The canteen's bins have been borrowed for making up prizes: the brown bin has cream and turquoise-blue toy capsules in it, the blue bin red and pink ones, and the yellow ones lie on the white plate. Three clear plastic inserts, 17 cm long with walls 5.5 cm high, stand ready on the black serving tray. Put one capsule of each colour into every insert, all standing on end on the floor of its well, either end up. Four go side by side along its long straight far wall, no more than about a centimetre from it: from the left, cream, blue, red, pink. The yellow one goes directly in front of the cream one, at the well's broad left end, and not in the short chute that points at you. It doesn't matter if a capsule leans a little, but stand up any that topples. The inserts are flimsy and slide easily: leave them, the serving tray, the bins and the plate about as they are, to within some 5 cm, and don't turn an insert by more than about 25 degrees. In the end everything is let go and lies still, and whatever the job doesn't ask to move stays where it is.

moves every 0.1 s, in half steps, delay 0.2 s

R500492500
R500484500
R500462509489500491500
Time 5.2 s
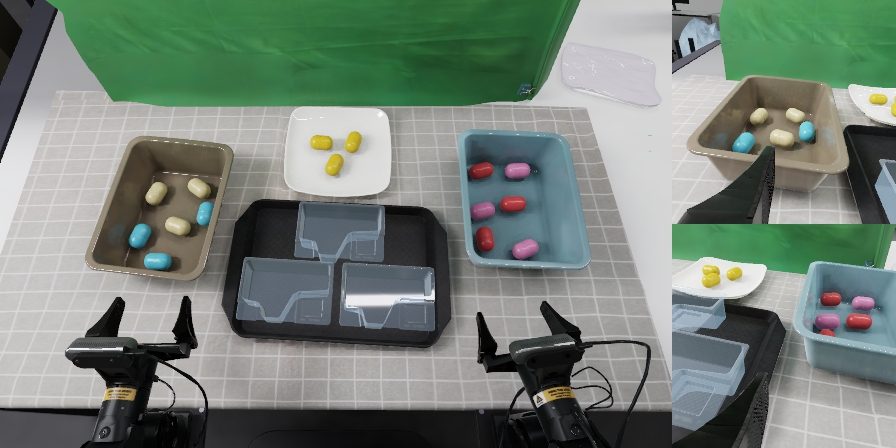C565 R570679294488532594599493515100 L431667296501521598600494500100

R503442519475498483500
R507450540457492464500
R510468559443486451500
R515490572440476443460
R517502577440468442460
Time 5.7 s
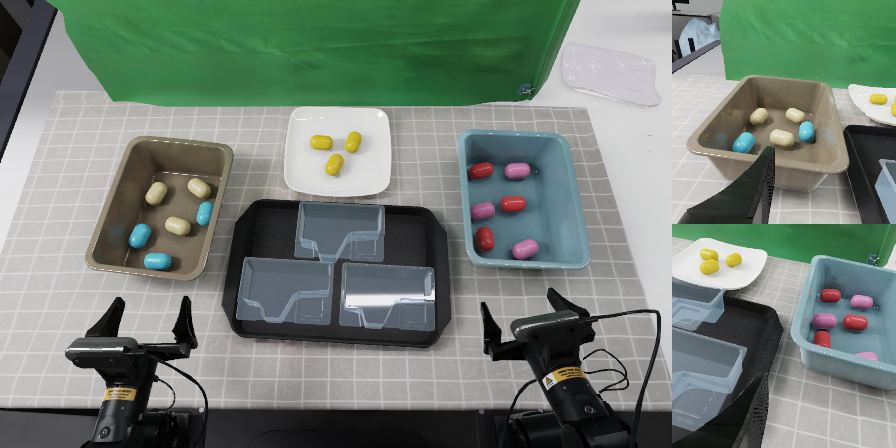C565 R570670297490548587597485519100 L431667296501521598600494500100

R515508576447460447463
R514510578451456453482
R514510578457452458494
R514510578462448462500
R512510577464446467500
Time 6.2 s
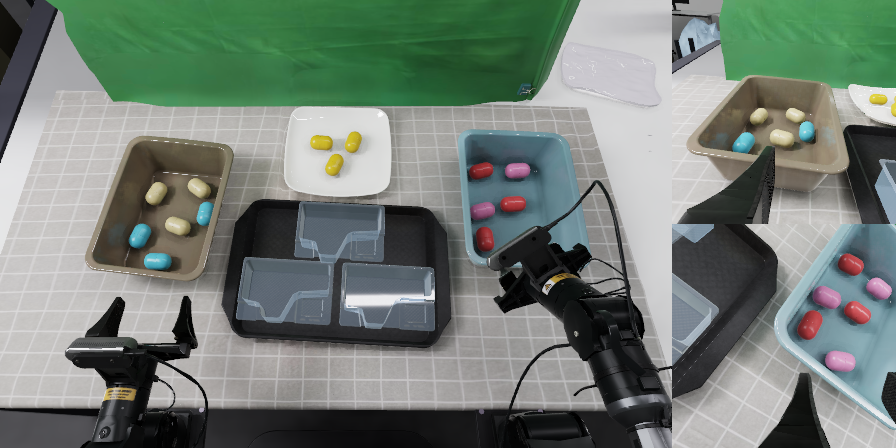C565 R573670313497580560578464551049 L431667296501521598600494500100

R513510575467444470500
R513508575472442475500
R513508575473440477500
R513508575476438479500
R513510575477436482500
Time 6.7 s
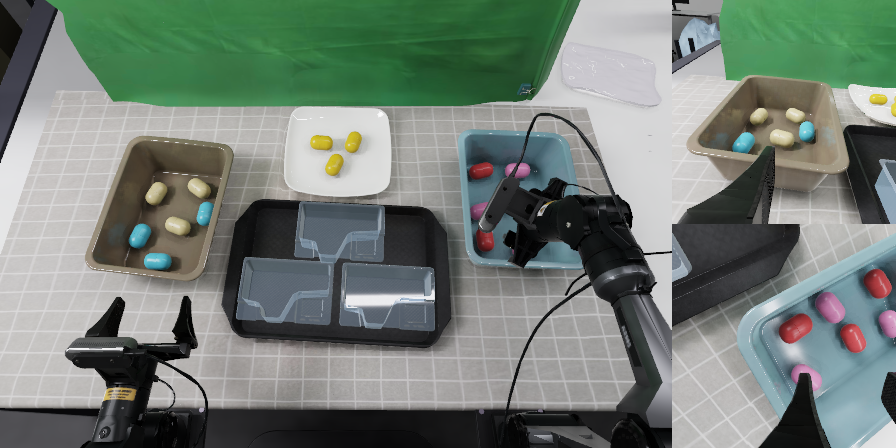C565 R576671330497592539542466584049 L431667296501521598600494500100

R513510575481434483500
R513512575482434486500
R512524568483438488500
R511536561482442492500
R507550538482458497500
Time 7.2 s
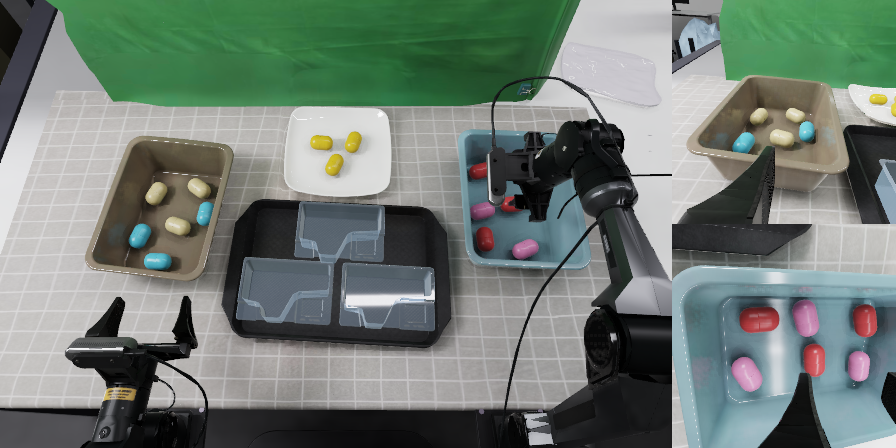C565 R579673348495596526496474596049 L431667296501521598600494500100

R505556519483472499500
R503546503485488500500
R503532499488494502500
R501518498493498501500
R501508498
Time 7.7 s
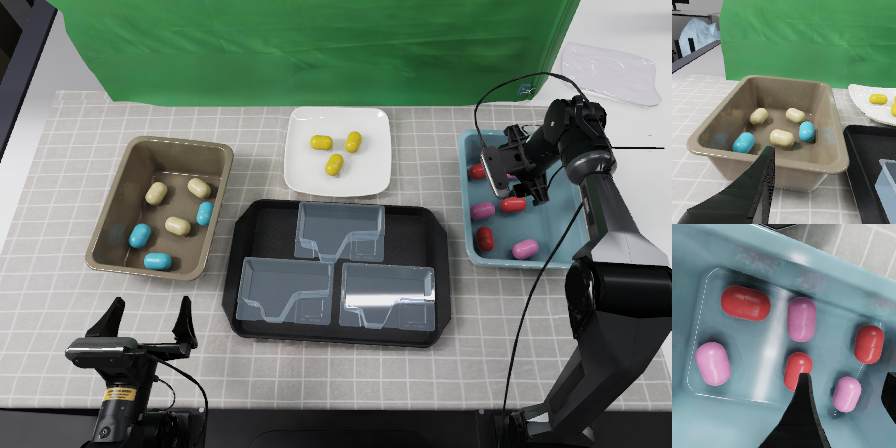C565 R581682355492599515473484595049 L431667296501521598600494500100

R501504498
R501504498
R501504498
R501504498
R502502496
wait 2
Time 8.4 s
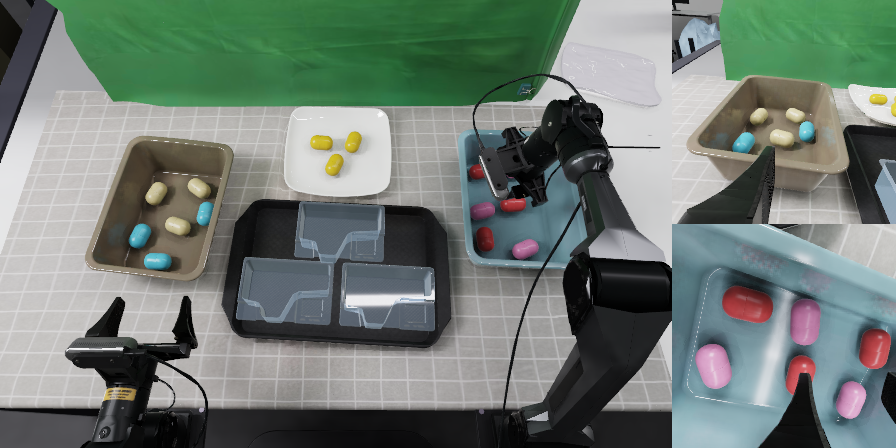C565 R581683355492599513472486595049 L431667296501521598600494500100

hold
hold
hold
R501514498497500501500 L507500503494504498460
R502526496497502503500 L515500506489508495460
R500558496493502506500 L549498519467522486460
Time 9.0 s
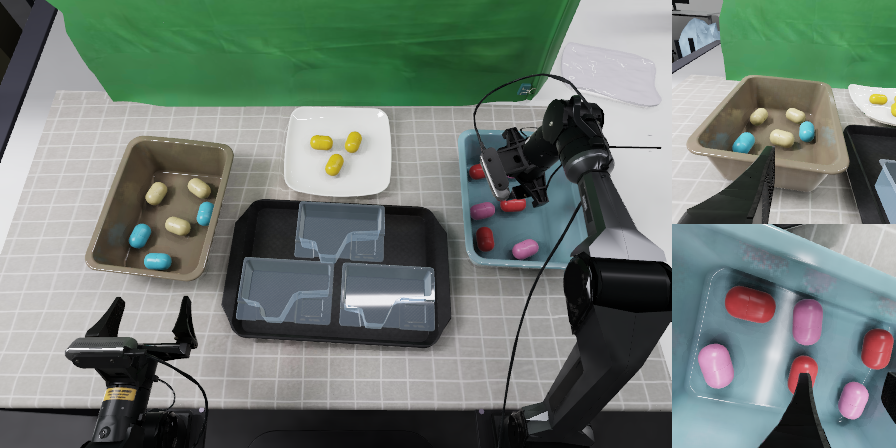C565 R581684355492599512472486595049 L431667296502521598600494500092

R497584497491502507500 L577494529449534478479
R493602501489502504500 L611492539432542471492
R492604503490500502500 L631492546425542467500
R491590505493500501500 L640492550426538466500
R489576506 L642492549429534467500
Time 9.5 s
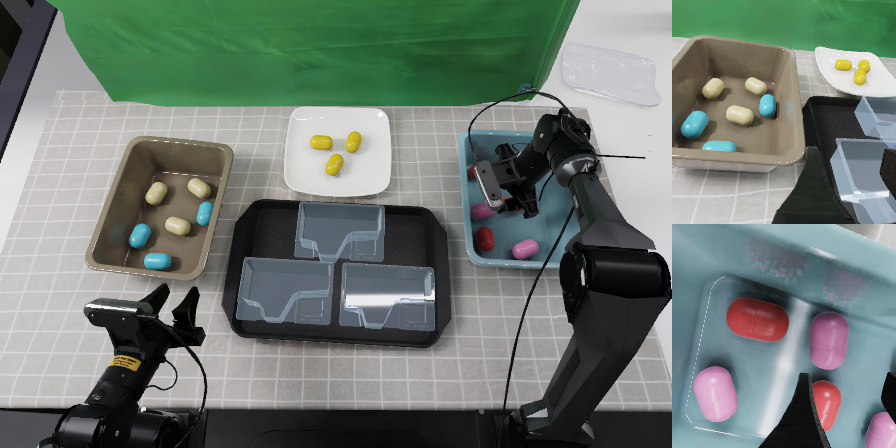C565 R581697353489599505474492596049 L443666302523548585597482484045

R489548504497498501500 L645492547434532465500
R490530502 L646492546438530467500
R493514501 L648490546443528466500
R492506503 L647490544447526466500
R492504503 L645488543450524463500
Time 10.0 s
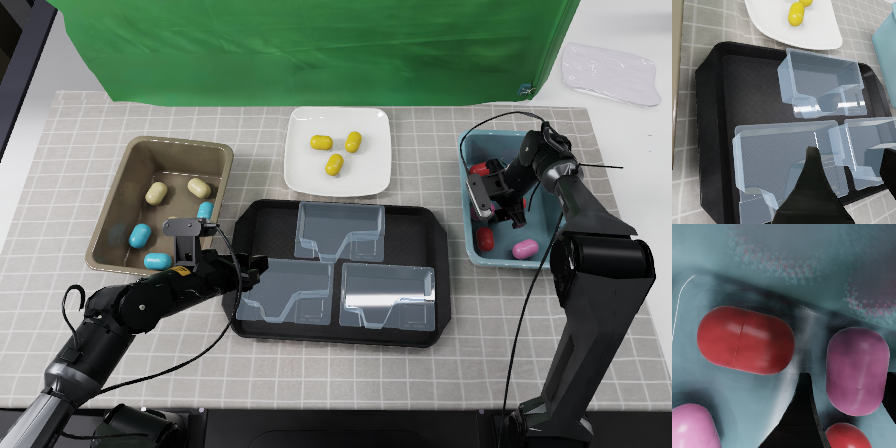C565 R581709354488599501474496597049 L471664316553571546585451480045

R492502503 L645486543453524462500
R494502504503498499480 L630486537460522465500
R494502504503498499480 L615486530466522468500
R495502502503500499490 L581490515477516477500
L550492504485512485500
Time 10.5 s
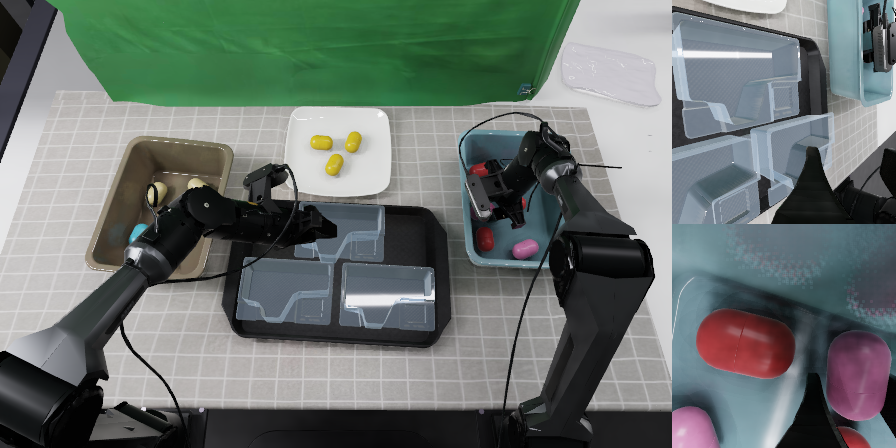C565 R580709354488599501474496596035 L498664328573567515568428489045

R501488498 L528494497492508492500
R501474498503500499500 L516494494495506496500
R503430497507502499507 L512496492497506497500
R505386498513502499500 L509498493497504497500
R488358486515504505500 L509498493497504497500
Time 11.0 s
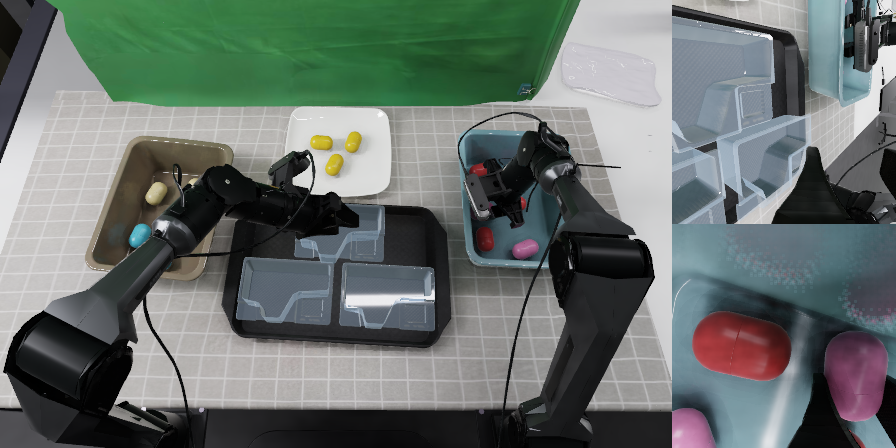C565 R580708354488599502474494596032 L505663331578562507563422492045

R470350478517506512500 L509498493
R422384458514510528500 L509498495
R384416441510512542500 L506498496
R351452427504514552500
R340468426501516557500
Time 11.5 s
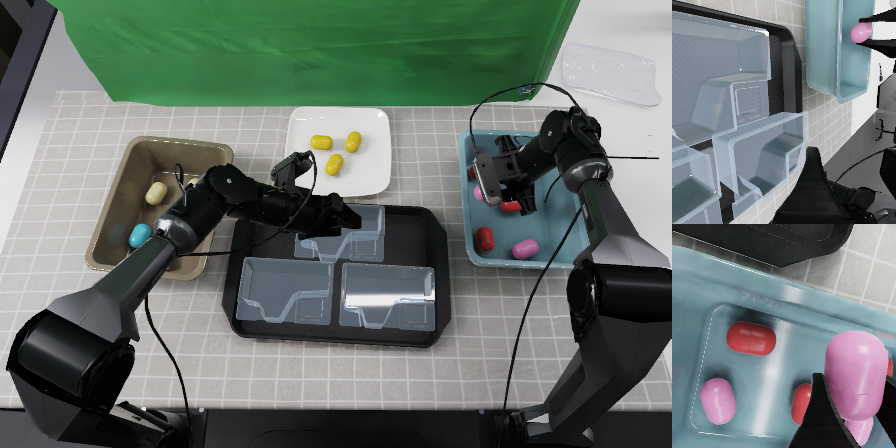C565 R573684351480597514478482596032 L506663330579561505561422492045

R337474429500518556500
R336472431498518556500
R343472434493516551500
R352472438490514548500
R389476454491510535500
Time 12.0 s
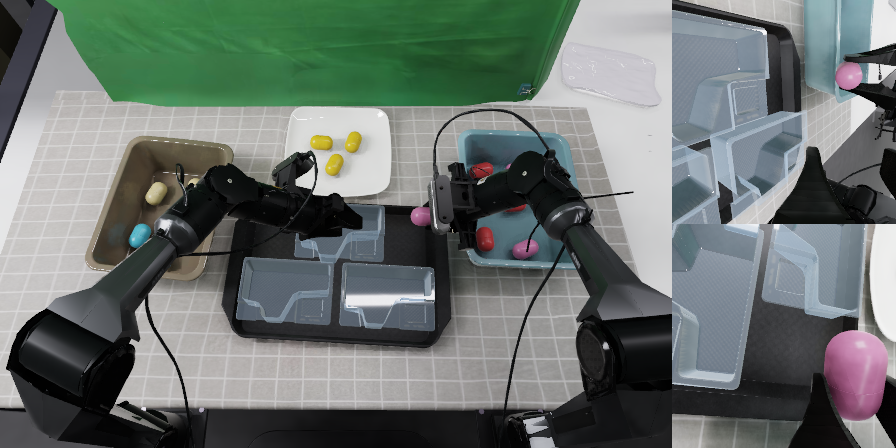C565 R540679334447584516494478597032 L506663330579561505561421492045

R422480468493508525500
R459484484498506514500
R483486495499504508500
R496488498
R498488499
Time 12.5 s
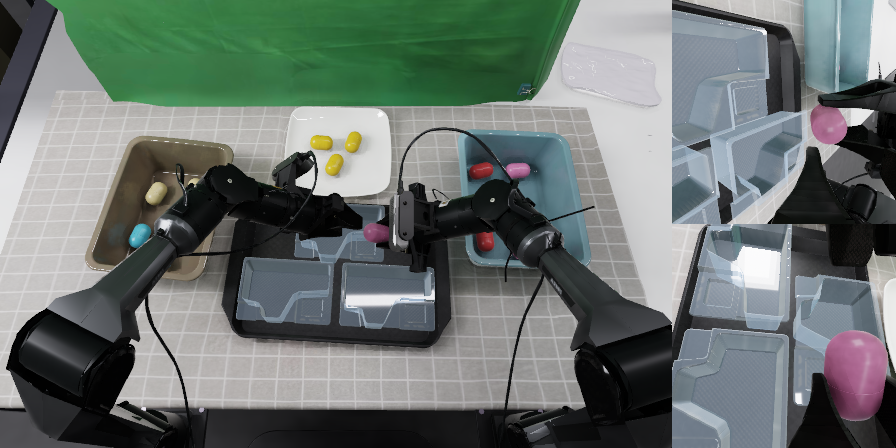C565 R521677326433573515503483598032 L506663330579561505561421492045

R500488500
R500488500
R500490500
R500494500
hold
hold
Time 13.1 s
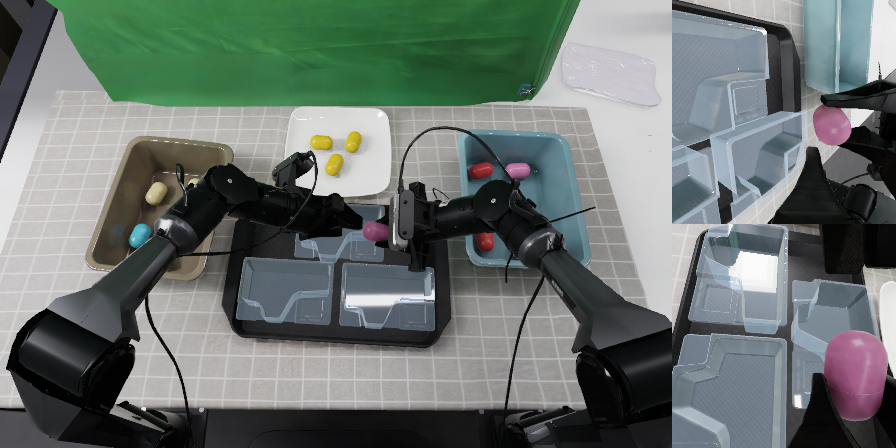C565 R520676326432572516505483598032 L506663330579561505561421492045

hold
L509506500499500497500
L517514501501500494500
L537528501501500492500
L551542503501500492500
L551544507
L544540508
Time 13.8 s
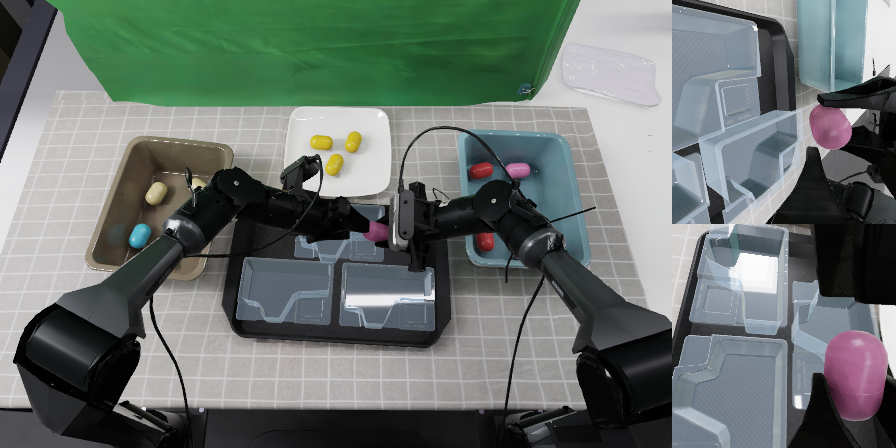C565 R520676326432572516504483598032 L510665329581558503558419491045

L525526508
L512514507
L503504508
L499500506
L499500506
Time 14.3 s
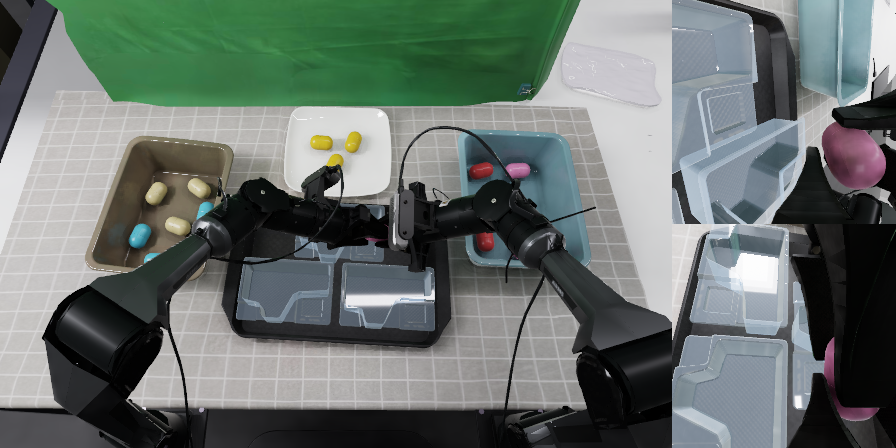C565 R520676326432572515504483598032 L517672330582557503557418491045

L499500506
L498500504502498501483
L498500504500498500483
L499500502500498500492
hold
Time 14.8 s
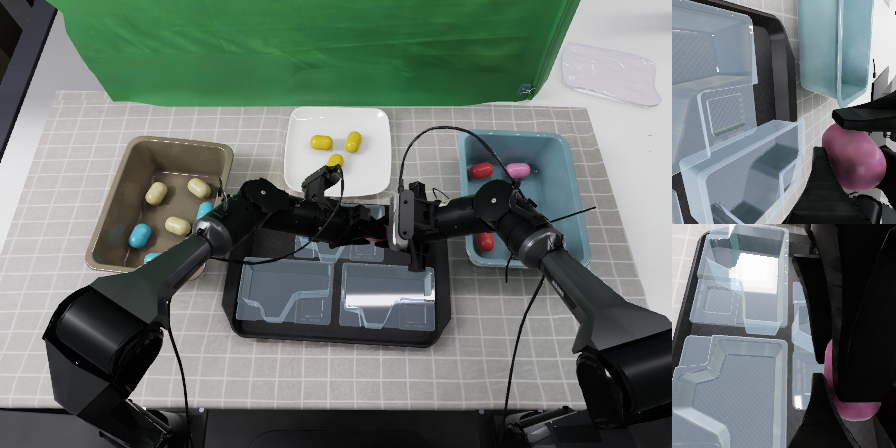C565 R520676326432572516504483598032 L517672330582557503557418491034

R500500500500500500524
R500500500500500500524
R505494498500500500513 L496498500500500500507
R511488496 L493496497
R531470494 L482490497
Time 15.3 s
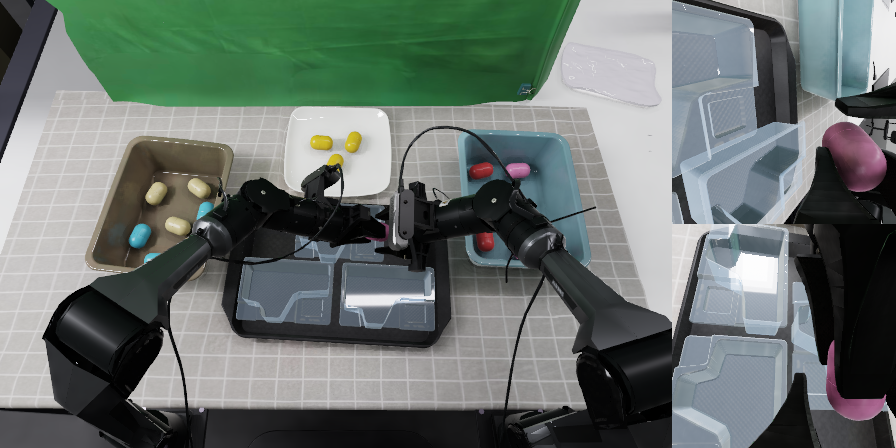C565 R520676326432572515504483598054 L517672330582557504557418491032

R547456492 L473484497499500502500
R569468502501502492500 L455494487494502515500
R580486513502504486500 L443508480488504528500
R609516536503506473493 L418534467482504556500
R632536553502506464493 L397548460481504579500
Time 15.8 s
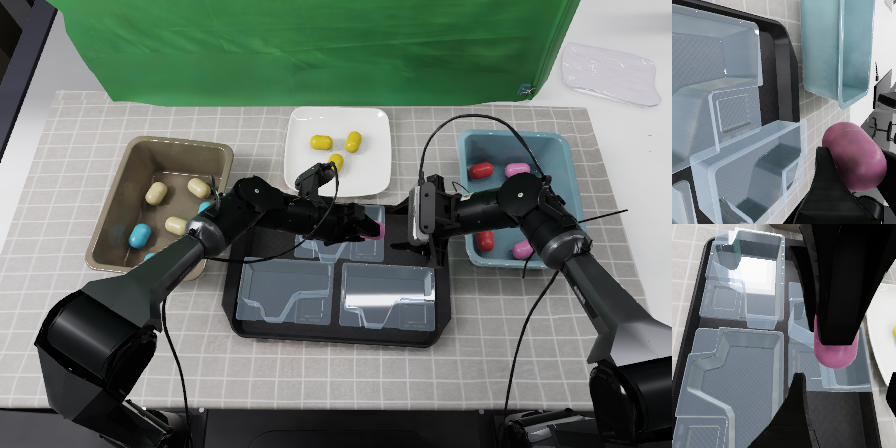C565 R528669326432572517505482598055 L514671330580560504560420492032

R653550564499504456500 L387556458486498594500
R662560568494502454500 L387556458492494599500
R667562568492500453500 L411542468498494580500
R667562568492498453500 L434524480501494557500
R668560566490494452500 L462508492504496532500
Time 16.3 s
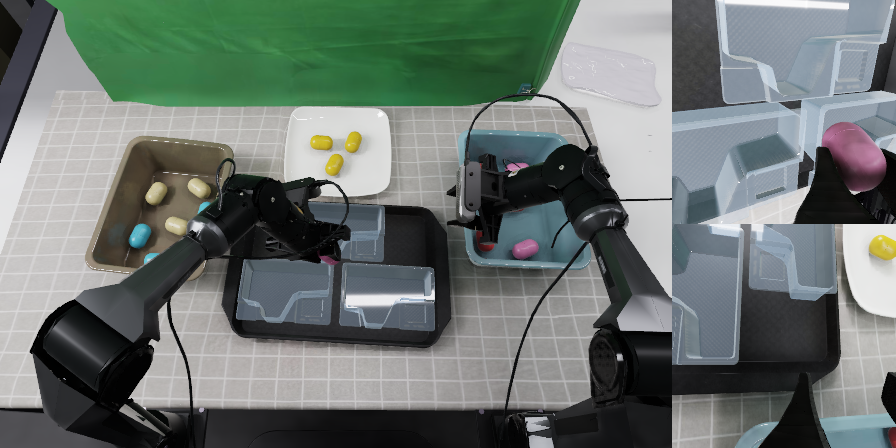C565 R555674338452585521505479598049 L497681323538593496593462498032

R668560566490494452500 L479502498502496516500
R654556558489494456500 L487500501501498507500
R641552552489494460500 L491498500
R603540534491494470500 L491498500
R570532519492494479500 L491498500
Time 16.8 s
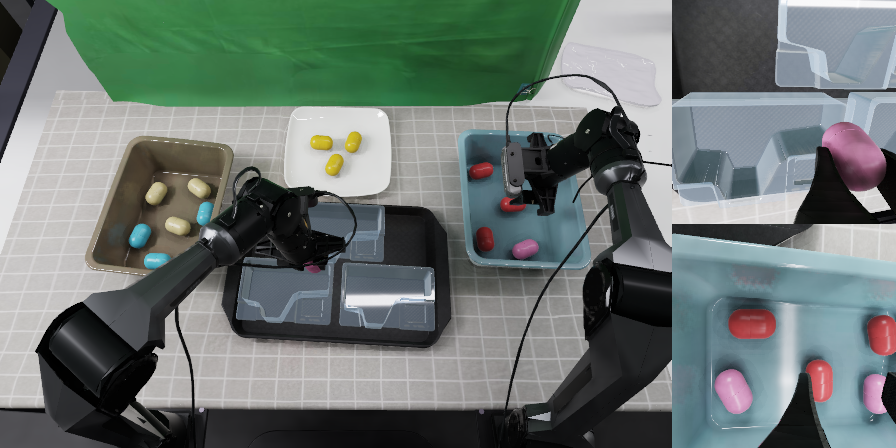C565 R587684353480597516497483599049 L492683321521598497598479499032

R538520508494496489500 L493498501
R520514500496498494500 L496498500
R512512497
R511512496
R510512498
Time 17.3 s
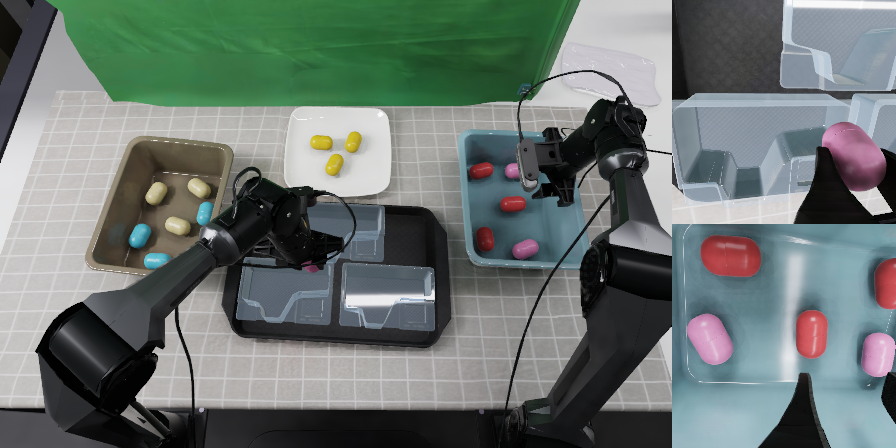C565 R596687357489599513494486599049 L491684321519598498598481499032

R510512498
R508512497
R505508498
R503506499
R502504501
hold
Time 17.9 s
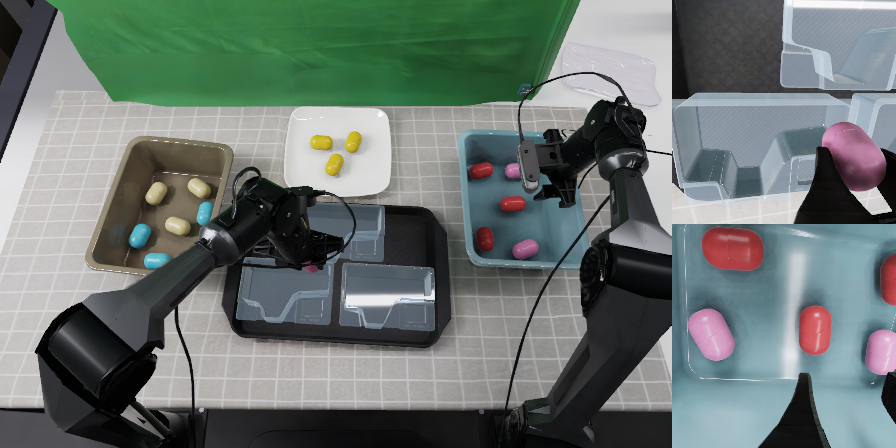C565 R598688357490599512493487599049 L491683321519598498598480499032

hold
hold
hold
R499514497 L498500495500502500500
R499526497499498502500 L495500491500504500500
R496556500500498504500 L495506487500506500500
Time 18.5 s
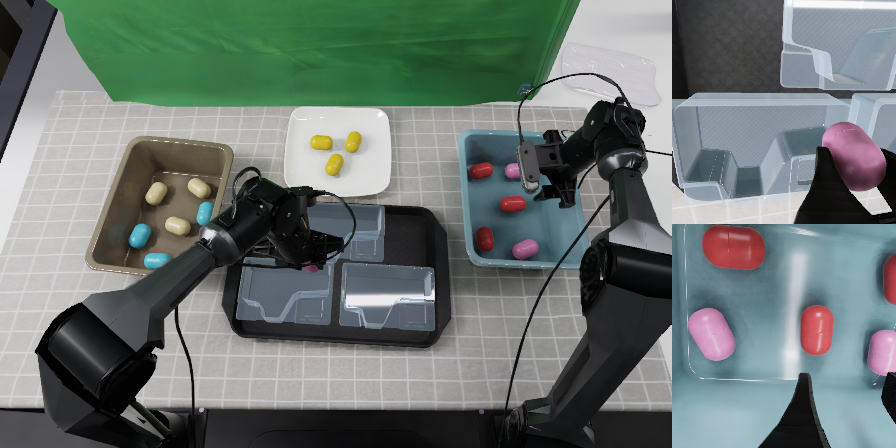C565 R598689357490599512493488599049 L491683321520598498598480499032

R496578505 L495514482497508501500
R492590509 L498540488497508501500
R489588515 L502564494
R489562515 L508580501
R487542514 L513590506
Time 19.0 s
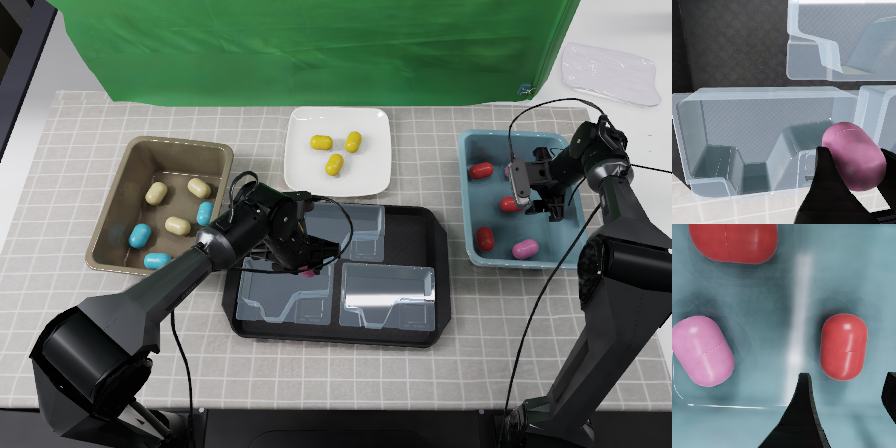C565 R598702356489599510492489599049 L489685319519598497598481496032

R489518510 L513582506
R488506508 L512572503
R489500506 L513552501
R489500506 L513536499
R487500505 L512526497
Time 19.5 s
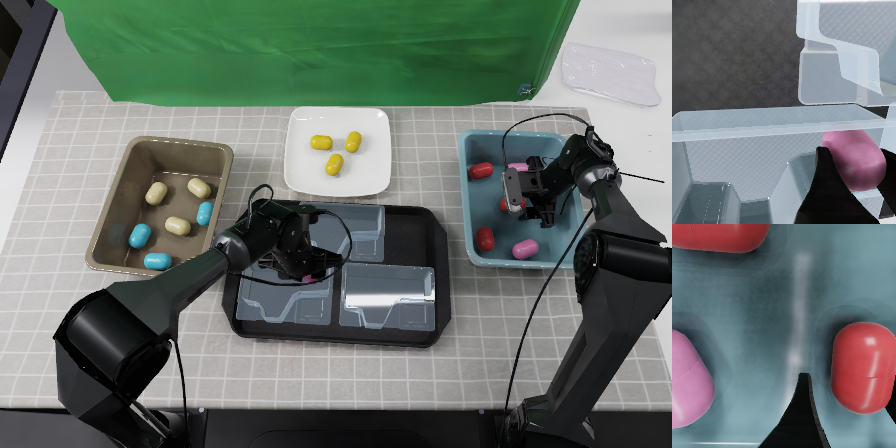C565 R598710357490599511493489599049 L490699320518598497598481495031

R487500505 L511522494
R489500504 L509520495
R495500502 L507520494
L504518495
L505516493
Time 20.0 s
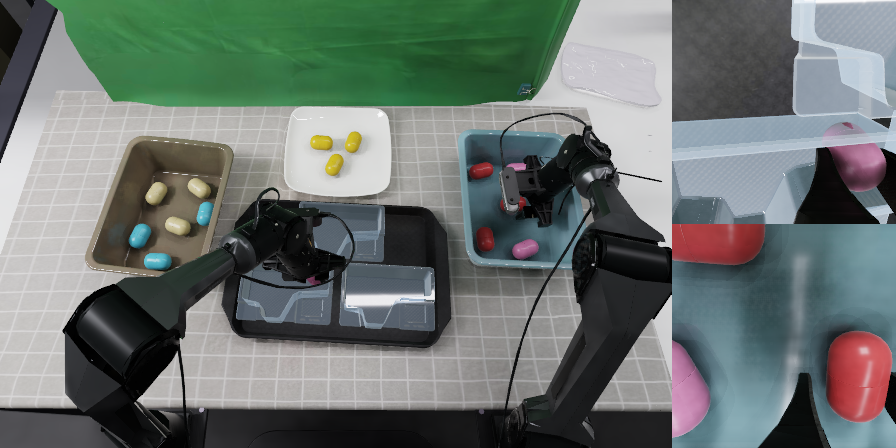C565 R597710357489599511493488599049 L492701320519598497598481495031

L505516493
L504516495
R500500500497500501480 L504516495498500499514
R500500500499500502480 L502512494
R500498500499500502490 L502506496500500500496
L501502498500500500491
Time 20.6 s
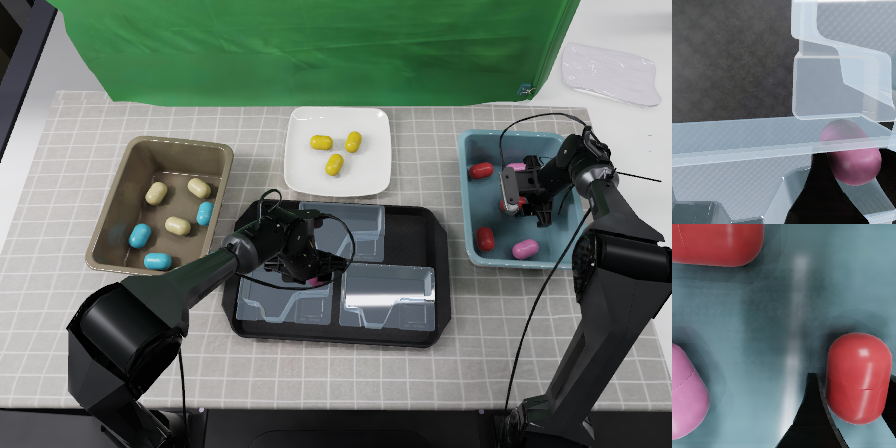C565 R597710358489599511493488599035 L492703320519598497598481495041

R502484501 L500488500
R503470499501500498500 L500478500
R502428494505500498507 L500442500
R506386492508502497500 L501406503
R489358484510502502500 L514392508499500482500
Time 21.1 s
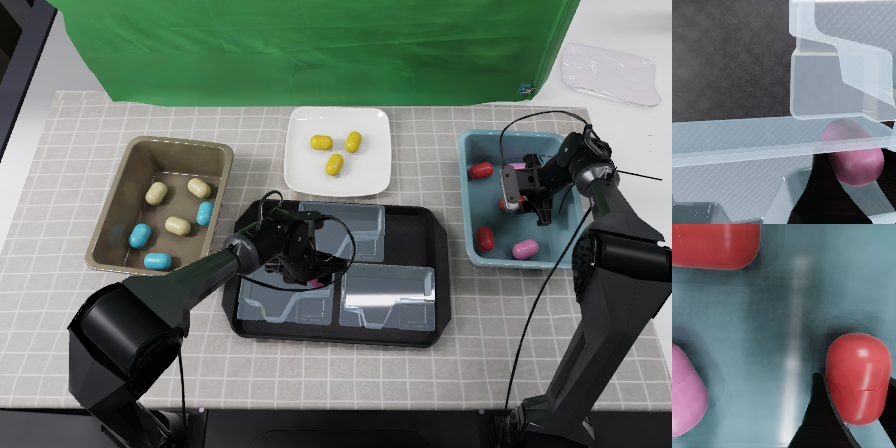C565 R596708358488599511493488599032 L493703320519598496598481495035

R472350475510504507500 L525394513499500467500
R426386455509504519500 L548394525502500440508
R382422445508504532500 L567386538505498417508
R349456437507502540500 L577384544512498412500
R332474434505502544500 L577384549518496412500
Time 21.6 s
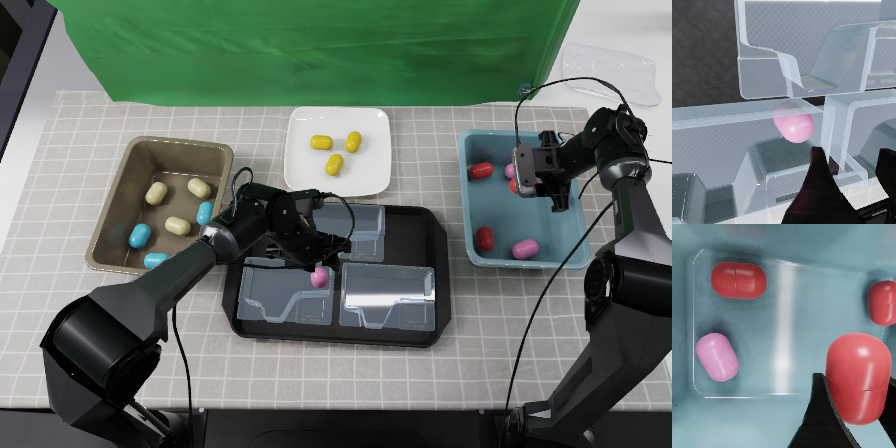C565 R590684354483597519495480598032 L498684322540592494592460496041

R331480438505504544500 L557412535519496436500
R332480440505504544500 L537436525514498458500
R332480440503502543500 L515460515510498478500
R334478439501502542500 L503476508507498490500
R340478442498500540500 L498484506504498495500
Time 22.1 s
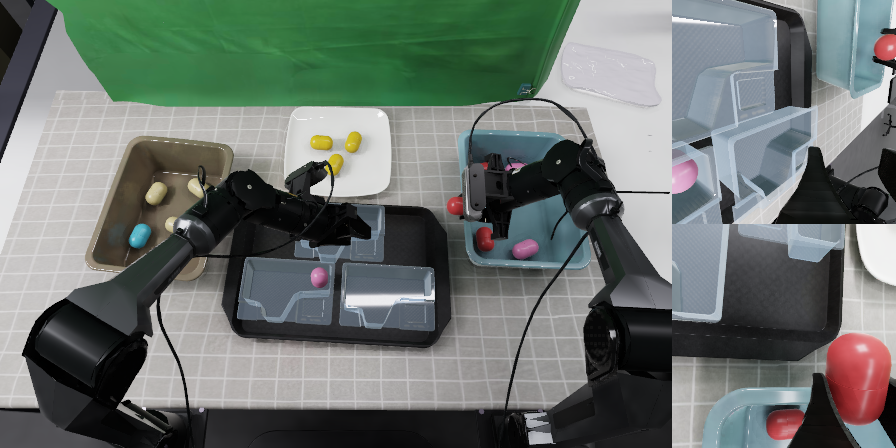C565 R555680339455587519500479598032 L510668328577564501564423493042

R347480445495500537500 L496488505
R379482457496500529500 L494486504
R410484467497502523500 L495486502
R451488481499504513500 L497488503
R479490493499504506500 L497492501
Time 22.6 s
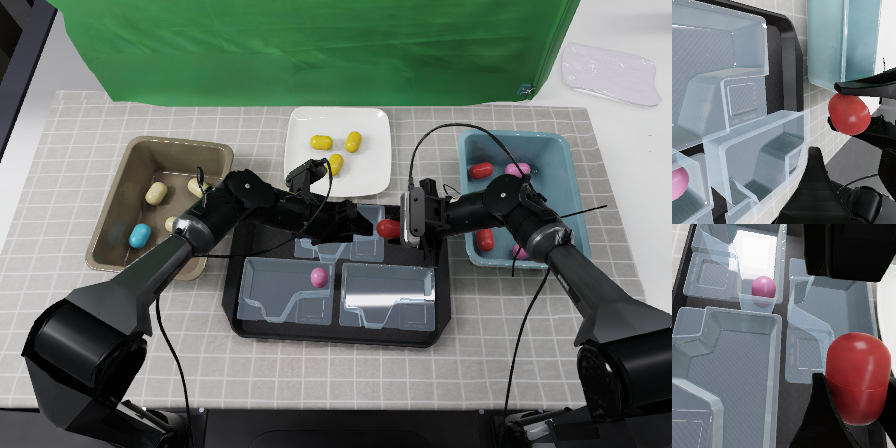C565 R526678328436575515502482598032 L511667329579562502562422492042

R494492498
R500492500
R502492501
R500492500
R502494501
hold
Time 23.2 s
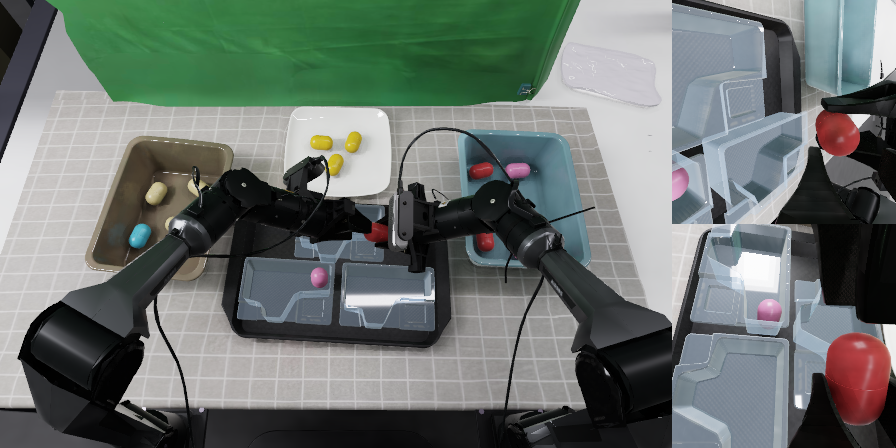C565 R520677326432572515504483598032 L510666330579561504561421492042

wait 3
L508504501
L516506503502500496500
L530516506
L543528507502498494500
L541532505
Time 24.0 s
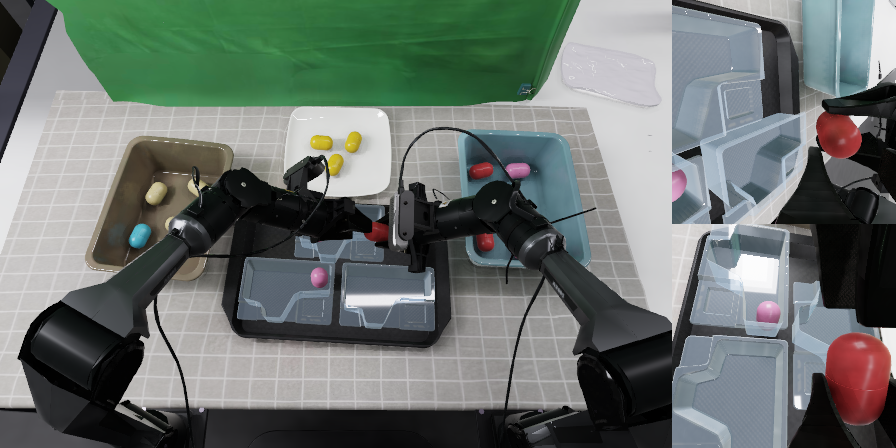C565 R520676326432572516504483598032 L511665330580560504560421491042

L532528503
L518522499
L512518498
L507516499
L505514498
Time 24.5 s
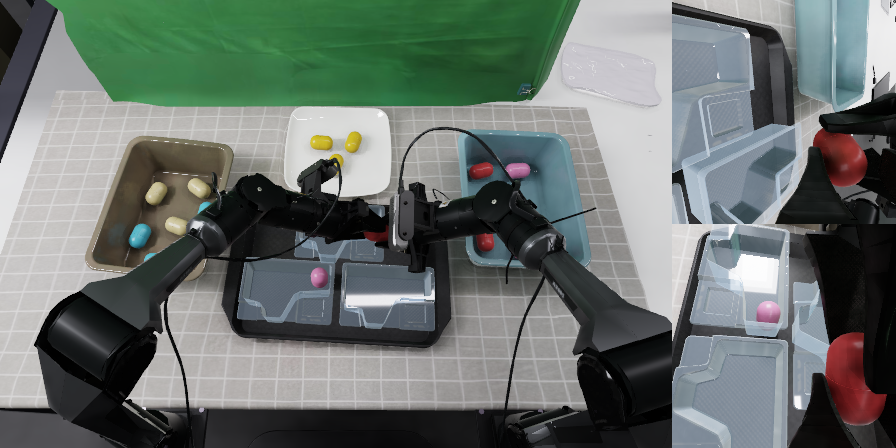C565 R520676326432572516504483598032 L516668331581558506558419491042

L506514496497502501485
L506514496497502501485
L506510496497502501492
L503506497
R497500501500500500525 L503504497
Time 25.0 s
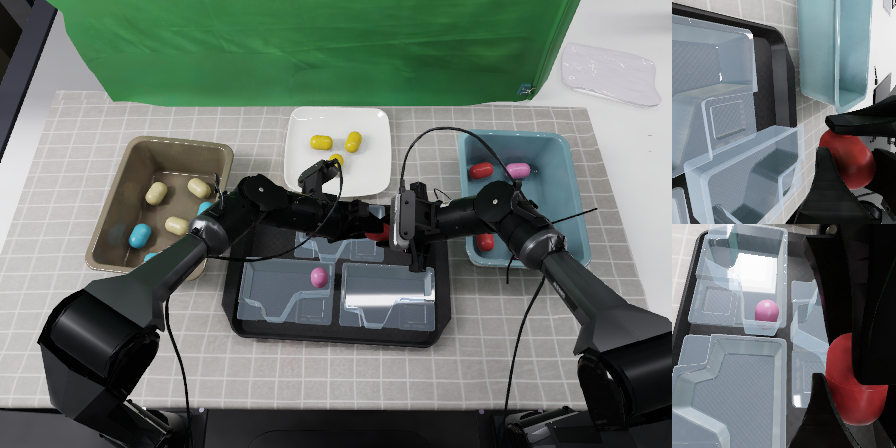C565 R521676326432572516505482598032 L516669331581558506559419491031

R497498501500500500525 L503504497
R503492499500500500513 L498498499499500502507
R512486498 L493492501
R529468493 L482484501
R547452488 L470478500
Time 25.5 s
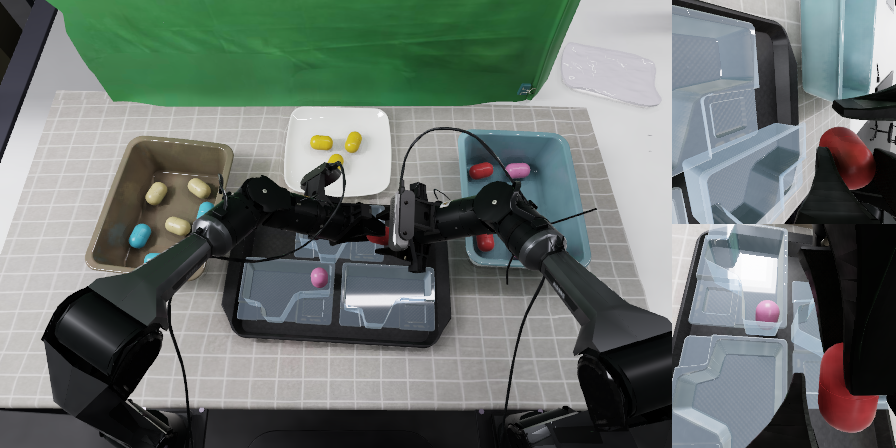C565 R520676326432572516506483598055 L517671331581559505559420492031

R559462490488512497500 L449490491499502513500
R563478495476526494500 L431506483496502524500
R579504504454554491493 L395540470490502552500
R593522507438576488493 L368566458488502573500
R606532513430594485500 L350578455488500588500
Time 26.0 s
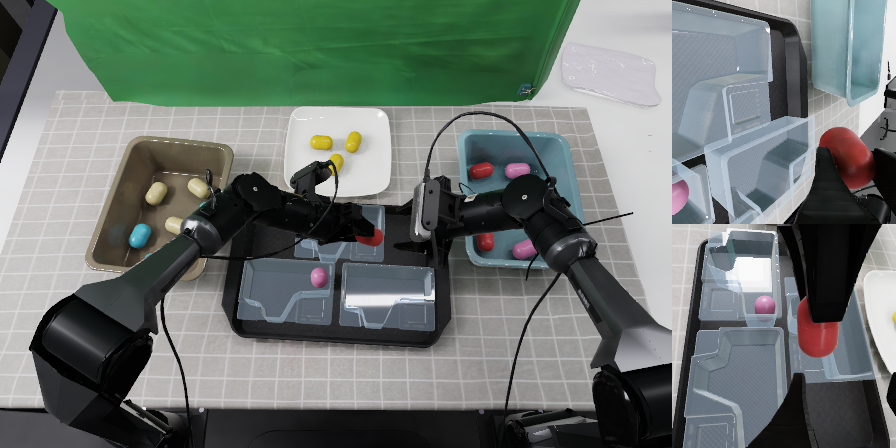C565 R529669325434573518516490598054 L511671329576565504565425492031

R610536513428604484500 L345580455490498594500
R614538514431610483500 L374560465493498577500
R614542514434614482500 L405542472496498559500
R616544515438618482500 L444518484500500535500
R616544515442620479500 L466506492501498518500
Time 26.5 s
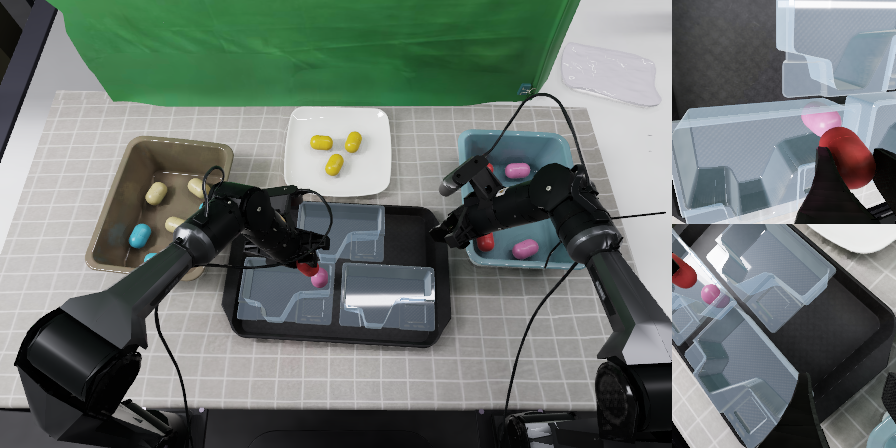C565 R548673329455587520575525562049 L487685322530595497595470495031

R618542514449622478500 L482500497501498507500
R618542514452624475500 L486498496
R619540512459626474500 L488496497
R619540512463628469500 L488494497
R613538510472620468500 L492496499
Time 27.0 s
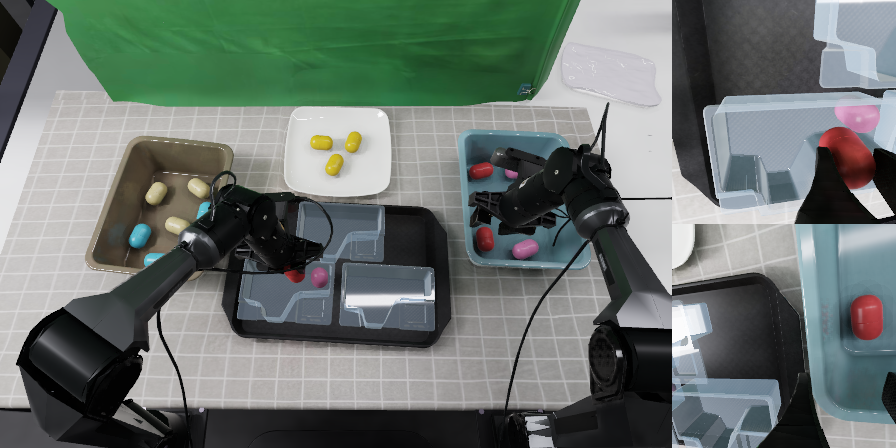C565 R569680335482598512594520474049 L483688320520598497598480495031

R605534508478612466500 L494498499
R583526505483584473500 L496500500
R563518501489560480500
R538512497493532486500
R524508495495514491500
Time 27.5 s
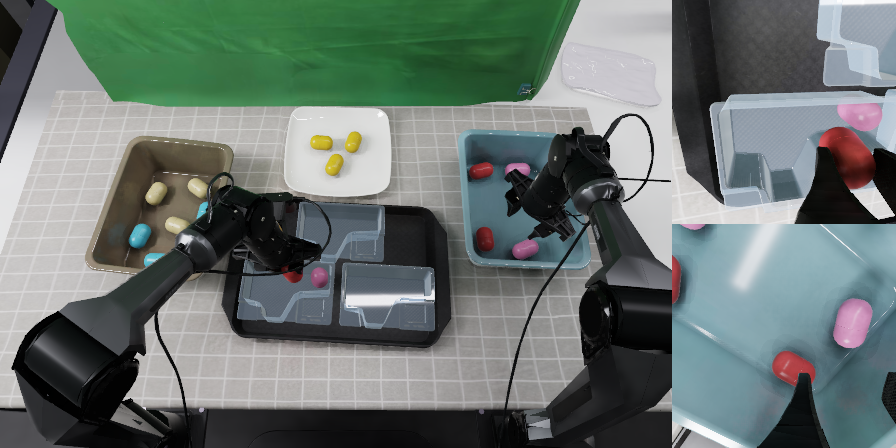C565 R588687340506600500550497414049 L482687320520598498598480495031

R518506495494504493500
R513506495495502496500
R513506495495500496500
R513504495495500496500
R511504494
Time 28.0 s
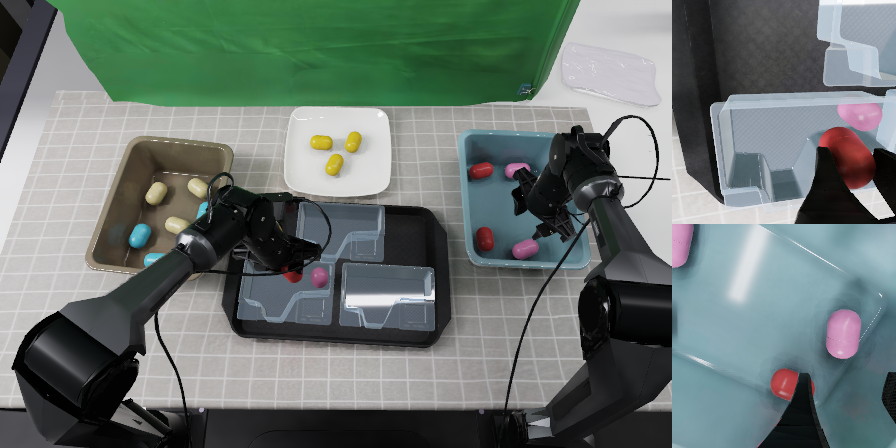C565 R590688340509600499542495409049 L482687320520598498598480495031

R509502495
R505502498
hold
hold
hold
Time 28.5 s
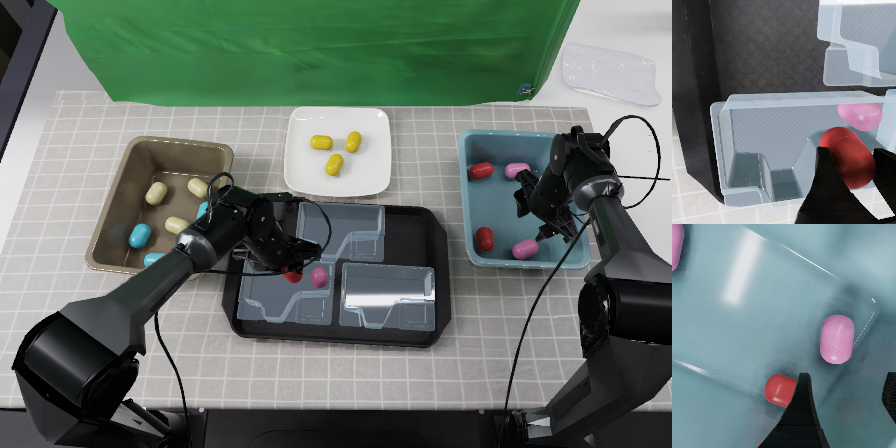C565 R592688339511599497542493409049 L482687320520598498598480495031

hold
R502512496497500501500 L503500503
R502524494493500501500 L506500507
R506556487487500501500 L509506510502500501500
R508582482481500503500 L511512516
R509592480480502502500 L511538516
R508592482482502501500 L510562513
R506570487487500501500 L510570513
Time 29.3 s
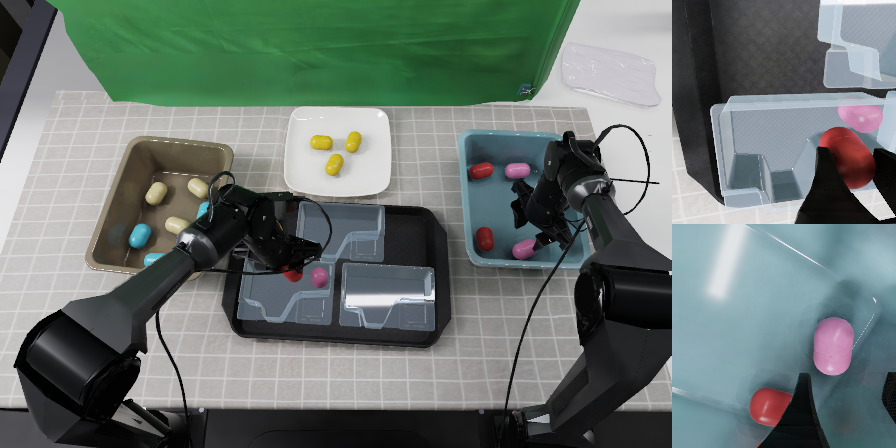C565 R593697337510599488541485410049 L482688321519598497598481495031

R504550491491500500500 L511570509
R502528494 L514550508
R501514498 L515534506
R500506500 L517522505
R500504500 L516516503
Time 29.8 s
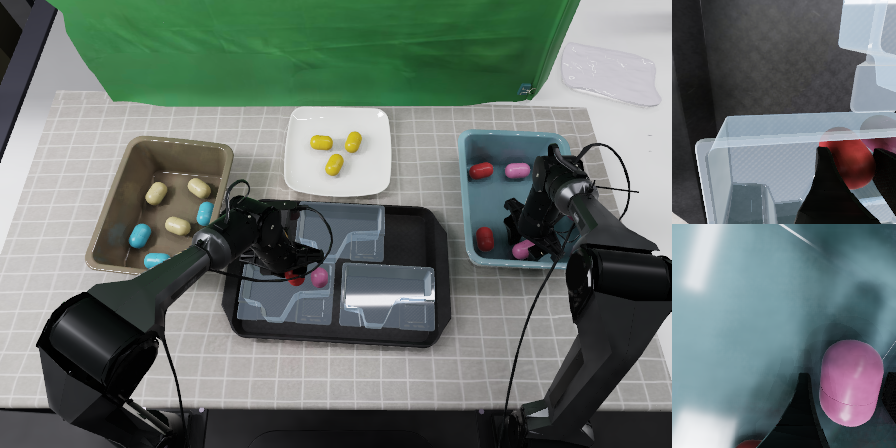C565 R594709334509597479541477412049 L482698322518598497598482496031

R500504500 L515514500
R500504500 L513514501
L511514500
L509512500
L509510500
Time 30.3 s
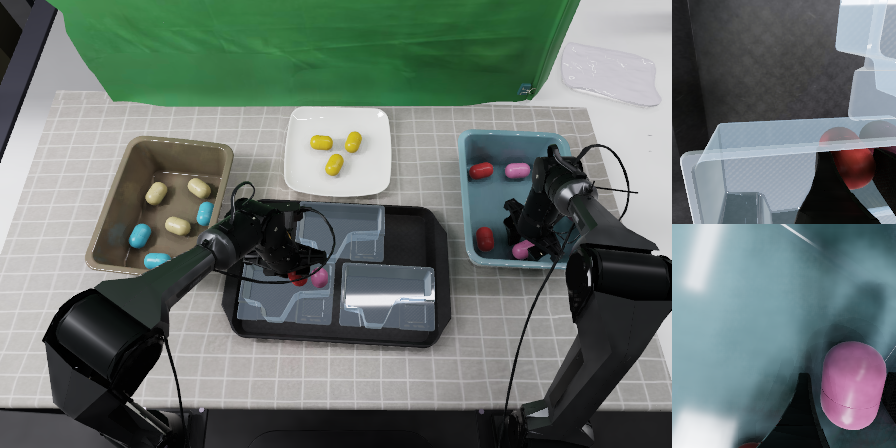C565 R594710334510597479541477412049 L483700323518598498598482495031

L509510500
R500500500500500500479 L510510502499500497514
R500500500500500500479 L510510502
R500500500500500500490 L508506501501500498496
L504502502500500500491
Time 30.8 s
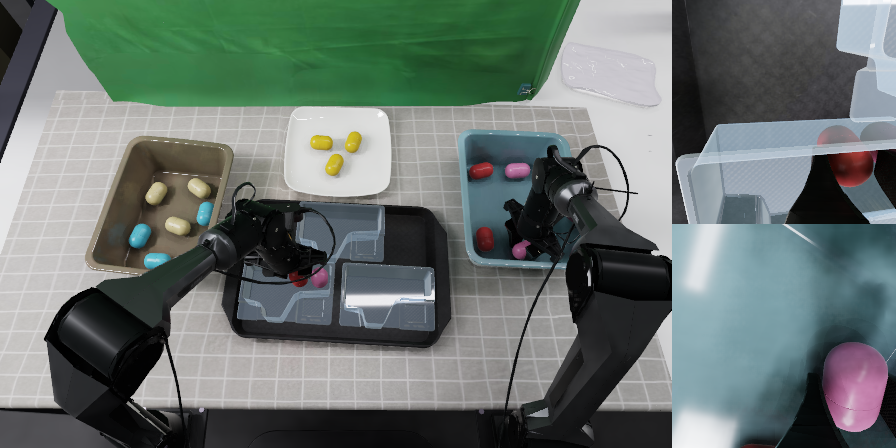C565 R594710334510597480541477412035 L484701322518598498598482496040

R499486502504500500500 L502490501
R498472504507500499500 L500478500
R496428509518498499506 L502442501
R495388515527496499500 L502408501501500498500
R478364515532480503500 L522396505501504483500
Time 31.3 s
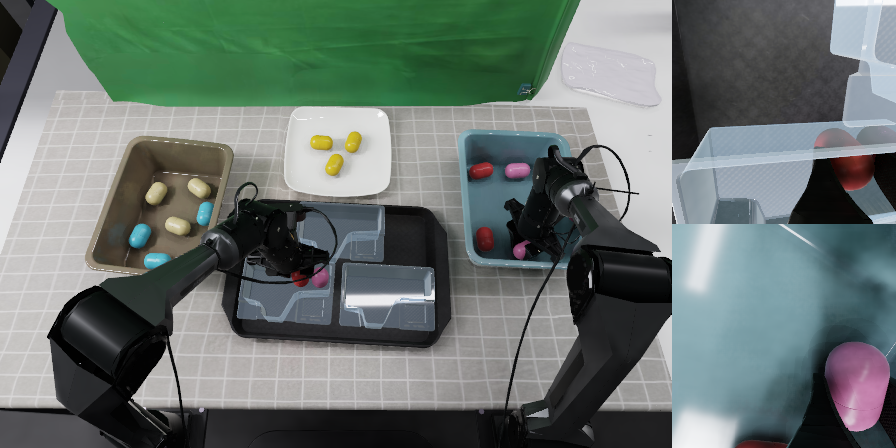C565 R594708334510598482541479411032 L485701323519598498598481495035

R463358510534466508500 L542402509501506468500
R429392504530432517500 L583410520504512441509
R400424498526404525500 L615408530507514418509
R379460493524382526500 L629404539515514410500
R371478490526374526500 L631406544520512413500
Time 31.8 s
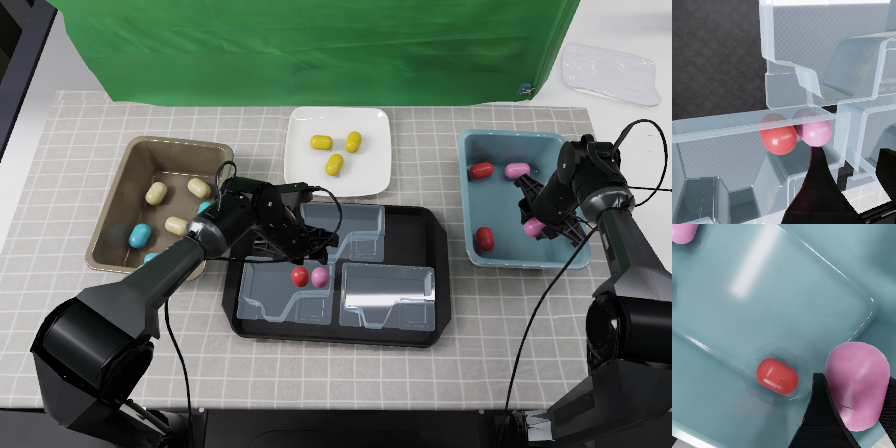C565 R589684336507600505560500420032 L494684324539592496591460491041

R368484493534372523500 L599430538519506436500
R367482495539374521500 L568448529515502456500
R367482495544376519500 L535468520508500475500
R370480494549378517500 L514480513506500487500
R370480494554380517500 L506488507504500495500
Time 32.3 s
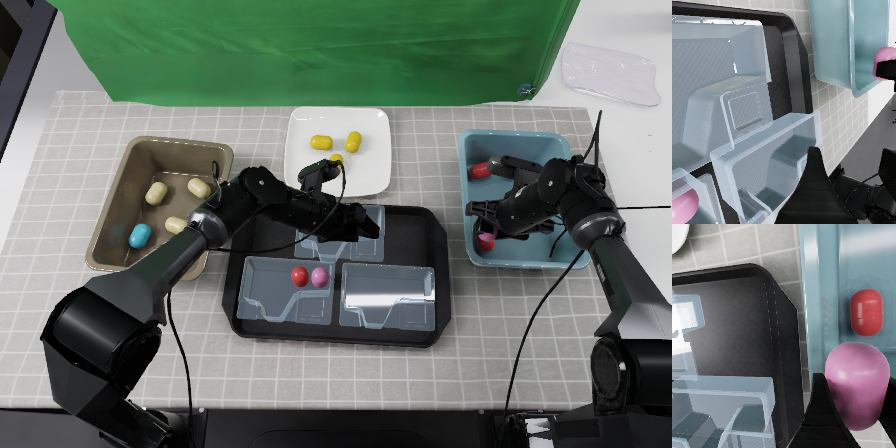C565 R564681332479597516597522495032 L515670330577564500562424482043

R370478494559382515500 L502490505
R371478492562388514500 L500492504
R371478490564392513500 L500492504
R388478493559408510500 L500492504
R404478495552424510500 L499494502
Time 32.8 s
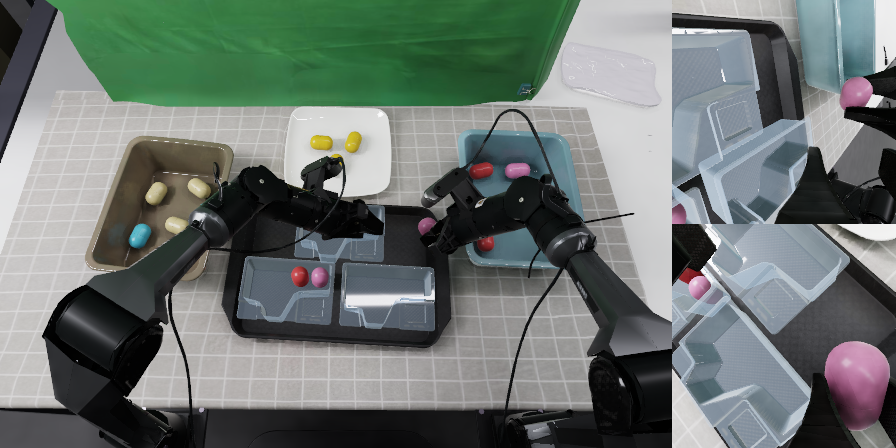C565 R540680328453586519564518575032 L516669331579561501560422481043

R435484498536452507500
R459492500522472505500
R476496500511486505500
R485496500505494504500
R487496499
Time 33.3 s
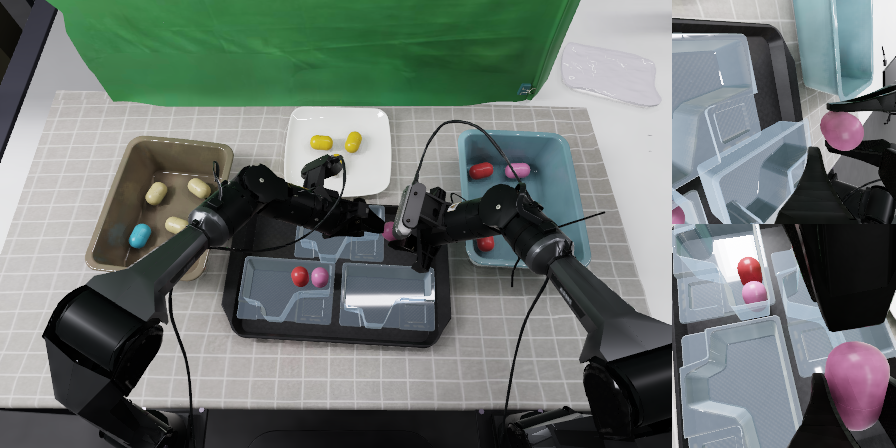C565 R527678326442579520527496596032 L516668331579561501560422480043

R489496500
R489494500
R489494500
R491496500
R495496502
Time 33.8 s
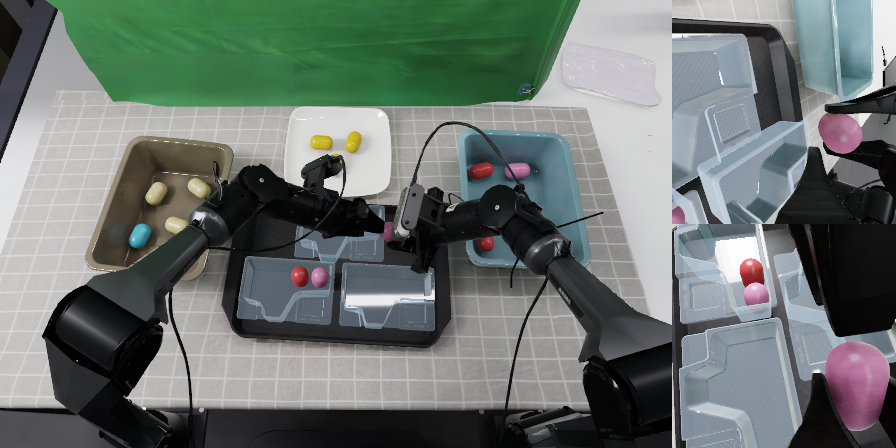C565 R526678326441578520526495596032 L516668331579561501560422480043

R497498501
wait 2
L509502500
L518506499499500497500
L535518500500500496500
L552528501
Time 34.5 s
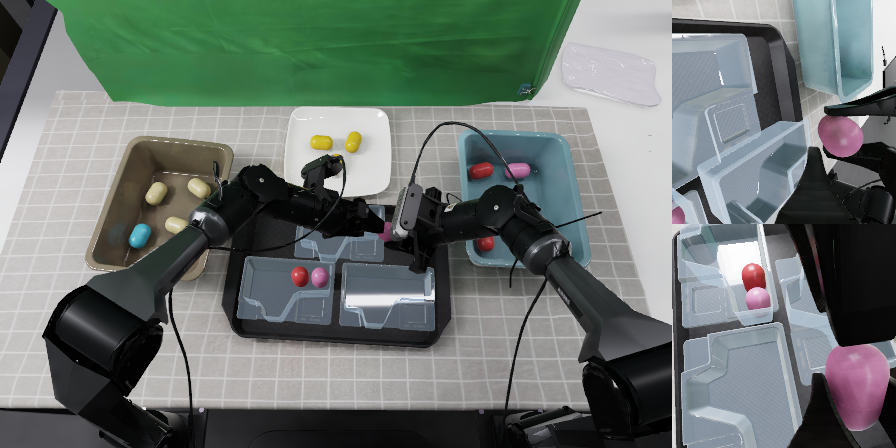C565 R525678326440578520526495597032 L516668331579561501560422480043

L548530501
L539524501
L523514503
L514508504
L507504503
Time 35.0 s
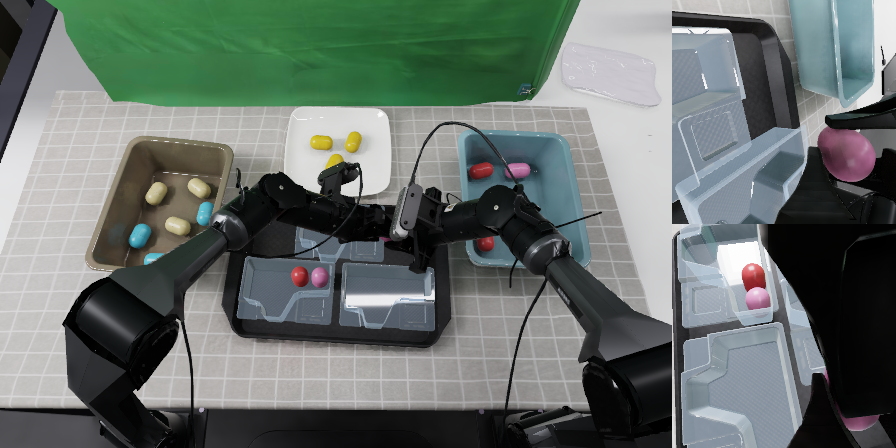C565 R525678326440578520526495597032 L523672331580560501559421480043

L507504503
L507504503501500498484
L506504501501500498484
L504504500500500500492
L503498497
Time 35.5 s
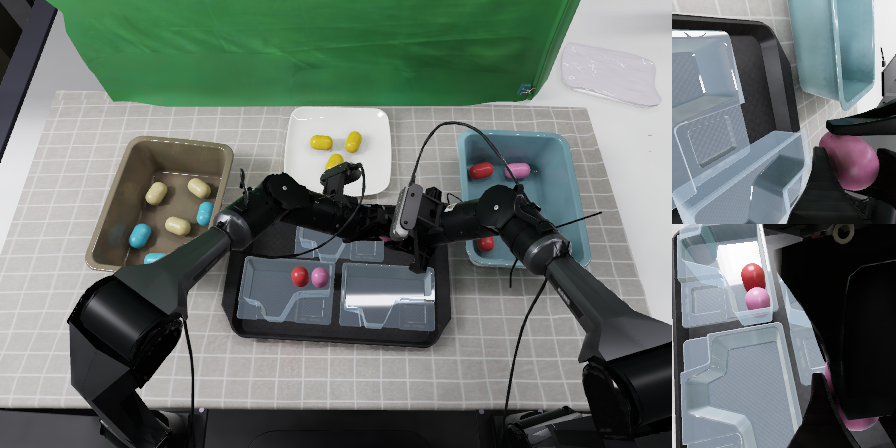C565 R525678326440578520526495597032 L524673331580559501558421480034

R498500499500498500525 L503500497
R498500499500498500525 L503500497
R503492497500500500514 L499498497498500499506
R511486496 L490496502
R527466492 L480490500
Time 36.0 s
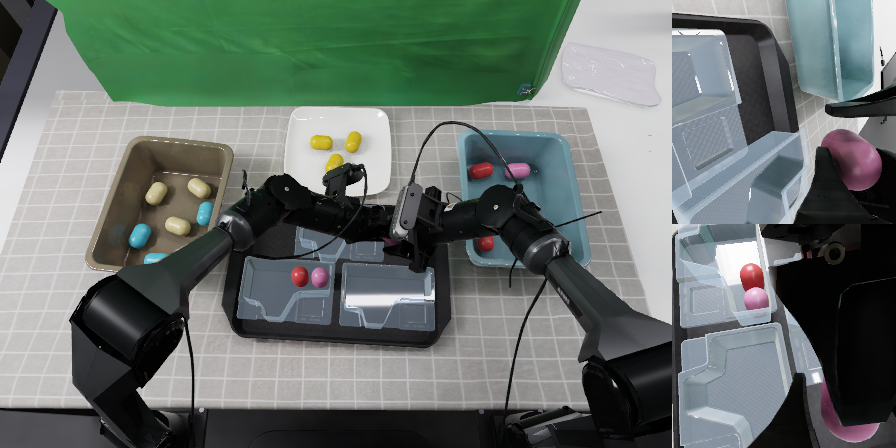C565 R525678327440577520525495597055 L525673331581559501558421480032

R543446486 L471484501
R567458492489516495500 L482492490494502515500
R580478496479530493500 L494506480488506528500
R612514507459560489492 L517530461486504557500
R639538516445584485492 L538556442487502580500
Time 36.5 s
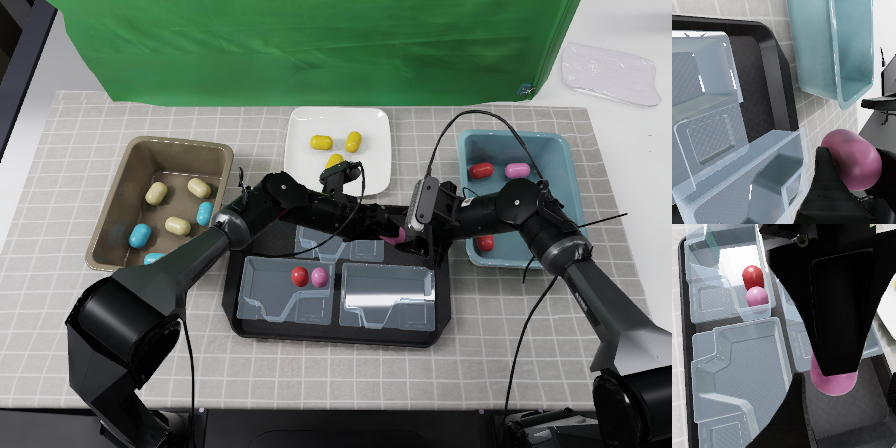C565 R531672326441578520529497596056 L524672331579561501560423480032

R660552523437602484500 L547572437500484591500
R669562527434612482500 L542576442516468594500
R666562524436610481500 L527560462525462574500
R661560522441608481500 L512542481529464554500
R627546514455584483500 L496524498521476531500
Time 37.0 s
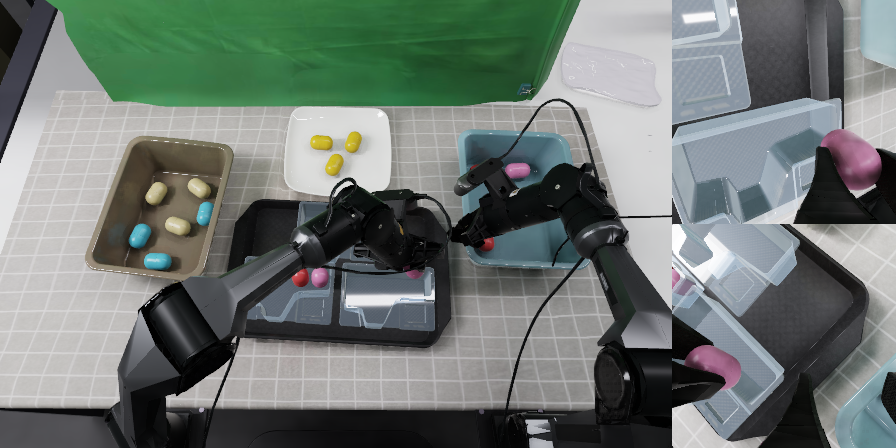C565 R558679332462590519580522556049 L536682318538592502591462485032

R597534507467564486500 L487510514514484517500
R556520500482536490500 L486502518508492508500
R532510496490518493500 L487498516505494504500
R518504495495508496500 L486498513505496504500
R513502495 L487500514503496503500
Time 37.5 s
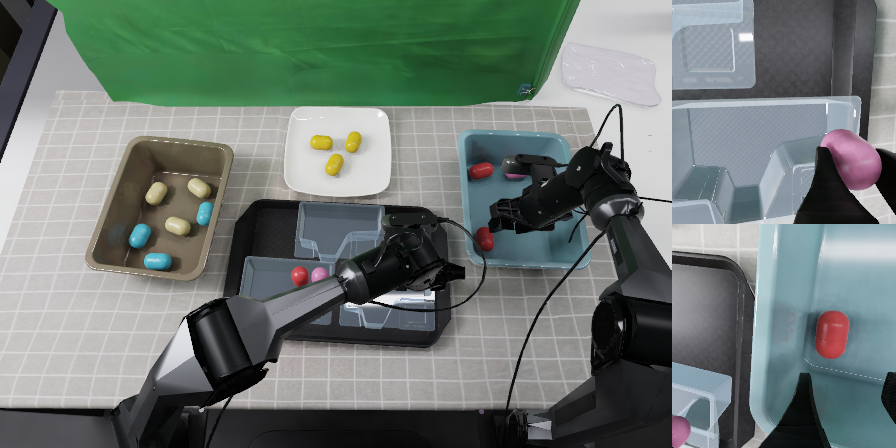C565 R578687336477597510597522505049 L539686315521597515598480493032

R511502494 L489500510
R511502494 L491500507
R511502496 L494500504
R506500496 L497500503
hold
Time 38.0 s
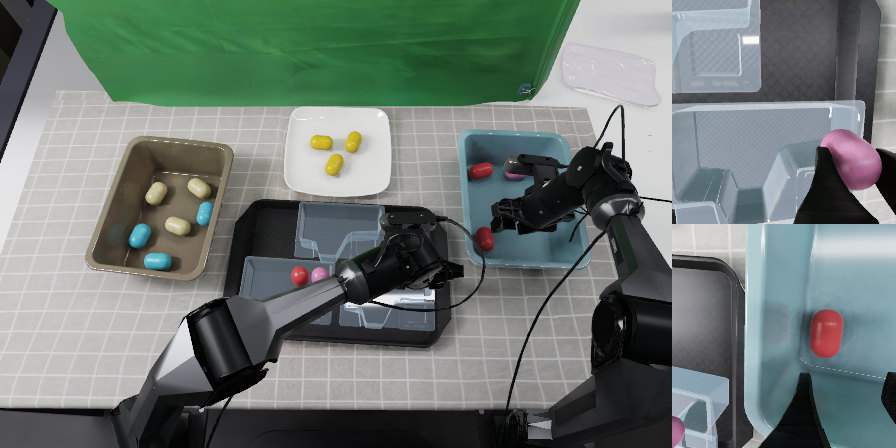C565 R579687336479597509598521503049 L538686316520597516598481493032

hold
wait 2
R497512501 L499510502
R494526499500502500500 L500520504503498499500
R486556503 L502544510
R478582506499502502500 L509564515504498495500
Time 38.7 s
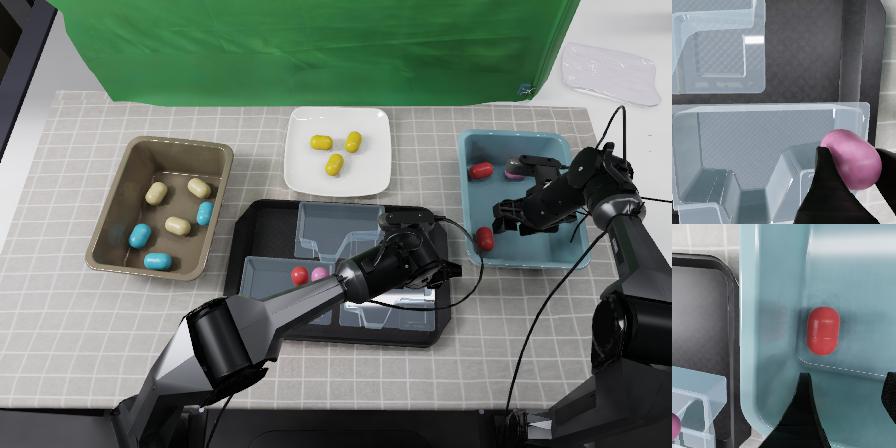C565 R579688336479597508598521503049 L537687316519597516598482494032

R474594510 L513568514
R470592513 L513568514
R473572512 L514548508
R478552510 L515530506
R485528509 L517516505
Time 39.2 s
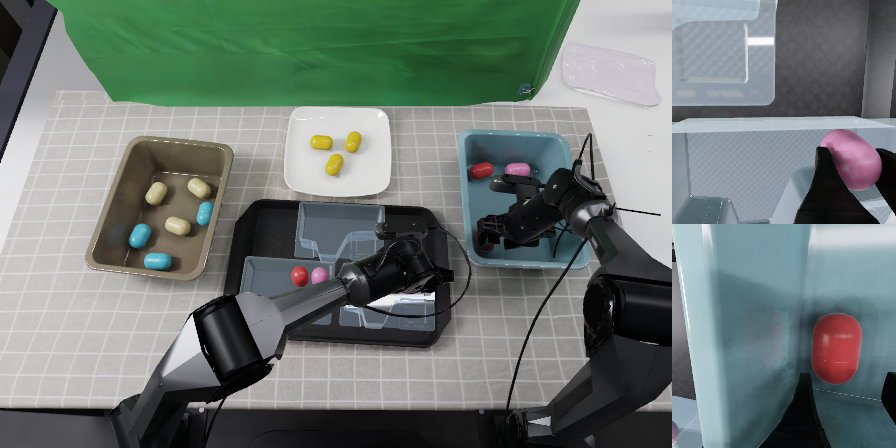C565 R576703335479598506598521500048 L537699317519597518598482495032

R491514507 L518510503
R491508505 L518508503
R492506503 L515506505
R492506503 L514504504
R492504503 L512502503
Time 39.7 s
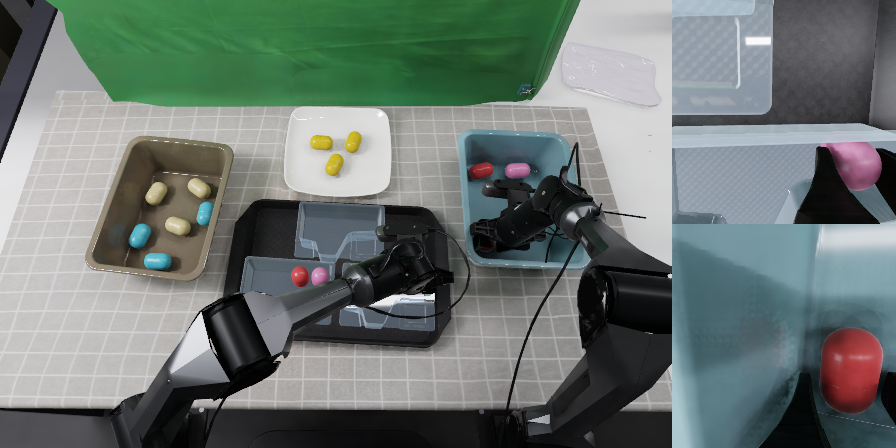C565 R575708336479598507598521500048 L538702318518597518598482495032

R492504503 L512500503
R495502502 L512500503
R497502501502500501480 L512502503502502496514
R500500500502500501480 L510502502
R500500500500500500490 L508500501501500498496
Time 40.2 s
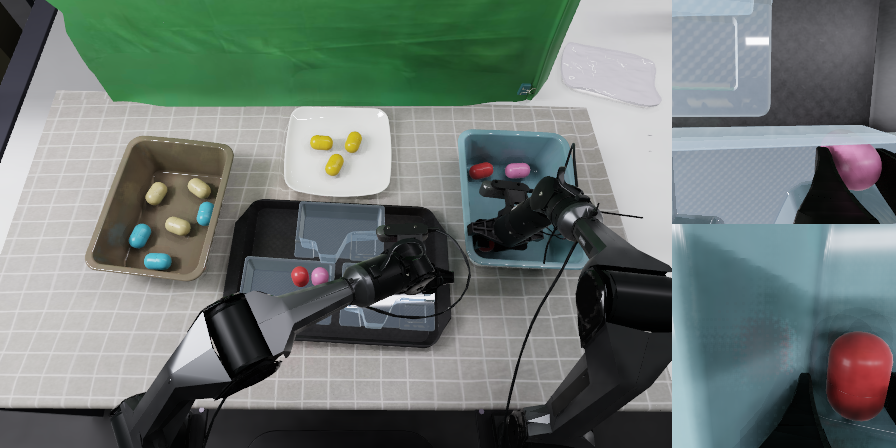C565 R574709336479597508598521501043 L538702318519597518598482496034

L504500500501500498491
R503484499 L503488499
R505470498 L501478498
R510426498500500500507 L499442497
R512384497 L494410498
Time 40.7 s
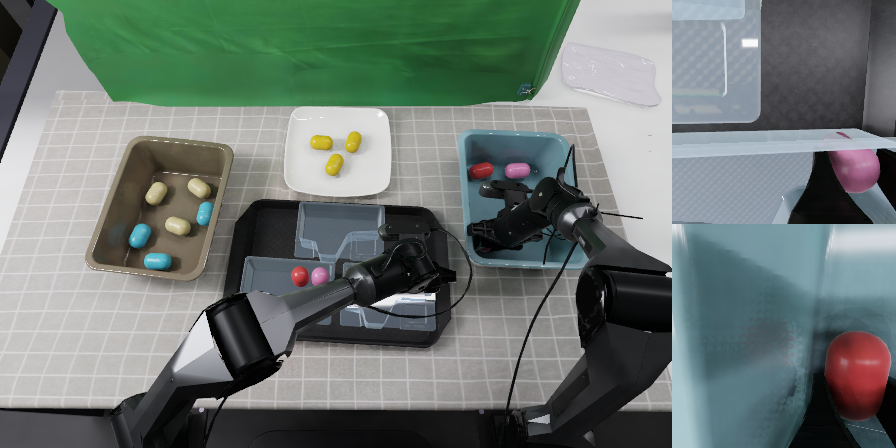C565 R574709336478597508598522501032 L539702319520596519598480495035

R499362493508486501500 L478400501488510493500
R484356487513474506500 L463406506477520482500
R437392479527442514500 L436416522467534455508
R397424475540418519500 L414420537463540434508
R365456474553400523500 L407420545477534416500
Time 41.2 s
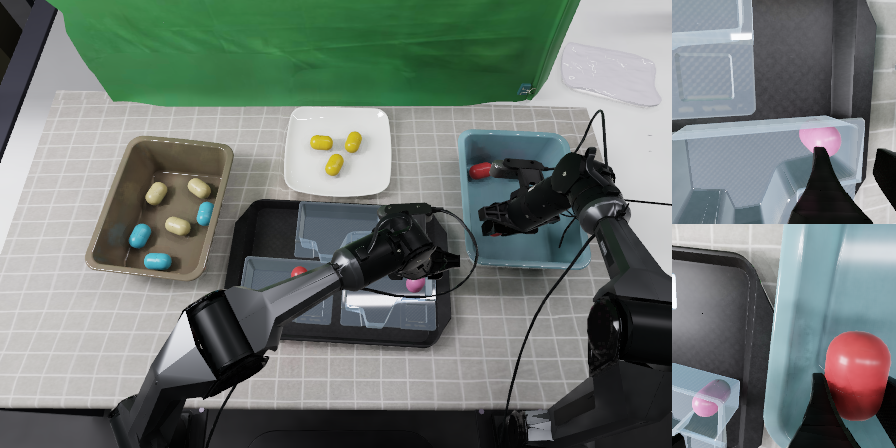C565 R572687336475596511596524512032 L537687320528595511596473490037

R350474474561394524500 L415416546493522405500
R346480479569396521500 L439428535508508421500
R347480482573398518500 L459440524513500440500
R365480485568414514500 L483460510511498465500
R382480486562426512500 L493474501506498481500
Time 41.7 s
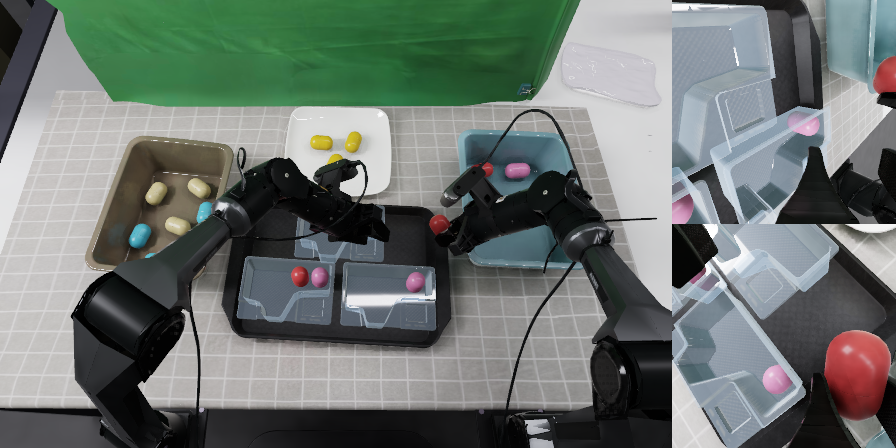C565 R548681329451586516565523572032 L519674330570571491569430484042

R423482493544452508500 L499484497504500491500
R453484497528472506500 L500488496
R478488499514488504500 L500488496
R491490500508496501500 L500488496
R496492500 L502490496
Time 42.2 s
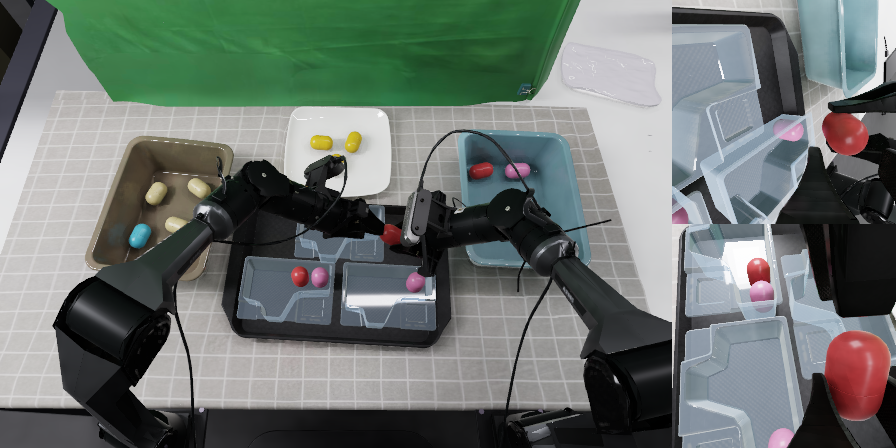C565 R527680325436574518521494598032 L516670331579561495559422481042

R498492499 L501494498
R498492499
R498490499
R498492499
R500494500
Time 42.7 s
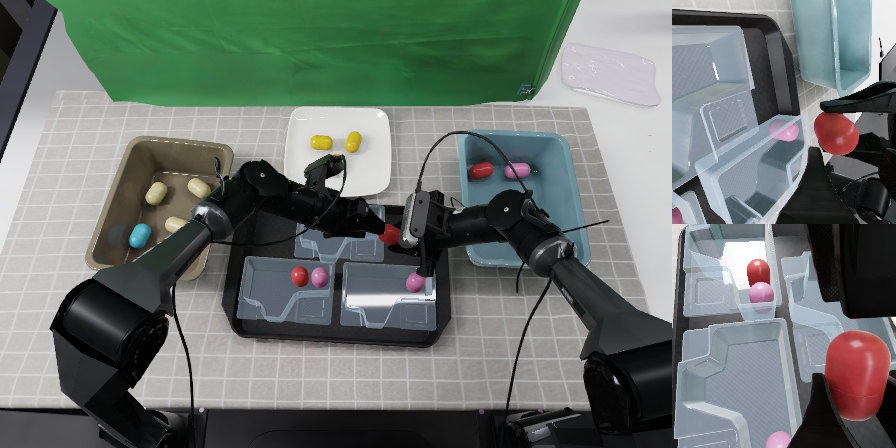C565 R527680326436574519520492598032 L516669331580560496558421481042

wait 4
L509504500
L518508499
L538518499499500502500
L555528498
L554530497
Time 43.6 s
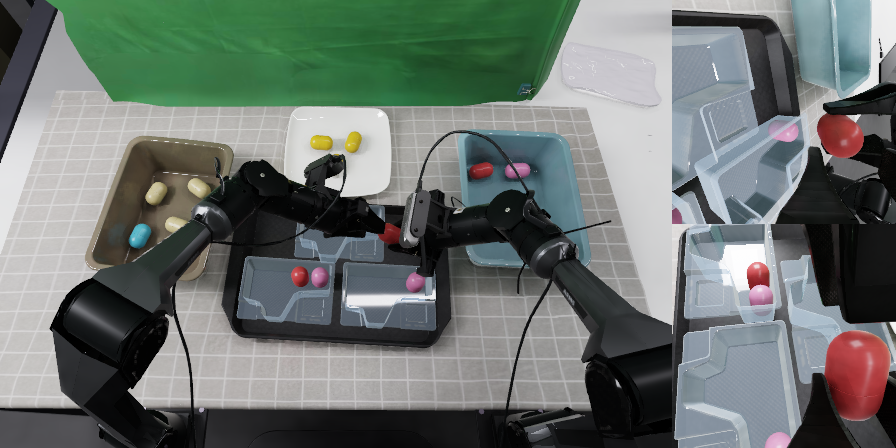C565 R527679326435574520520492598032 L517669331580560496558421481042

L540528498
L524516500
L515510500
L511506500
L509506500
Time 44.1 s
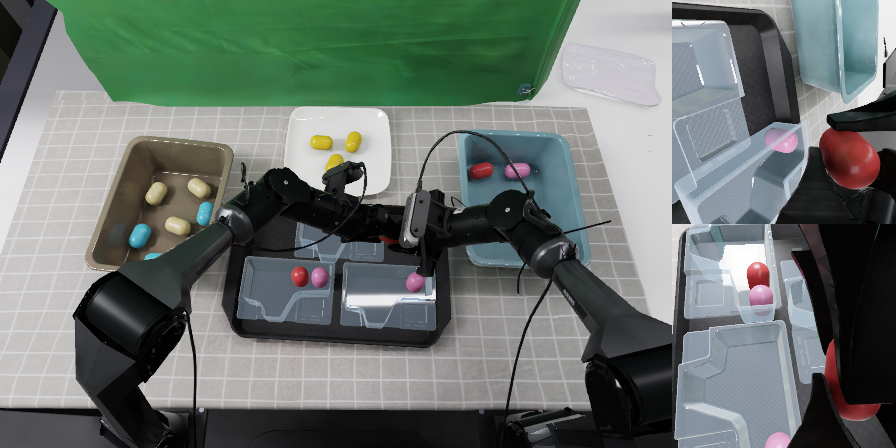C565 R527679326435574520520491598032 L524673331580560496559421481042

L509506500497500501485
L509506500497500501485
L507506499497500501493
L506502496
R498500499499500502524 L506502496
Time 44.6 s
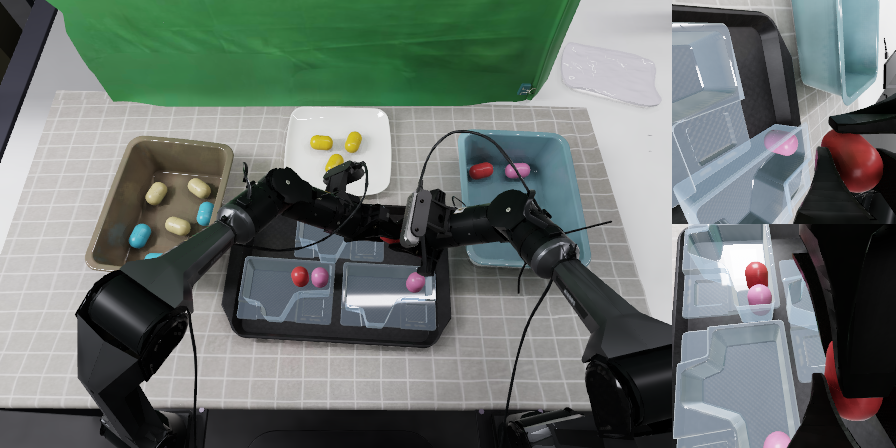C565 R527679326435574520521491597032 L524674331580560496559421481032

R496500498499500502524 L504502495
R503494497498500499513 L499500497499500502506
R511490494 L490494502
R529470489 L481488505
R543452486 L472482503
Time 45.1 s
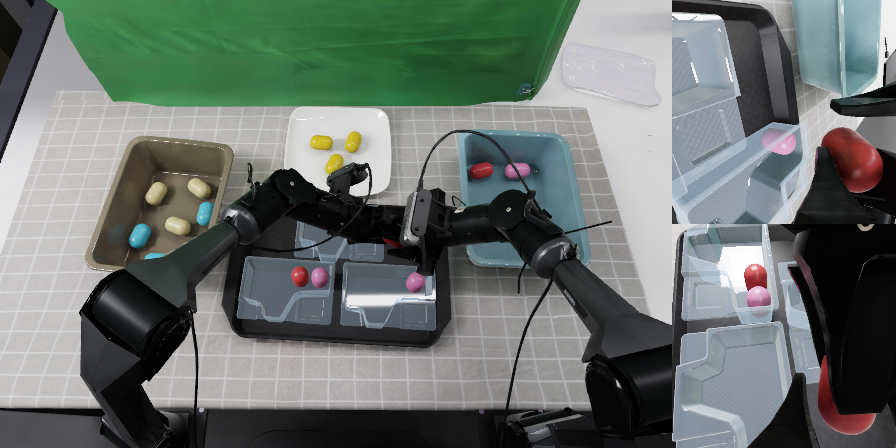C565 R527678326435573521521491597055 L526674330579560495559421483032

R557458499487516499500 L476490494498502514500
R563476510476530500500 L481502483494504530500
R575500533456560501493 L494530465490498559500
R587516551441582501493 L506554446491492581500
R599528564432600501500 L509568443502480590500
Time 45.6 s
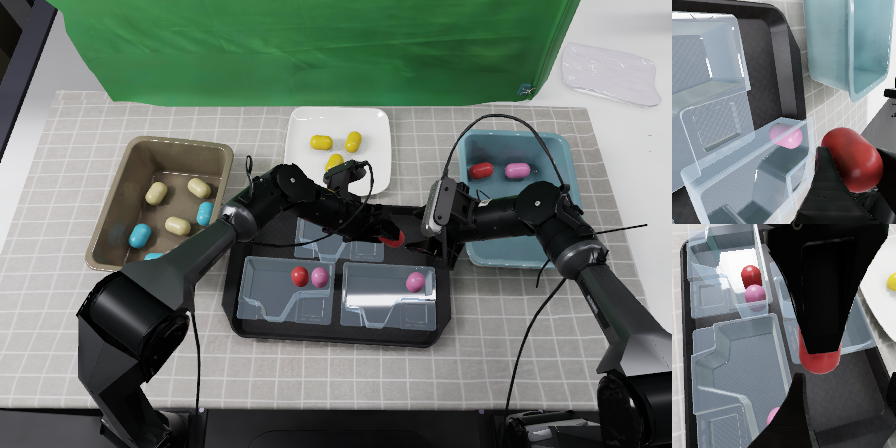C565 R535671326437574522531498595053 L524674330573568494566427484032

R606536568428608501500 L505572448513470591500
R610538569431614503500 L497552471519472567500
R610538569435616505500 L492534488520476545500
R610538567442618503500 L487516501514486523500
R610538567446618503500 L484506511508492512500
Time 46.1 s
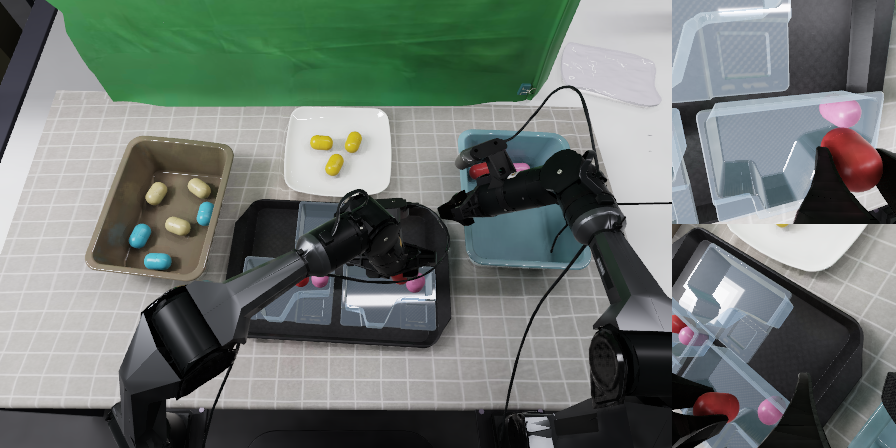C565 R553674341453584527584532545049 L530685317528596503596472491032

R610538567451620503500 L486500512504496506500
R612536568455622502500 L488500508
R613536566462624503500 L489500506
R613536566468624504500 L489500506
R612538564475624502500 L491500505
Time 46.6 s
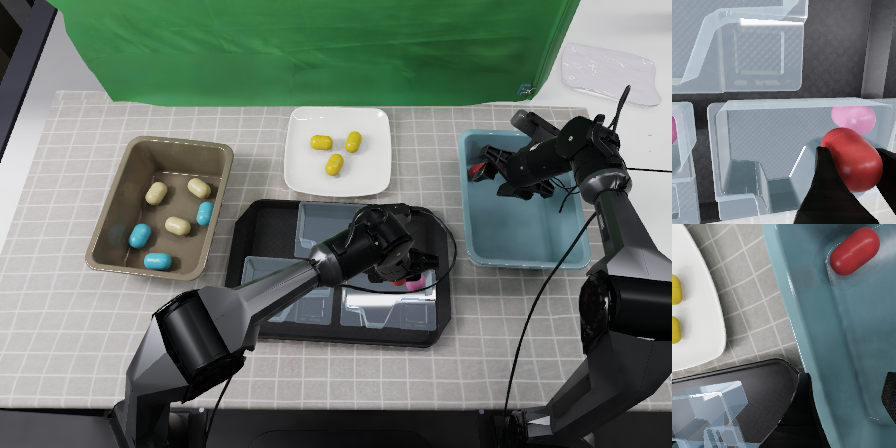C565 R573680358474593527583536457049 L529687317522597508598479495032

R612536564480622502500 L494500504
R596532550487604501500 L497498503
R579526539491584500500 L497498503
R554518521494552499500 L498498504
R535512509494530498500
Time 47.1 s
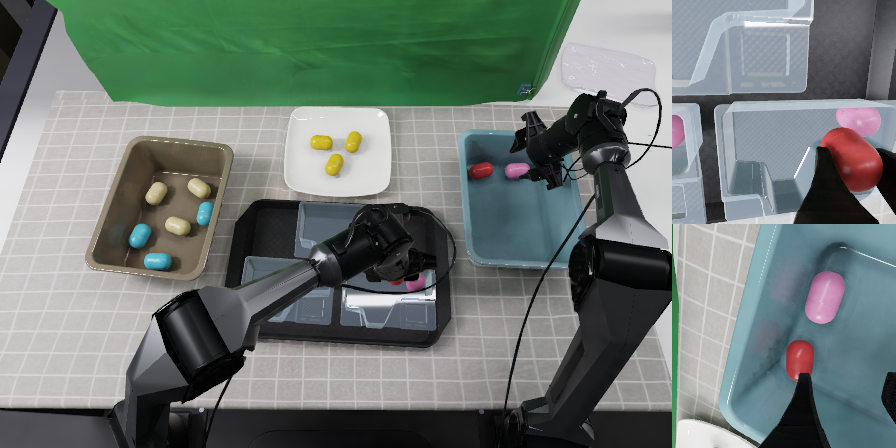C565 R593687373494596527524528407049 L528687317520598508598480495032

R522510499494514498500
R518508495496508498500
R516508494
R515508496
R515508496
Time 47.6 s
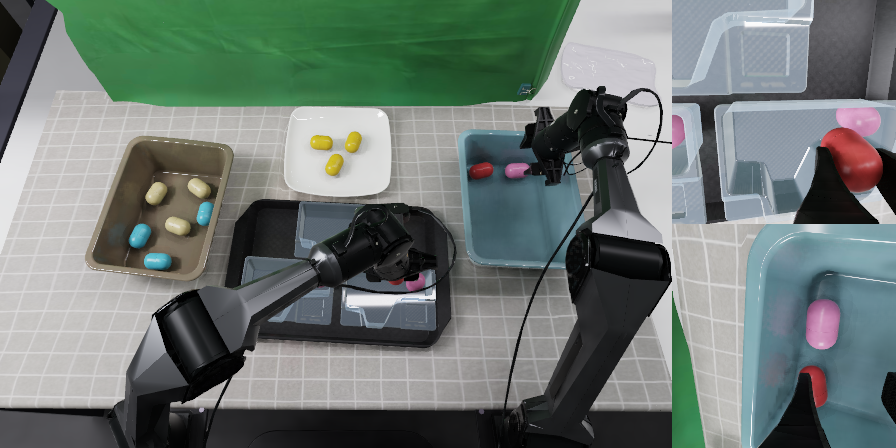C565 R597688375498596526507526404049 L528687317520598508598480495032

R513508495
R509506495
R505504498
hold
hold
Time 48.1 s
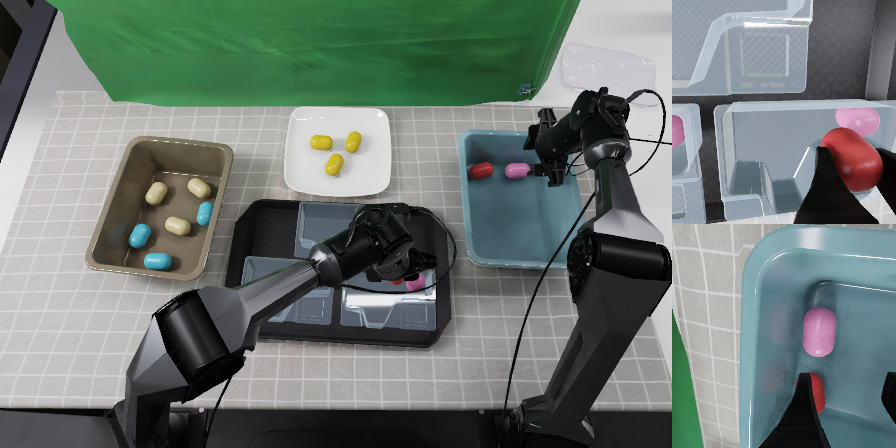C565 R599688375499597526506526404049 L528687318520598508598480495032

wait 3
R498512504 L502512501
R499524508500498500500 L506522502503500499500
R497554516 L507548505
R495578526 L509572508503498499500
R492588529503496499500 L509582508
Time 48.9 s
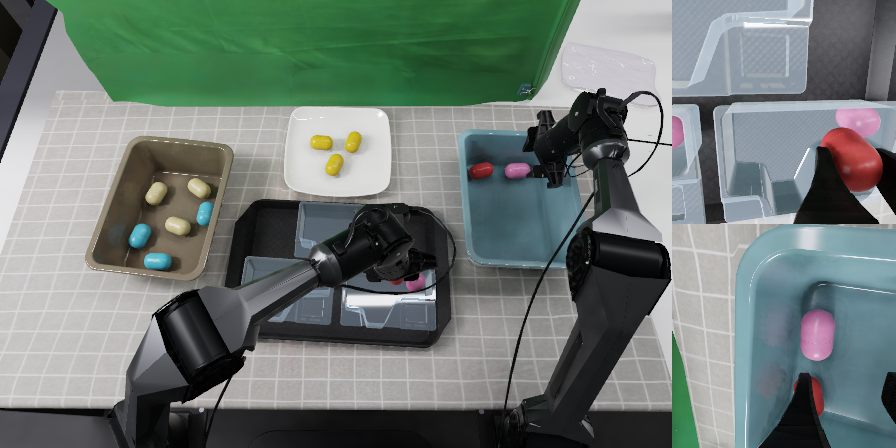C565 R599691375499597524506524403049 L528688318520598509598480495032

R488586528 L507576509
R490560524 L508554508
R489538519 L511534505
R488520512 L516520503
R490512509 L520512500
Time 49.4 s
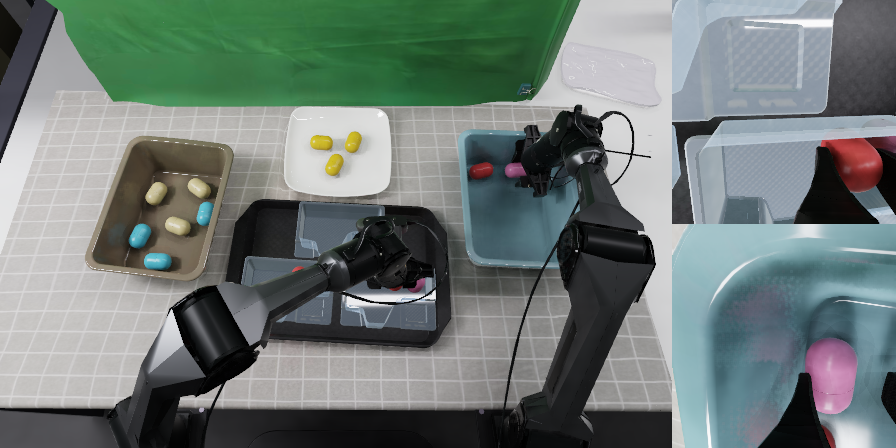C565 R599706379499597524506524403049 L530700319520598509598480495032

R491502507 L517510501
R491498507 L513508499
R491498507 L508508497
R491498507 L507506499
R493498506 L507504499
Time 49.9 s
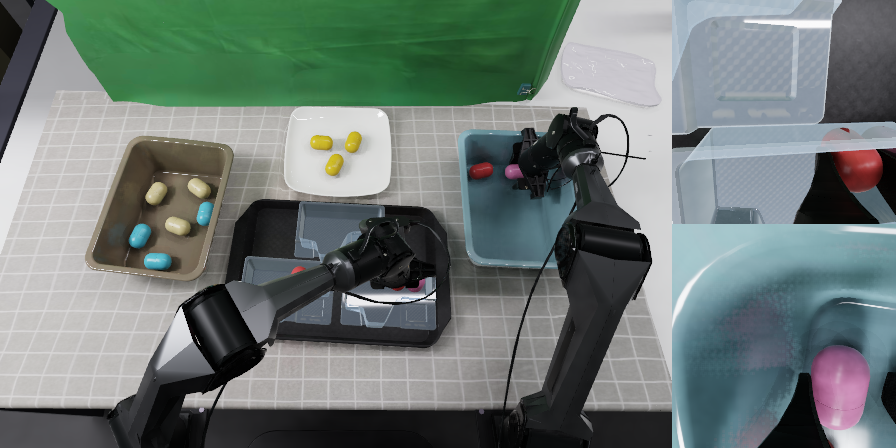C565 R599709379499597524506524403049 L531703319520598509598481496032

R494498504 L508504497
R497498503500500500480 L508504497503502499514
R497498501500500500480 L507504499
R499498502500500500490 L504504500500500500496
L503502499500500500491
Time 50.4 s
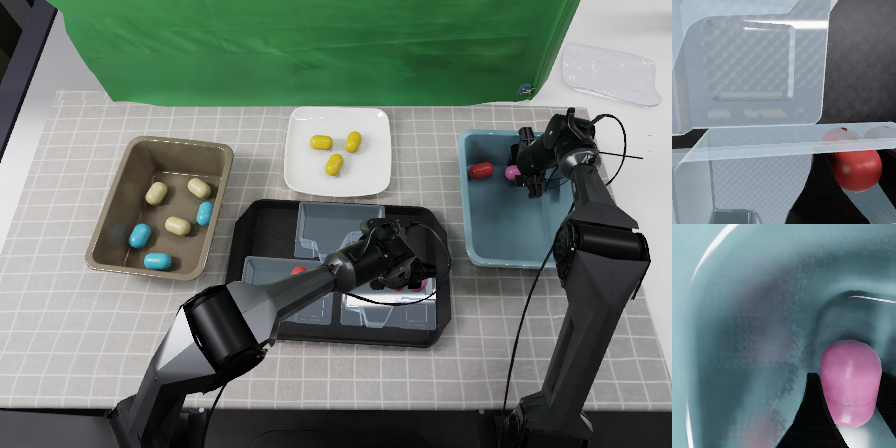C565 R598709380499597525508525403035 L531703319520598510598480496040

R501484498 L503488499
R502470496 L503474499
R500428489502500501507 L500440500
R500386485 L494410499
R488360473504484500500 L487398505492508488500
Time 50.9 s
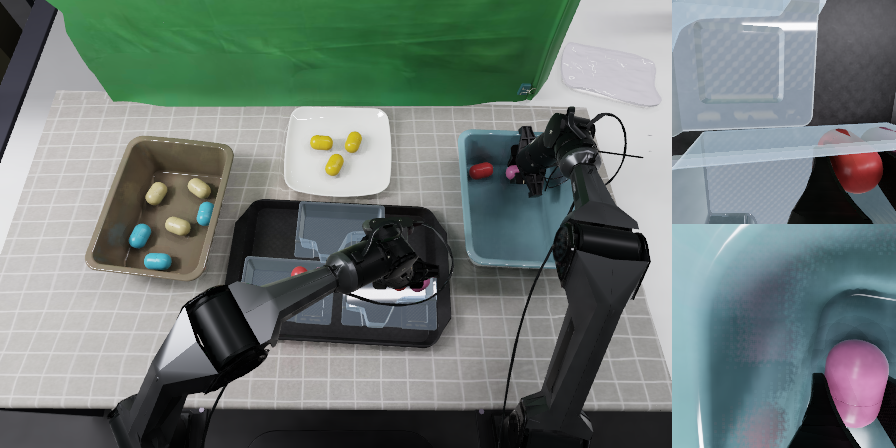C565 R598707380499597525508525403032 L533702320521597510598480495035

R477356462504470500500 L479402513487514475500
R450394444504436500500 L469410530485526450508
R425434433506408501500 L459412545486530431508
R406472425513386499500 L459416550499526421505
R396492422518376499500 L465416550513518420500
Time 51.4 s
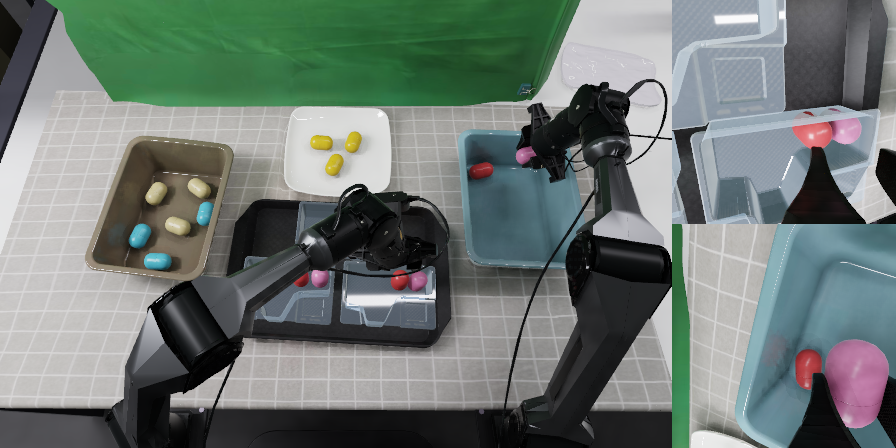C565 R592683373493596527529528409032 L530685323537593501592463489041

R391496425529374499500 L477432538517510440500
R391494429538376499500 L487448525516504459500
R390494431546380498500 L495466511510502478500
R390492431553382499500 L497478503505500489500
R392492432557386499500 L497484501502500494500
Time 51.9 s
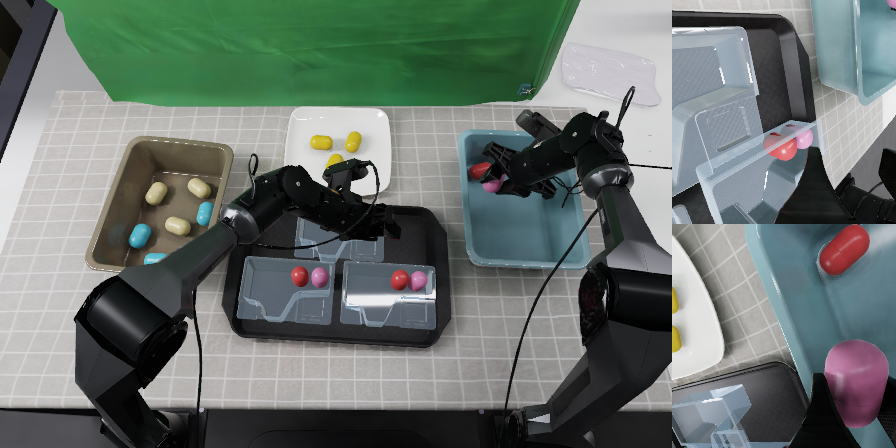C565 R571681356468592524586539467032 L523673331572570500568430479043

R392492432562388498500 L496488500
R393494430567390496500 L496488500
R393494430570392495500 L496488498
R399494432572398494500 L496490498
R403494436572404494500 L497494501
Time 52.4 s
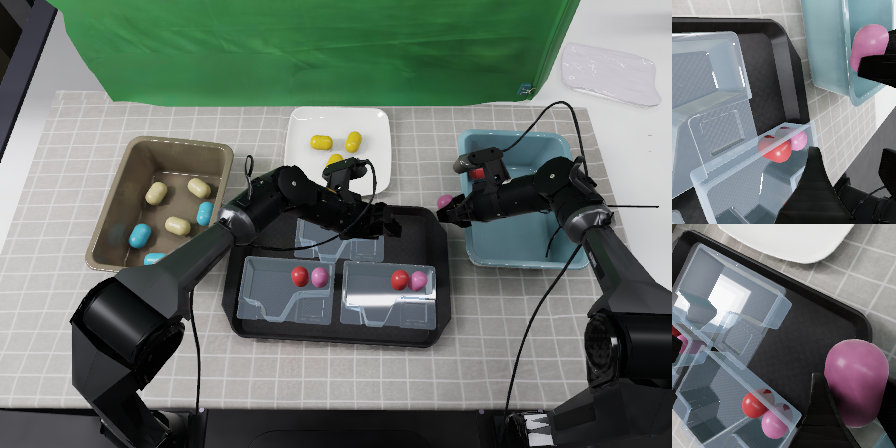C565 R548681338447581524577534554032 L523671331574568500566428478043

R427494453558426497500
R445494465545446498500
R469494482526472500500
R486496492513488499500
R494496498506496501500
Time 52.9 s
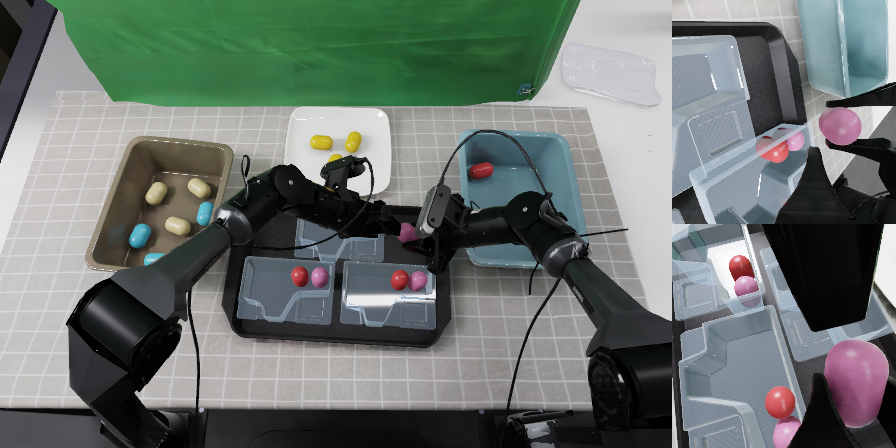C565 R533681326436573521533501594032 L523670331574567501565428478043

R499496497
R499498497
R499496497
hold
hold
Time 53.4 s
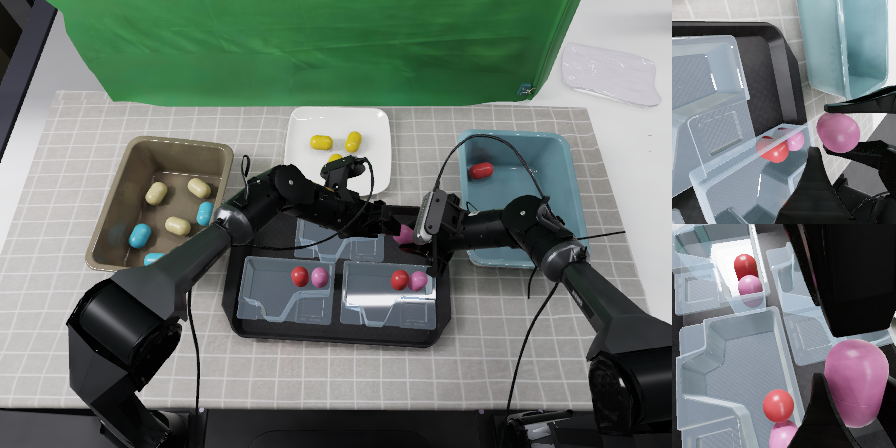C565 R532681326435573522530497595032 L523670331574567501565428478043

hold
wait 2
L511506500501500498500
L519510502502500496500
L539524501501500494500
L556540502
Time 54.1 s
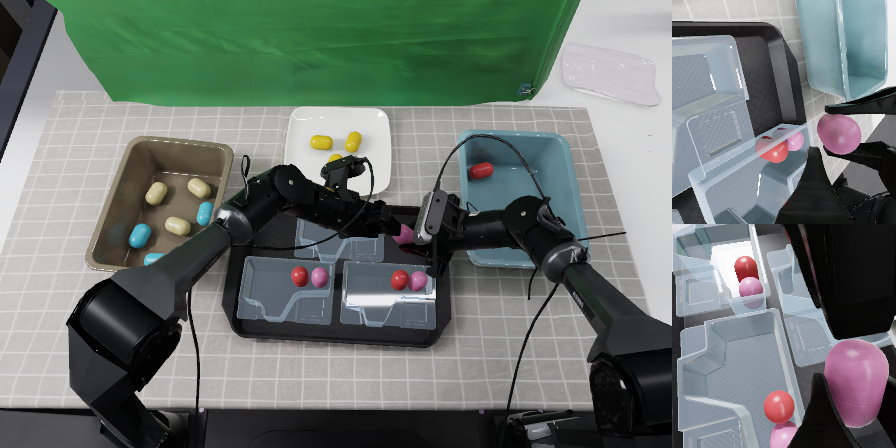C565 R532681326435572523530497595032 L523670331575566501565427478043

L555540500
L543532501
L525518502
L514510502
L510506502
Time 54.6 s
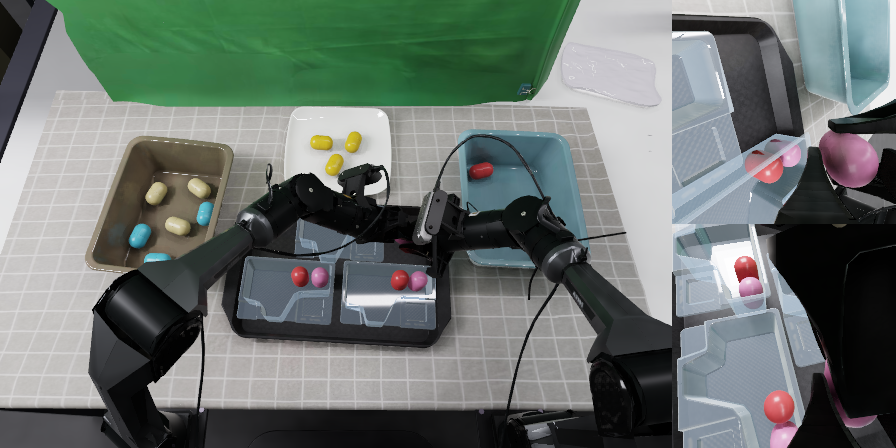C565 R532681326435572523530497595032 L531676331576565500563426478043

L508504501
L508506501502502501484
L506506501500500500484
L504506500500500500492
L505502498
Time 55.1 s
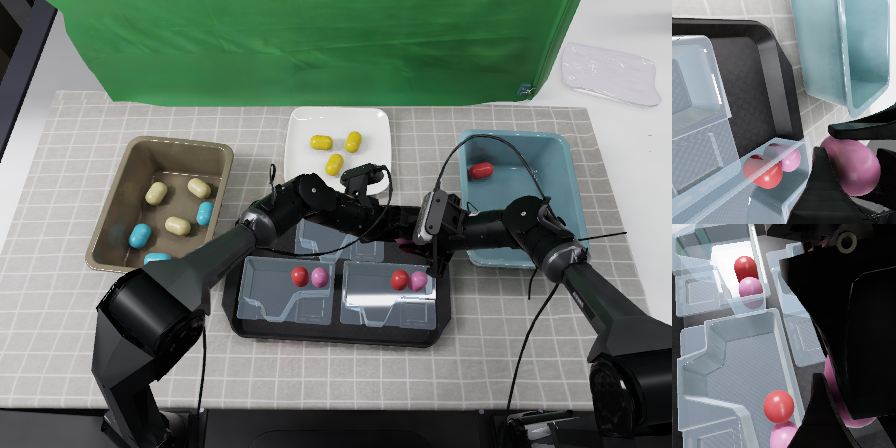C565 R532681326435572523530497595032 L531676332576565501563426478034

R498500499498500499525 L505502498
R498502499498500499525 L505502498
R503494497499500502513 L499498497500500500506
R512488497 L490494502
R528468490 L481486503
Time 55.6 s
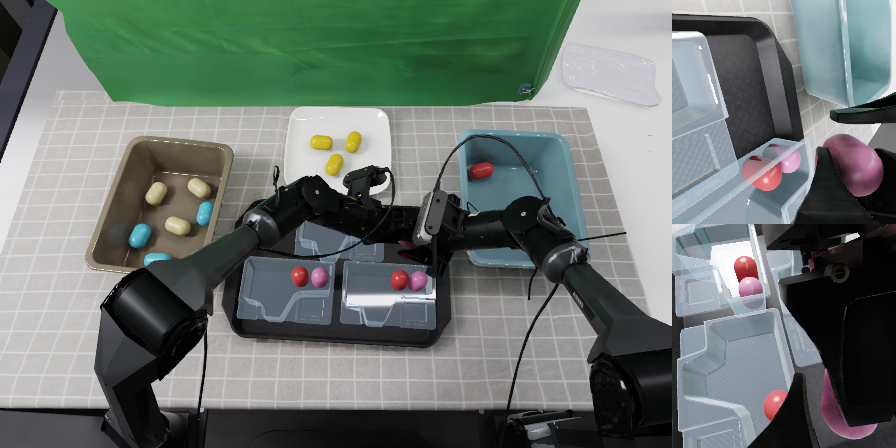C565 R532681326435572523530497595055 L533677331576565500563426478032

R543452486498502499500 L471480503
R553460499487516499500 L461488516501500513500
R555476515475530498500 L453498528500500524500
R561500541454558500485 L440520553500490550500
R569516562439580500485 L430544572502482571500
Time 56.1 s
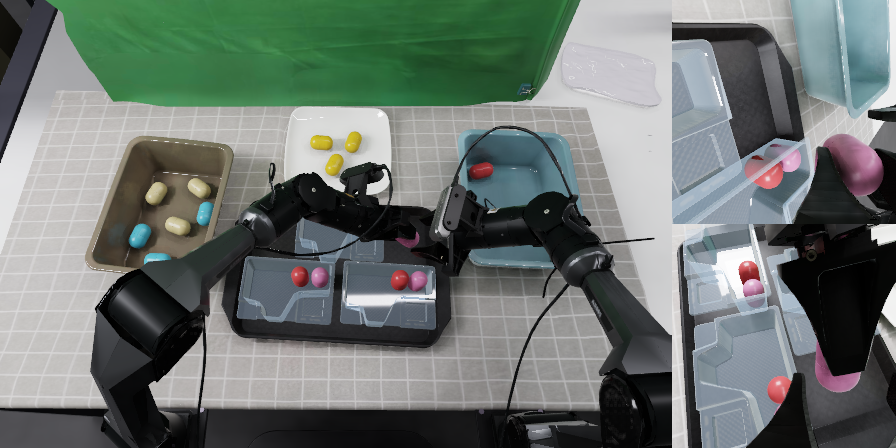C565 R538674325435572523534500594055 L530675333575566502565428476032

R576532576429600502493 L421558581506468583500
R580536582429610502500 L420560579511460585500
R582538583433614504500 L437544555511464566500
R585536587437618503500 L453528538511472546500
R585536587446620505500 L466514522507482525500
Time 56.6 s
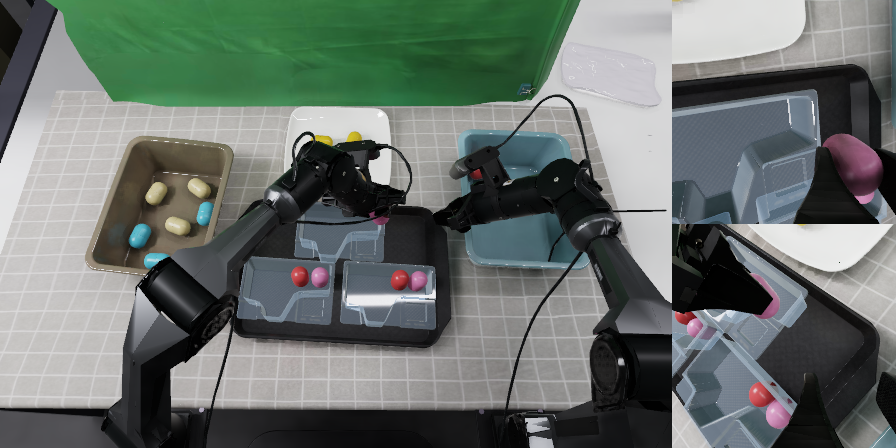C565 R550676339449582526579532552041 L520683347537592514593465485032

R585536585450622505500 L476506511503490512500
R585536585456624505500 L482502505501494507500
R587536586463626506500 L485500504499496506500
R586534583470624504500 L486500503500496504500
R585534580476622505500 L486500503
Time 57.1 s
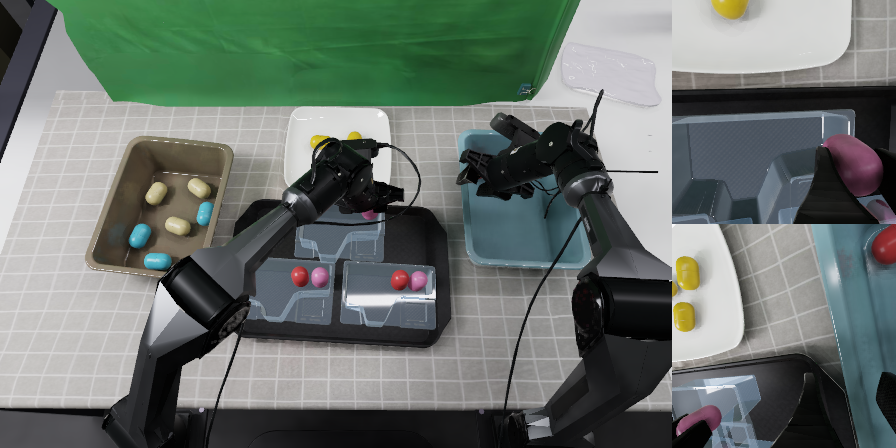C565 R564682359470591529584540463041 L517685350523595520597478492032

R573528564485602504500 L488500503
R559524550489582504500 L491500500
R541514531495550502500 L491498500
R529510519498528499500 L494498499
R518506508499512497500 L496496500
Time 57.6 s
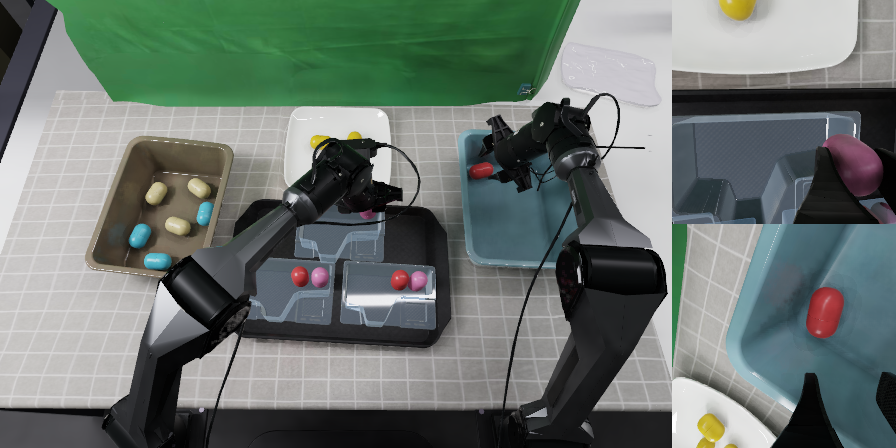C565 R577688373488595530535533412041 L516686350521596520598480493032

R515506505 L499496502
R514506504 L499496502
R514506504
R512504503
R507502503
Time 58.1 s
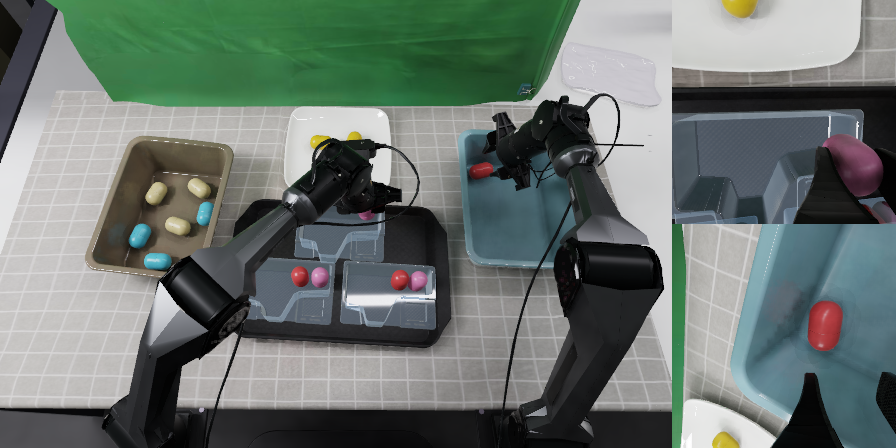C565 R579688374490595530528532410041 L516686350521596520598480493032

R504500502
hold
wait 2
R498512510494502498500 L500510500
R497522518486504496500 L501520503502498501500
R490552524481504494500 L502546505
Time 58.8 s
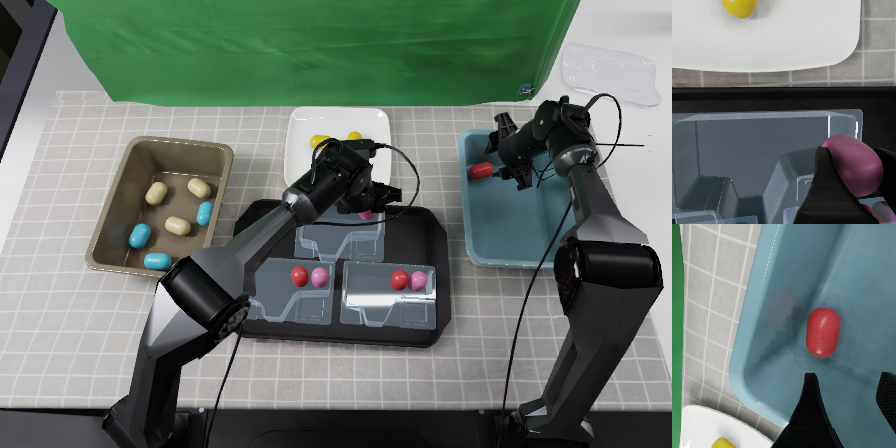C565 R580689375492595530528531409041 L516686350521596520598480493032

R481578524476504494500 L507566509504496500500
R477588518480500496500 L508576512
R479588513486498498500 L510580513
R484562506492498499500 L511566509
R489538506 L510548507
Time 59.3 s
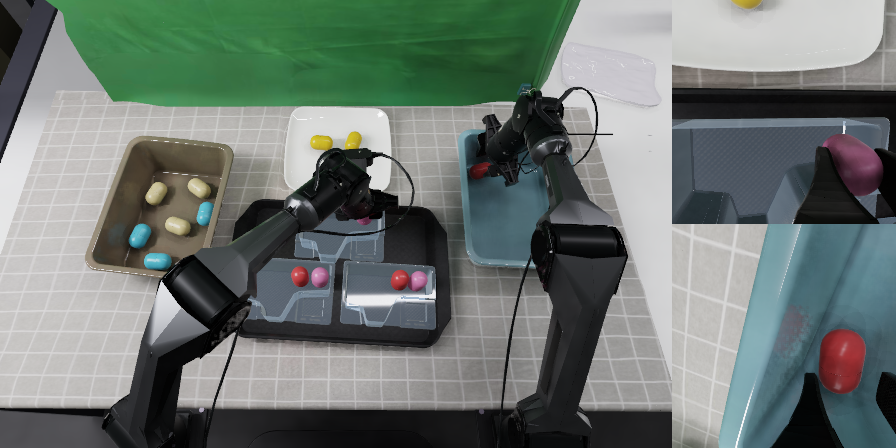C565 R579702380496598520526520406041 L515695351520596521598481495032

R492514508 L515528505
R492502508 L518518503
R493498506 L519516502
R494498504 L517516501
R493500501 L511514500
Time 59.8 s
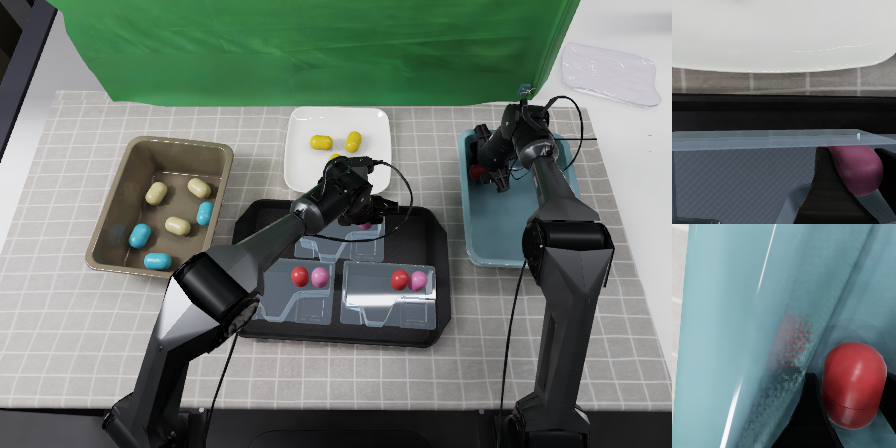C565 R578709381496599516527517405041 L516701352519596522598481496032

R493500501 L511512500
R495500502 L510510502
R496500500 L510508502
R496500498499498502487 L509508500500502500514
R498500499499500502487 L509510500
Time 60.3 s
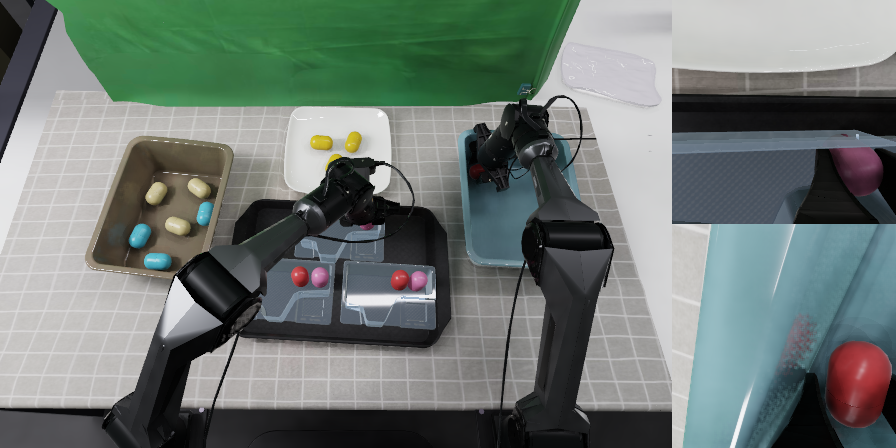C565 R578709381496598517527518405041 L517702352519596522598481496032

R500500500500500500493 L507508499500502500496
L504504500502500501491
R499486497 L504490502
R502472496502500501500 L502476501
R501428492506500501507 L500442500501500498500
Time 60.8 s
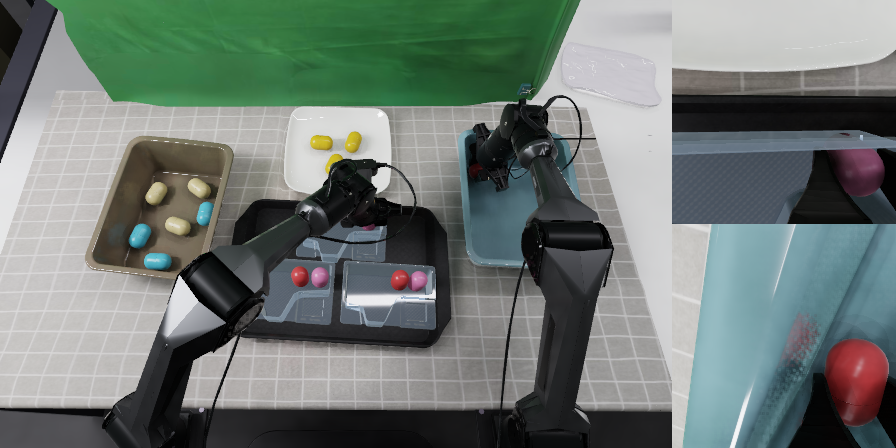C565 R578709381496598517527518405032 L518703352519596522598482495035

R502386490513502501500 L497412497
R493360475518492493500 L497396477496514494500
R485356463521482483500 L499394458494526489500
R464396441526458465500 L502392425496550474508
R444434428529434449500 L504390399498566464508
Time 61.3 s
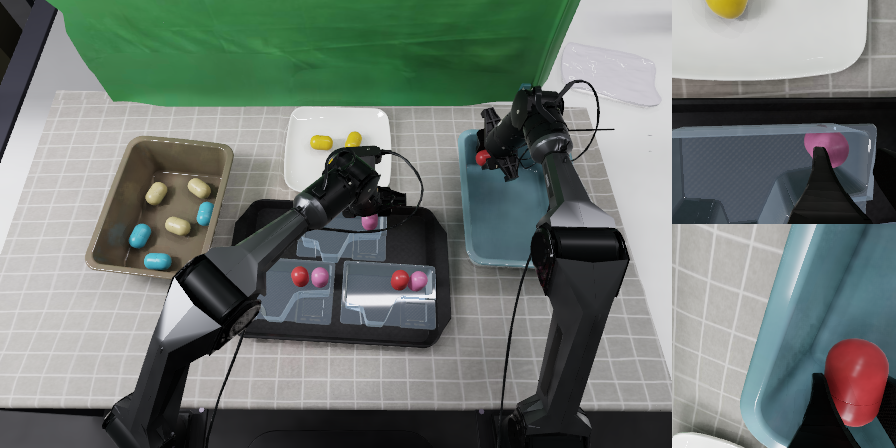C565 R577692380497597525529525407032 L519690351521595522598480491035

R430468424537412440500 L505392393505570459500
R425482426542398438500 L509394399511566455500
R423486427550390441500 L508420427511548464500
R420484428552386446500 L505444452510532472500
R418482428553384453500 L501470477506514485500
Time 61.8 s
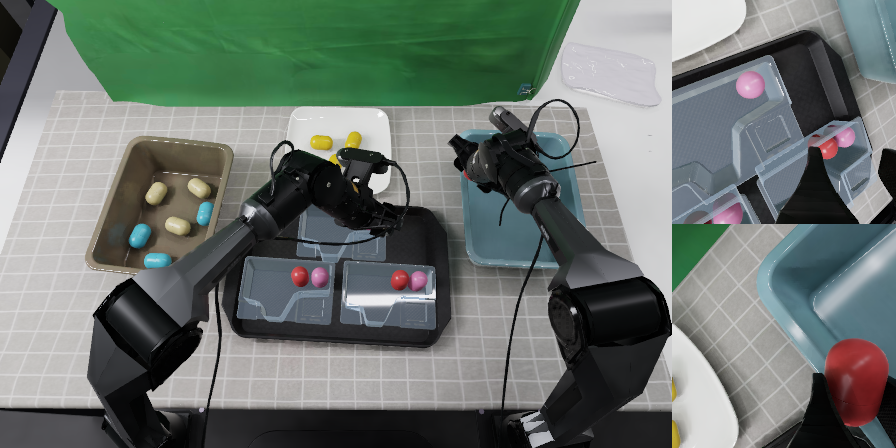C565 R563682362510587547578523442032 L521669331550586507578459452043

R414480426553384458500 L498484490503506493500
R409482424554386465500 L496490498
R406484420552386470500 L496492498
R403484417551390478500 L496492498
R403484412547392483500 L496492498
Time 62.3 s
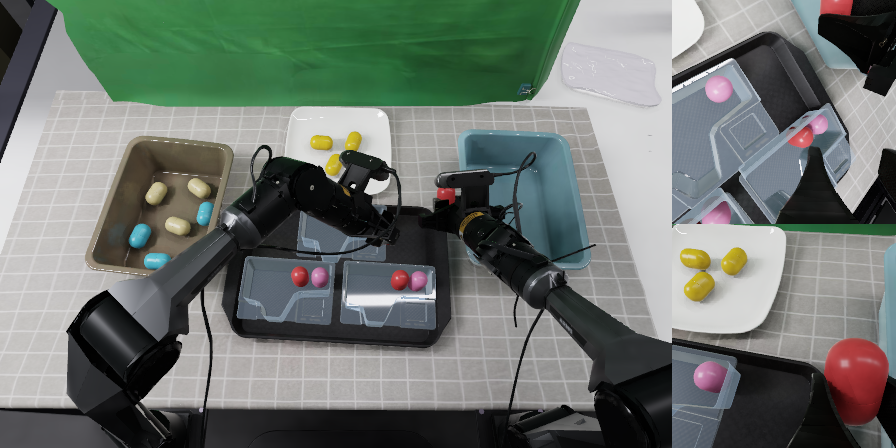C565 R548681344482566573597501522032 L522664327557582504569455443043

R416486418542404490500 L496494498
R426488424535416494500 L497496501
R448490445525440498500
R466492463517462501500
R485496480508480501500
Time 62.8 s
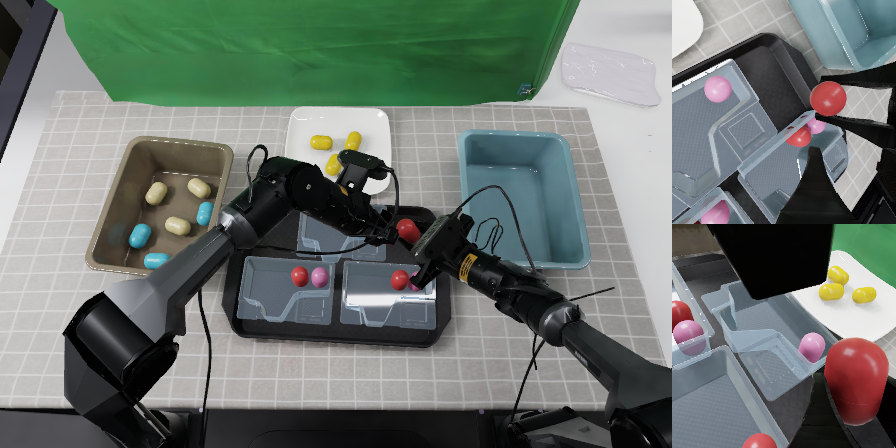C565 R531680327439549562561479577032 L522663326558581504568454443043

R495502491502492501500
R500504496
R501504498
R503504499
R503504499
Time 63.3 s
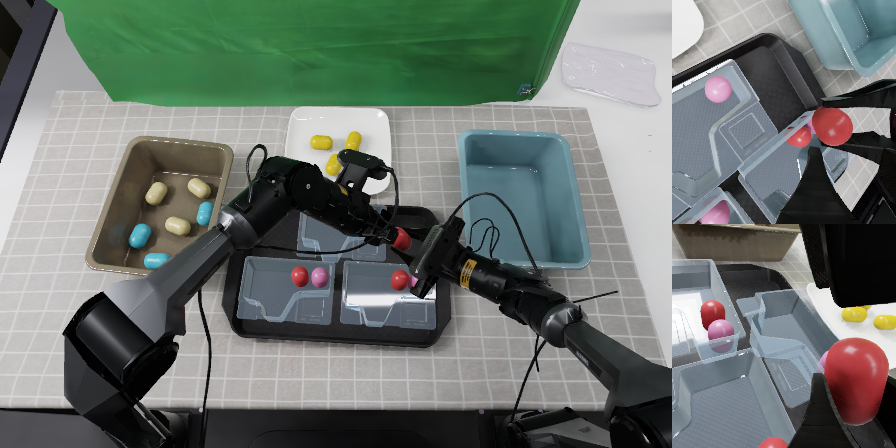C565 R528679324431546556551475582032 L522663326558581504568454443043

R501504498
hold
hold
hold
hold
hold
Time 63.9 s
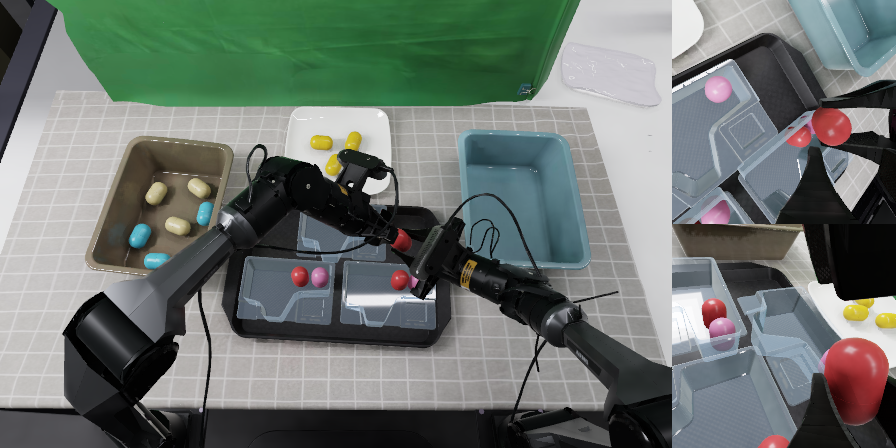C565 R528680324431546556551475583032 L522663327558581504568454443043

L506508501501498498500
L513516501
L530536502502498496500
L542554503502498496500
L548564499
L545564498
L529544497
L519528497
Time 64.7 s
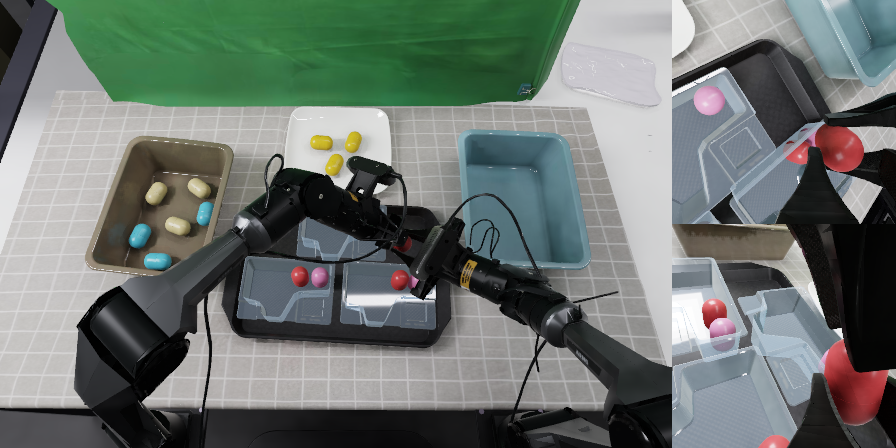C565 R528680324431546556551475583032 L527670328560580507568453444043

L511518496
L507514494
L507512494
L507514494
L504512495497502501485
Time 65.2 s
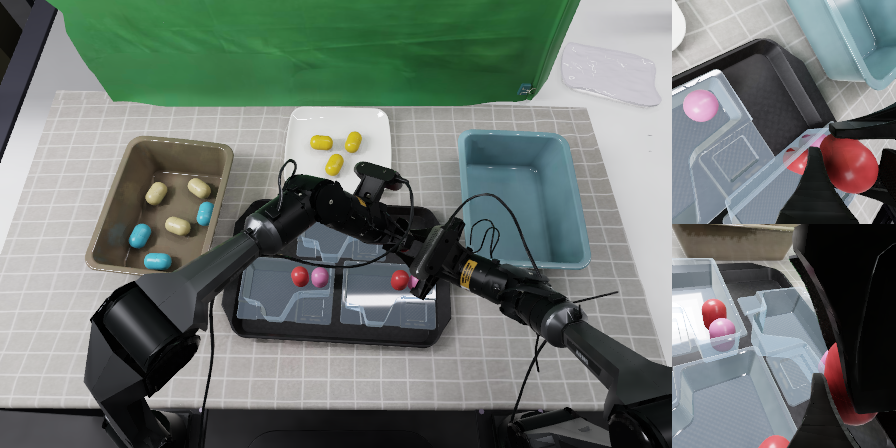C565 R528680324431546556551475583032 L529673328560579507568453444043

L502508496497502501485
L501504498500502500492
hold
R500498500502498501524
R500498500502498501524
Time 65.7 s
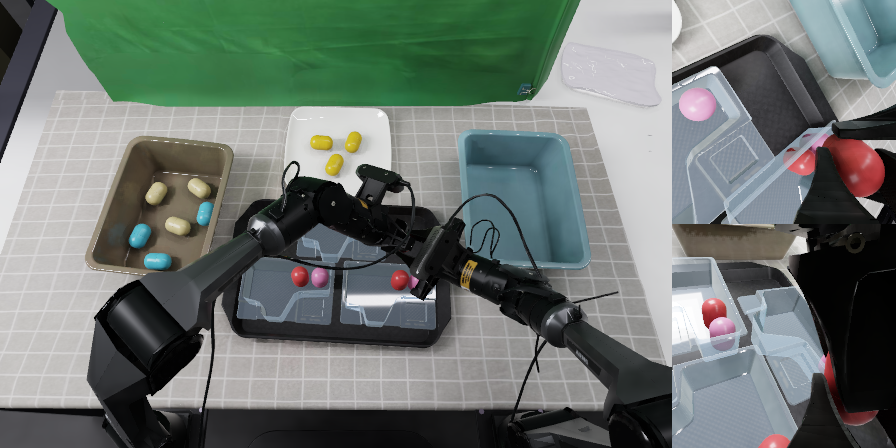C565 R529680324431546556551476583032 L530674328560580506568453444032

R506494496500500500514 L498496499500500500506
R513492490 L494494499
R530480476 L485486500
R545468463 L478476499
R540470463 L464484517494488508500
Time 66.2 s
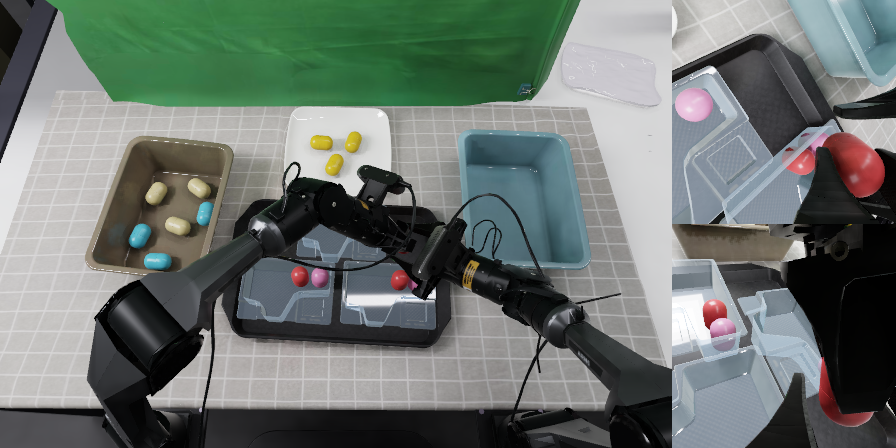C565 R530679323431546556551476582056 L530675327560580505567453443032

R529480469 L451494533491480516500
R514490482501498498490 L427522569485458530500
R507494490501498498490 L409548596479440543500
R502498494501500498495 L401562603479430548500
R502498496 L400564601484428547500
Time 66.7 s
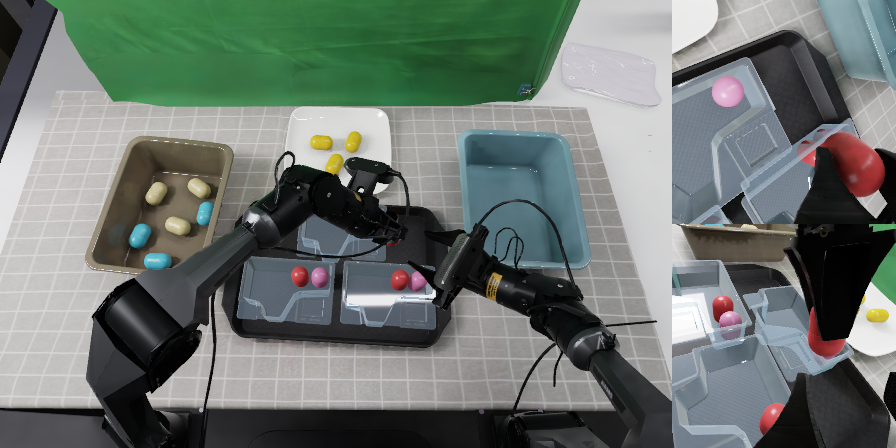C565 R536675318431546556551476583049 L524675333551585508578457455032

R502496496 L422544575491444535500
R502496496 L442528553497460527500
L463510530500478515500
L477500518501488507500
L484494511500492504500
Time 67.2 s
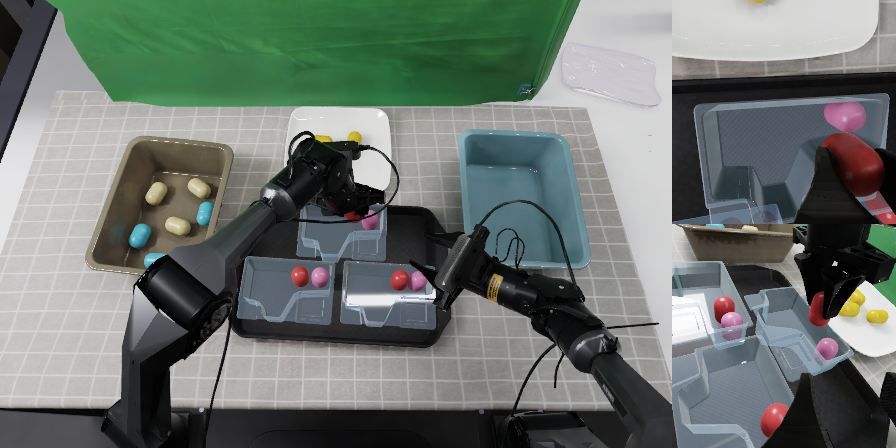C565 R536674318431546556551476583047 L509687349523596514597478491032

L487494510501494503500
L486494507
L486494507
L489496506
L491496505
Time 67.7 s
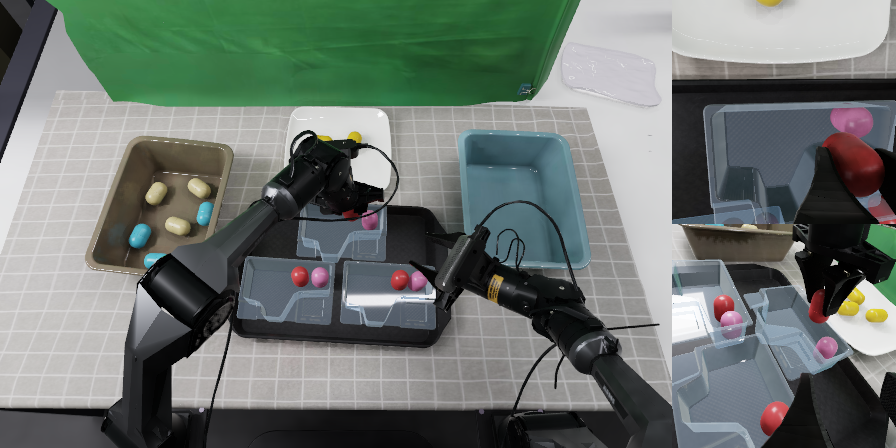C565 R536674318431546556551475582047 L509687350522597514598479493032

L497494503
L499496502
hold
hold
hold
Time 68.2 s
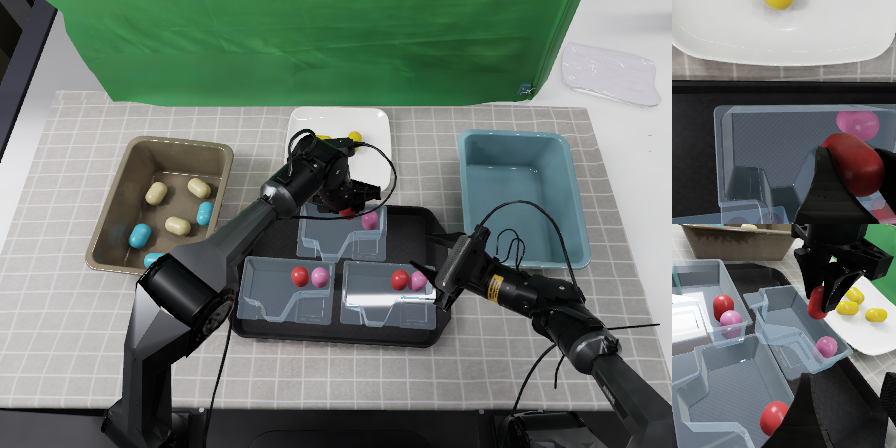C565 R536674318431546556551475582047 L507687350520597515598480495032

L504508502
L509518504503500499500
L513544506504502500500
L517572507
L514584508
L511584505
L513560501
L516540498
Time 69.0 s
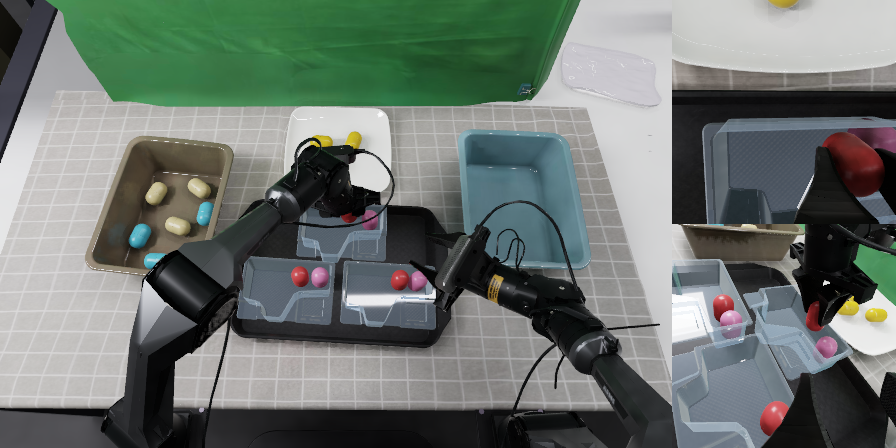C565 R536674318431546556551475582047 L508696352520597517598480495032

L523524497
L528516495
L523514497
L518514499
L512512498
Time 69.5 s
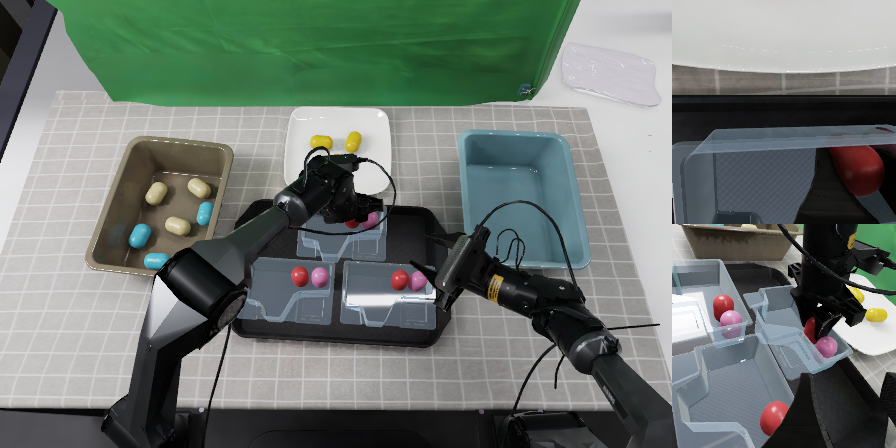C565 R536674318431546556551475582047 L510702352520597517598480495032

L510512498
L508510497
L508508497
L511508496502502501514
L510508498
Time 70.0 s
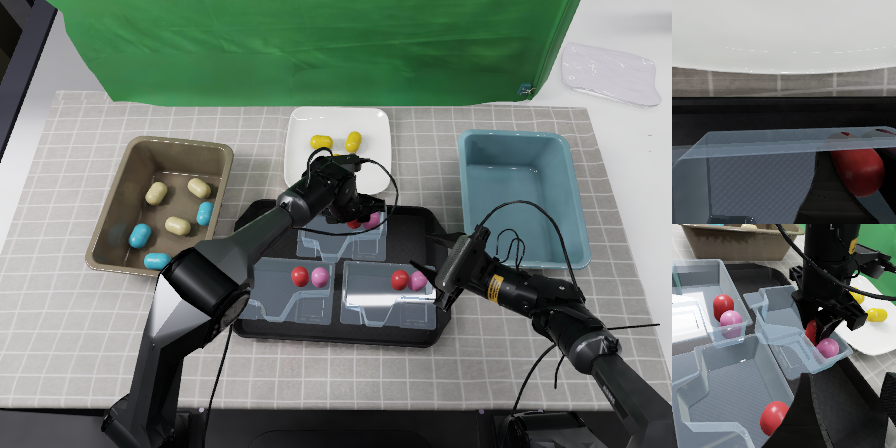C565 R536674318431546556551475582047 L511702352520597517598480495032

L508508497500500500496
L505506498500500500491
L503488499501500498500
L502472501503500497500
L500428500507500494500
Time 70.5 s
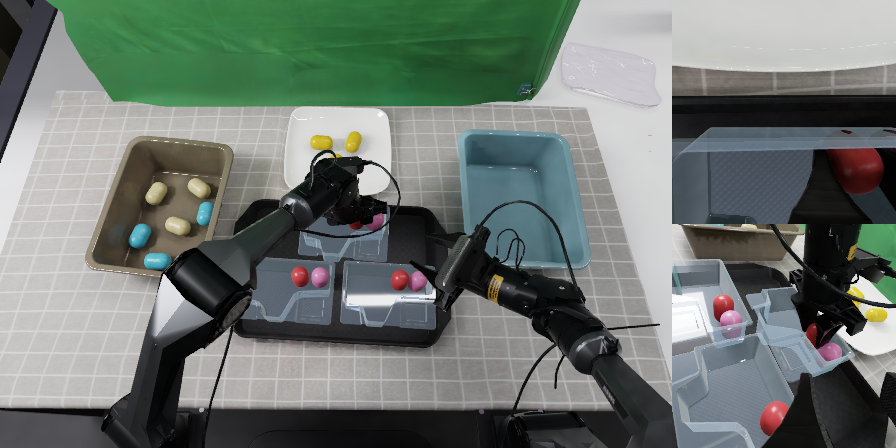C565 R536674318431546556551475582047 L512703352520597517598481495035

L500384500510500491500
L500352500514500488500
L498342499514498488500
L481372494511500496500
L461402490506502502500
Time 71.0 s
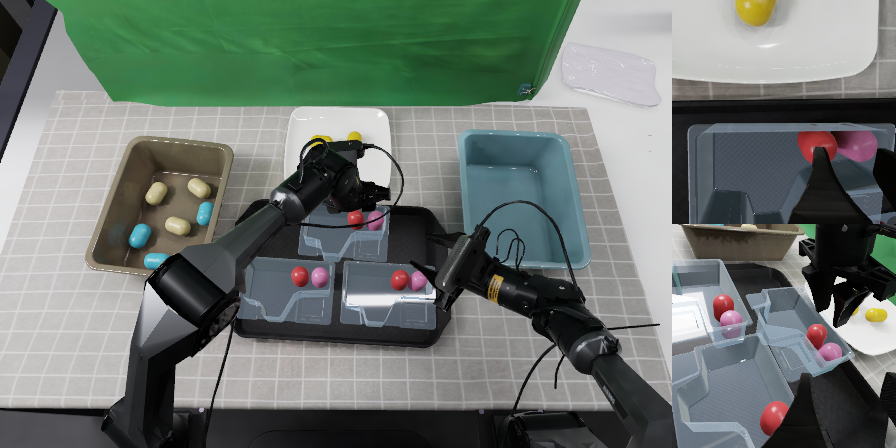C565 R536674318431546556551475582047 L513687353525594523597476493035

L413452484502508516512
L375486483499512528512
L335510483498514536506
L316520482496514540500
L312520477494514539500
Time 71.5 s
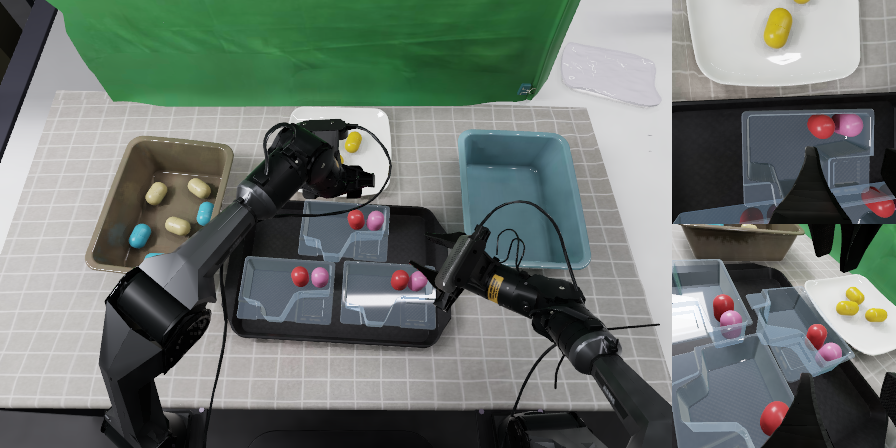C565 R536674318431546556551475582047 L501672351521594526598482488046

L312518477493514536500
L314518476492514534500
L314518476490512533500
L316520477487510531500
L318518478487508529500
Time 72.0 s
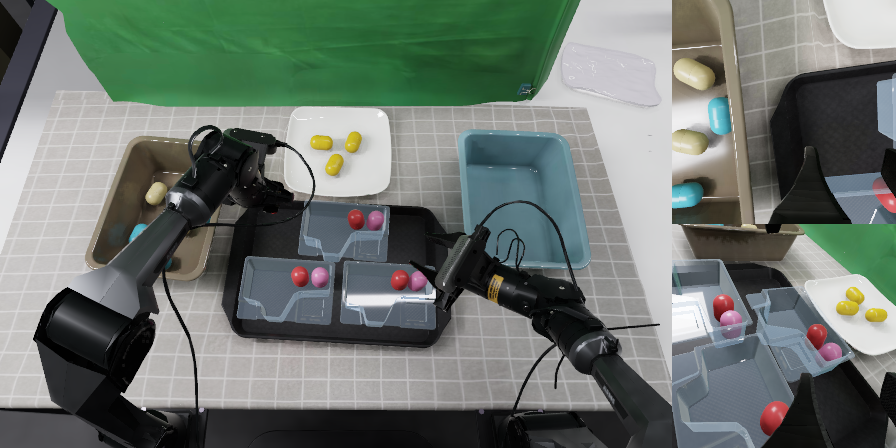C565 R536674318431546556551475582047 L464678347499598520598506479047

L319518476484506526500
L319518474483504525500
L338516478484502521500
L355514477484502517500
L401512481488502512500
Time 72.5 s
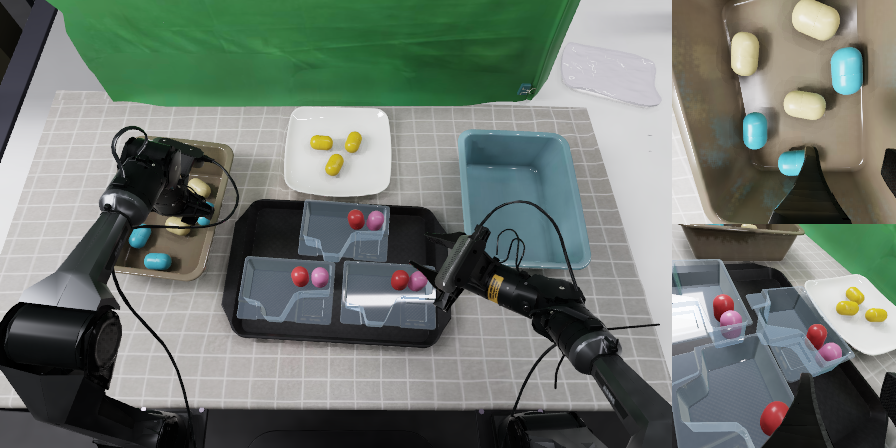C565 R536674318431546556551475582047 L427683343481598510594521474047

L438512486491502507500
L469510491494502504500
L485508494
L492506494
L492506492
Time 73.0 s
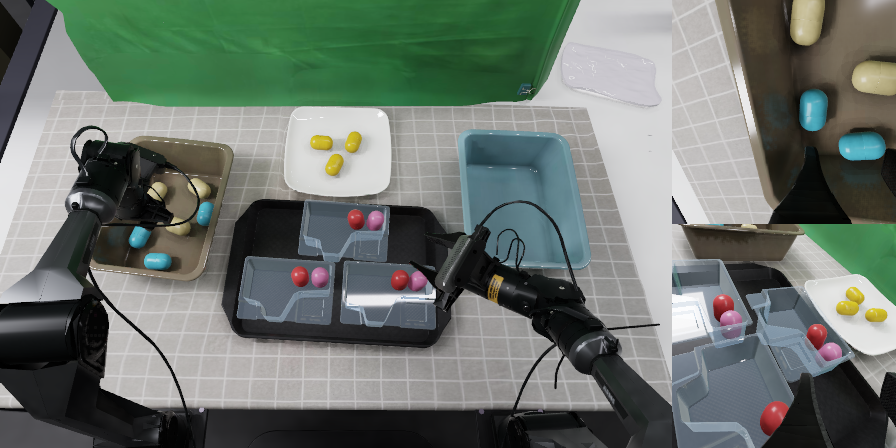C565 R536674318431546556551475582047 L412684342475597506592526472047

L492506492
L492506492
L493504495
L497502497
hold
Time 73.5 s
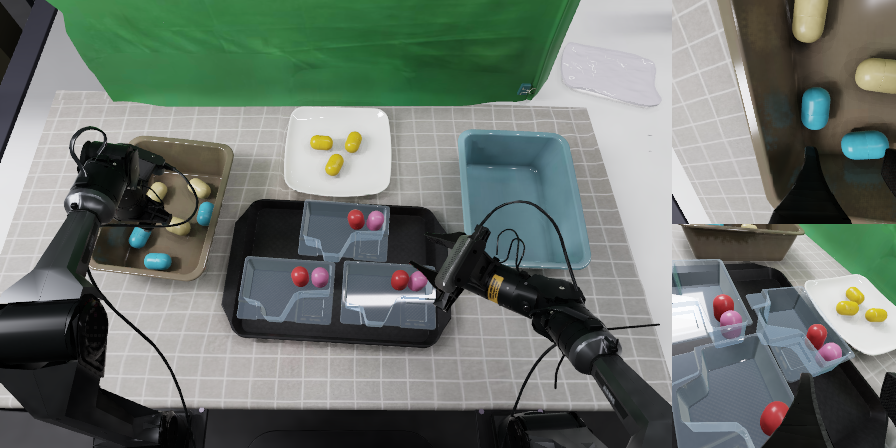C565 R536674318431546556551475582047 L411685341475597505592526472047

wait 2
R495500502502500501500 L496512500
R488498502504500500500 L491524500
R458492506511504496500 L482554505
R430486511514508493500 L476576509
R404478515507512488500 L473590512
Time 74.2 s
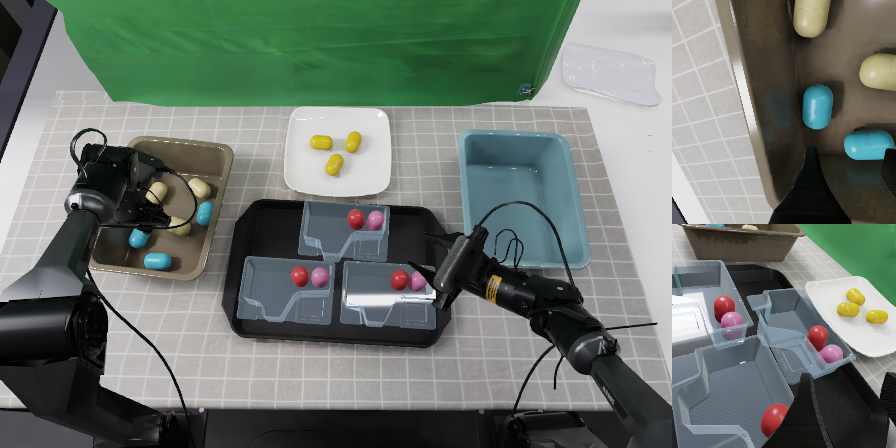C565 R534674317431546556550474582047 L410688341474597504592526472047

R391472520500518485500 L473592512
R383472524481522483500 L477576512
R392482523472524484500 L482564512
R423494512468518488500 L489536510
R415496505452512490500 L494518508
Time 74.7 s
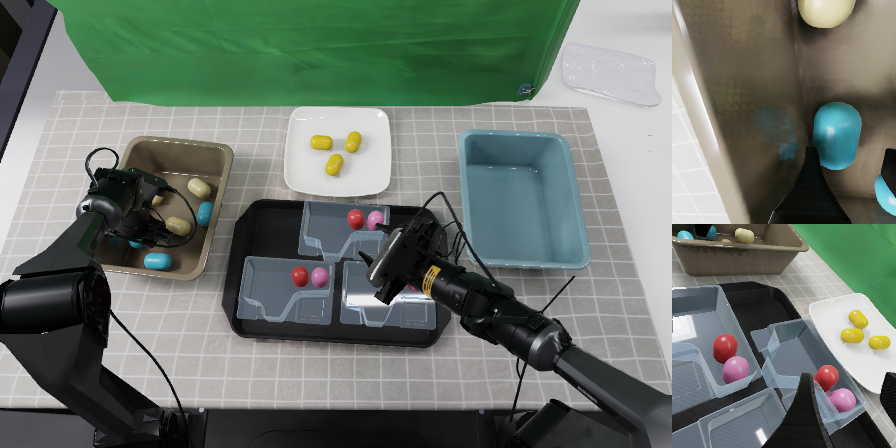C565 R513669320441551563554468577047 L405706341475597503592525470047

R396494503438508493500 L499506506
R374488500421498501500 L500504504
R369486496413488510500 L500502504
R386488492421474516500
R407490494432470521500
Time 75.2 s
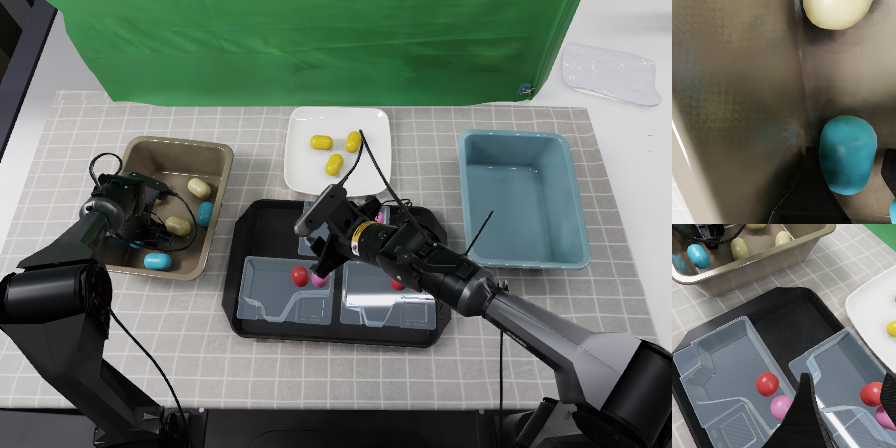C565 R491665324448574543560496580047 L404709342474597504592526470047

R441494494458474517500 L501500503503498499481
R466496494476482511500 L501500503503498499481
R484498497491490507500 L499500502501498498491
R491498500497496503500
R496500505 L503484499
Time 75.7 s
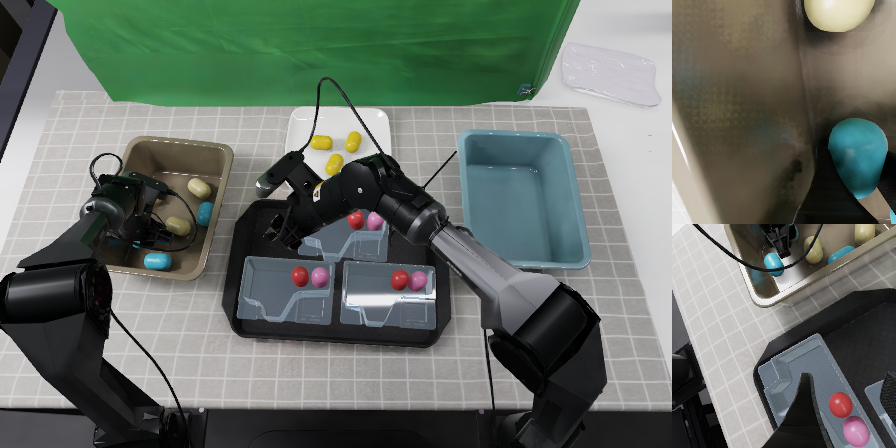C565 R477663323438578506548532582047 L403710342475597504592526471032

R496500505 L504470500
R496500505 L524426495506506501506
R497500503 L543382492513512499500
L587376485538528497500
L626390476560544493500
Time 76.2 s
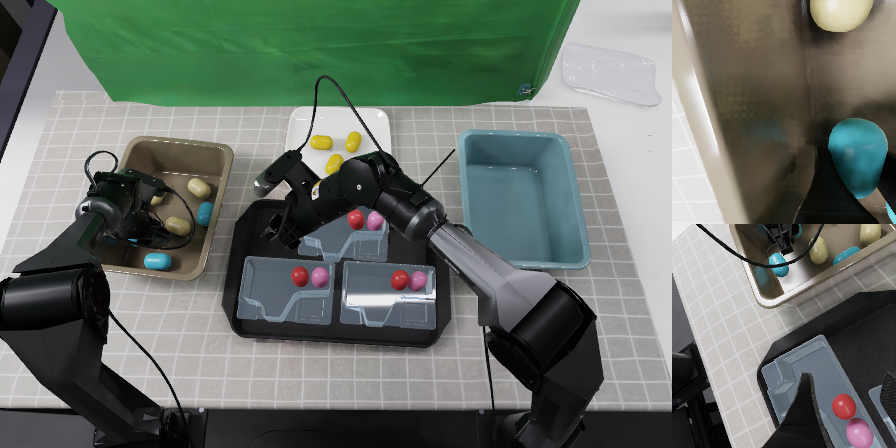C565 R476663323437578505547533582047 L404704342474596507592526472032

L657420474578558486500
L671436478591564481500
L679444479593566472500
L682442478591566465500
L675438478582562461500
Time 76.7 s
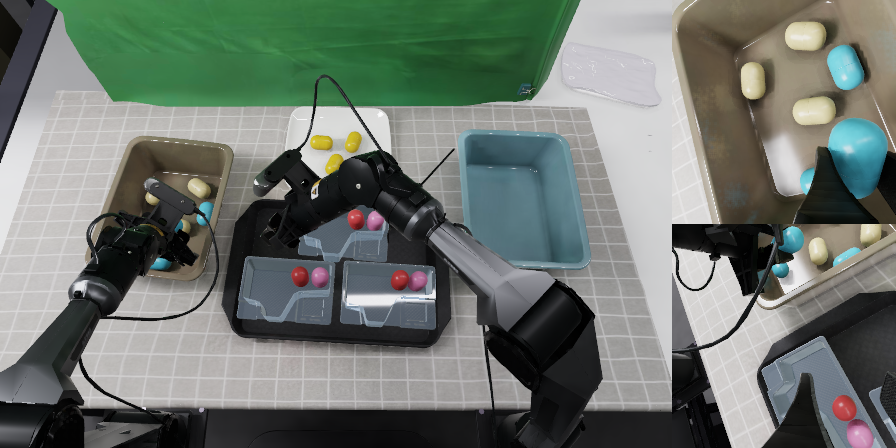C565 R476663324437577505546533582047 L431685334492584554582536456032

L670434475573560457500
L640442478554548460500
L613450481540538467500
L566468489524522480500
L535482495511510490500
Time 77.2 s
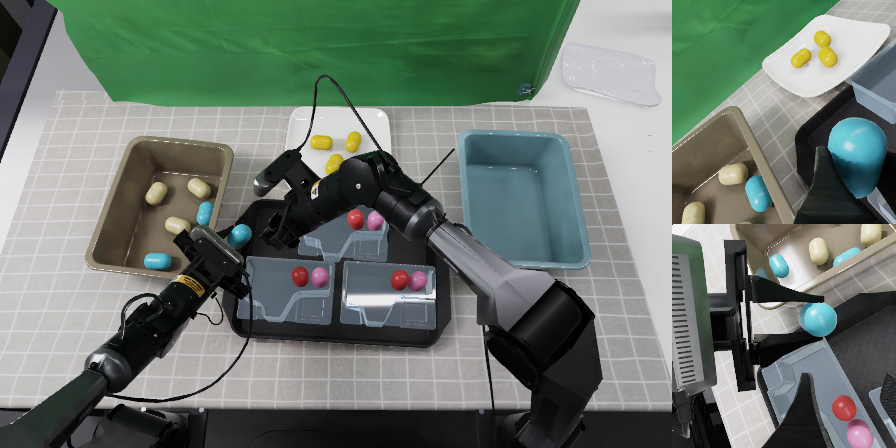C565 R476663324437577505546533582047 L461676326534548581572541444032

L514492497504504495500
L507496499
L506496501
L504498500
L504498500
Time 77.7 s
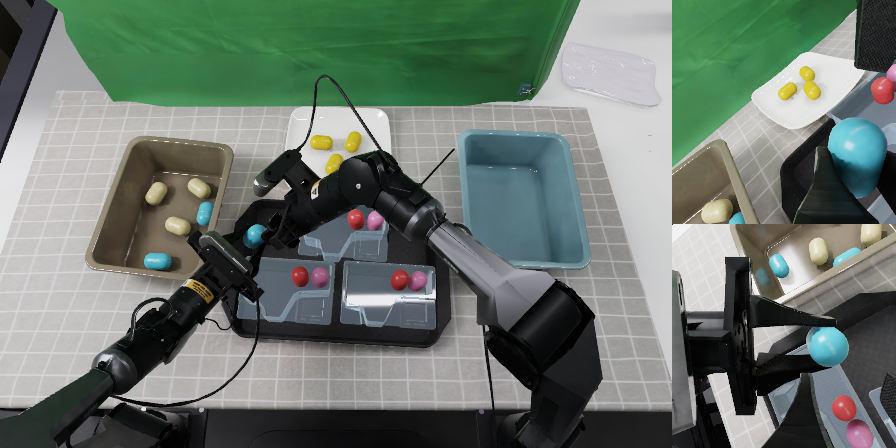C565 R476663324437577505546533582047 L468673325545537581571540442032

L504498500
L504498500
hold
hold
hold
hold
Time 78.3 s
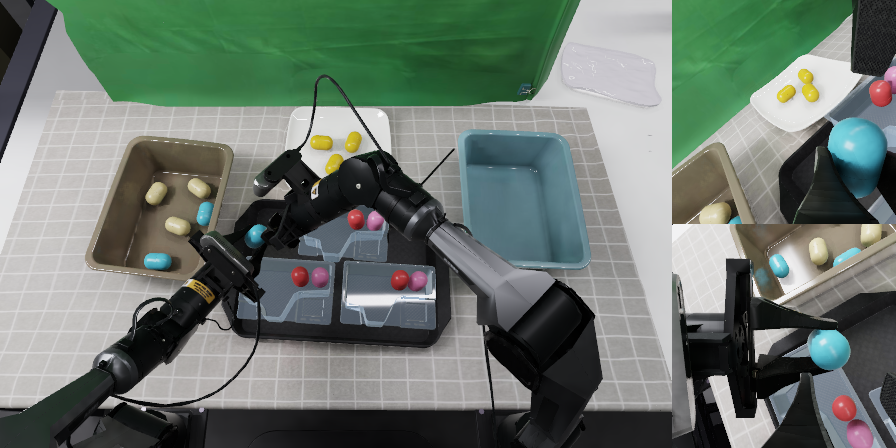C565 R476663324437577505546533582047 L469673324546537581570540441032

R491506500502500501500
R482512501504502502500
R463528504506502502500
R447544506506504502500
R451546503
R462538503
R479518504
R488504503
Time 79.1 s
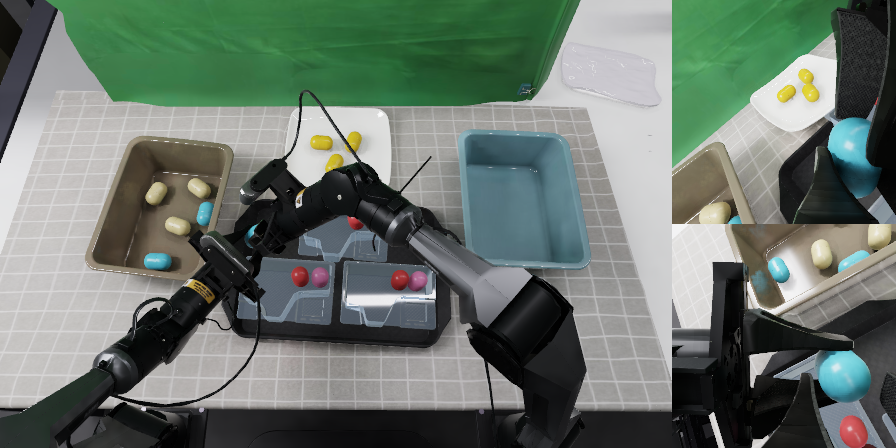C565 R469669324436577506547532582047 L469673325546537581571540442032

R492498503
R494496504
R495496502
R495498502
R495498502504500500482
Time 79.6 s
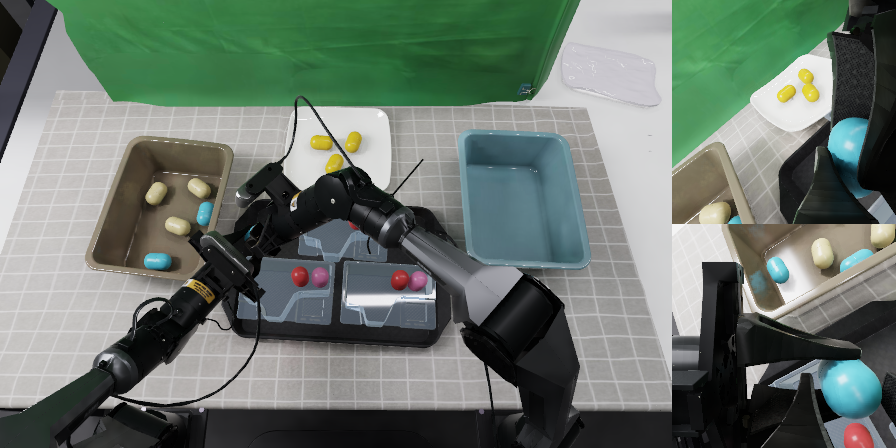C565 R468671324436577506547532582047 L469673325546537581571540442032

R497500501503500499482
R499500502502500501491
hold
L500500500502500501524
L500500500502500501524
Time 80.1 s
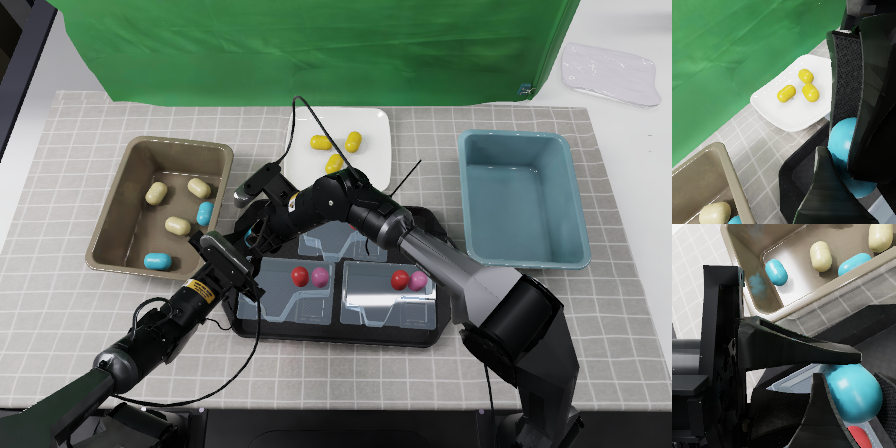C565 R467671324436577508547531583032 L469673325546537581571540442032

R503498499500500500506 L494496493500500500513
R506496496 L491496485
R516488494 L478488464
R525480493499500497500 L466482444
R547486488490512489500 L455492457486488496500
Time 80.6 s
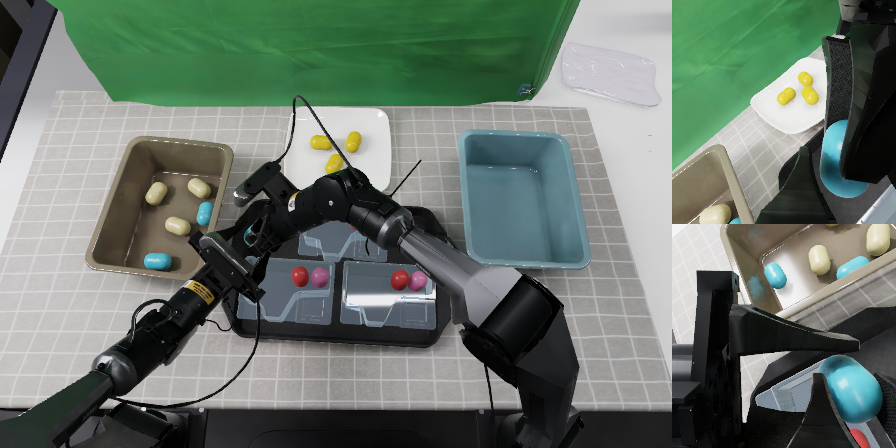C565 R467671325436576509548530582032 L469671323547535581571540442055

R568498484483524479500 L453504478475478492500
R612526479472550459500 L439522511456454481493
R644548475467570446500 L429526533444438474493
R669560471469588435500 L421530546434422467500
R677564468478598430500 L419536550429414463500
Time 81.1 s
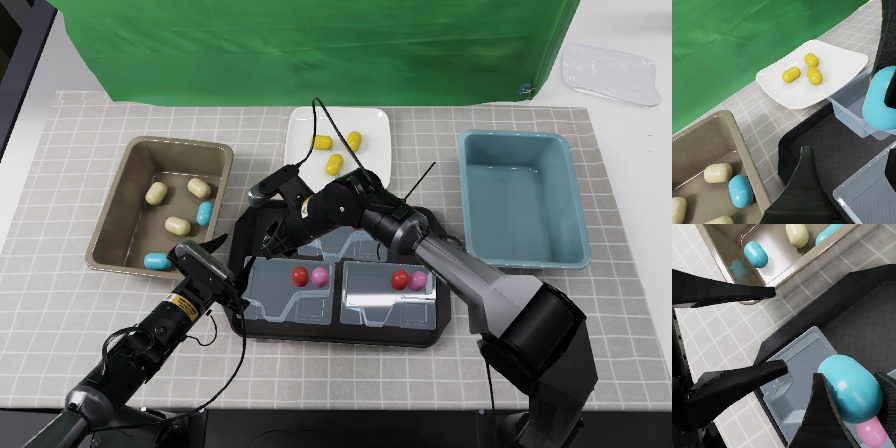C565 R478671322448585511564531570032 L461670320538544581580527447050

R671560467491596431500 L418544548427404462500
R662554468502592431500 L417544545427398462500
R626538476508568447500 L414542543433390464500
R592524483510550461500 L415540541436388468500
R556508492508526477500 L418540539437382469500
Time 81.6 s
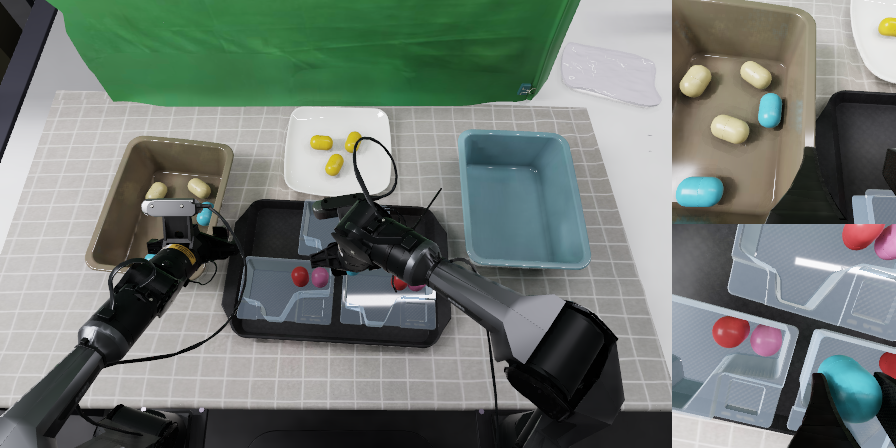C565 R509685317502598518599496514032 L445676334506576565599489503049

R533498495504514486500 L419538537438380471500
R519494495501506492500 L426534529447388477500
R515494496501504494500 L433530523452396479500
R515494496 L451520512466424488500
R515494496 L464512502475448492500
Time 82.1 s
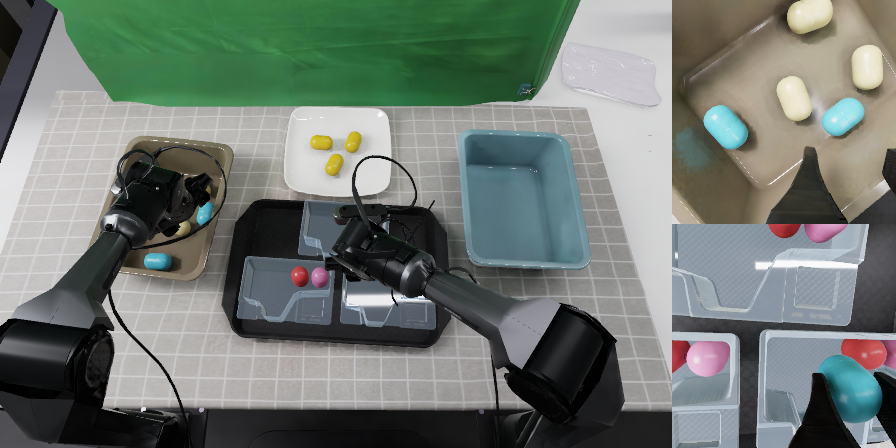C565 R516687316516596521599484499032 L428685347487596525563488577049

R512496497 L479504493486472496500
R507498499 L489500491492486499500
R504500500 L492498488494492499500
L491498490496494500500
L491498490496496500500
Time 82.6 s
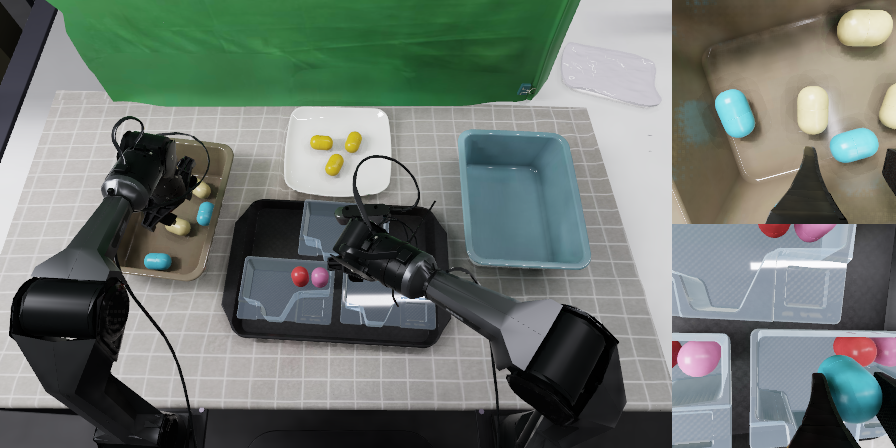C565 R517687316518596521598482497032 L422688349487598511539495592049

L491498490496496500500
L492498492
L495498496
hold
hold
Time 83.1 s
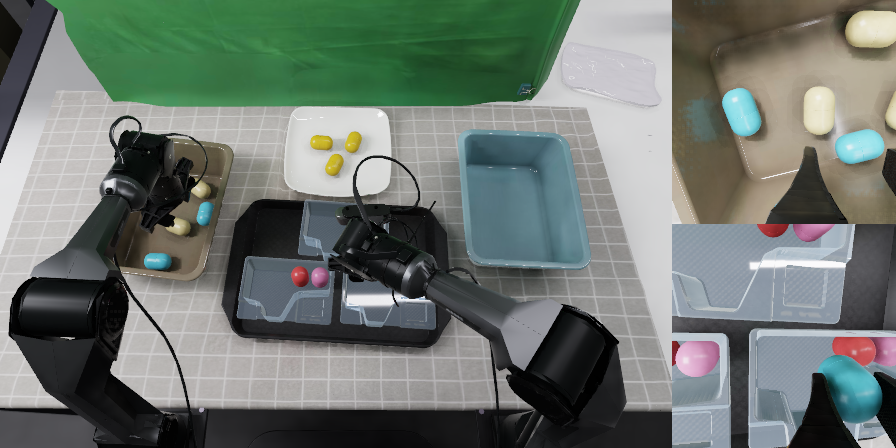C565 R518687316519596521598482497032 L421688348486599509537497593049

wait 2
R504510502499502502500 L498512499
R506522502497504501500 L496526498499498502500
R506546507497506503500 L490558498497498501500
R504566511497508503500 L487586499497498503500
R502580512497506503500 L483596504
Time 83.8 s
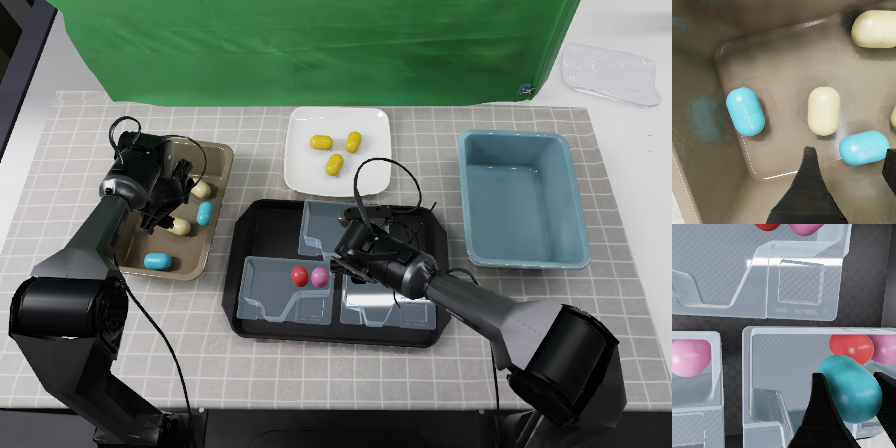C565 R519688315520596520598481497032 L421690347486599507536498593049

R498582510 L482592505498500504500
R496564509497502501500 L484568506
R496546509 L489548506
R499528508 L492528503
R502518505 L495514502
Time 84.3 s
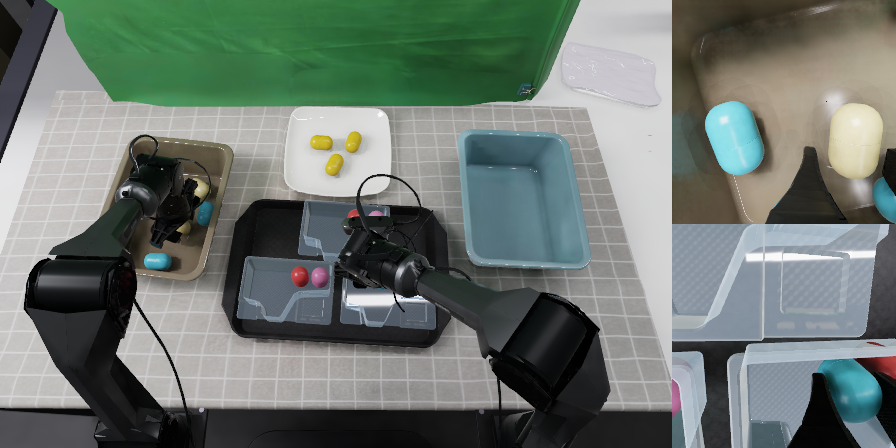C565 R520701317520596517598481494032 L419706347486599504534501594049

R502516505 L496508500
R500518504 L497506501
R498516504 L497506501
R498514504 L496506500
R498512504 L497504501
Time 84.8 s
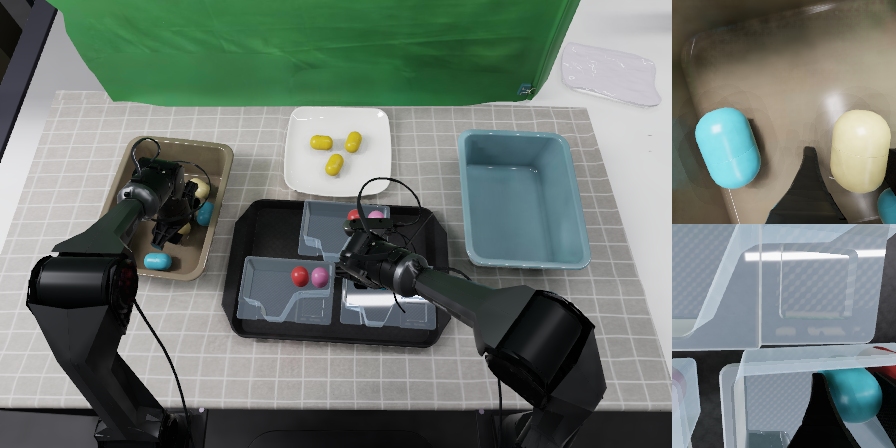C565 R520703317520596517598481494032 L418708347485599504534501594049

R498512504
R498512504500502500514 L500502500500500500479
R498508504 L500502500498500499479
R499504502500500500496 L500500500498500499491
R502502501500500500491
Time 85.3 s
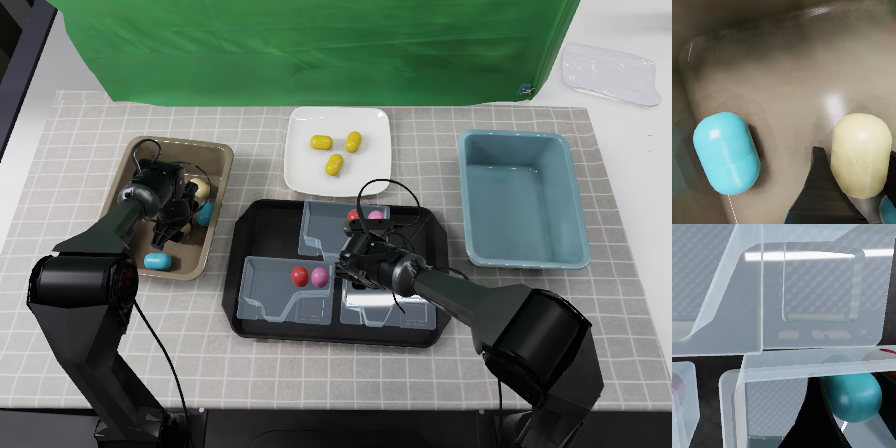C565 R520704317520597517598481494041 L418709348485599505535501594035

R502488501 L500486500
R500476500 L502472501
R498442499 L512428497504510502506
R497406501 L522386494507518503500
R473394506495490515500 L542378490522548510500
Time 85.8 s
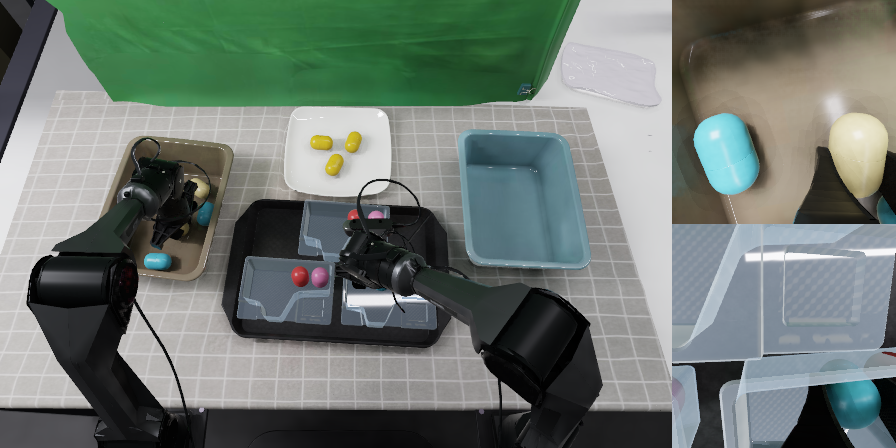C565 R520704317520596517598481493035 L418708348485599505535501594032

R453400508491480526500 L560392487532576516500
R412406517487458549509 L573426483540602524500
R383404524487440566509 L577450488547614527500
R358396530495424576500 L581460489553618527500
R345392531506416583500 L585458491557616529500
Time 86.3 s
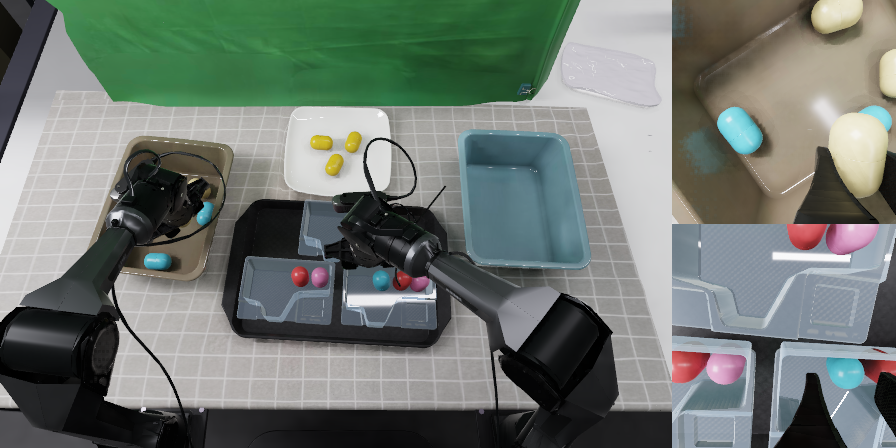C565 R512686321502599514600497507041 L428688344483595528571492570032

R349402533516418579500 L586456492559612530500
R358408530523424573500 L589454491562610529500
R395428522522444555500 L590454489562604529500
R426446514519462541500 L591452485562600529500
R458464506511478524500 L593452481562594527500
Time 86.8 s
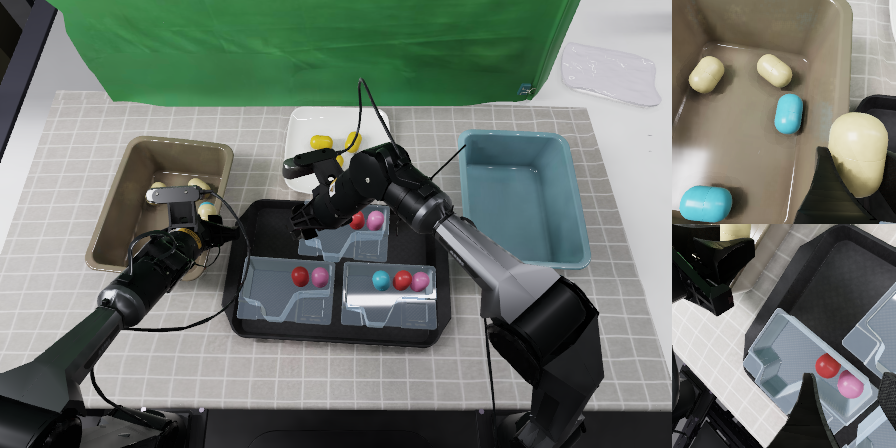C565 R487669327451587504576540551044 L443683340502578563600495504032

R477476503507490514500 L591452481563590525500
R486480503505496509500 L588450479563584521500
R489484500503498508500 L586450478562580518500
R491484500503498508500 L575458478554566512500
R491484500503498508500 L563468481544554508500
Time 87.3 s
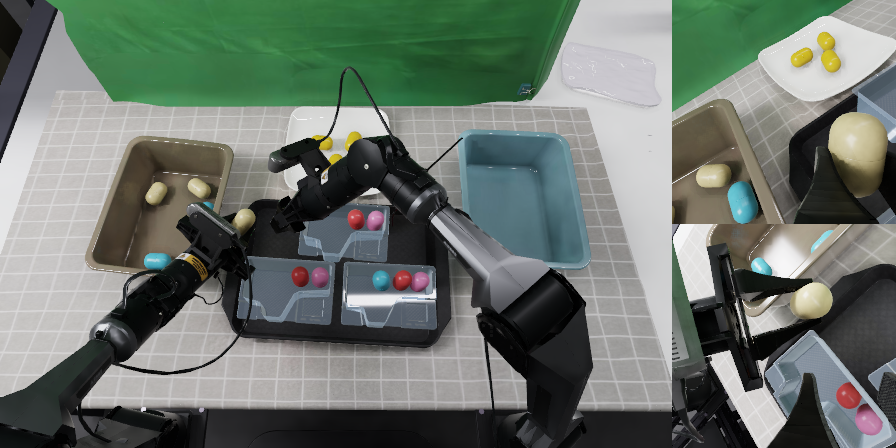C565 R479664329438579500560547565044 L463676333542550576576527441032

R494486499 L540480487529534504500
R496490500 L525486493517520501500
R498492499 L512492497509510500500
R498492499 L505494498505504498500
R500494500 L503494499
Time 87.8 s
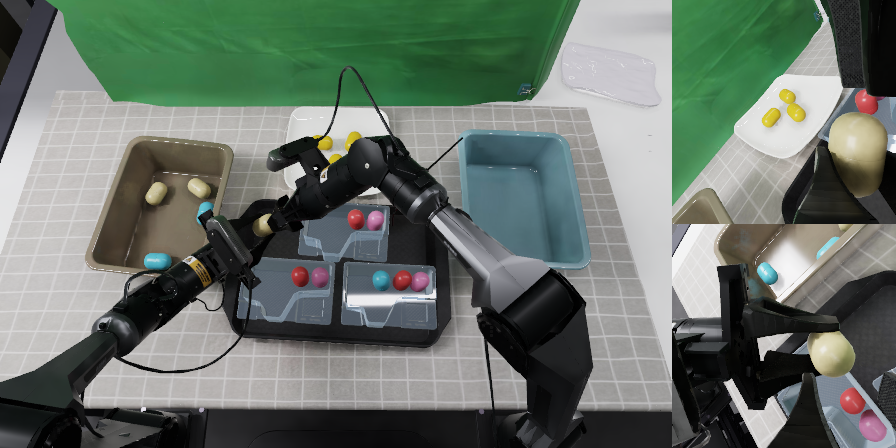C565 R478663329436577500558548566044 L472672329562535570554546429032

R500494500 L503496499
R500496500 L503496499
R500496500
hold
hold
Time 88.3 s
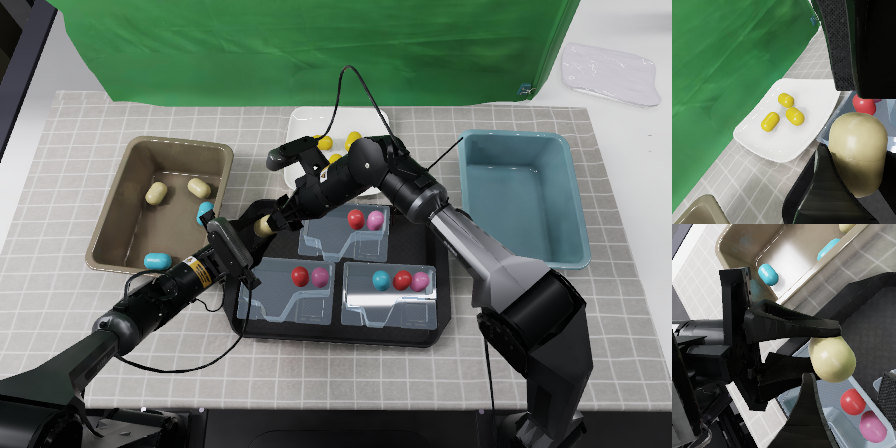C565 R478663329436576501558548566044 L473672328563534570553547429032

hold
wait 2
R494506498
R489514495499500502500
R475530492498498504500
R466546488
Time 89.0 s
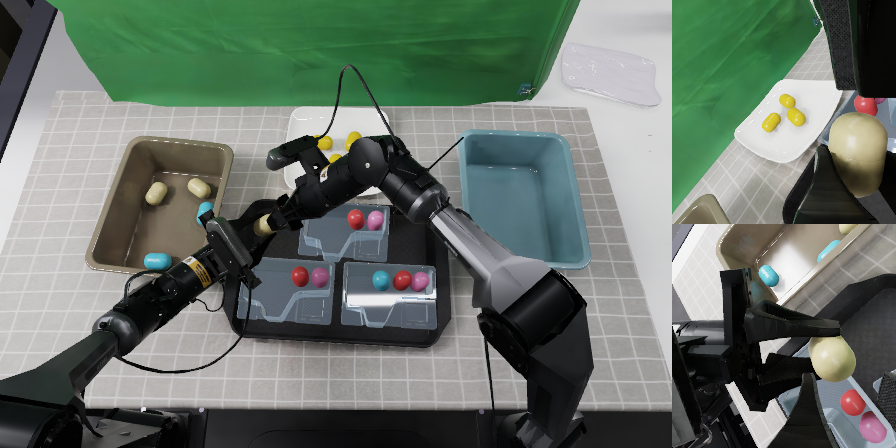C565 R478663329435576501558548566044 L473672329563533570553547430032

R467548486
R472548488
R484538491
R492528492
R494524493
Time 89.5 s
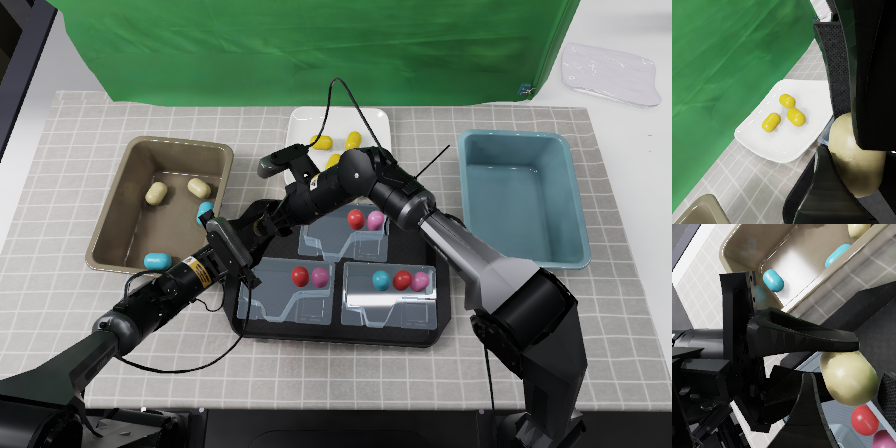C565 R473667328433574502556549567044 L473672329563533570553547430032

R496522494
R497522492494498498484
R497522492494498498484
R497518492496498498492
R496512489
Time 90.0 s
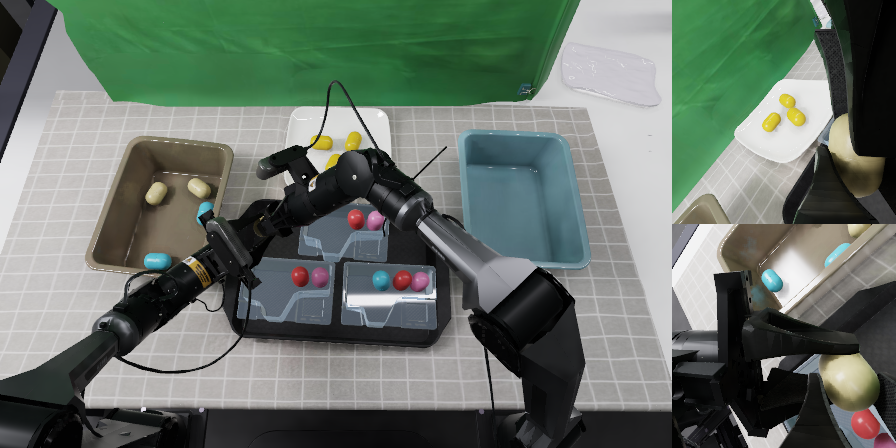C565 R473668328433574502556549566034 L473672328563533570553547430032

R495510491 L501496503500500500524
R497508492 L501496503500500500524
R502502496 L492492494500500500513
R509492504 L483490484
R519480506 L461480455
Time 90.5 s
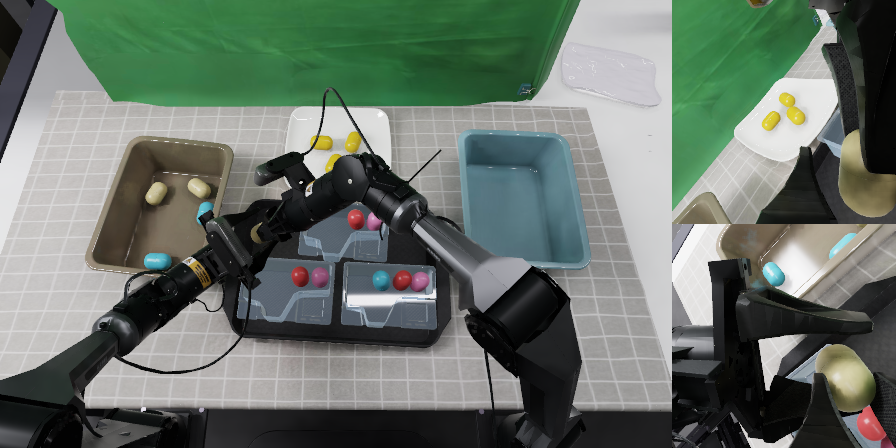C565 R472670327434575500556550566031 L473672328563533570554547430054

R526472505500502500500 L441474429
R540480498491514492500 L434472417
R552486496480530485500 L437474414
R571506487464560473500 L472494453490504498500
R587524481452582464500 L505512493486502498500
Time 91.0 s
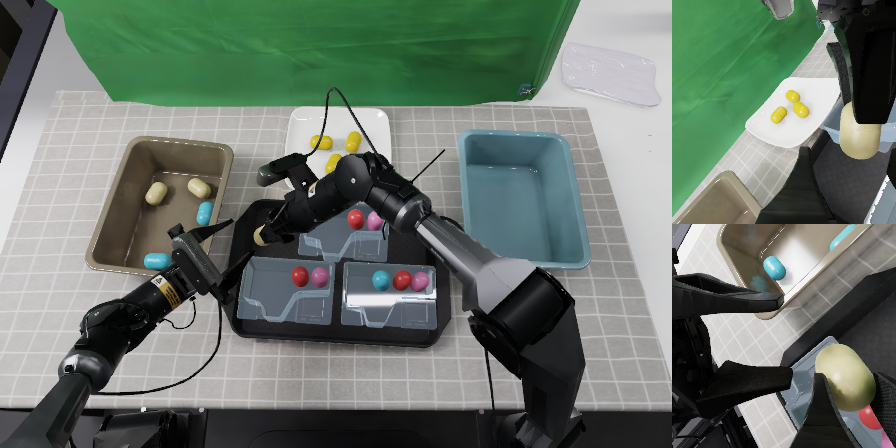C565 R474669325435576498558551563031 L462665319562532572555548431055

R598536475449600456500 L537528546480494500493
R601540472450608454500 L552538586476484505493
R602540470461614455500 L559548610470470509500
R602540470468618453500 L560554618466462514500
R601540472480616456500 L563554617461456516500
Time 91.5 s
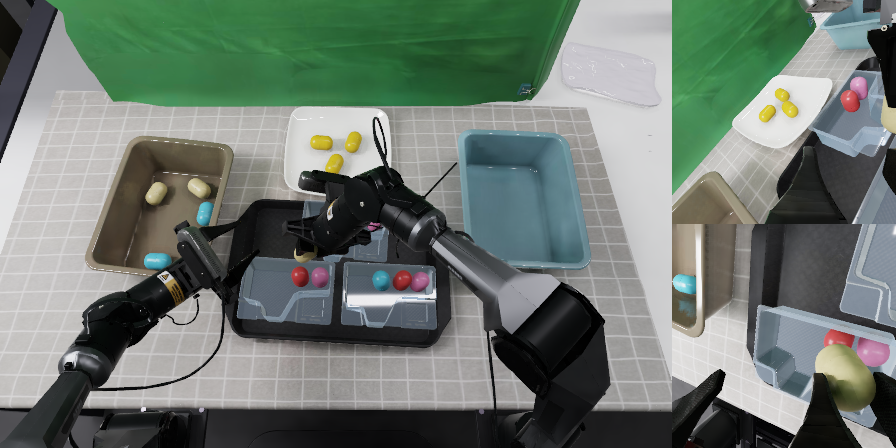C565 R490677320460591502591540499031 L467667323562538568555540427049

R601538474488614458500 L562556614456452516500
R584528482497594466500 L562558609451448512500
R566516487503574473500 L561558607445444507500
R543504497505544483500 L561556601440446498500
R527494503507524490500 L563556591436452492500
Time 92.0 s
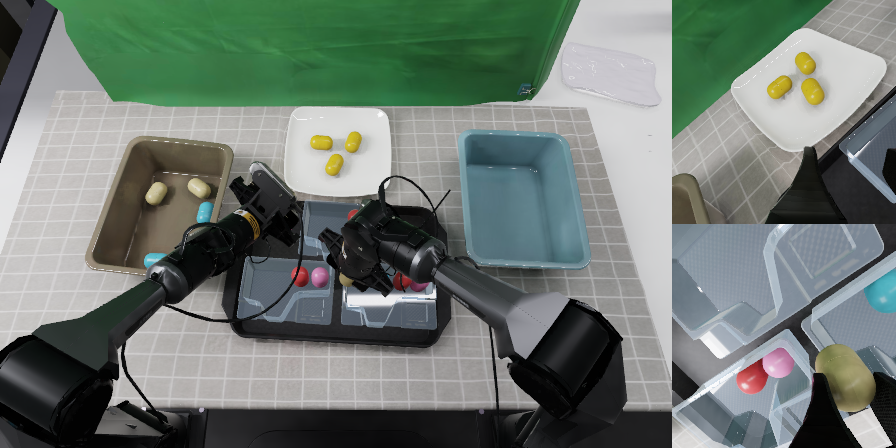C565 R507687314492599507572510432031 L483677350537561570573527438049

R519490506504512495500 L554550567445464487500
R515488506503506497500 L541542546455474489500
R515488506503504497500 L524528521470486494500
R514488508 L508516508484494497500
R514488508 L498510499491498500500
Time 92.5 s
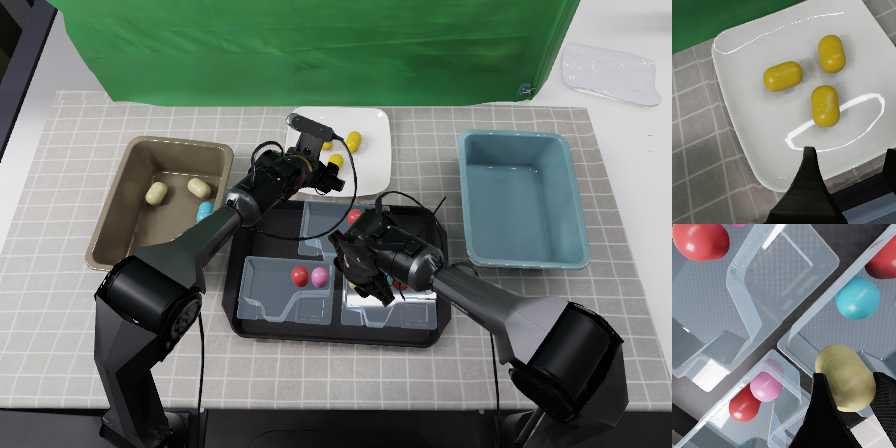C565 R510689313499600509563508423031 L495686370523582553590502457049

R510490507 L494506498
R507494505 L493504497
R503496503 L492504499
L492504499
L494502499
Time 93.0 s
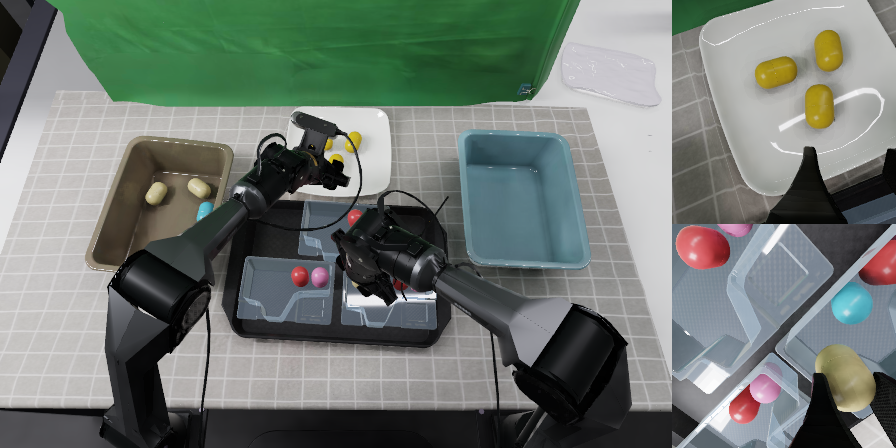C565 R511687314500600510563508423031 L497687371524584549591498459049

L496502498
hold
hold
hold
R500510504498500504500 L503510508
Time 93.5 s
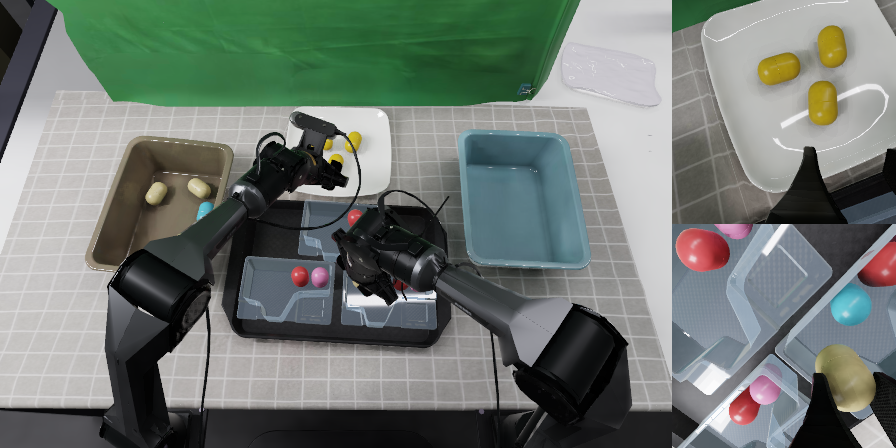C565 R511687314500600510563508422031 L496687371523584549591499459049

R504520506496498505500 L507518518
R504546511493498506500 L515542535
R502570512493496506500 L521560548502498501500
R495576511494498504500 L523572553
R494574508495498502500 L524574556
R497552503 L519556547
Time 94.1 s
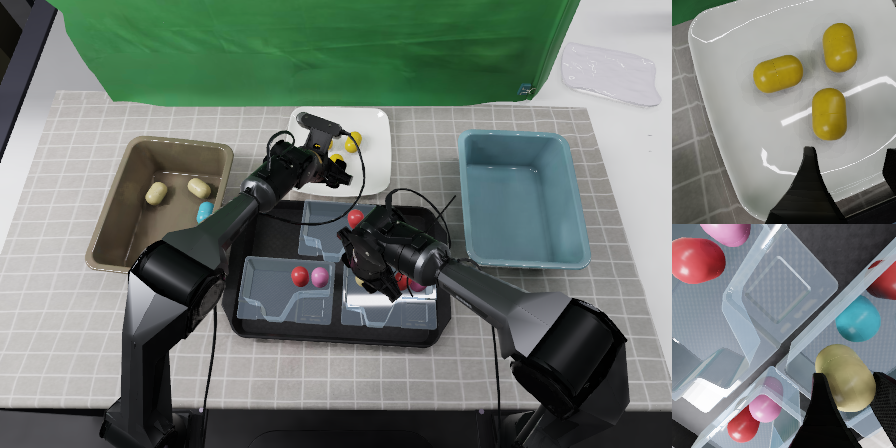C565 R513691316498600508562508422031 L498693375522585548591499459049

R500534500 L516542539505500498500
R503524499 L510518526506500496500
R503522497 L507504518506500496500
R502522496 L503494512505500498500
R500522496 L505492509
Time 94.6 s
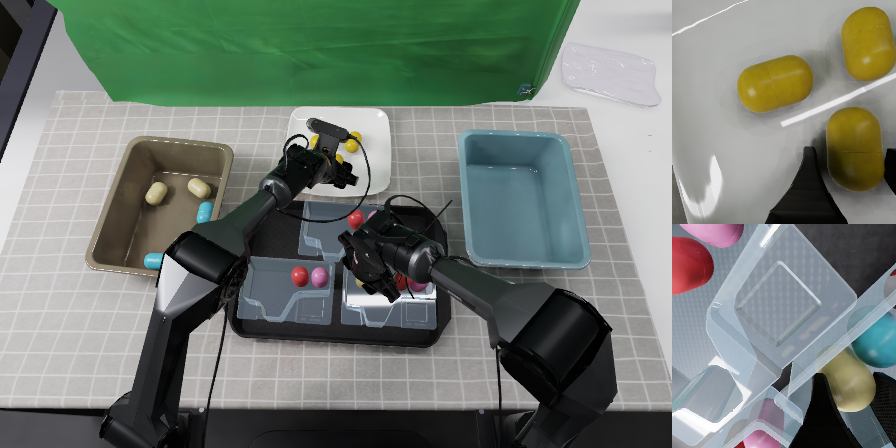C565 R513699317498600507562507422031 L501707383522585547591499459049

R497518497 L503492508
R497518497 L504494506
R498516495 L503496503
R498516495 L501498503
R498516495497500501504 L501498503503500499479
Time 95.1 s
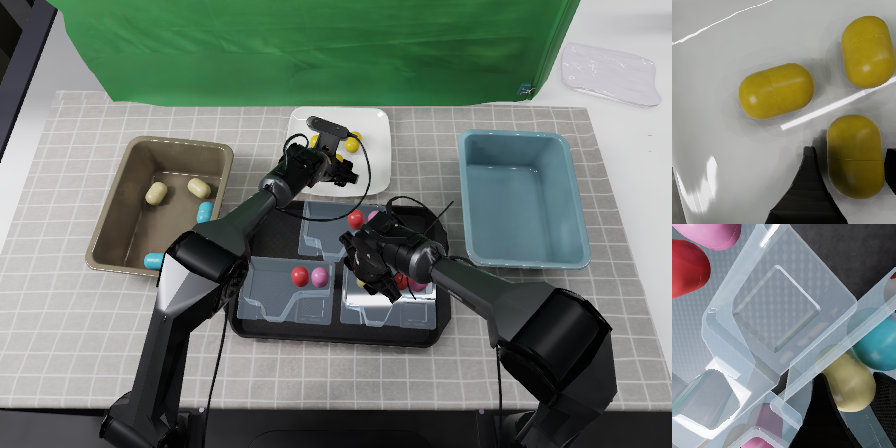C565 R514700318498600507562507422031 L501707384522585548591499460049

R497514497 L500500500500500500479
R499508497 L500502500500500500491
L499502497
R500488500 L498490495
R500476500 L497480492
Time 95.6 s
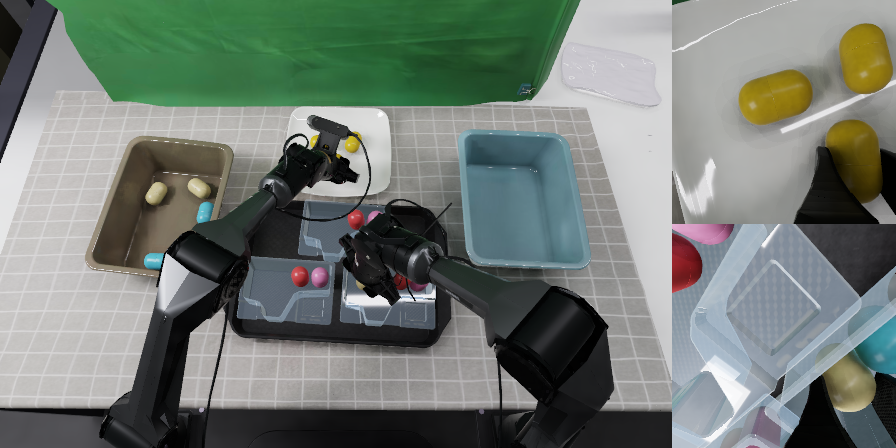C565 R514702317497600506562507422034 L502706384523584549591499459032

R500440500 L488442473505504504506
R499406502499498502500 L480404455509508508500
R492398503500484511500 L470392428525522513500
R485408504497470518500 L466396411538534519500
R470420509500442535510 L468418397551548518500
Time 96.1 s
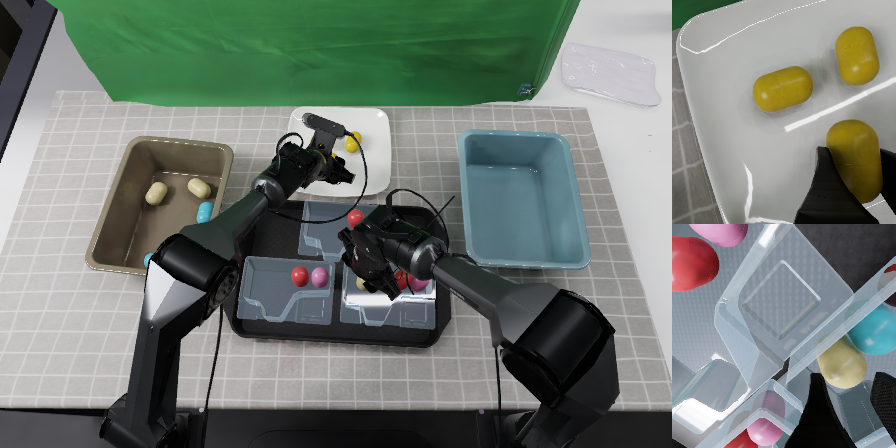C565 R513694318496600506563507423034 L498698380521583551590503458032

R457424514503420549510 L469432395556558516500
R448420519515402561505 L472436394557562505500
R443416521525396568500 L472434394554564497500
R439412519541398572500 L467432394550560491500
R439410519553400575500 L467434390545560487500
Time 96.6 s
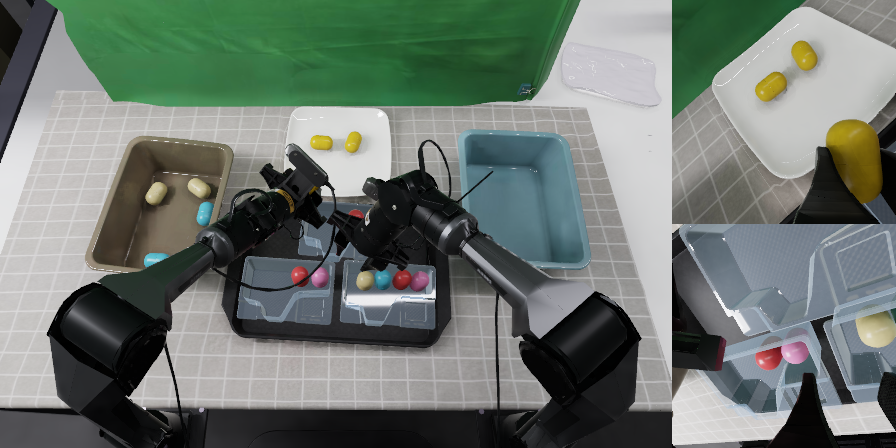C565 R506680321466594498586530458044 L490683356535566566569530434032

R438412521565408576500 L468438388540556483500
R440412522574414576500 L468440388535554480500
R446426520572432566500 L475448402527546483500
R453436517567446557500 L480456415522538485500
R467452510548464540500 L489472445511524490500
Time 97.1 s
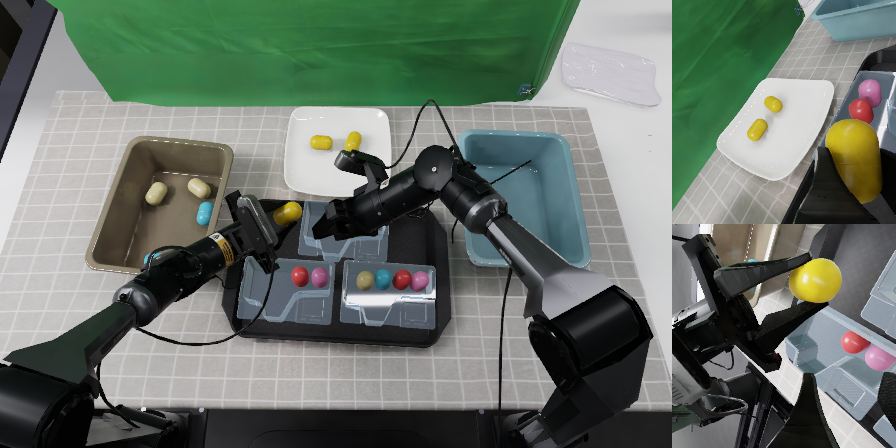C565 R496665325426567493562572532044 L481672333567541562543546423032

R481468505530478526500 L495484467505512493500
R490480498514490513500 L497492486
R495486496506494507500 L496496494
R496490494 L496498498
R498492495
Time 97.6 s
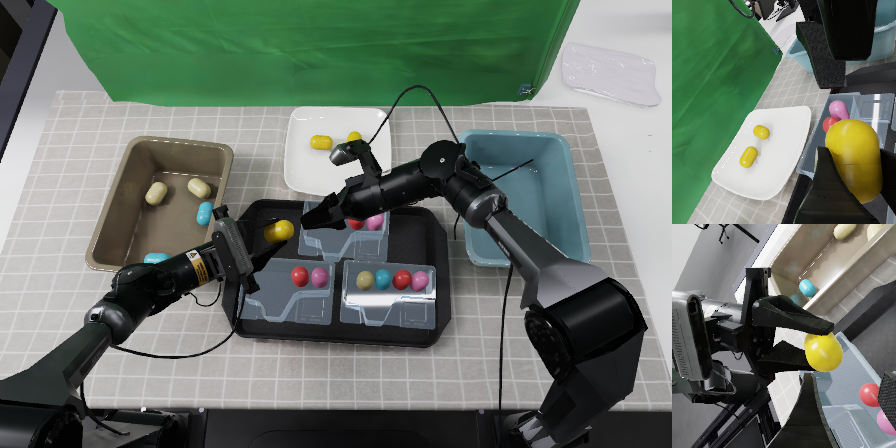C565 R491659327414551493537570561044 L478667323577533554534550421032

R498492495
R499492493
R498494495
R500494496
R499496497
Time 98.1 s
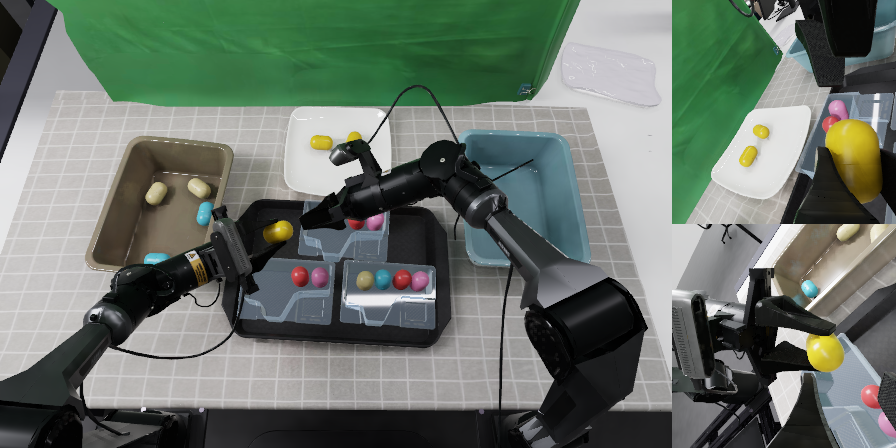C565 R491658327414550493536570561044 L478667323577533554534550420032

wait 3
R491504496501500498500
R481510494503502497500
R460522491504504495500
R442536488504504495500
R437542490502504496500
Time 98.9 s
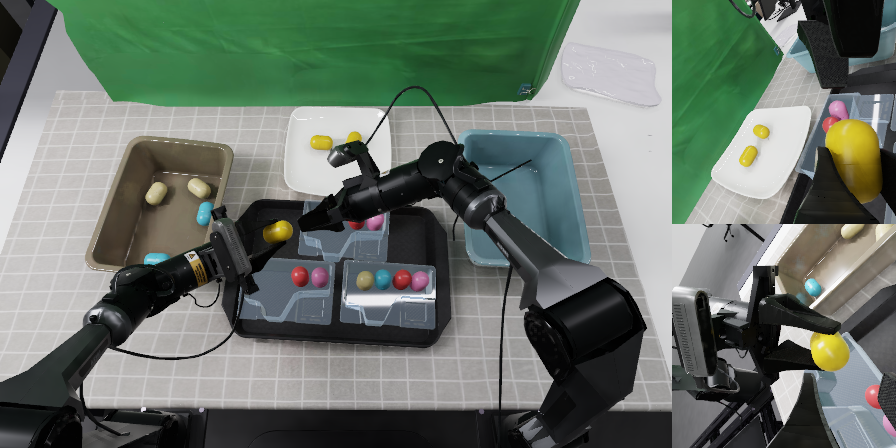C565 R489659326414550492535570562044 L478667323577533554535550420032

R439546495
R457534499
R472522503
R487508505
R491502505
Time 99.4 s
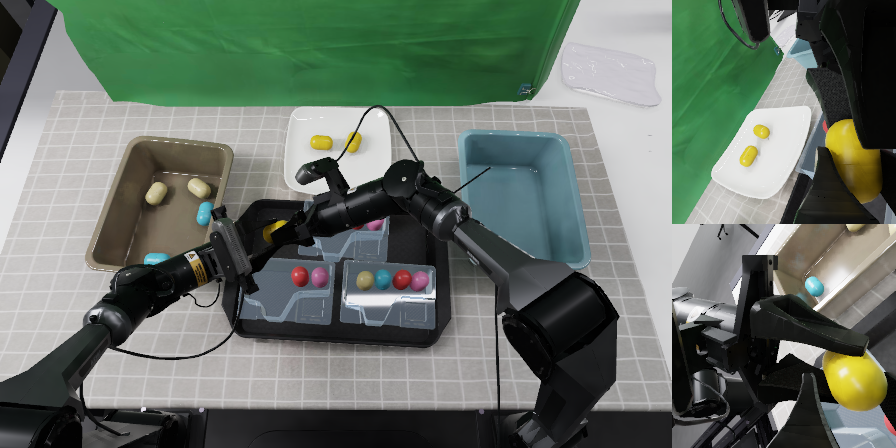C565 R479665323415552493537569562044 L478667323577533554535550420032

R493502506
R493502506
R493502506503502499484
R493502506503502499484
R495502502503500499492
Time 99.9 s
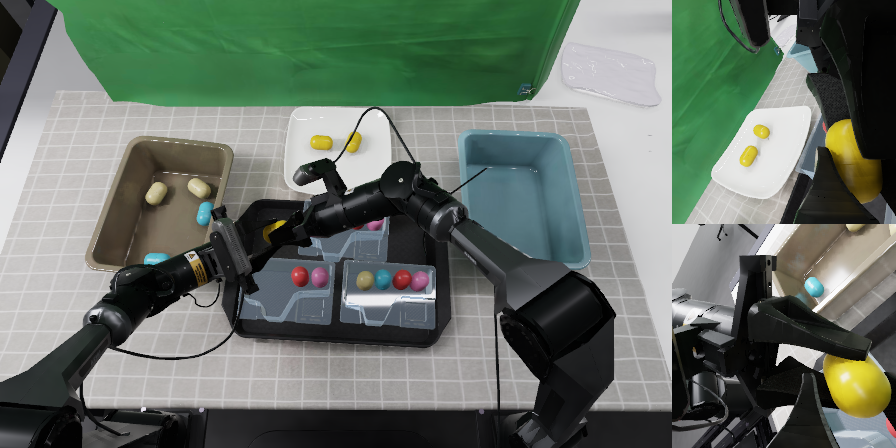C565 R478666323415552494537569562040 L478667323577533554535550421032

hold
L503502499500500500524
L503500499500502500524
R503498499500500500507 L492496492500502500513
R512498503 L481492483
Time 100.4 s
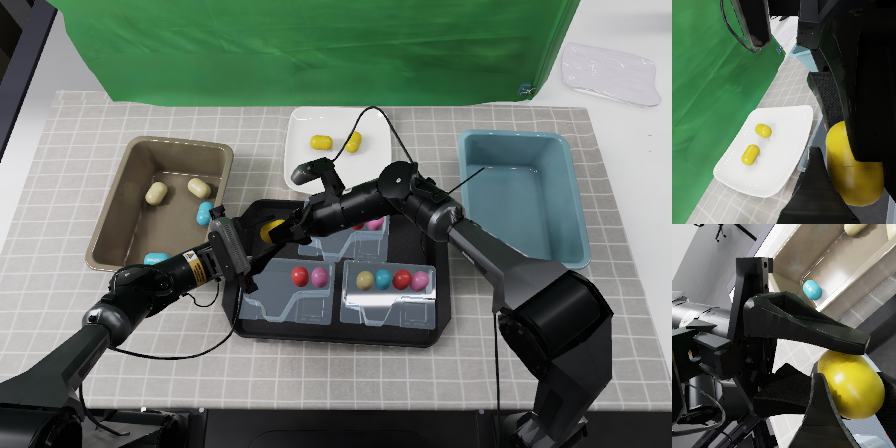C565 R477666324415552494538568563032 L478667323577532555536550421048

R522492505 L450482463
R532488503499502497500 L425476446501500503500
R550500491487506484500 L426486459512490512500
R563514479475512472500 L437500479521480522500
R589544460459528443500 L441520520530466546505
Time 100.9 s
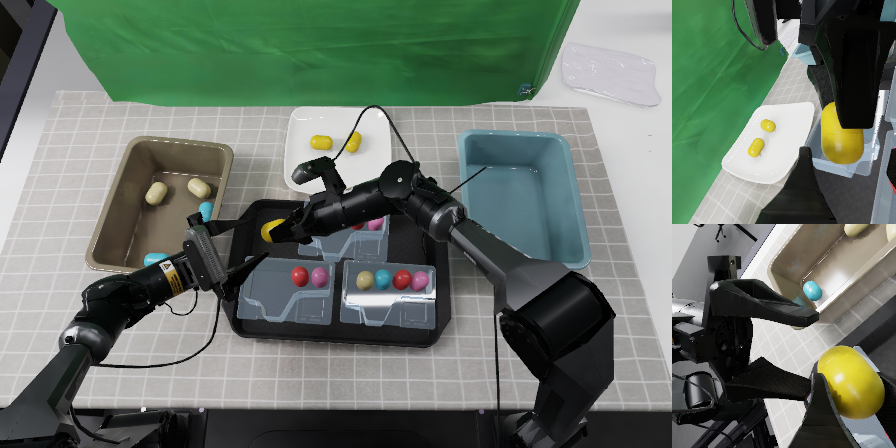C565 R478665324415553495538568563032 L469663318576531557537551422054

R608566447449542421500 L433534554536454568505
R625582438454560406500 L424546574527452584500
R632588431461570398500 L418552580514454593500
R625582437479570404500 L419552576488462593500
R619572447492566412500 L421554577468466593500
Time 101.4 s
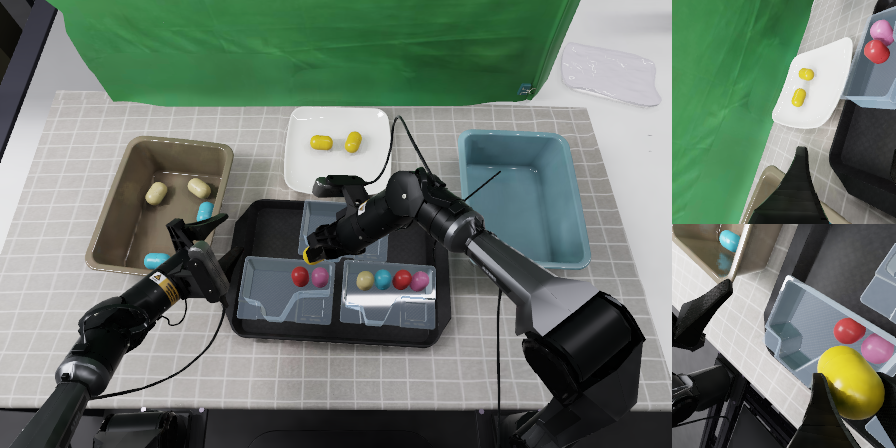C565 R495675316445584495579553530032 L459669324547541578527578443059

R589550465502548435500 L422544569461468575500
R557526483505528463500 L443540545455484554500
R539512491505518478500 L449544541437488545500
R527506494504510486500 L452552547417494530500
R521504496501506492500 L443556552404496520500
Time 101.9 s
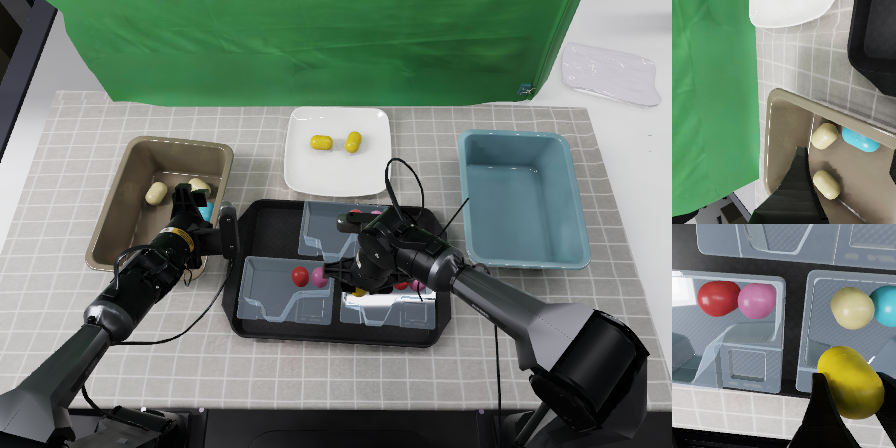C565 R510687308488599502599512499032 L446677338504566575500575434059

R519502497501504494500 L444554543408506497500
R517500496 L453550534417514481500
R516500498 L469536517440516476500
R514500497 L482522505460514481500
R512500497 L493512497479510489500
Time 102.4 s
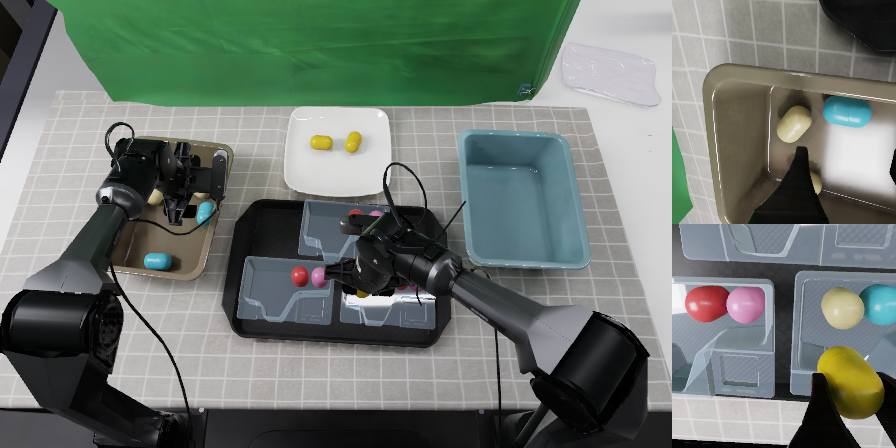C565 R511687307492600504600508495032 L435687352498597524494524403059

R510500498 L496506494489506495500
R506500501 L499504493494504498500
L497502492
L497502492
L494502493
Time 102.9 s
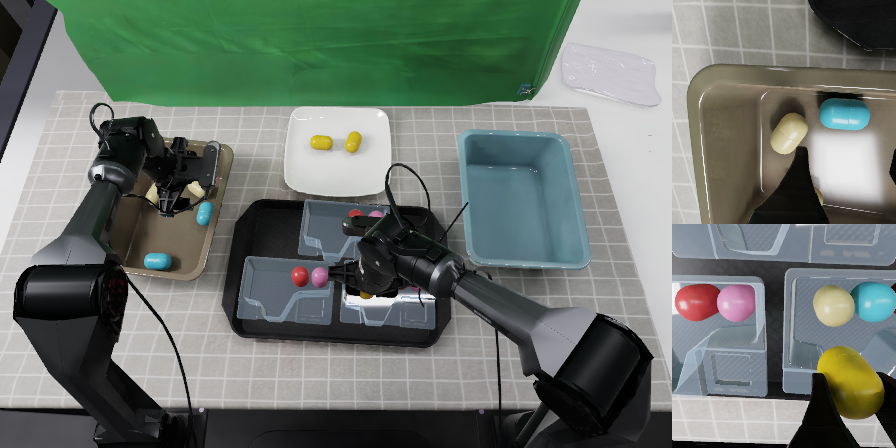C565 R513687307494600504600506495032 L434688353506599514492515401059

L496502494
L497502497
hold
hold
hold
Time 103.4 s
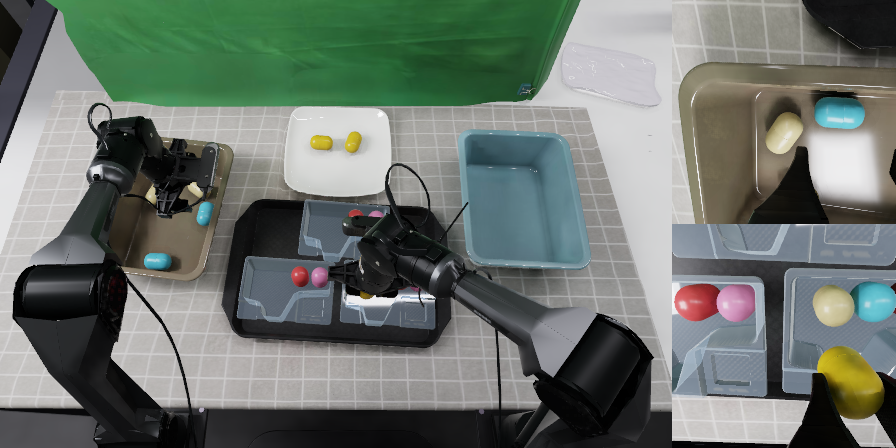C565 R513687307494600504600506495032 L434688352506599512491513401059

hold
R498510499497512501500 L502514501497500497500
R496522500496524500500 L502526501495500491500
R491546500496534500500 L506556501488500488500
R487570501496540500500 L511580500483500484500
R486580503497528501500 L515588500483502488500
R486576503497514501500 L514586502483502493500
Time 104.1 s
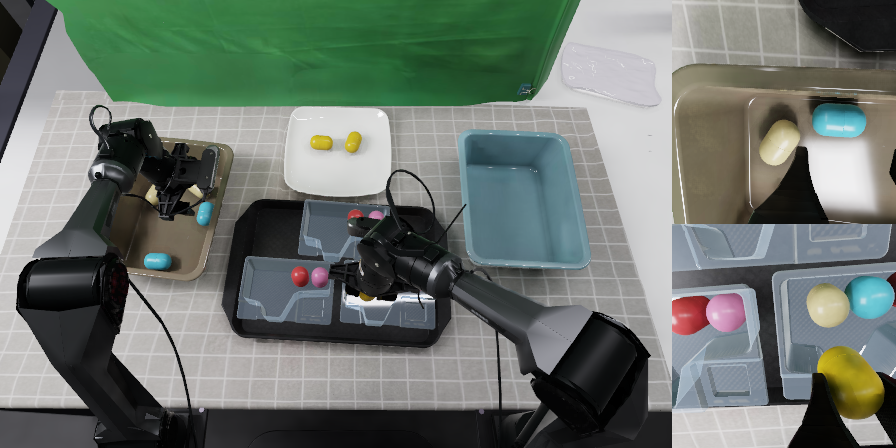C565 R513689307495600503599505485032 L434692352509599509491510401059

R487556505 L511562505490502498500
R488538508 L510542507494502498500
R490522513 L508520508
R491512520 L508506508
R492512518 L506500507
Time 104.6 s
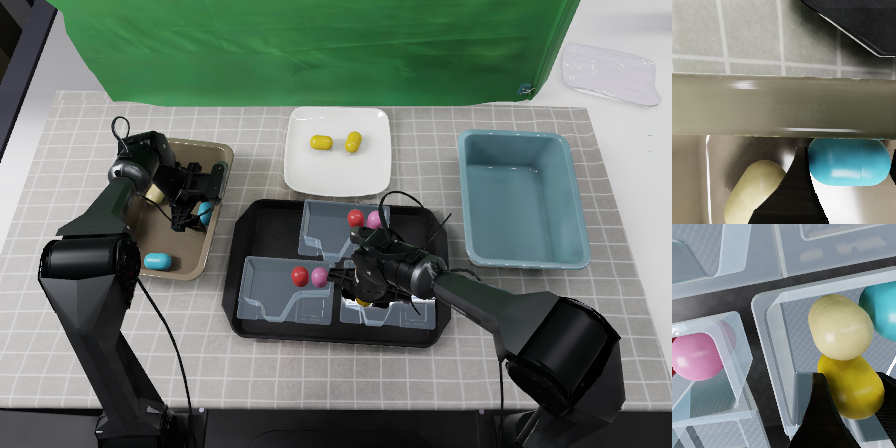C565 R513702308496600502596504473032 L435708351515599495491496400059

R492512514 L504500506
R491512507 L504500506
R489508504 L504500506
R489506504 L504500506
R489506504 L503500503
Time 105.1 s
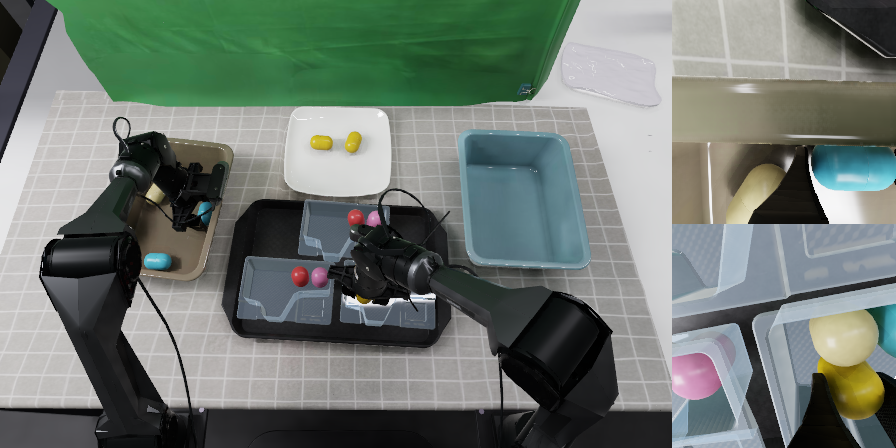C565 R513703309497600501596503473032 L435709352516599495491497400059

R489506504503500503514 L504500502502500501486
R491504505 L502500501500500500486
R495502502501500503496 L500500500500500500493
R498502499500500500491 L499500497499500502495
R499490497 L498486499504500502495
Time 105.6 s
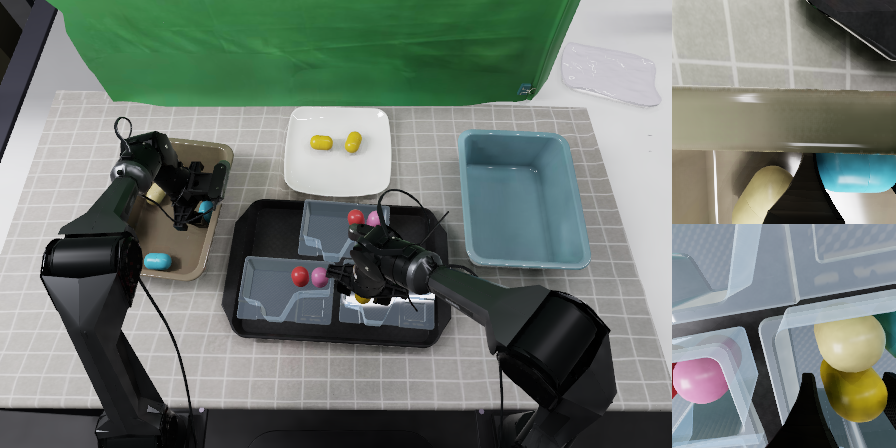C565 R512704310496600503596505474044 L436709352515599497491498400050

R498476499 L497472501506498502495
R500442500 L501422492515496500505
R503410499 L505376485525492498500
R496402498517496505500 L530356456534488486500
R489410500535490511500 L555356432538484477500
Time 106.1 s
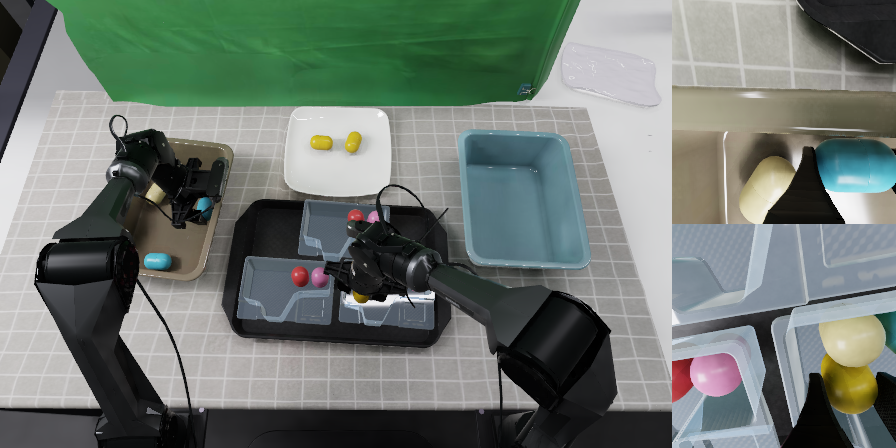C565 R511700311495600503596506474036 L436702352515599502491503400050

R471420501561480526511 L578374410540482467500
R458424506581470539511 L591386404543482462500
R445422511585464554505 L600394399546486459500
R438414512581460564500 L602396400549488458500
R432410510567456566500 L599396403550492456500
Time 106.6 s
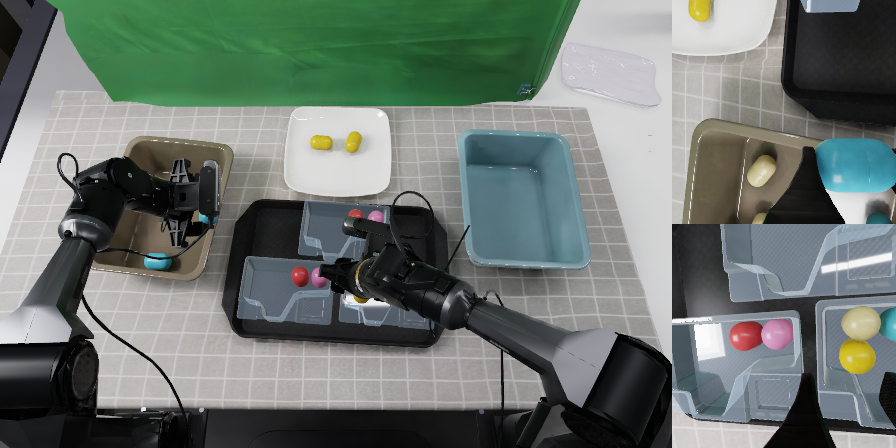C565 R506683310477592533596527491046 L449674335531590530504530405050

R431408503556452568500 L594398403548496453500
R436410503543452562500 L576414420539500460500
R457432499527464544500 L543448455524500475500
R456434492520458544500 L532460466517502481500
R451432487514446543500 L519476480510500487500
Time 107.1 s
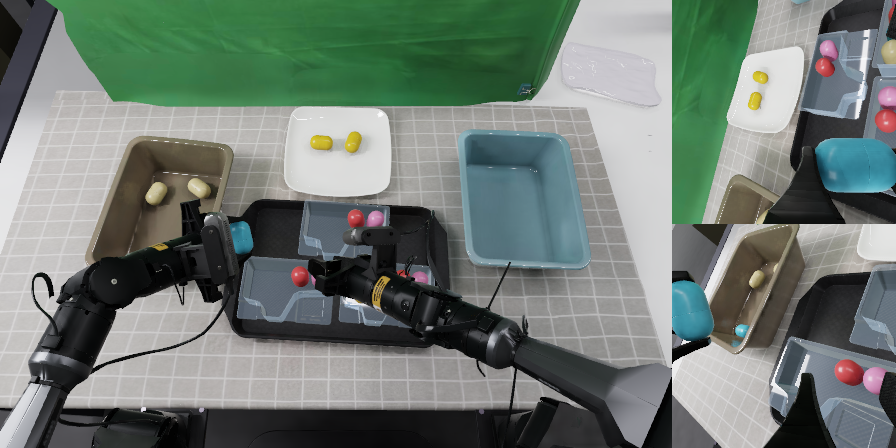C565 R494668312432552551572561534046 L468655315553564556519556419050

R444424489512436549500 L513482486507500490500
R445430485504432541500 L504492495504498495500
R453434484505430535500 L501496498
R470454485501448522500
R482472486502464512500
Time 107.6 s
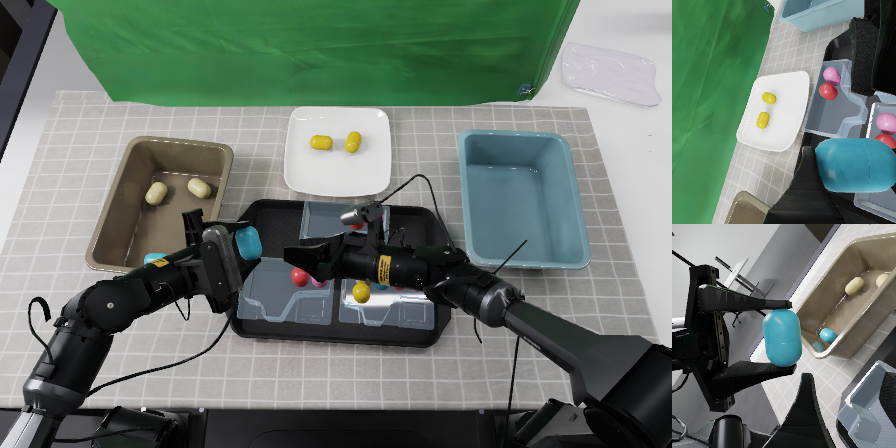C565 R485655312406523523532574559046 L472651312558557559522559422050

R493486491500482504500
R498494495501490503500
R502496496
hold
hold
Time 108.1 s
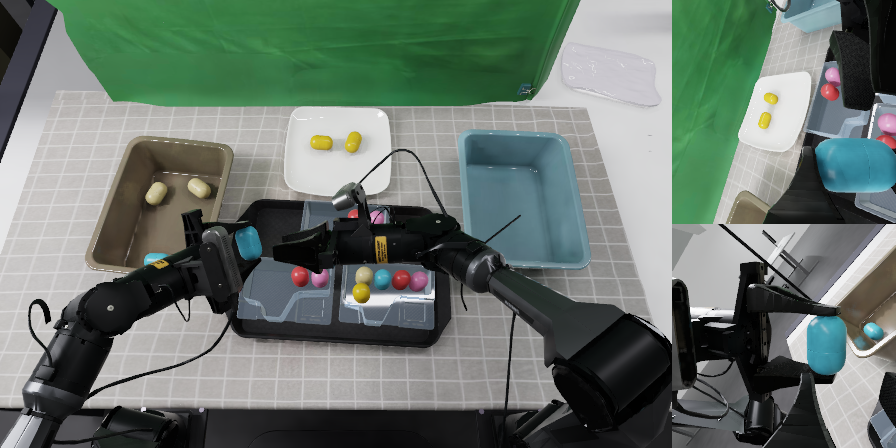C565 R482650311401515504514576563046 L472651311557556560523559423050

hold
hold
hold
hold
R488498502
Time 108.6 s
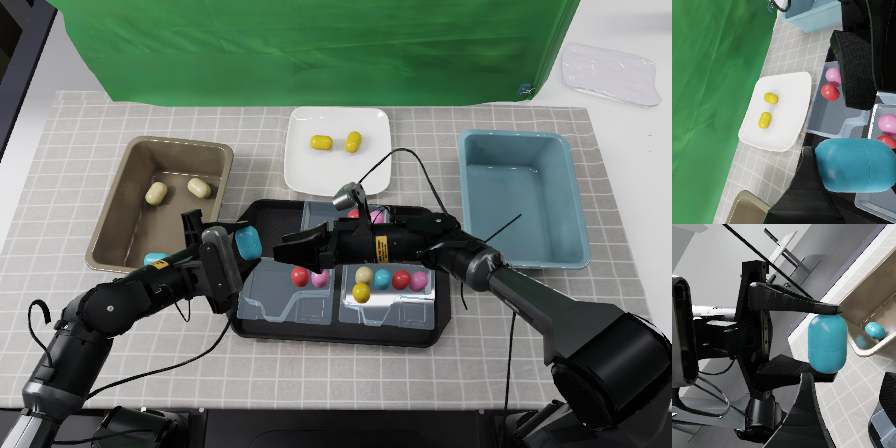C565 R482650311401515503513576564046 L472651311557556560523559423050

R478496501501498498500
R452500501
R432506501
R433512499
R443512501
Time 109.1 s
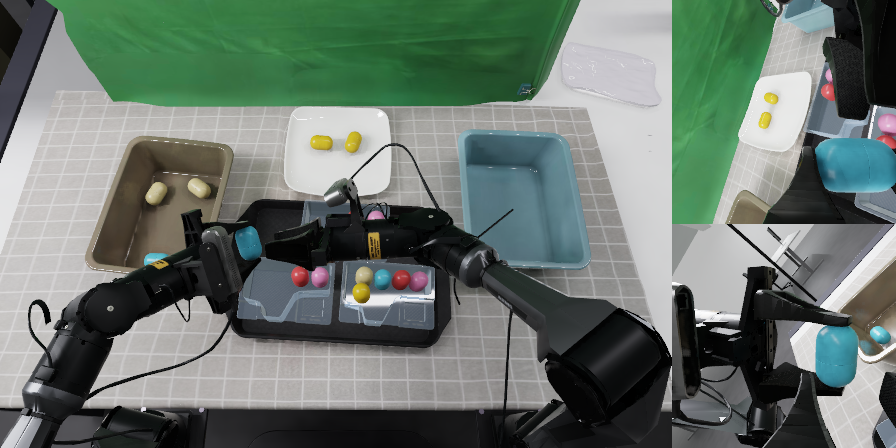C565 R477649311401515502512575565046 L472651311557556560523559423050

R463508504
R481506505
R491504505
R494504504
R495502502
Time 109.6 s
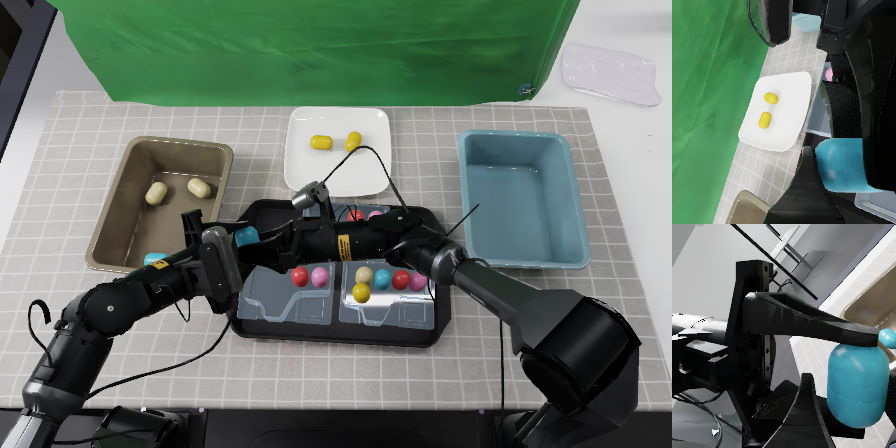C565 R469651311401516501513575565046 L472651311557556560523559423050

R495502502
R497502503501502498482
R497502501501500498482
R499502502500500500491
hold
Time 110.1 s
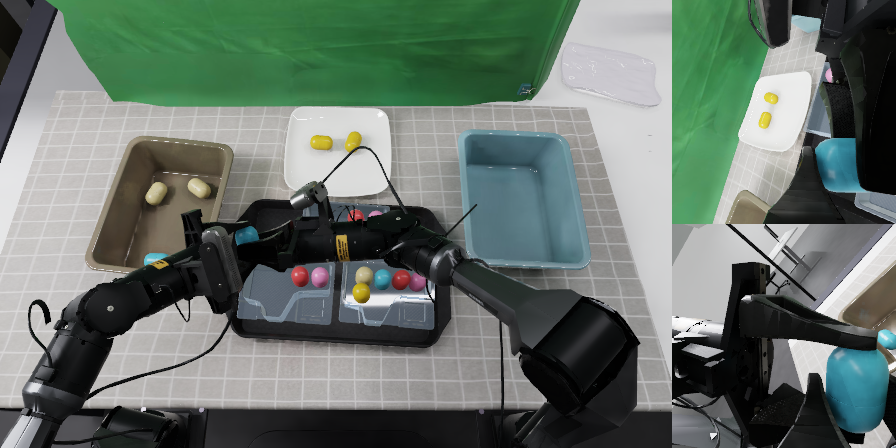C565 R468651311401516502514575564035 L472651311557556560523559423050

L501500498500500500520
L501500498500502500520
R504500500500500500506 L496496494500500500511
R507498499 L490490489
R520496498 L477478473
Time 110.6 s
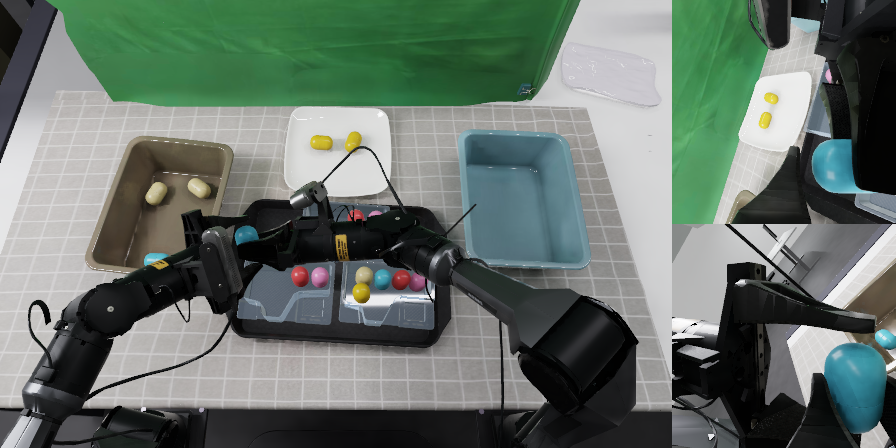C565 R468651311401516502514575564032 L472651311557556560523560423068

R533494499 L465468461496502498500
R545504511518502499500 L481476472480498491500
R554512521536506498500 L504486491465498485500
R570536545571510492500 L540506524438484473475
R583552566595516487500 L561526550416472468475
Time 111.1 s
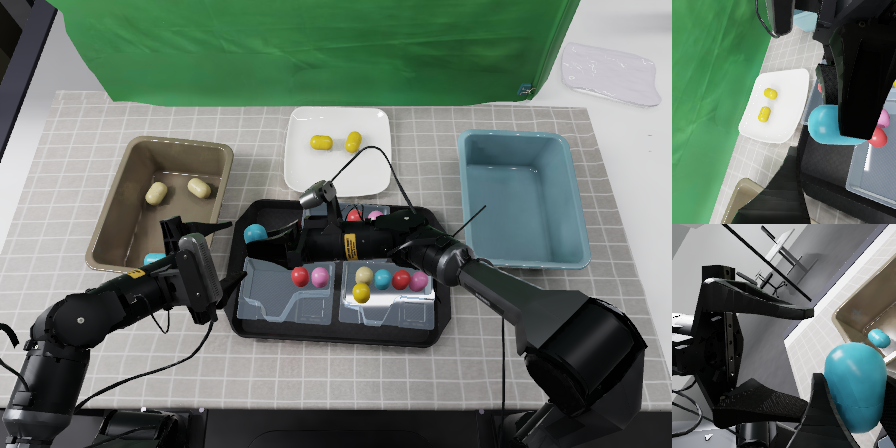C565 R471652312401517504515575565032 L467647307557556560524558422069

R595562583612518477500 L577540568405456468487
R599566589620520469500 L584546573403446471500
R595566587614518462500 L585548576408436476500
R589568582608518457500 L585542576418430478500
R567556562579512464500 L572536566434436482500
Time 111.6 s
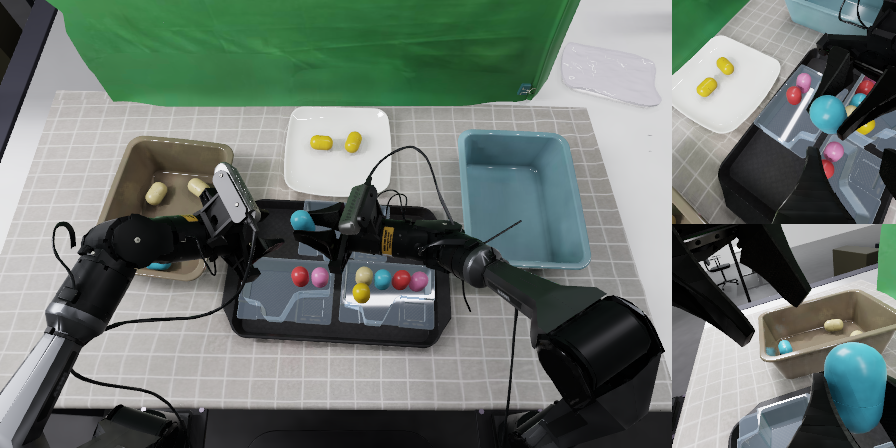C565 R487663324405519523527520594032 L479649319560571538549504413044

R549540543554508471500 L559530556447442486500
R528522521526506485500 L535520539468462493500
R516512509512504492500 L520510524484478497500
R510508502 L509504515496492500500
R507508499 L505500509
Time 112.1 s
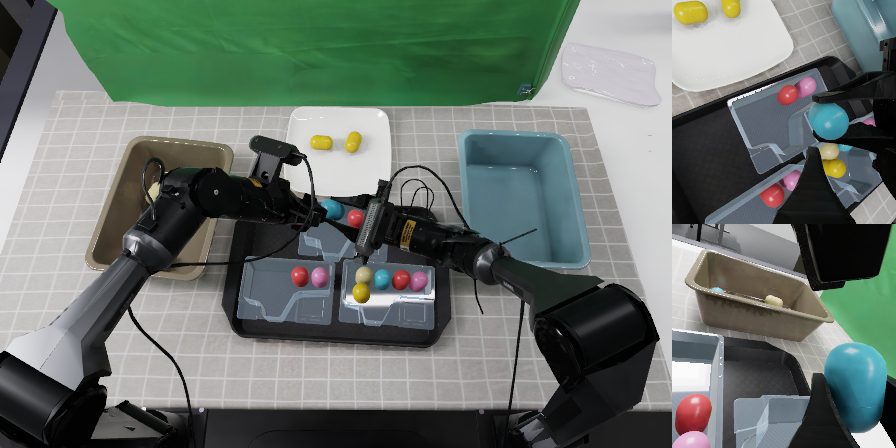C565 R499673336411522541531462587032 L492657333555579527578463449044

R507508499 L503500508
R507508499 L502500505
R504506500 L502500505
R504502500 L502502505
L502502505
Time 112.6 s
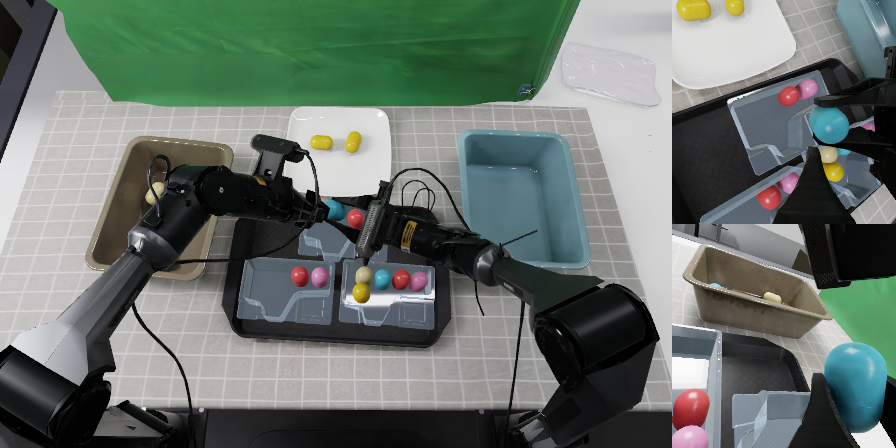C565 R500674336412522542531461586032 L493657334554580527580462453044

hold
hold
hold
hold
L506508502503498499500
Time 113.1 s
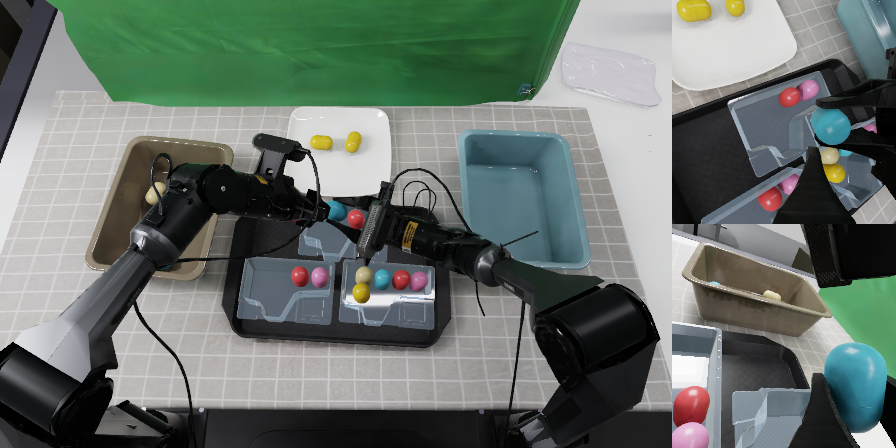C565 R500675336412523542532461586032 L493658335554580527580462453044

L511516505503496499500
L524538510504496500500
L533560514504494502500
L534564517
L530560517
L517538512
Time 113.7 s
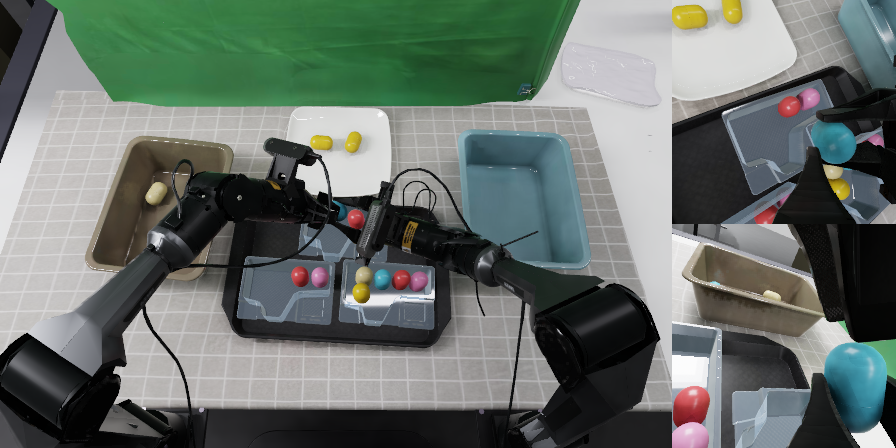C565 R500675336412523542532461586032 L498663337554578531580464452044

L507524505
L503512499
L500508496
L500506496
L500506496
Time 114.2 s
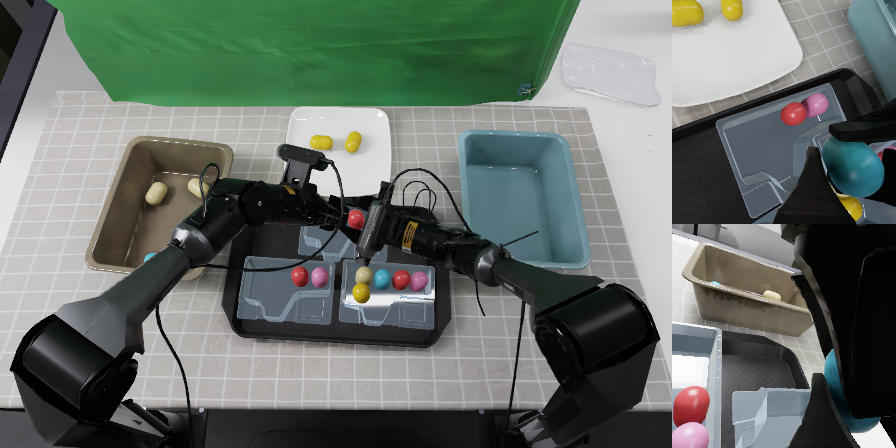C565 R500675336412523542532461586032 L501669339553579532581465453044

L500506496496500500484
L500506496496500500484
L500506496496500500492
L497504497
R500500500500500500524 L497504497
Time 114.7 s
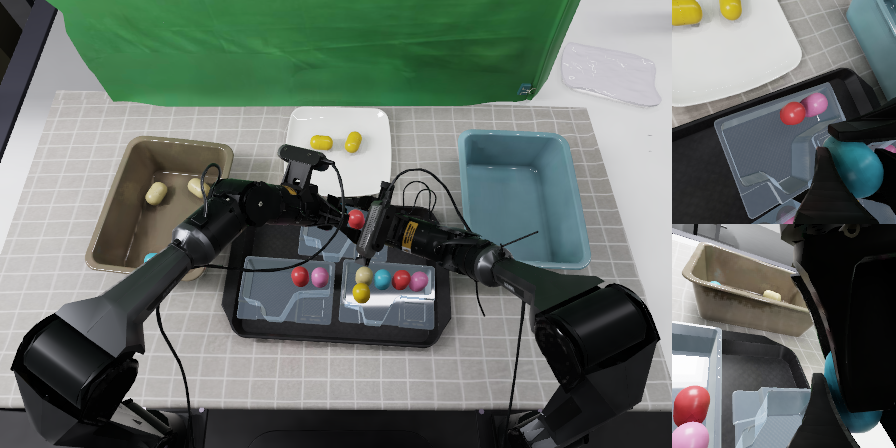C565 R500675336412523542532461586032 L502669339553579532581465453032

R499500502500500500524 L497504497
R508498497500500500514 L495500496498500499506
R514496493 L494494498
R537490481 L490484493
R555486469 L482474492
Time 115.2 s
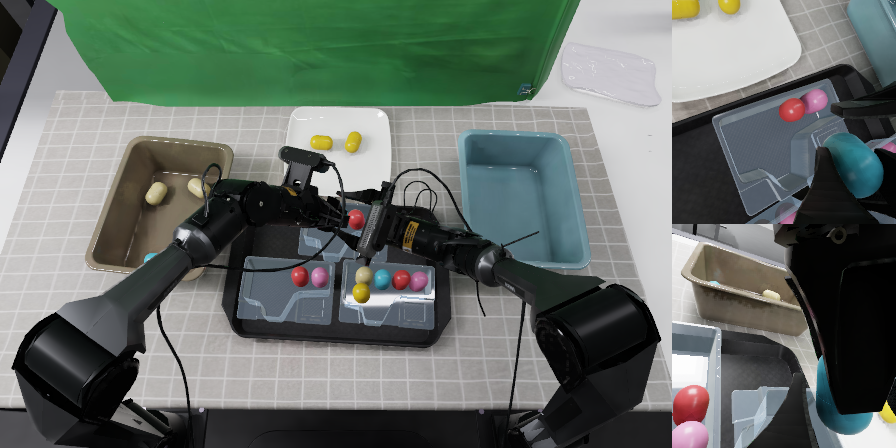C565 R501675336413523543532461586055 L502670339553579530581464454032

R556484466 L484486502491494505500
R550484465 L486502512483490508500
R548484464498494504490 L492534534470476520500
R553484464498494504490 L495566552459466530500
R550484465498496504495 L495578557458458536500
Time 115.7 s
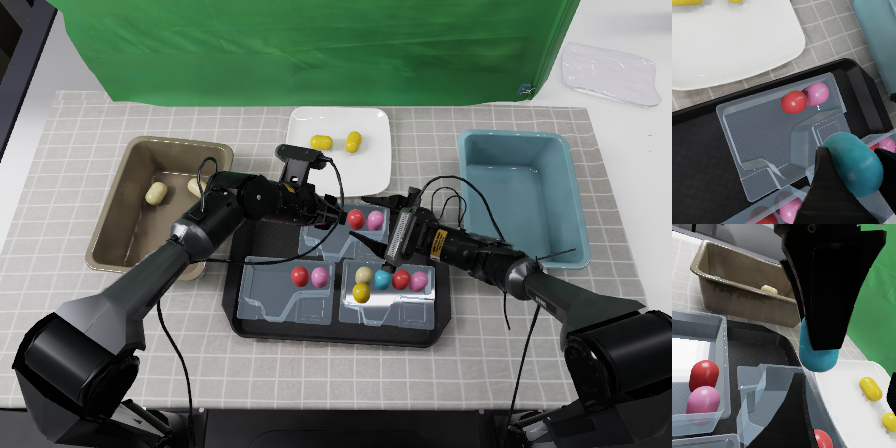C565 R512672332413523544533460586053 L500670339550583526583463459032

R547484466 L494580554464456539500
R533490473 L498554536477466529500
R520494478 L499532523487476520500
R508498486 L497510512495488511500
R501498492 L499498506499496506500
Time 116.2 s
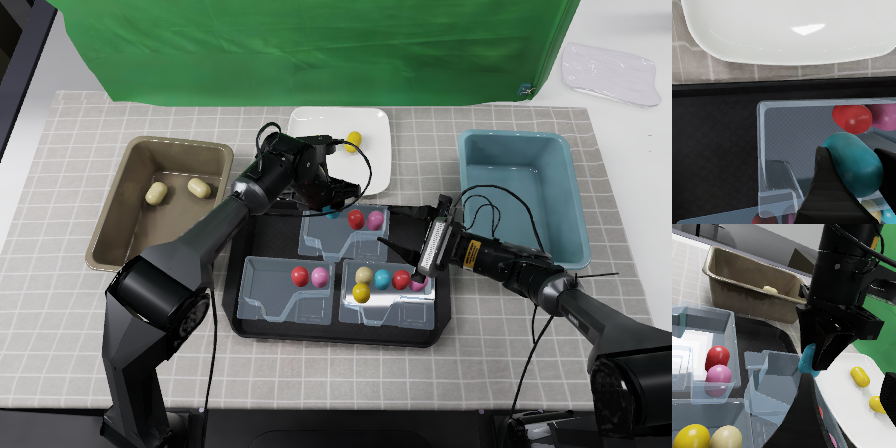C565 R522669326413522544533460586046 L499686351524596512597477492032

R499498493 L500492504
R496498494 L501492503
R496498494 L501492503
R496500494 L501494503
R496500494 L501494503
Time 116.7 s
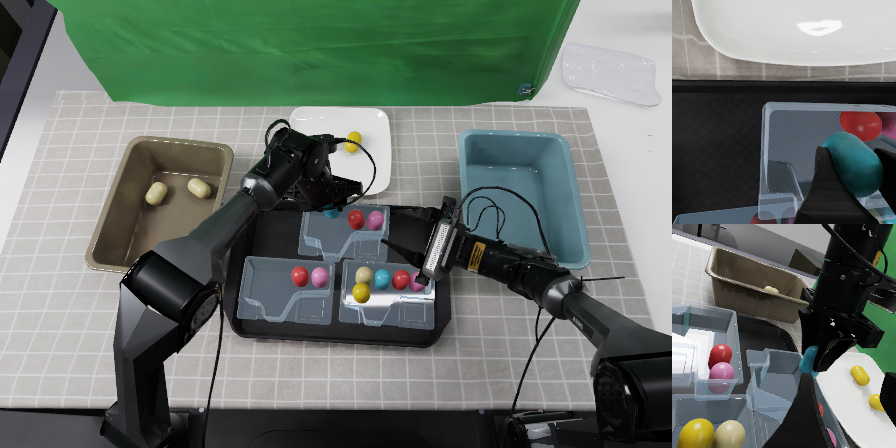C565 R523668326413522543533460586046 L499687352521597511598480496032

R497500497 L499496502
hold
hold
hold
L504508502501502498500
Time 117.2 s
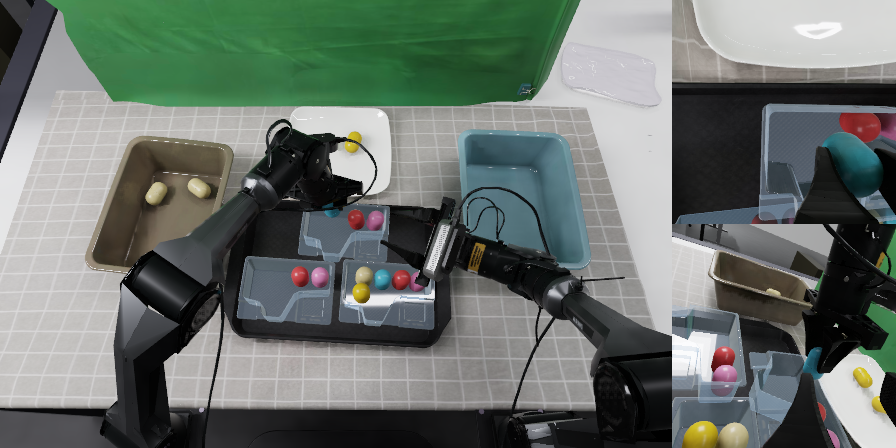C565 R523668325412521543532461586046 L499687352520597512598480495032

L507520503501504498500
L513546506500506500500
L516570509500508500500
L514580508497506501500
L510576507
L511552505
L514532504
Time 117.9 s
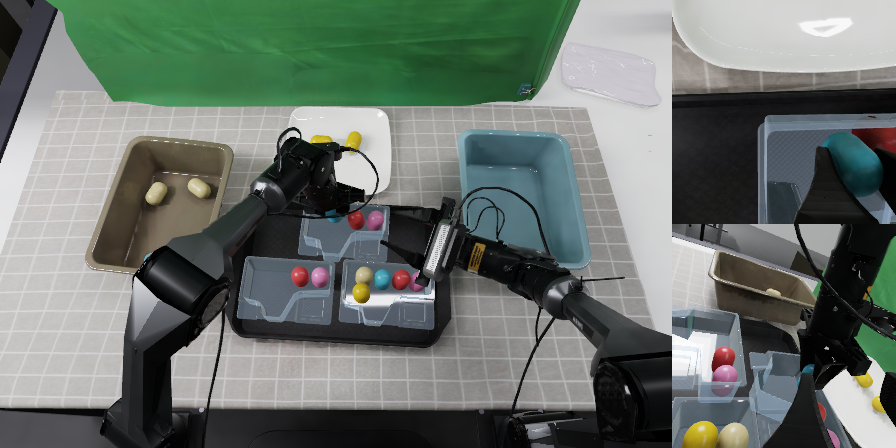C565 R523668325412521543532461586046 L501697353519598510598482493032

L521516502
L523510501
L521508502
L514508504
L507506503
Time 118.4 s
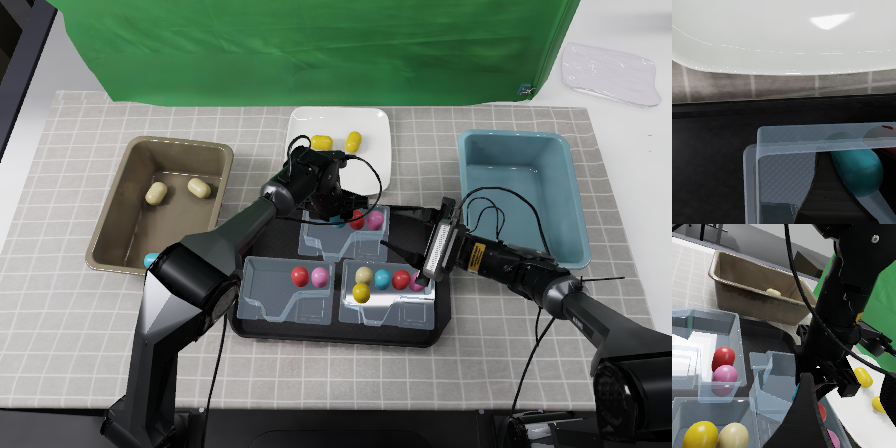C565 R523668325412521543532461586046 L503702353519598509598482491032

L507504505
L507502505
L507502505
L507502505502498496514
L505502504
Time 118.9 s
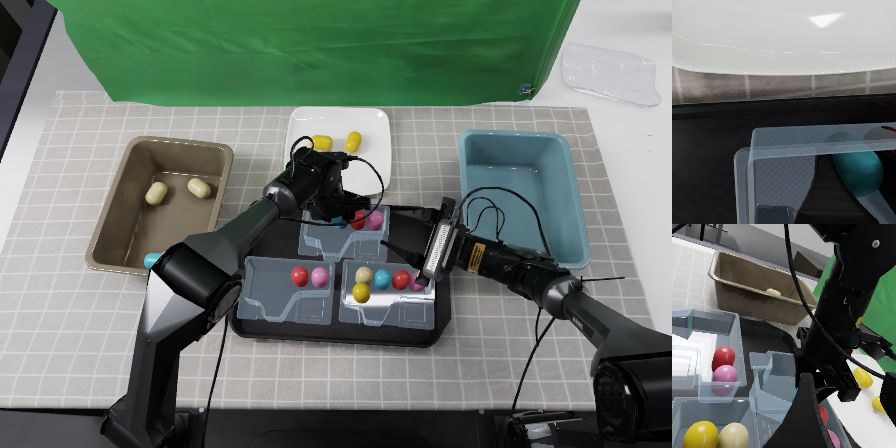C565 R523668325412521543532461586046 L504703353519598509598482491032

L504500502501500498496
L502500501501500498491
L500486500
L500472500503500497500
L498428499509498493500
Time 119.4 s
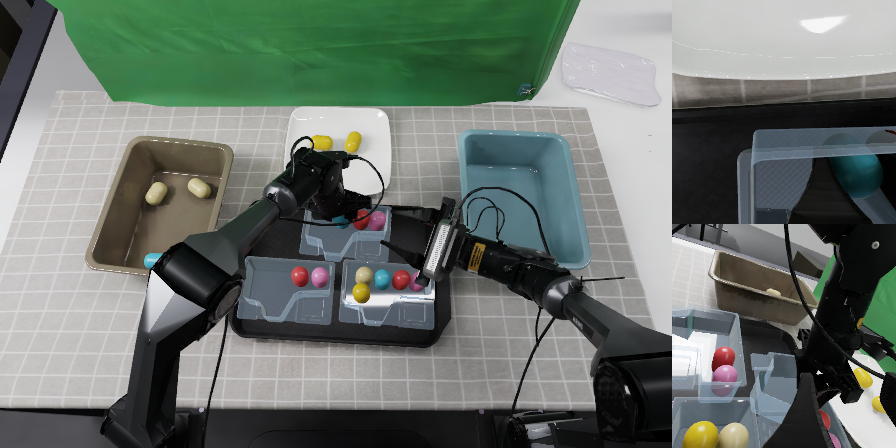C565 R523668325412521543532461586046 L505703354520597510598481492035

L498386499513496490500
L497356497516496487500
L495350496516496489500
L479376498512492492500
L462404501507488494500
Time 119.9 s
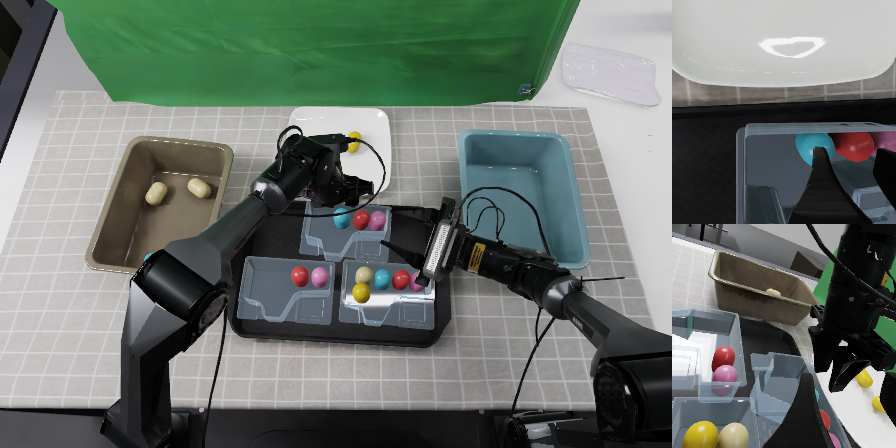C565 R523668325412521543532461586046 L505686355526595519597475492035

L415458509496472500512
L374496520487460505512
L337524525481446505506
L321536527478440506500
L317538525479438504500
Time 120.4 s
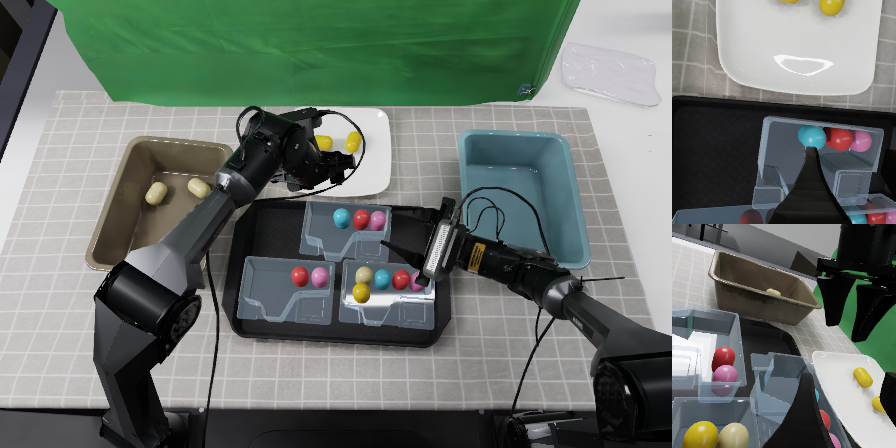C565 R523668325412521543532461586046 L493673357526594524596472507046

L320534524481436503500
L320532523485436500500
L322532523486436498500
L329534522487438499500
L340536522488442497500
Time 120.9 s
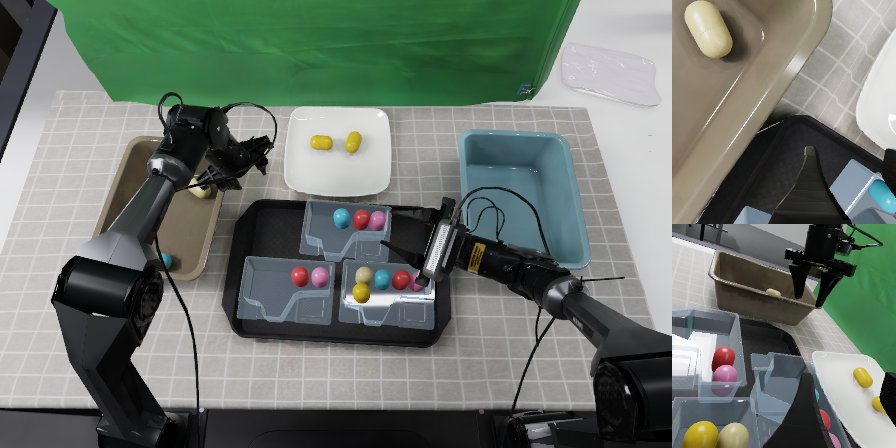C565 R523668325412521543532461586046 L455681364515597520582477552047

L380530516490454498500
L413522510494468498500
L453510504496482498500
L478504499498492499500
L492500499
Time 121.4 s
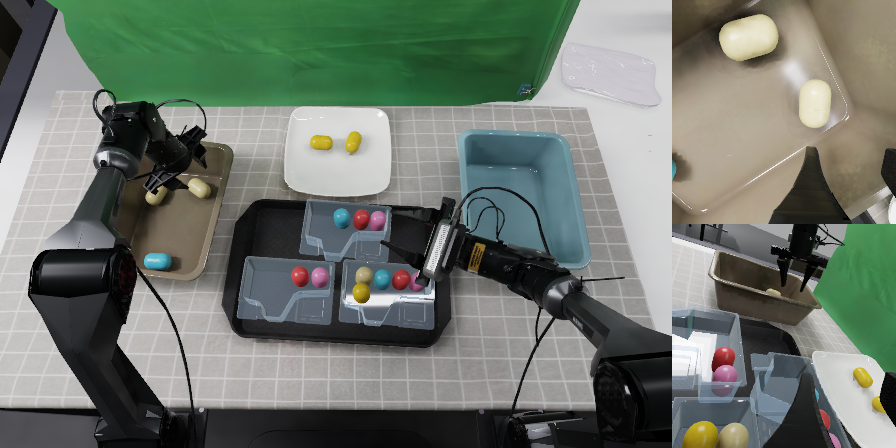C565 R523668325412521543532461586046 L427688368509598519559479578047

L494500498
L494500498
L494500498
L494500498
L497500497
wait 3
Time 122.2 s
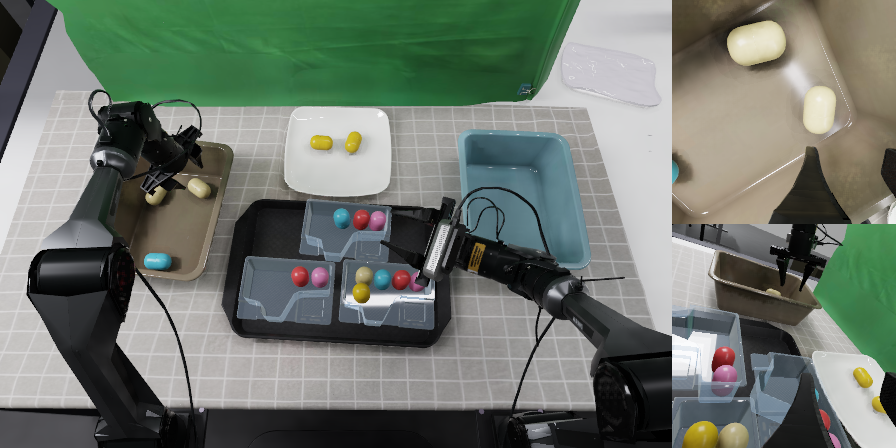C565 R523668325412521543532461586046 L426688368509598519558479579047

R497500501506498496500 L501512498498500506500
R495498502509494493500 L503526499496502509500
R479494508537482481500 L506558502495502511500
R462490512559472469500 L509586508493504512500
R446488518585462459500 L510598511493506510500
R438486521600456454500 L510596513493506506500
R435486524612452453500 L506572511496504505500
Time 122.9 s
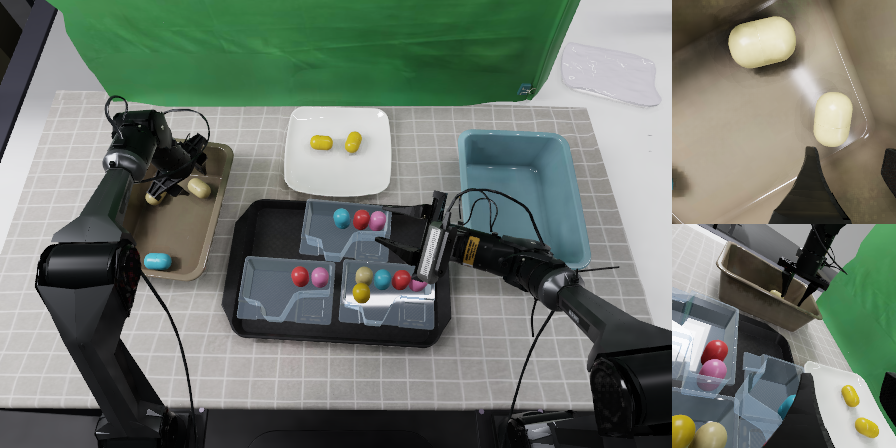C565 R519666326410522537518441578046 L426697369505599516558484580047

R435488524616452454500 L505552509
R438488523614454458500 L507528505
R440490524613456462500 L505514504
R452492521591466470500 L506506502
R462496516573474477500 L504506502
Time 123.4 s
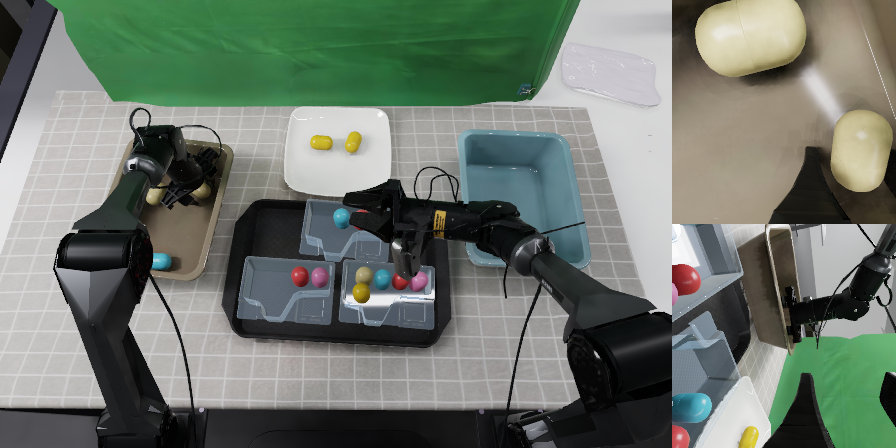C565 R506663332406525523477403511046 L426709370504599513559487580047

R477502512543486486500 L504506502
R490504509524494491500 L504506502
R497506507509498495500 L504504500499504502481
R499506506 L503502499500502500481
R499506506 L502502501500502500491
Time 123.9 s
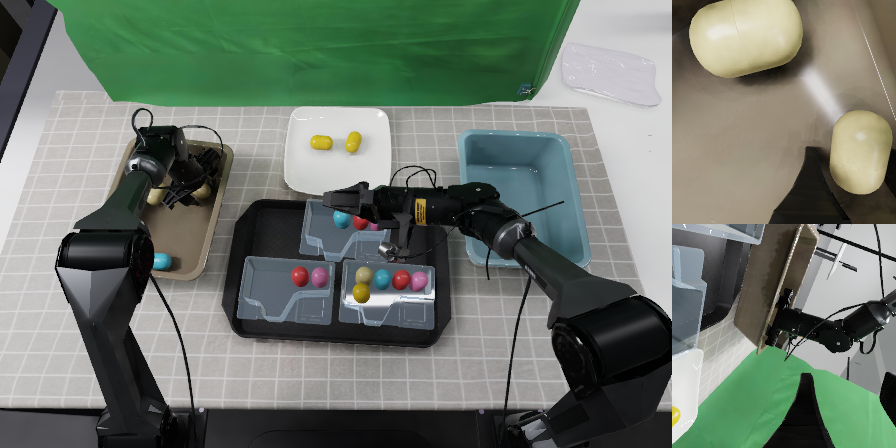C565 R501661335406528518468411469046 L427709370503599513559488579042

R499504506 L500500500
R500502504 L501486498
L499472497
L501430494503500499506
L501386492506500501500
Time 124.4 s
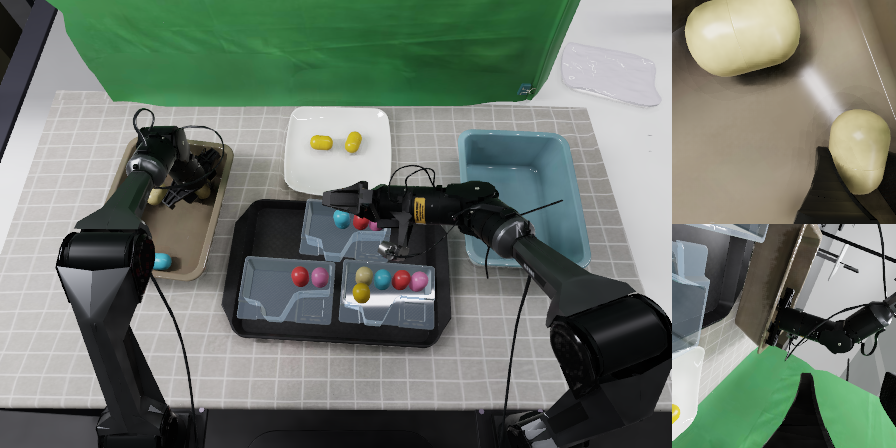C565 R500662335406529518467411468046 L427709370503599513560488579032

L516376483508516501500
L533390475508532501500
L567416455512566503500
L596432439515592505500
L620436430522612505500
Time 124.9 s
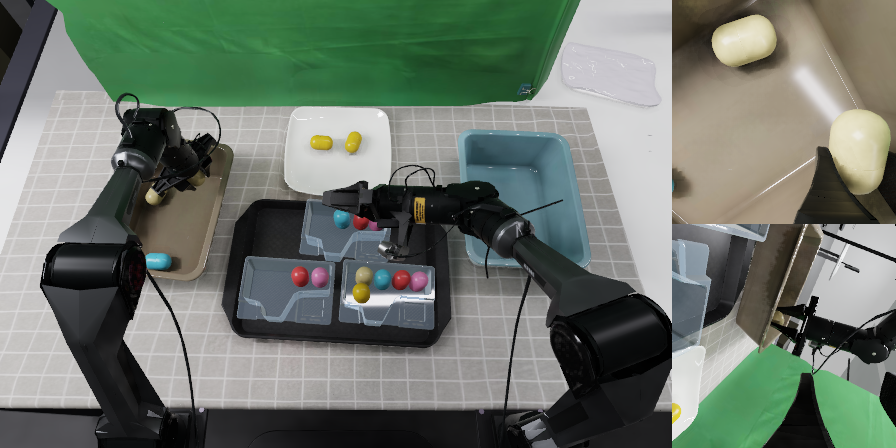C565 R501662336406529519466411468046 L430691368503598517568485571032

L632434433528622506500
L633430433536624507500
L632430433541624507500
L632430431546624509500
L632430431551622509500
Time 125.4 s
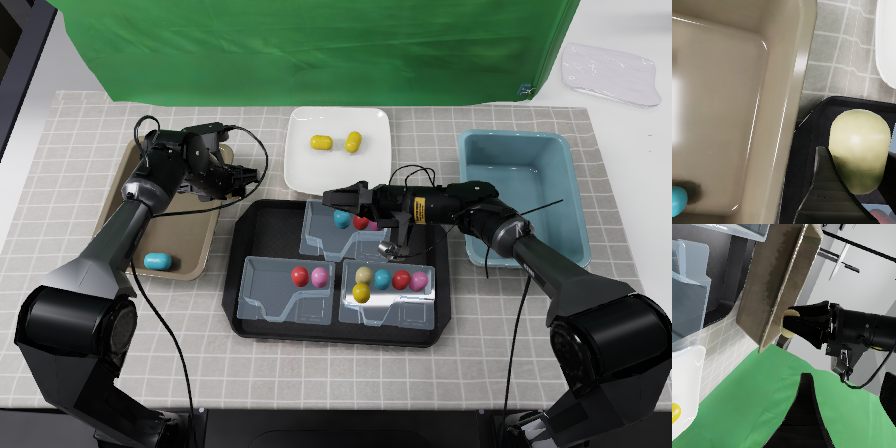C565 R501662336406529519466411468046 L457679353516596524599484498032

L616438439547606507500
L599444447543592506500
L565460465530560502500
L541470481520536500500
L519480491510516498500
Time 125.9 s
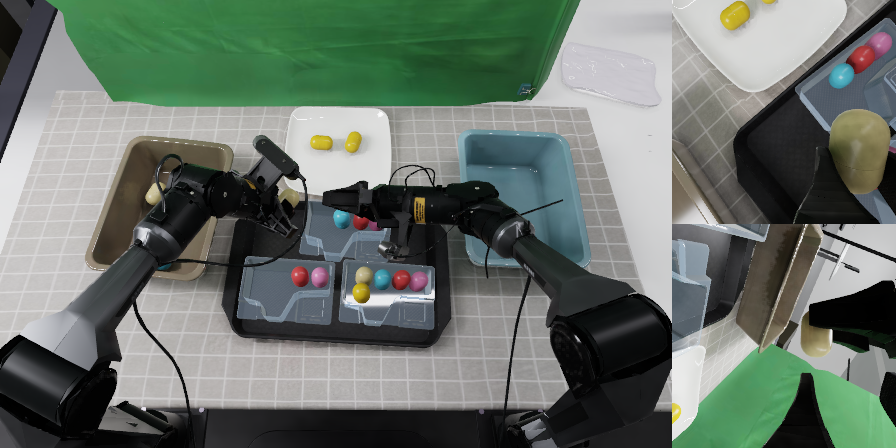C565 R501662336406529519466411468046 L482668338533589532567502426032

L511486496506506496500
L505486498
L505488498
L505486498
L505486498
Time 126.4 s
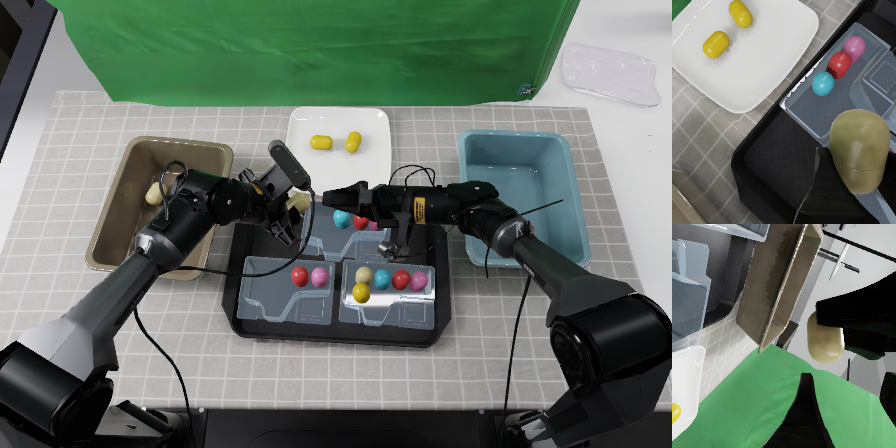C565 R501662336406529519466411468046 L485667336536587533559506419032

L504490500
L503494499
L502496501
hold
hold
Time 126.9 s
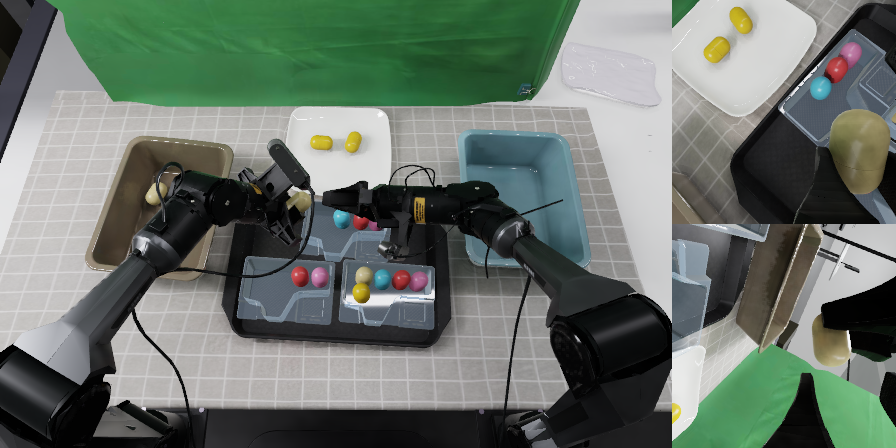C565 R501662336406529519466411468046 L486665335537586534559506419032

hold
R488502502
R477502503
R454506511
R436508516
R438508517
R445508516
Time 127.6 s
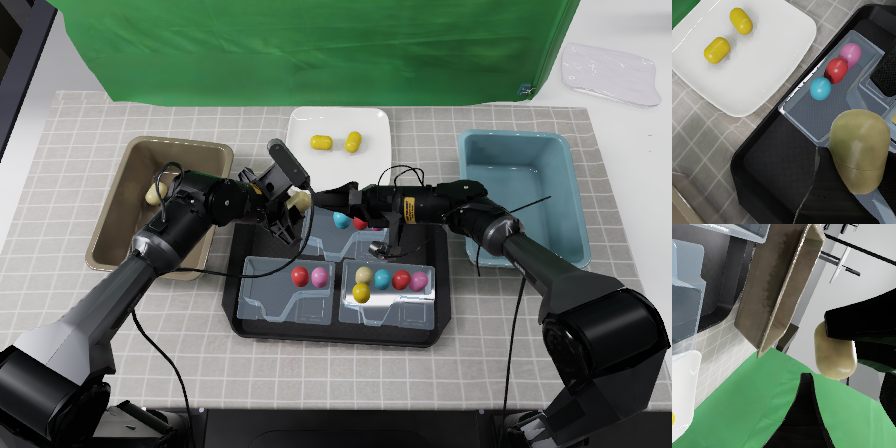C565 R496663336406530518466412467046 L486665335538586534559506419032

R468504513
R483500510
R495496507
R498496504
R499496502
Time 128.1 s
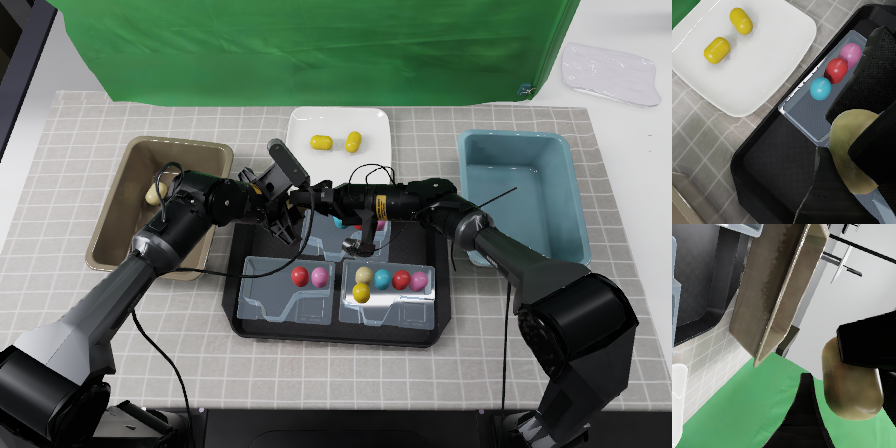C565 R487665338406530518465412467046 L486665335538586534559506419032

R499496502
R499496502499504502482
R499498502500502500482
R500500500500502500491
hold
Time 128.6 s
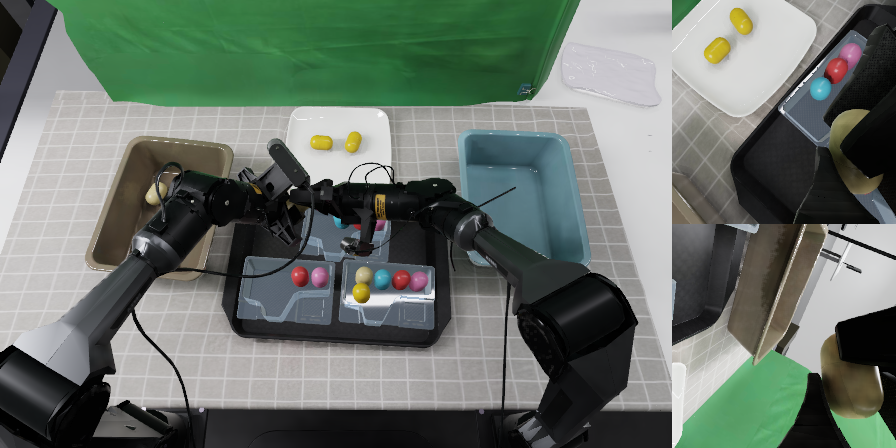C565 R487665339406529519466412468035 L486665335538586534559506419032

L500500500500500500524
L500500500500500500524
R505498498500500500507 L493490495500500500514
R510496498 L490478489
R520492494 L474446474
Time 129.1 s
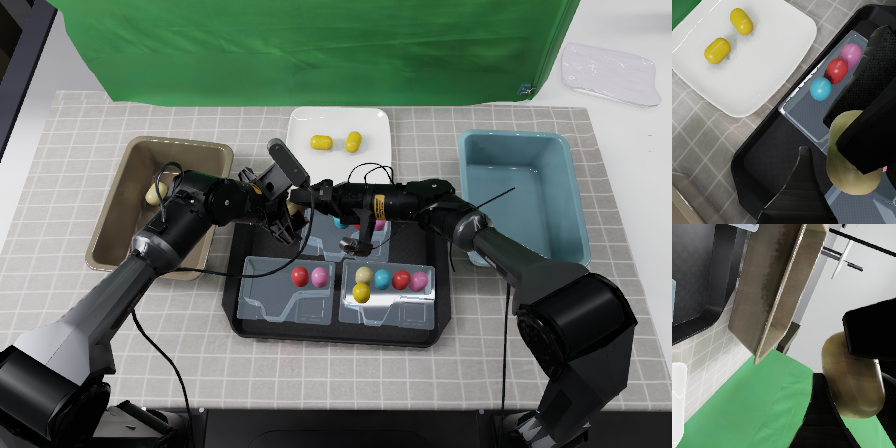C565 R487665339406530520466412469032 L486665335538586534559506419054

R528486490 L458418460
R535484480484506506500 L466422448491498485500
R533482469468510514500 L478440440483496469500
R534480447438520528500 L505464424471492437488
R534474432415530540500 L525478406462490412488
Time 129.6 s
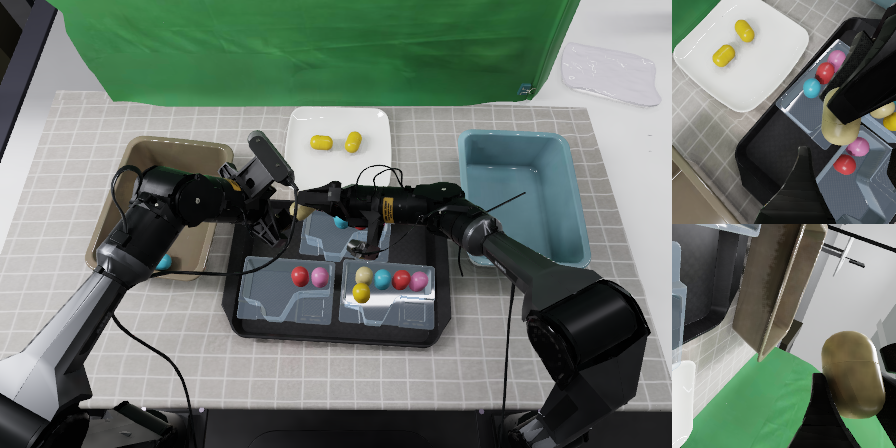C565 R490665337407530521465410474032 L482652329542584534559503420055

R536468422398534550500 L536482402461484398494
R536466417394536554500 L538480407465480395500
R532468420401530553500 L528480431477482418500
R528468425410526552500 L517482455486486442500
R521474446434518541500 L508486477494492469500
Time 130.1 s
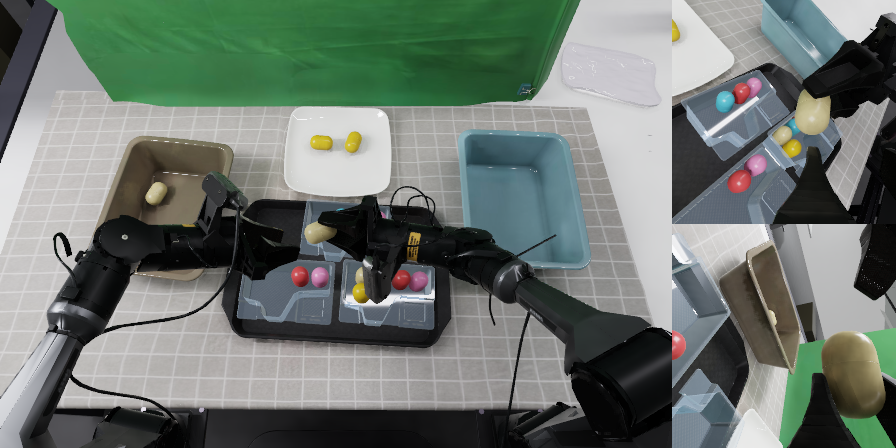C565 R497662323406521528488406531032 L484647314579557524555453431044

R514478462454512530500 L501494492497496486500
R506482481478504516500 L498498499499498493500
R500486489492500509500 L496502498
R499490493498498506500 L496504498
R499492493 L497506497
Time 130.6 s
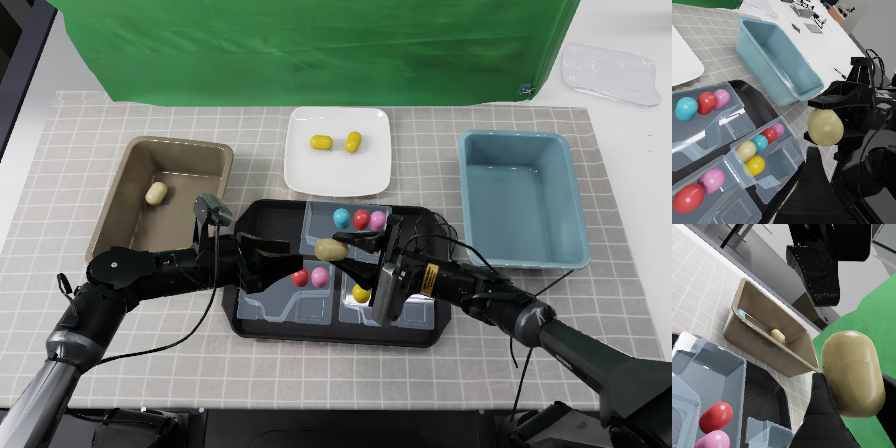C565 R501658312407512535517430569032 L485644309589536527545437437044

R498492495 L499504497
R498492495 L500502496
R498492495
R500494496
hold
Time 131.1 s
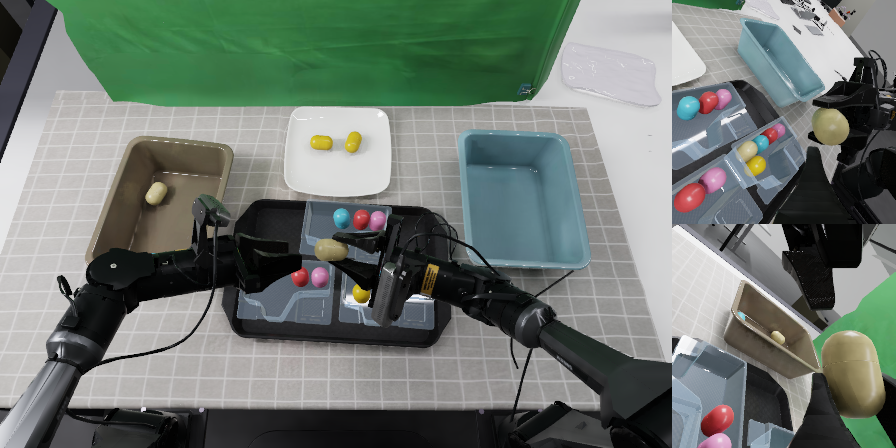C565 R501657311407511535518431570032 L485645309589536527545436438044

hold
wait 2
L510502502
L520506504501500498500
L542516514502500496500
L560526522500498496500
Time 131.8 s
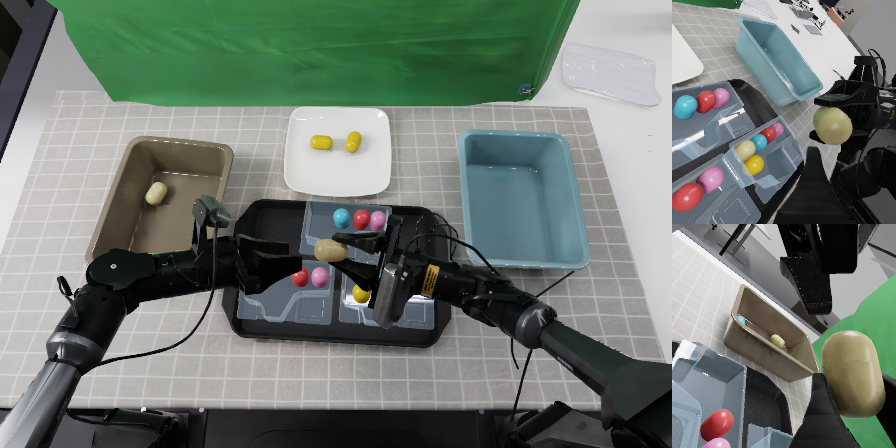C565 R501656311407510534518431570032 L486645308590535527544436437044

L564530528
L558530527
L537522520
L521514516
L510506513
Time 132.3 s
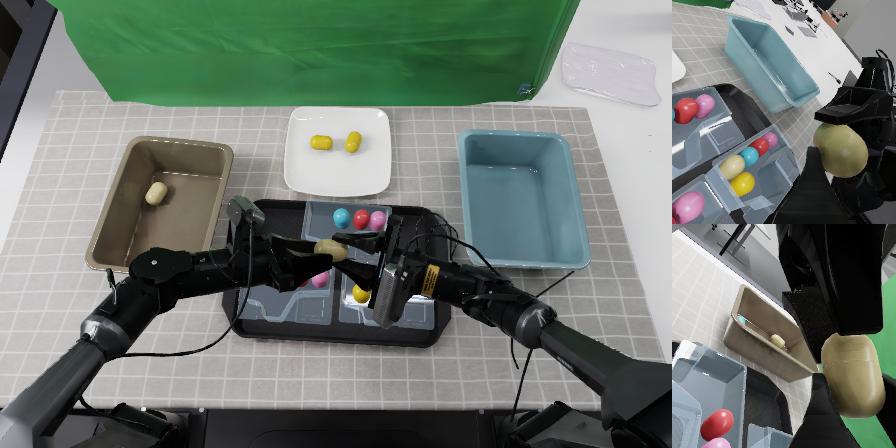C565 R501656311407510534518431570032 L496649311591533526542434437044

L507504509
L505502509
L505502509
L505502509501500503484
L506504507501500503484
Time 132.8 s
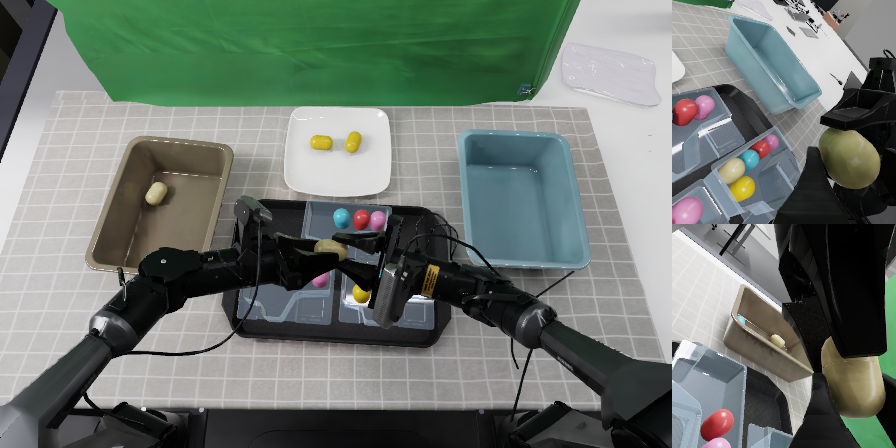C565 R501656311407510534518431570032 L498649311591533527542434437044

L504504506499500502492
hold
R498500499500500500525
R498500499500500500525
R506500496500500500514 L496500498500500500506
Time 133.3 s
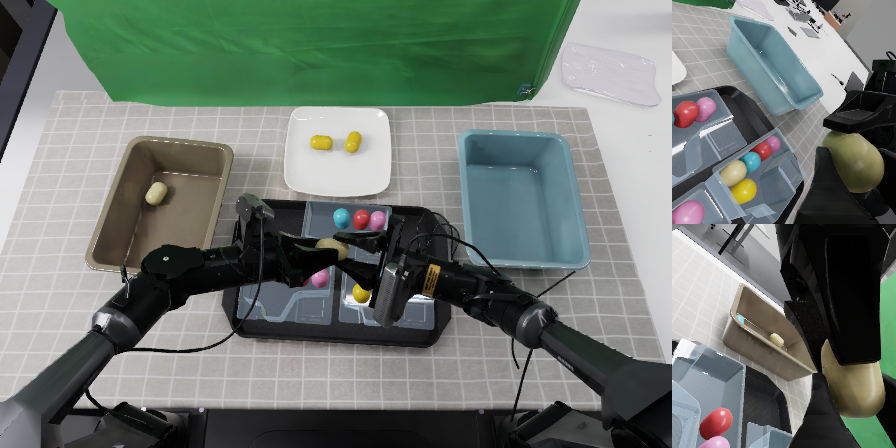C565 R501656311407510535518431570032 L498650312590533527543435437032

R517500496 L491498496
R540496487 L481496494
R562494479 L471492492499500502500
R554494480 L473508506495508515500
R539496484 L479528519493516527500
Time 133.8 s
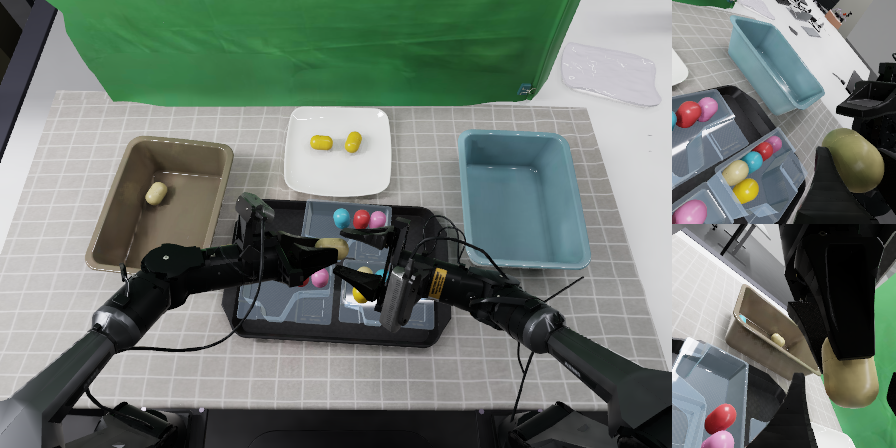C565 R505656309407510534518431570056 L497650313590534527543435437032

R520498494500500500490 L486566557491526557500
R512500498500500500490 L489600585488534582500
R506500501500502500495 L487622606494534604500
R504500502 L484634613502532616500
R503500503 L482626608514522615500
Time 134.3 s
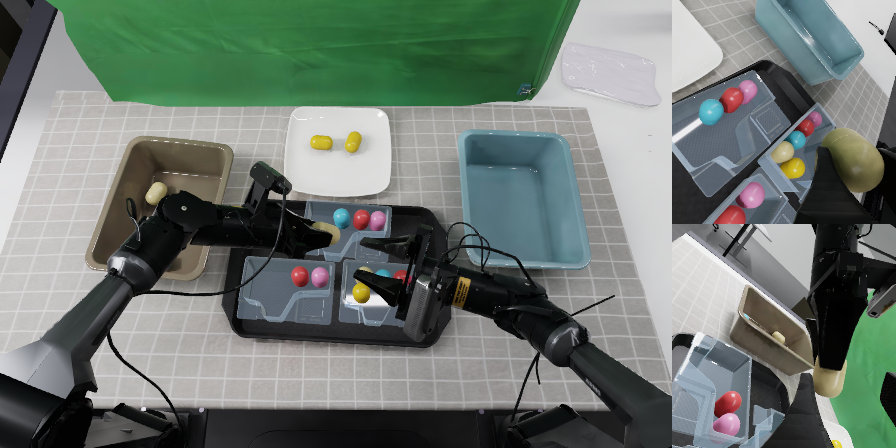C565 R511655307406510533517430570047 L497660325576563513553450431032

R503500503 L478614602520512609500
R503502503 L476582575520504580500
R503502503 L480552552517498557500
R503500503 L482524527511496531500
R502500505 L486506512504496515500
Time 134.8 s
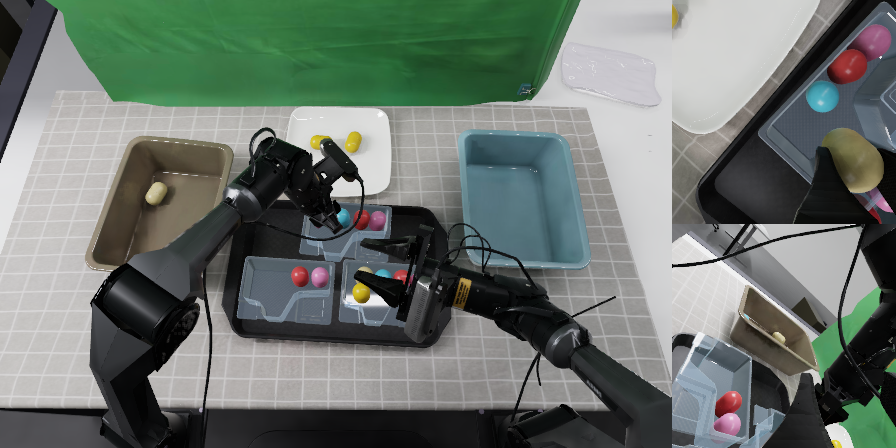C565 R511655306406510533517430570047 L499684343521597512560497420032

R502500505 L489498504502496505500
L491496500
L491496500
L492496499
L494498499
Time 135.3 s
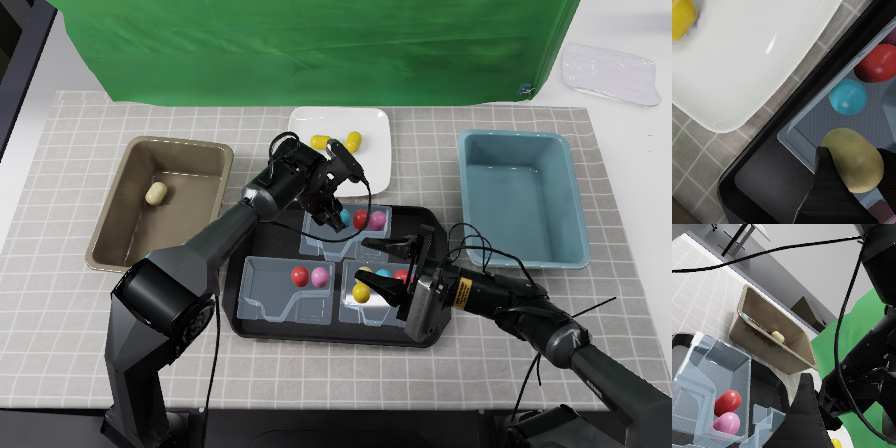C565 R511655307406510534518431570047 L498687347509598516560508420032

L494498499
L496498498
L496498498
L496498498
hold
hold
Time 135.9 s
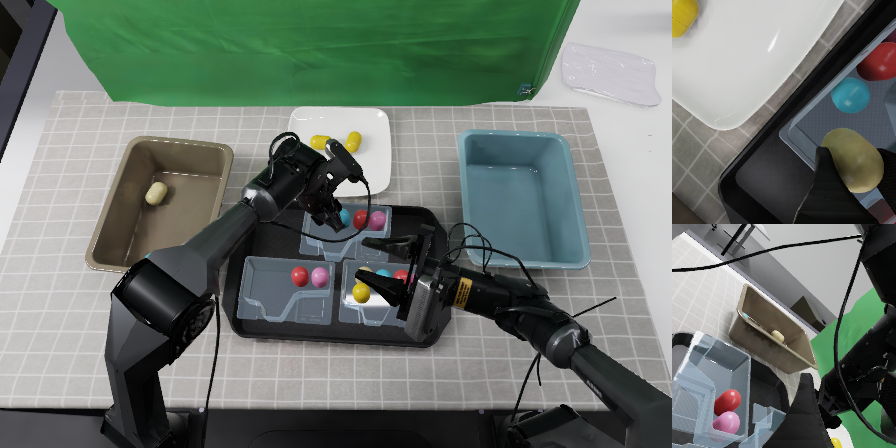C565 R511655307407510534518431570047 L497688347509598516561508421032

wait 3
L500510504500502500500
L501520507
L502546512498504499500
L505570519
L503580523
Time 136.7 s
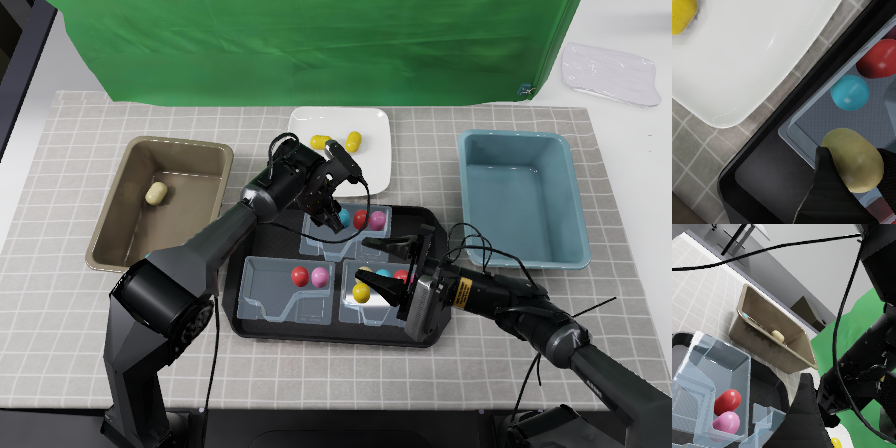C565 R511655307407510534518431570047 L497688346508598516560508421032

L505578519
L507554514
L510536511
L514522508
L517516507
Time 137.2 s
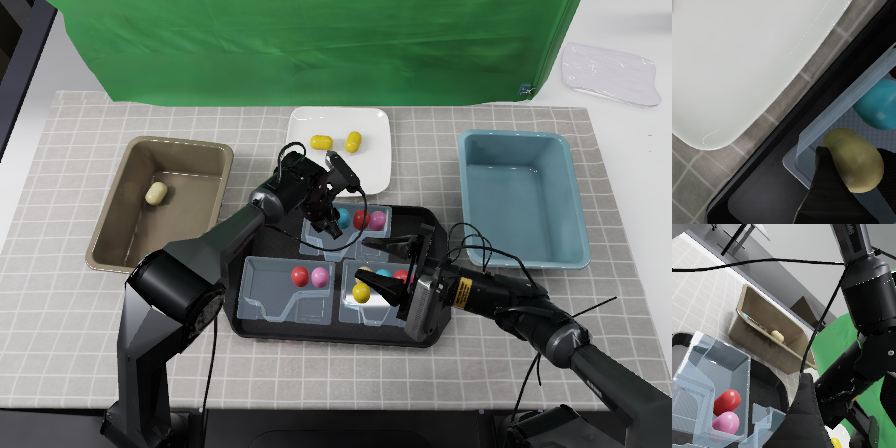C565 R511655307407510534518430569047 L497700349508599515560508420032

L515514506
L512514507
L510510507
L510508507
L510508507
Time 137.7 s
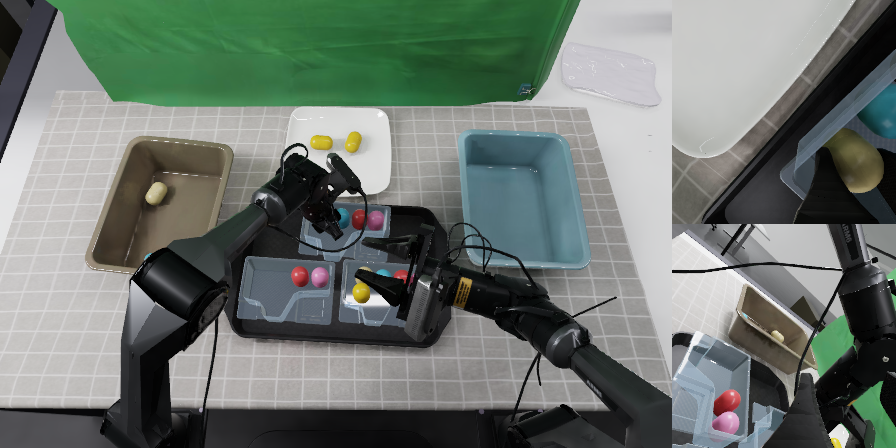C565 R511655307407510534518430570047 L497702349507599515559508420032

L510508507
L510508507502502496514
L508506506
L506502502501502498496
L504502502501500498491
L502488501
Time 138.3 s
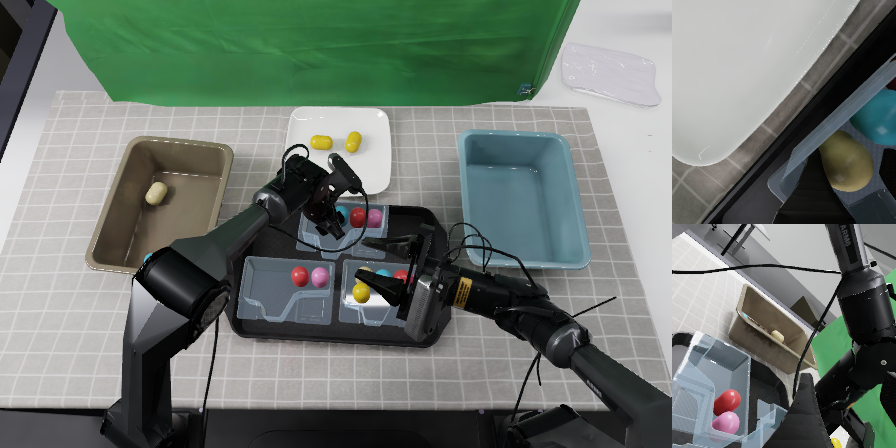C565 R511655307407510534518430570047 L498703350509598515560507420042

L502476501
L499442502
L498410499
L501414518513486499500
L506434535525474498500
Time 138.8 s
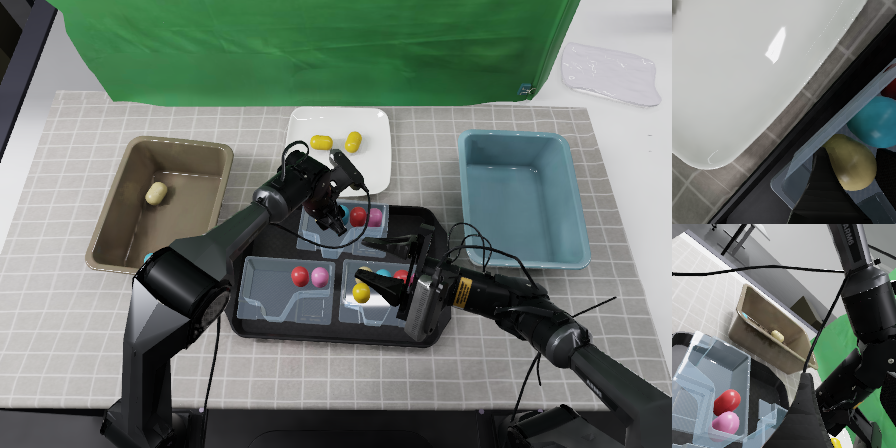C565 R511655307407510534518430570047 L499700351510598517560507420035

L517470577545452482512
L529492610560438472512
L535504631564436453506
L538512634560444441500
L532514608544462443500
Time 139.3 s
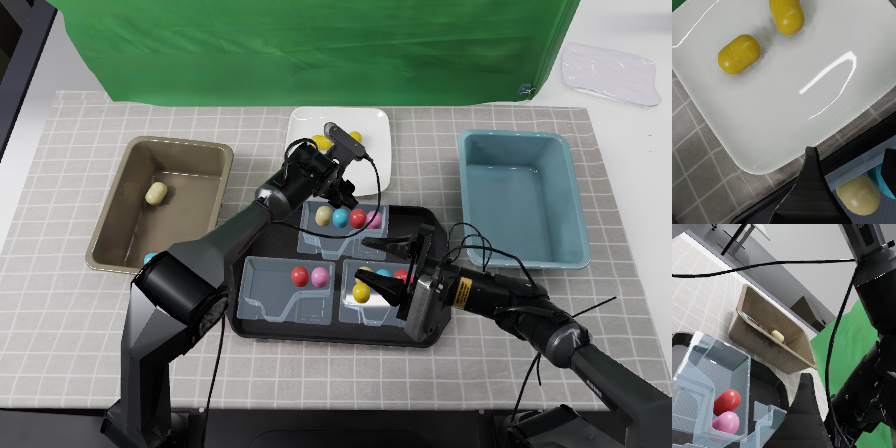C565 R511655307407510534518430569047 L502690365512589543580518442046

L525510583532476451500
L511502550517486470500
L501498527509492484500
L498496510504498495500
L498492506
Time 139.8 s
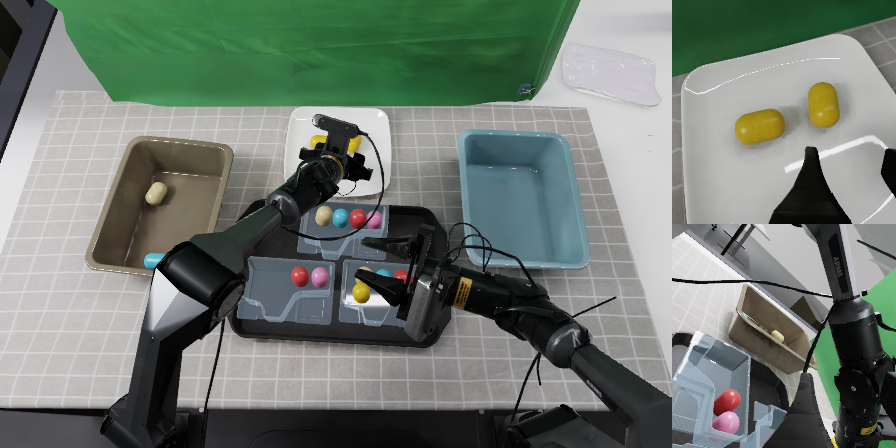C565 R511655307407510534518430569047 L507693383524569568594501466047

L496494505
L496494505
L497496503
L497496501
hold
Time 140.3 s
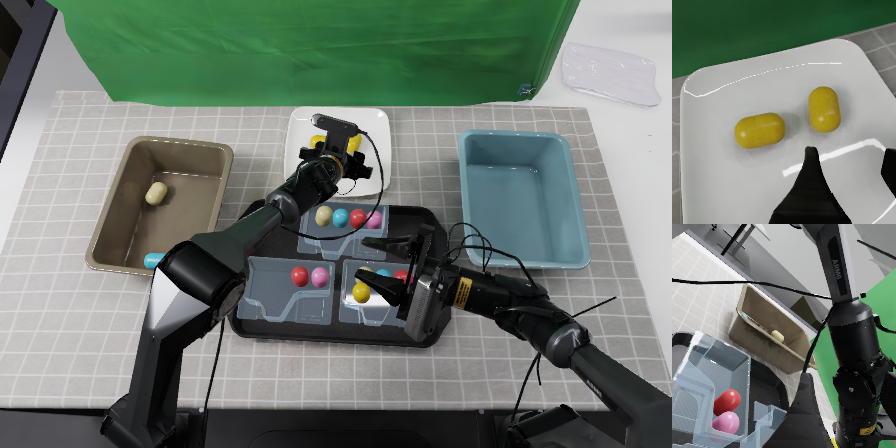C565 R511655307407510534518430569047 L507693383524568569594500466047

hold
hold
R500500500500502500500 L502506510
R500498500500506500500 L507514518
R497496503500520500500 L515534541498498499500
R496492505498534499500 L518556558
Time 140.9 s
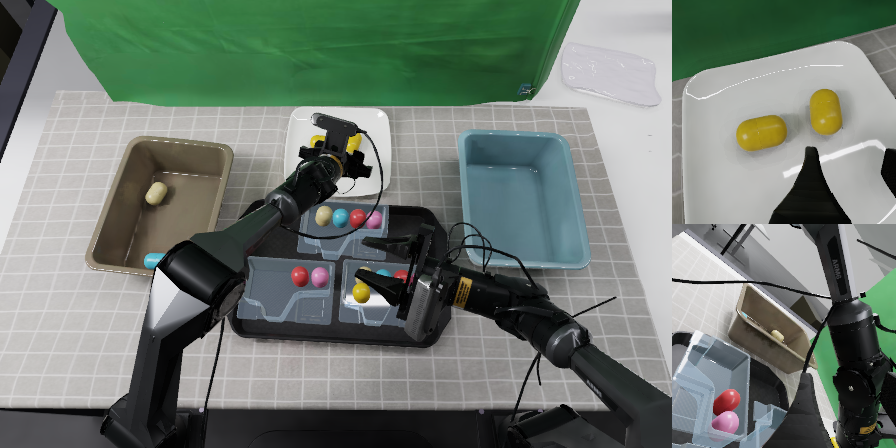C565 R511655307407510535519430569047 L507692385524567570594501467047

R497490507490542498500 L518568560
R500490511480546496500 L513572556494498504500
R500492511463544495500 L509554539494498504500
R500488511452540495500 L505538524
R497486507435532498500 L502522510
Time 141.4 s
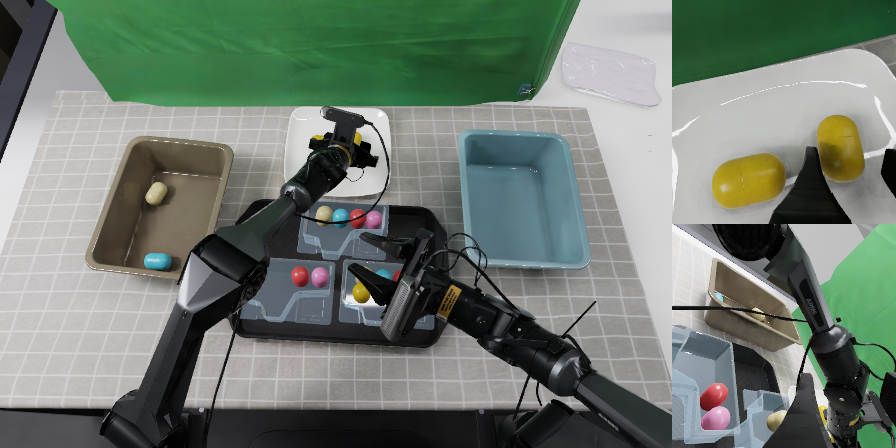C565 R509654309417514554532433567047 L511701395525567570594500467047

R495488502426526501500 L499512502
R498492499426518505500 L499508497
R496494494442506508500 L499508497
R490498493436500512500 L499508497
R486494496427494523500 L499508497497500501481
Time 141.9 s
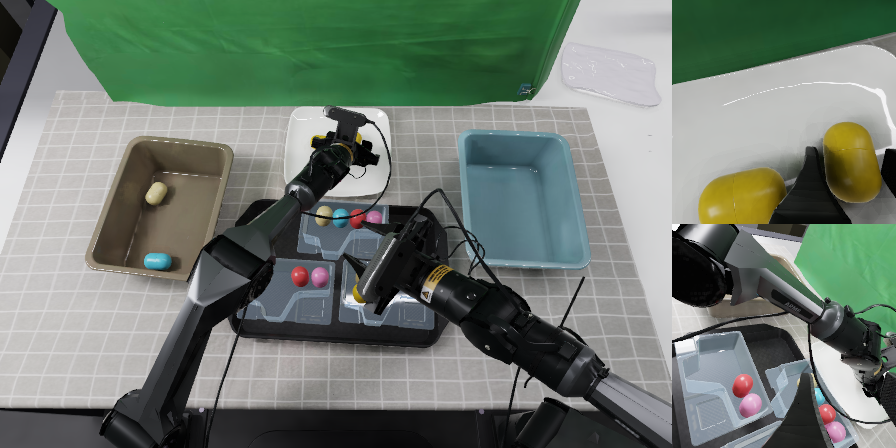C565 R508650312432543560550467580047 L512705399524567570595500467047

R486490498416490533500 L499508497497500501481
R483486495415480550500 L499508497497500501490
R481480494417476562500 L499506497
R483478493431476564500 L497494492
R485476494445478561500 L496484489
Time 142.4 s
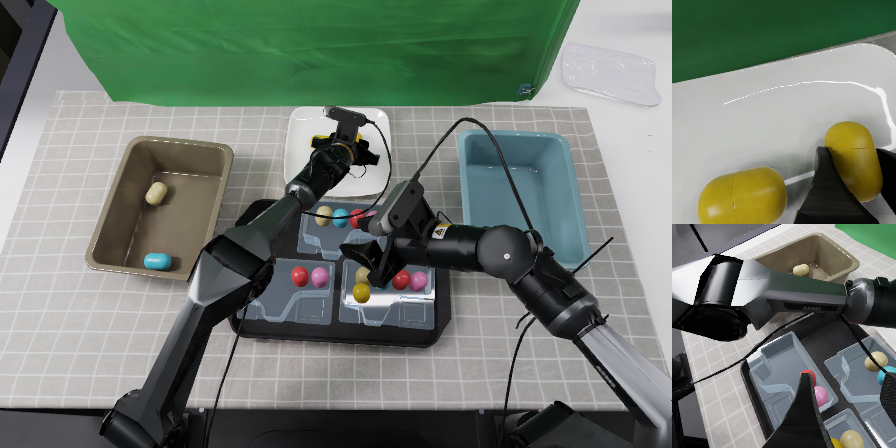C565 R507648313420553529548525584047 L512705399524568569595500467032

R490480493468484543500 L488446462501504503506
R495488491484490528500 L482408440504510506500
R498494490493494512500 L480384411514524508500
R500498491498496506500 L481372392526538509500
R500500491 L487384374534552508500
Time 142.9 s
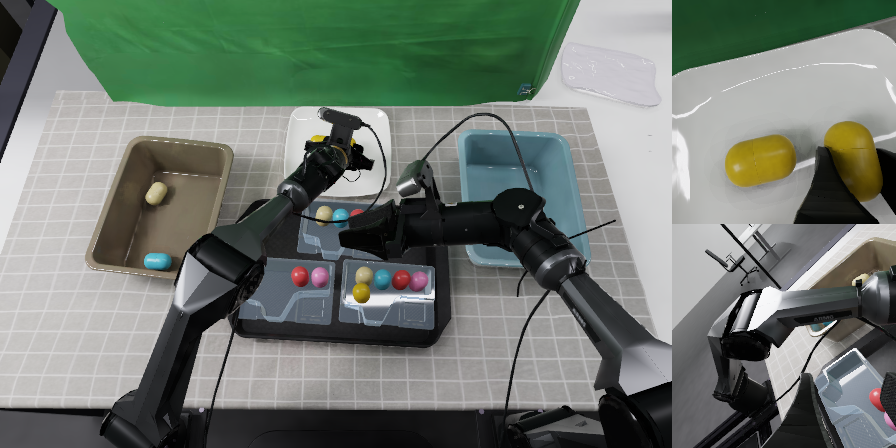C565 R506645315405530509527562574047 L508700391522571567594502466032

R500502491 L488398366538560508500
R500502491 L490406363540562502500
R501502494 L485408363542562499500
R500500496 L483408362544560493500
L482410361543558490500
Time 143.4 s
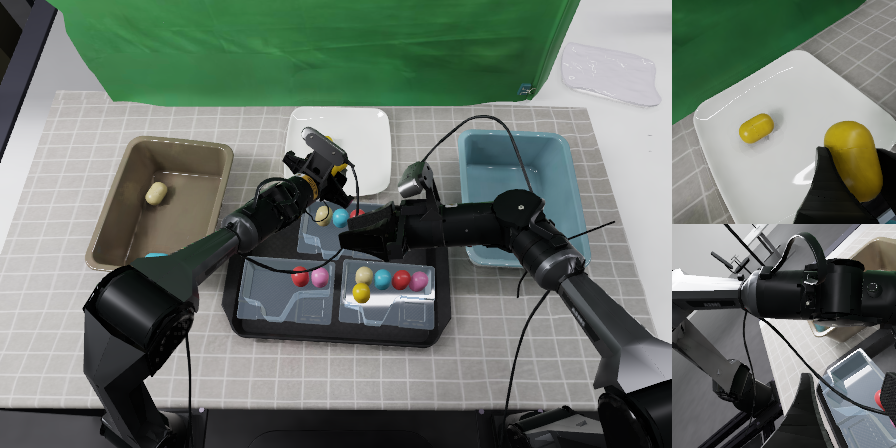C565 R505645314405529507525563573047 L502679364543559568576517438032

L481410359545556487500
L481412357545556487500
L482414355546554485500
L482418355544550484500
L486432376539542486500
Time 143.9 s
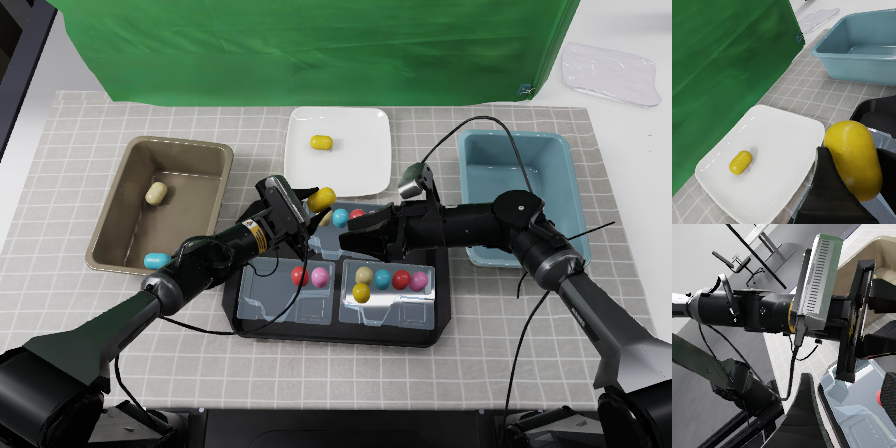C565 R505645314404529507524563573047 L495663334571536561550535421032

L488446397533534488500
L494464432521524492500
L499480458511514494500
L501490477503508497500
L502494486
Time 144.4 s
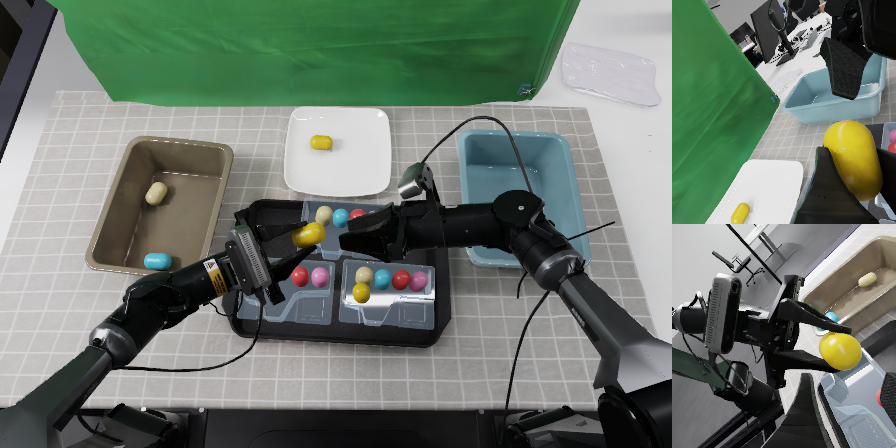C565 R505645314404529507524563573047 L491652315585518549535549420032

L503496488
L502496490
L502496490
L501496492
L501498494
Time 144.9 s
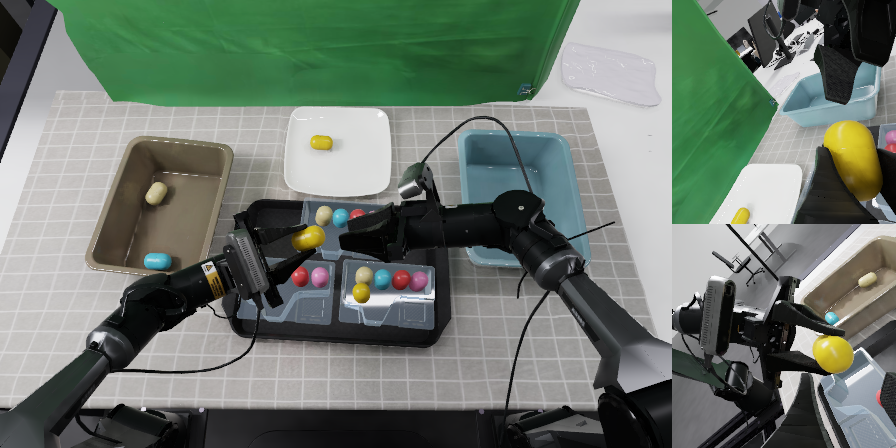C565 R505645314404529507524563573047 L491651313586517547534551421032

hold
hold
hold
hold
R491502500
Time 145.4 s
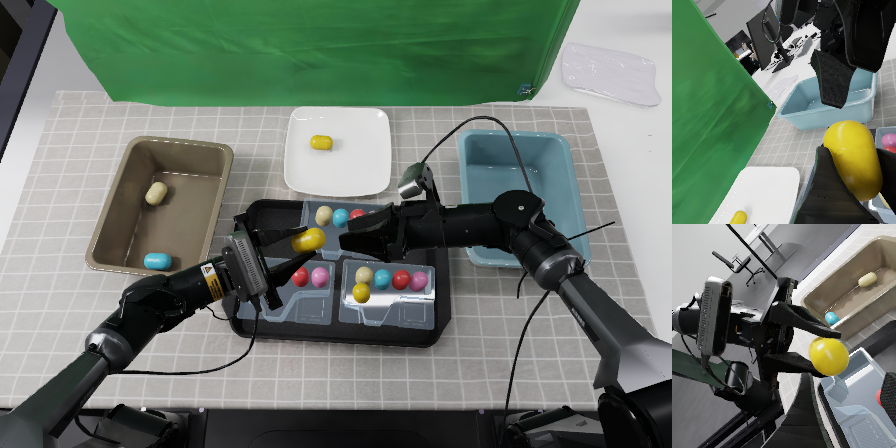C565 R505645314404529507524563573047 L491651312587516546533550420032

R480506500
R457514503502502501500
R437522510
R433526514
R436524516
R459514515
R475506513
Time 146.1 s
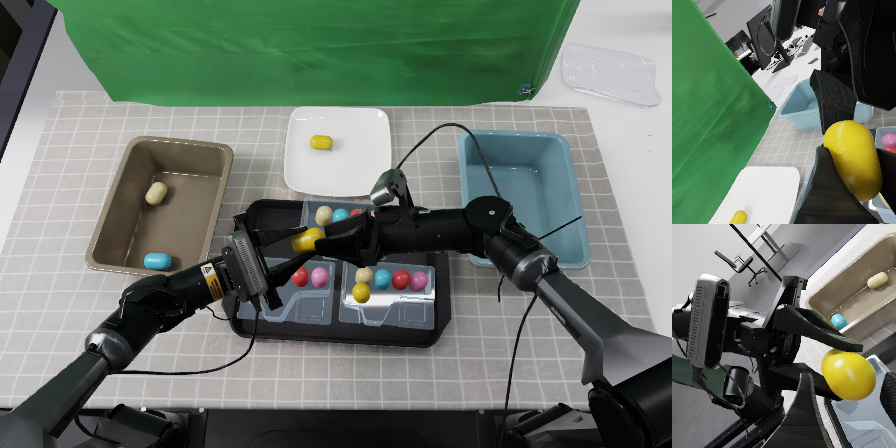C565 R496648313404528506523563574047 L491651312587516546533550420032

R488504512
R493502510
R495504511
R496504509
R496504509503502499482
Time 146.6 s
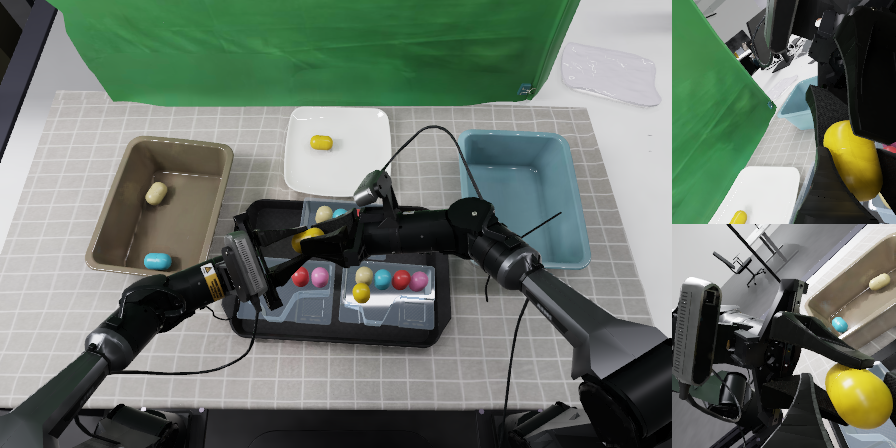C565 R492649313404528507524563574047 L491651312587516546533550420032

R496504509503502499482
R498500506502500501491
hold
L502502501500500500524
L502502501500500500524
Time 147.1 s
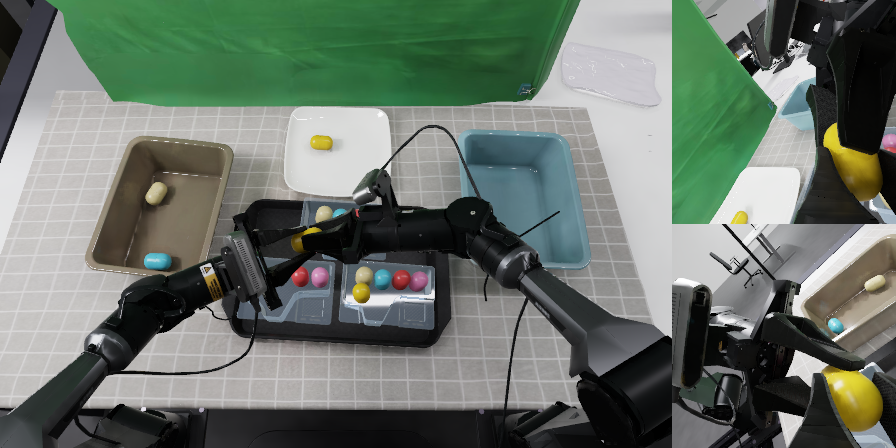C565 R492650315405529508525563574032 L491650312587516547533550420032

R503498499500500500507 L493500497500500500513
R507500499 L486500492
R519498497 L463496480
R530494496 L444490469
R529508504488498488500 L439496474494488498500
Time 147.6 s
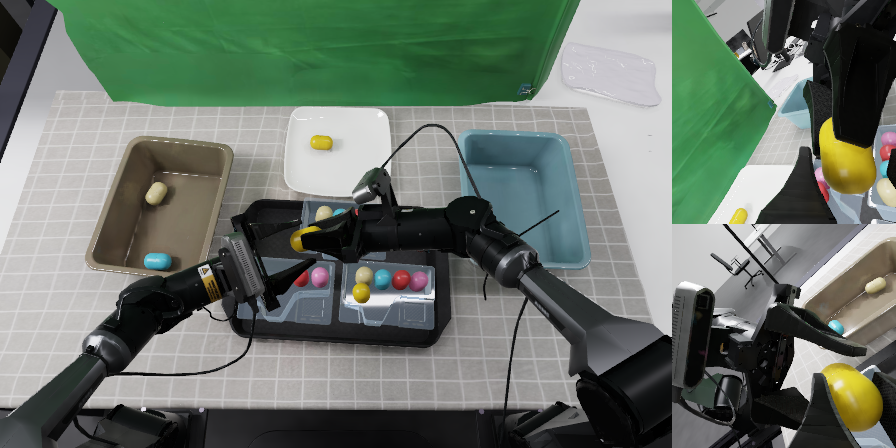C565 R491649315404528508524562574032 L489651311587516547534550420054

R524524510477496477500 L444506482489478495500
R516552529460500452500 L439520504476458490493
R511578546447504431500 L430532522467442486493
R510600559445522415500 L417540536459430480500
R510608559450534404500 L411542540454426476500
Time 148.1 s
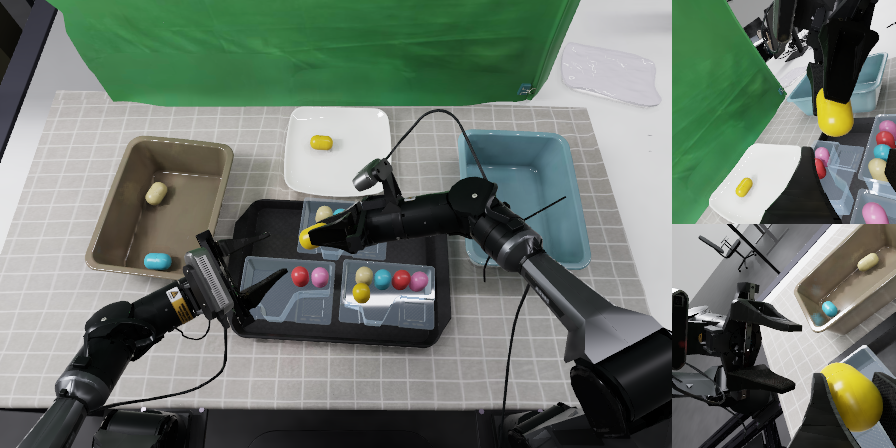C565 R494650317407537503529566569032 L479651307582517554542545422052

R511608559465554404500 L412544536451426472500
R513606565479568404500 L411544534448428469500
R516602568498582410500 L410546531446428468500
R517596573512592416500 L411546529445428465500
R516576564524582434500 L413542530443426465500
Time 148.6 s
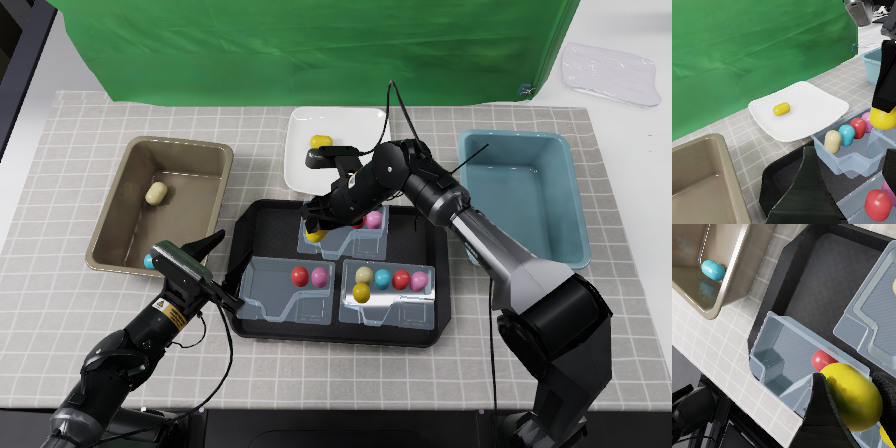C565 R492672331453588503584544532032 L461659316548530583585510448048

R517556555530570450500 L416540529442424464500
R516530539523546471500 L416542527439420465500
R514510528515528485500 L418548523435416463500
R510498517509514493500 L419550522433410462500
R510494513506508496500 L417550521433406462500
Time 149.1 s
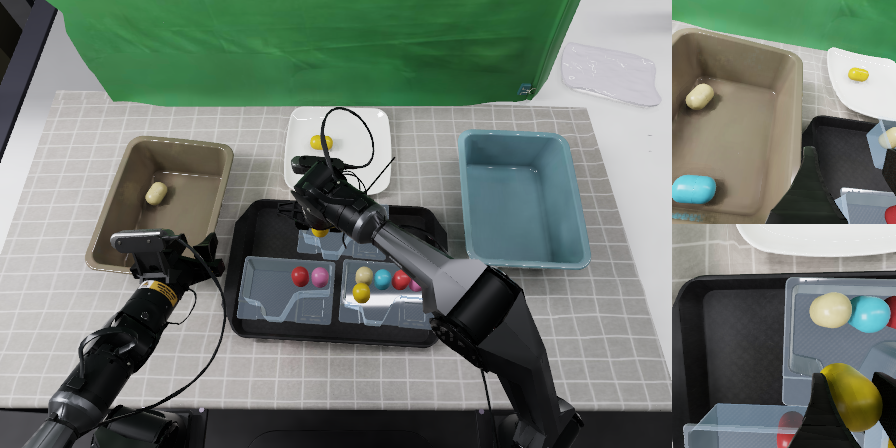C565 R492687339497597524600505494032 L445666324516553583598478495048

R510496511505504498500 L418550519432400462500
R509498508505504498500 L419552515431398459500
R509498508505504498500 L425548513434396456500
R508498506 L427548512435396454500
R505496504 L440540509444410458500
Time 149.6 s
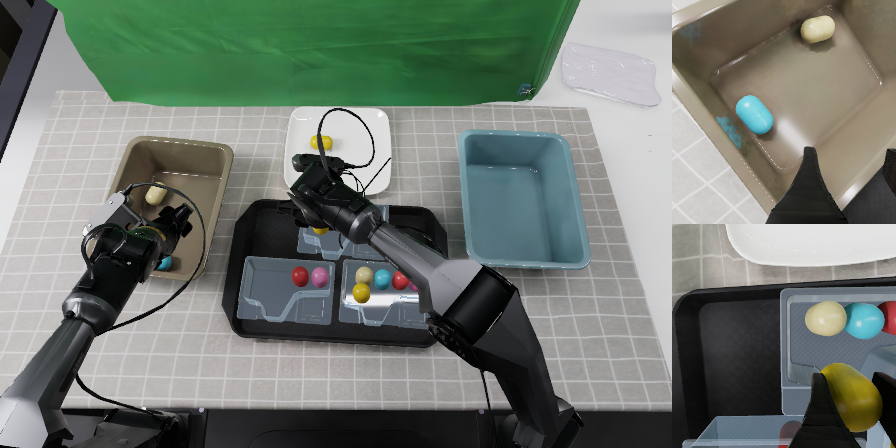C565 R493688341500596527599503489032 L424678332487588545561471574048

R501496503 L450534505453426462500
R499496502 L470522498467452475500
R499496502 L486512496480474485500
R499496502 L496504494488488493500
R499496502 L500500496493496495500
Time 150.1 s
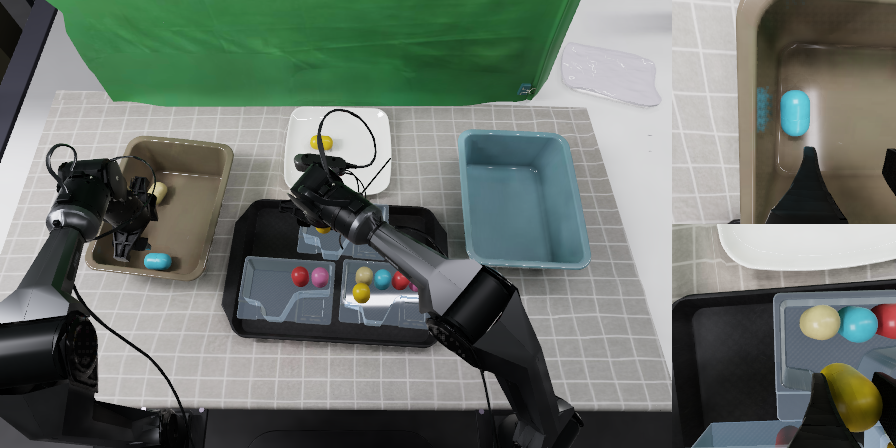C565 R494688341502596528599502488032 L411686334496599509506491599048

hold
hold
hold
hold
hold
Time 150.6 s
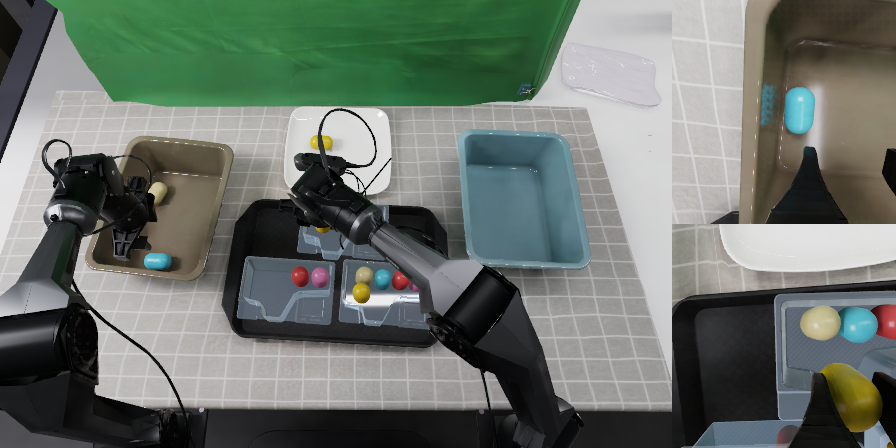C565 R493687341501596529599502488032 L410686334498600506503494600048

hold
hold
hold
R498500504499498502500 L505514498496502509500
R498500510498496504500 L511528494493504517500
R494506513499496506500 L512560488483506523500
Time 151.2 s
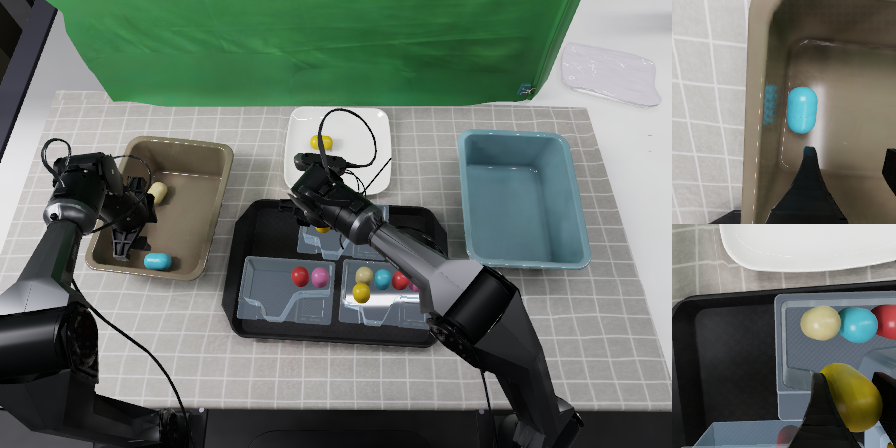C565 R493687341501596529599502488032 L410687334498600505503495600048

R494510515499496508500 L507586483477506527500
R491536511499496506500 L498596484478504521500
R491564505 L490592487481502514500
R491580500 L491570492488500508500
R491586500 L492550494494502504500
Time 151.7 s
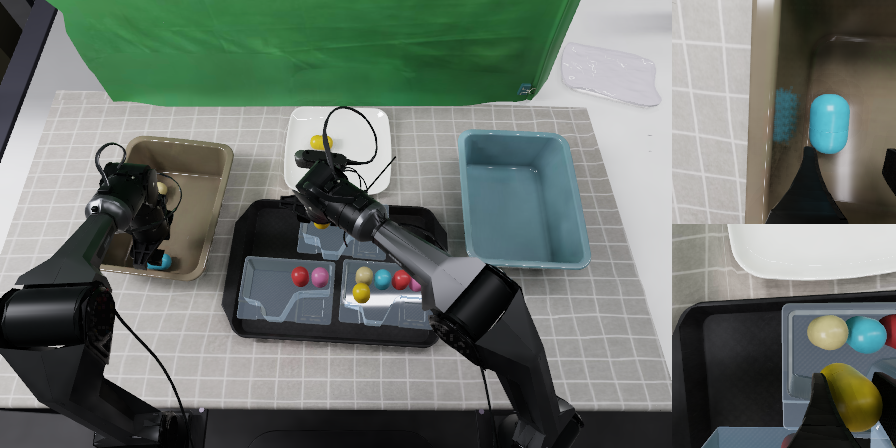C565 R493689343497595530599506490032 L412700331486599491506510599048

R495570502 L495528496
R496552505 L496514498
R496530509 L497506501
R499518513 L498504499
R502516512 L498504499
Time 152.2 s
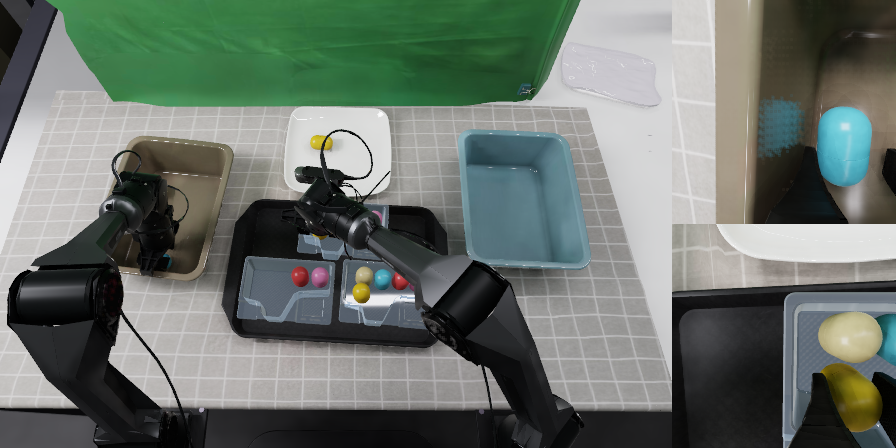C565 R491701343496596529599507491032 L411708330485598487506514599048

R502516512 L498504499
R501514507
R499512506
R499508506
R500508504
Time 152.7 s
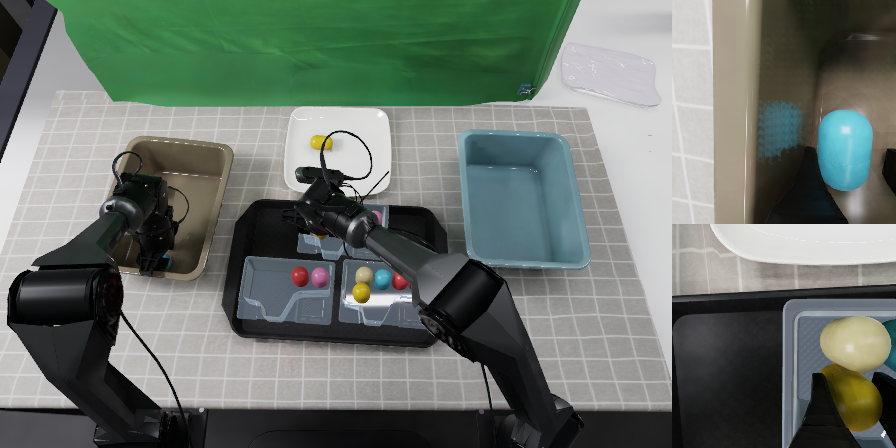C565 R492703345496596529599506491032 L411708330484598487506514599048

R500508504498502499514 L502500501499498502479
R500508504 L502500501500498500479
R501506503498502499496 L502500501498500499491
R502504501498500499491
R501492498 L504486502502502501500
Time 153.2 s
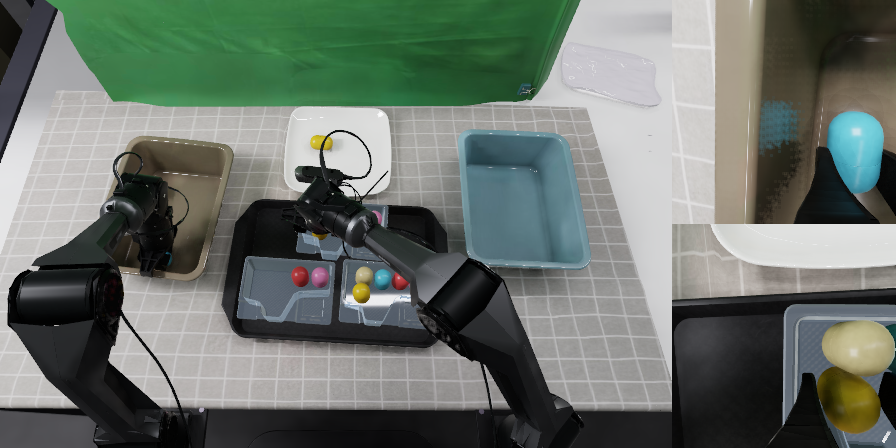C565 R491703345496596529599507490042 L411708330483598487505514599031

R501478498 L504472502504502500500
R502444496 L508430506512502498507
R502414494 L509390508518504499500
R501410492509484495500 L511392509519504497500
R502418490518468493500 L513412506514504497500
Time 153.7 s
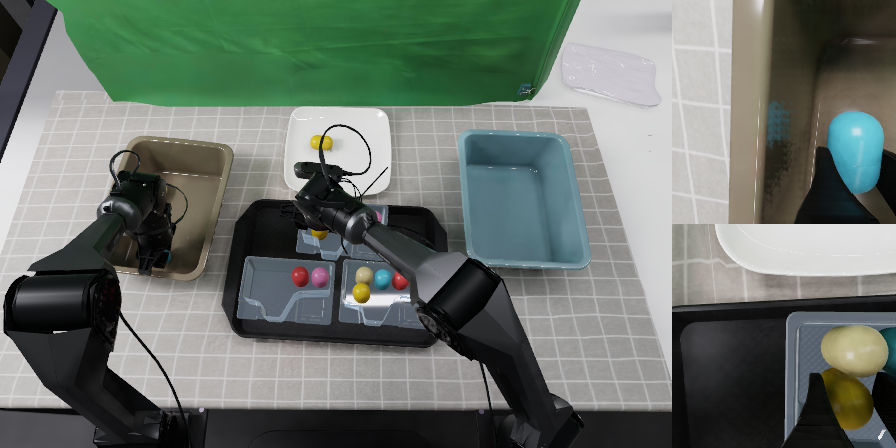C565 R491700346497596529599506490035 L411703331483598491506511599031

R501436487537438485511 L528444501509522493500
R498450484549412478511 L544460499508540492500
R494454484559394473505 L574460499510574487500
R489452484564386473500 L598456499513600484500
R489448484568384473500 L617450502520620485500
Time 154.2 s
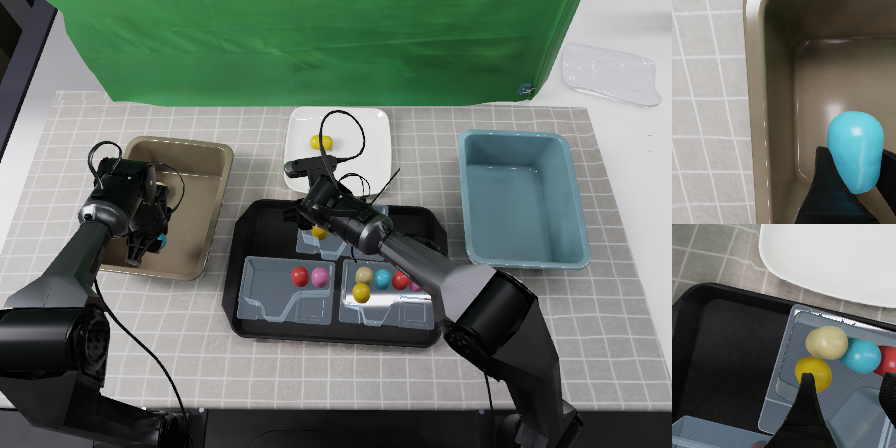C565 R493687343493590544597495525045 L416689332485599501521502598031

R487446484568384473500 L625448504525628487500
R486444481570388474500 L625446504530630491500
R485444478572390474500 L627446505534630493500
R491446481574396475500 L627444505538628497500
R492448477574400475500 L627444503542628499500
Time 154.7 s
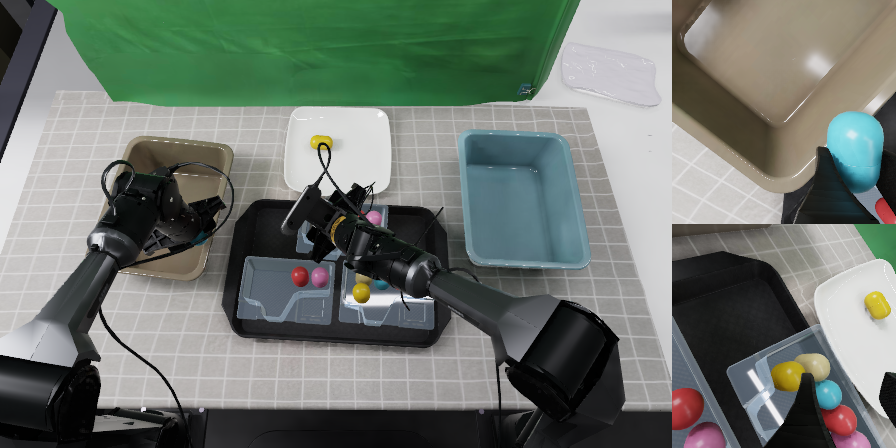C565 R494681339467572562554461574045 L438681333501599517582490557031

R492448473575404478500 L627442503546624500500
R491448470575406478500 L626442502547622503500
R492448468577408483500 L621442502550614504500
R495450467579410484500 L616438504553606503500
R496452463580410487500 L591444507544580499500
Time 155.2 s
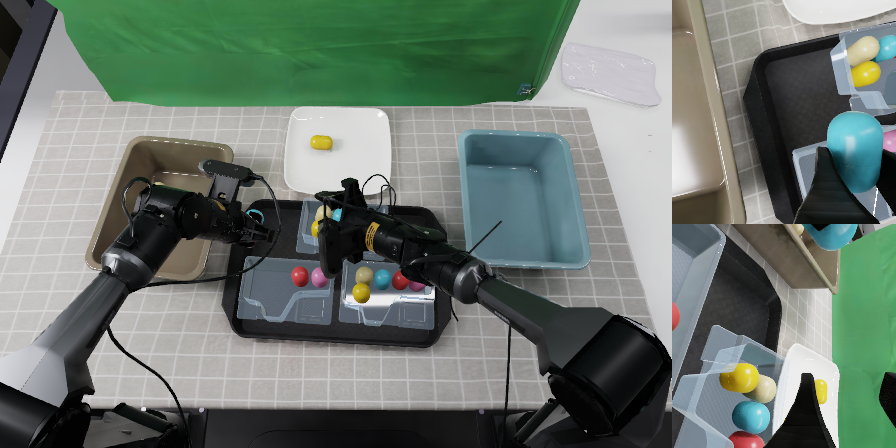C565 R495672336431548555487418555045 L469671331526592529591488460031

R497452462581412489500 L569454508536556498500
R495462465570422493500 L541468507521530496500
R494468469561432496500 L523478508512514497500
R495480476539454500500 L512484507506504496500
R496488483523470501500 L508486506506500496500
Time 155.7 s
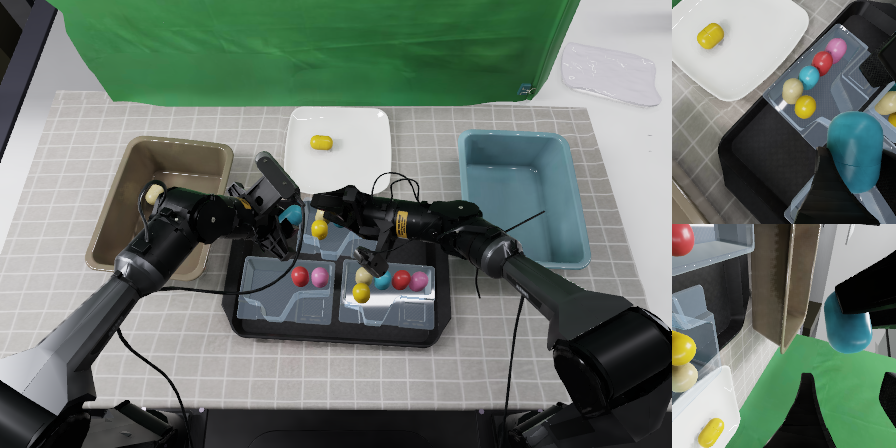C565 R496664333410533530465407495045 L484664329539586533562502422031

R498494490510486502500 L508488506
R498498495504492502500 L508488506
R498498495 L505490504
R497498497 L503492503
R497498497 L502494501
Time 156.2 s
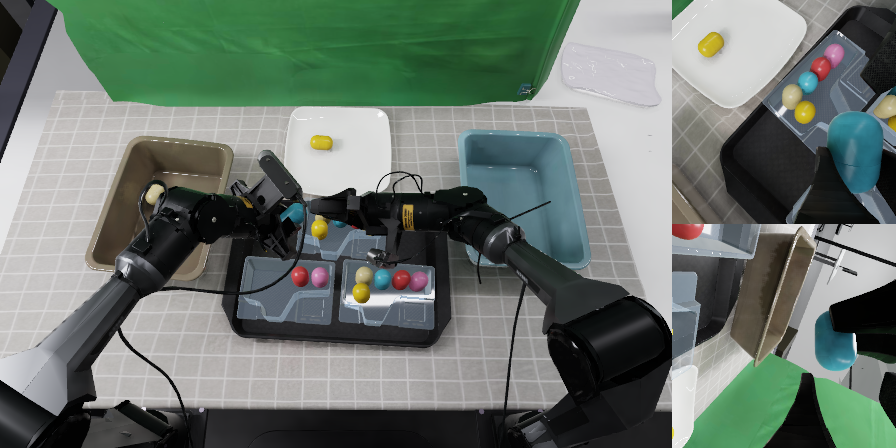C565 R496662332406529516467410471045 L485663329540585534560504420031

R497498497 L502494501
L500496500
hold
hold
hold
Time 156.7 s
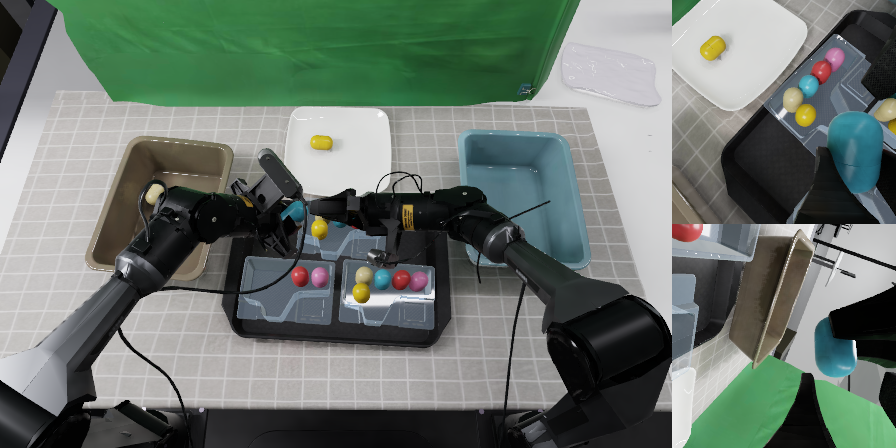C565 R496662331405529515468410470045 L485662330541584535561504421031

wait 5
R490500502497500501500
R480502502497500503500
R460508507496502505500
R442512508494502504500
R448512510
R461510509
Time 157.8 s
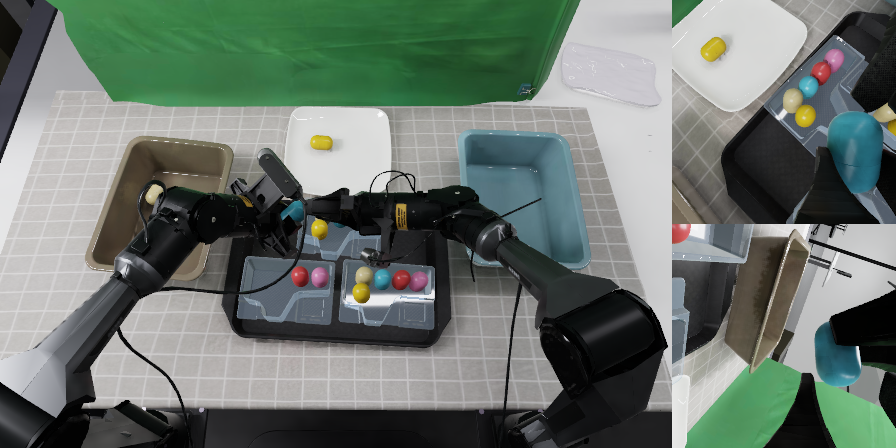C565 R492662332405527514470409472045 L485662330541584536561504421031

R480506506
R491504505
R498502506
R498502504
R498502504501502498482
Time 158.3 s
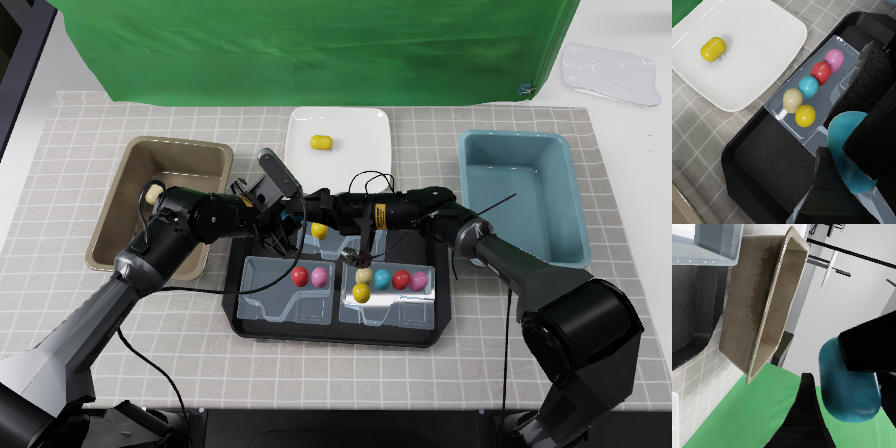C565 R485664332404526514471408473045 L485662330541584536561504421031

R498502504501502498482
R499502502501502498492
hold
L500500500498502499524
L502500501498502499524
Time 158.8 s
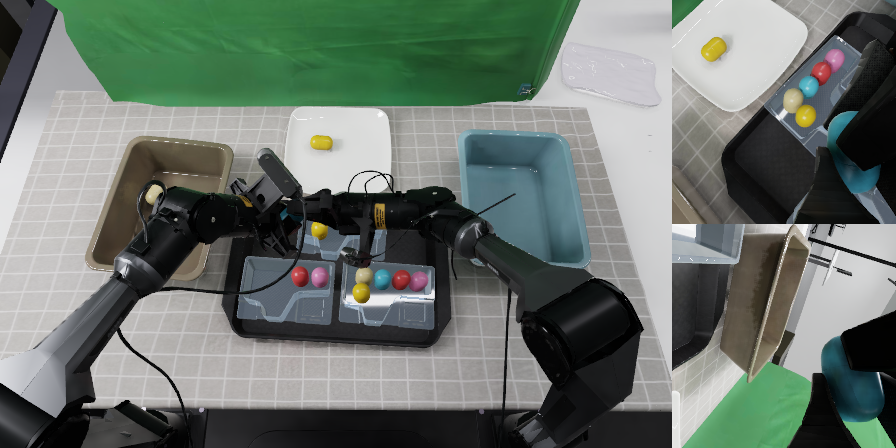C565 R485664333405527514470408473032 L485662330541584536561504421031

R504498500500500500507 L496490494500502500514
R508496497 L490478489
R519492495 L473446473
R530488491 L458420462
R537484475483506508500 L468422449496500485500
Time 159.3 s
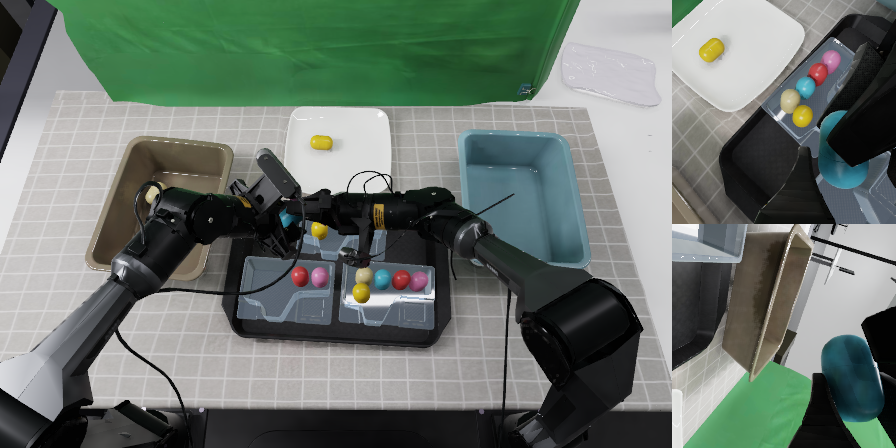C565 R485665333405527515469409474032 L485660329542584535561503421055

R538478458468512514500 L487440440489502471500
R540470428438522528500 L522462420482500440488
R543460410415530540500 L545476402477500418488
R546454398405534548500 L556480400476496409494
R543452395403532552500 L556474411481492409500
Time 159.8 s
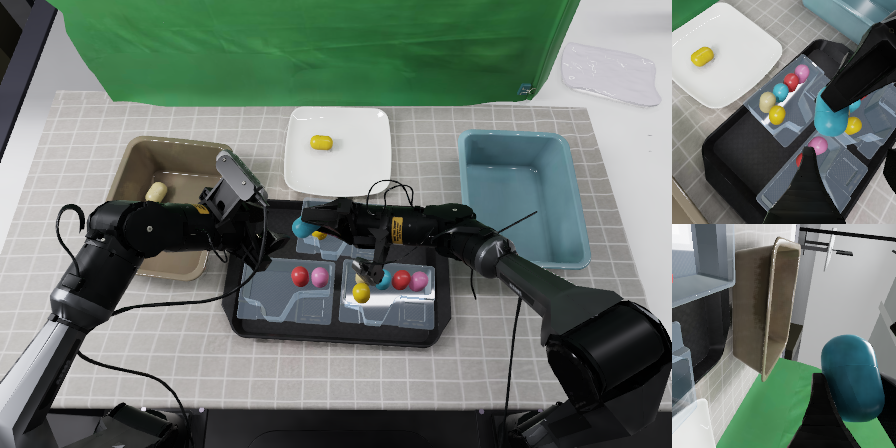C565 R493662325405524520475403497032 L481647317559574531561485422047

R535460413421524546500 L541474441488492432500
R531468433438518538500 L525478463494494454500
R521482461462510523500 L513486486500496476500
R511488479479506513500 L504492495500498489500
R506494492491502505500
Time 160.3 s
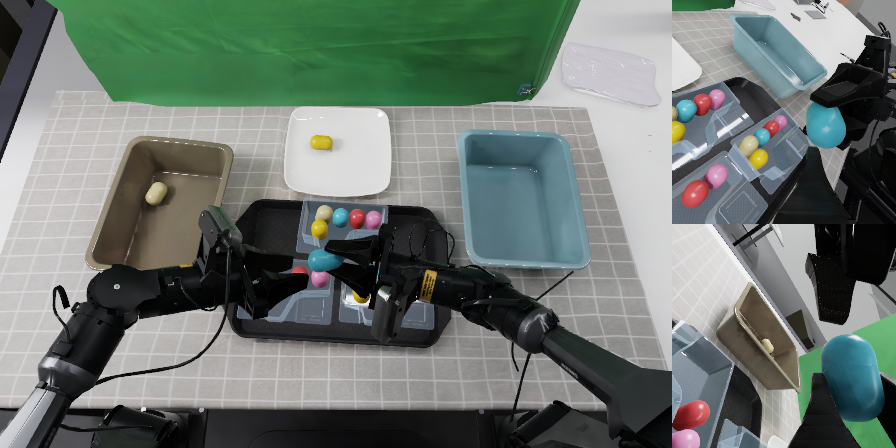C565 R499654307405509530508415552032 L488643302587541527547448429044

R503498493
R503498493
R503498493
R502498494
hold
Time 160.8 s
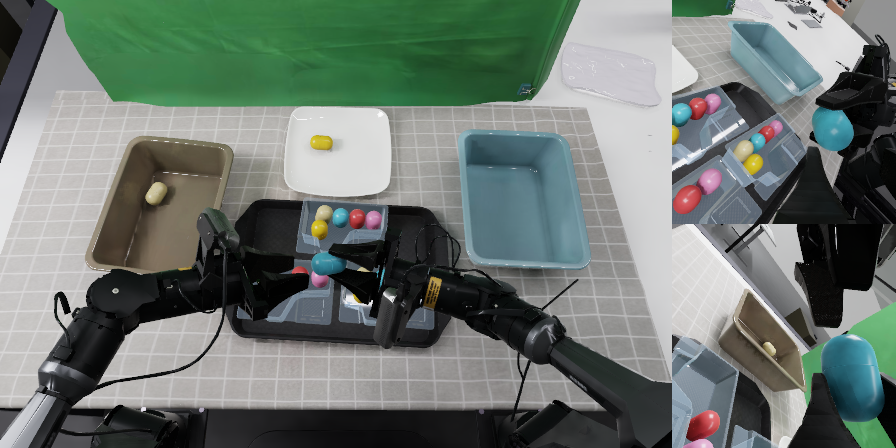C565 R500653305405508531512418557032 L488642302588538528546446429044

hold
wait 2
L509506504501502498500
L518508508500502496500
L539518517500502496500
L556528522498504495500
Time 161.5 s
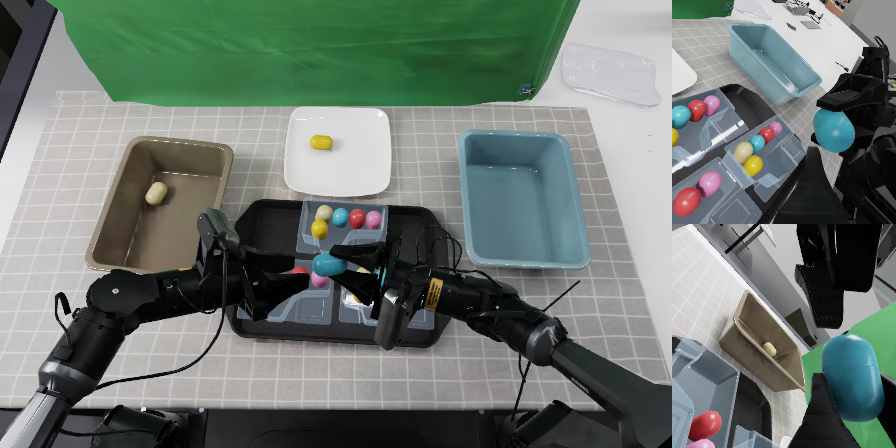C565 R500653305405508531512419557032 L488642302589537528545447428044

L551528522
L540524517
L523514508
L514508502
L508506501
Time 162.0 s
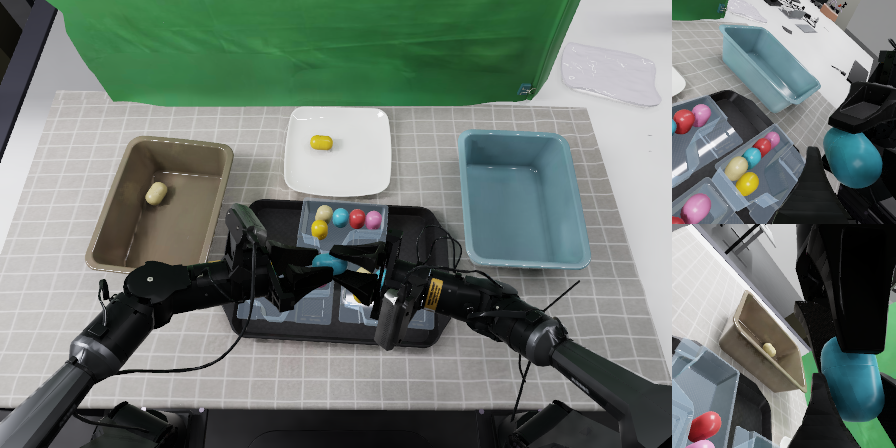C565 R500653305405508531512419557032 L496646305590535528543445428044

L506506501
L506506501499500502484
L506506501499502502484
L504504502497500501492
L501504503
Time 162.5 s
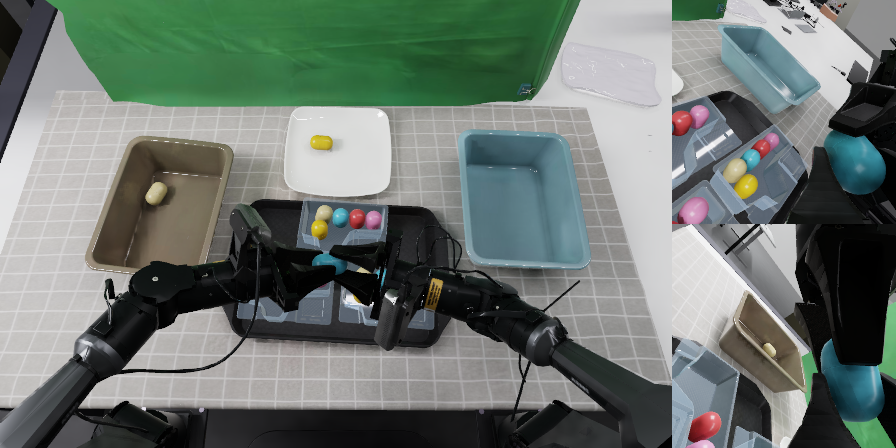C565 R500653305405508531512419557032 L497646305590534528543446428034

R498498499502500501524 L499504502
R498498499502498501525 L499504502
R508498497502500501514 L496500500500500500507
R517498496 L493496495
R540500489 L482492492
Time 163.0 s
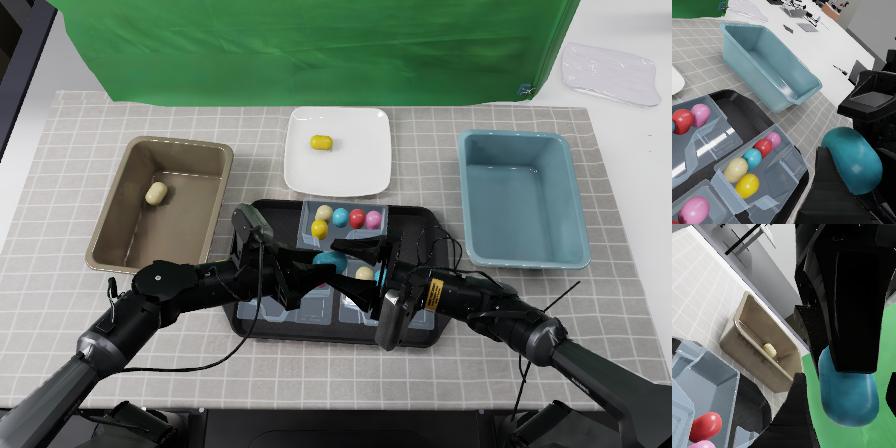C565 R500653304405507531512419557055 L498647306589535528544445429031

R560500482 L473488486
R555502483 L465508491485500509500
R541502485 L460530496473498517500
R523504492496500498490 L449570513447490538500
R512506498496500498490 L441600527427484553500
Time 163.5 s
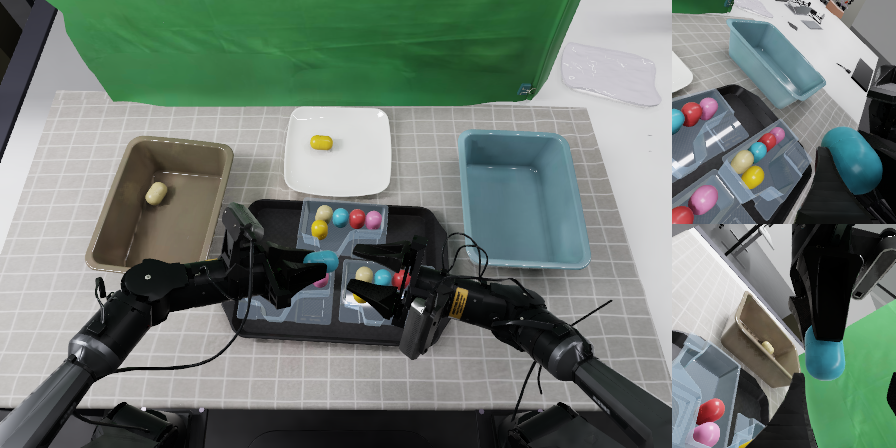C565 R509651301405506531513418556056 L493648306588539527546444431031

R504506502496500498495 L428626536416472573500
R503506503 L421636538416464583500
R503504503 L419630537432460591500
R505504504 L425618533446460590500
R503504503 L442584523467470571500
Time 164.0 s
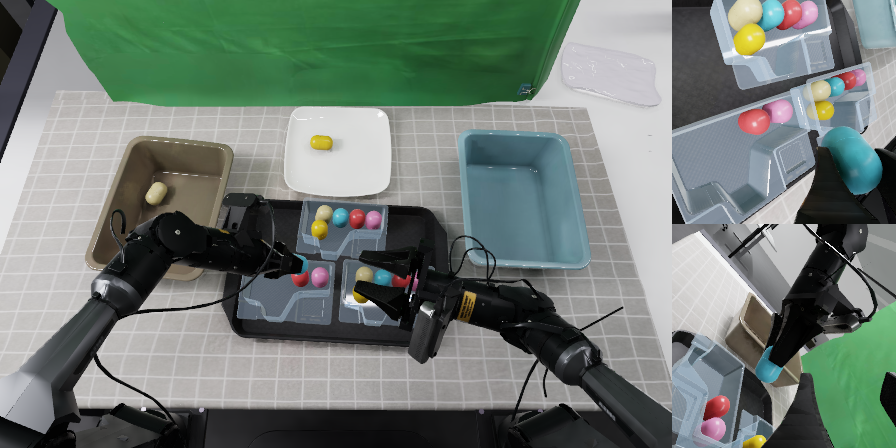C565 R510651300405507530512418557047 L482671316558581509580447471031

R501504503 L457556514482478551500
L474524504493488527500
L487506499496494514500
L494498498
L497496497
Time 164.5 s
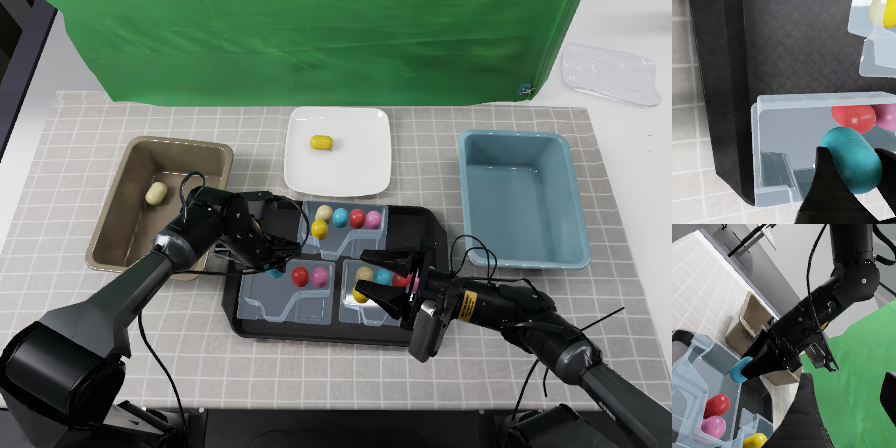C565 R511651301405507530512419557047 L474687321521598498598479495031

L495496496
L495496496
L497496497
L498496499
hold
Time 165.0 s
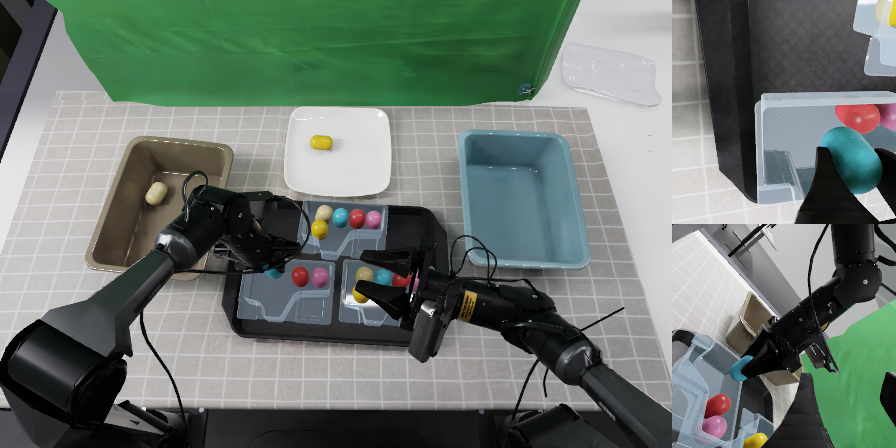C565 R511652300405507530512419557047 L474688321519598497598481495031

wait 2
L502508501
L503520503
L506546507500502500500
L508572508
L508578508
L508574506
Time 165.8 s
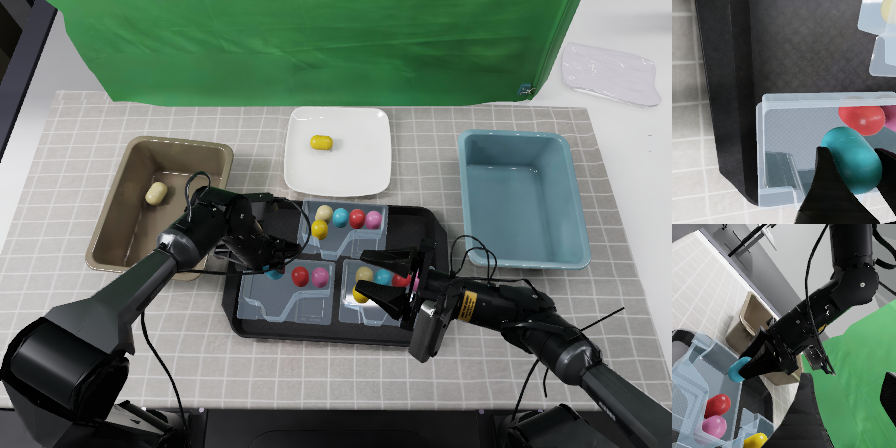C565 R511652300405507530512419557047 L474689321519598497598481495031

L511550505
L514534504
L516522503
L517516501
L513514499
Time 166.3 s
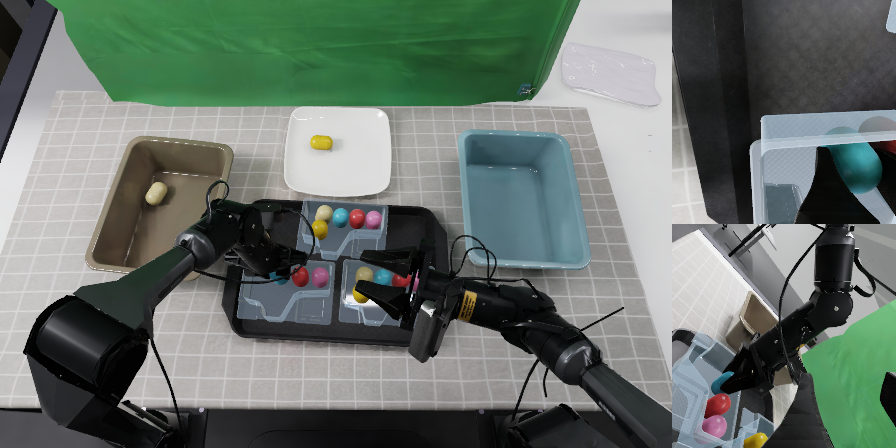C565 R511652301405507530512419557047 L475701322518598496598482494031

L508514501
L506512502
L504510502
L504508500
L503508499
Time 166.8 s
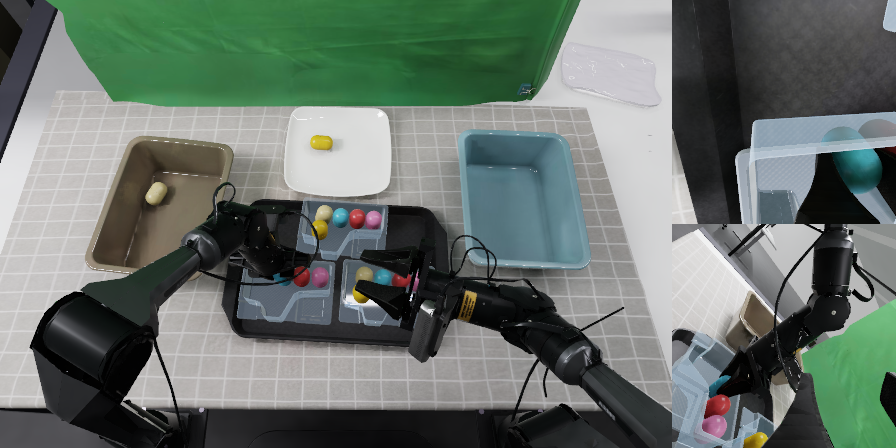C565 R511652301405507530512419557047 L476702322518598496598482493031

L503510499501498498514
L504508500
L503508499501498498496
L501504498498500499491
L500492500
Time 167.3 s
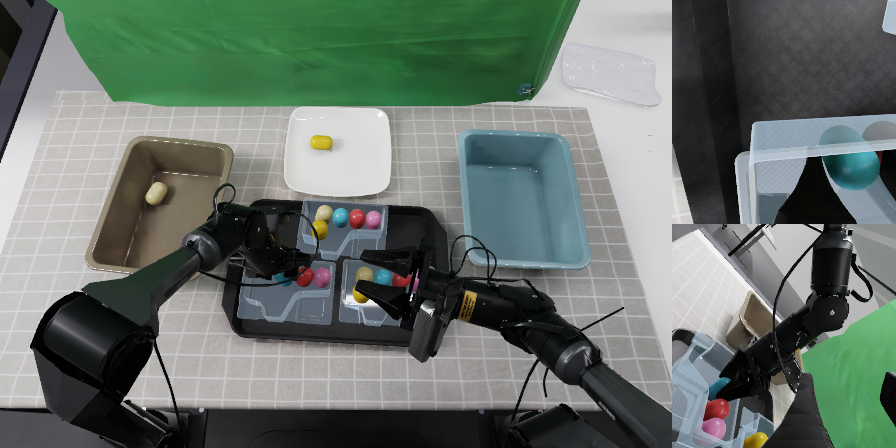C565 R511652301405507530512419557047 L477703322518598497598482494042

L500478500
L497442501
L496410500
L472410514506502502500
L449428528508502508500
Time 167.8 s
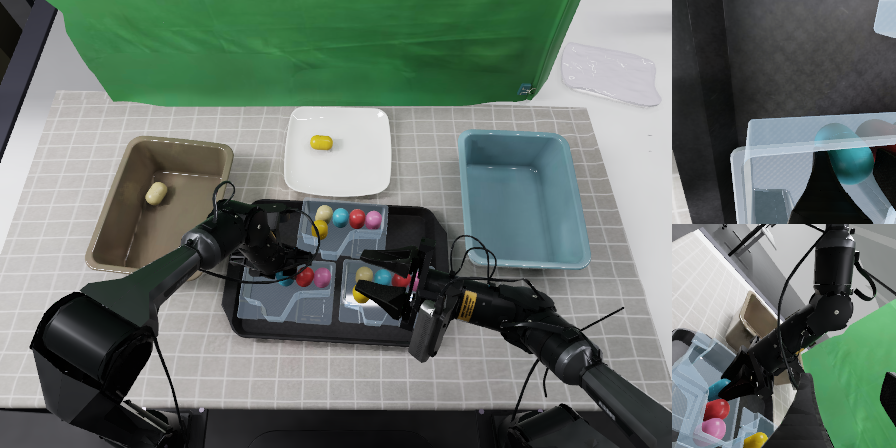C565 R511652301405507530512419557047 L478699322519598496598481494035

L405458553510506513506
L371476571512510518506
L348484585515516522500
L339490590513518525500
L337494591512520527500
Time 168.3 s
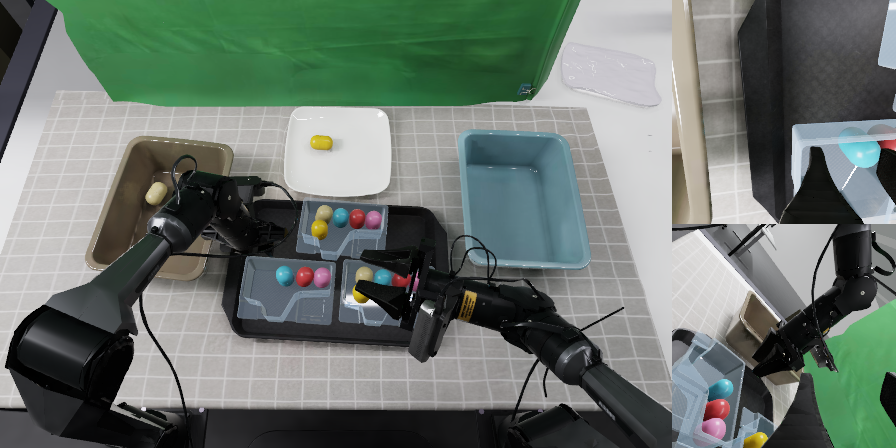C565 R511652301405507530512419557047 L464689331514599502599486491040

L337494591510522528500
L337492591507524529500
L336492588507526529500
L346492579505526528500
L358492571503526528500
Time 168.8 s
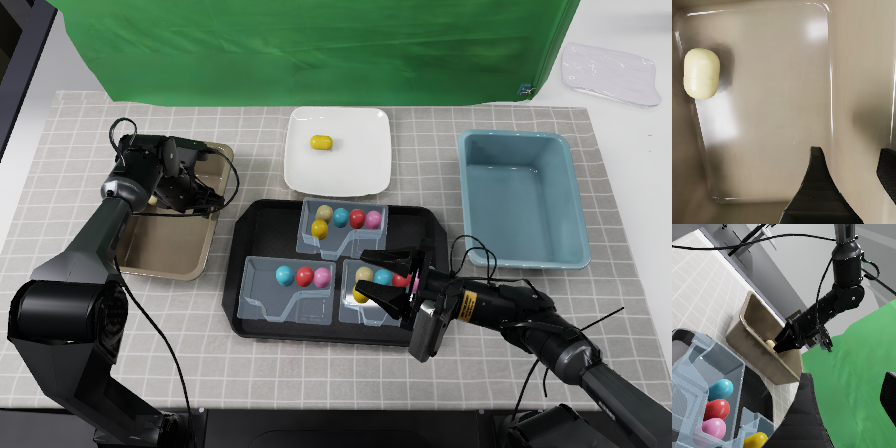C565 R511652301405507530512419557047 L433689351499600510597503477040

L395492551501520522500
L427492532499514517500
L460492513498506510500
L477492503499504506500
L486492498
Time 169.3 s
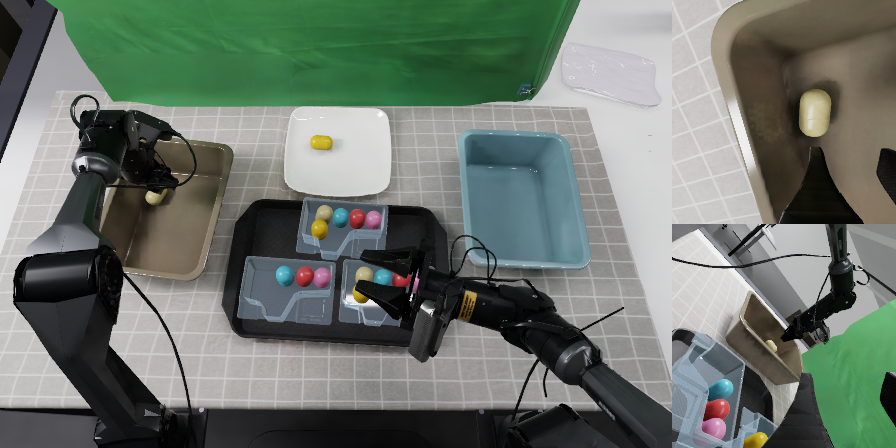C565 R511652301405507530512419557047 L412689364487598514592518464040

L486492496
L485492494
L485492494
L489492495
L494492498
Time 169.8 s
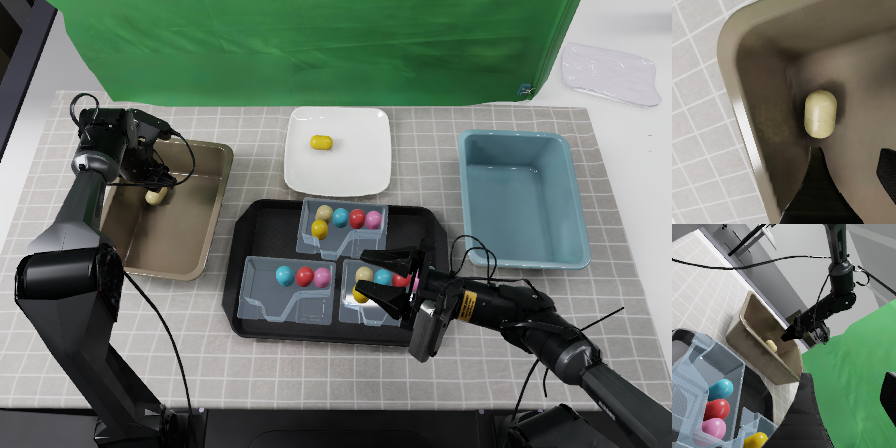C565 R511652301405507530512419557047 L411689364486598514591518463040

L498494499
L500494500
L499494502
L499494502
hold
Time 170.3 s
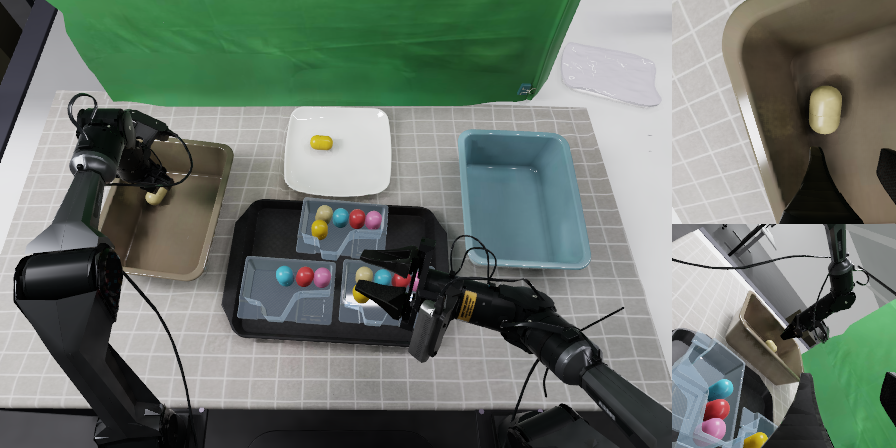C565 R511652301405507530512419557047 L410689363485598513591519463040

hold
hold
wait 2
R497502507505500498500 L497514501
R493504512509498493500 L497526503
R472510540533492479500 L491558507498500499500
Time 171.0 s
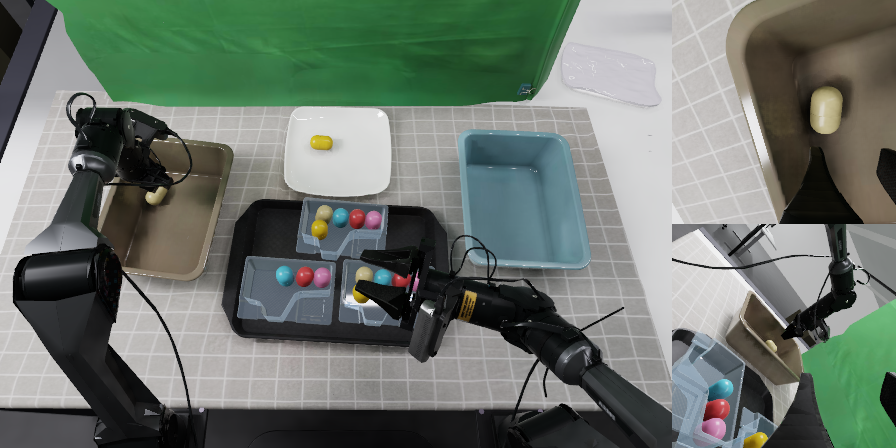C565 R511652301405507530512419557047 L410688364485598513591519463040

R454514567554488465500 L487586510
R434524593582480451500 L486602513
R423534606599474443500 L486604513
R421536607604472445500 L491582511
R426534601603472449500 L494560508
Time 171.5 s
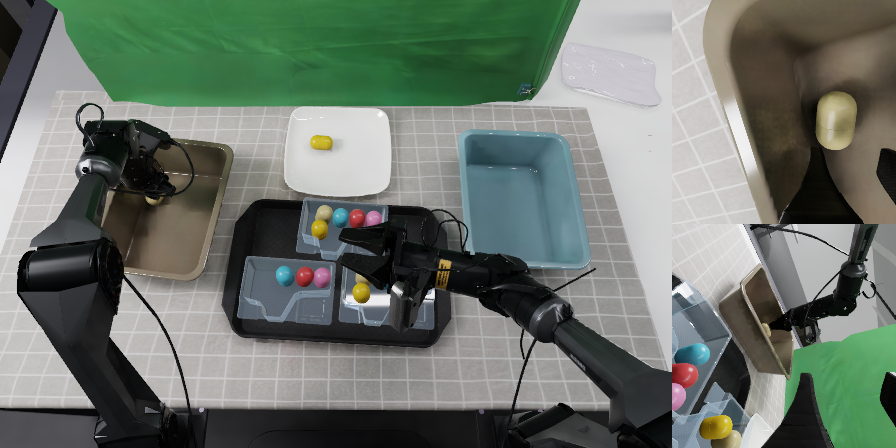C565 R505655311405516528495407536047 L408697364485598513591519463040

R444524574580478461500 L498536506
R460514552558484471500 L499524502
R478504525533490484500 L500518500
R489498510518494493500 L500518500
R495494502508496497500 L501518498
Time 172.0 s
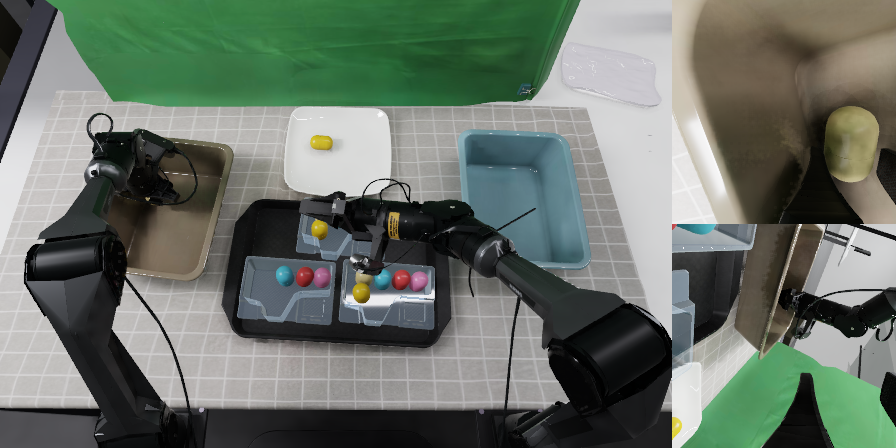C565 R492663332408531526463412472047 L407707366485598513591519462040

R496492500 L501518498
R496492498 L501514498498500499487
R496492498 L500508500498500499487
R498494499 L500504500498500499494
R498494499
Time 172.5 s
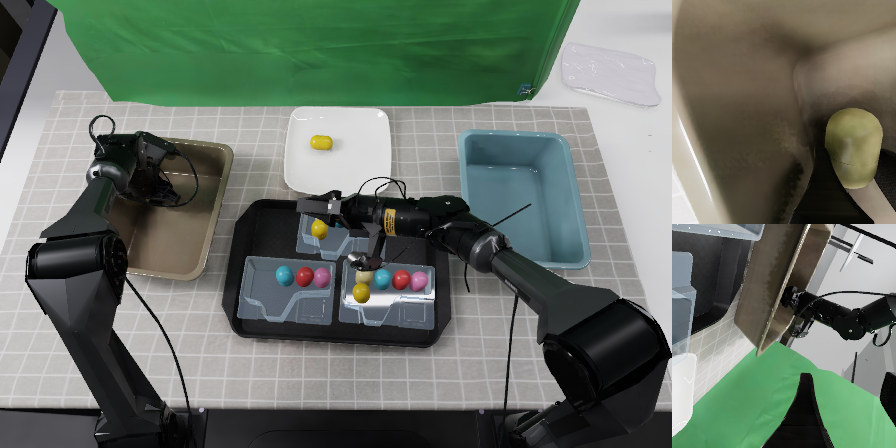C565 R491663333409531526461414467047 L407708366485598512591519462033

L501488498
L502474496
L518428488499504497506
L535382480502506496500
L576364465507516488500
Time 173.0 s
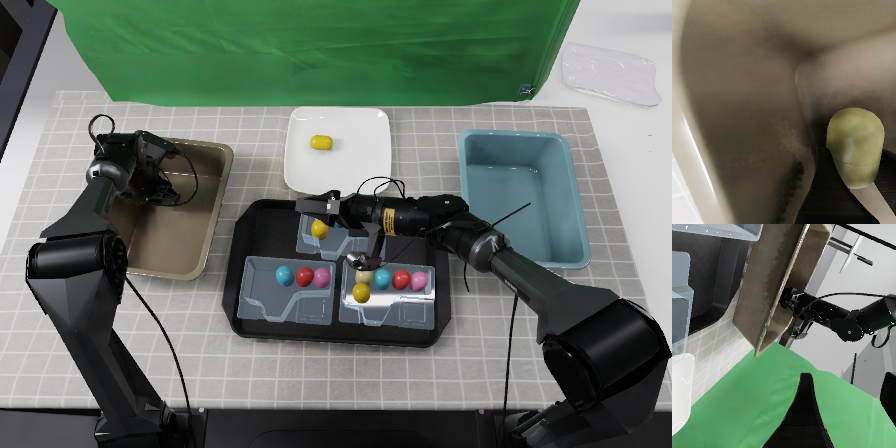C565 R491663333409532525461414467047 L406707366485598512591519462031

L615370456512524481500
L651400443515536476500
L667426437517540475500
L671438432521542472500
L671438437525542472500
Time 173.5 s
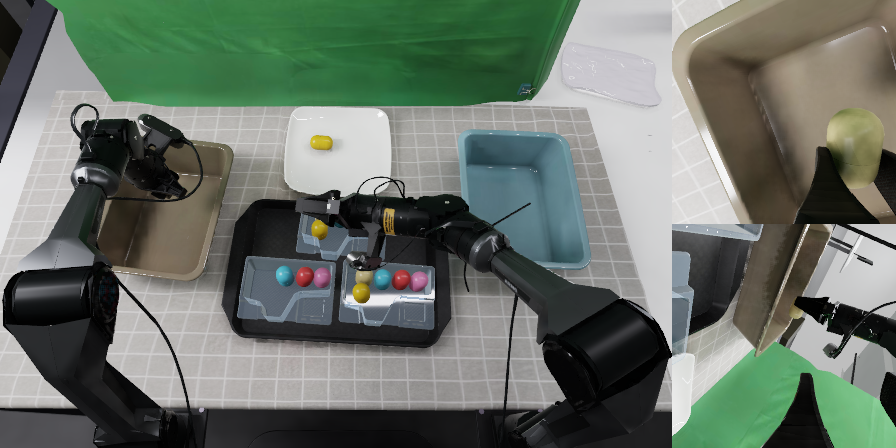C565 R491663333409532525461414467047 L420686359494598518588514454031

L670436440528544471500
L670434440528544471500
L665436441528544471500
L661436439526544470500
L631446450522536475500
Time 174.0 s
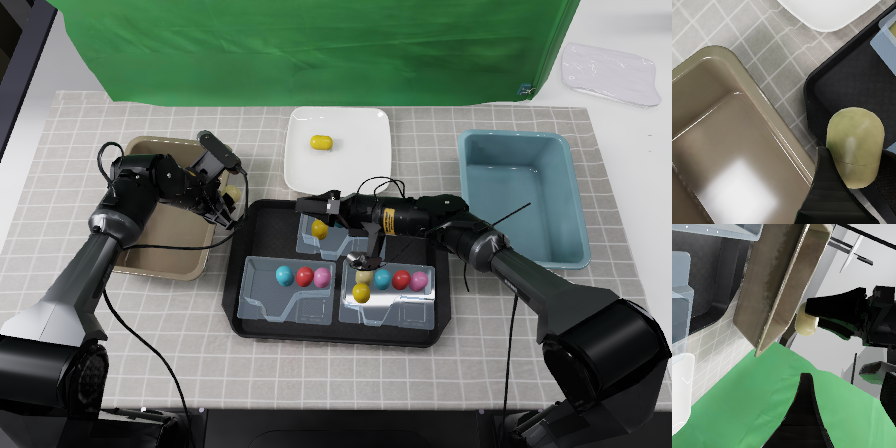C565 R491663333409532525461414467047 L457673342521593531570507429031

L603454459516528479500
L563468475511516485500
L535478485508508491500
L517484492505504493500
L511486494504502495500
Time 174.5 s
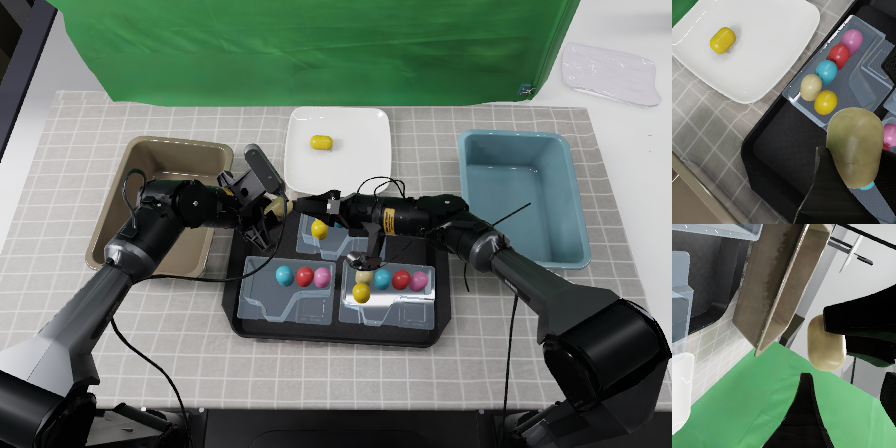C565 R491662333409532525461414467047 L478666334540585534556507417031

L511486496
L509486495
L508490497
L505494498
hold
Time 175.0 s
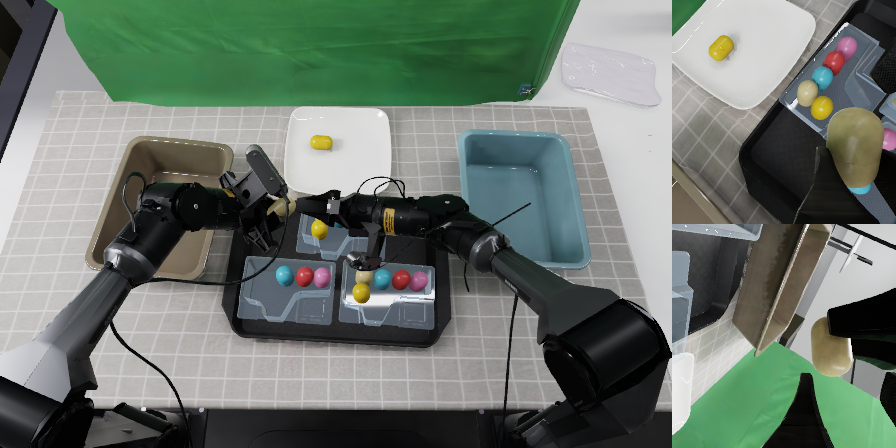C565 R491662333409532525461414467047 L479664333542584535555507417031

hold
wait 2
R492502503
R483504508498498499500
R464510513497496501500
R451522518494496499500
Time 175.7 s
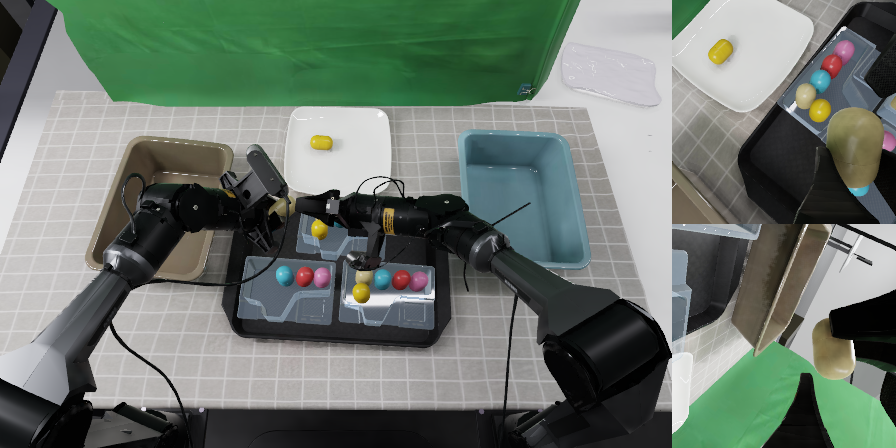C565 R490662333408531525461414466047 L480664333543583535555507417031

R456528516494498498500
R467526512494500498500
R483520508
R491516505
R496514505
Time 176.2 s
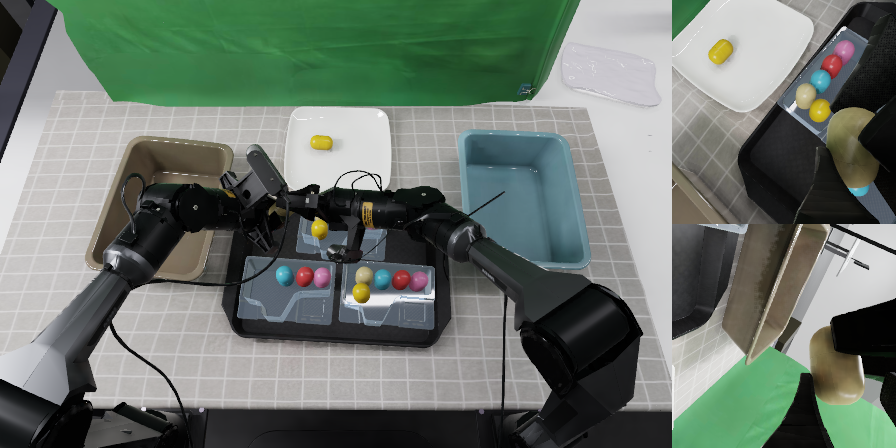C565 R483663336408531523462414465047 L480664333543583535555507417031

R498512504
R498512504496502500481
R498514504496500500481
R498508499497500501491
hold
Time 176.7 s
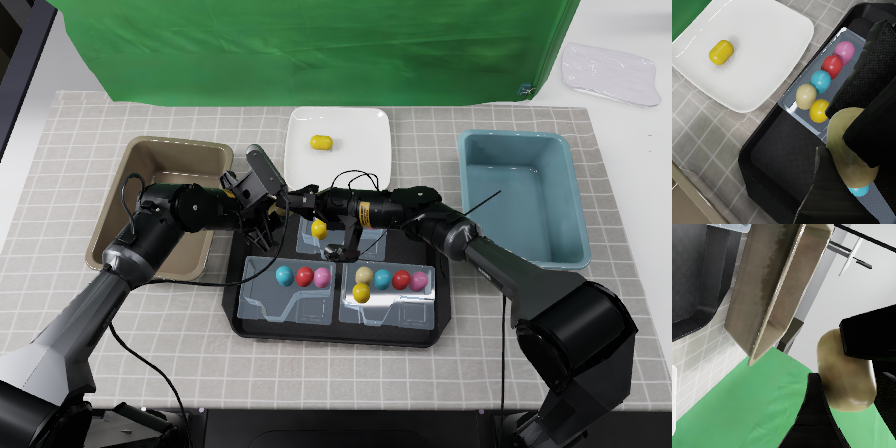C565 R482664336408532524461414466035 L480664333543583536555507417031

L500502500499500502525
L501502498499500502525
R503500497498498499507 L493490495500500500513
R508500497 L485478489
R520496494 L466442472
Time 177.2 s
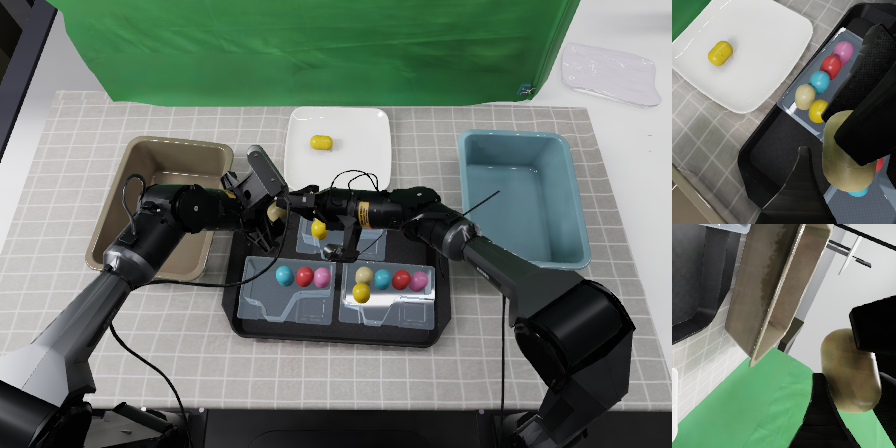C565 R481664336408531523462413467032 L480664333543583535554508416055

R530492491500500500500 L450410459
R538486477484506506500 L445398450500498496500
R540480463468510513500 L450402444497496492500
R545470437436518522500 L490440432486490466488
R548464418411526534500 L529470423478486440488
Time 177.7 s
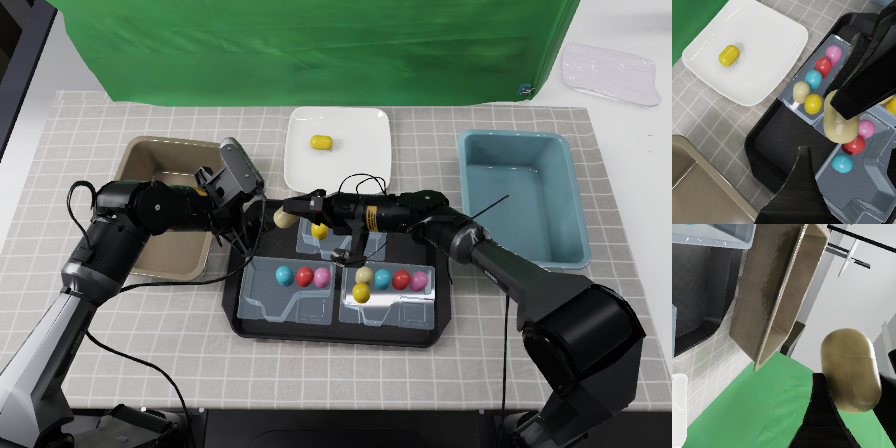C565 R485665333408532522463411473032 L473650326544582536555507417055

R554460406393530541500 L566494409463478414494
R554460399387530545500 L585502399453472397500
R550464409397526542500 L579498412454472406500
R545468417409522539500 L568492429455476417500
R532476442438514528500 L544488458469484445500
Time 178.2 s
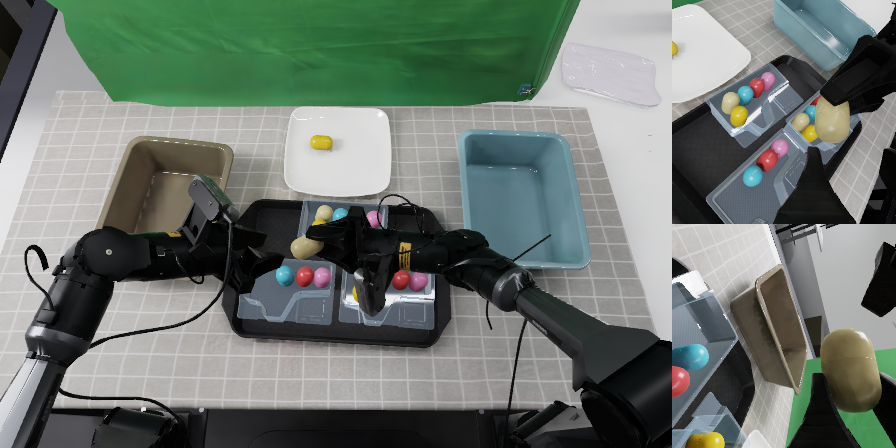C565 R494659314405524521486409540032 L480645309575560528558462428044

R522482464460508517500 L526490476482490466500
R512488483481504509500 L510492491494494484500
R506492492494502504500 L503496497498498495500
R504494495
R505494498
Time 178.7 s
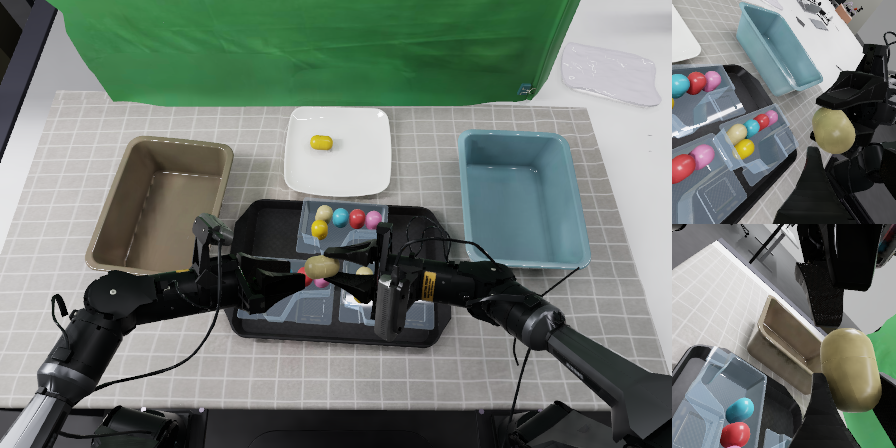C565 R499655304404517522504429571032 L486644302588539528548434442044

R504496495
R504496495
R503498497
hold
hold
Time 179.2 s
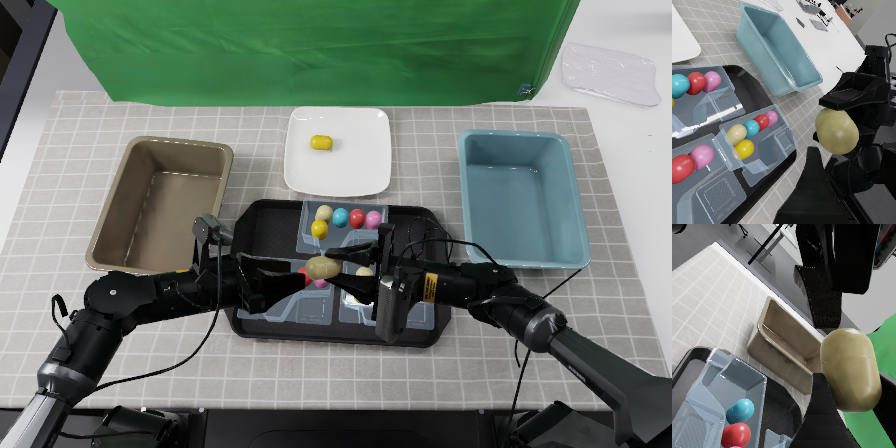C565 R499654304404517523504429571032 L486644302588539528548434443044

hold
L510502502499500497500
L517506505500500496500
L534516512
L548528521502500496500
L543530521
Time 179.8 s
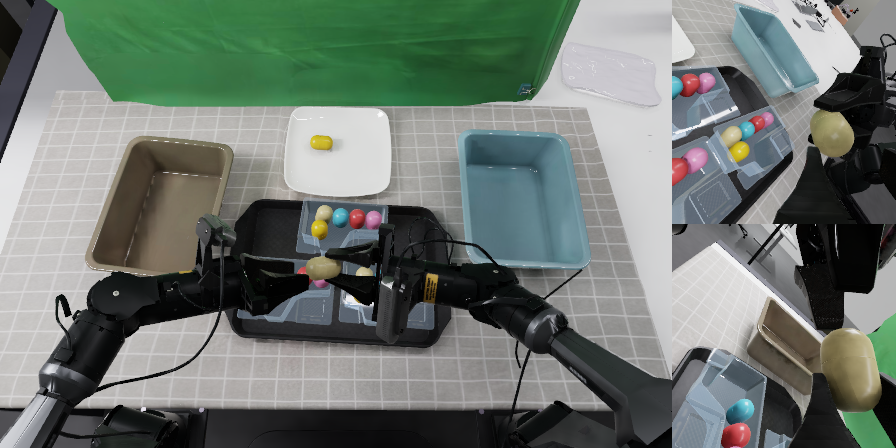C565 R499654304404517523504429570032 L488644301589537527546433441044

L531526520
L517518512
L509512504
L503510503
L501510503
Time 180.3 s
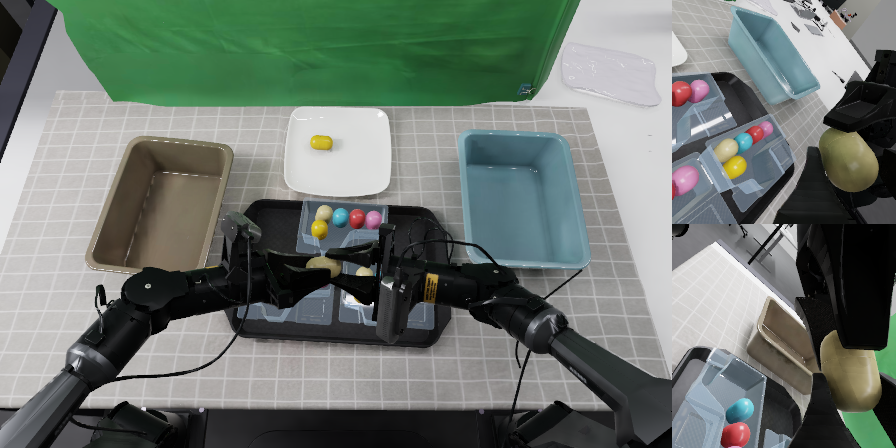C565 R499654304404517523504429570032 L495647305589536528546433441044

L501510503497500501484
L501510503497500501484
L501508503497500501492
L500506500
R500498500500500500525 L500506500
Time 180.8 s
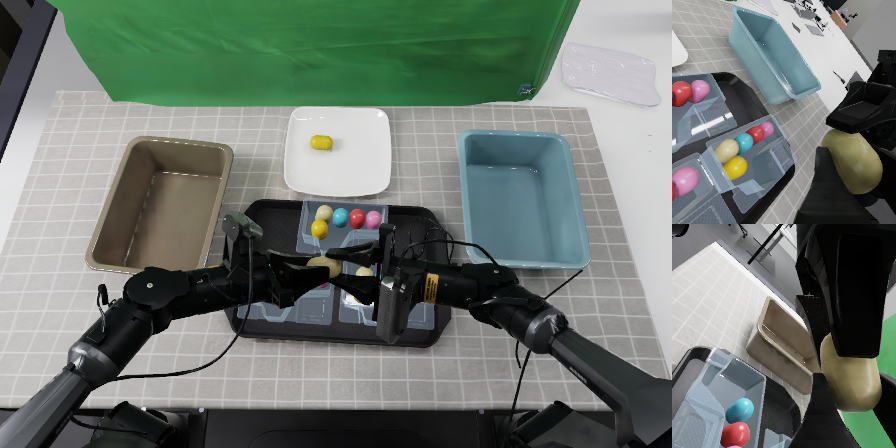C565 R499654304404517523504429570032 L495647305589536529546433441032

R499498502500500500525 L500504500
R507498499500500500513 L496500498500500500506
R517496496 L493496497
R540492489 L481492494
R562492483 L472486488
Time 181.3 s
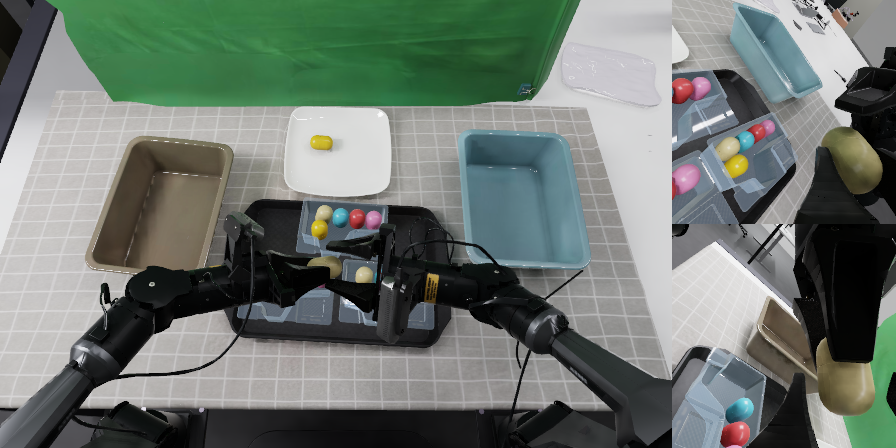C565 R500654304404516523504429570055 L495649305589537528546433442032

R555494483 L465502491501504513500
R539498484 L460520496500506526500
R520500489496498500490 L447554512497512553500
R509502493496500500490 L435578524496518575500
R503504497496500498495 L425602533493524593500
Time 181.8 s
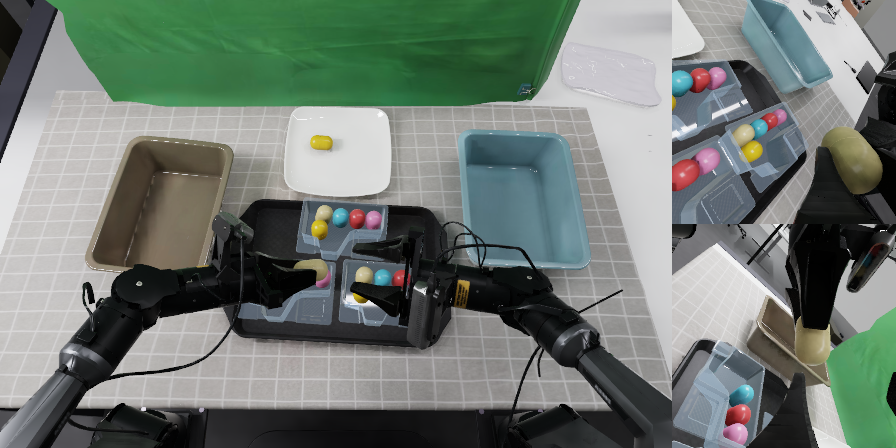C565 R509652301404516523505428569053 L490651305585545526551437442032

R503504499 L417614536490526603500
R503504499 L414614537494528609500
R504504502 L414610537497532612500
R504502502 L422592534500528600500
L432572532505524585500
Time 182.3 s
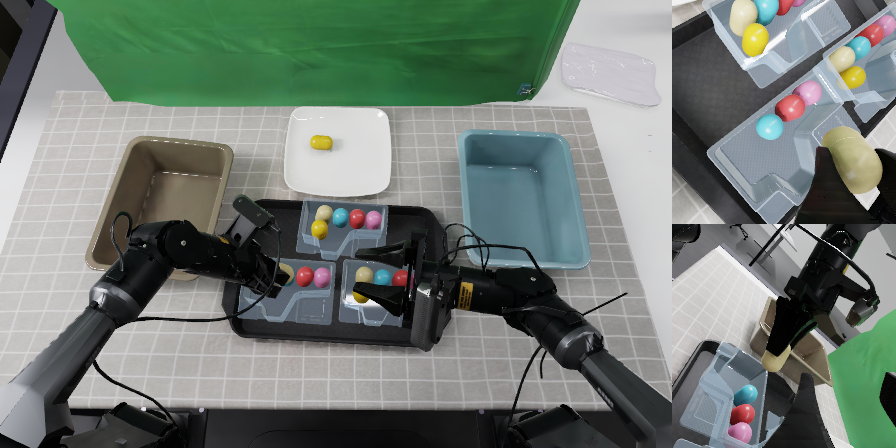C565 R510652301404516522504429570046 L479671311549586511568470434032

L455540524507516555500
L473516517506508531500
L488500512505502513500
L494494508504500506500
L498492506
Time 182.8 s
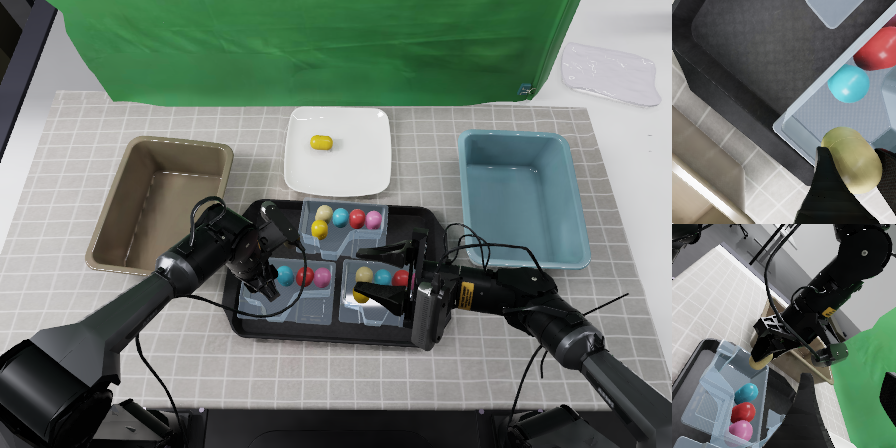C565 R510652301404517522504429571046 L470688315499600507562506422032

L499492506
L499492506
L498492506
L498494504
L499496502
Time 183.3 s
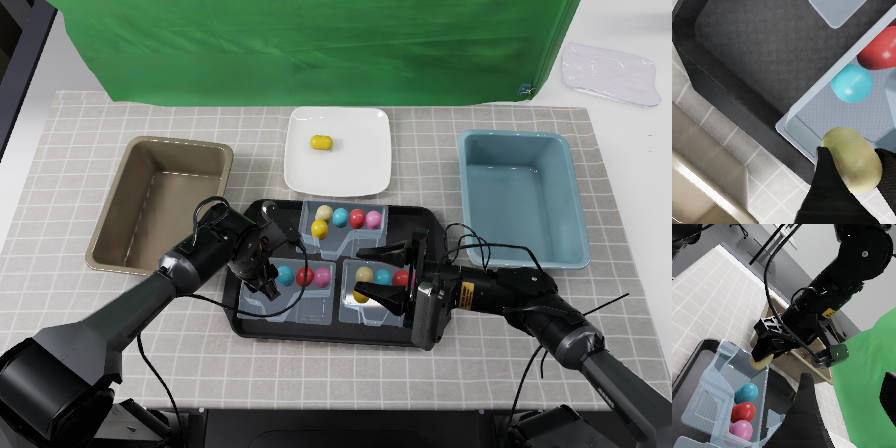C565 R510652301404517523504429571046 L470688315498600507562507422032

L499496502
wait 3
L503508503
L507520505498500499500
L509546510
L510570513
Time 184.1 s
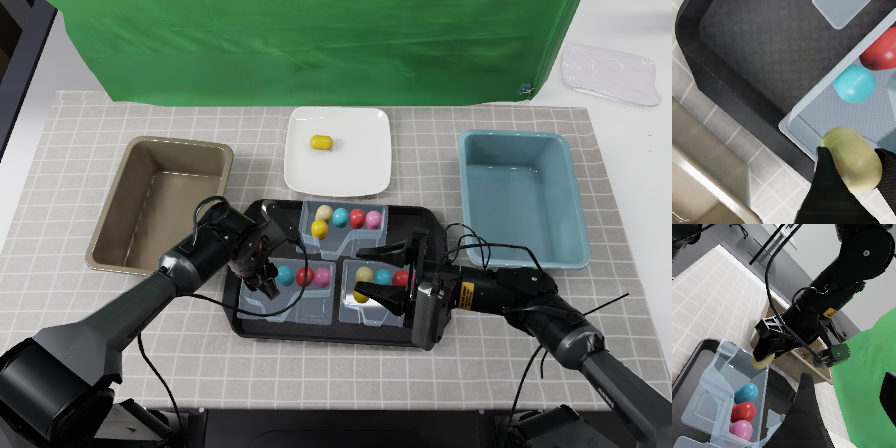C565 R510652301404517523504429571046 L469688316497600508562508422032

L507578514
L505576513
L502556512
L500540509
L499524506
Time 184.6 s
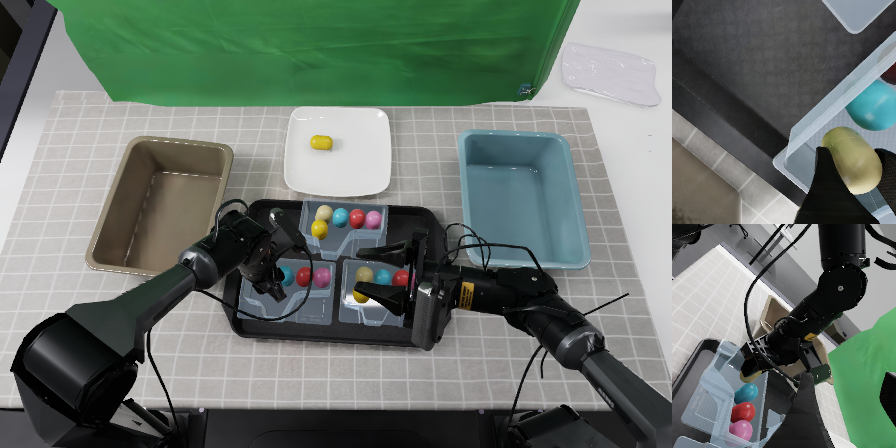C565 R510652301404517523504429571046 L471700317497600506562506421032

L497514503
L497510501
L496510500
L496510500497498501514
L496510500
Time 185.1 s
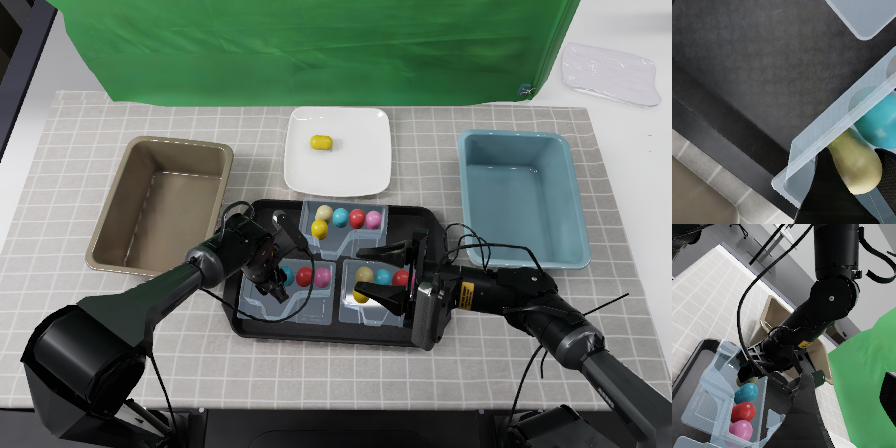C565 R510652301404517523504429571046 L471702318497600506561507421032

L496508500500498500496
L497504501500498500491
L500490500
L500476500
L499440502
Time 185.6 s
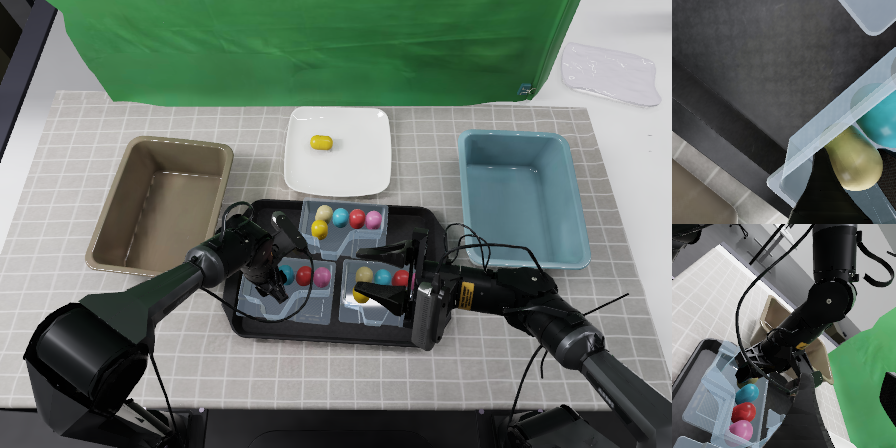C565 R510652301404517523504429571046 L471704318497600506562506422035

L501408503
L509410526507492499500
L517430547512484498500
L533462590522468494532
L543482628530456491532
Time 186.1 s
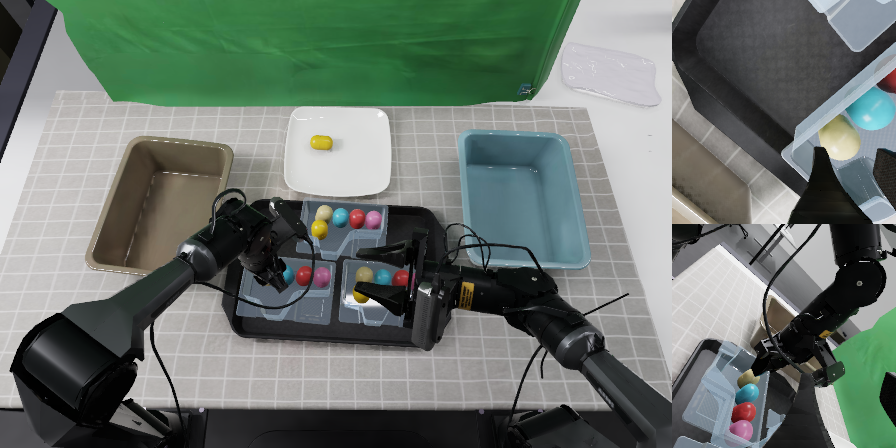C565 R510652301404517523504429571046 L472692321497600508564508424035

L551496653537448485518
L559496667543446481500
L560494674545446476500
L562492675546446470500
L560490670546450465500
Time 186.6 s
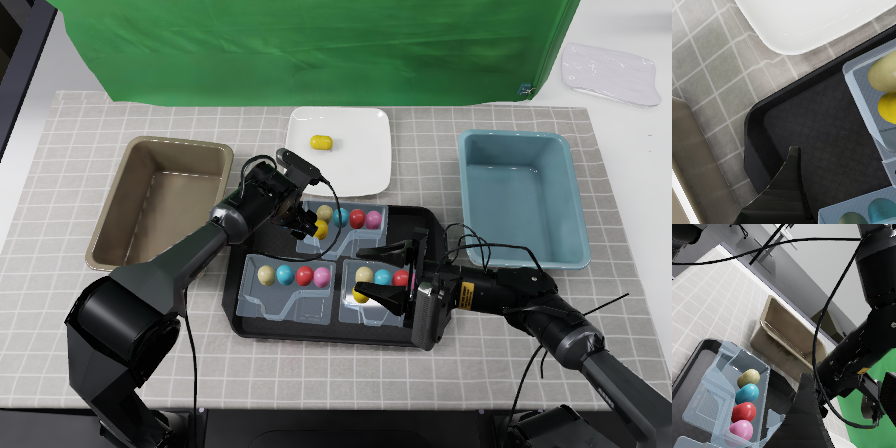C565 R510652301404517523504429571046 L481690349498596529585516451067

L557488666545452463500
L546488635537462466500
L537486605530472471500
L523486562519484482500
L514484534513492490500
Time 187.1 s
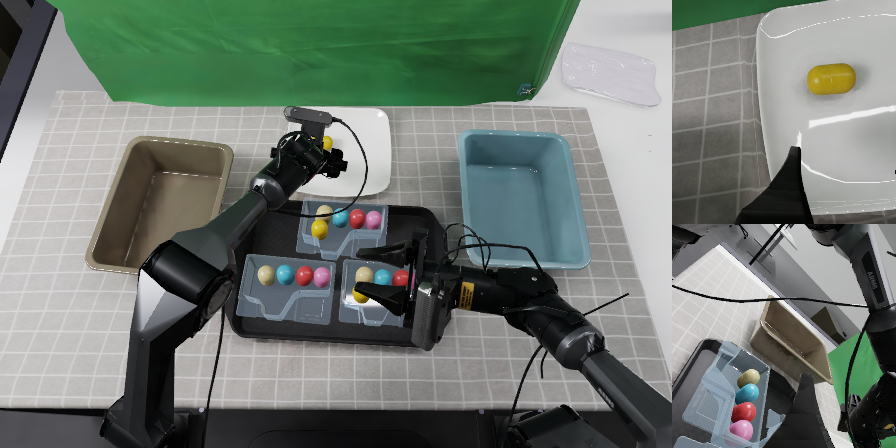C565 R510652301404517523504429571046 L491691381504584555599505485067

L506484516507498494500
L505484509505500498500
L503484508
L504486506
L504486506
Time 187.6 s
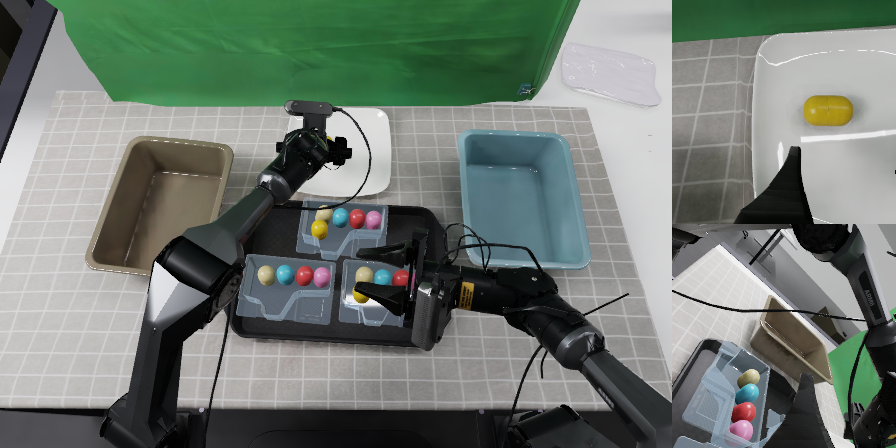C565 R510652301404517523504429571046 L493691387505580559600501491067

L503488503
L501492503
L502496501
L502496501
hold
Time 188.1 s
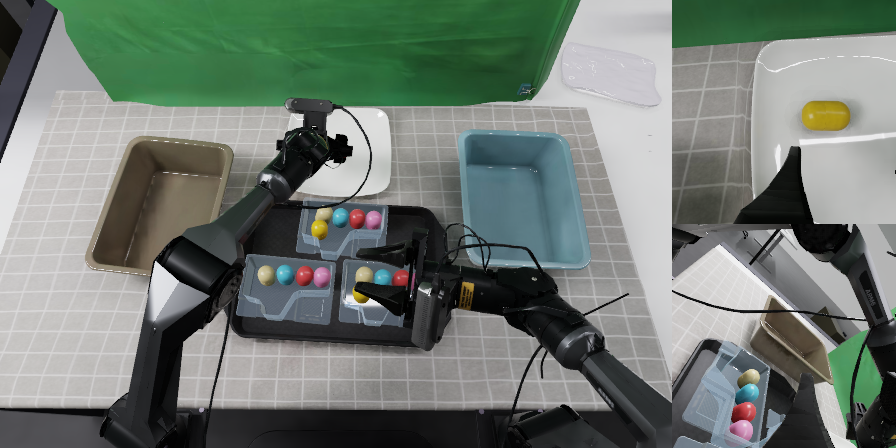C565 R510652301404517523504429571046 L493690387505580560600500491067

hold
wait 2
R499502506494502504500 L499510506
R500504511489506506500 L500520515
R504510537464518517500 L504546532
R506518561440528528500 L503570549498502499500
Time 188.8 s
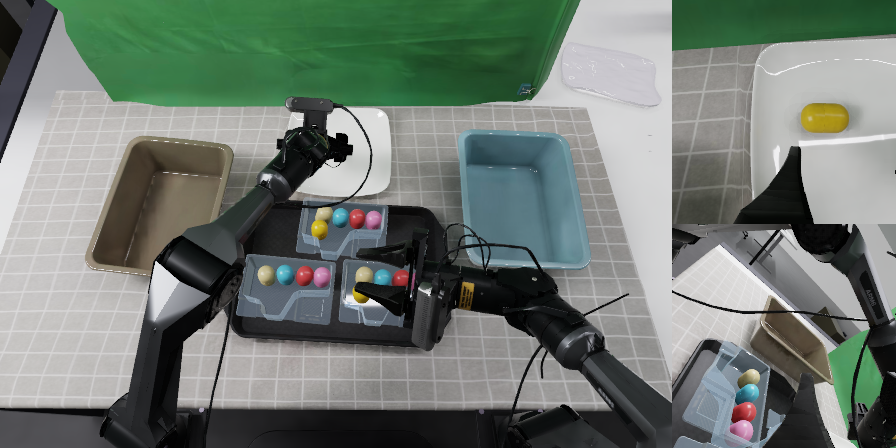C565 R510652301404516523505430571046 L493690388506579561600500491067

R510526587415540540500 L502580555
R512528603402544549500 L501578553
R515530611400548555500 L502558540
R515532616403548558500 L501542527
R517528612412546558500 L500524511
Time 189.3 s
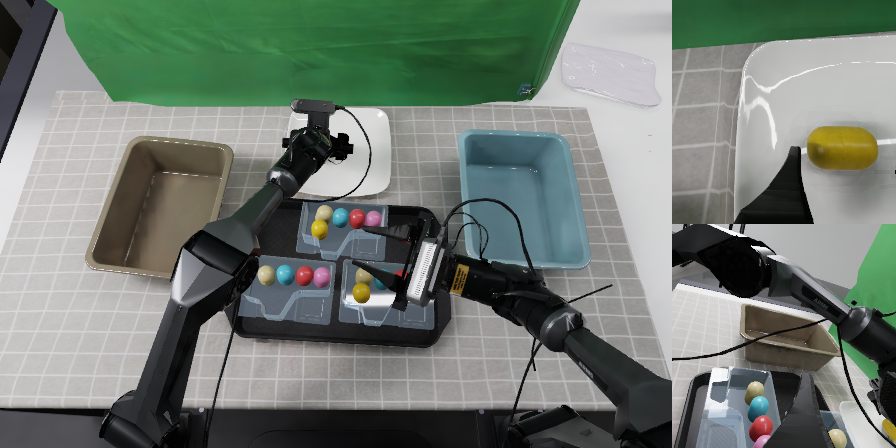C565 R511655313408509538534474590046 L494703398506579561599500490067

R514528609418544558500 L498512504
R510522587437534549500 L496508498
R507518569453526538500 L497506497
R501512542473516521500 L495508496
R497506523487508510500 L495508496
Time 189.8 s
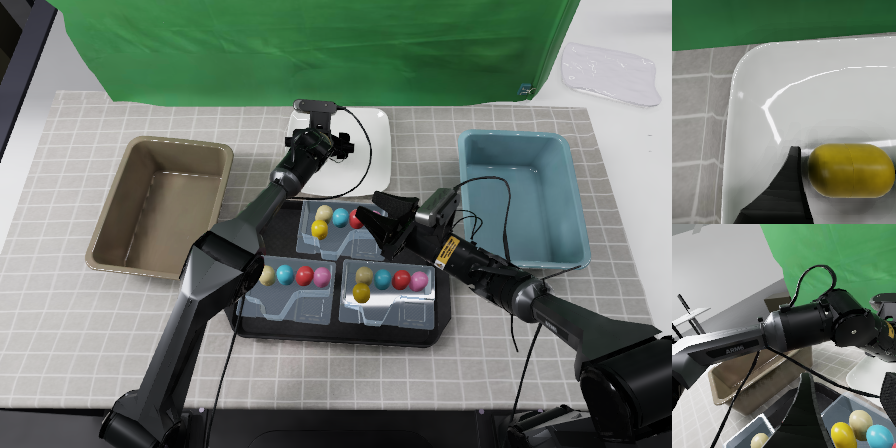C565 R514660334421505561556542571046 L495706401507579561599500489067

R495504511 L497506497496500500477
R497504507 L497506497496500500477
R495504507 L499504497497500501489
R495504507 L500502500500500500495
R498504506 L500492496500500500495
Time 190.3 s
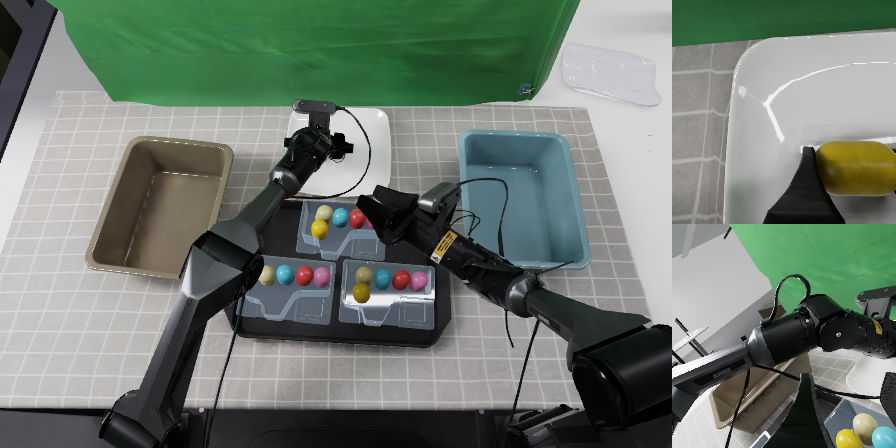C565 R514660337424504564556552564046 L494707400507580560599500489050

R498504504 L500480491500500500495
L501440468493498491505
L506400446489498480500
L520374417474494449500
L531366398463492425500
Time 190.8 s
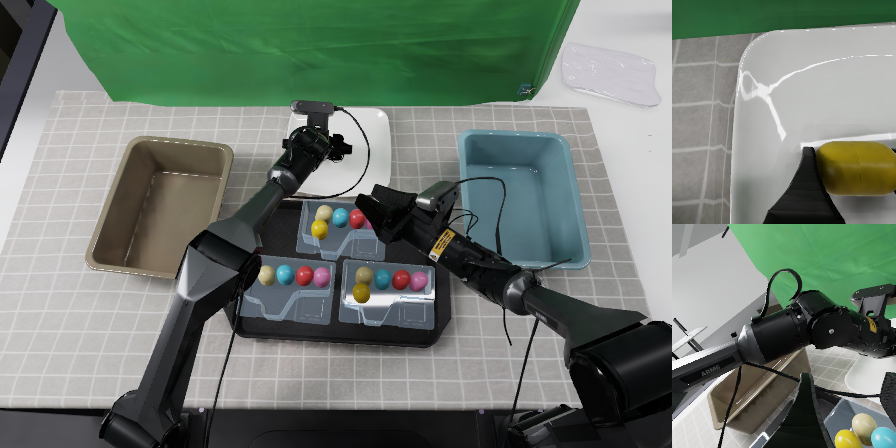C565 R514661338424505565557553563046 L494704397507582557600498490050

L538380381450486404500
L541394374443484395500
L546400369439480389500
L547400370438476386500
L545400380444472393500
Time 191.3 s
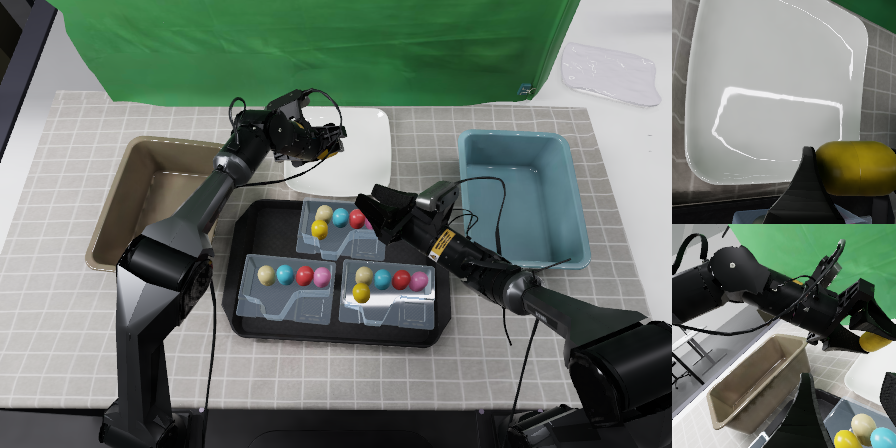C565 R514661338424505564557552564046 L497680377550580534582444510050

L544400388448470399500
L531420418461476424500
L522436444474480445500
L513460471489490469500
L507476483497496486500
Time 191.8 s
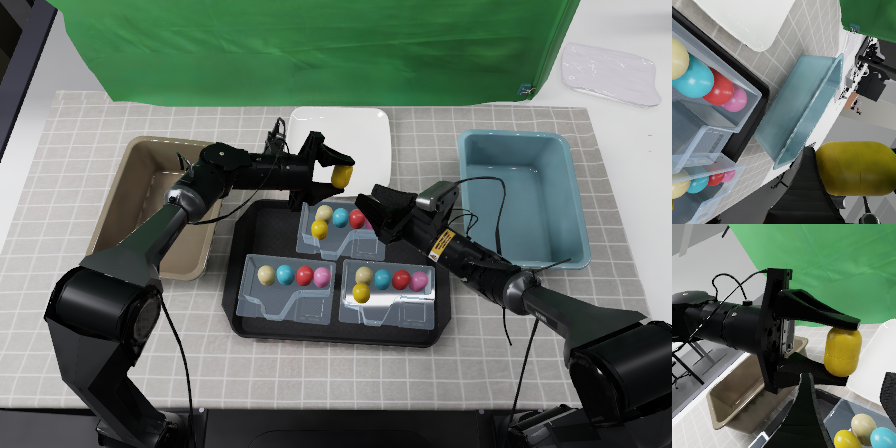C565 R514661338424505564557552564046 L503666355586543525526418551050

L503486493
L503490493
L502490494
L502490494
L502492494
L502496494
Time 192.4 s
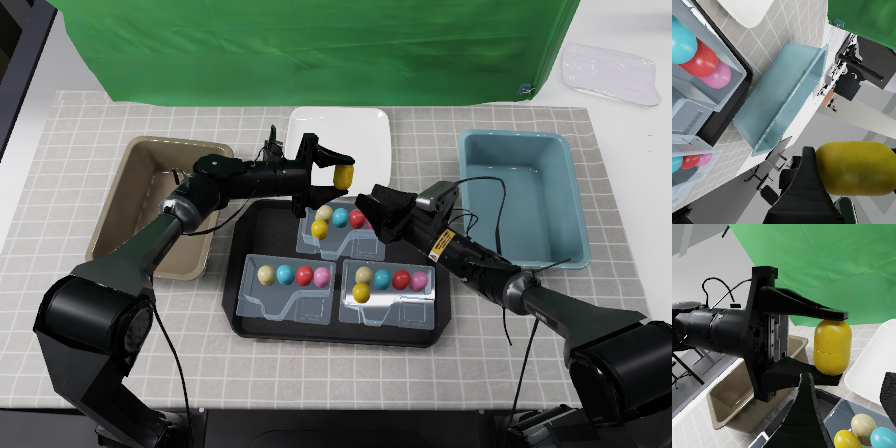C565 R514661338424505564557552564046 L503663353589537528517418555050

L502498496
hold
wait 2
R493500506498498499500
R484500513496498498500
R464504528493496497500
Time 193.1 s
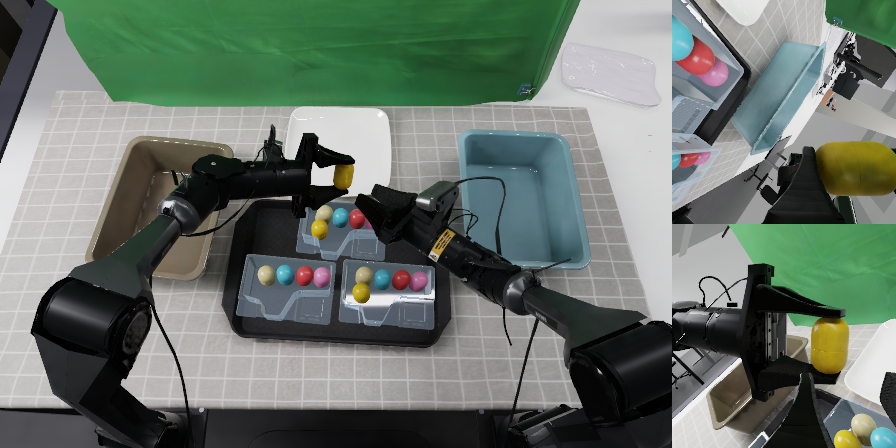C565 R514661338424505565557552564046 L503662352589536528517418554050

R448508539491496496500
R446510540493496497500
R451510538
R468508523
R483506514
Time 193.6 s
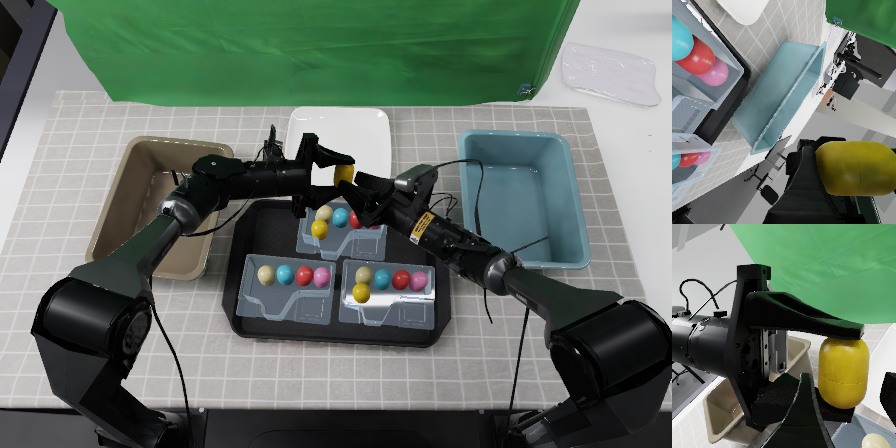C565 R506661345423508563557553563046 L503662352589536528517418554050

R493504506
R499502502
hold
hold
R500500500499500502482
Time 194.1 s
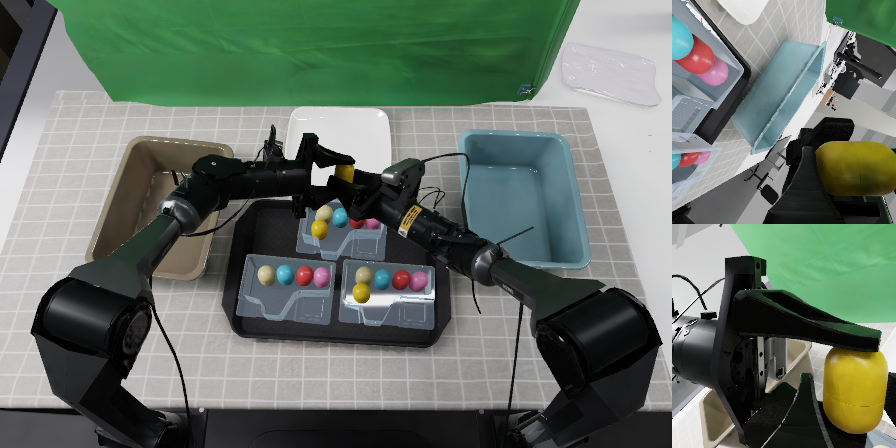C565 R502662347422509562557553563046 L503662352589536528517418554050

R500500500499502502482
R500500500499502502491
hold
L502500501498500499520
L502500501498500499520
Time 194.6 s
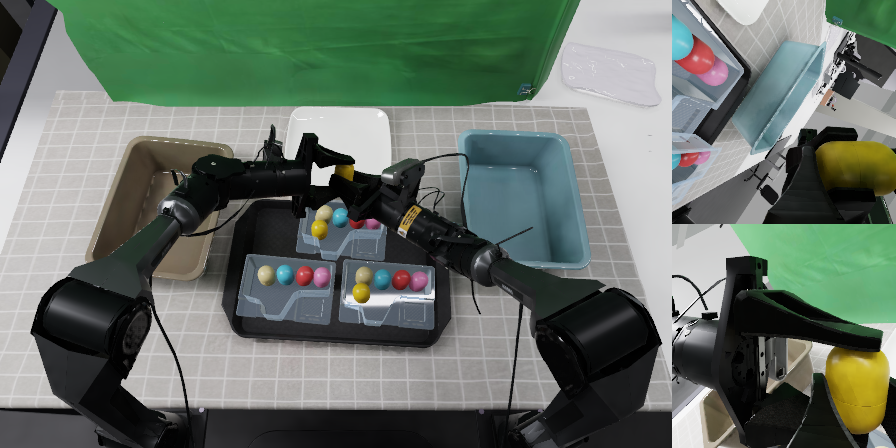C565 R502662347422508562557553563032 L503662352589536528517418554050

R505500498498500499507 L493496497500500500511
R507500494 L485494495
R515500485 L459486489
R521498476 L438480482
R509502460512488488500 L430488465506506516500
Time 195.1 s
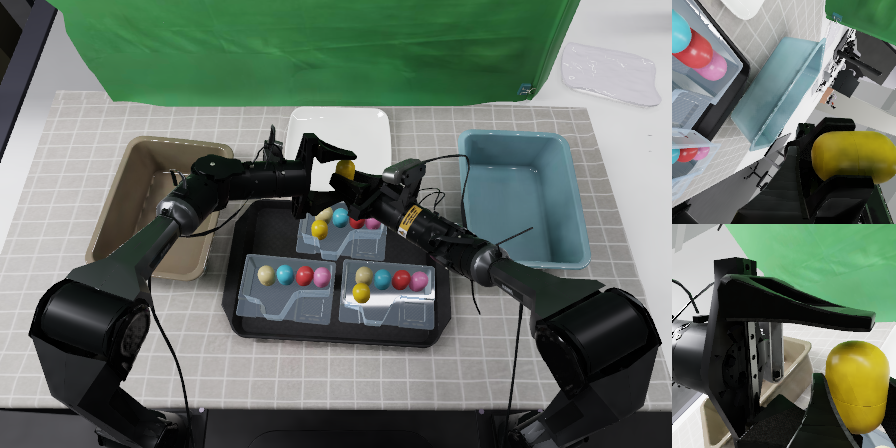C565 R503663347423509563557555561032 L503661351590535527516417554069

R493504447523478477500 L436498451514512528500
R461518418543456460500 L438512417527526553475
R439528393557440448500 L435524393538536573475
R423538375570426443500 L427530377547546588487
R416544366578418445500 L426532370552552592500
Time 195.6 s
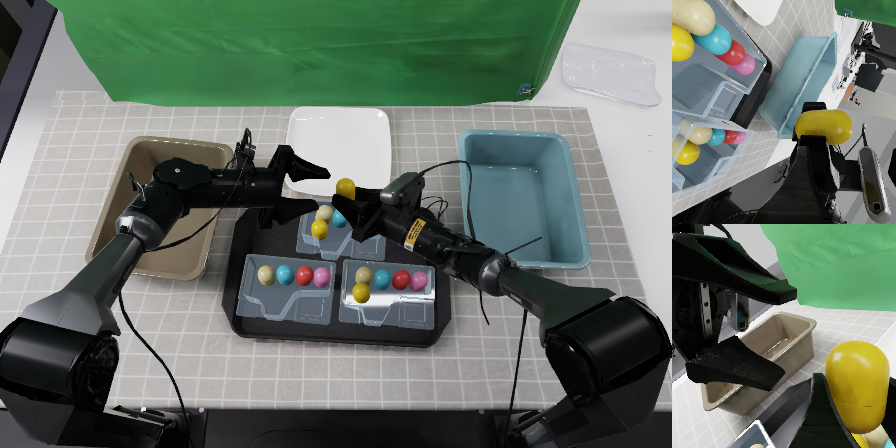C565 R502667338417515554555539574032 L491657341585548523536417542051

R426540379574422456500 L433532384549550584500
R438536397565428465500 L439528404543546573500
R458524430546450479500 L457520442529530549500
R475512457529468489500 L471514472518516529500
R488504477515484496500 L483510493510506513500
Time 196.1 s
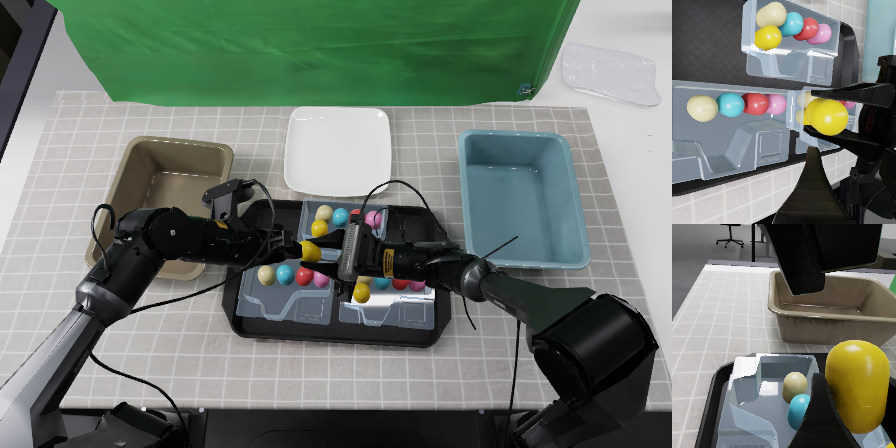C565 R488676315406528517513486598032 L481659315555581519583445494044

R494500489509490500500 L491508500504500506500
R496498494504494500500 L497506503
R496498494504494500500 L498504506
R498496495504496500500 L498504506
R497496497 L498504506
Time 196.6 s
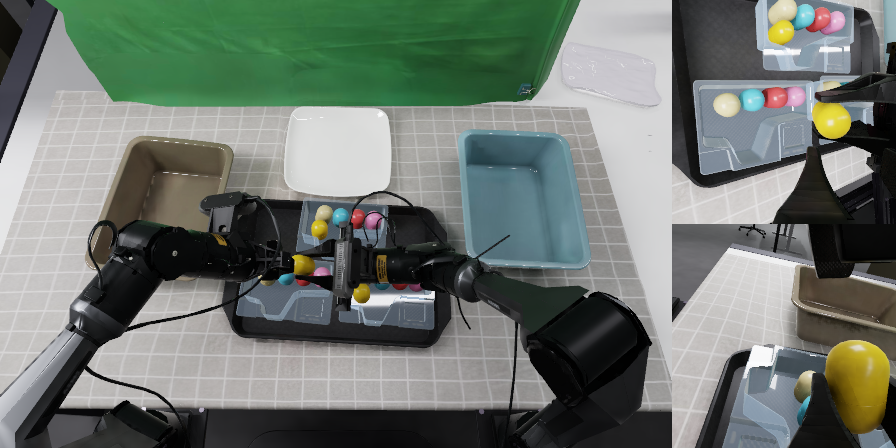C565 R486678312405531511504477597032 L479660312549585520587453486044

R497498497 L498502506
R499496497 L499500506
L499498506
L500500504
hold
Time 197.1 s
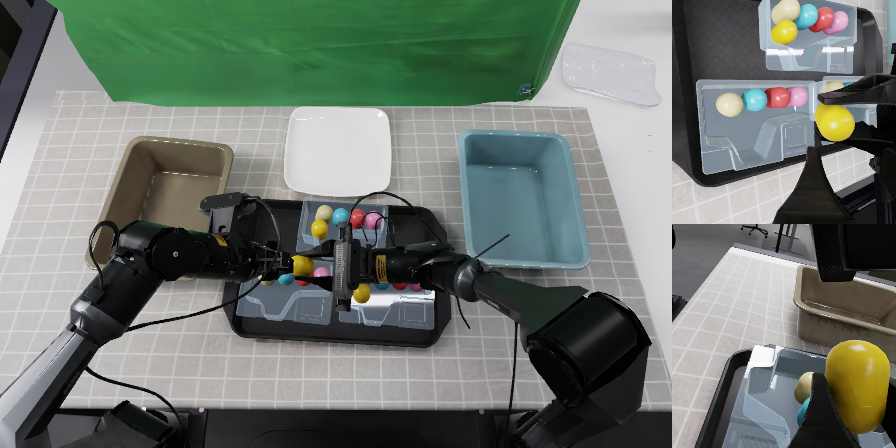C565 R486678312405531510502476597032 L479660312548585520588454487044

hold
hold
hold
L507508503
L515516506501500498500
L529536515
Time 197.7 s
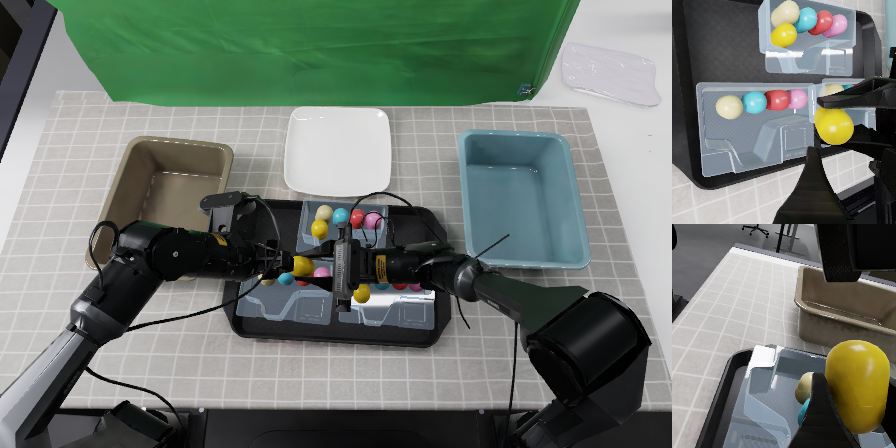C565 R486677311405531510502476597032 L479660312548585521588454487044

L539556521501498498500
L541560520
L538558519
L527538514
L518524508
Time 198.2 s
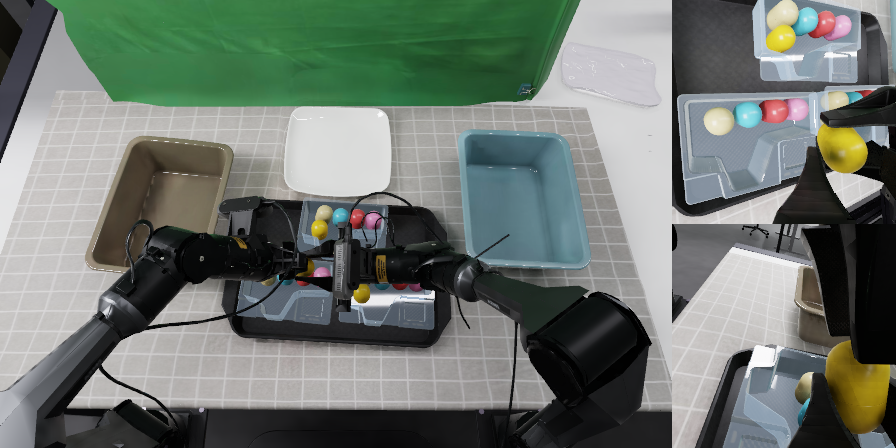C565 R486677311405531510502476597032 L484668315548584523587454486044

L510510502
L506506501
L505506498
L505506498
L505506498496500498484
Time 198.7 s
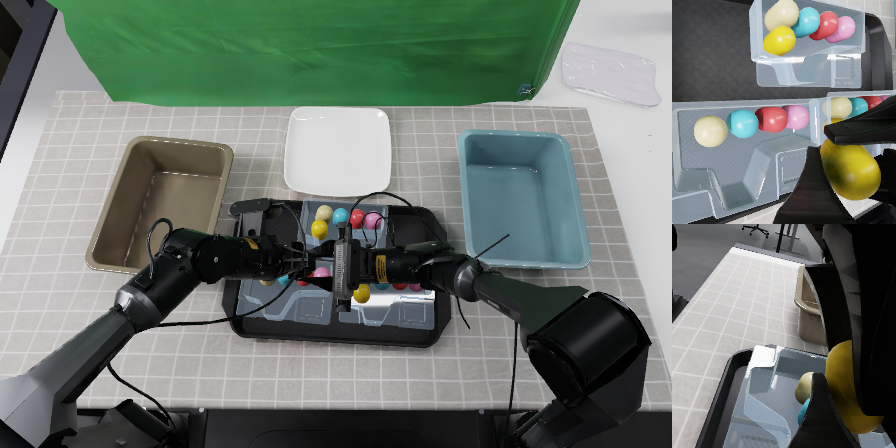C565 R486677311405531510502476597032 L487671316549584524587453486044

L504504500496500498484
L503504499498500499492
L503502499
R498500499500500500524
R498500499500500500524
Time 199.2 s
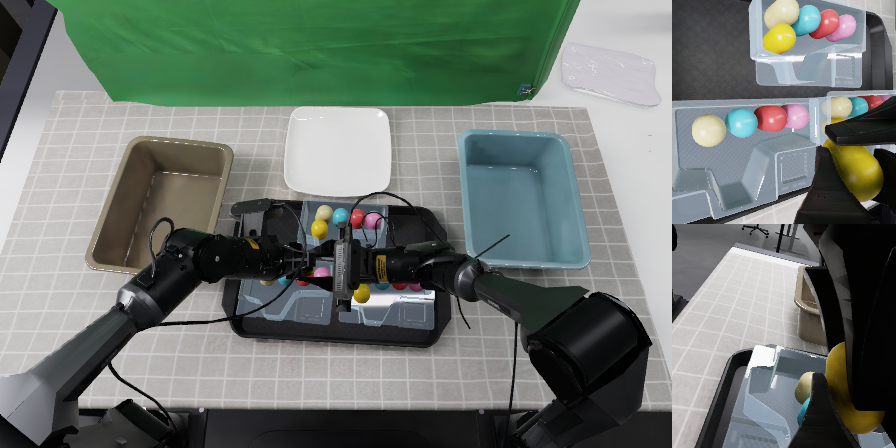C565 R486677311405531510502476597032 L487672316549584523587453487032

R507498499500500500513 L498496499500500500506
R516496498 L494492499
R541488496 L487482494
R564486493 L482474492
R567490492 L470484489495500511500
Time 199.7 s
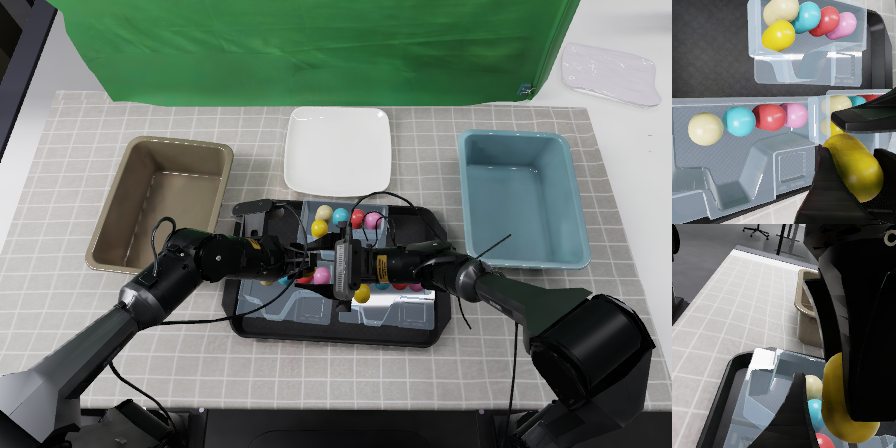C565 R487676311405530510502474597055 L487672316549584522587452488032

R556494492 L458500491491500520500
R545498491494500498491 L439532491484498543500
R540498493494500499491 L422560488476496561500
R537500494494500499495 L416574488475494572500
R535500494 L417574486476496575500
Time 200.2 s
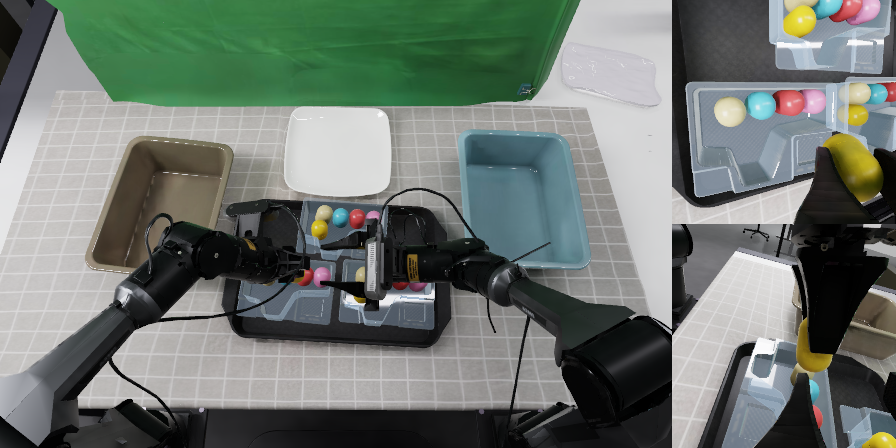C565 R498672310405529510502473596049 L482674314538591516592463490032

R527504494 L436550492485498559500
R519506495 L451528496493498543500
R512508497 L471510501499498523500
R508508497 L481500503499498513500
R506510496 L488494503501500507500
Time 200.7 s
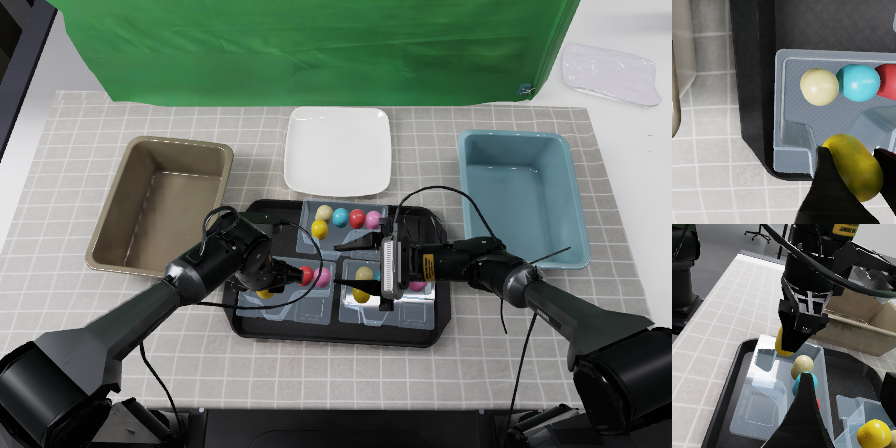C565 R503670310405529509501474597046 L471688312500600503600501493031

R505510498 L490494502
R505508498 L490494502
R504504500 L490494502
L492494503
L495494502
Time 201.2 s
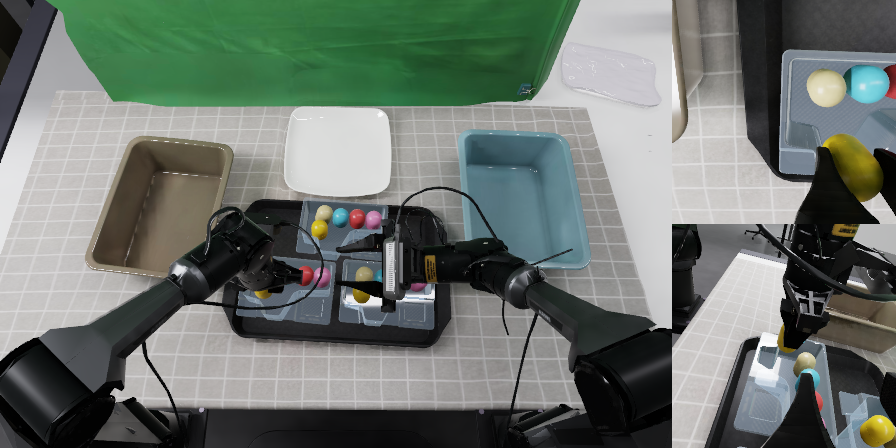C565 R503671309405530509502476597046 L470688312497600503600503493031

L497496501
hold
hold
hold
R506498501501502498524 L497508503
R514496502503506499524 L495520507502502501500
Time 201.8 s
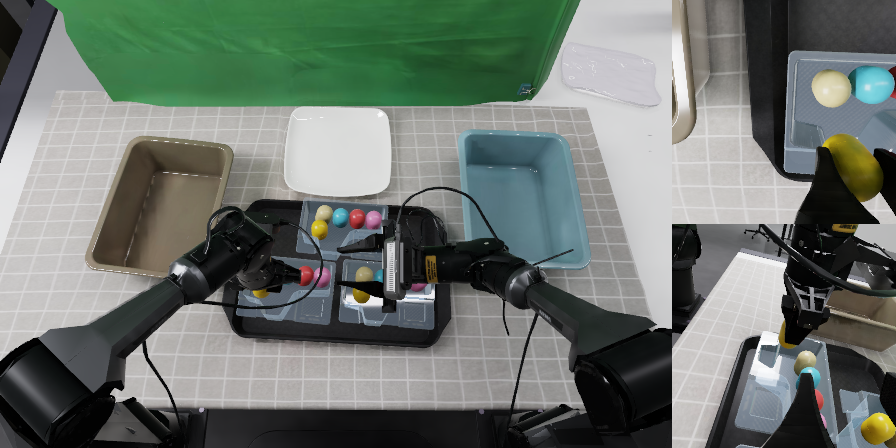C565 R504671309405530509502476597046 L470688313495600504600505493031

R548486505504516500512 L489546510504504502500
R577480509506528501500 L486570512504506502500
R603470514511540500500 L486580512
R614468512515546500500 L490576509
R622466516520552500500 L493554510
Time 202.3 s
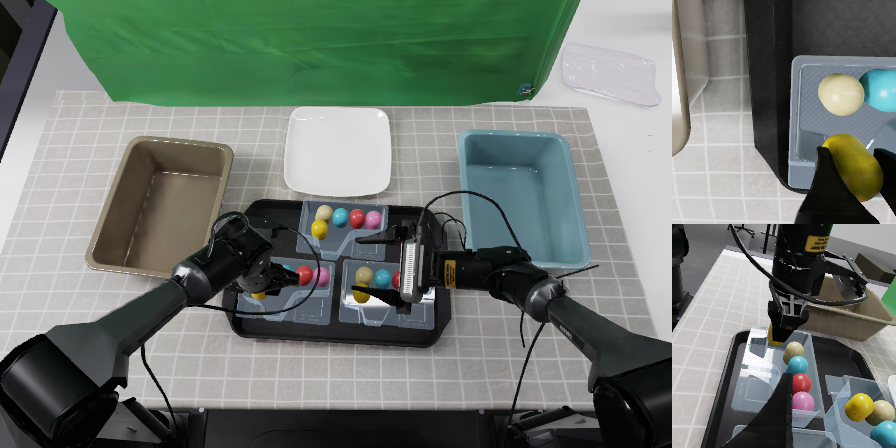C565 R512668310406529520512474596070 L468694313494600505599506492031

R624466516520554498500 L497536512
R617468516523554497500 L499522517
R609470515521552496500 L499516522
R578480510517538496500 L499514517
R552486510512526497500 L501514513
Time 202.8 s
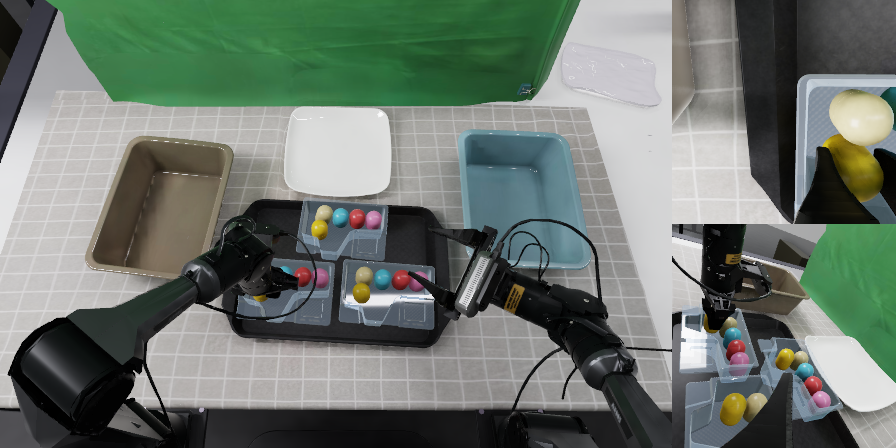C565 R534661312419524553542462582070 L467702314494600505599506491031

R527492507505514498500 L501512507
R515494506503506499500 L499510506
R507498505 L499510506
R503498503 L500510504
L498508504501500498514
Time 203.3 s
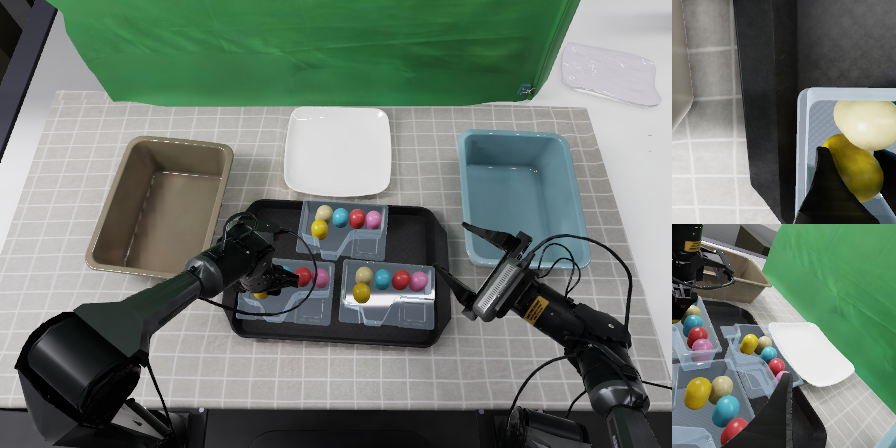C565 R545659313430521568555455570070 L467703316494600505599506491031

L498508504
L499508502500500500496
L498508499500500500491
L497494497
L498478499
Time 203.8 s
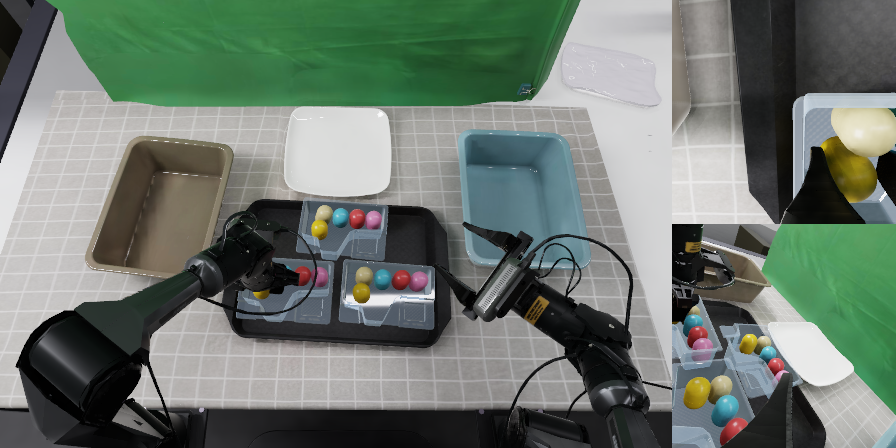C565 R545659313430521568555455570070 L468703317495600506599505491039

L498442499
L500406500
L491398492500510491500
L482408481496518483500
L465420465500536470534
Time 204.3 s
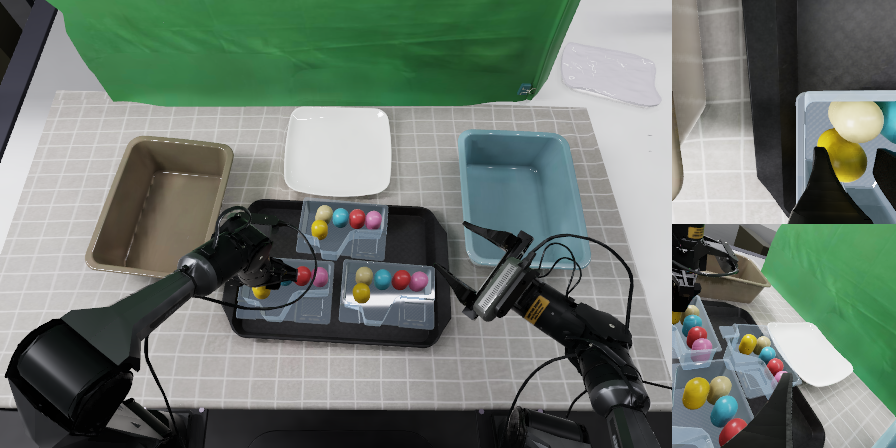C565 R545658313430521568555455570070 L467696317495600507599505490035

L454422454507548457534
L446420448527554453520
L444420443542554453500
L449422447563544466500
L453424452578536477500
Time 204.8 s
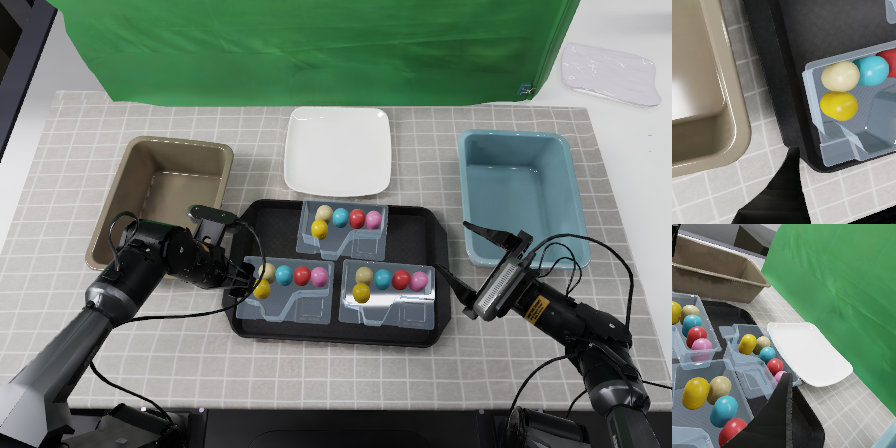C565 R545658313430521568555455570070 L457679311521597512592485465069

L468440464569522491500
L481452474559514499500
L496470485534508502500
L504482491517506501500
L509490493505504498500
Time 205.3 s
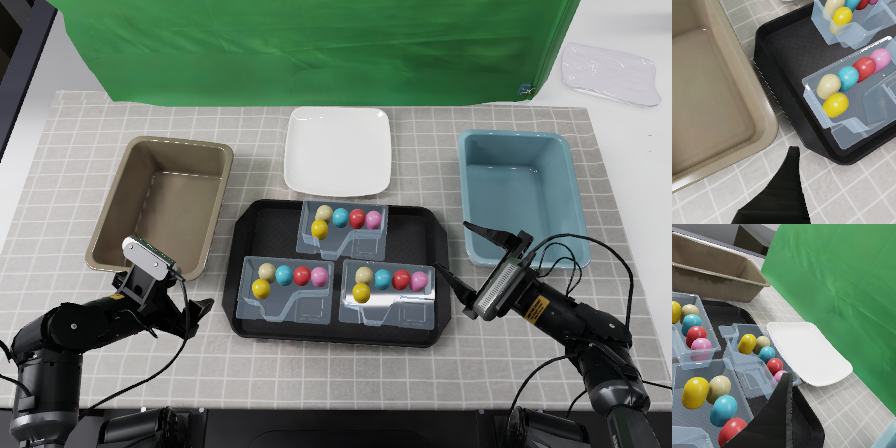C565 R545658313430521569555455570070 L446666301535581547583497444069

L511494496
L511494496
L511494496
L509496495
L506498496
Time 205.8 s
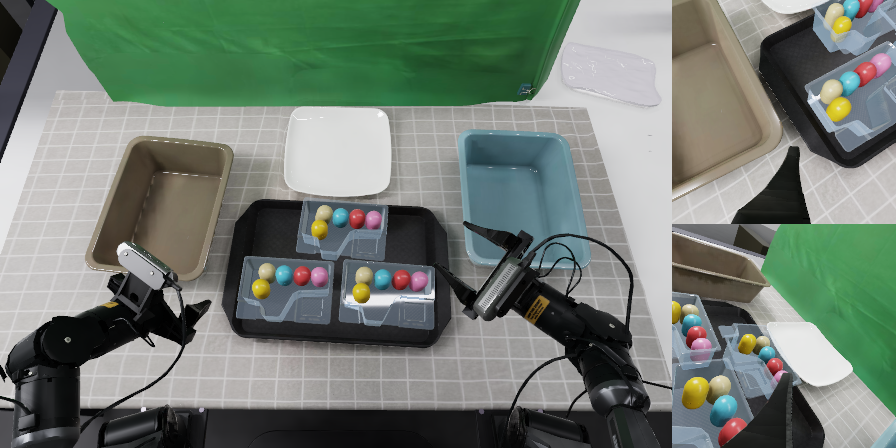C565 R545658313430521569555455570070 L446664300535579551582500443069

L503498497
hold
hold
hold
hold
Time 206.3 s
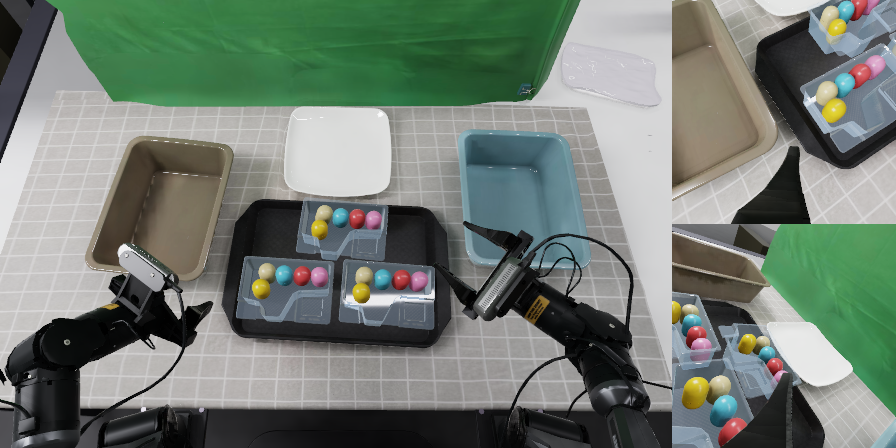C565 R545658313430521569555455570070 L447664300536578551582499442069

hold
hold
hold
hold
hold
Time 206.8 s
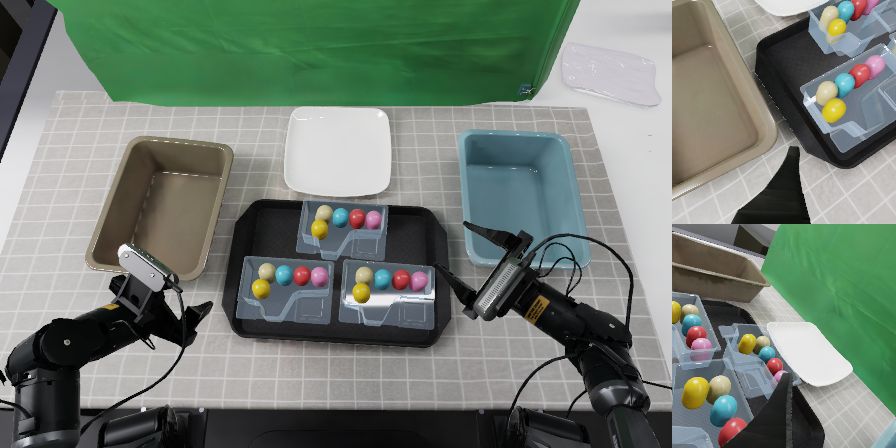C565 R545658313430521569555455570070 L447664300536578551582499442069

hold
hold
hold
hold
hold
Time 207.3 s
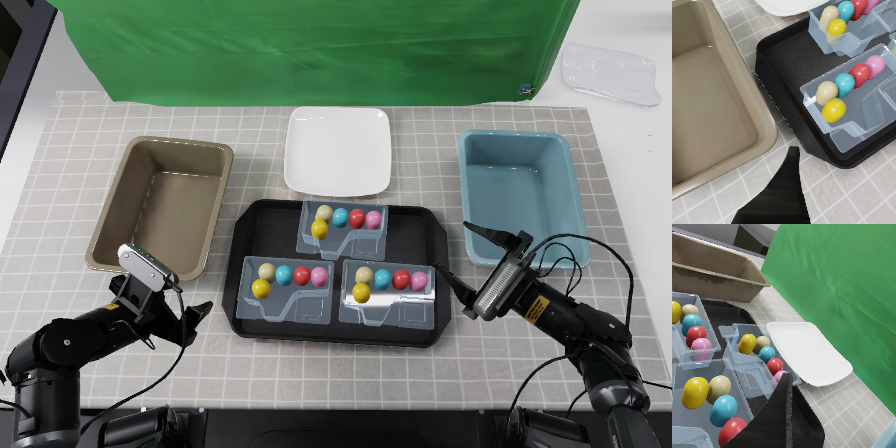C565 R545658313430521569555455570070 L447664300536578551582499442069

done
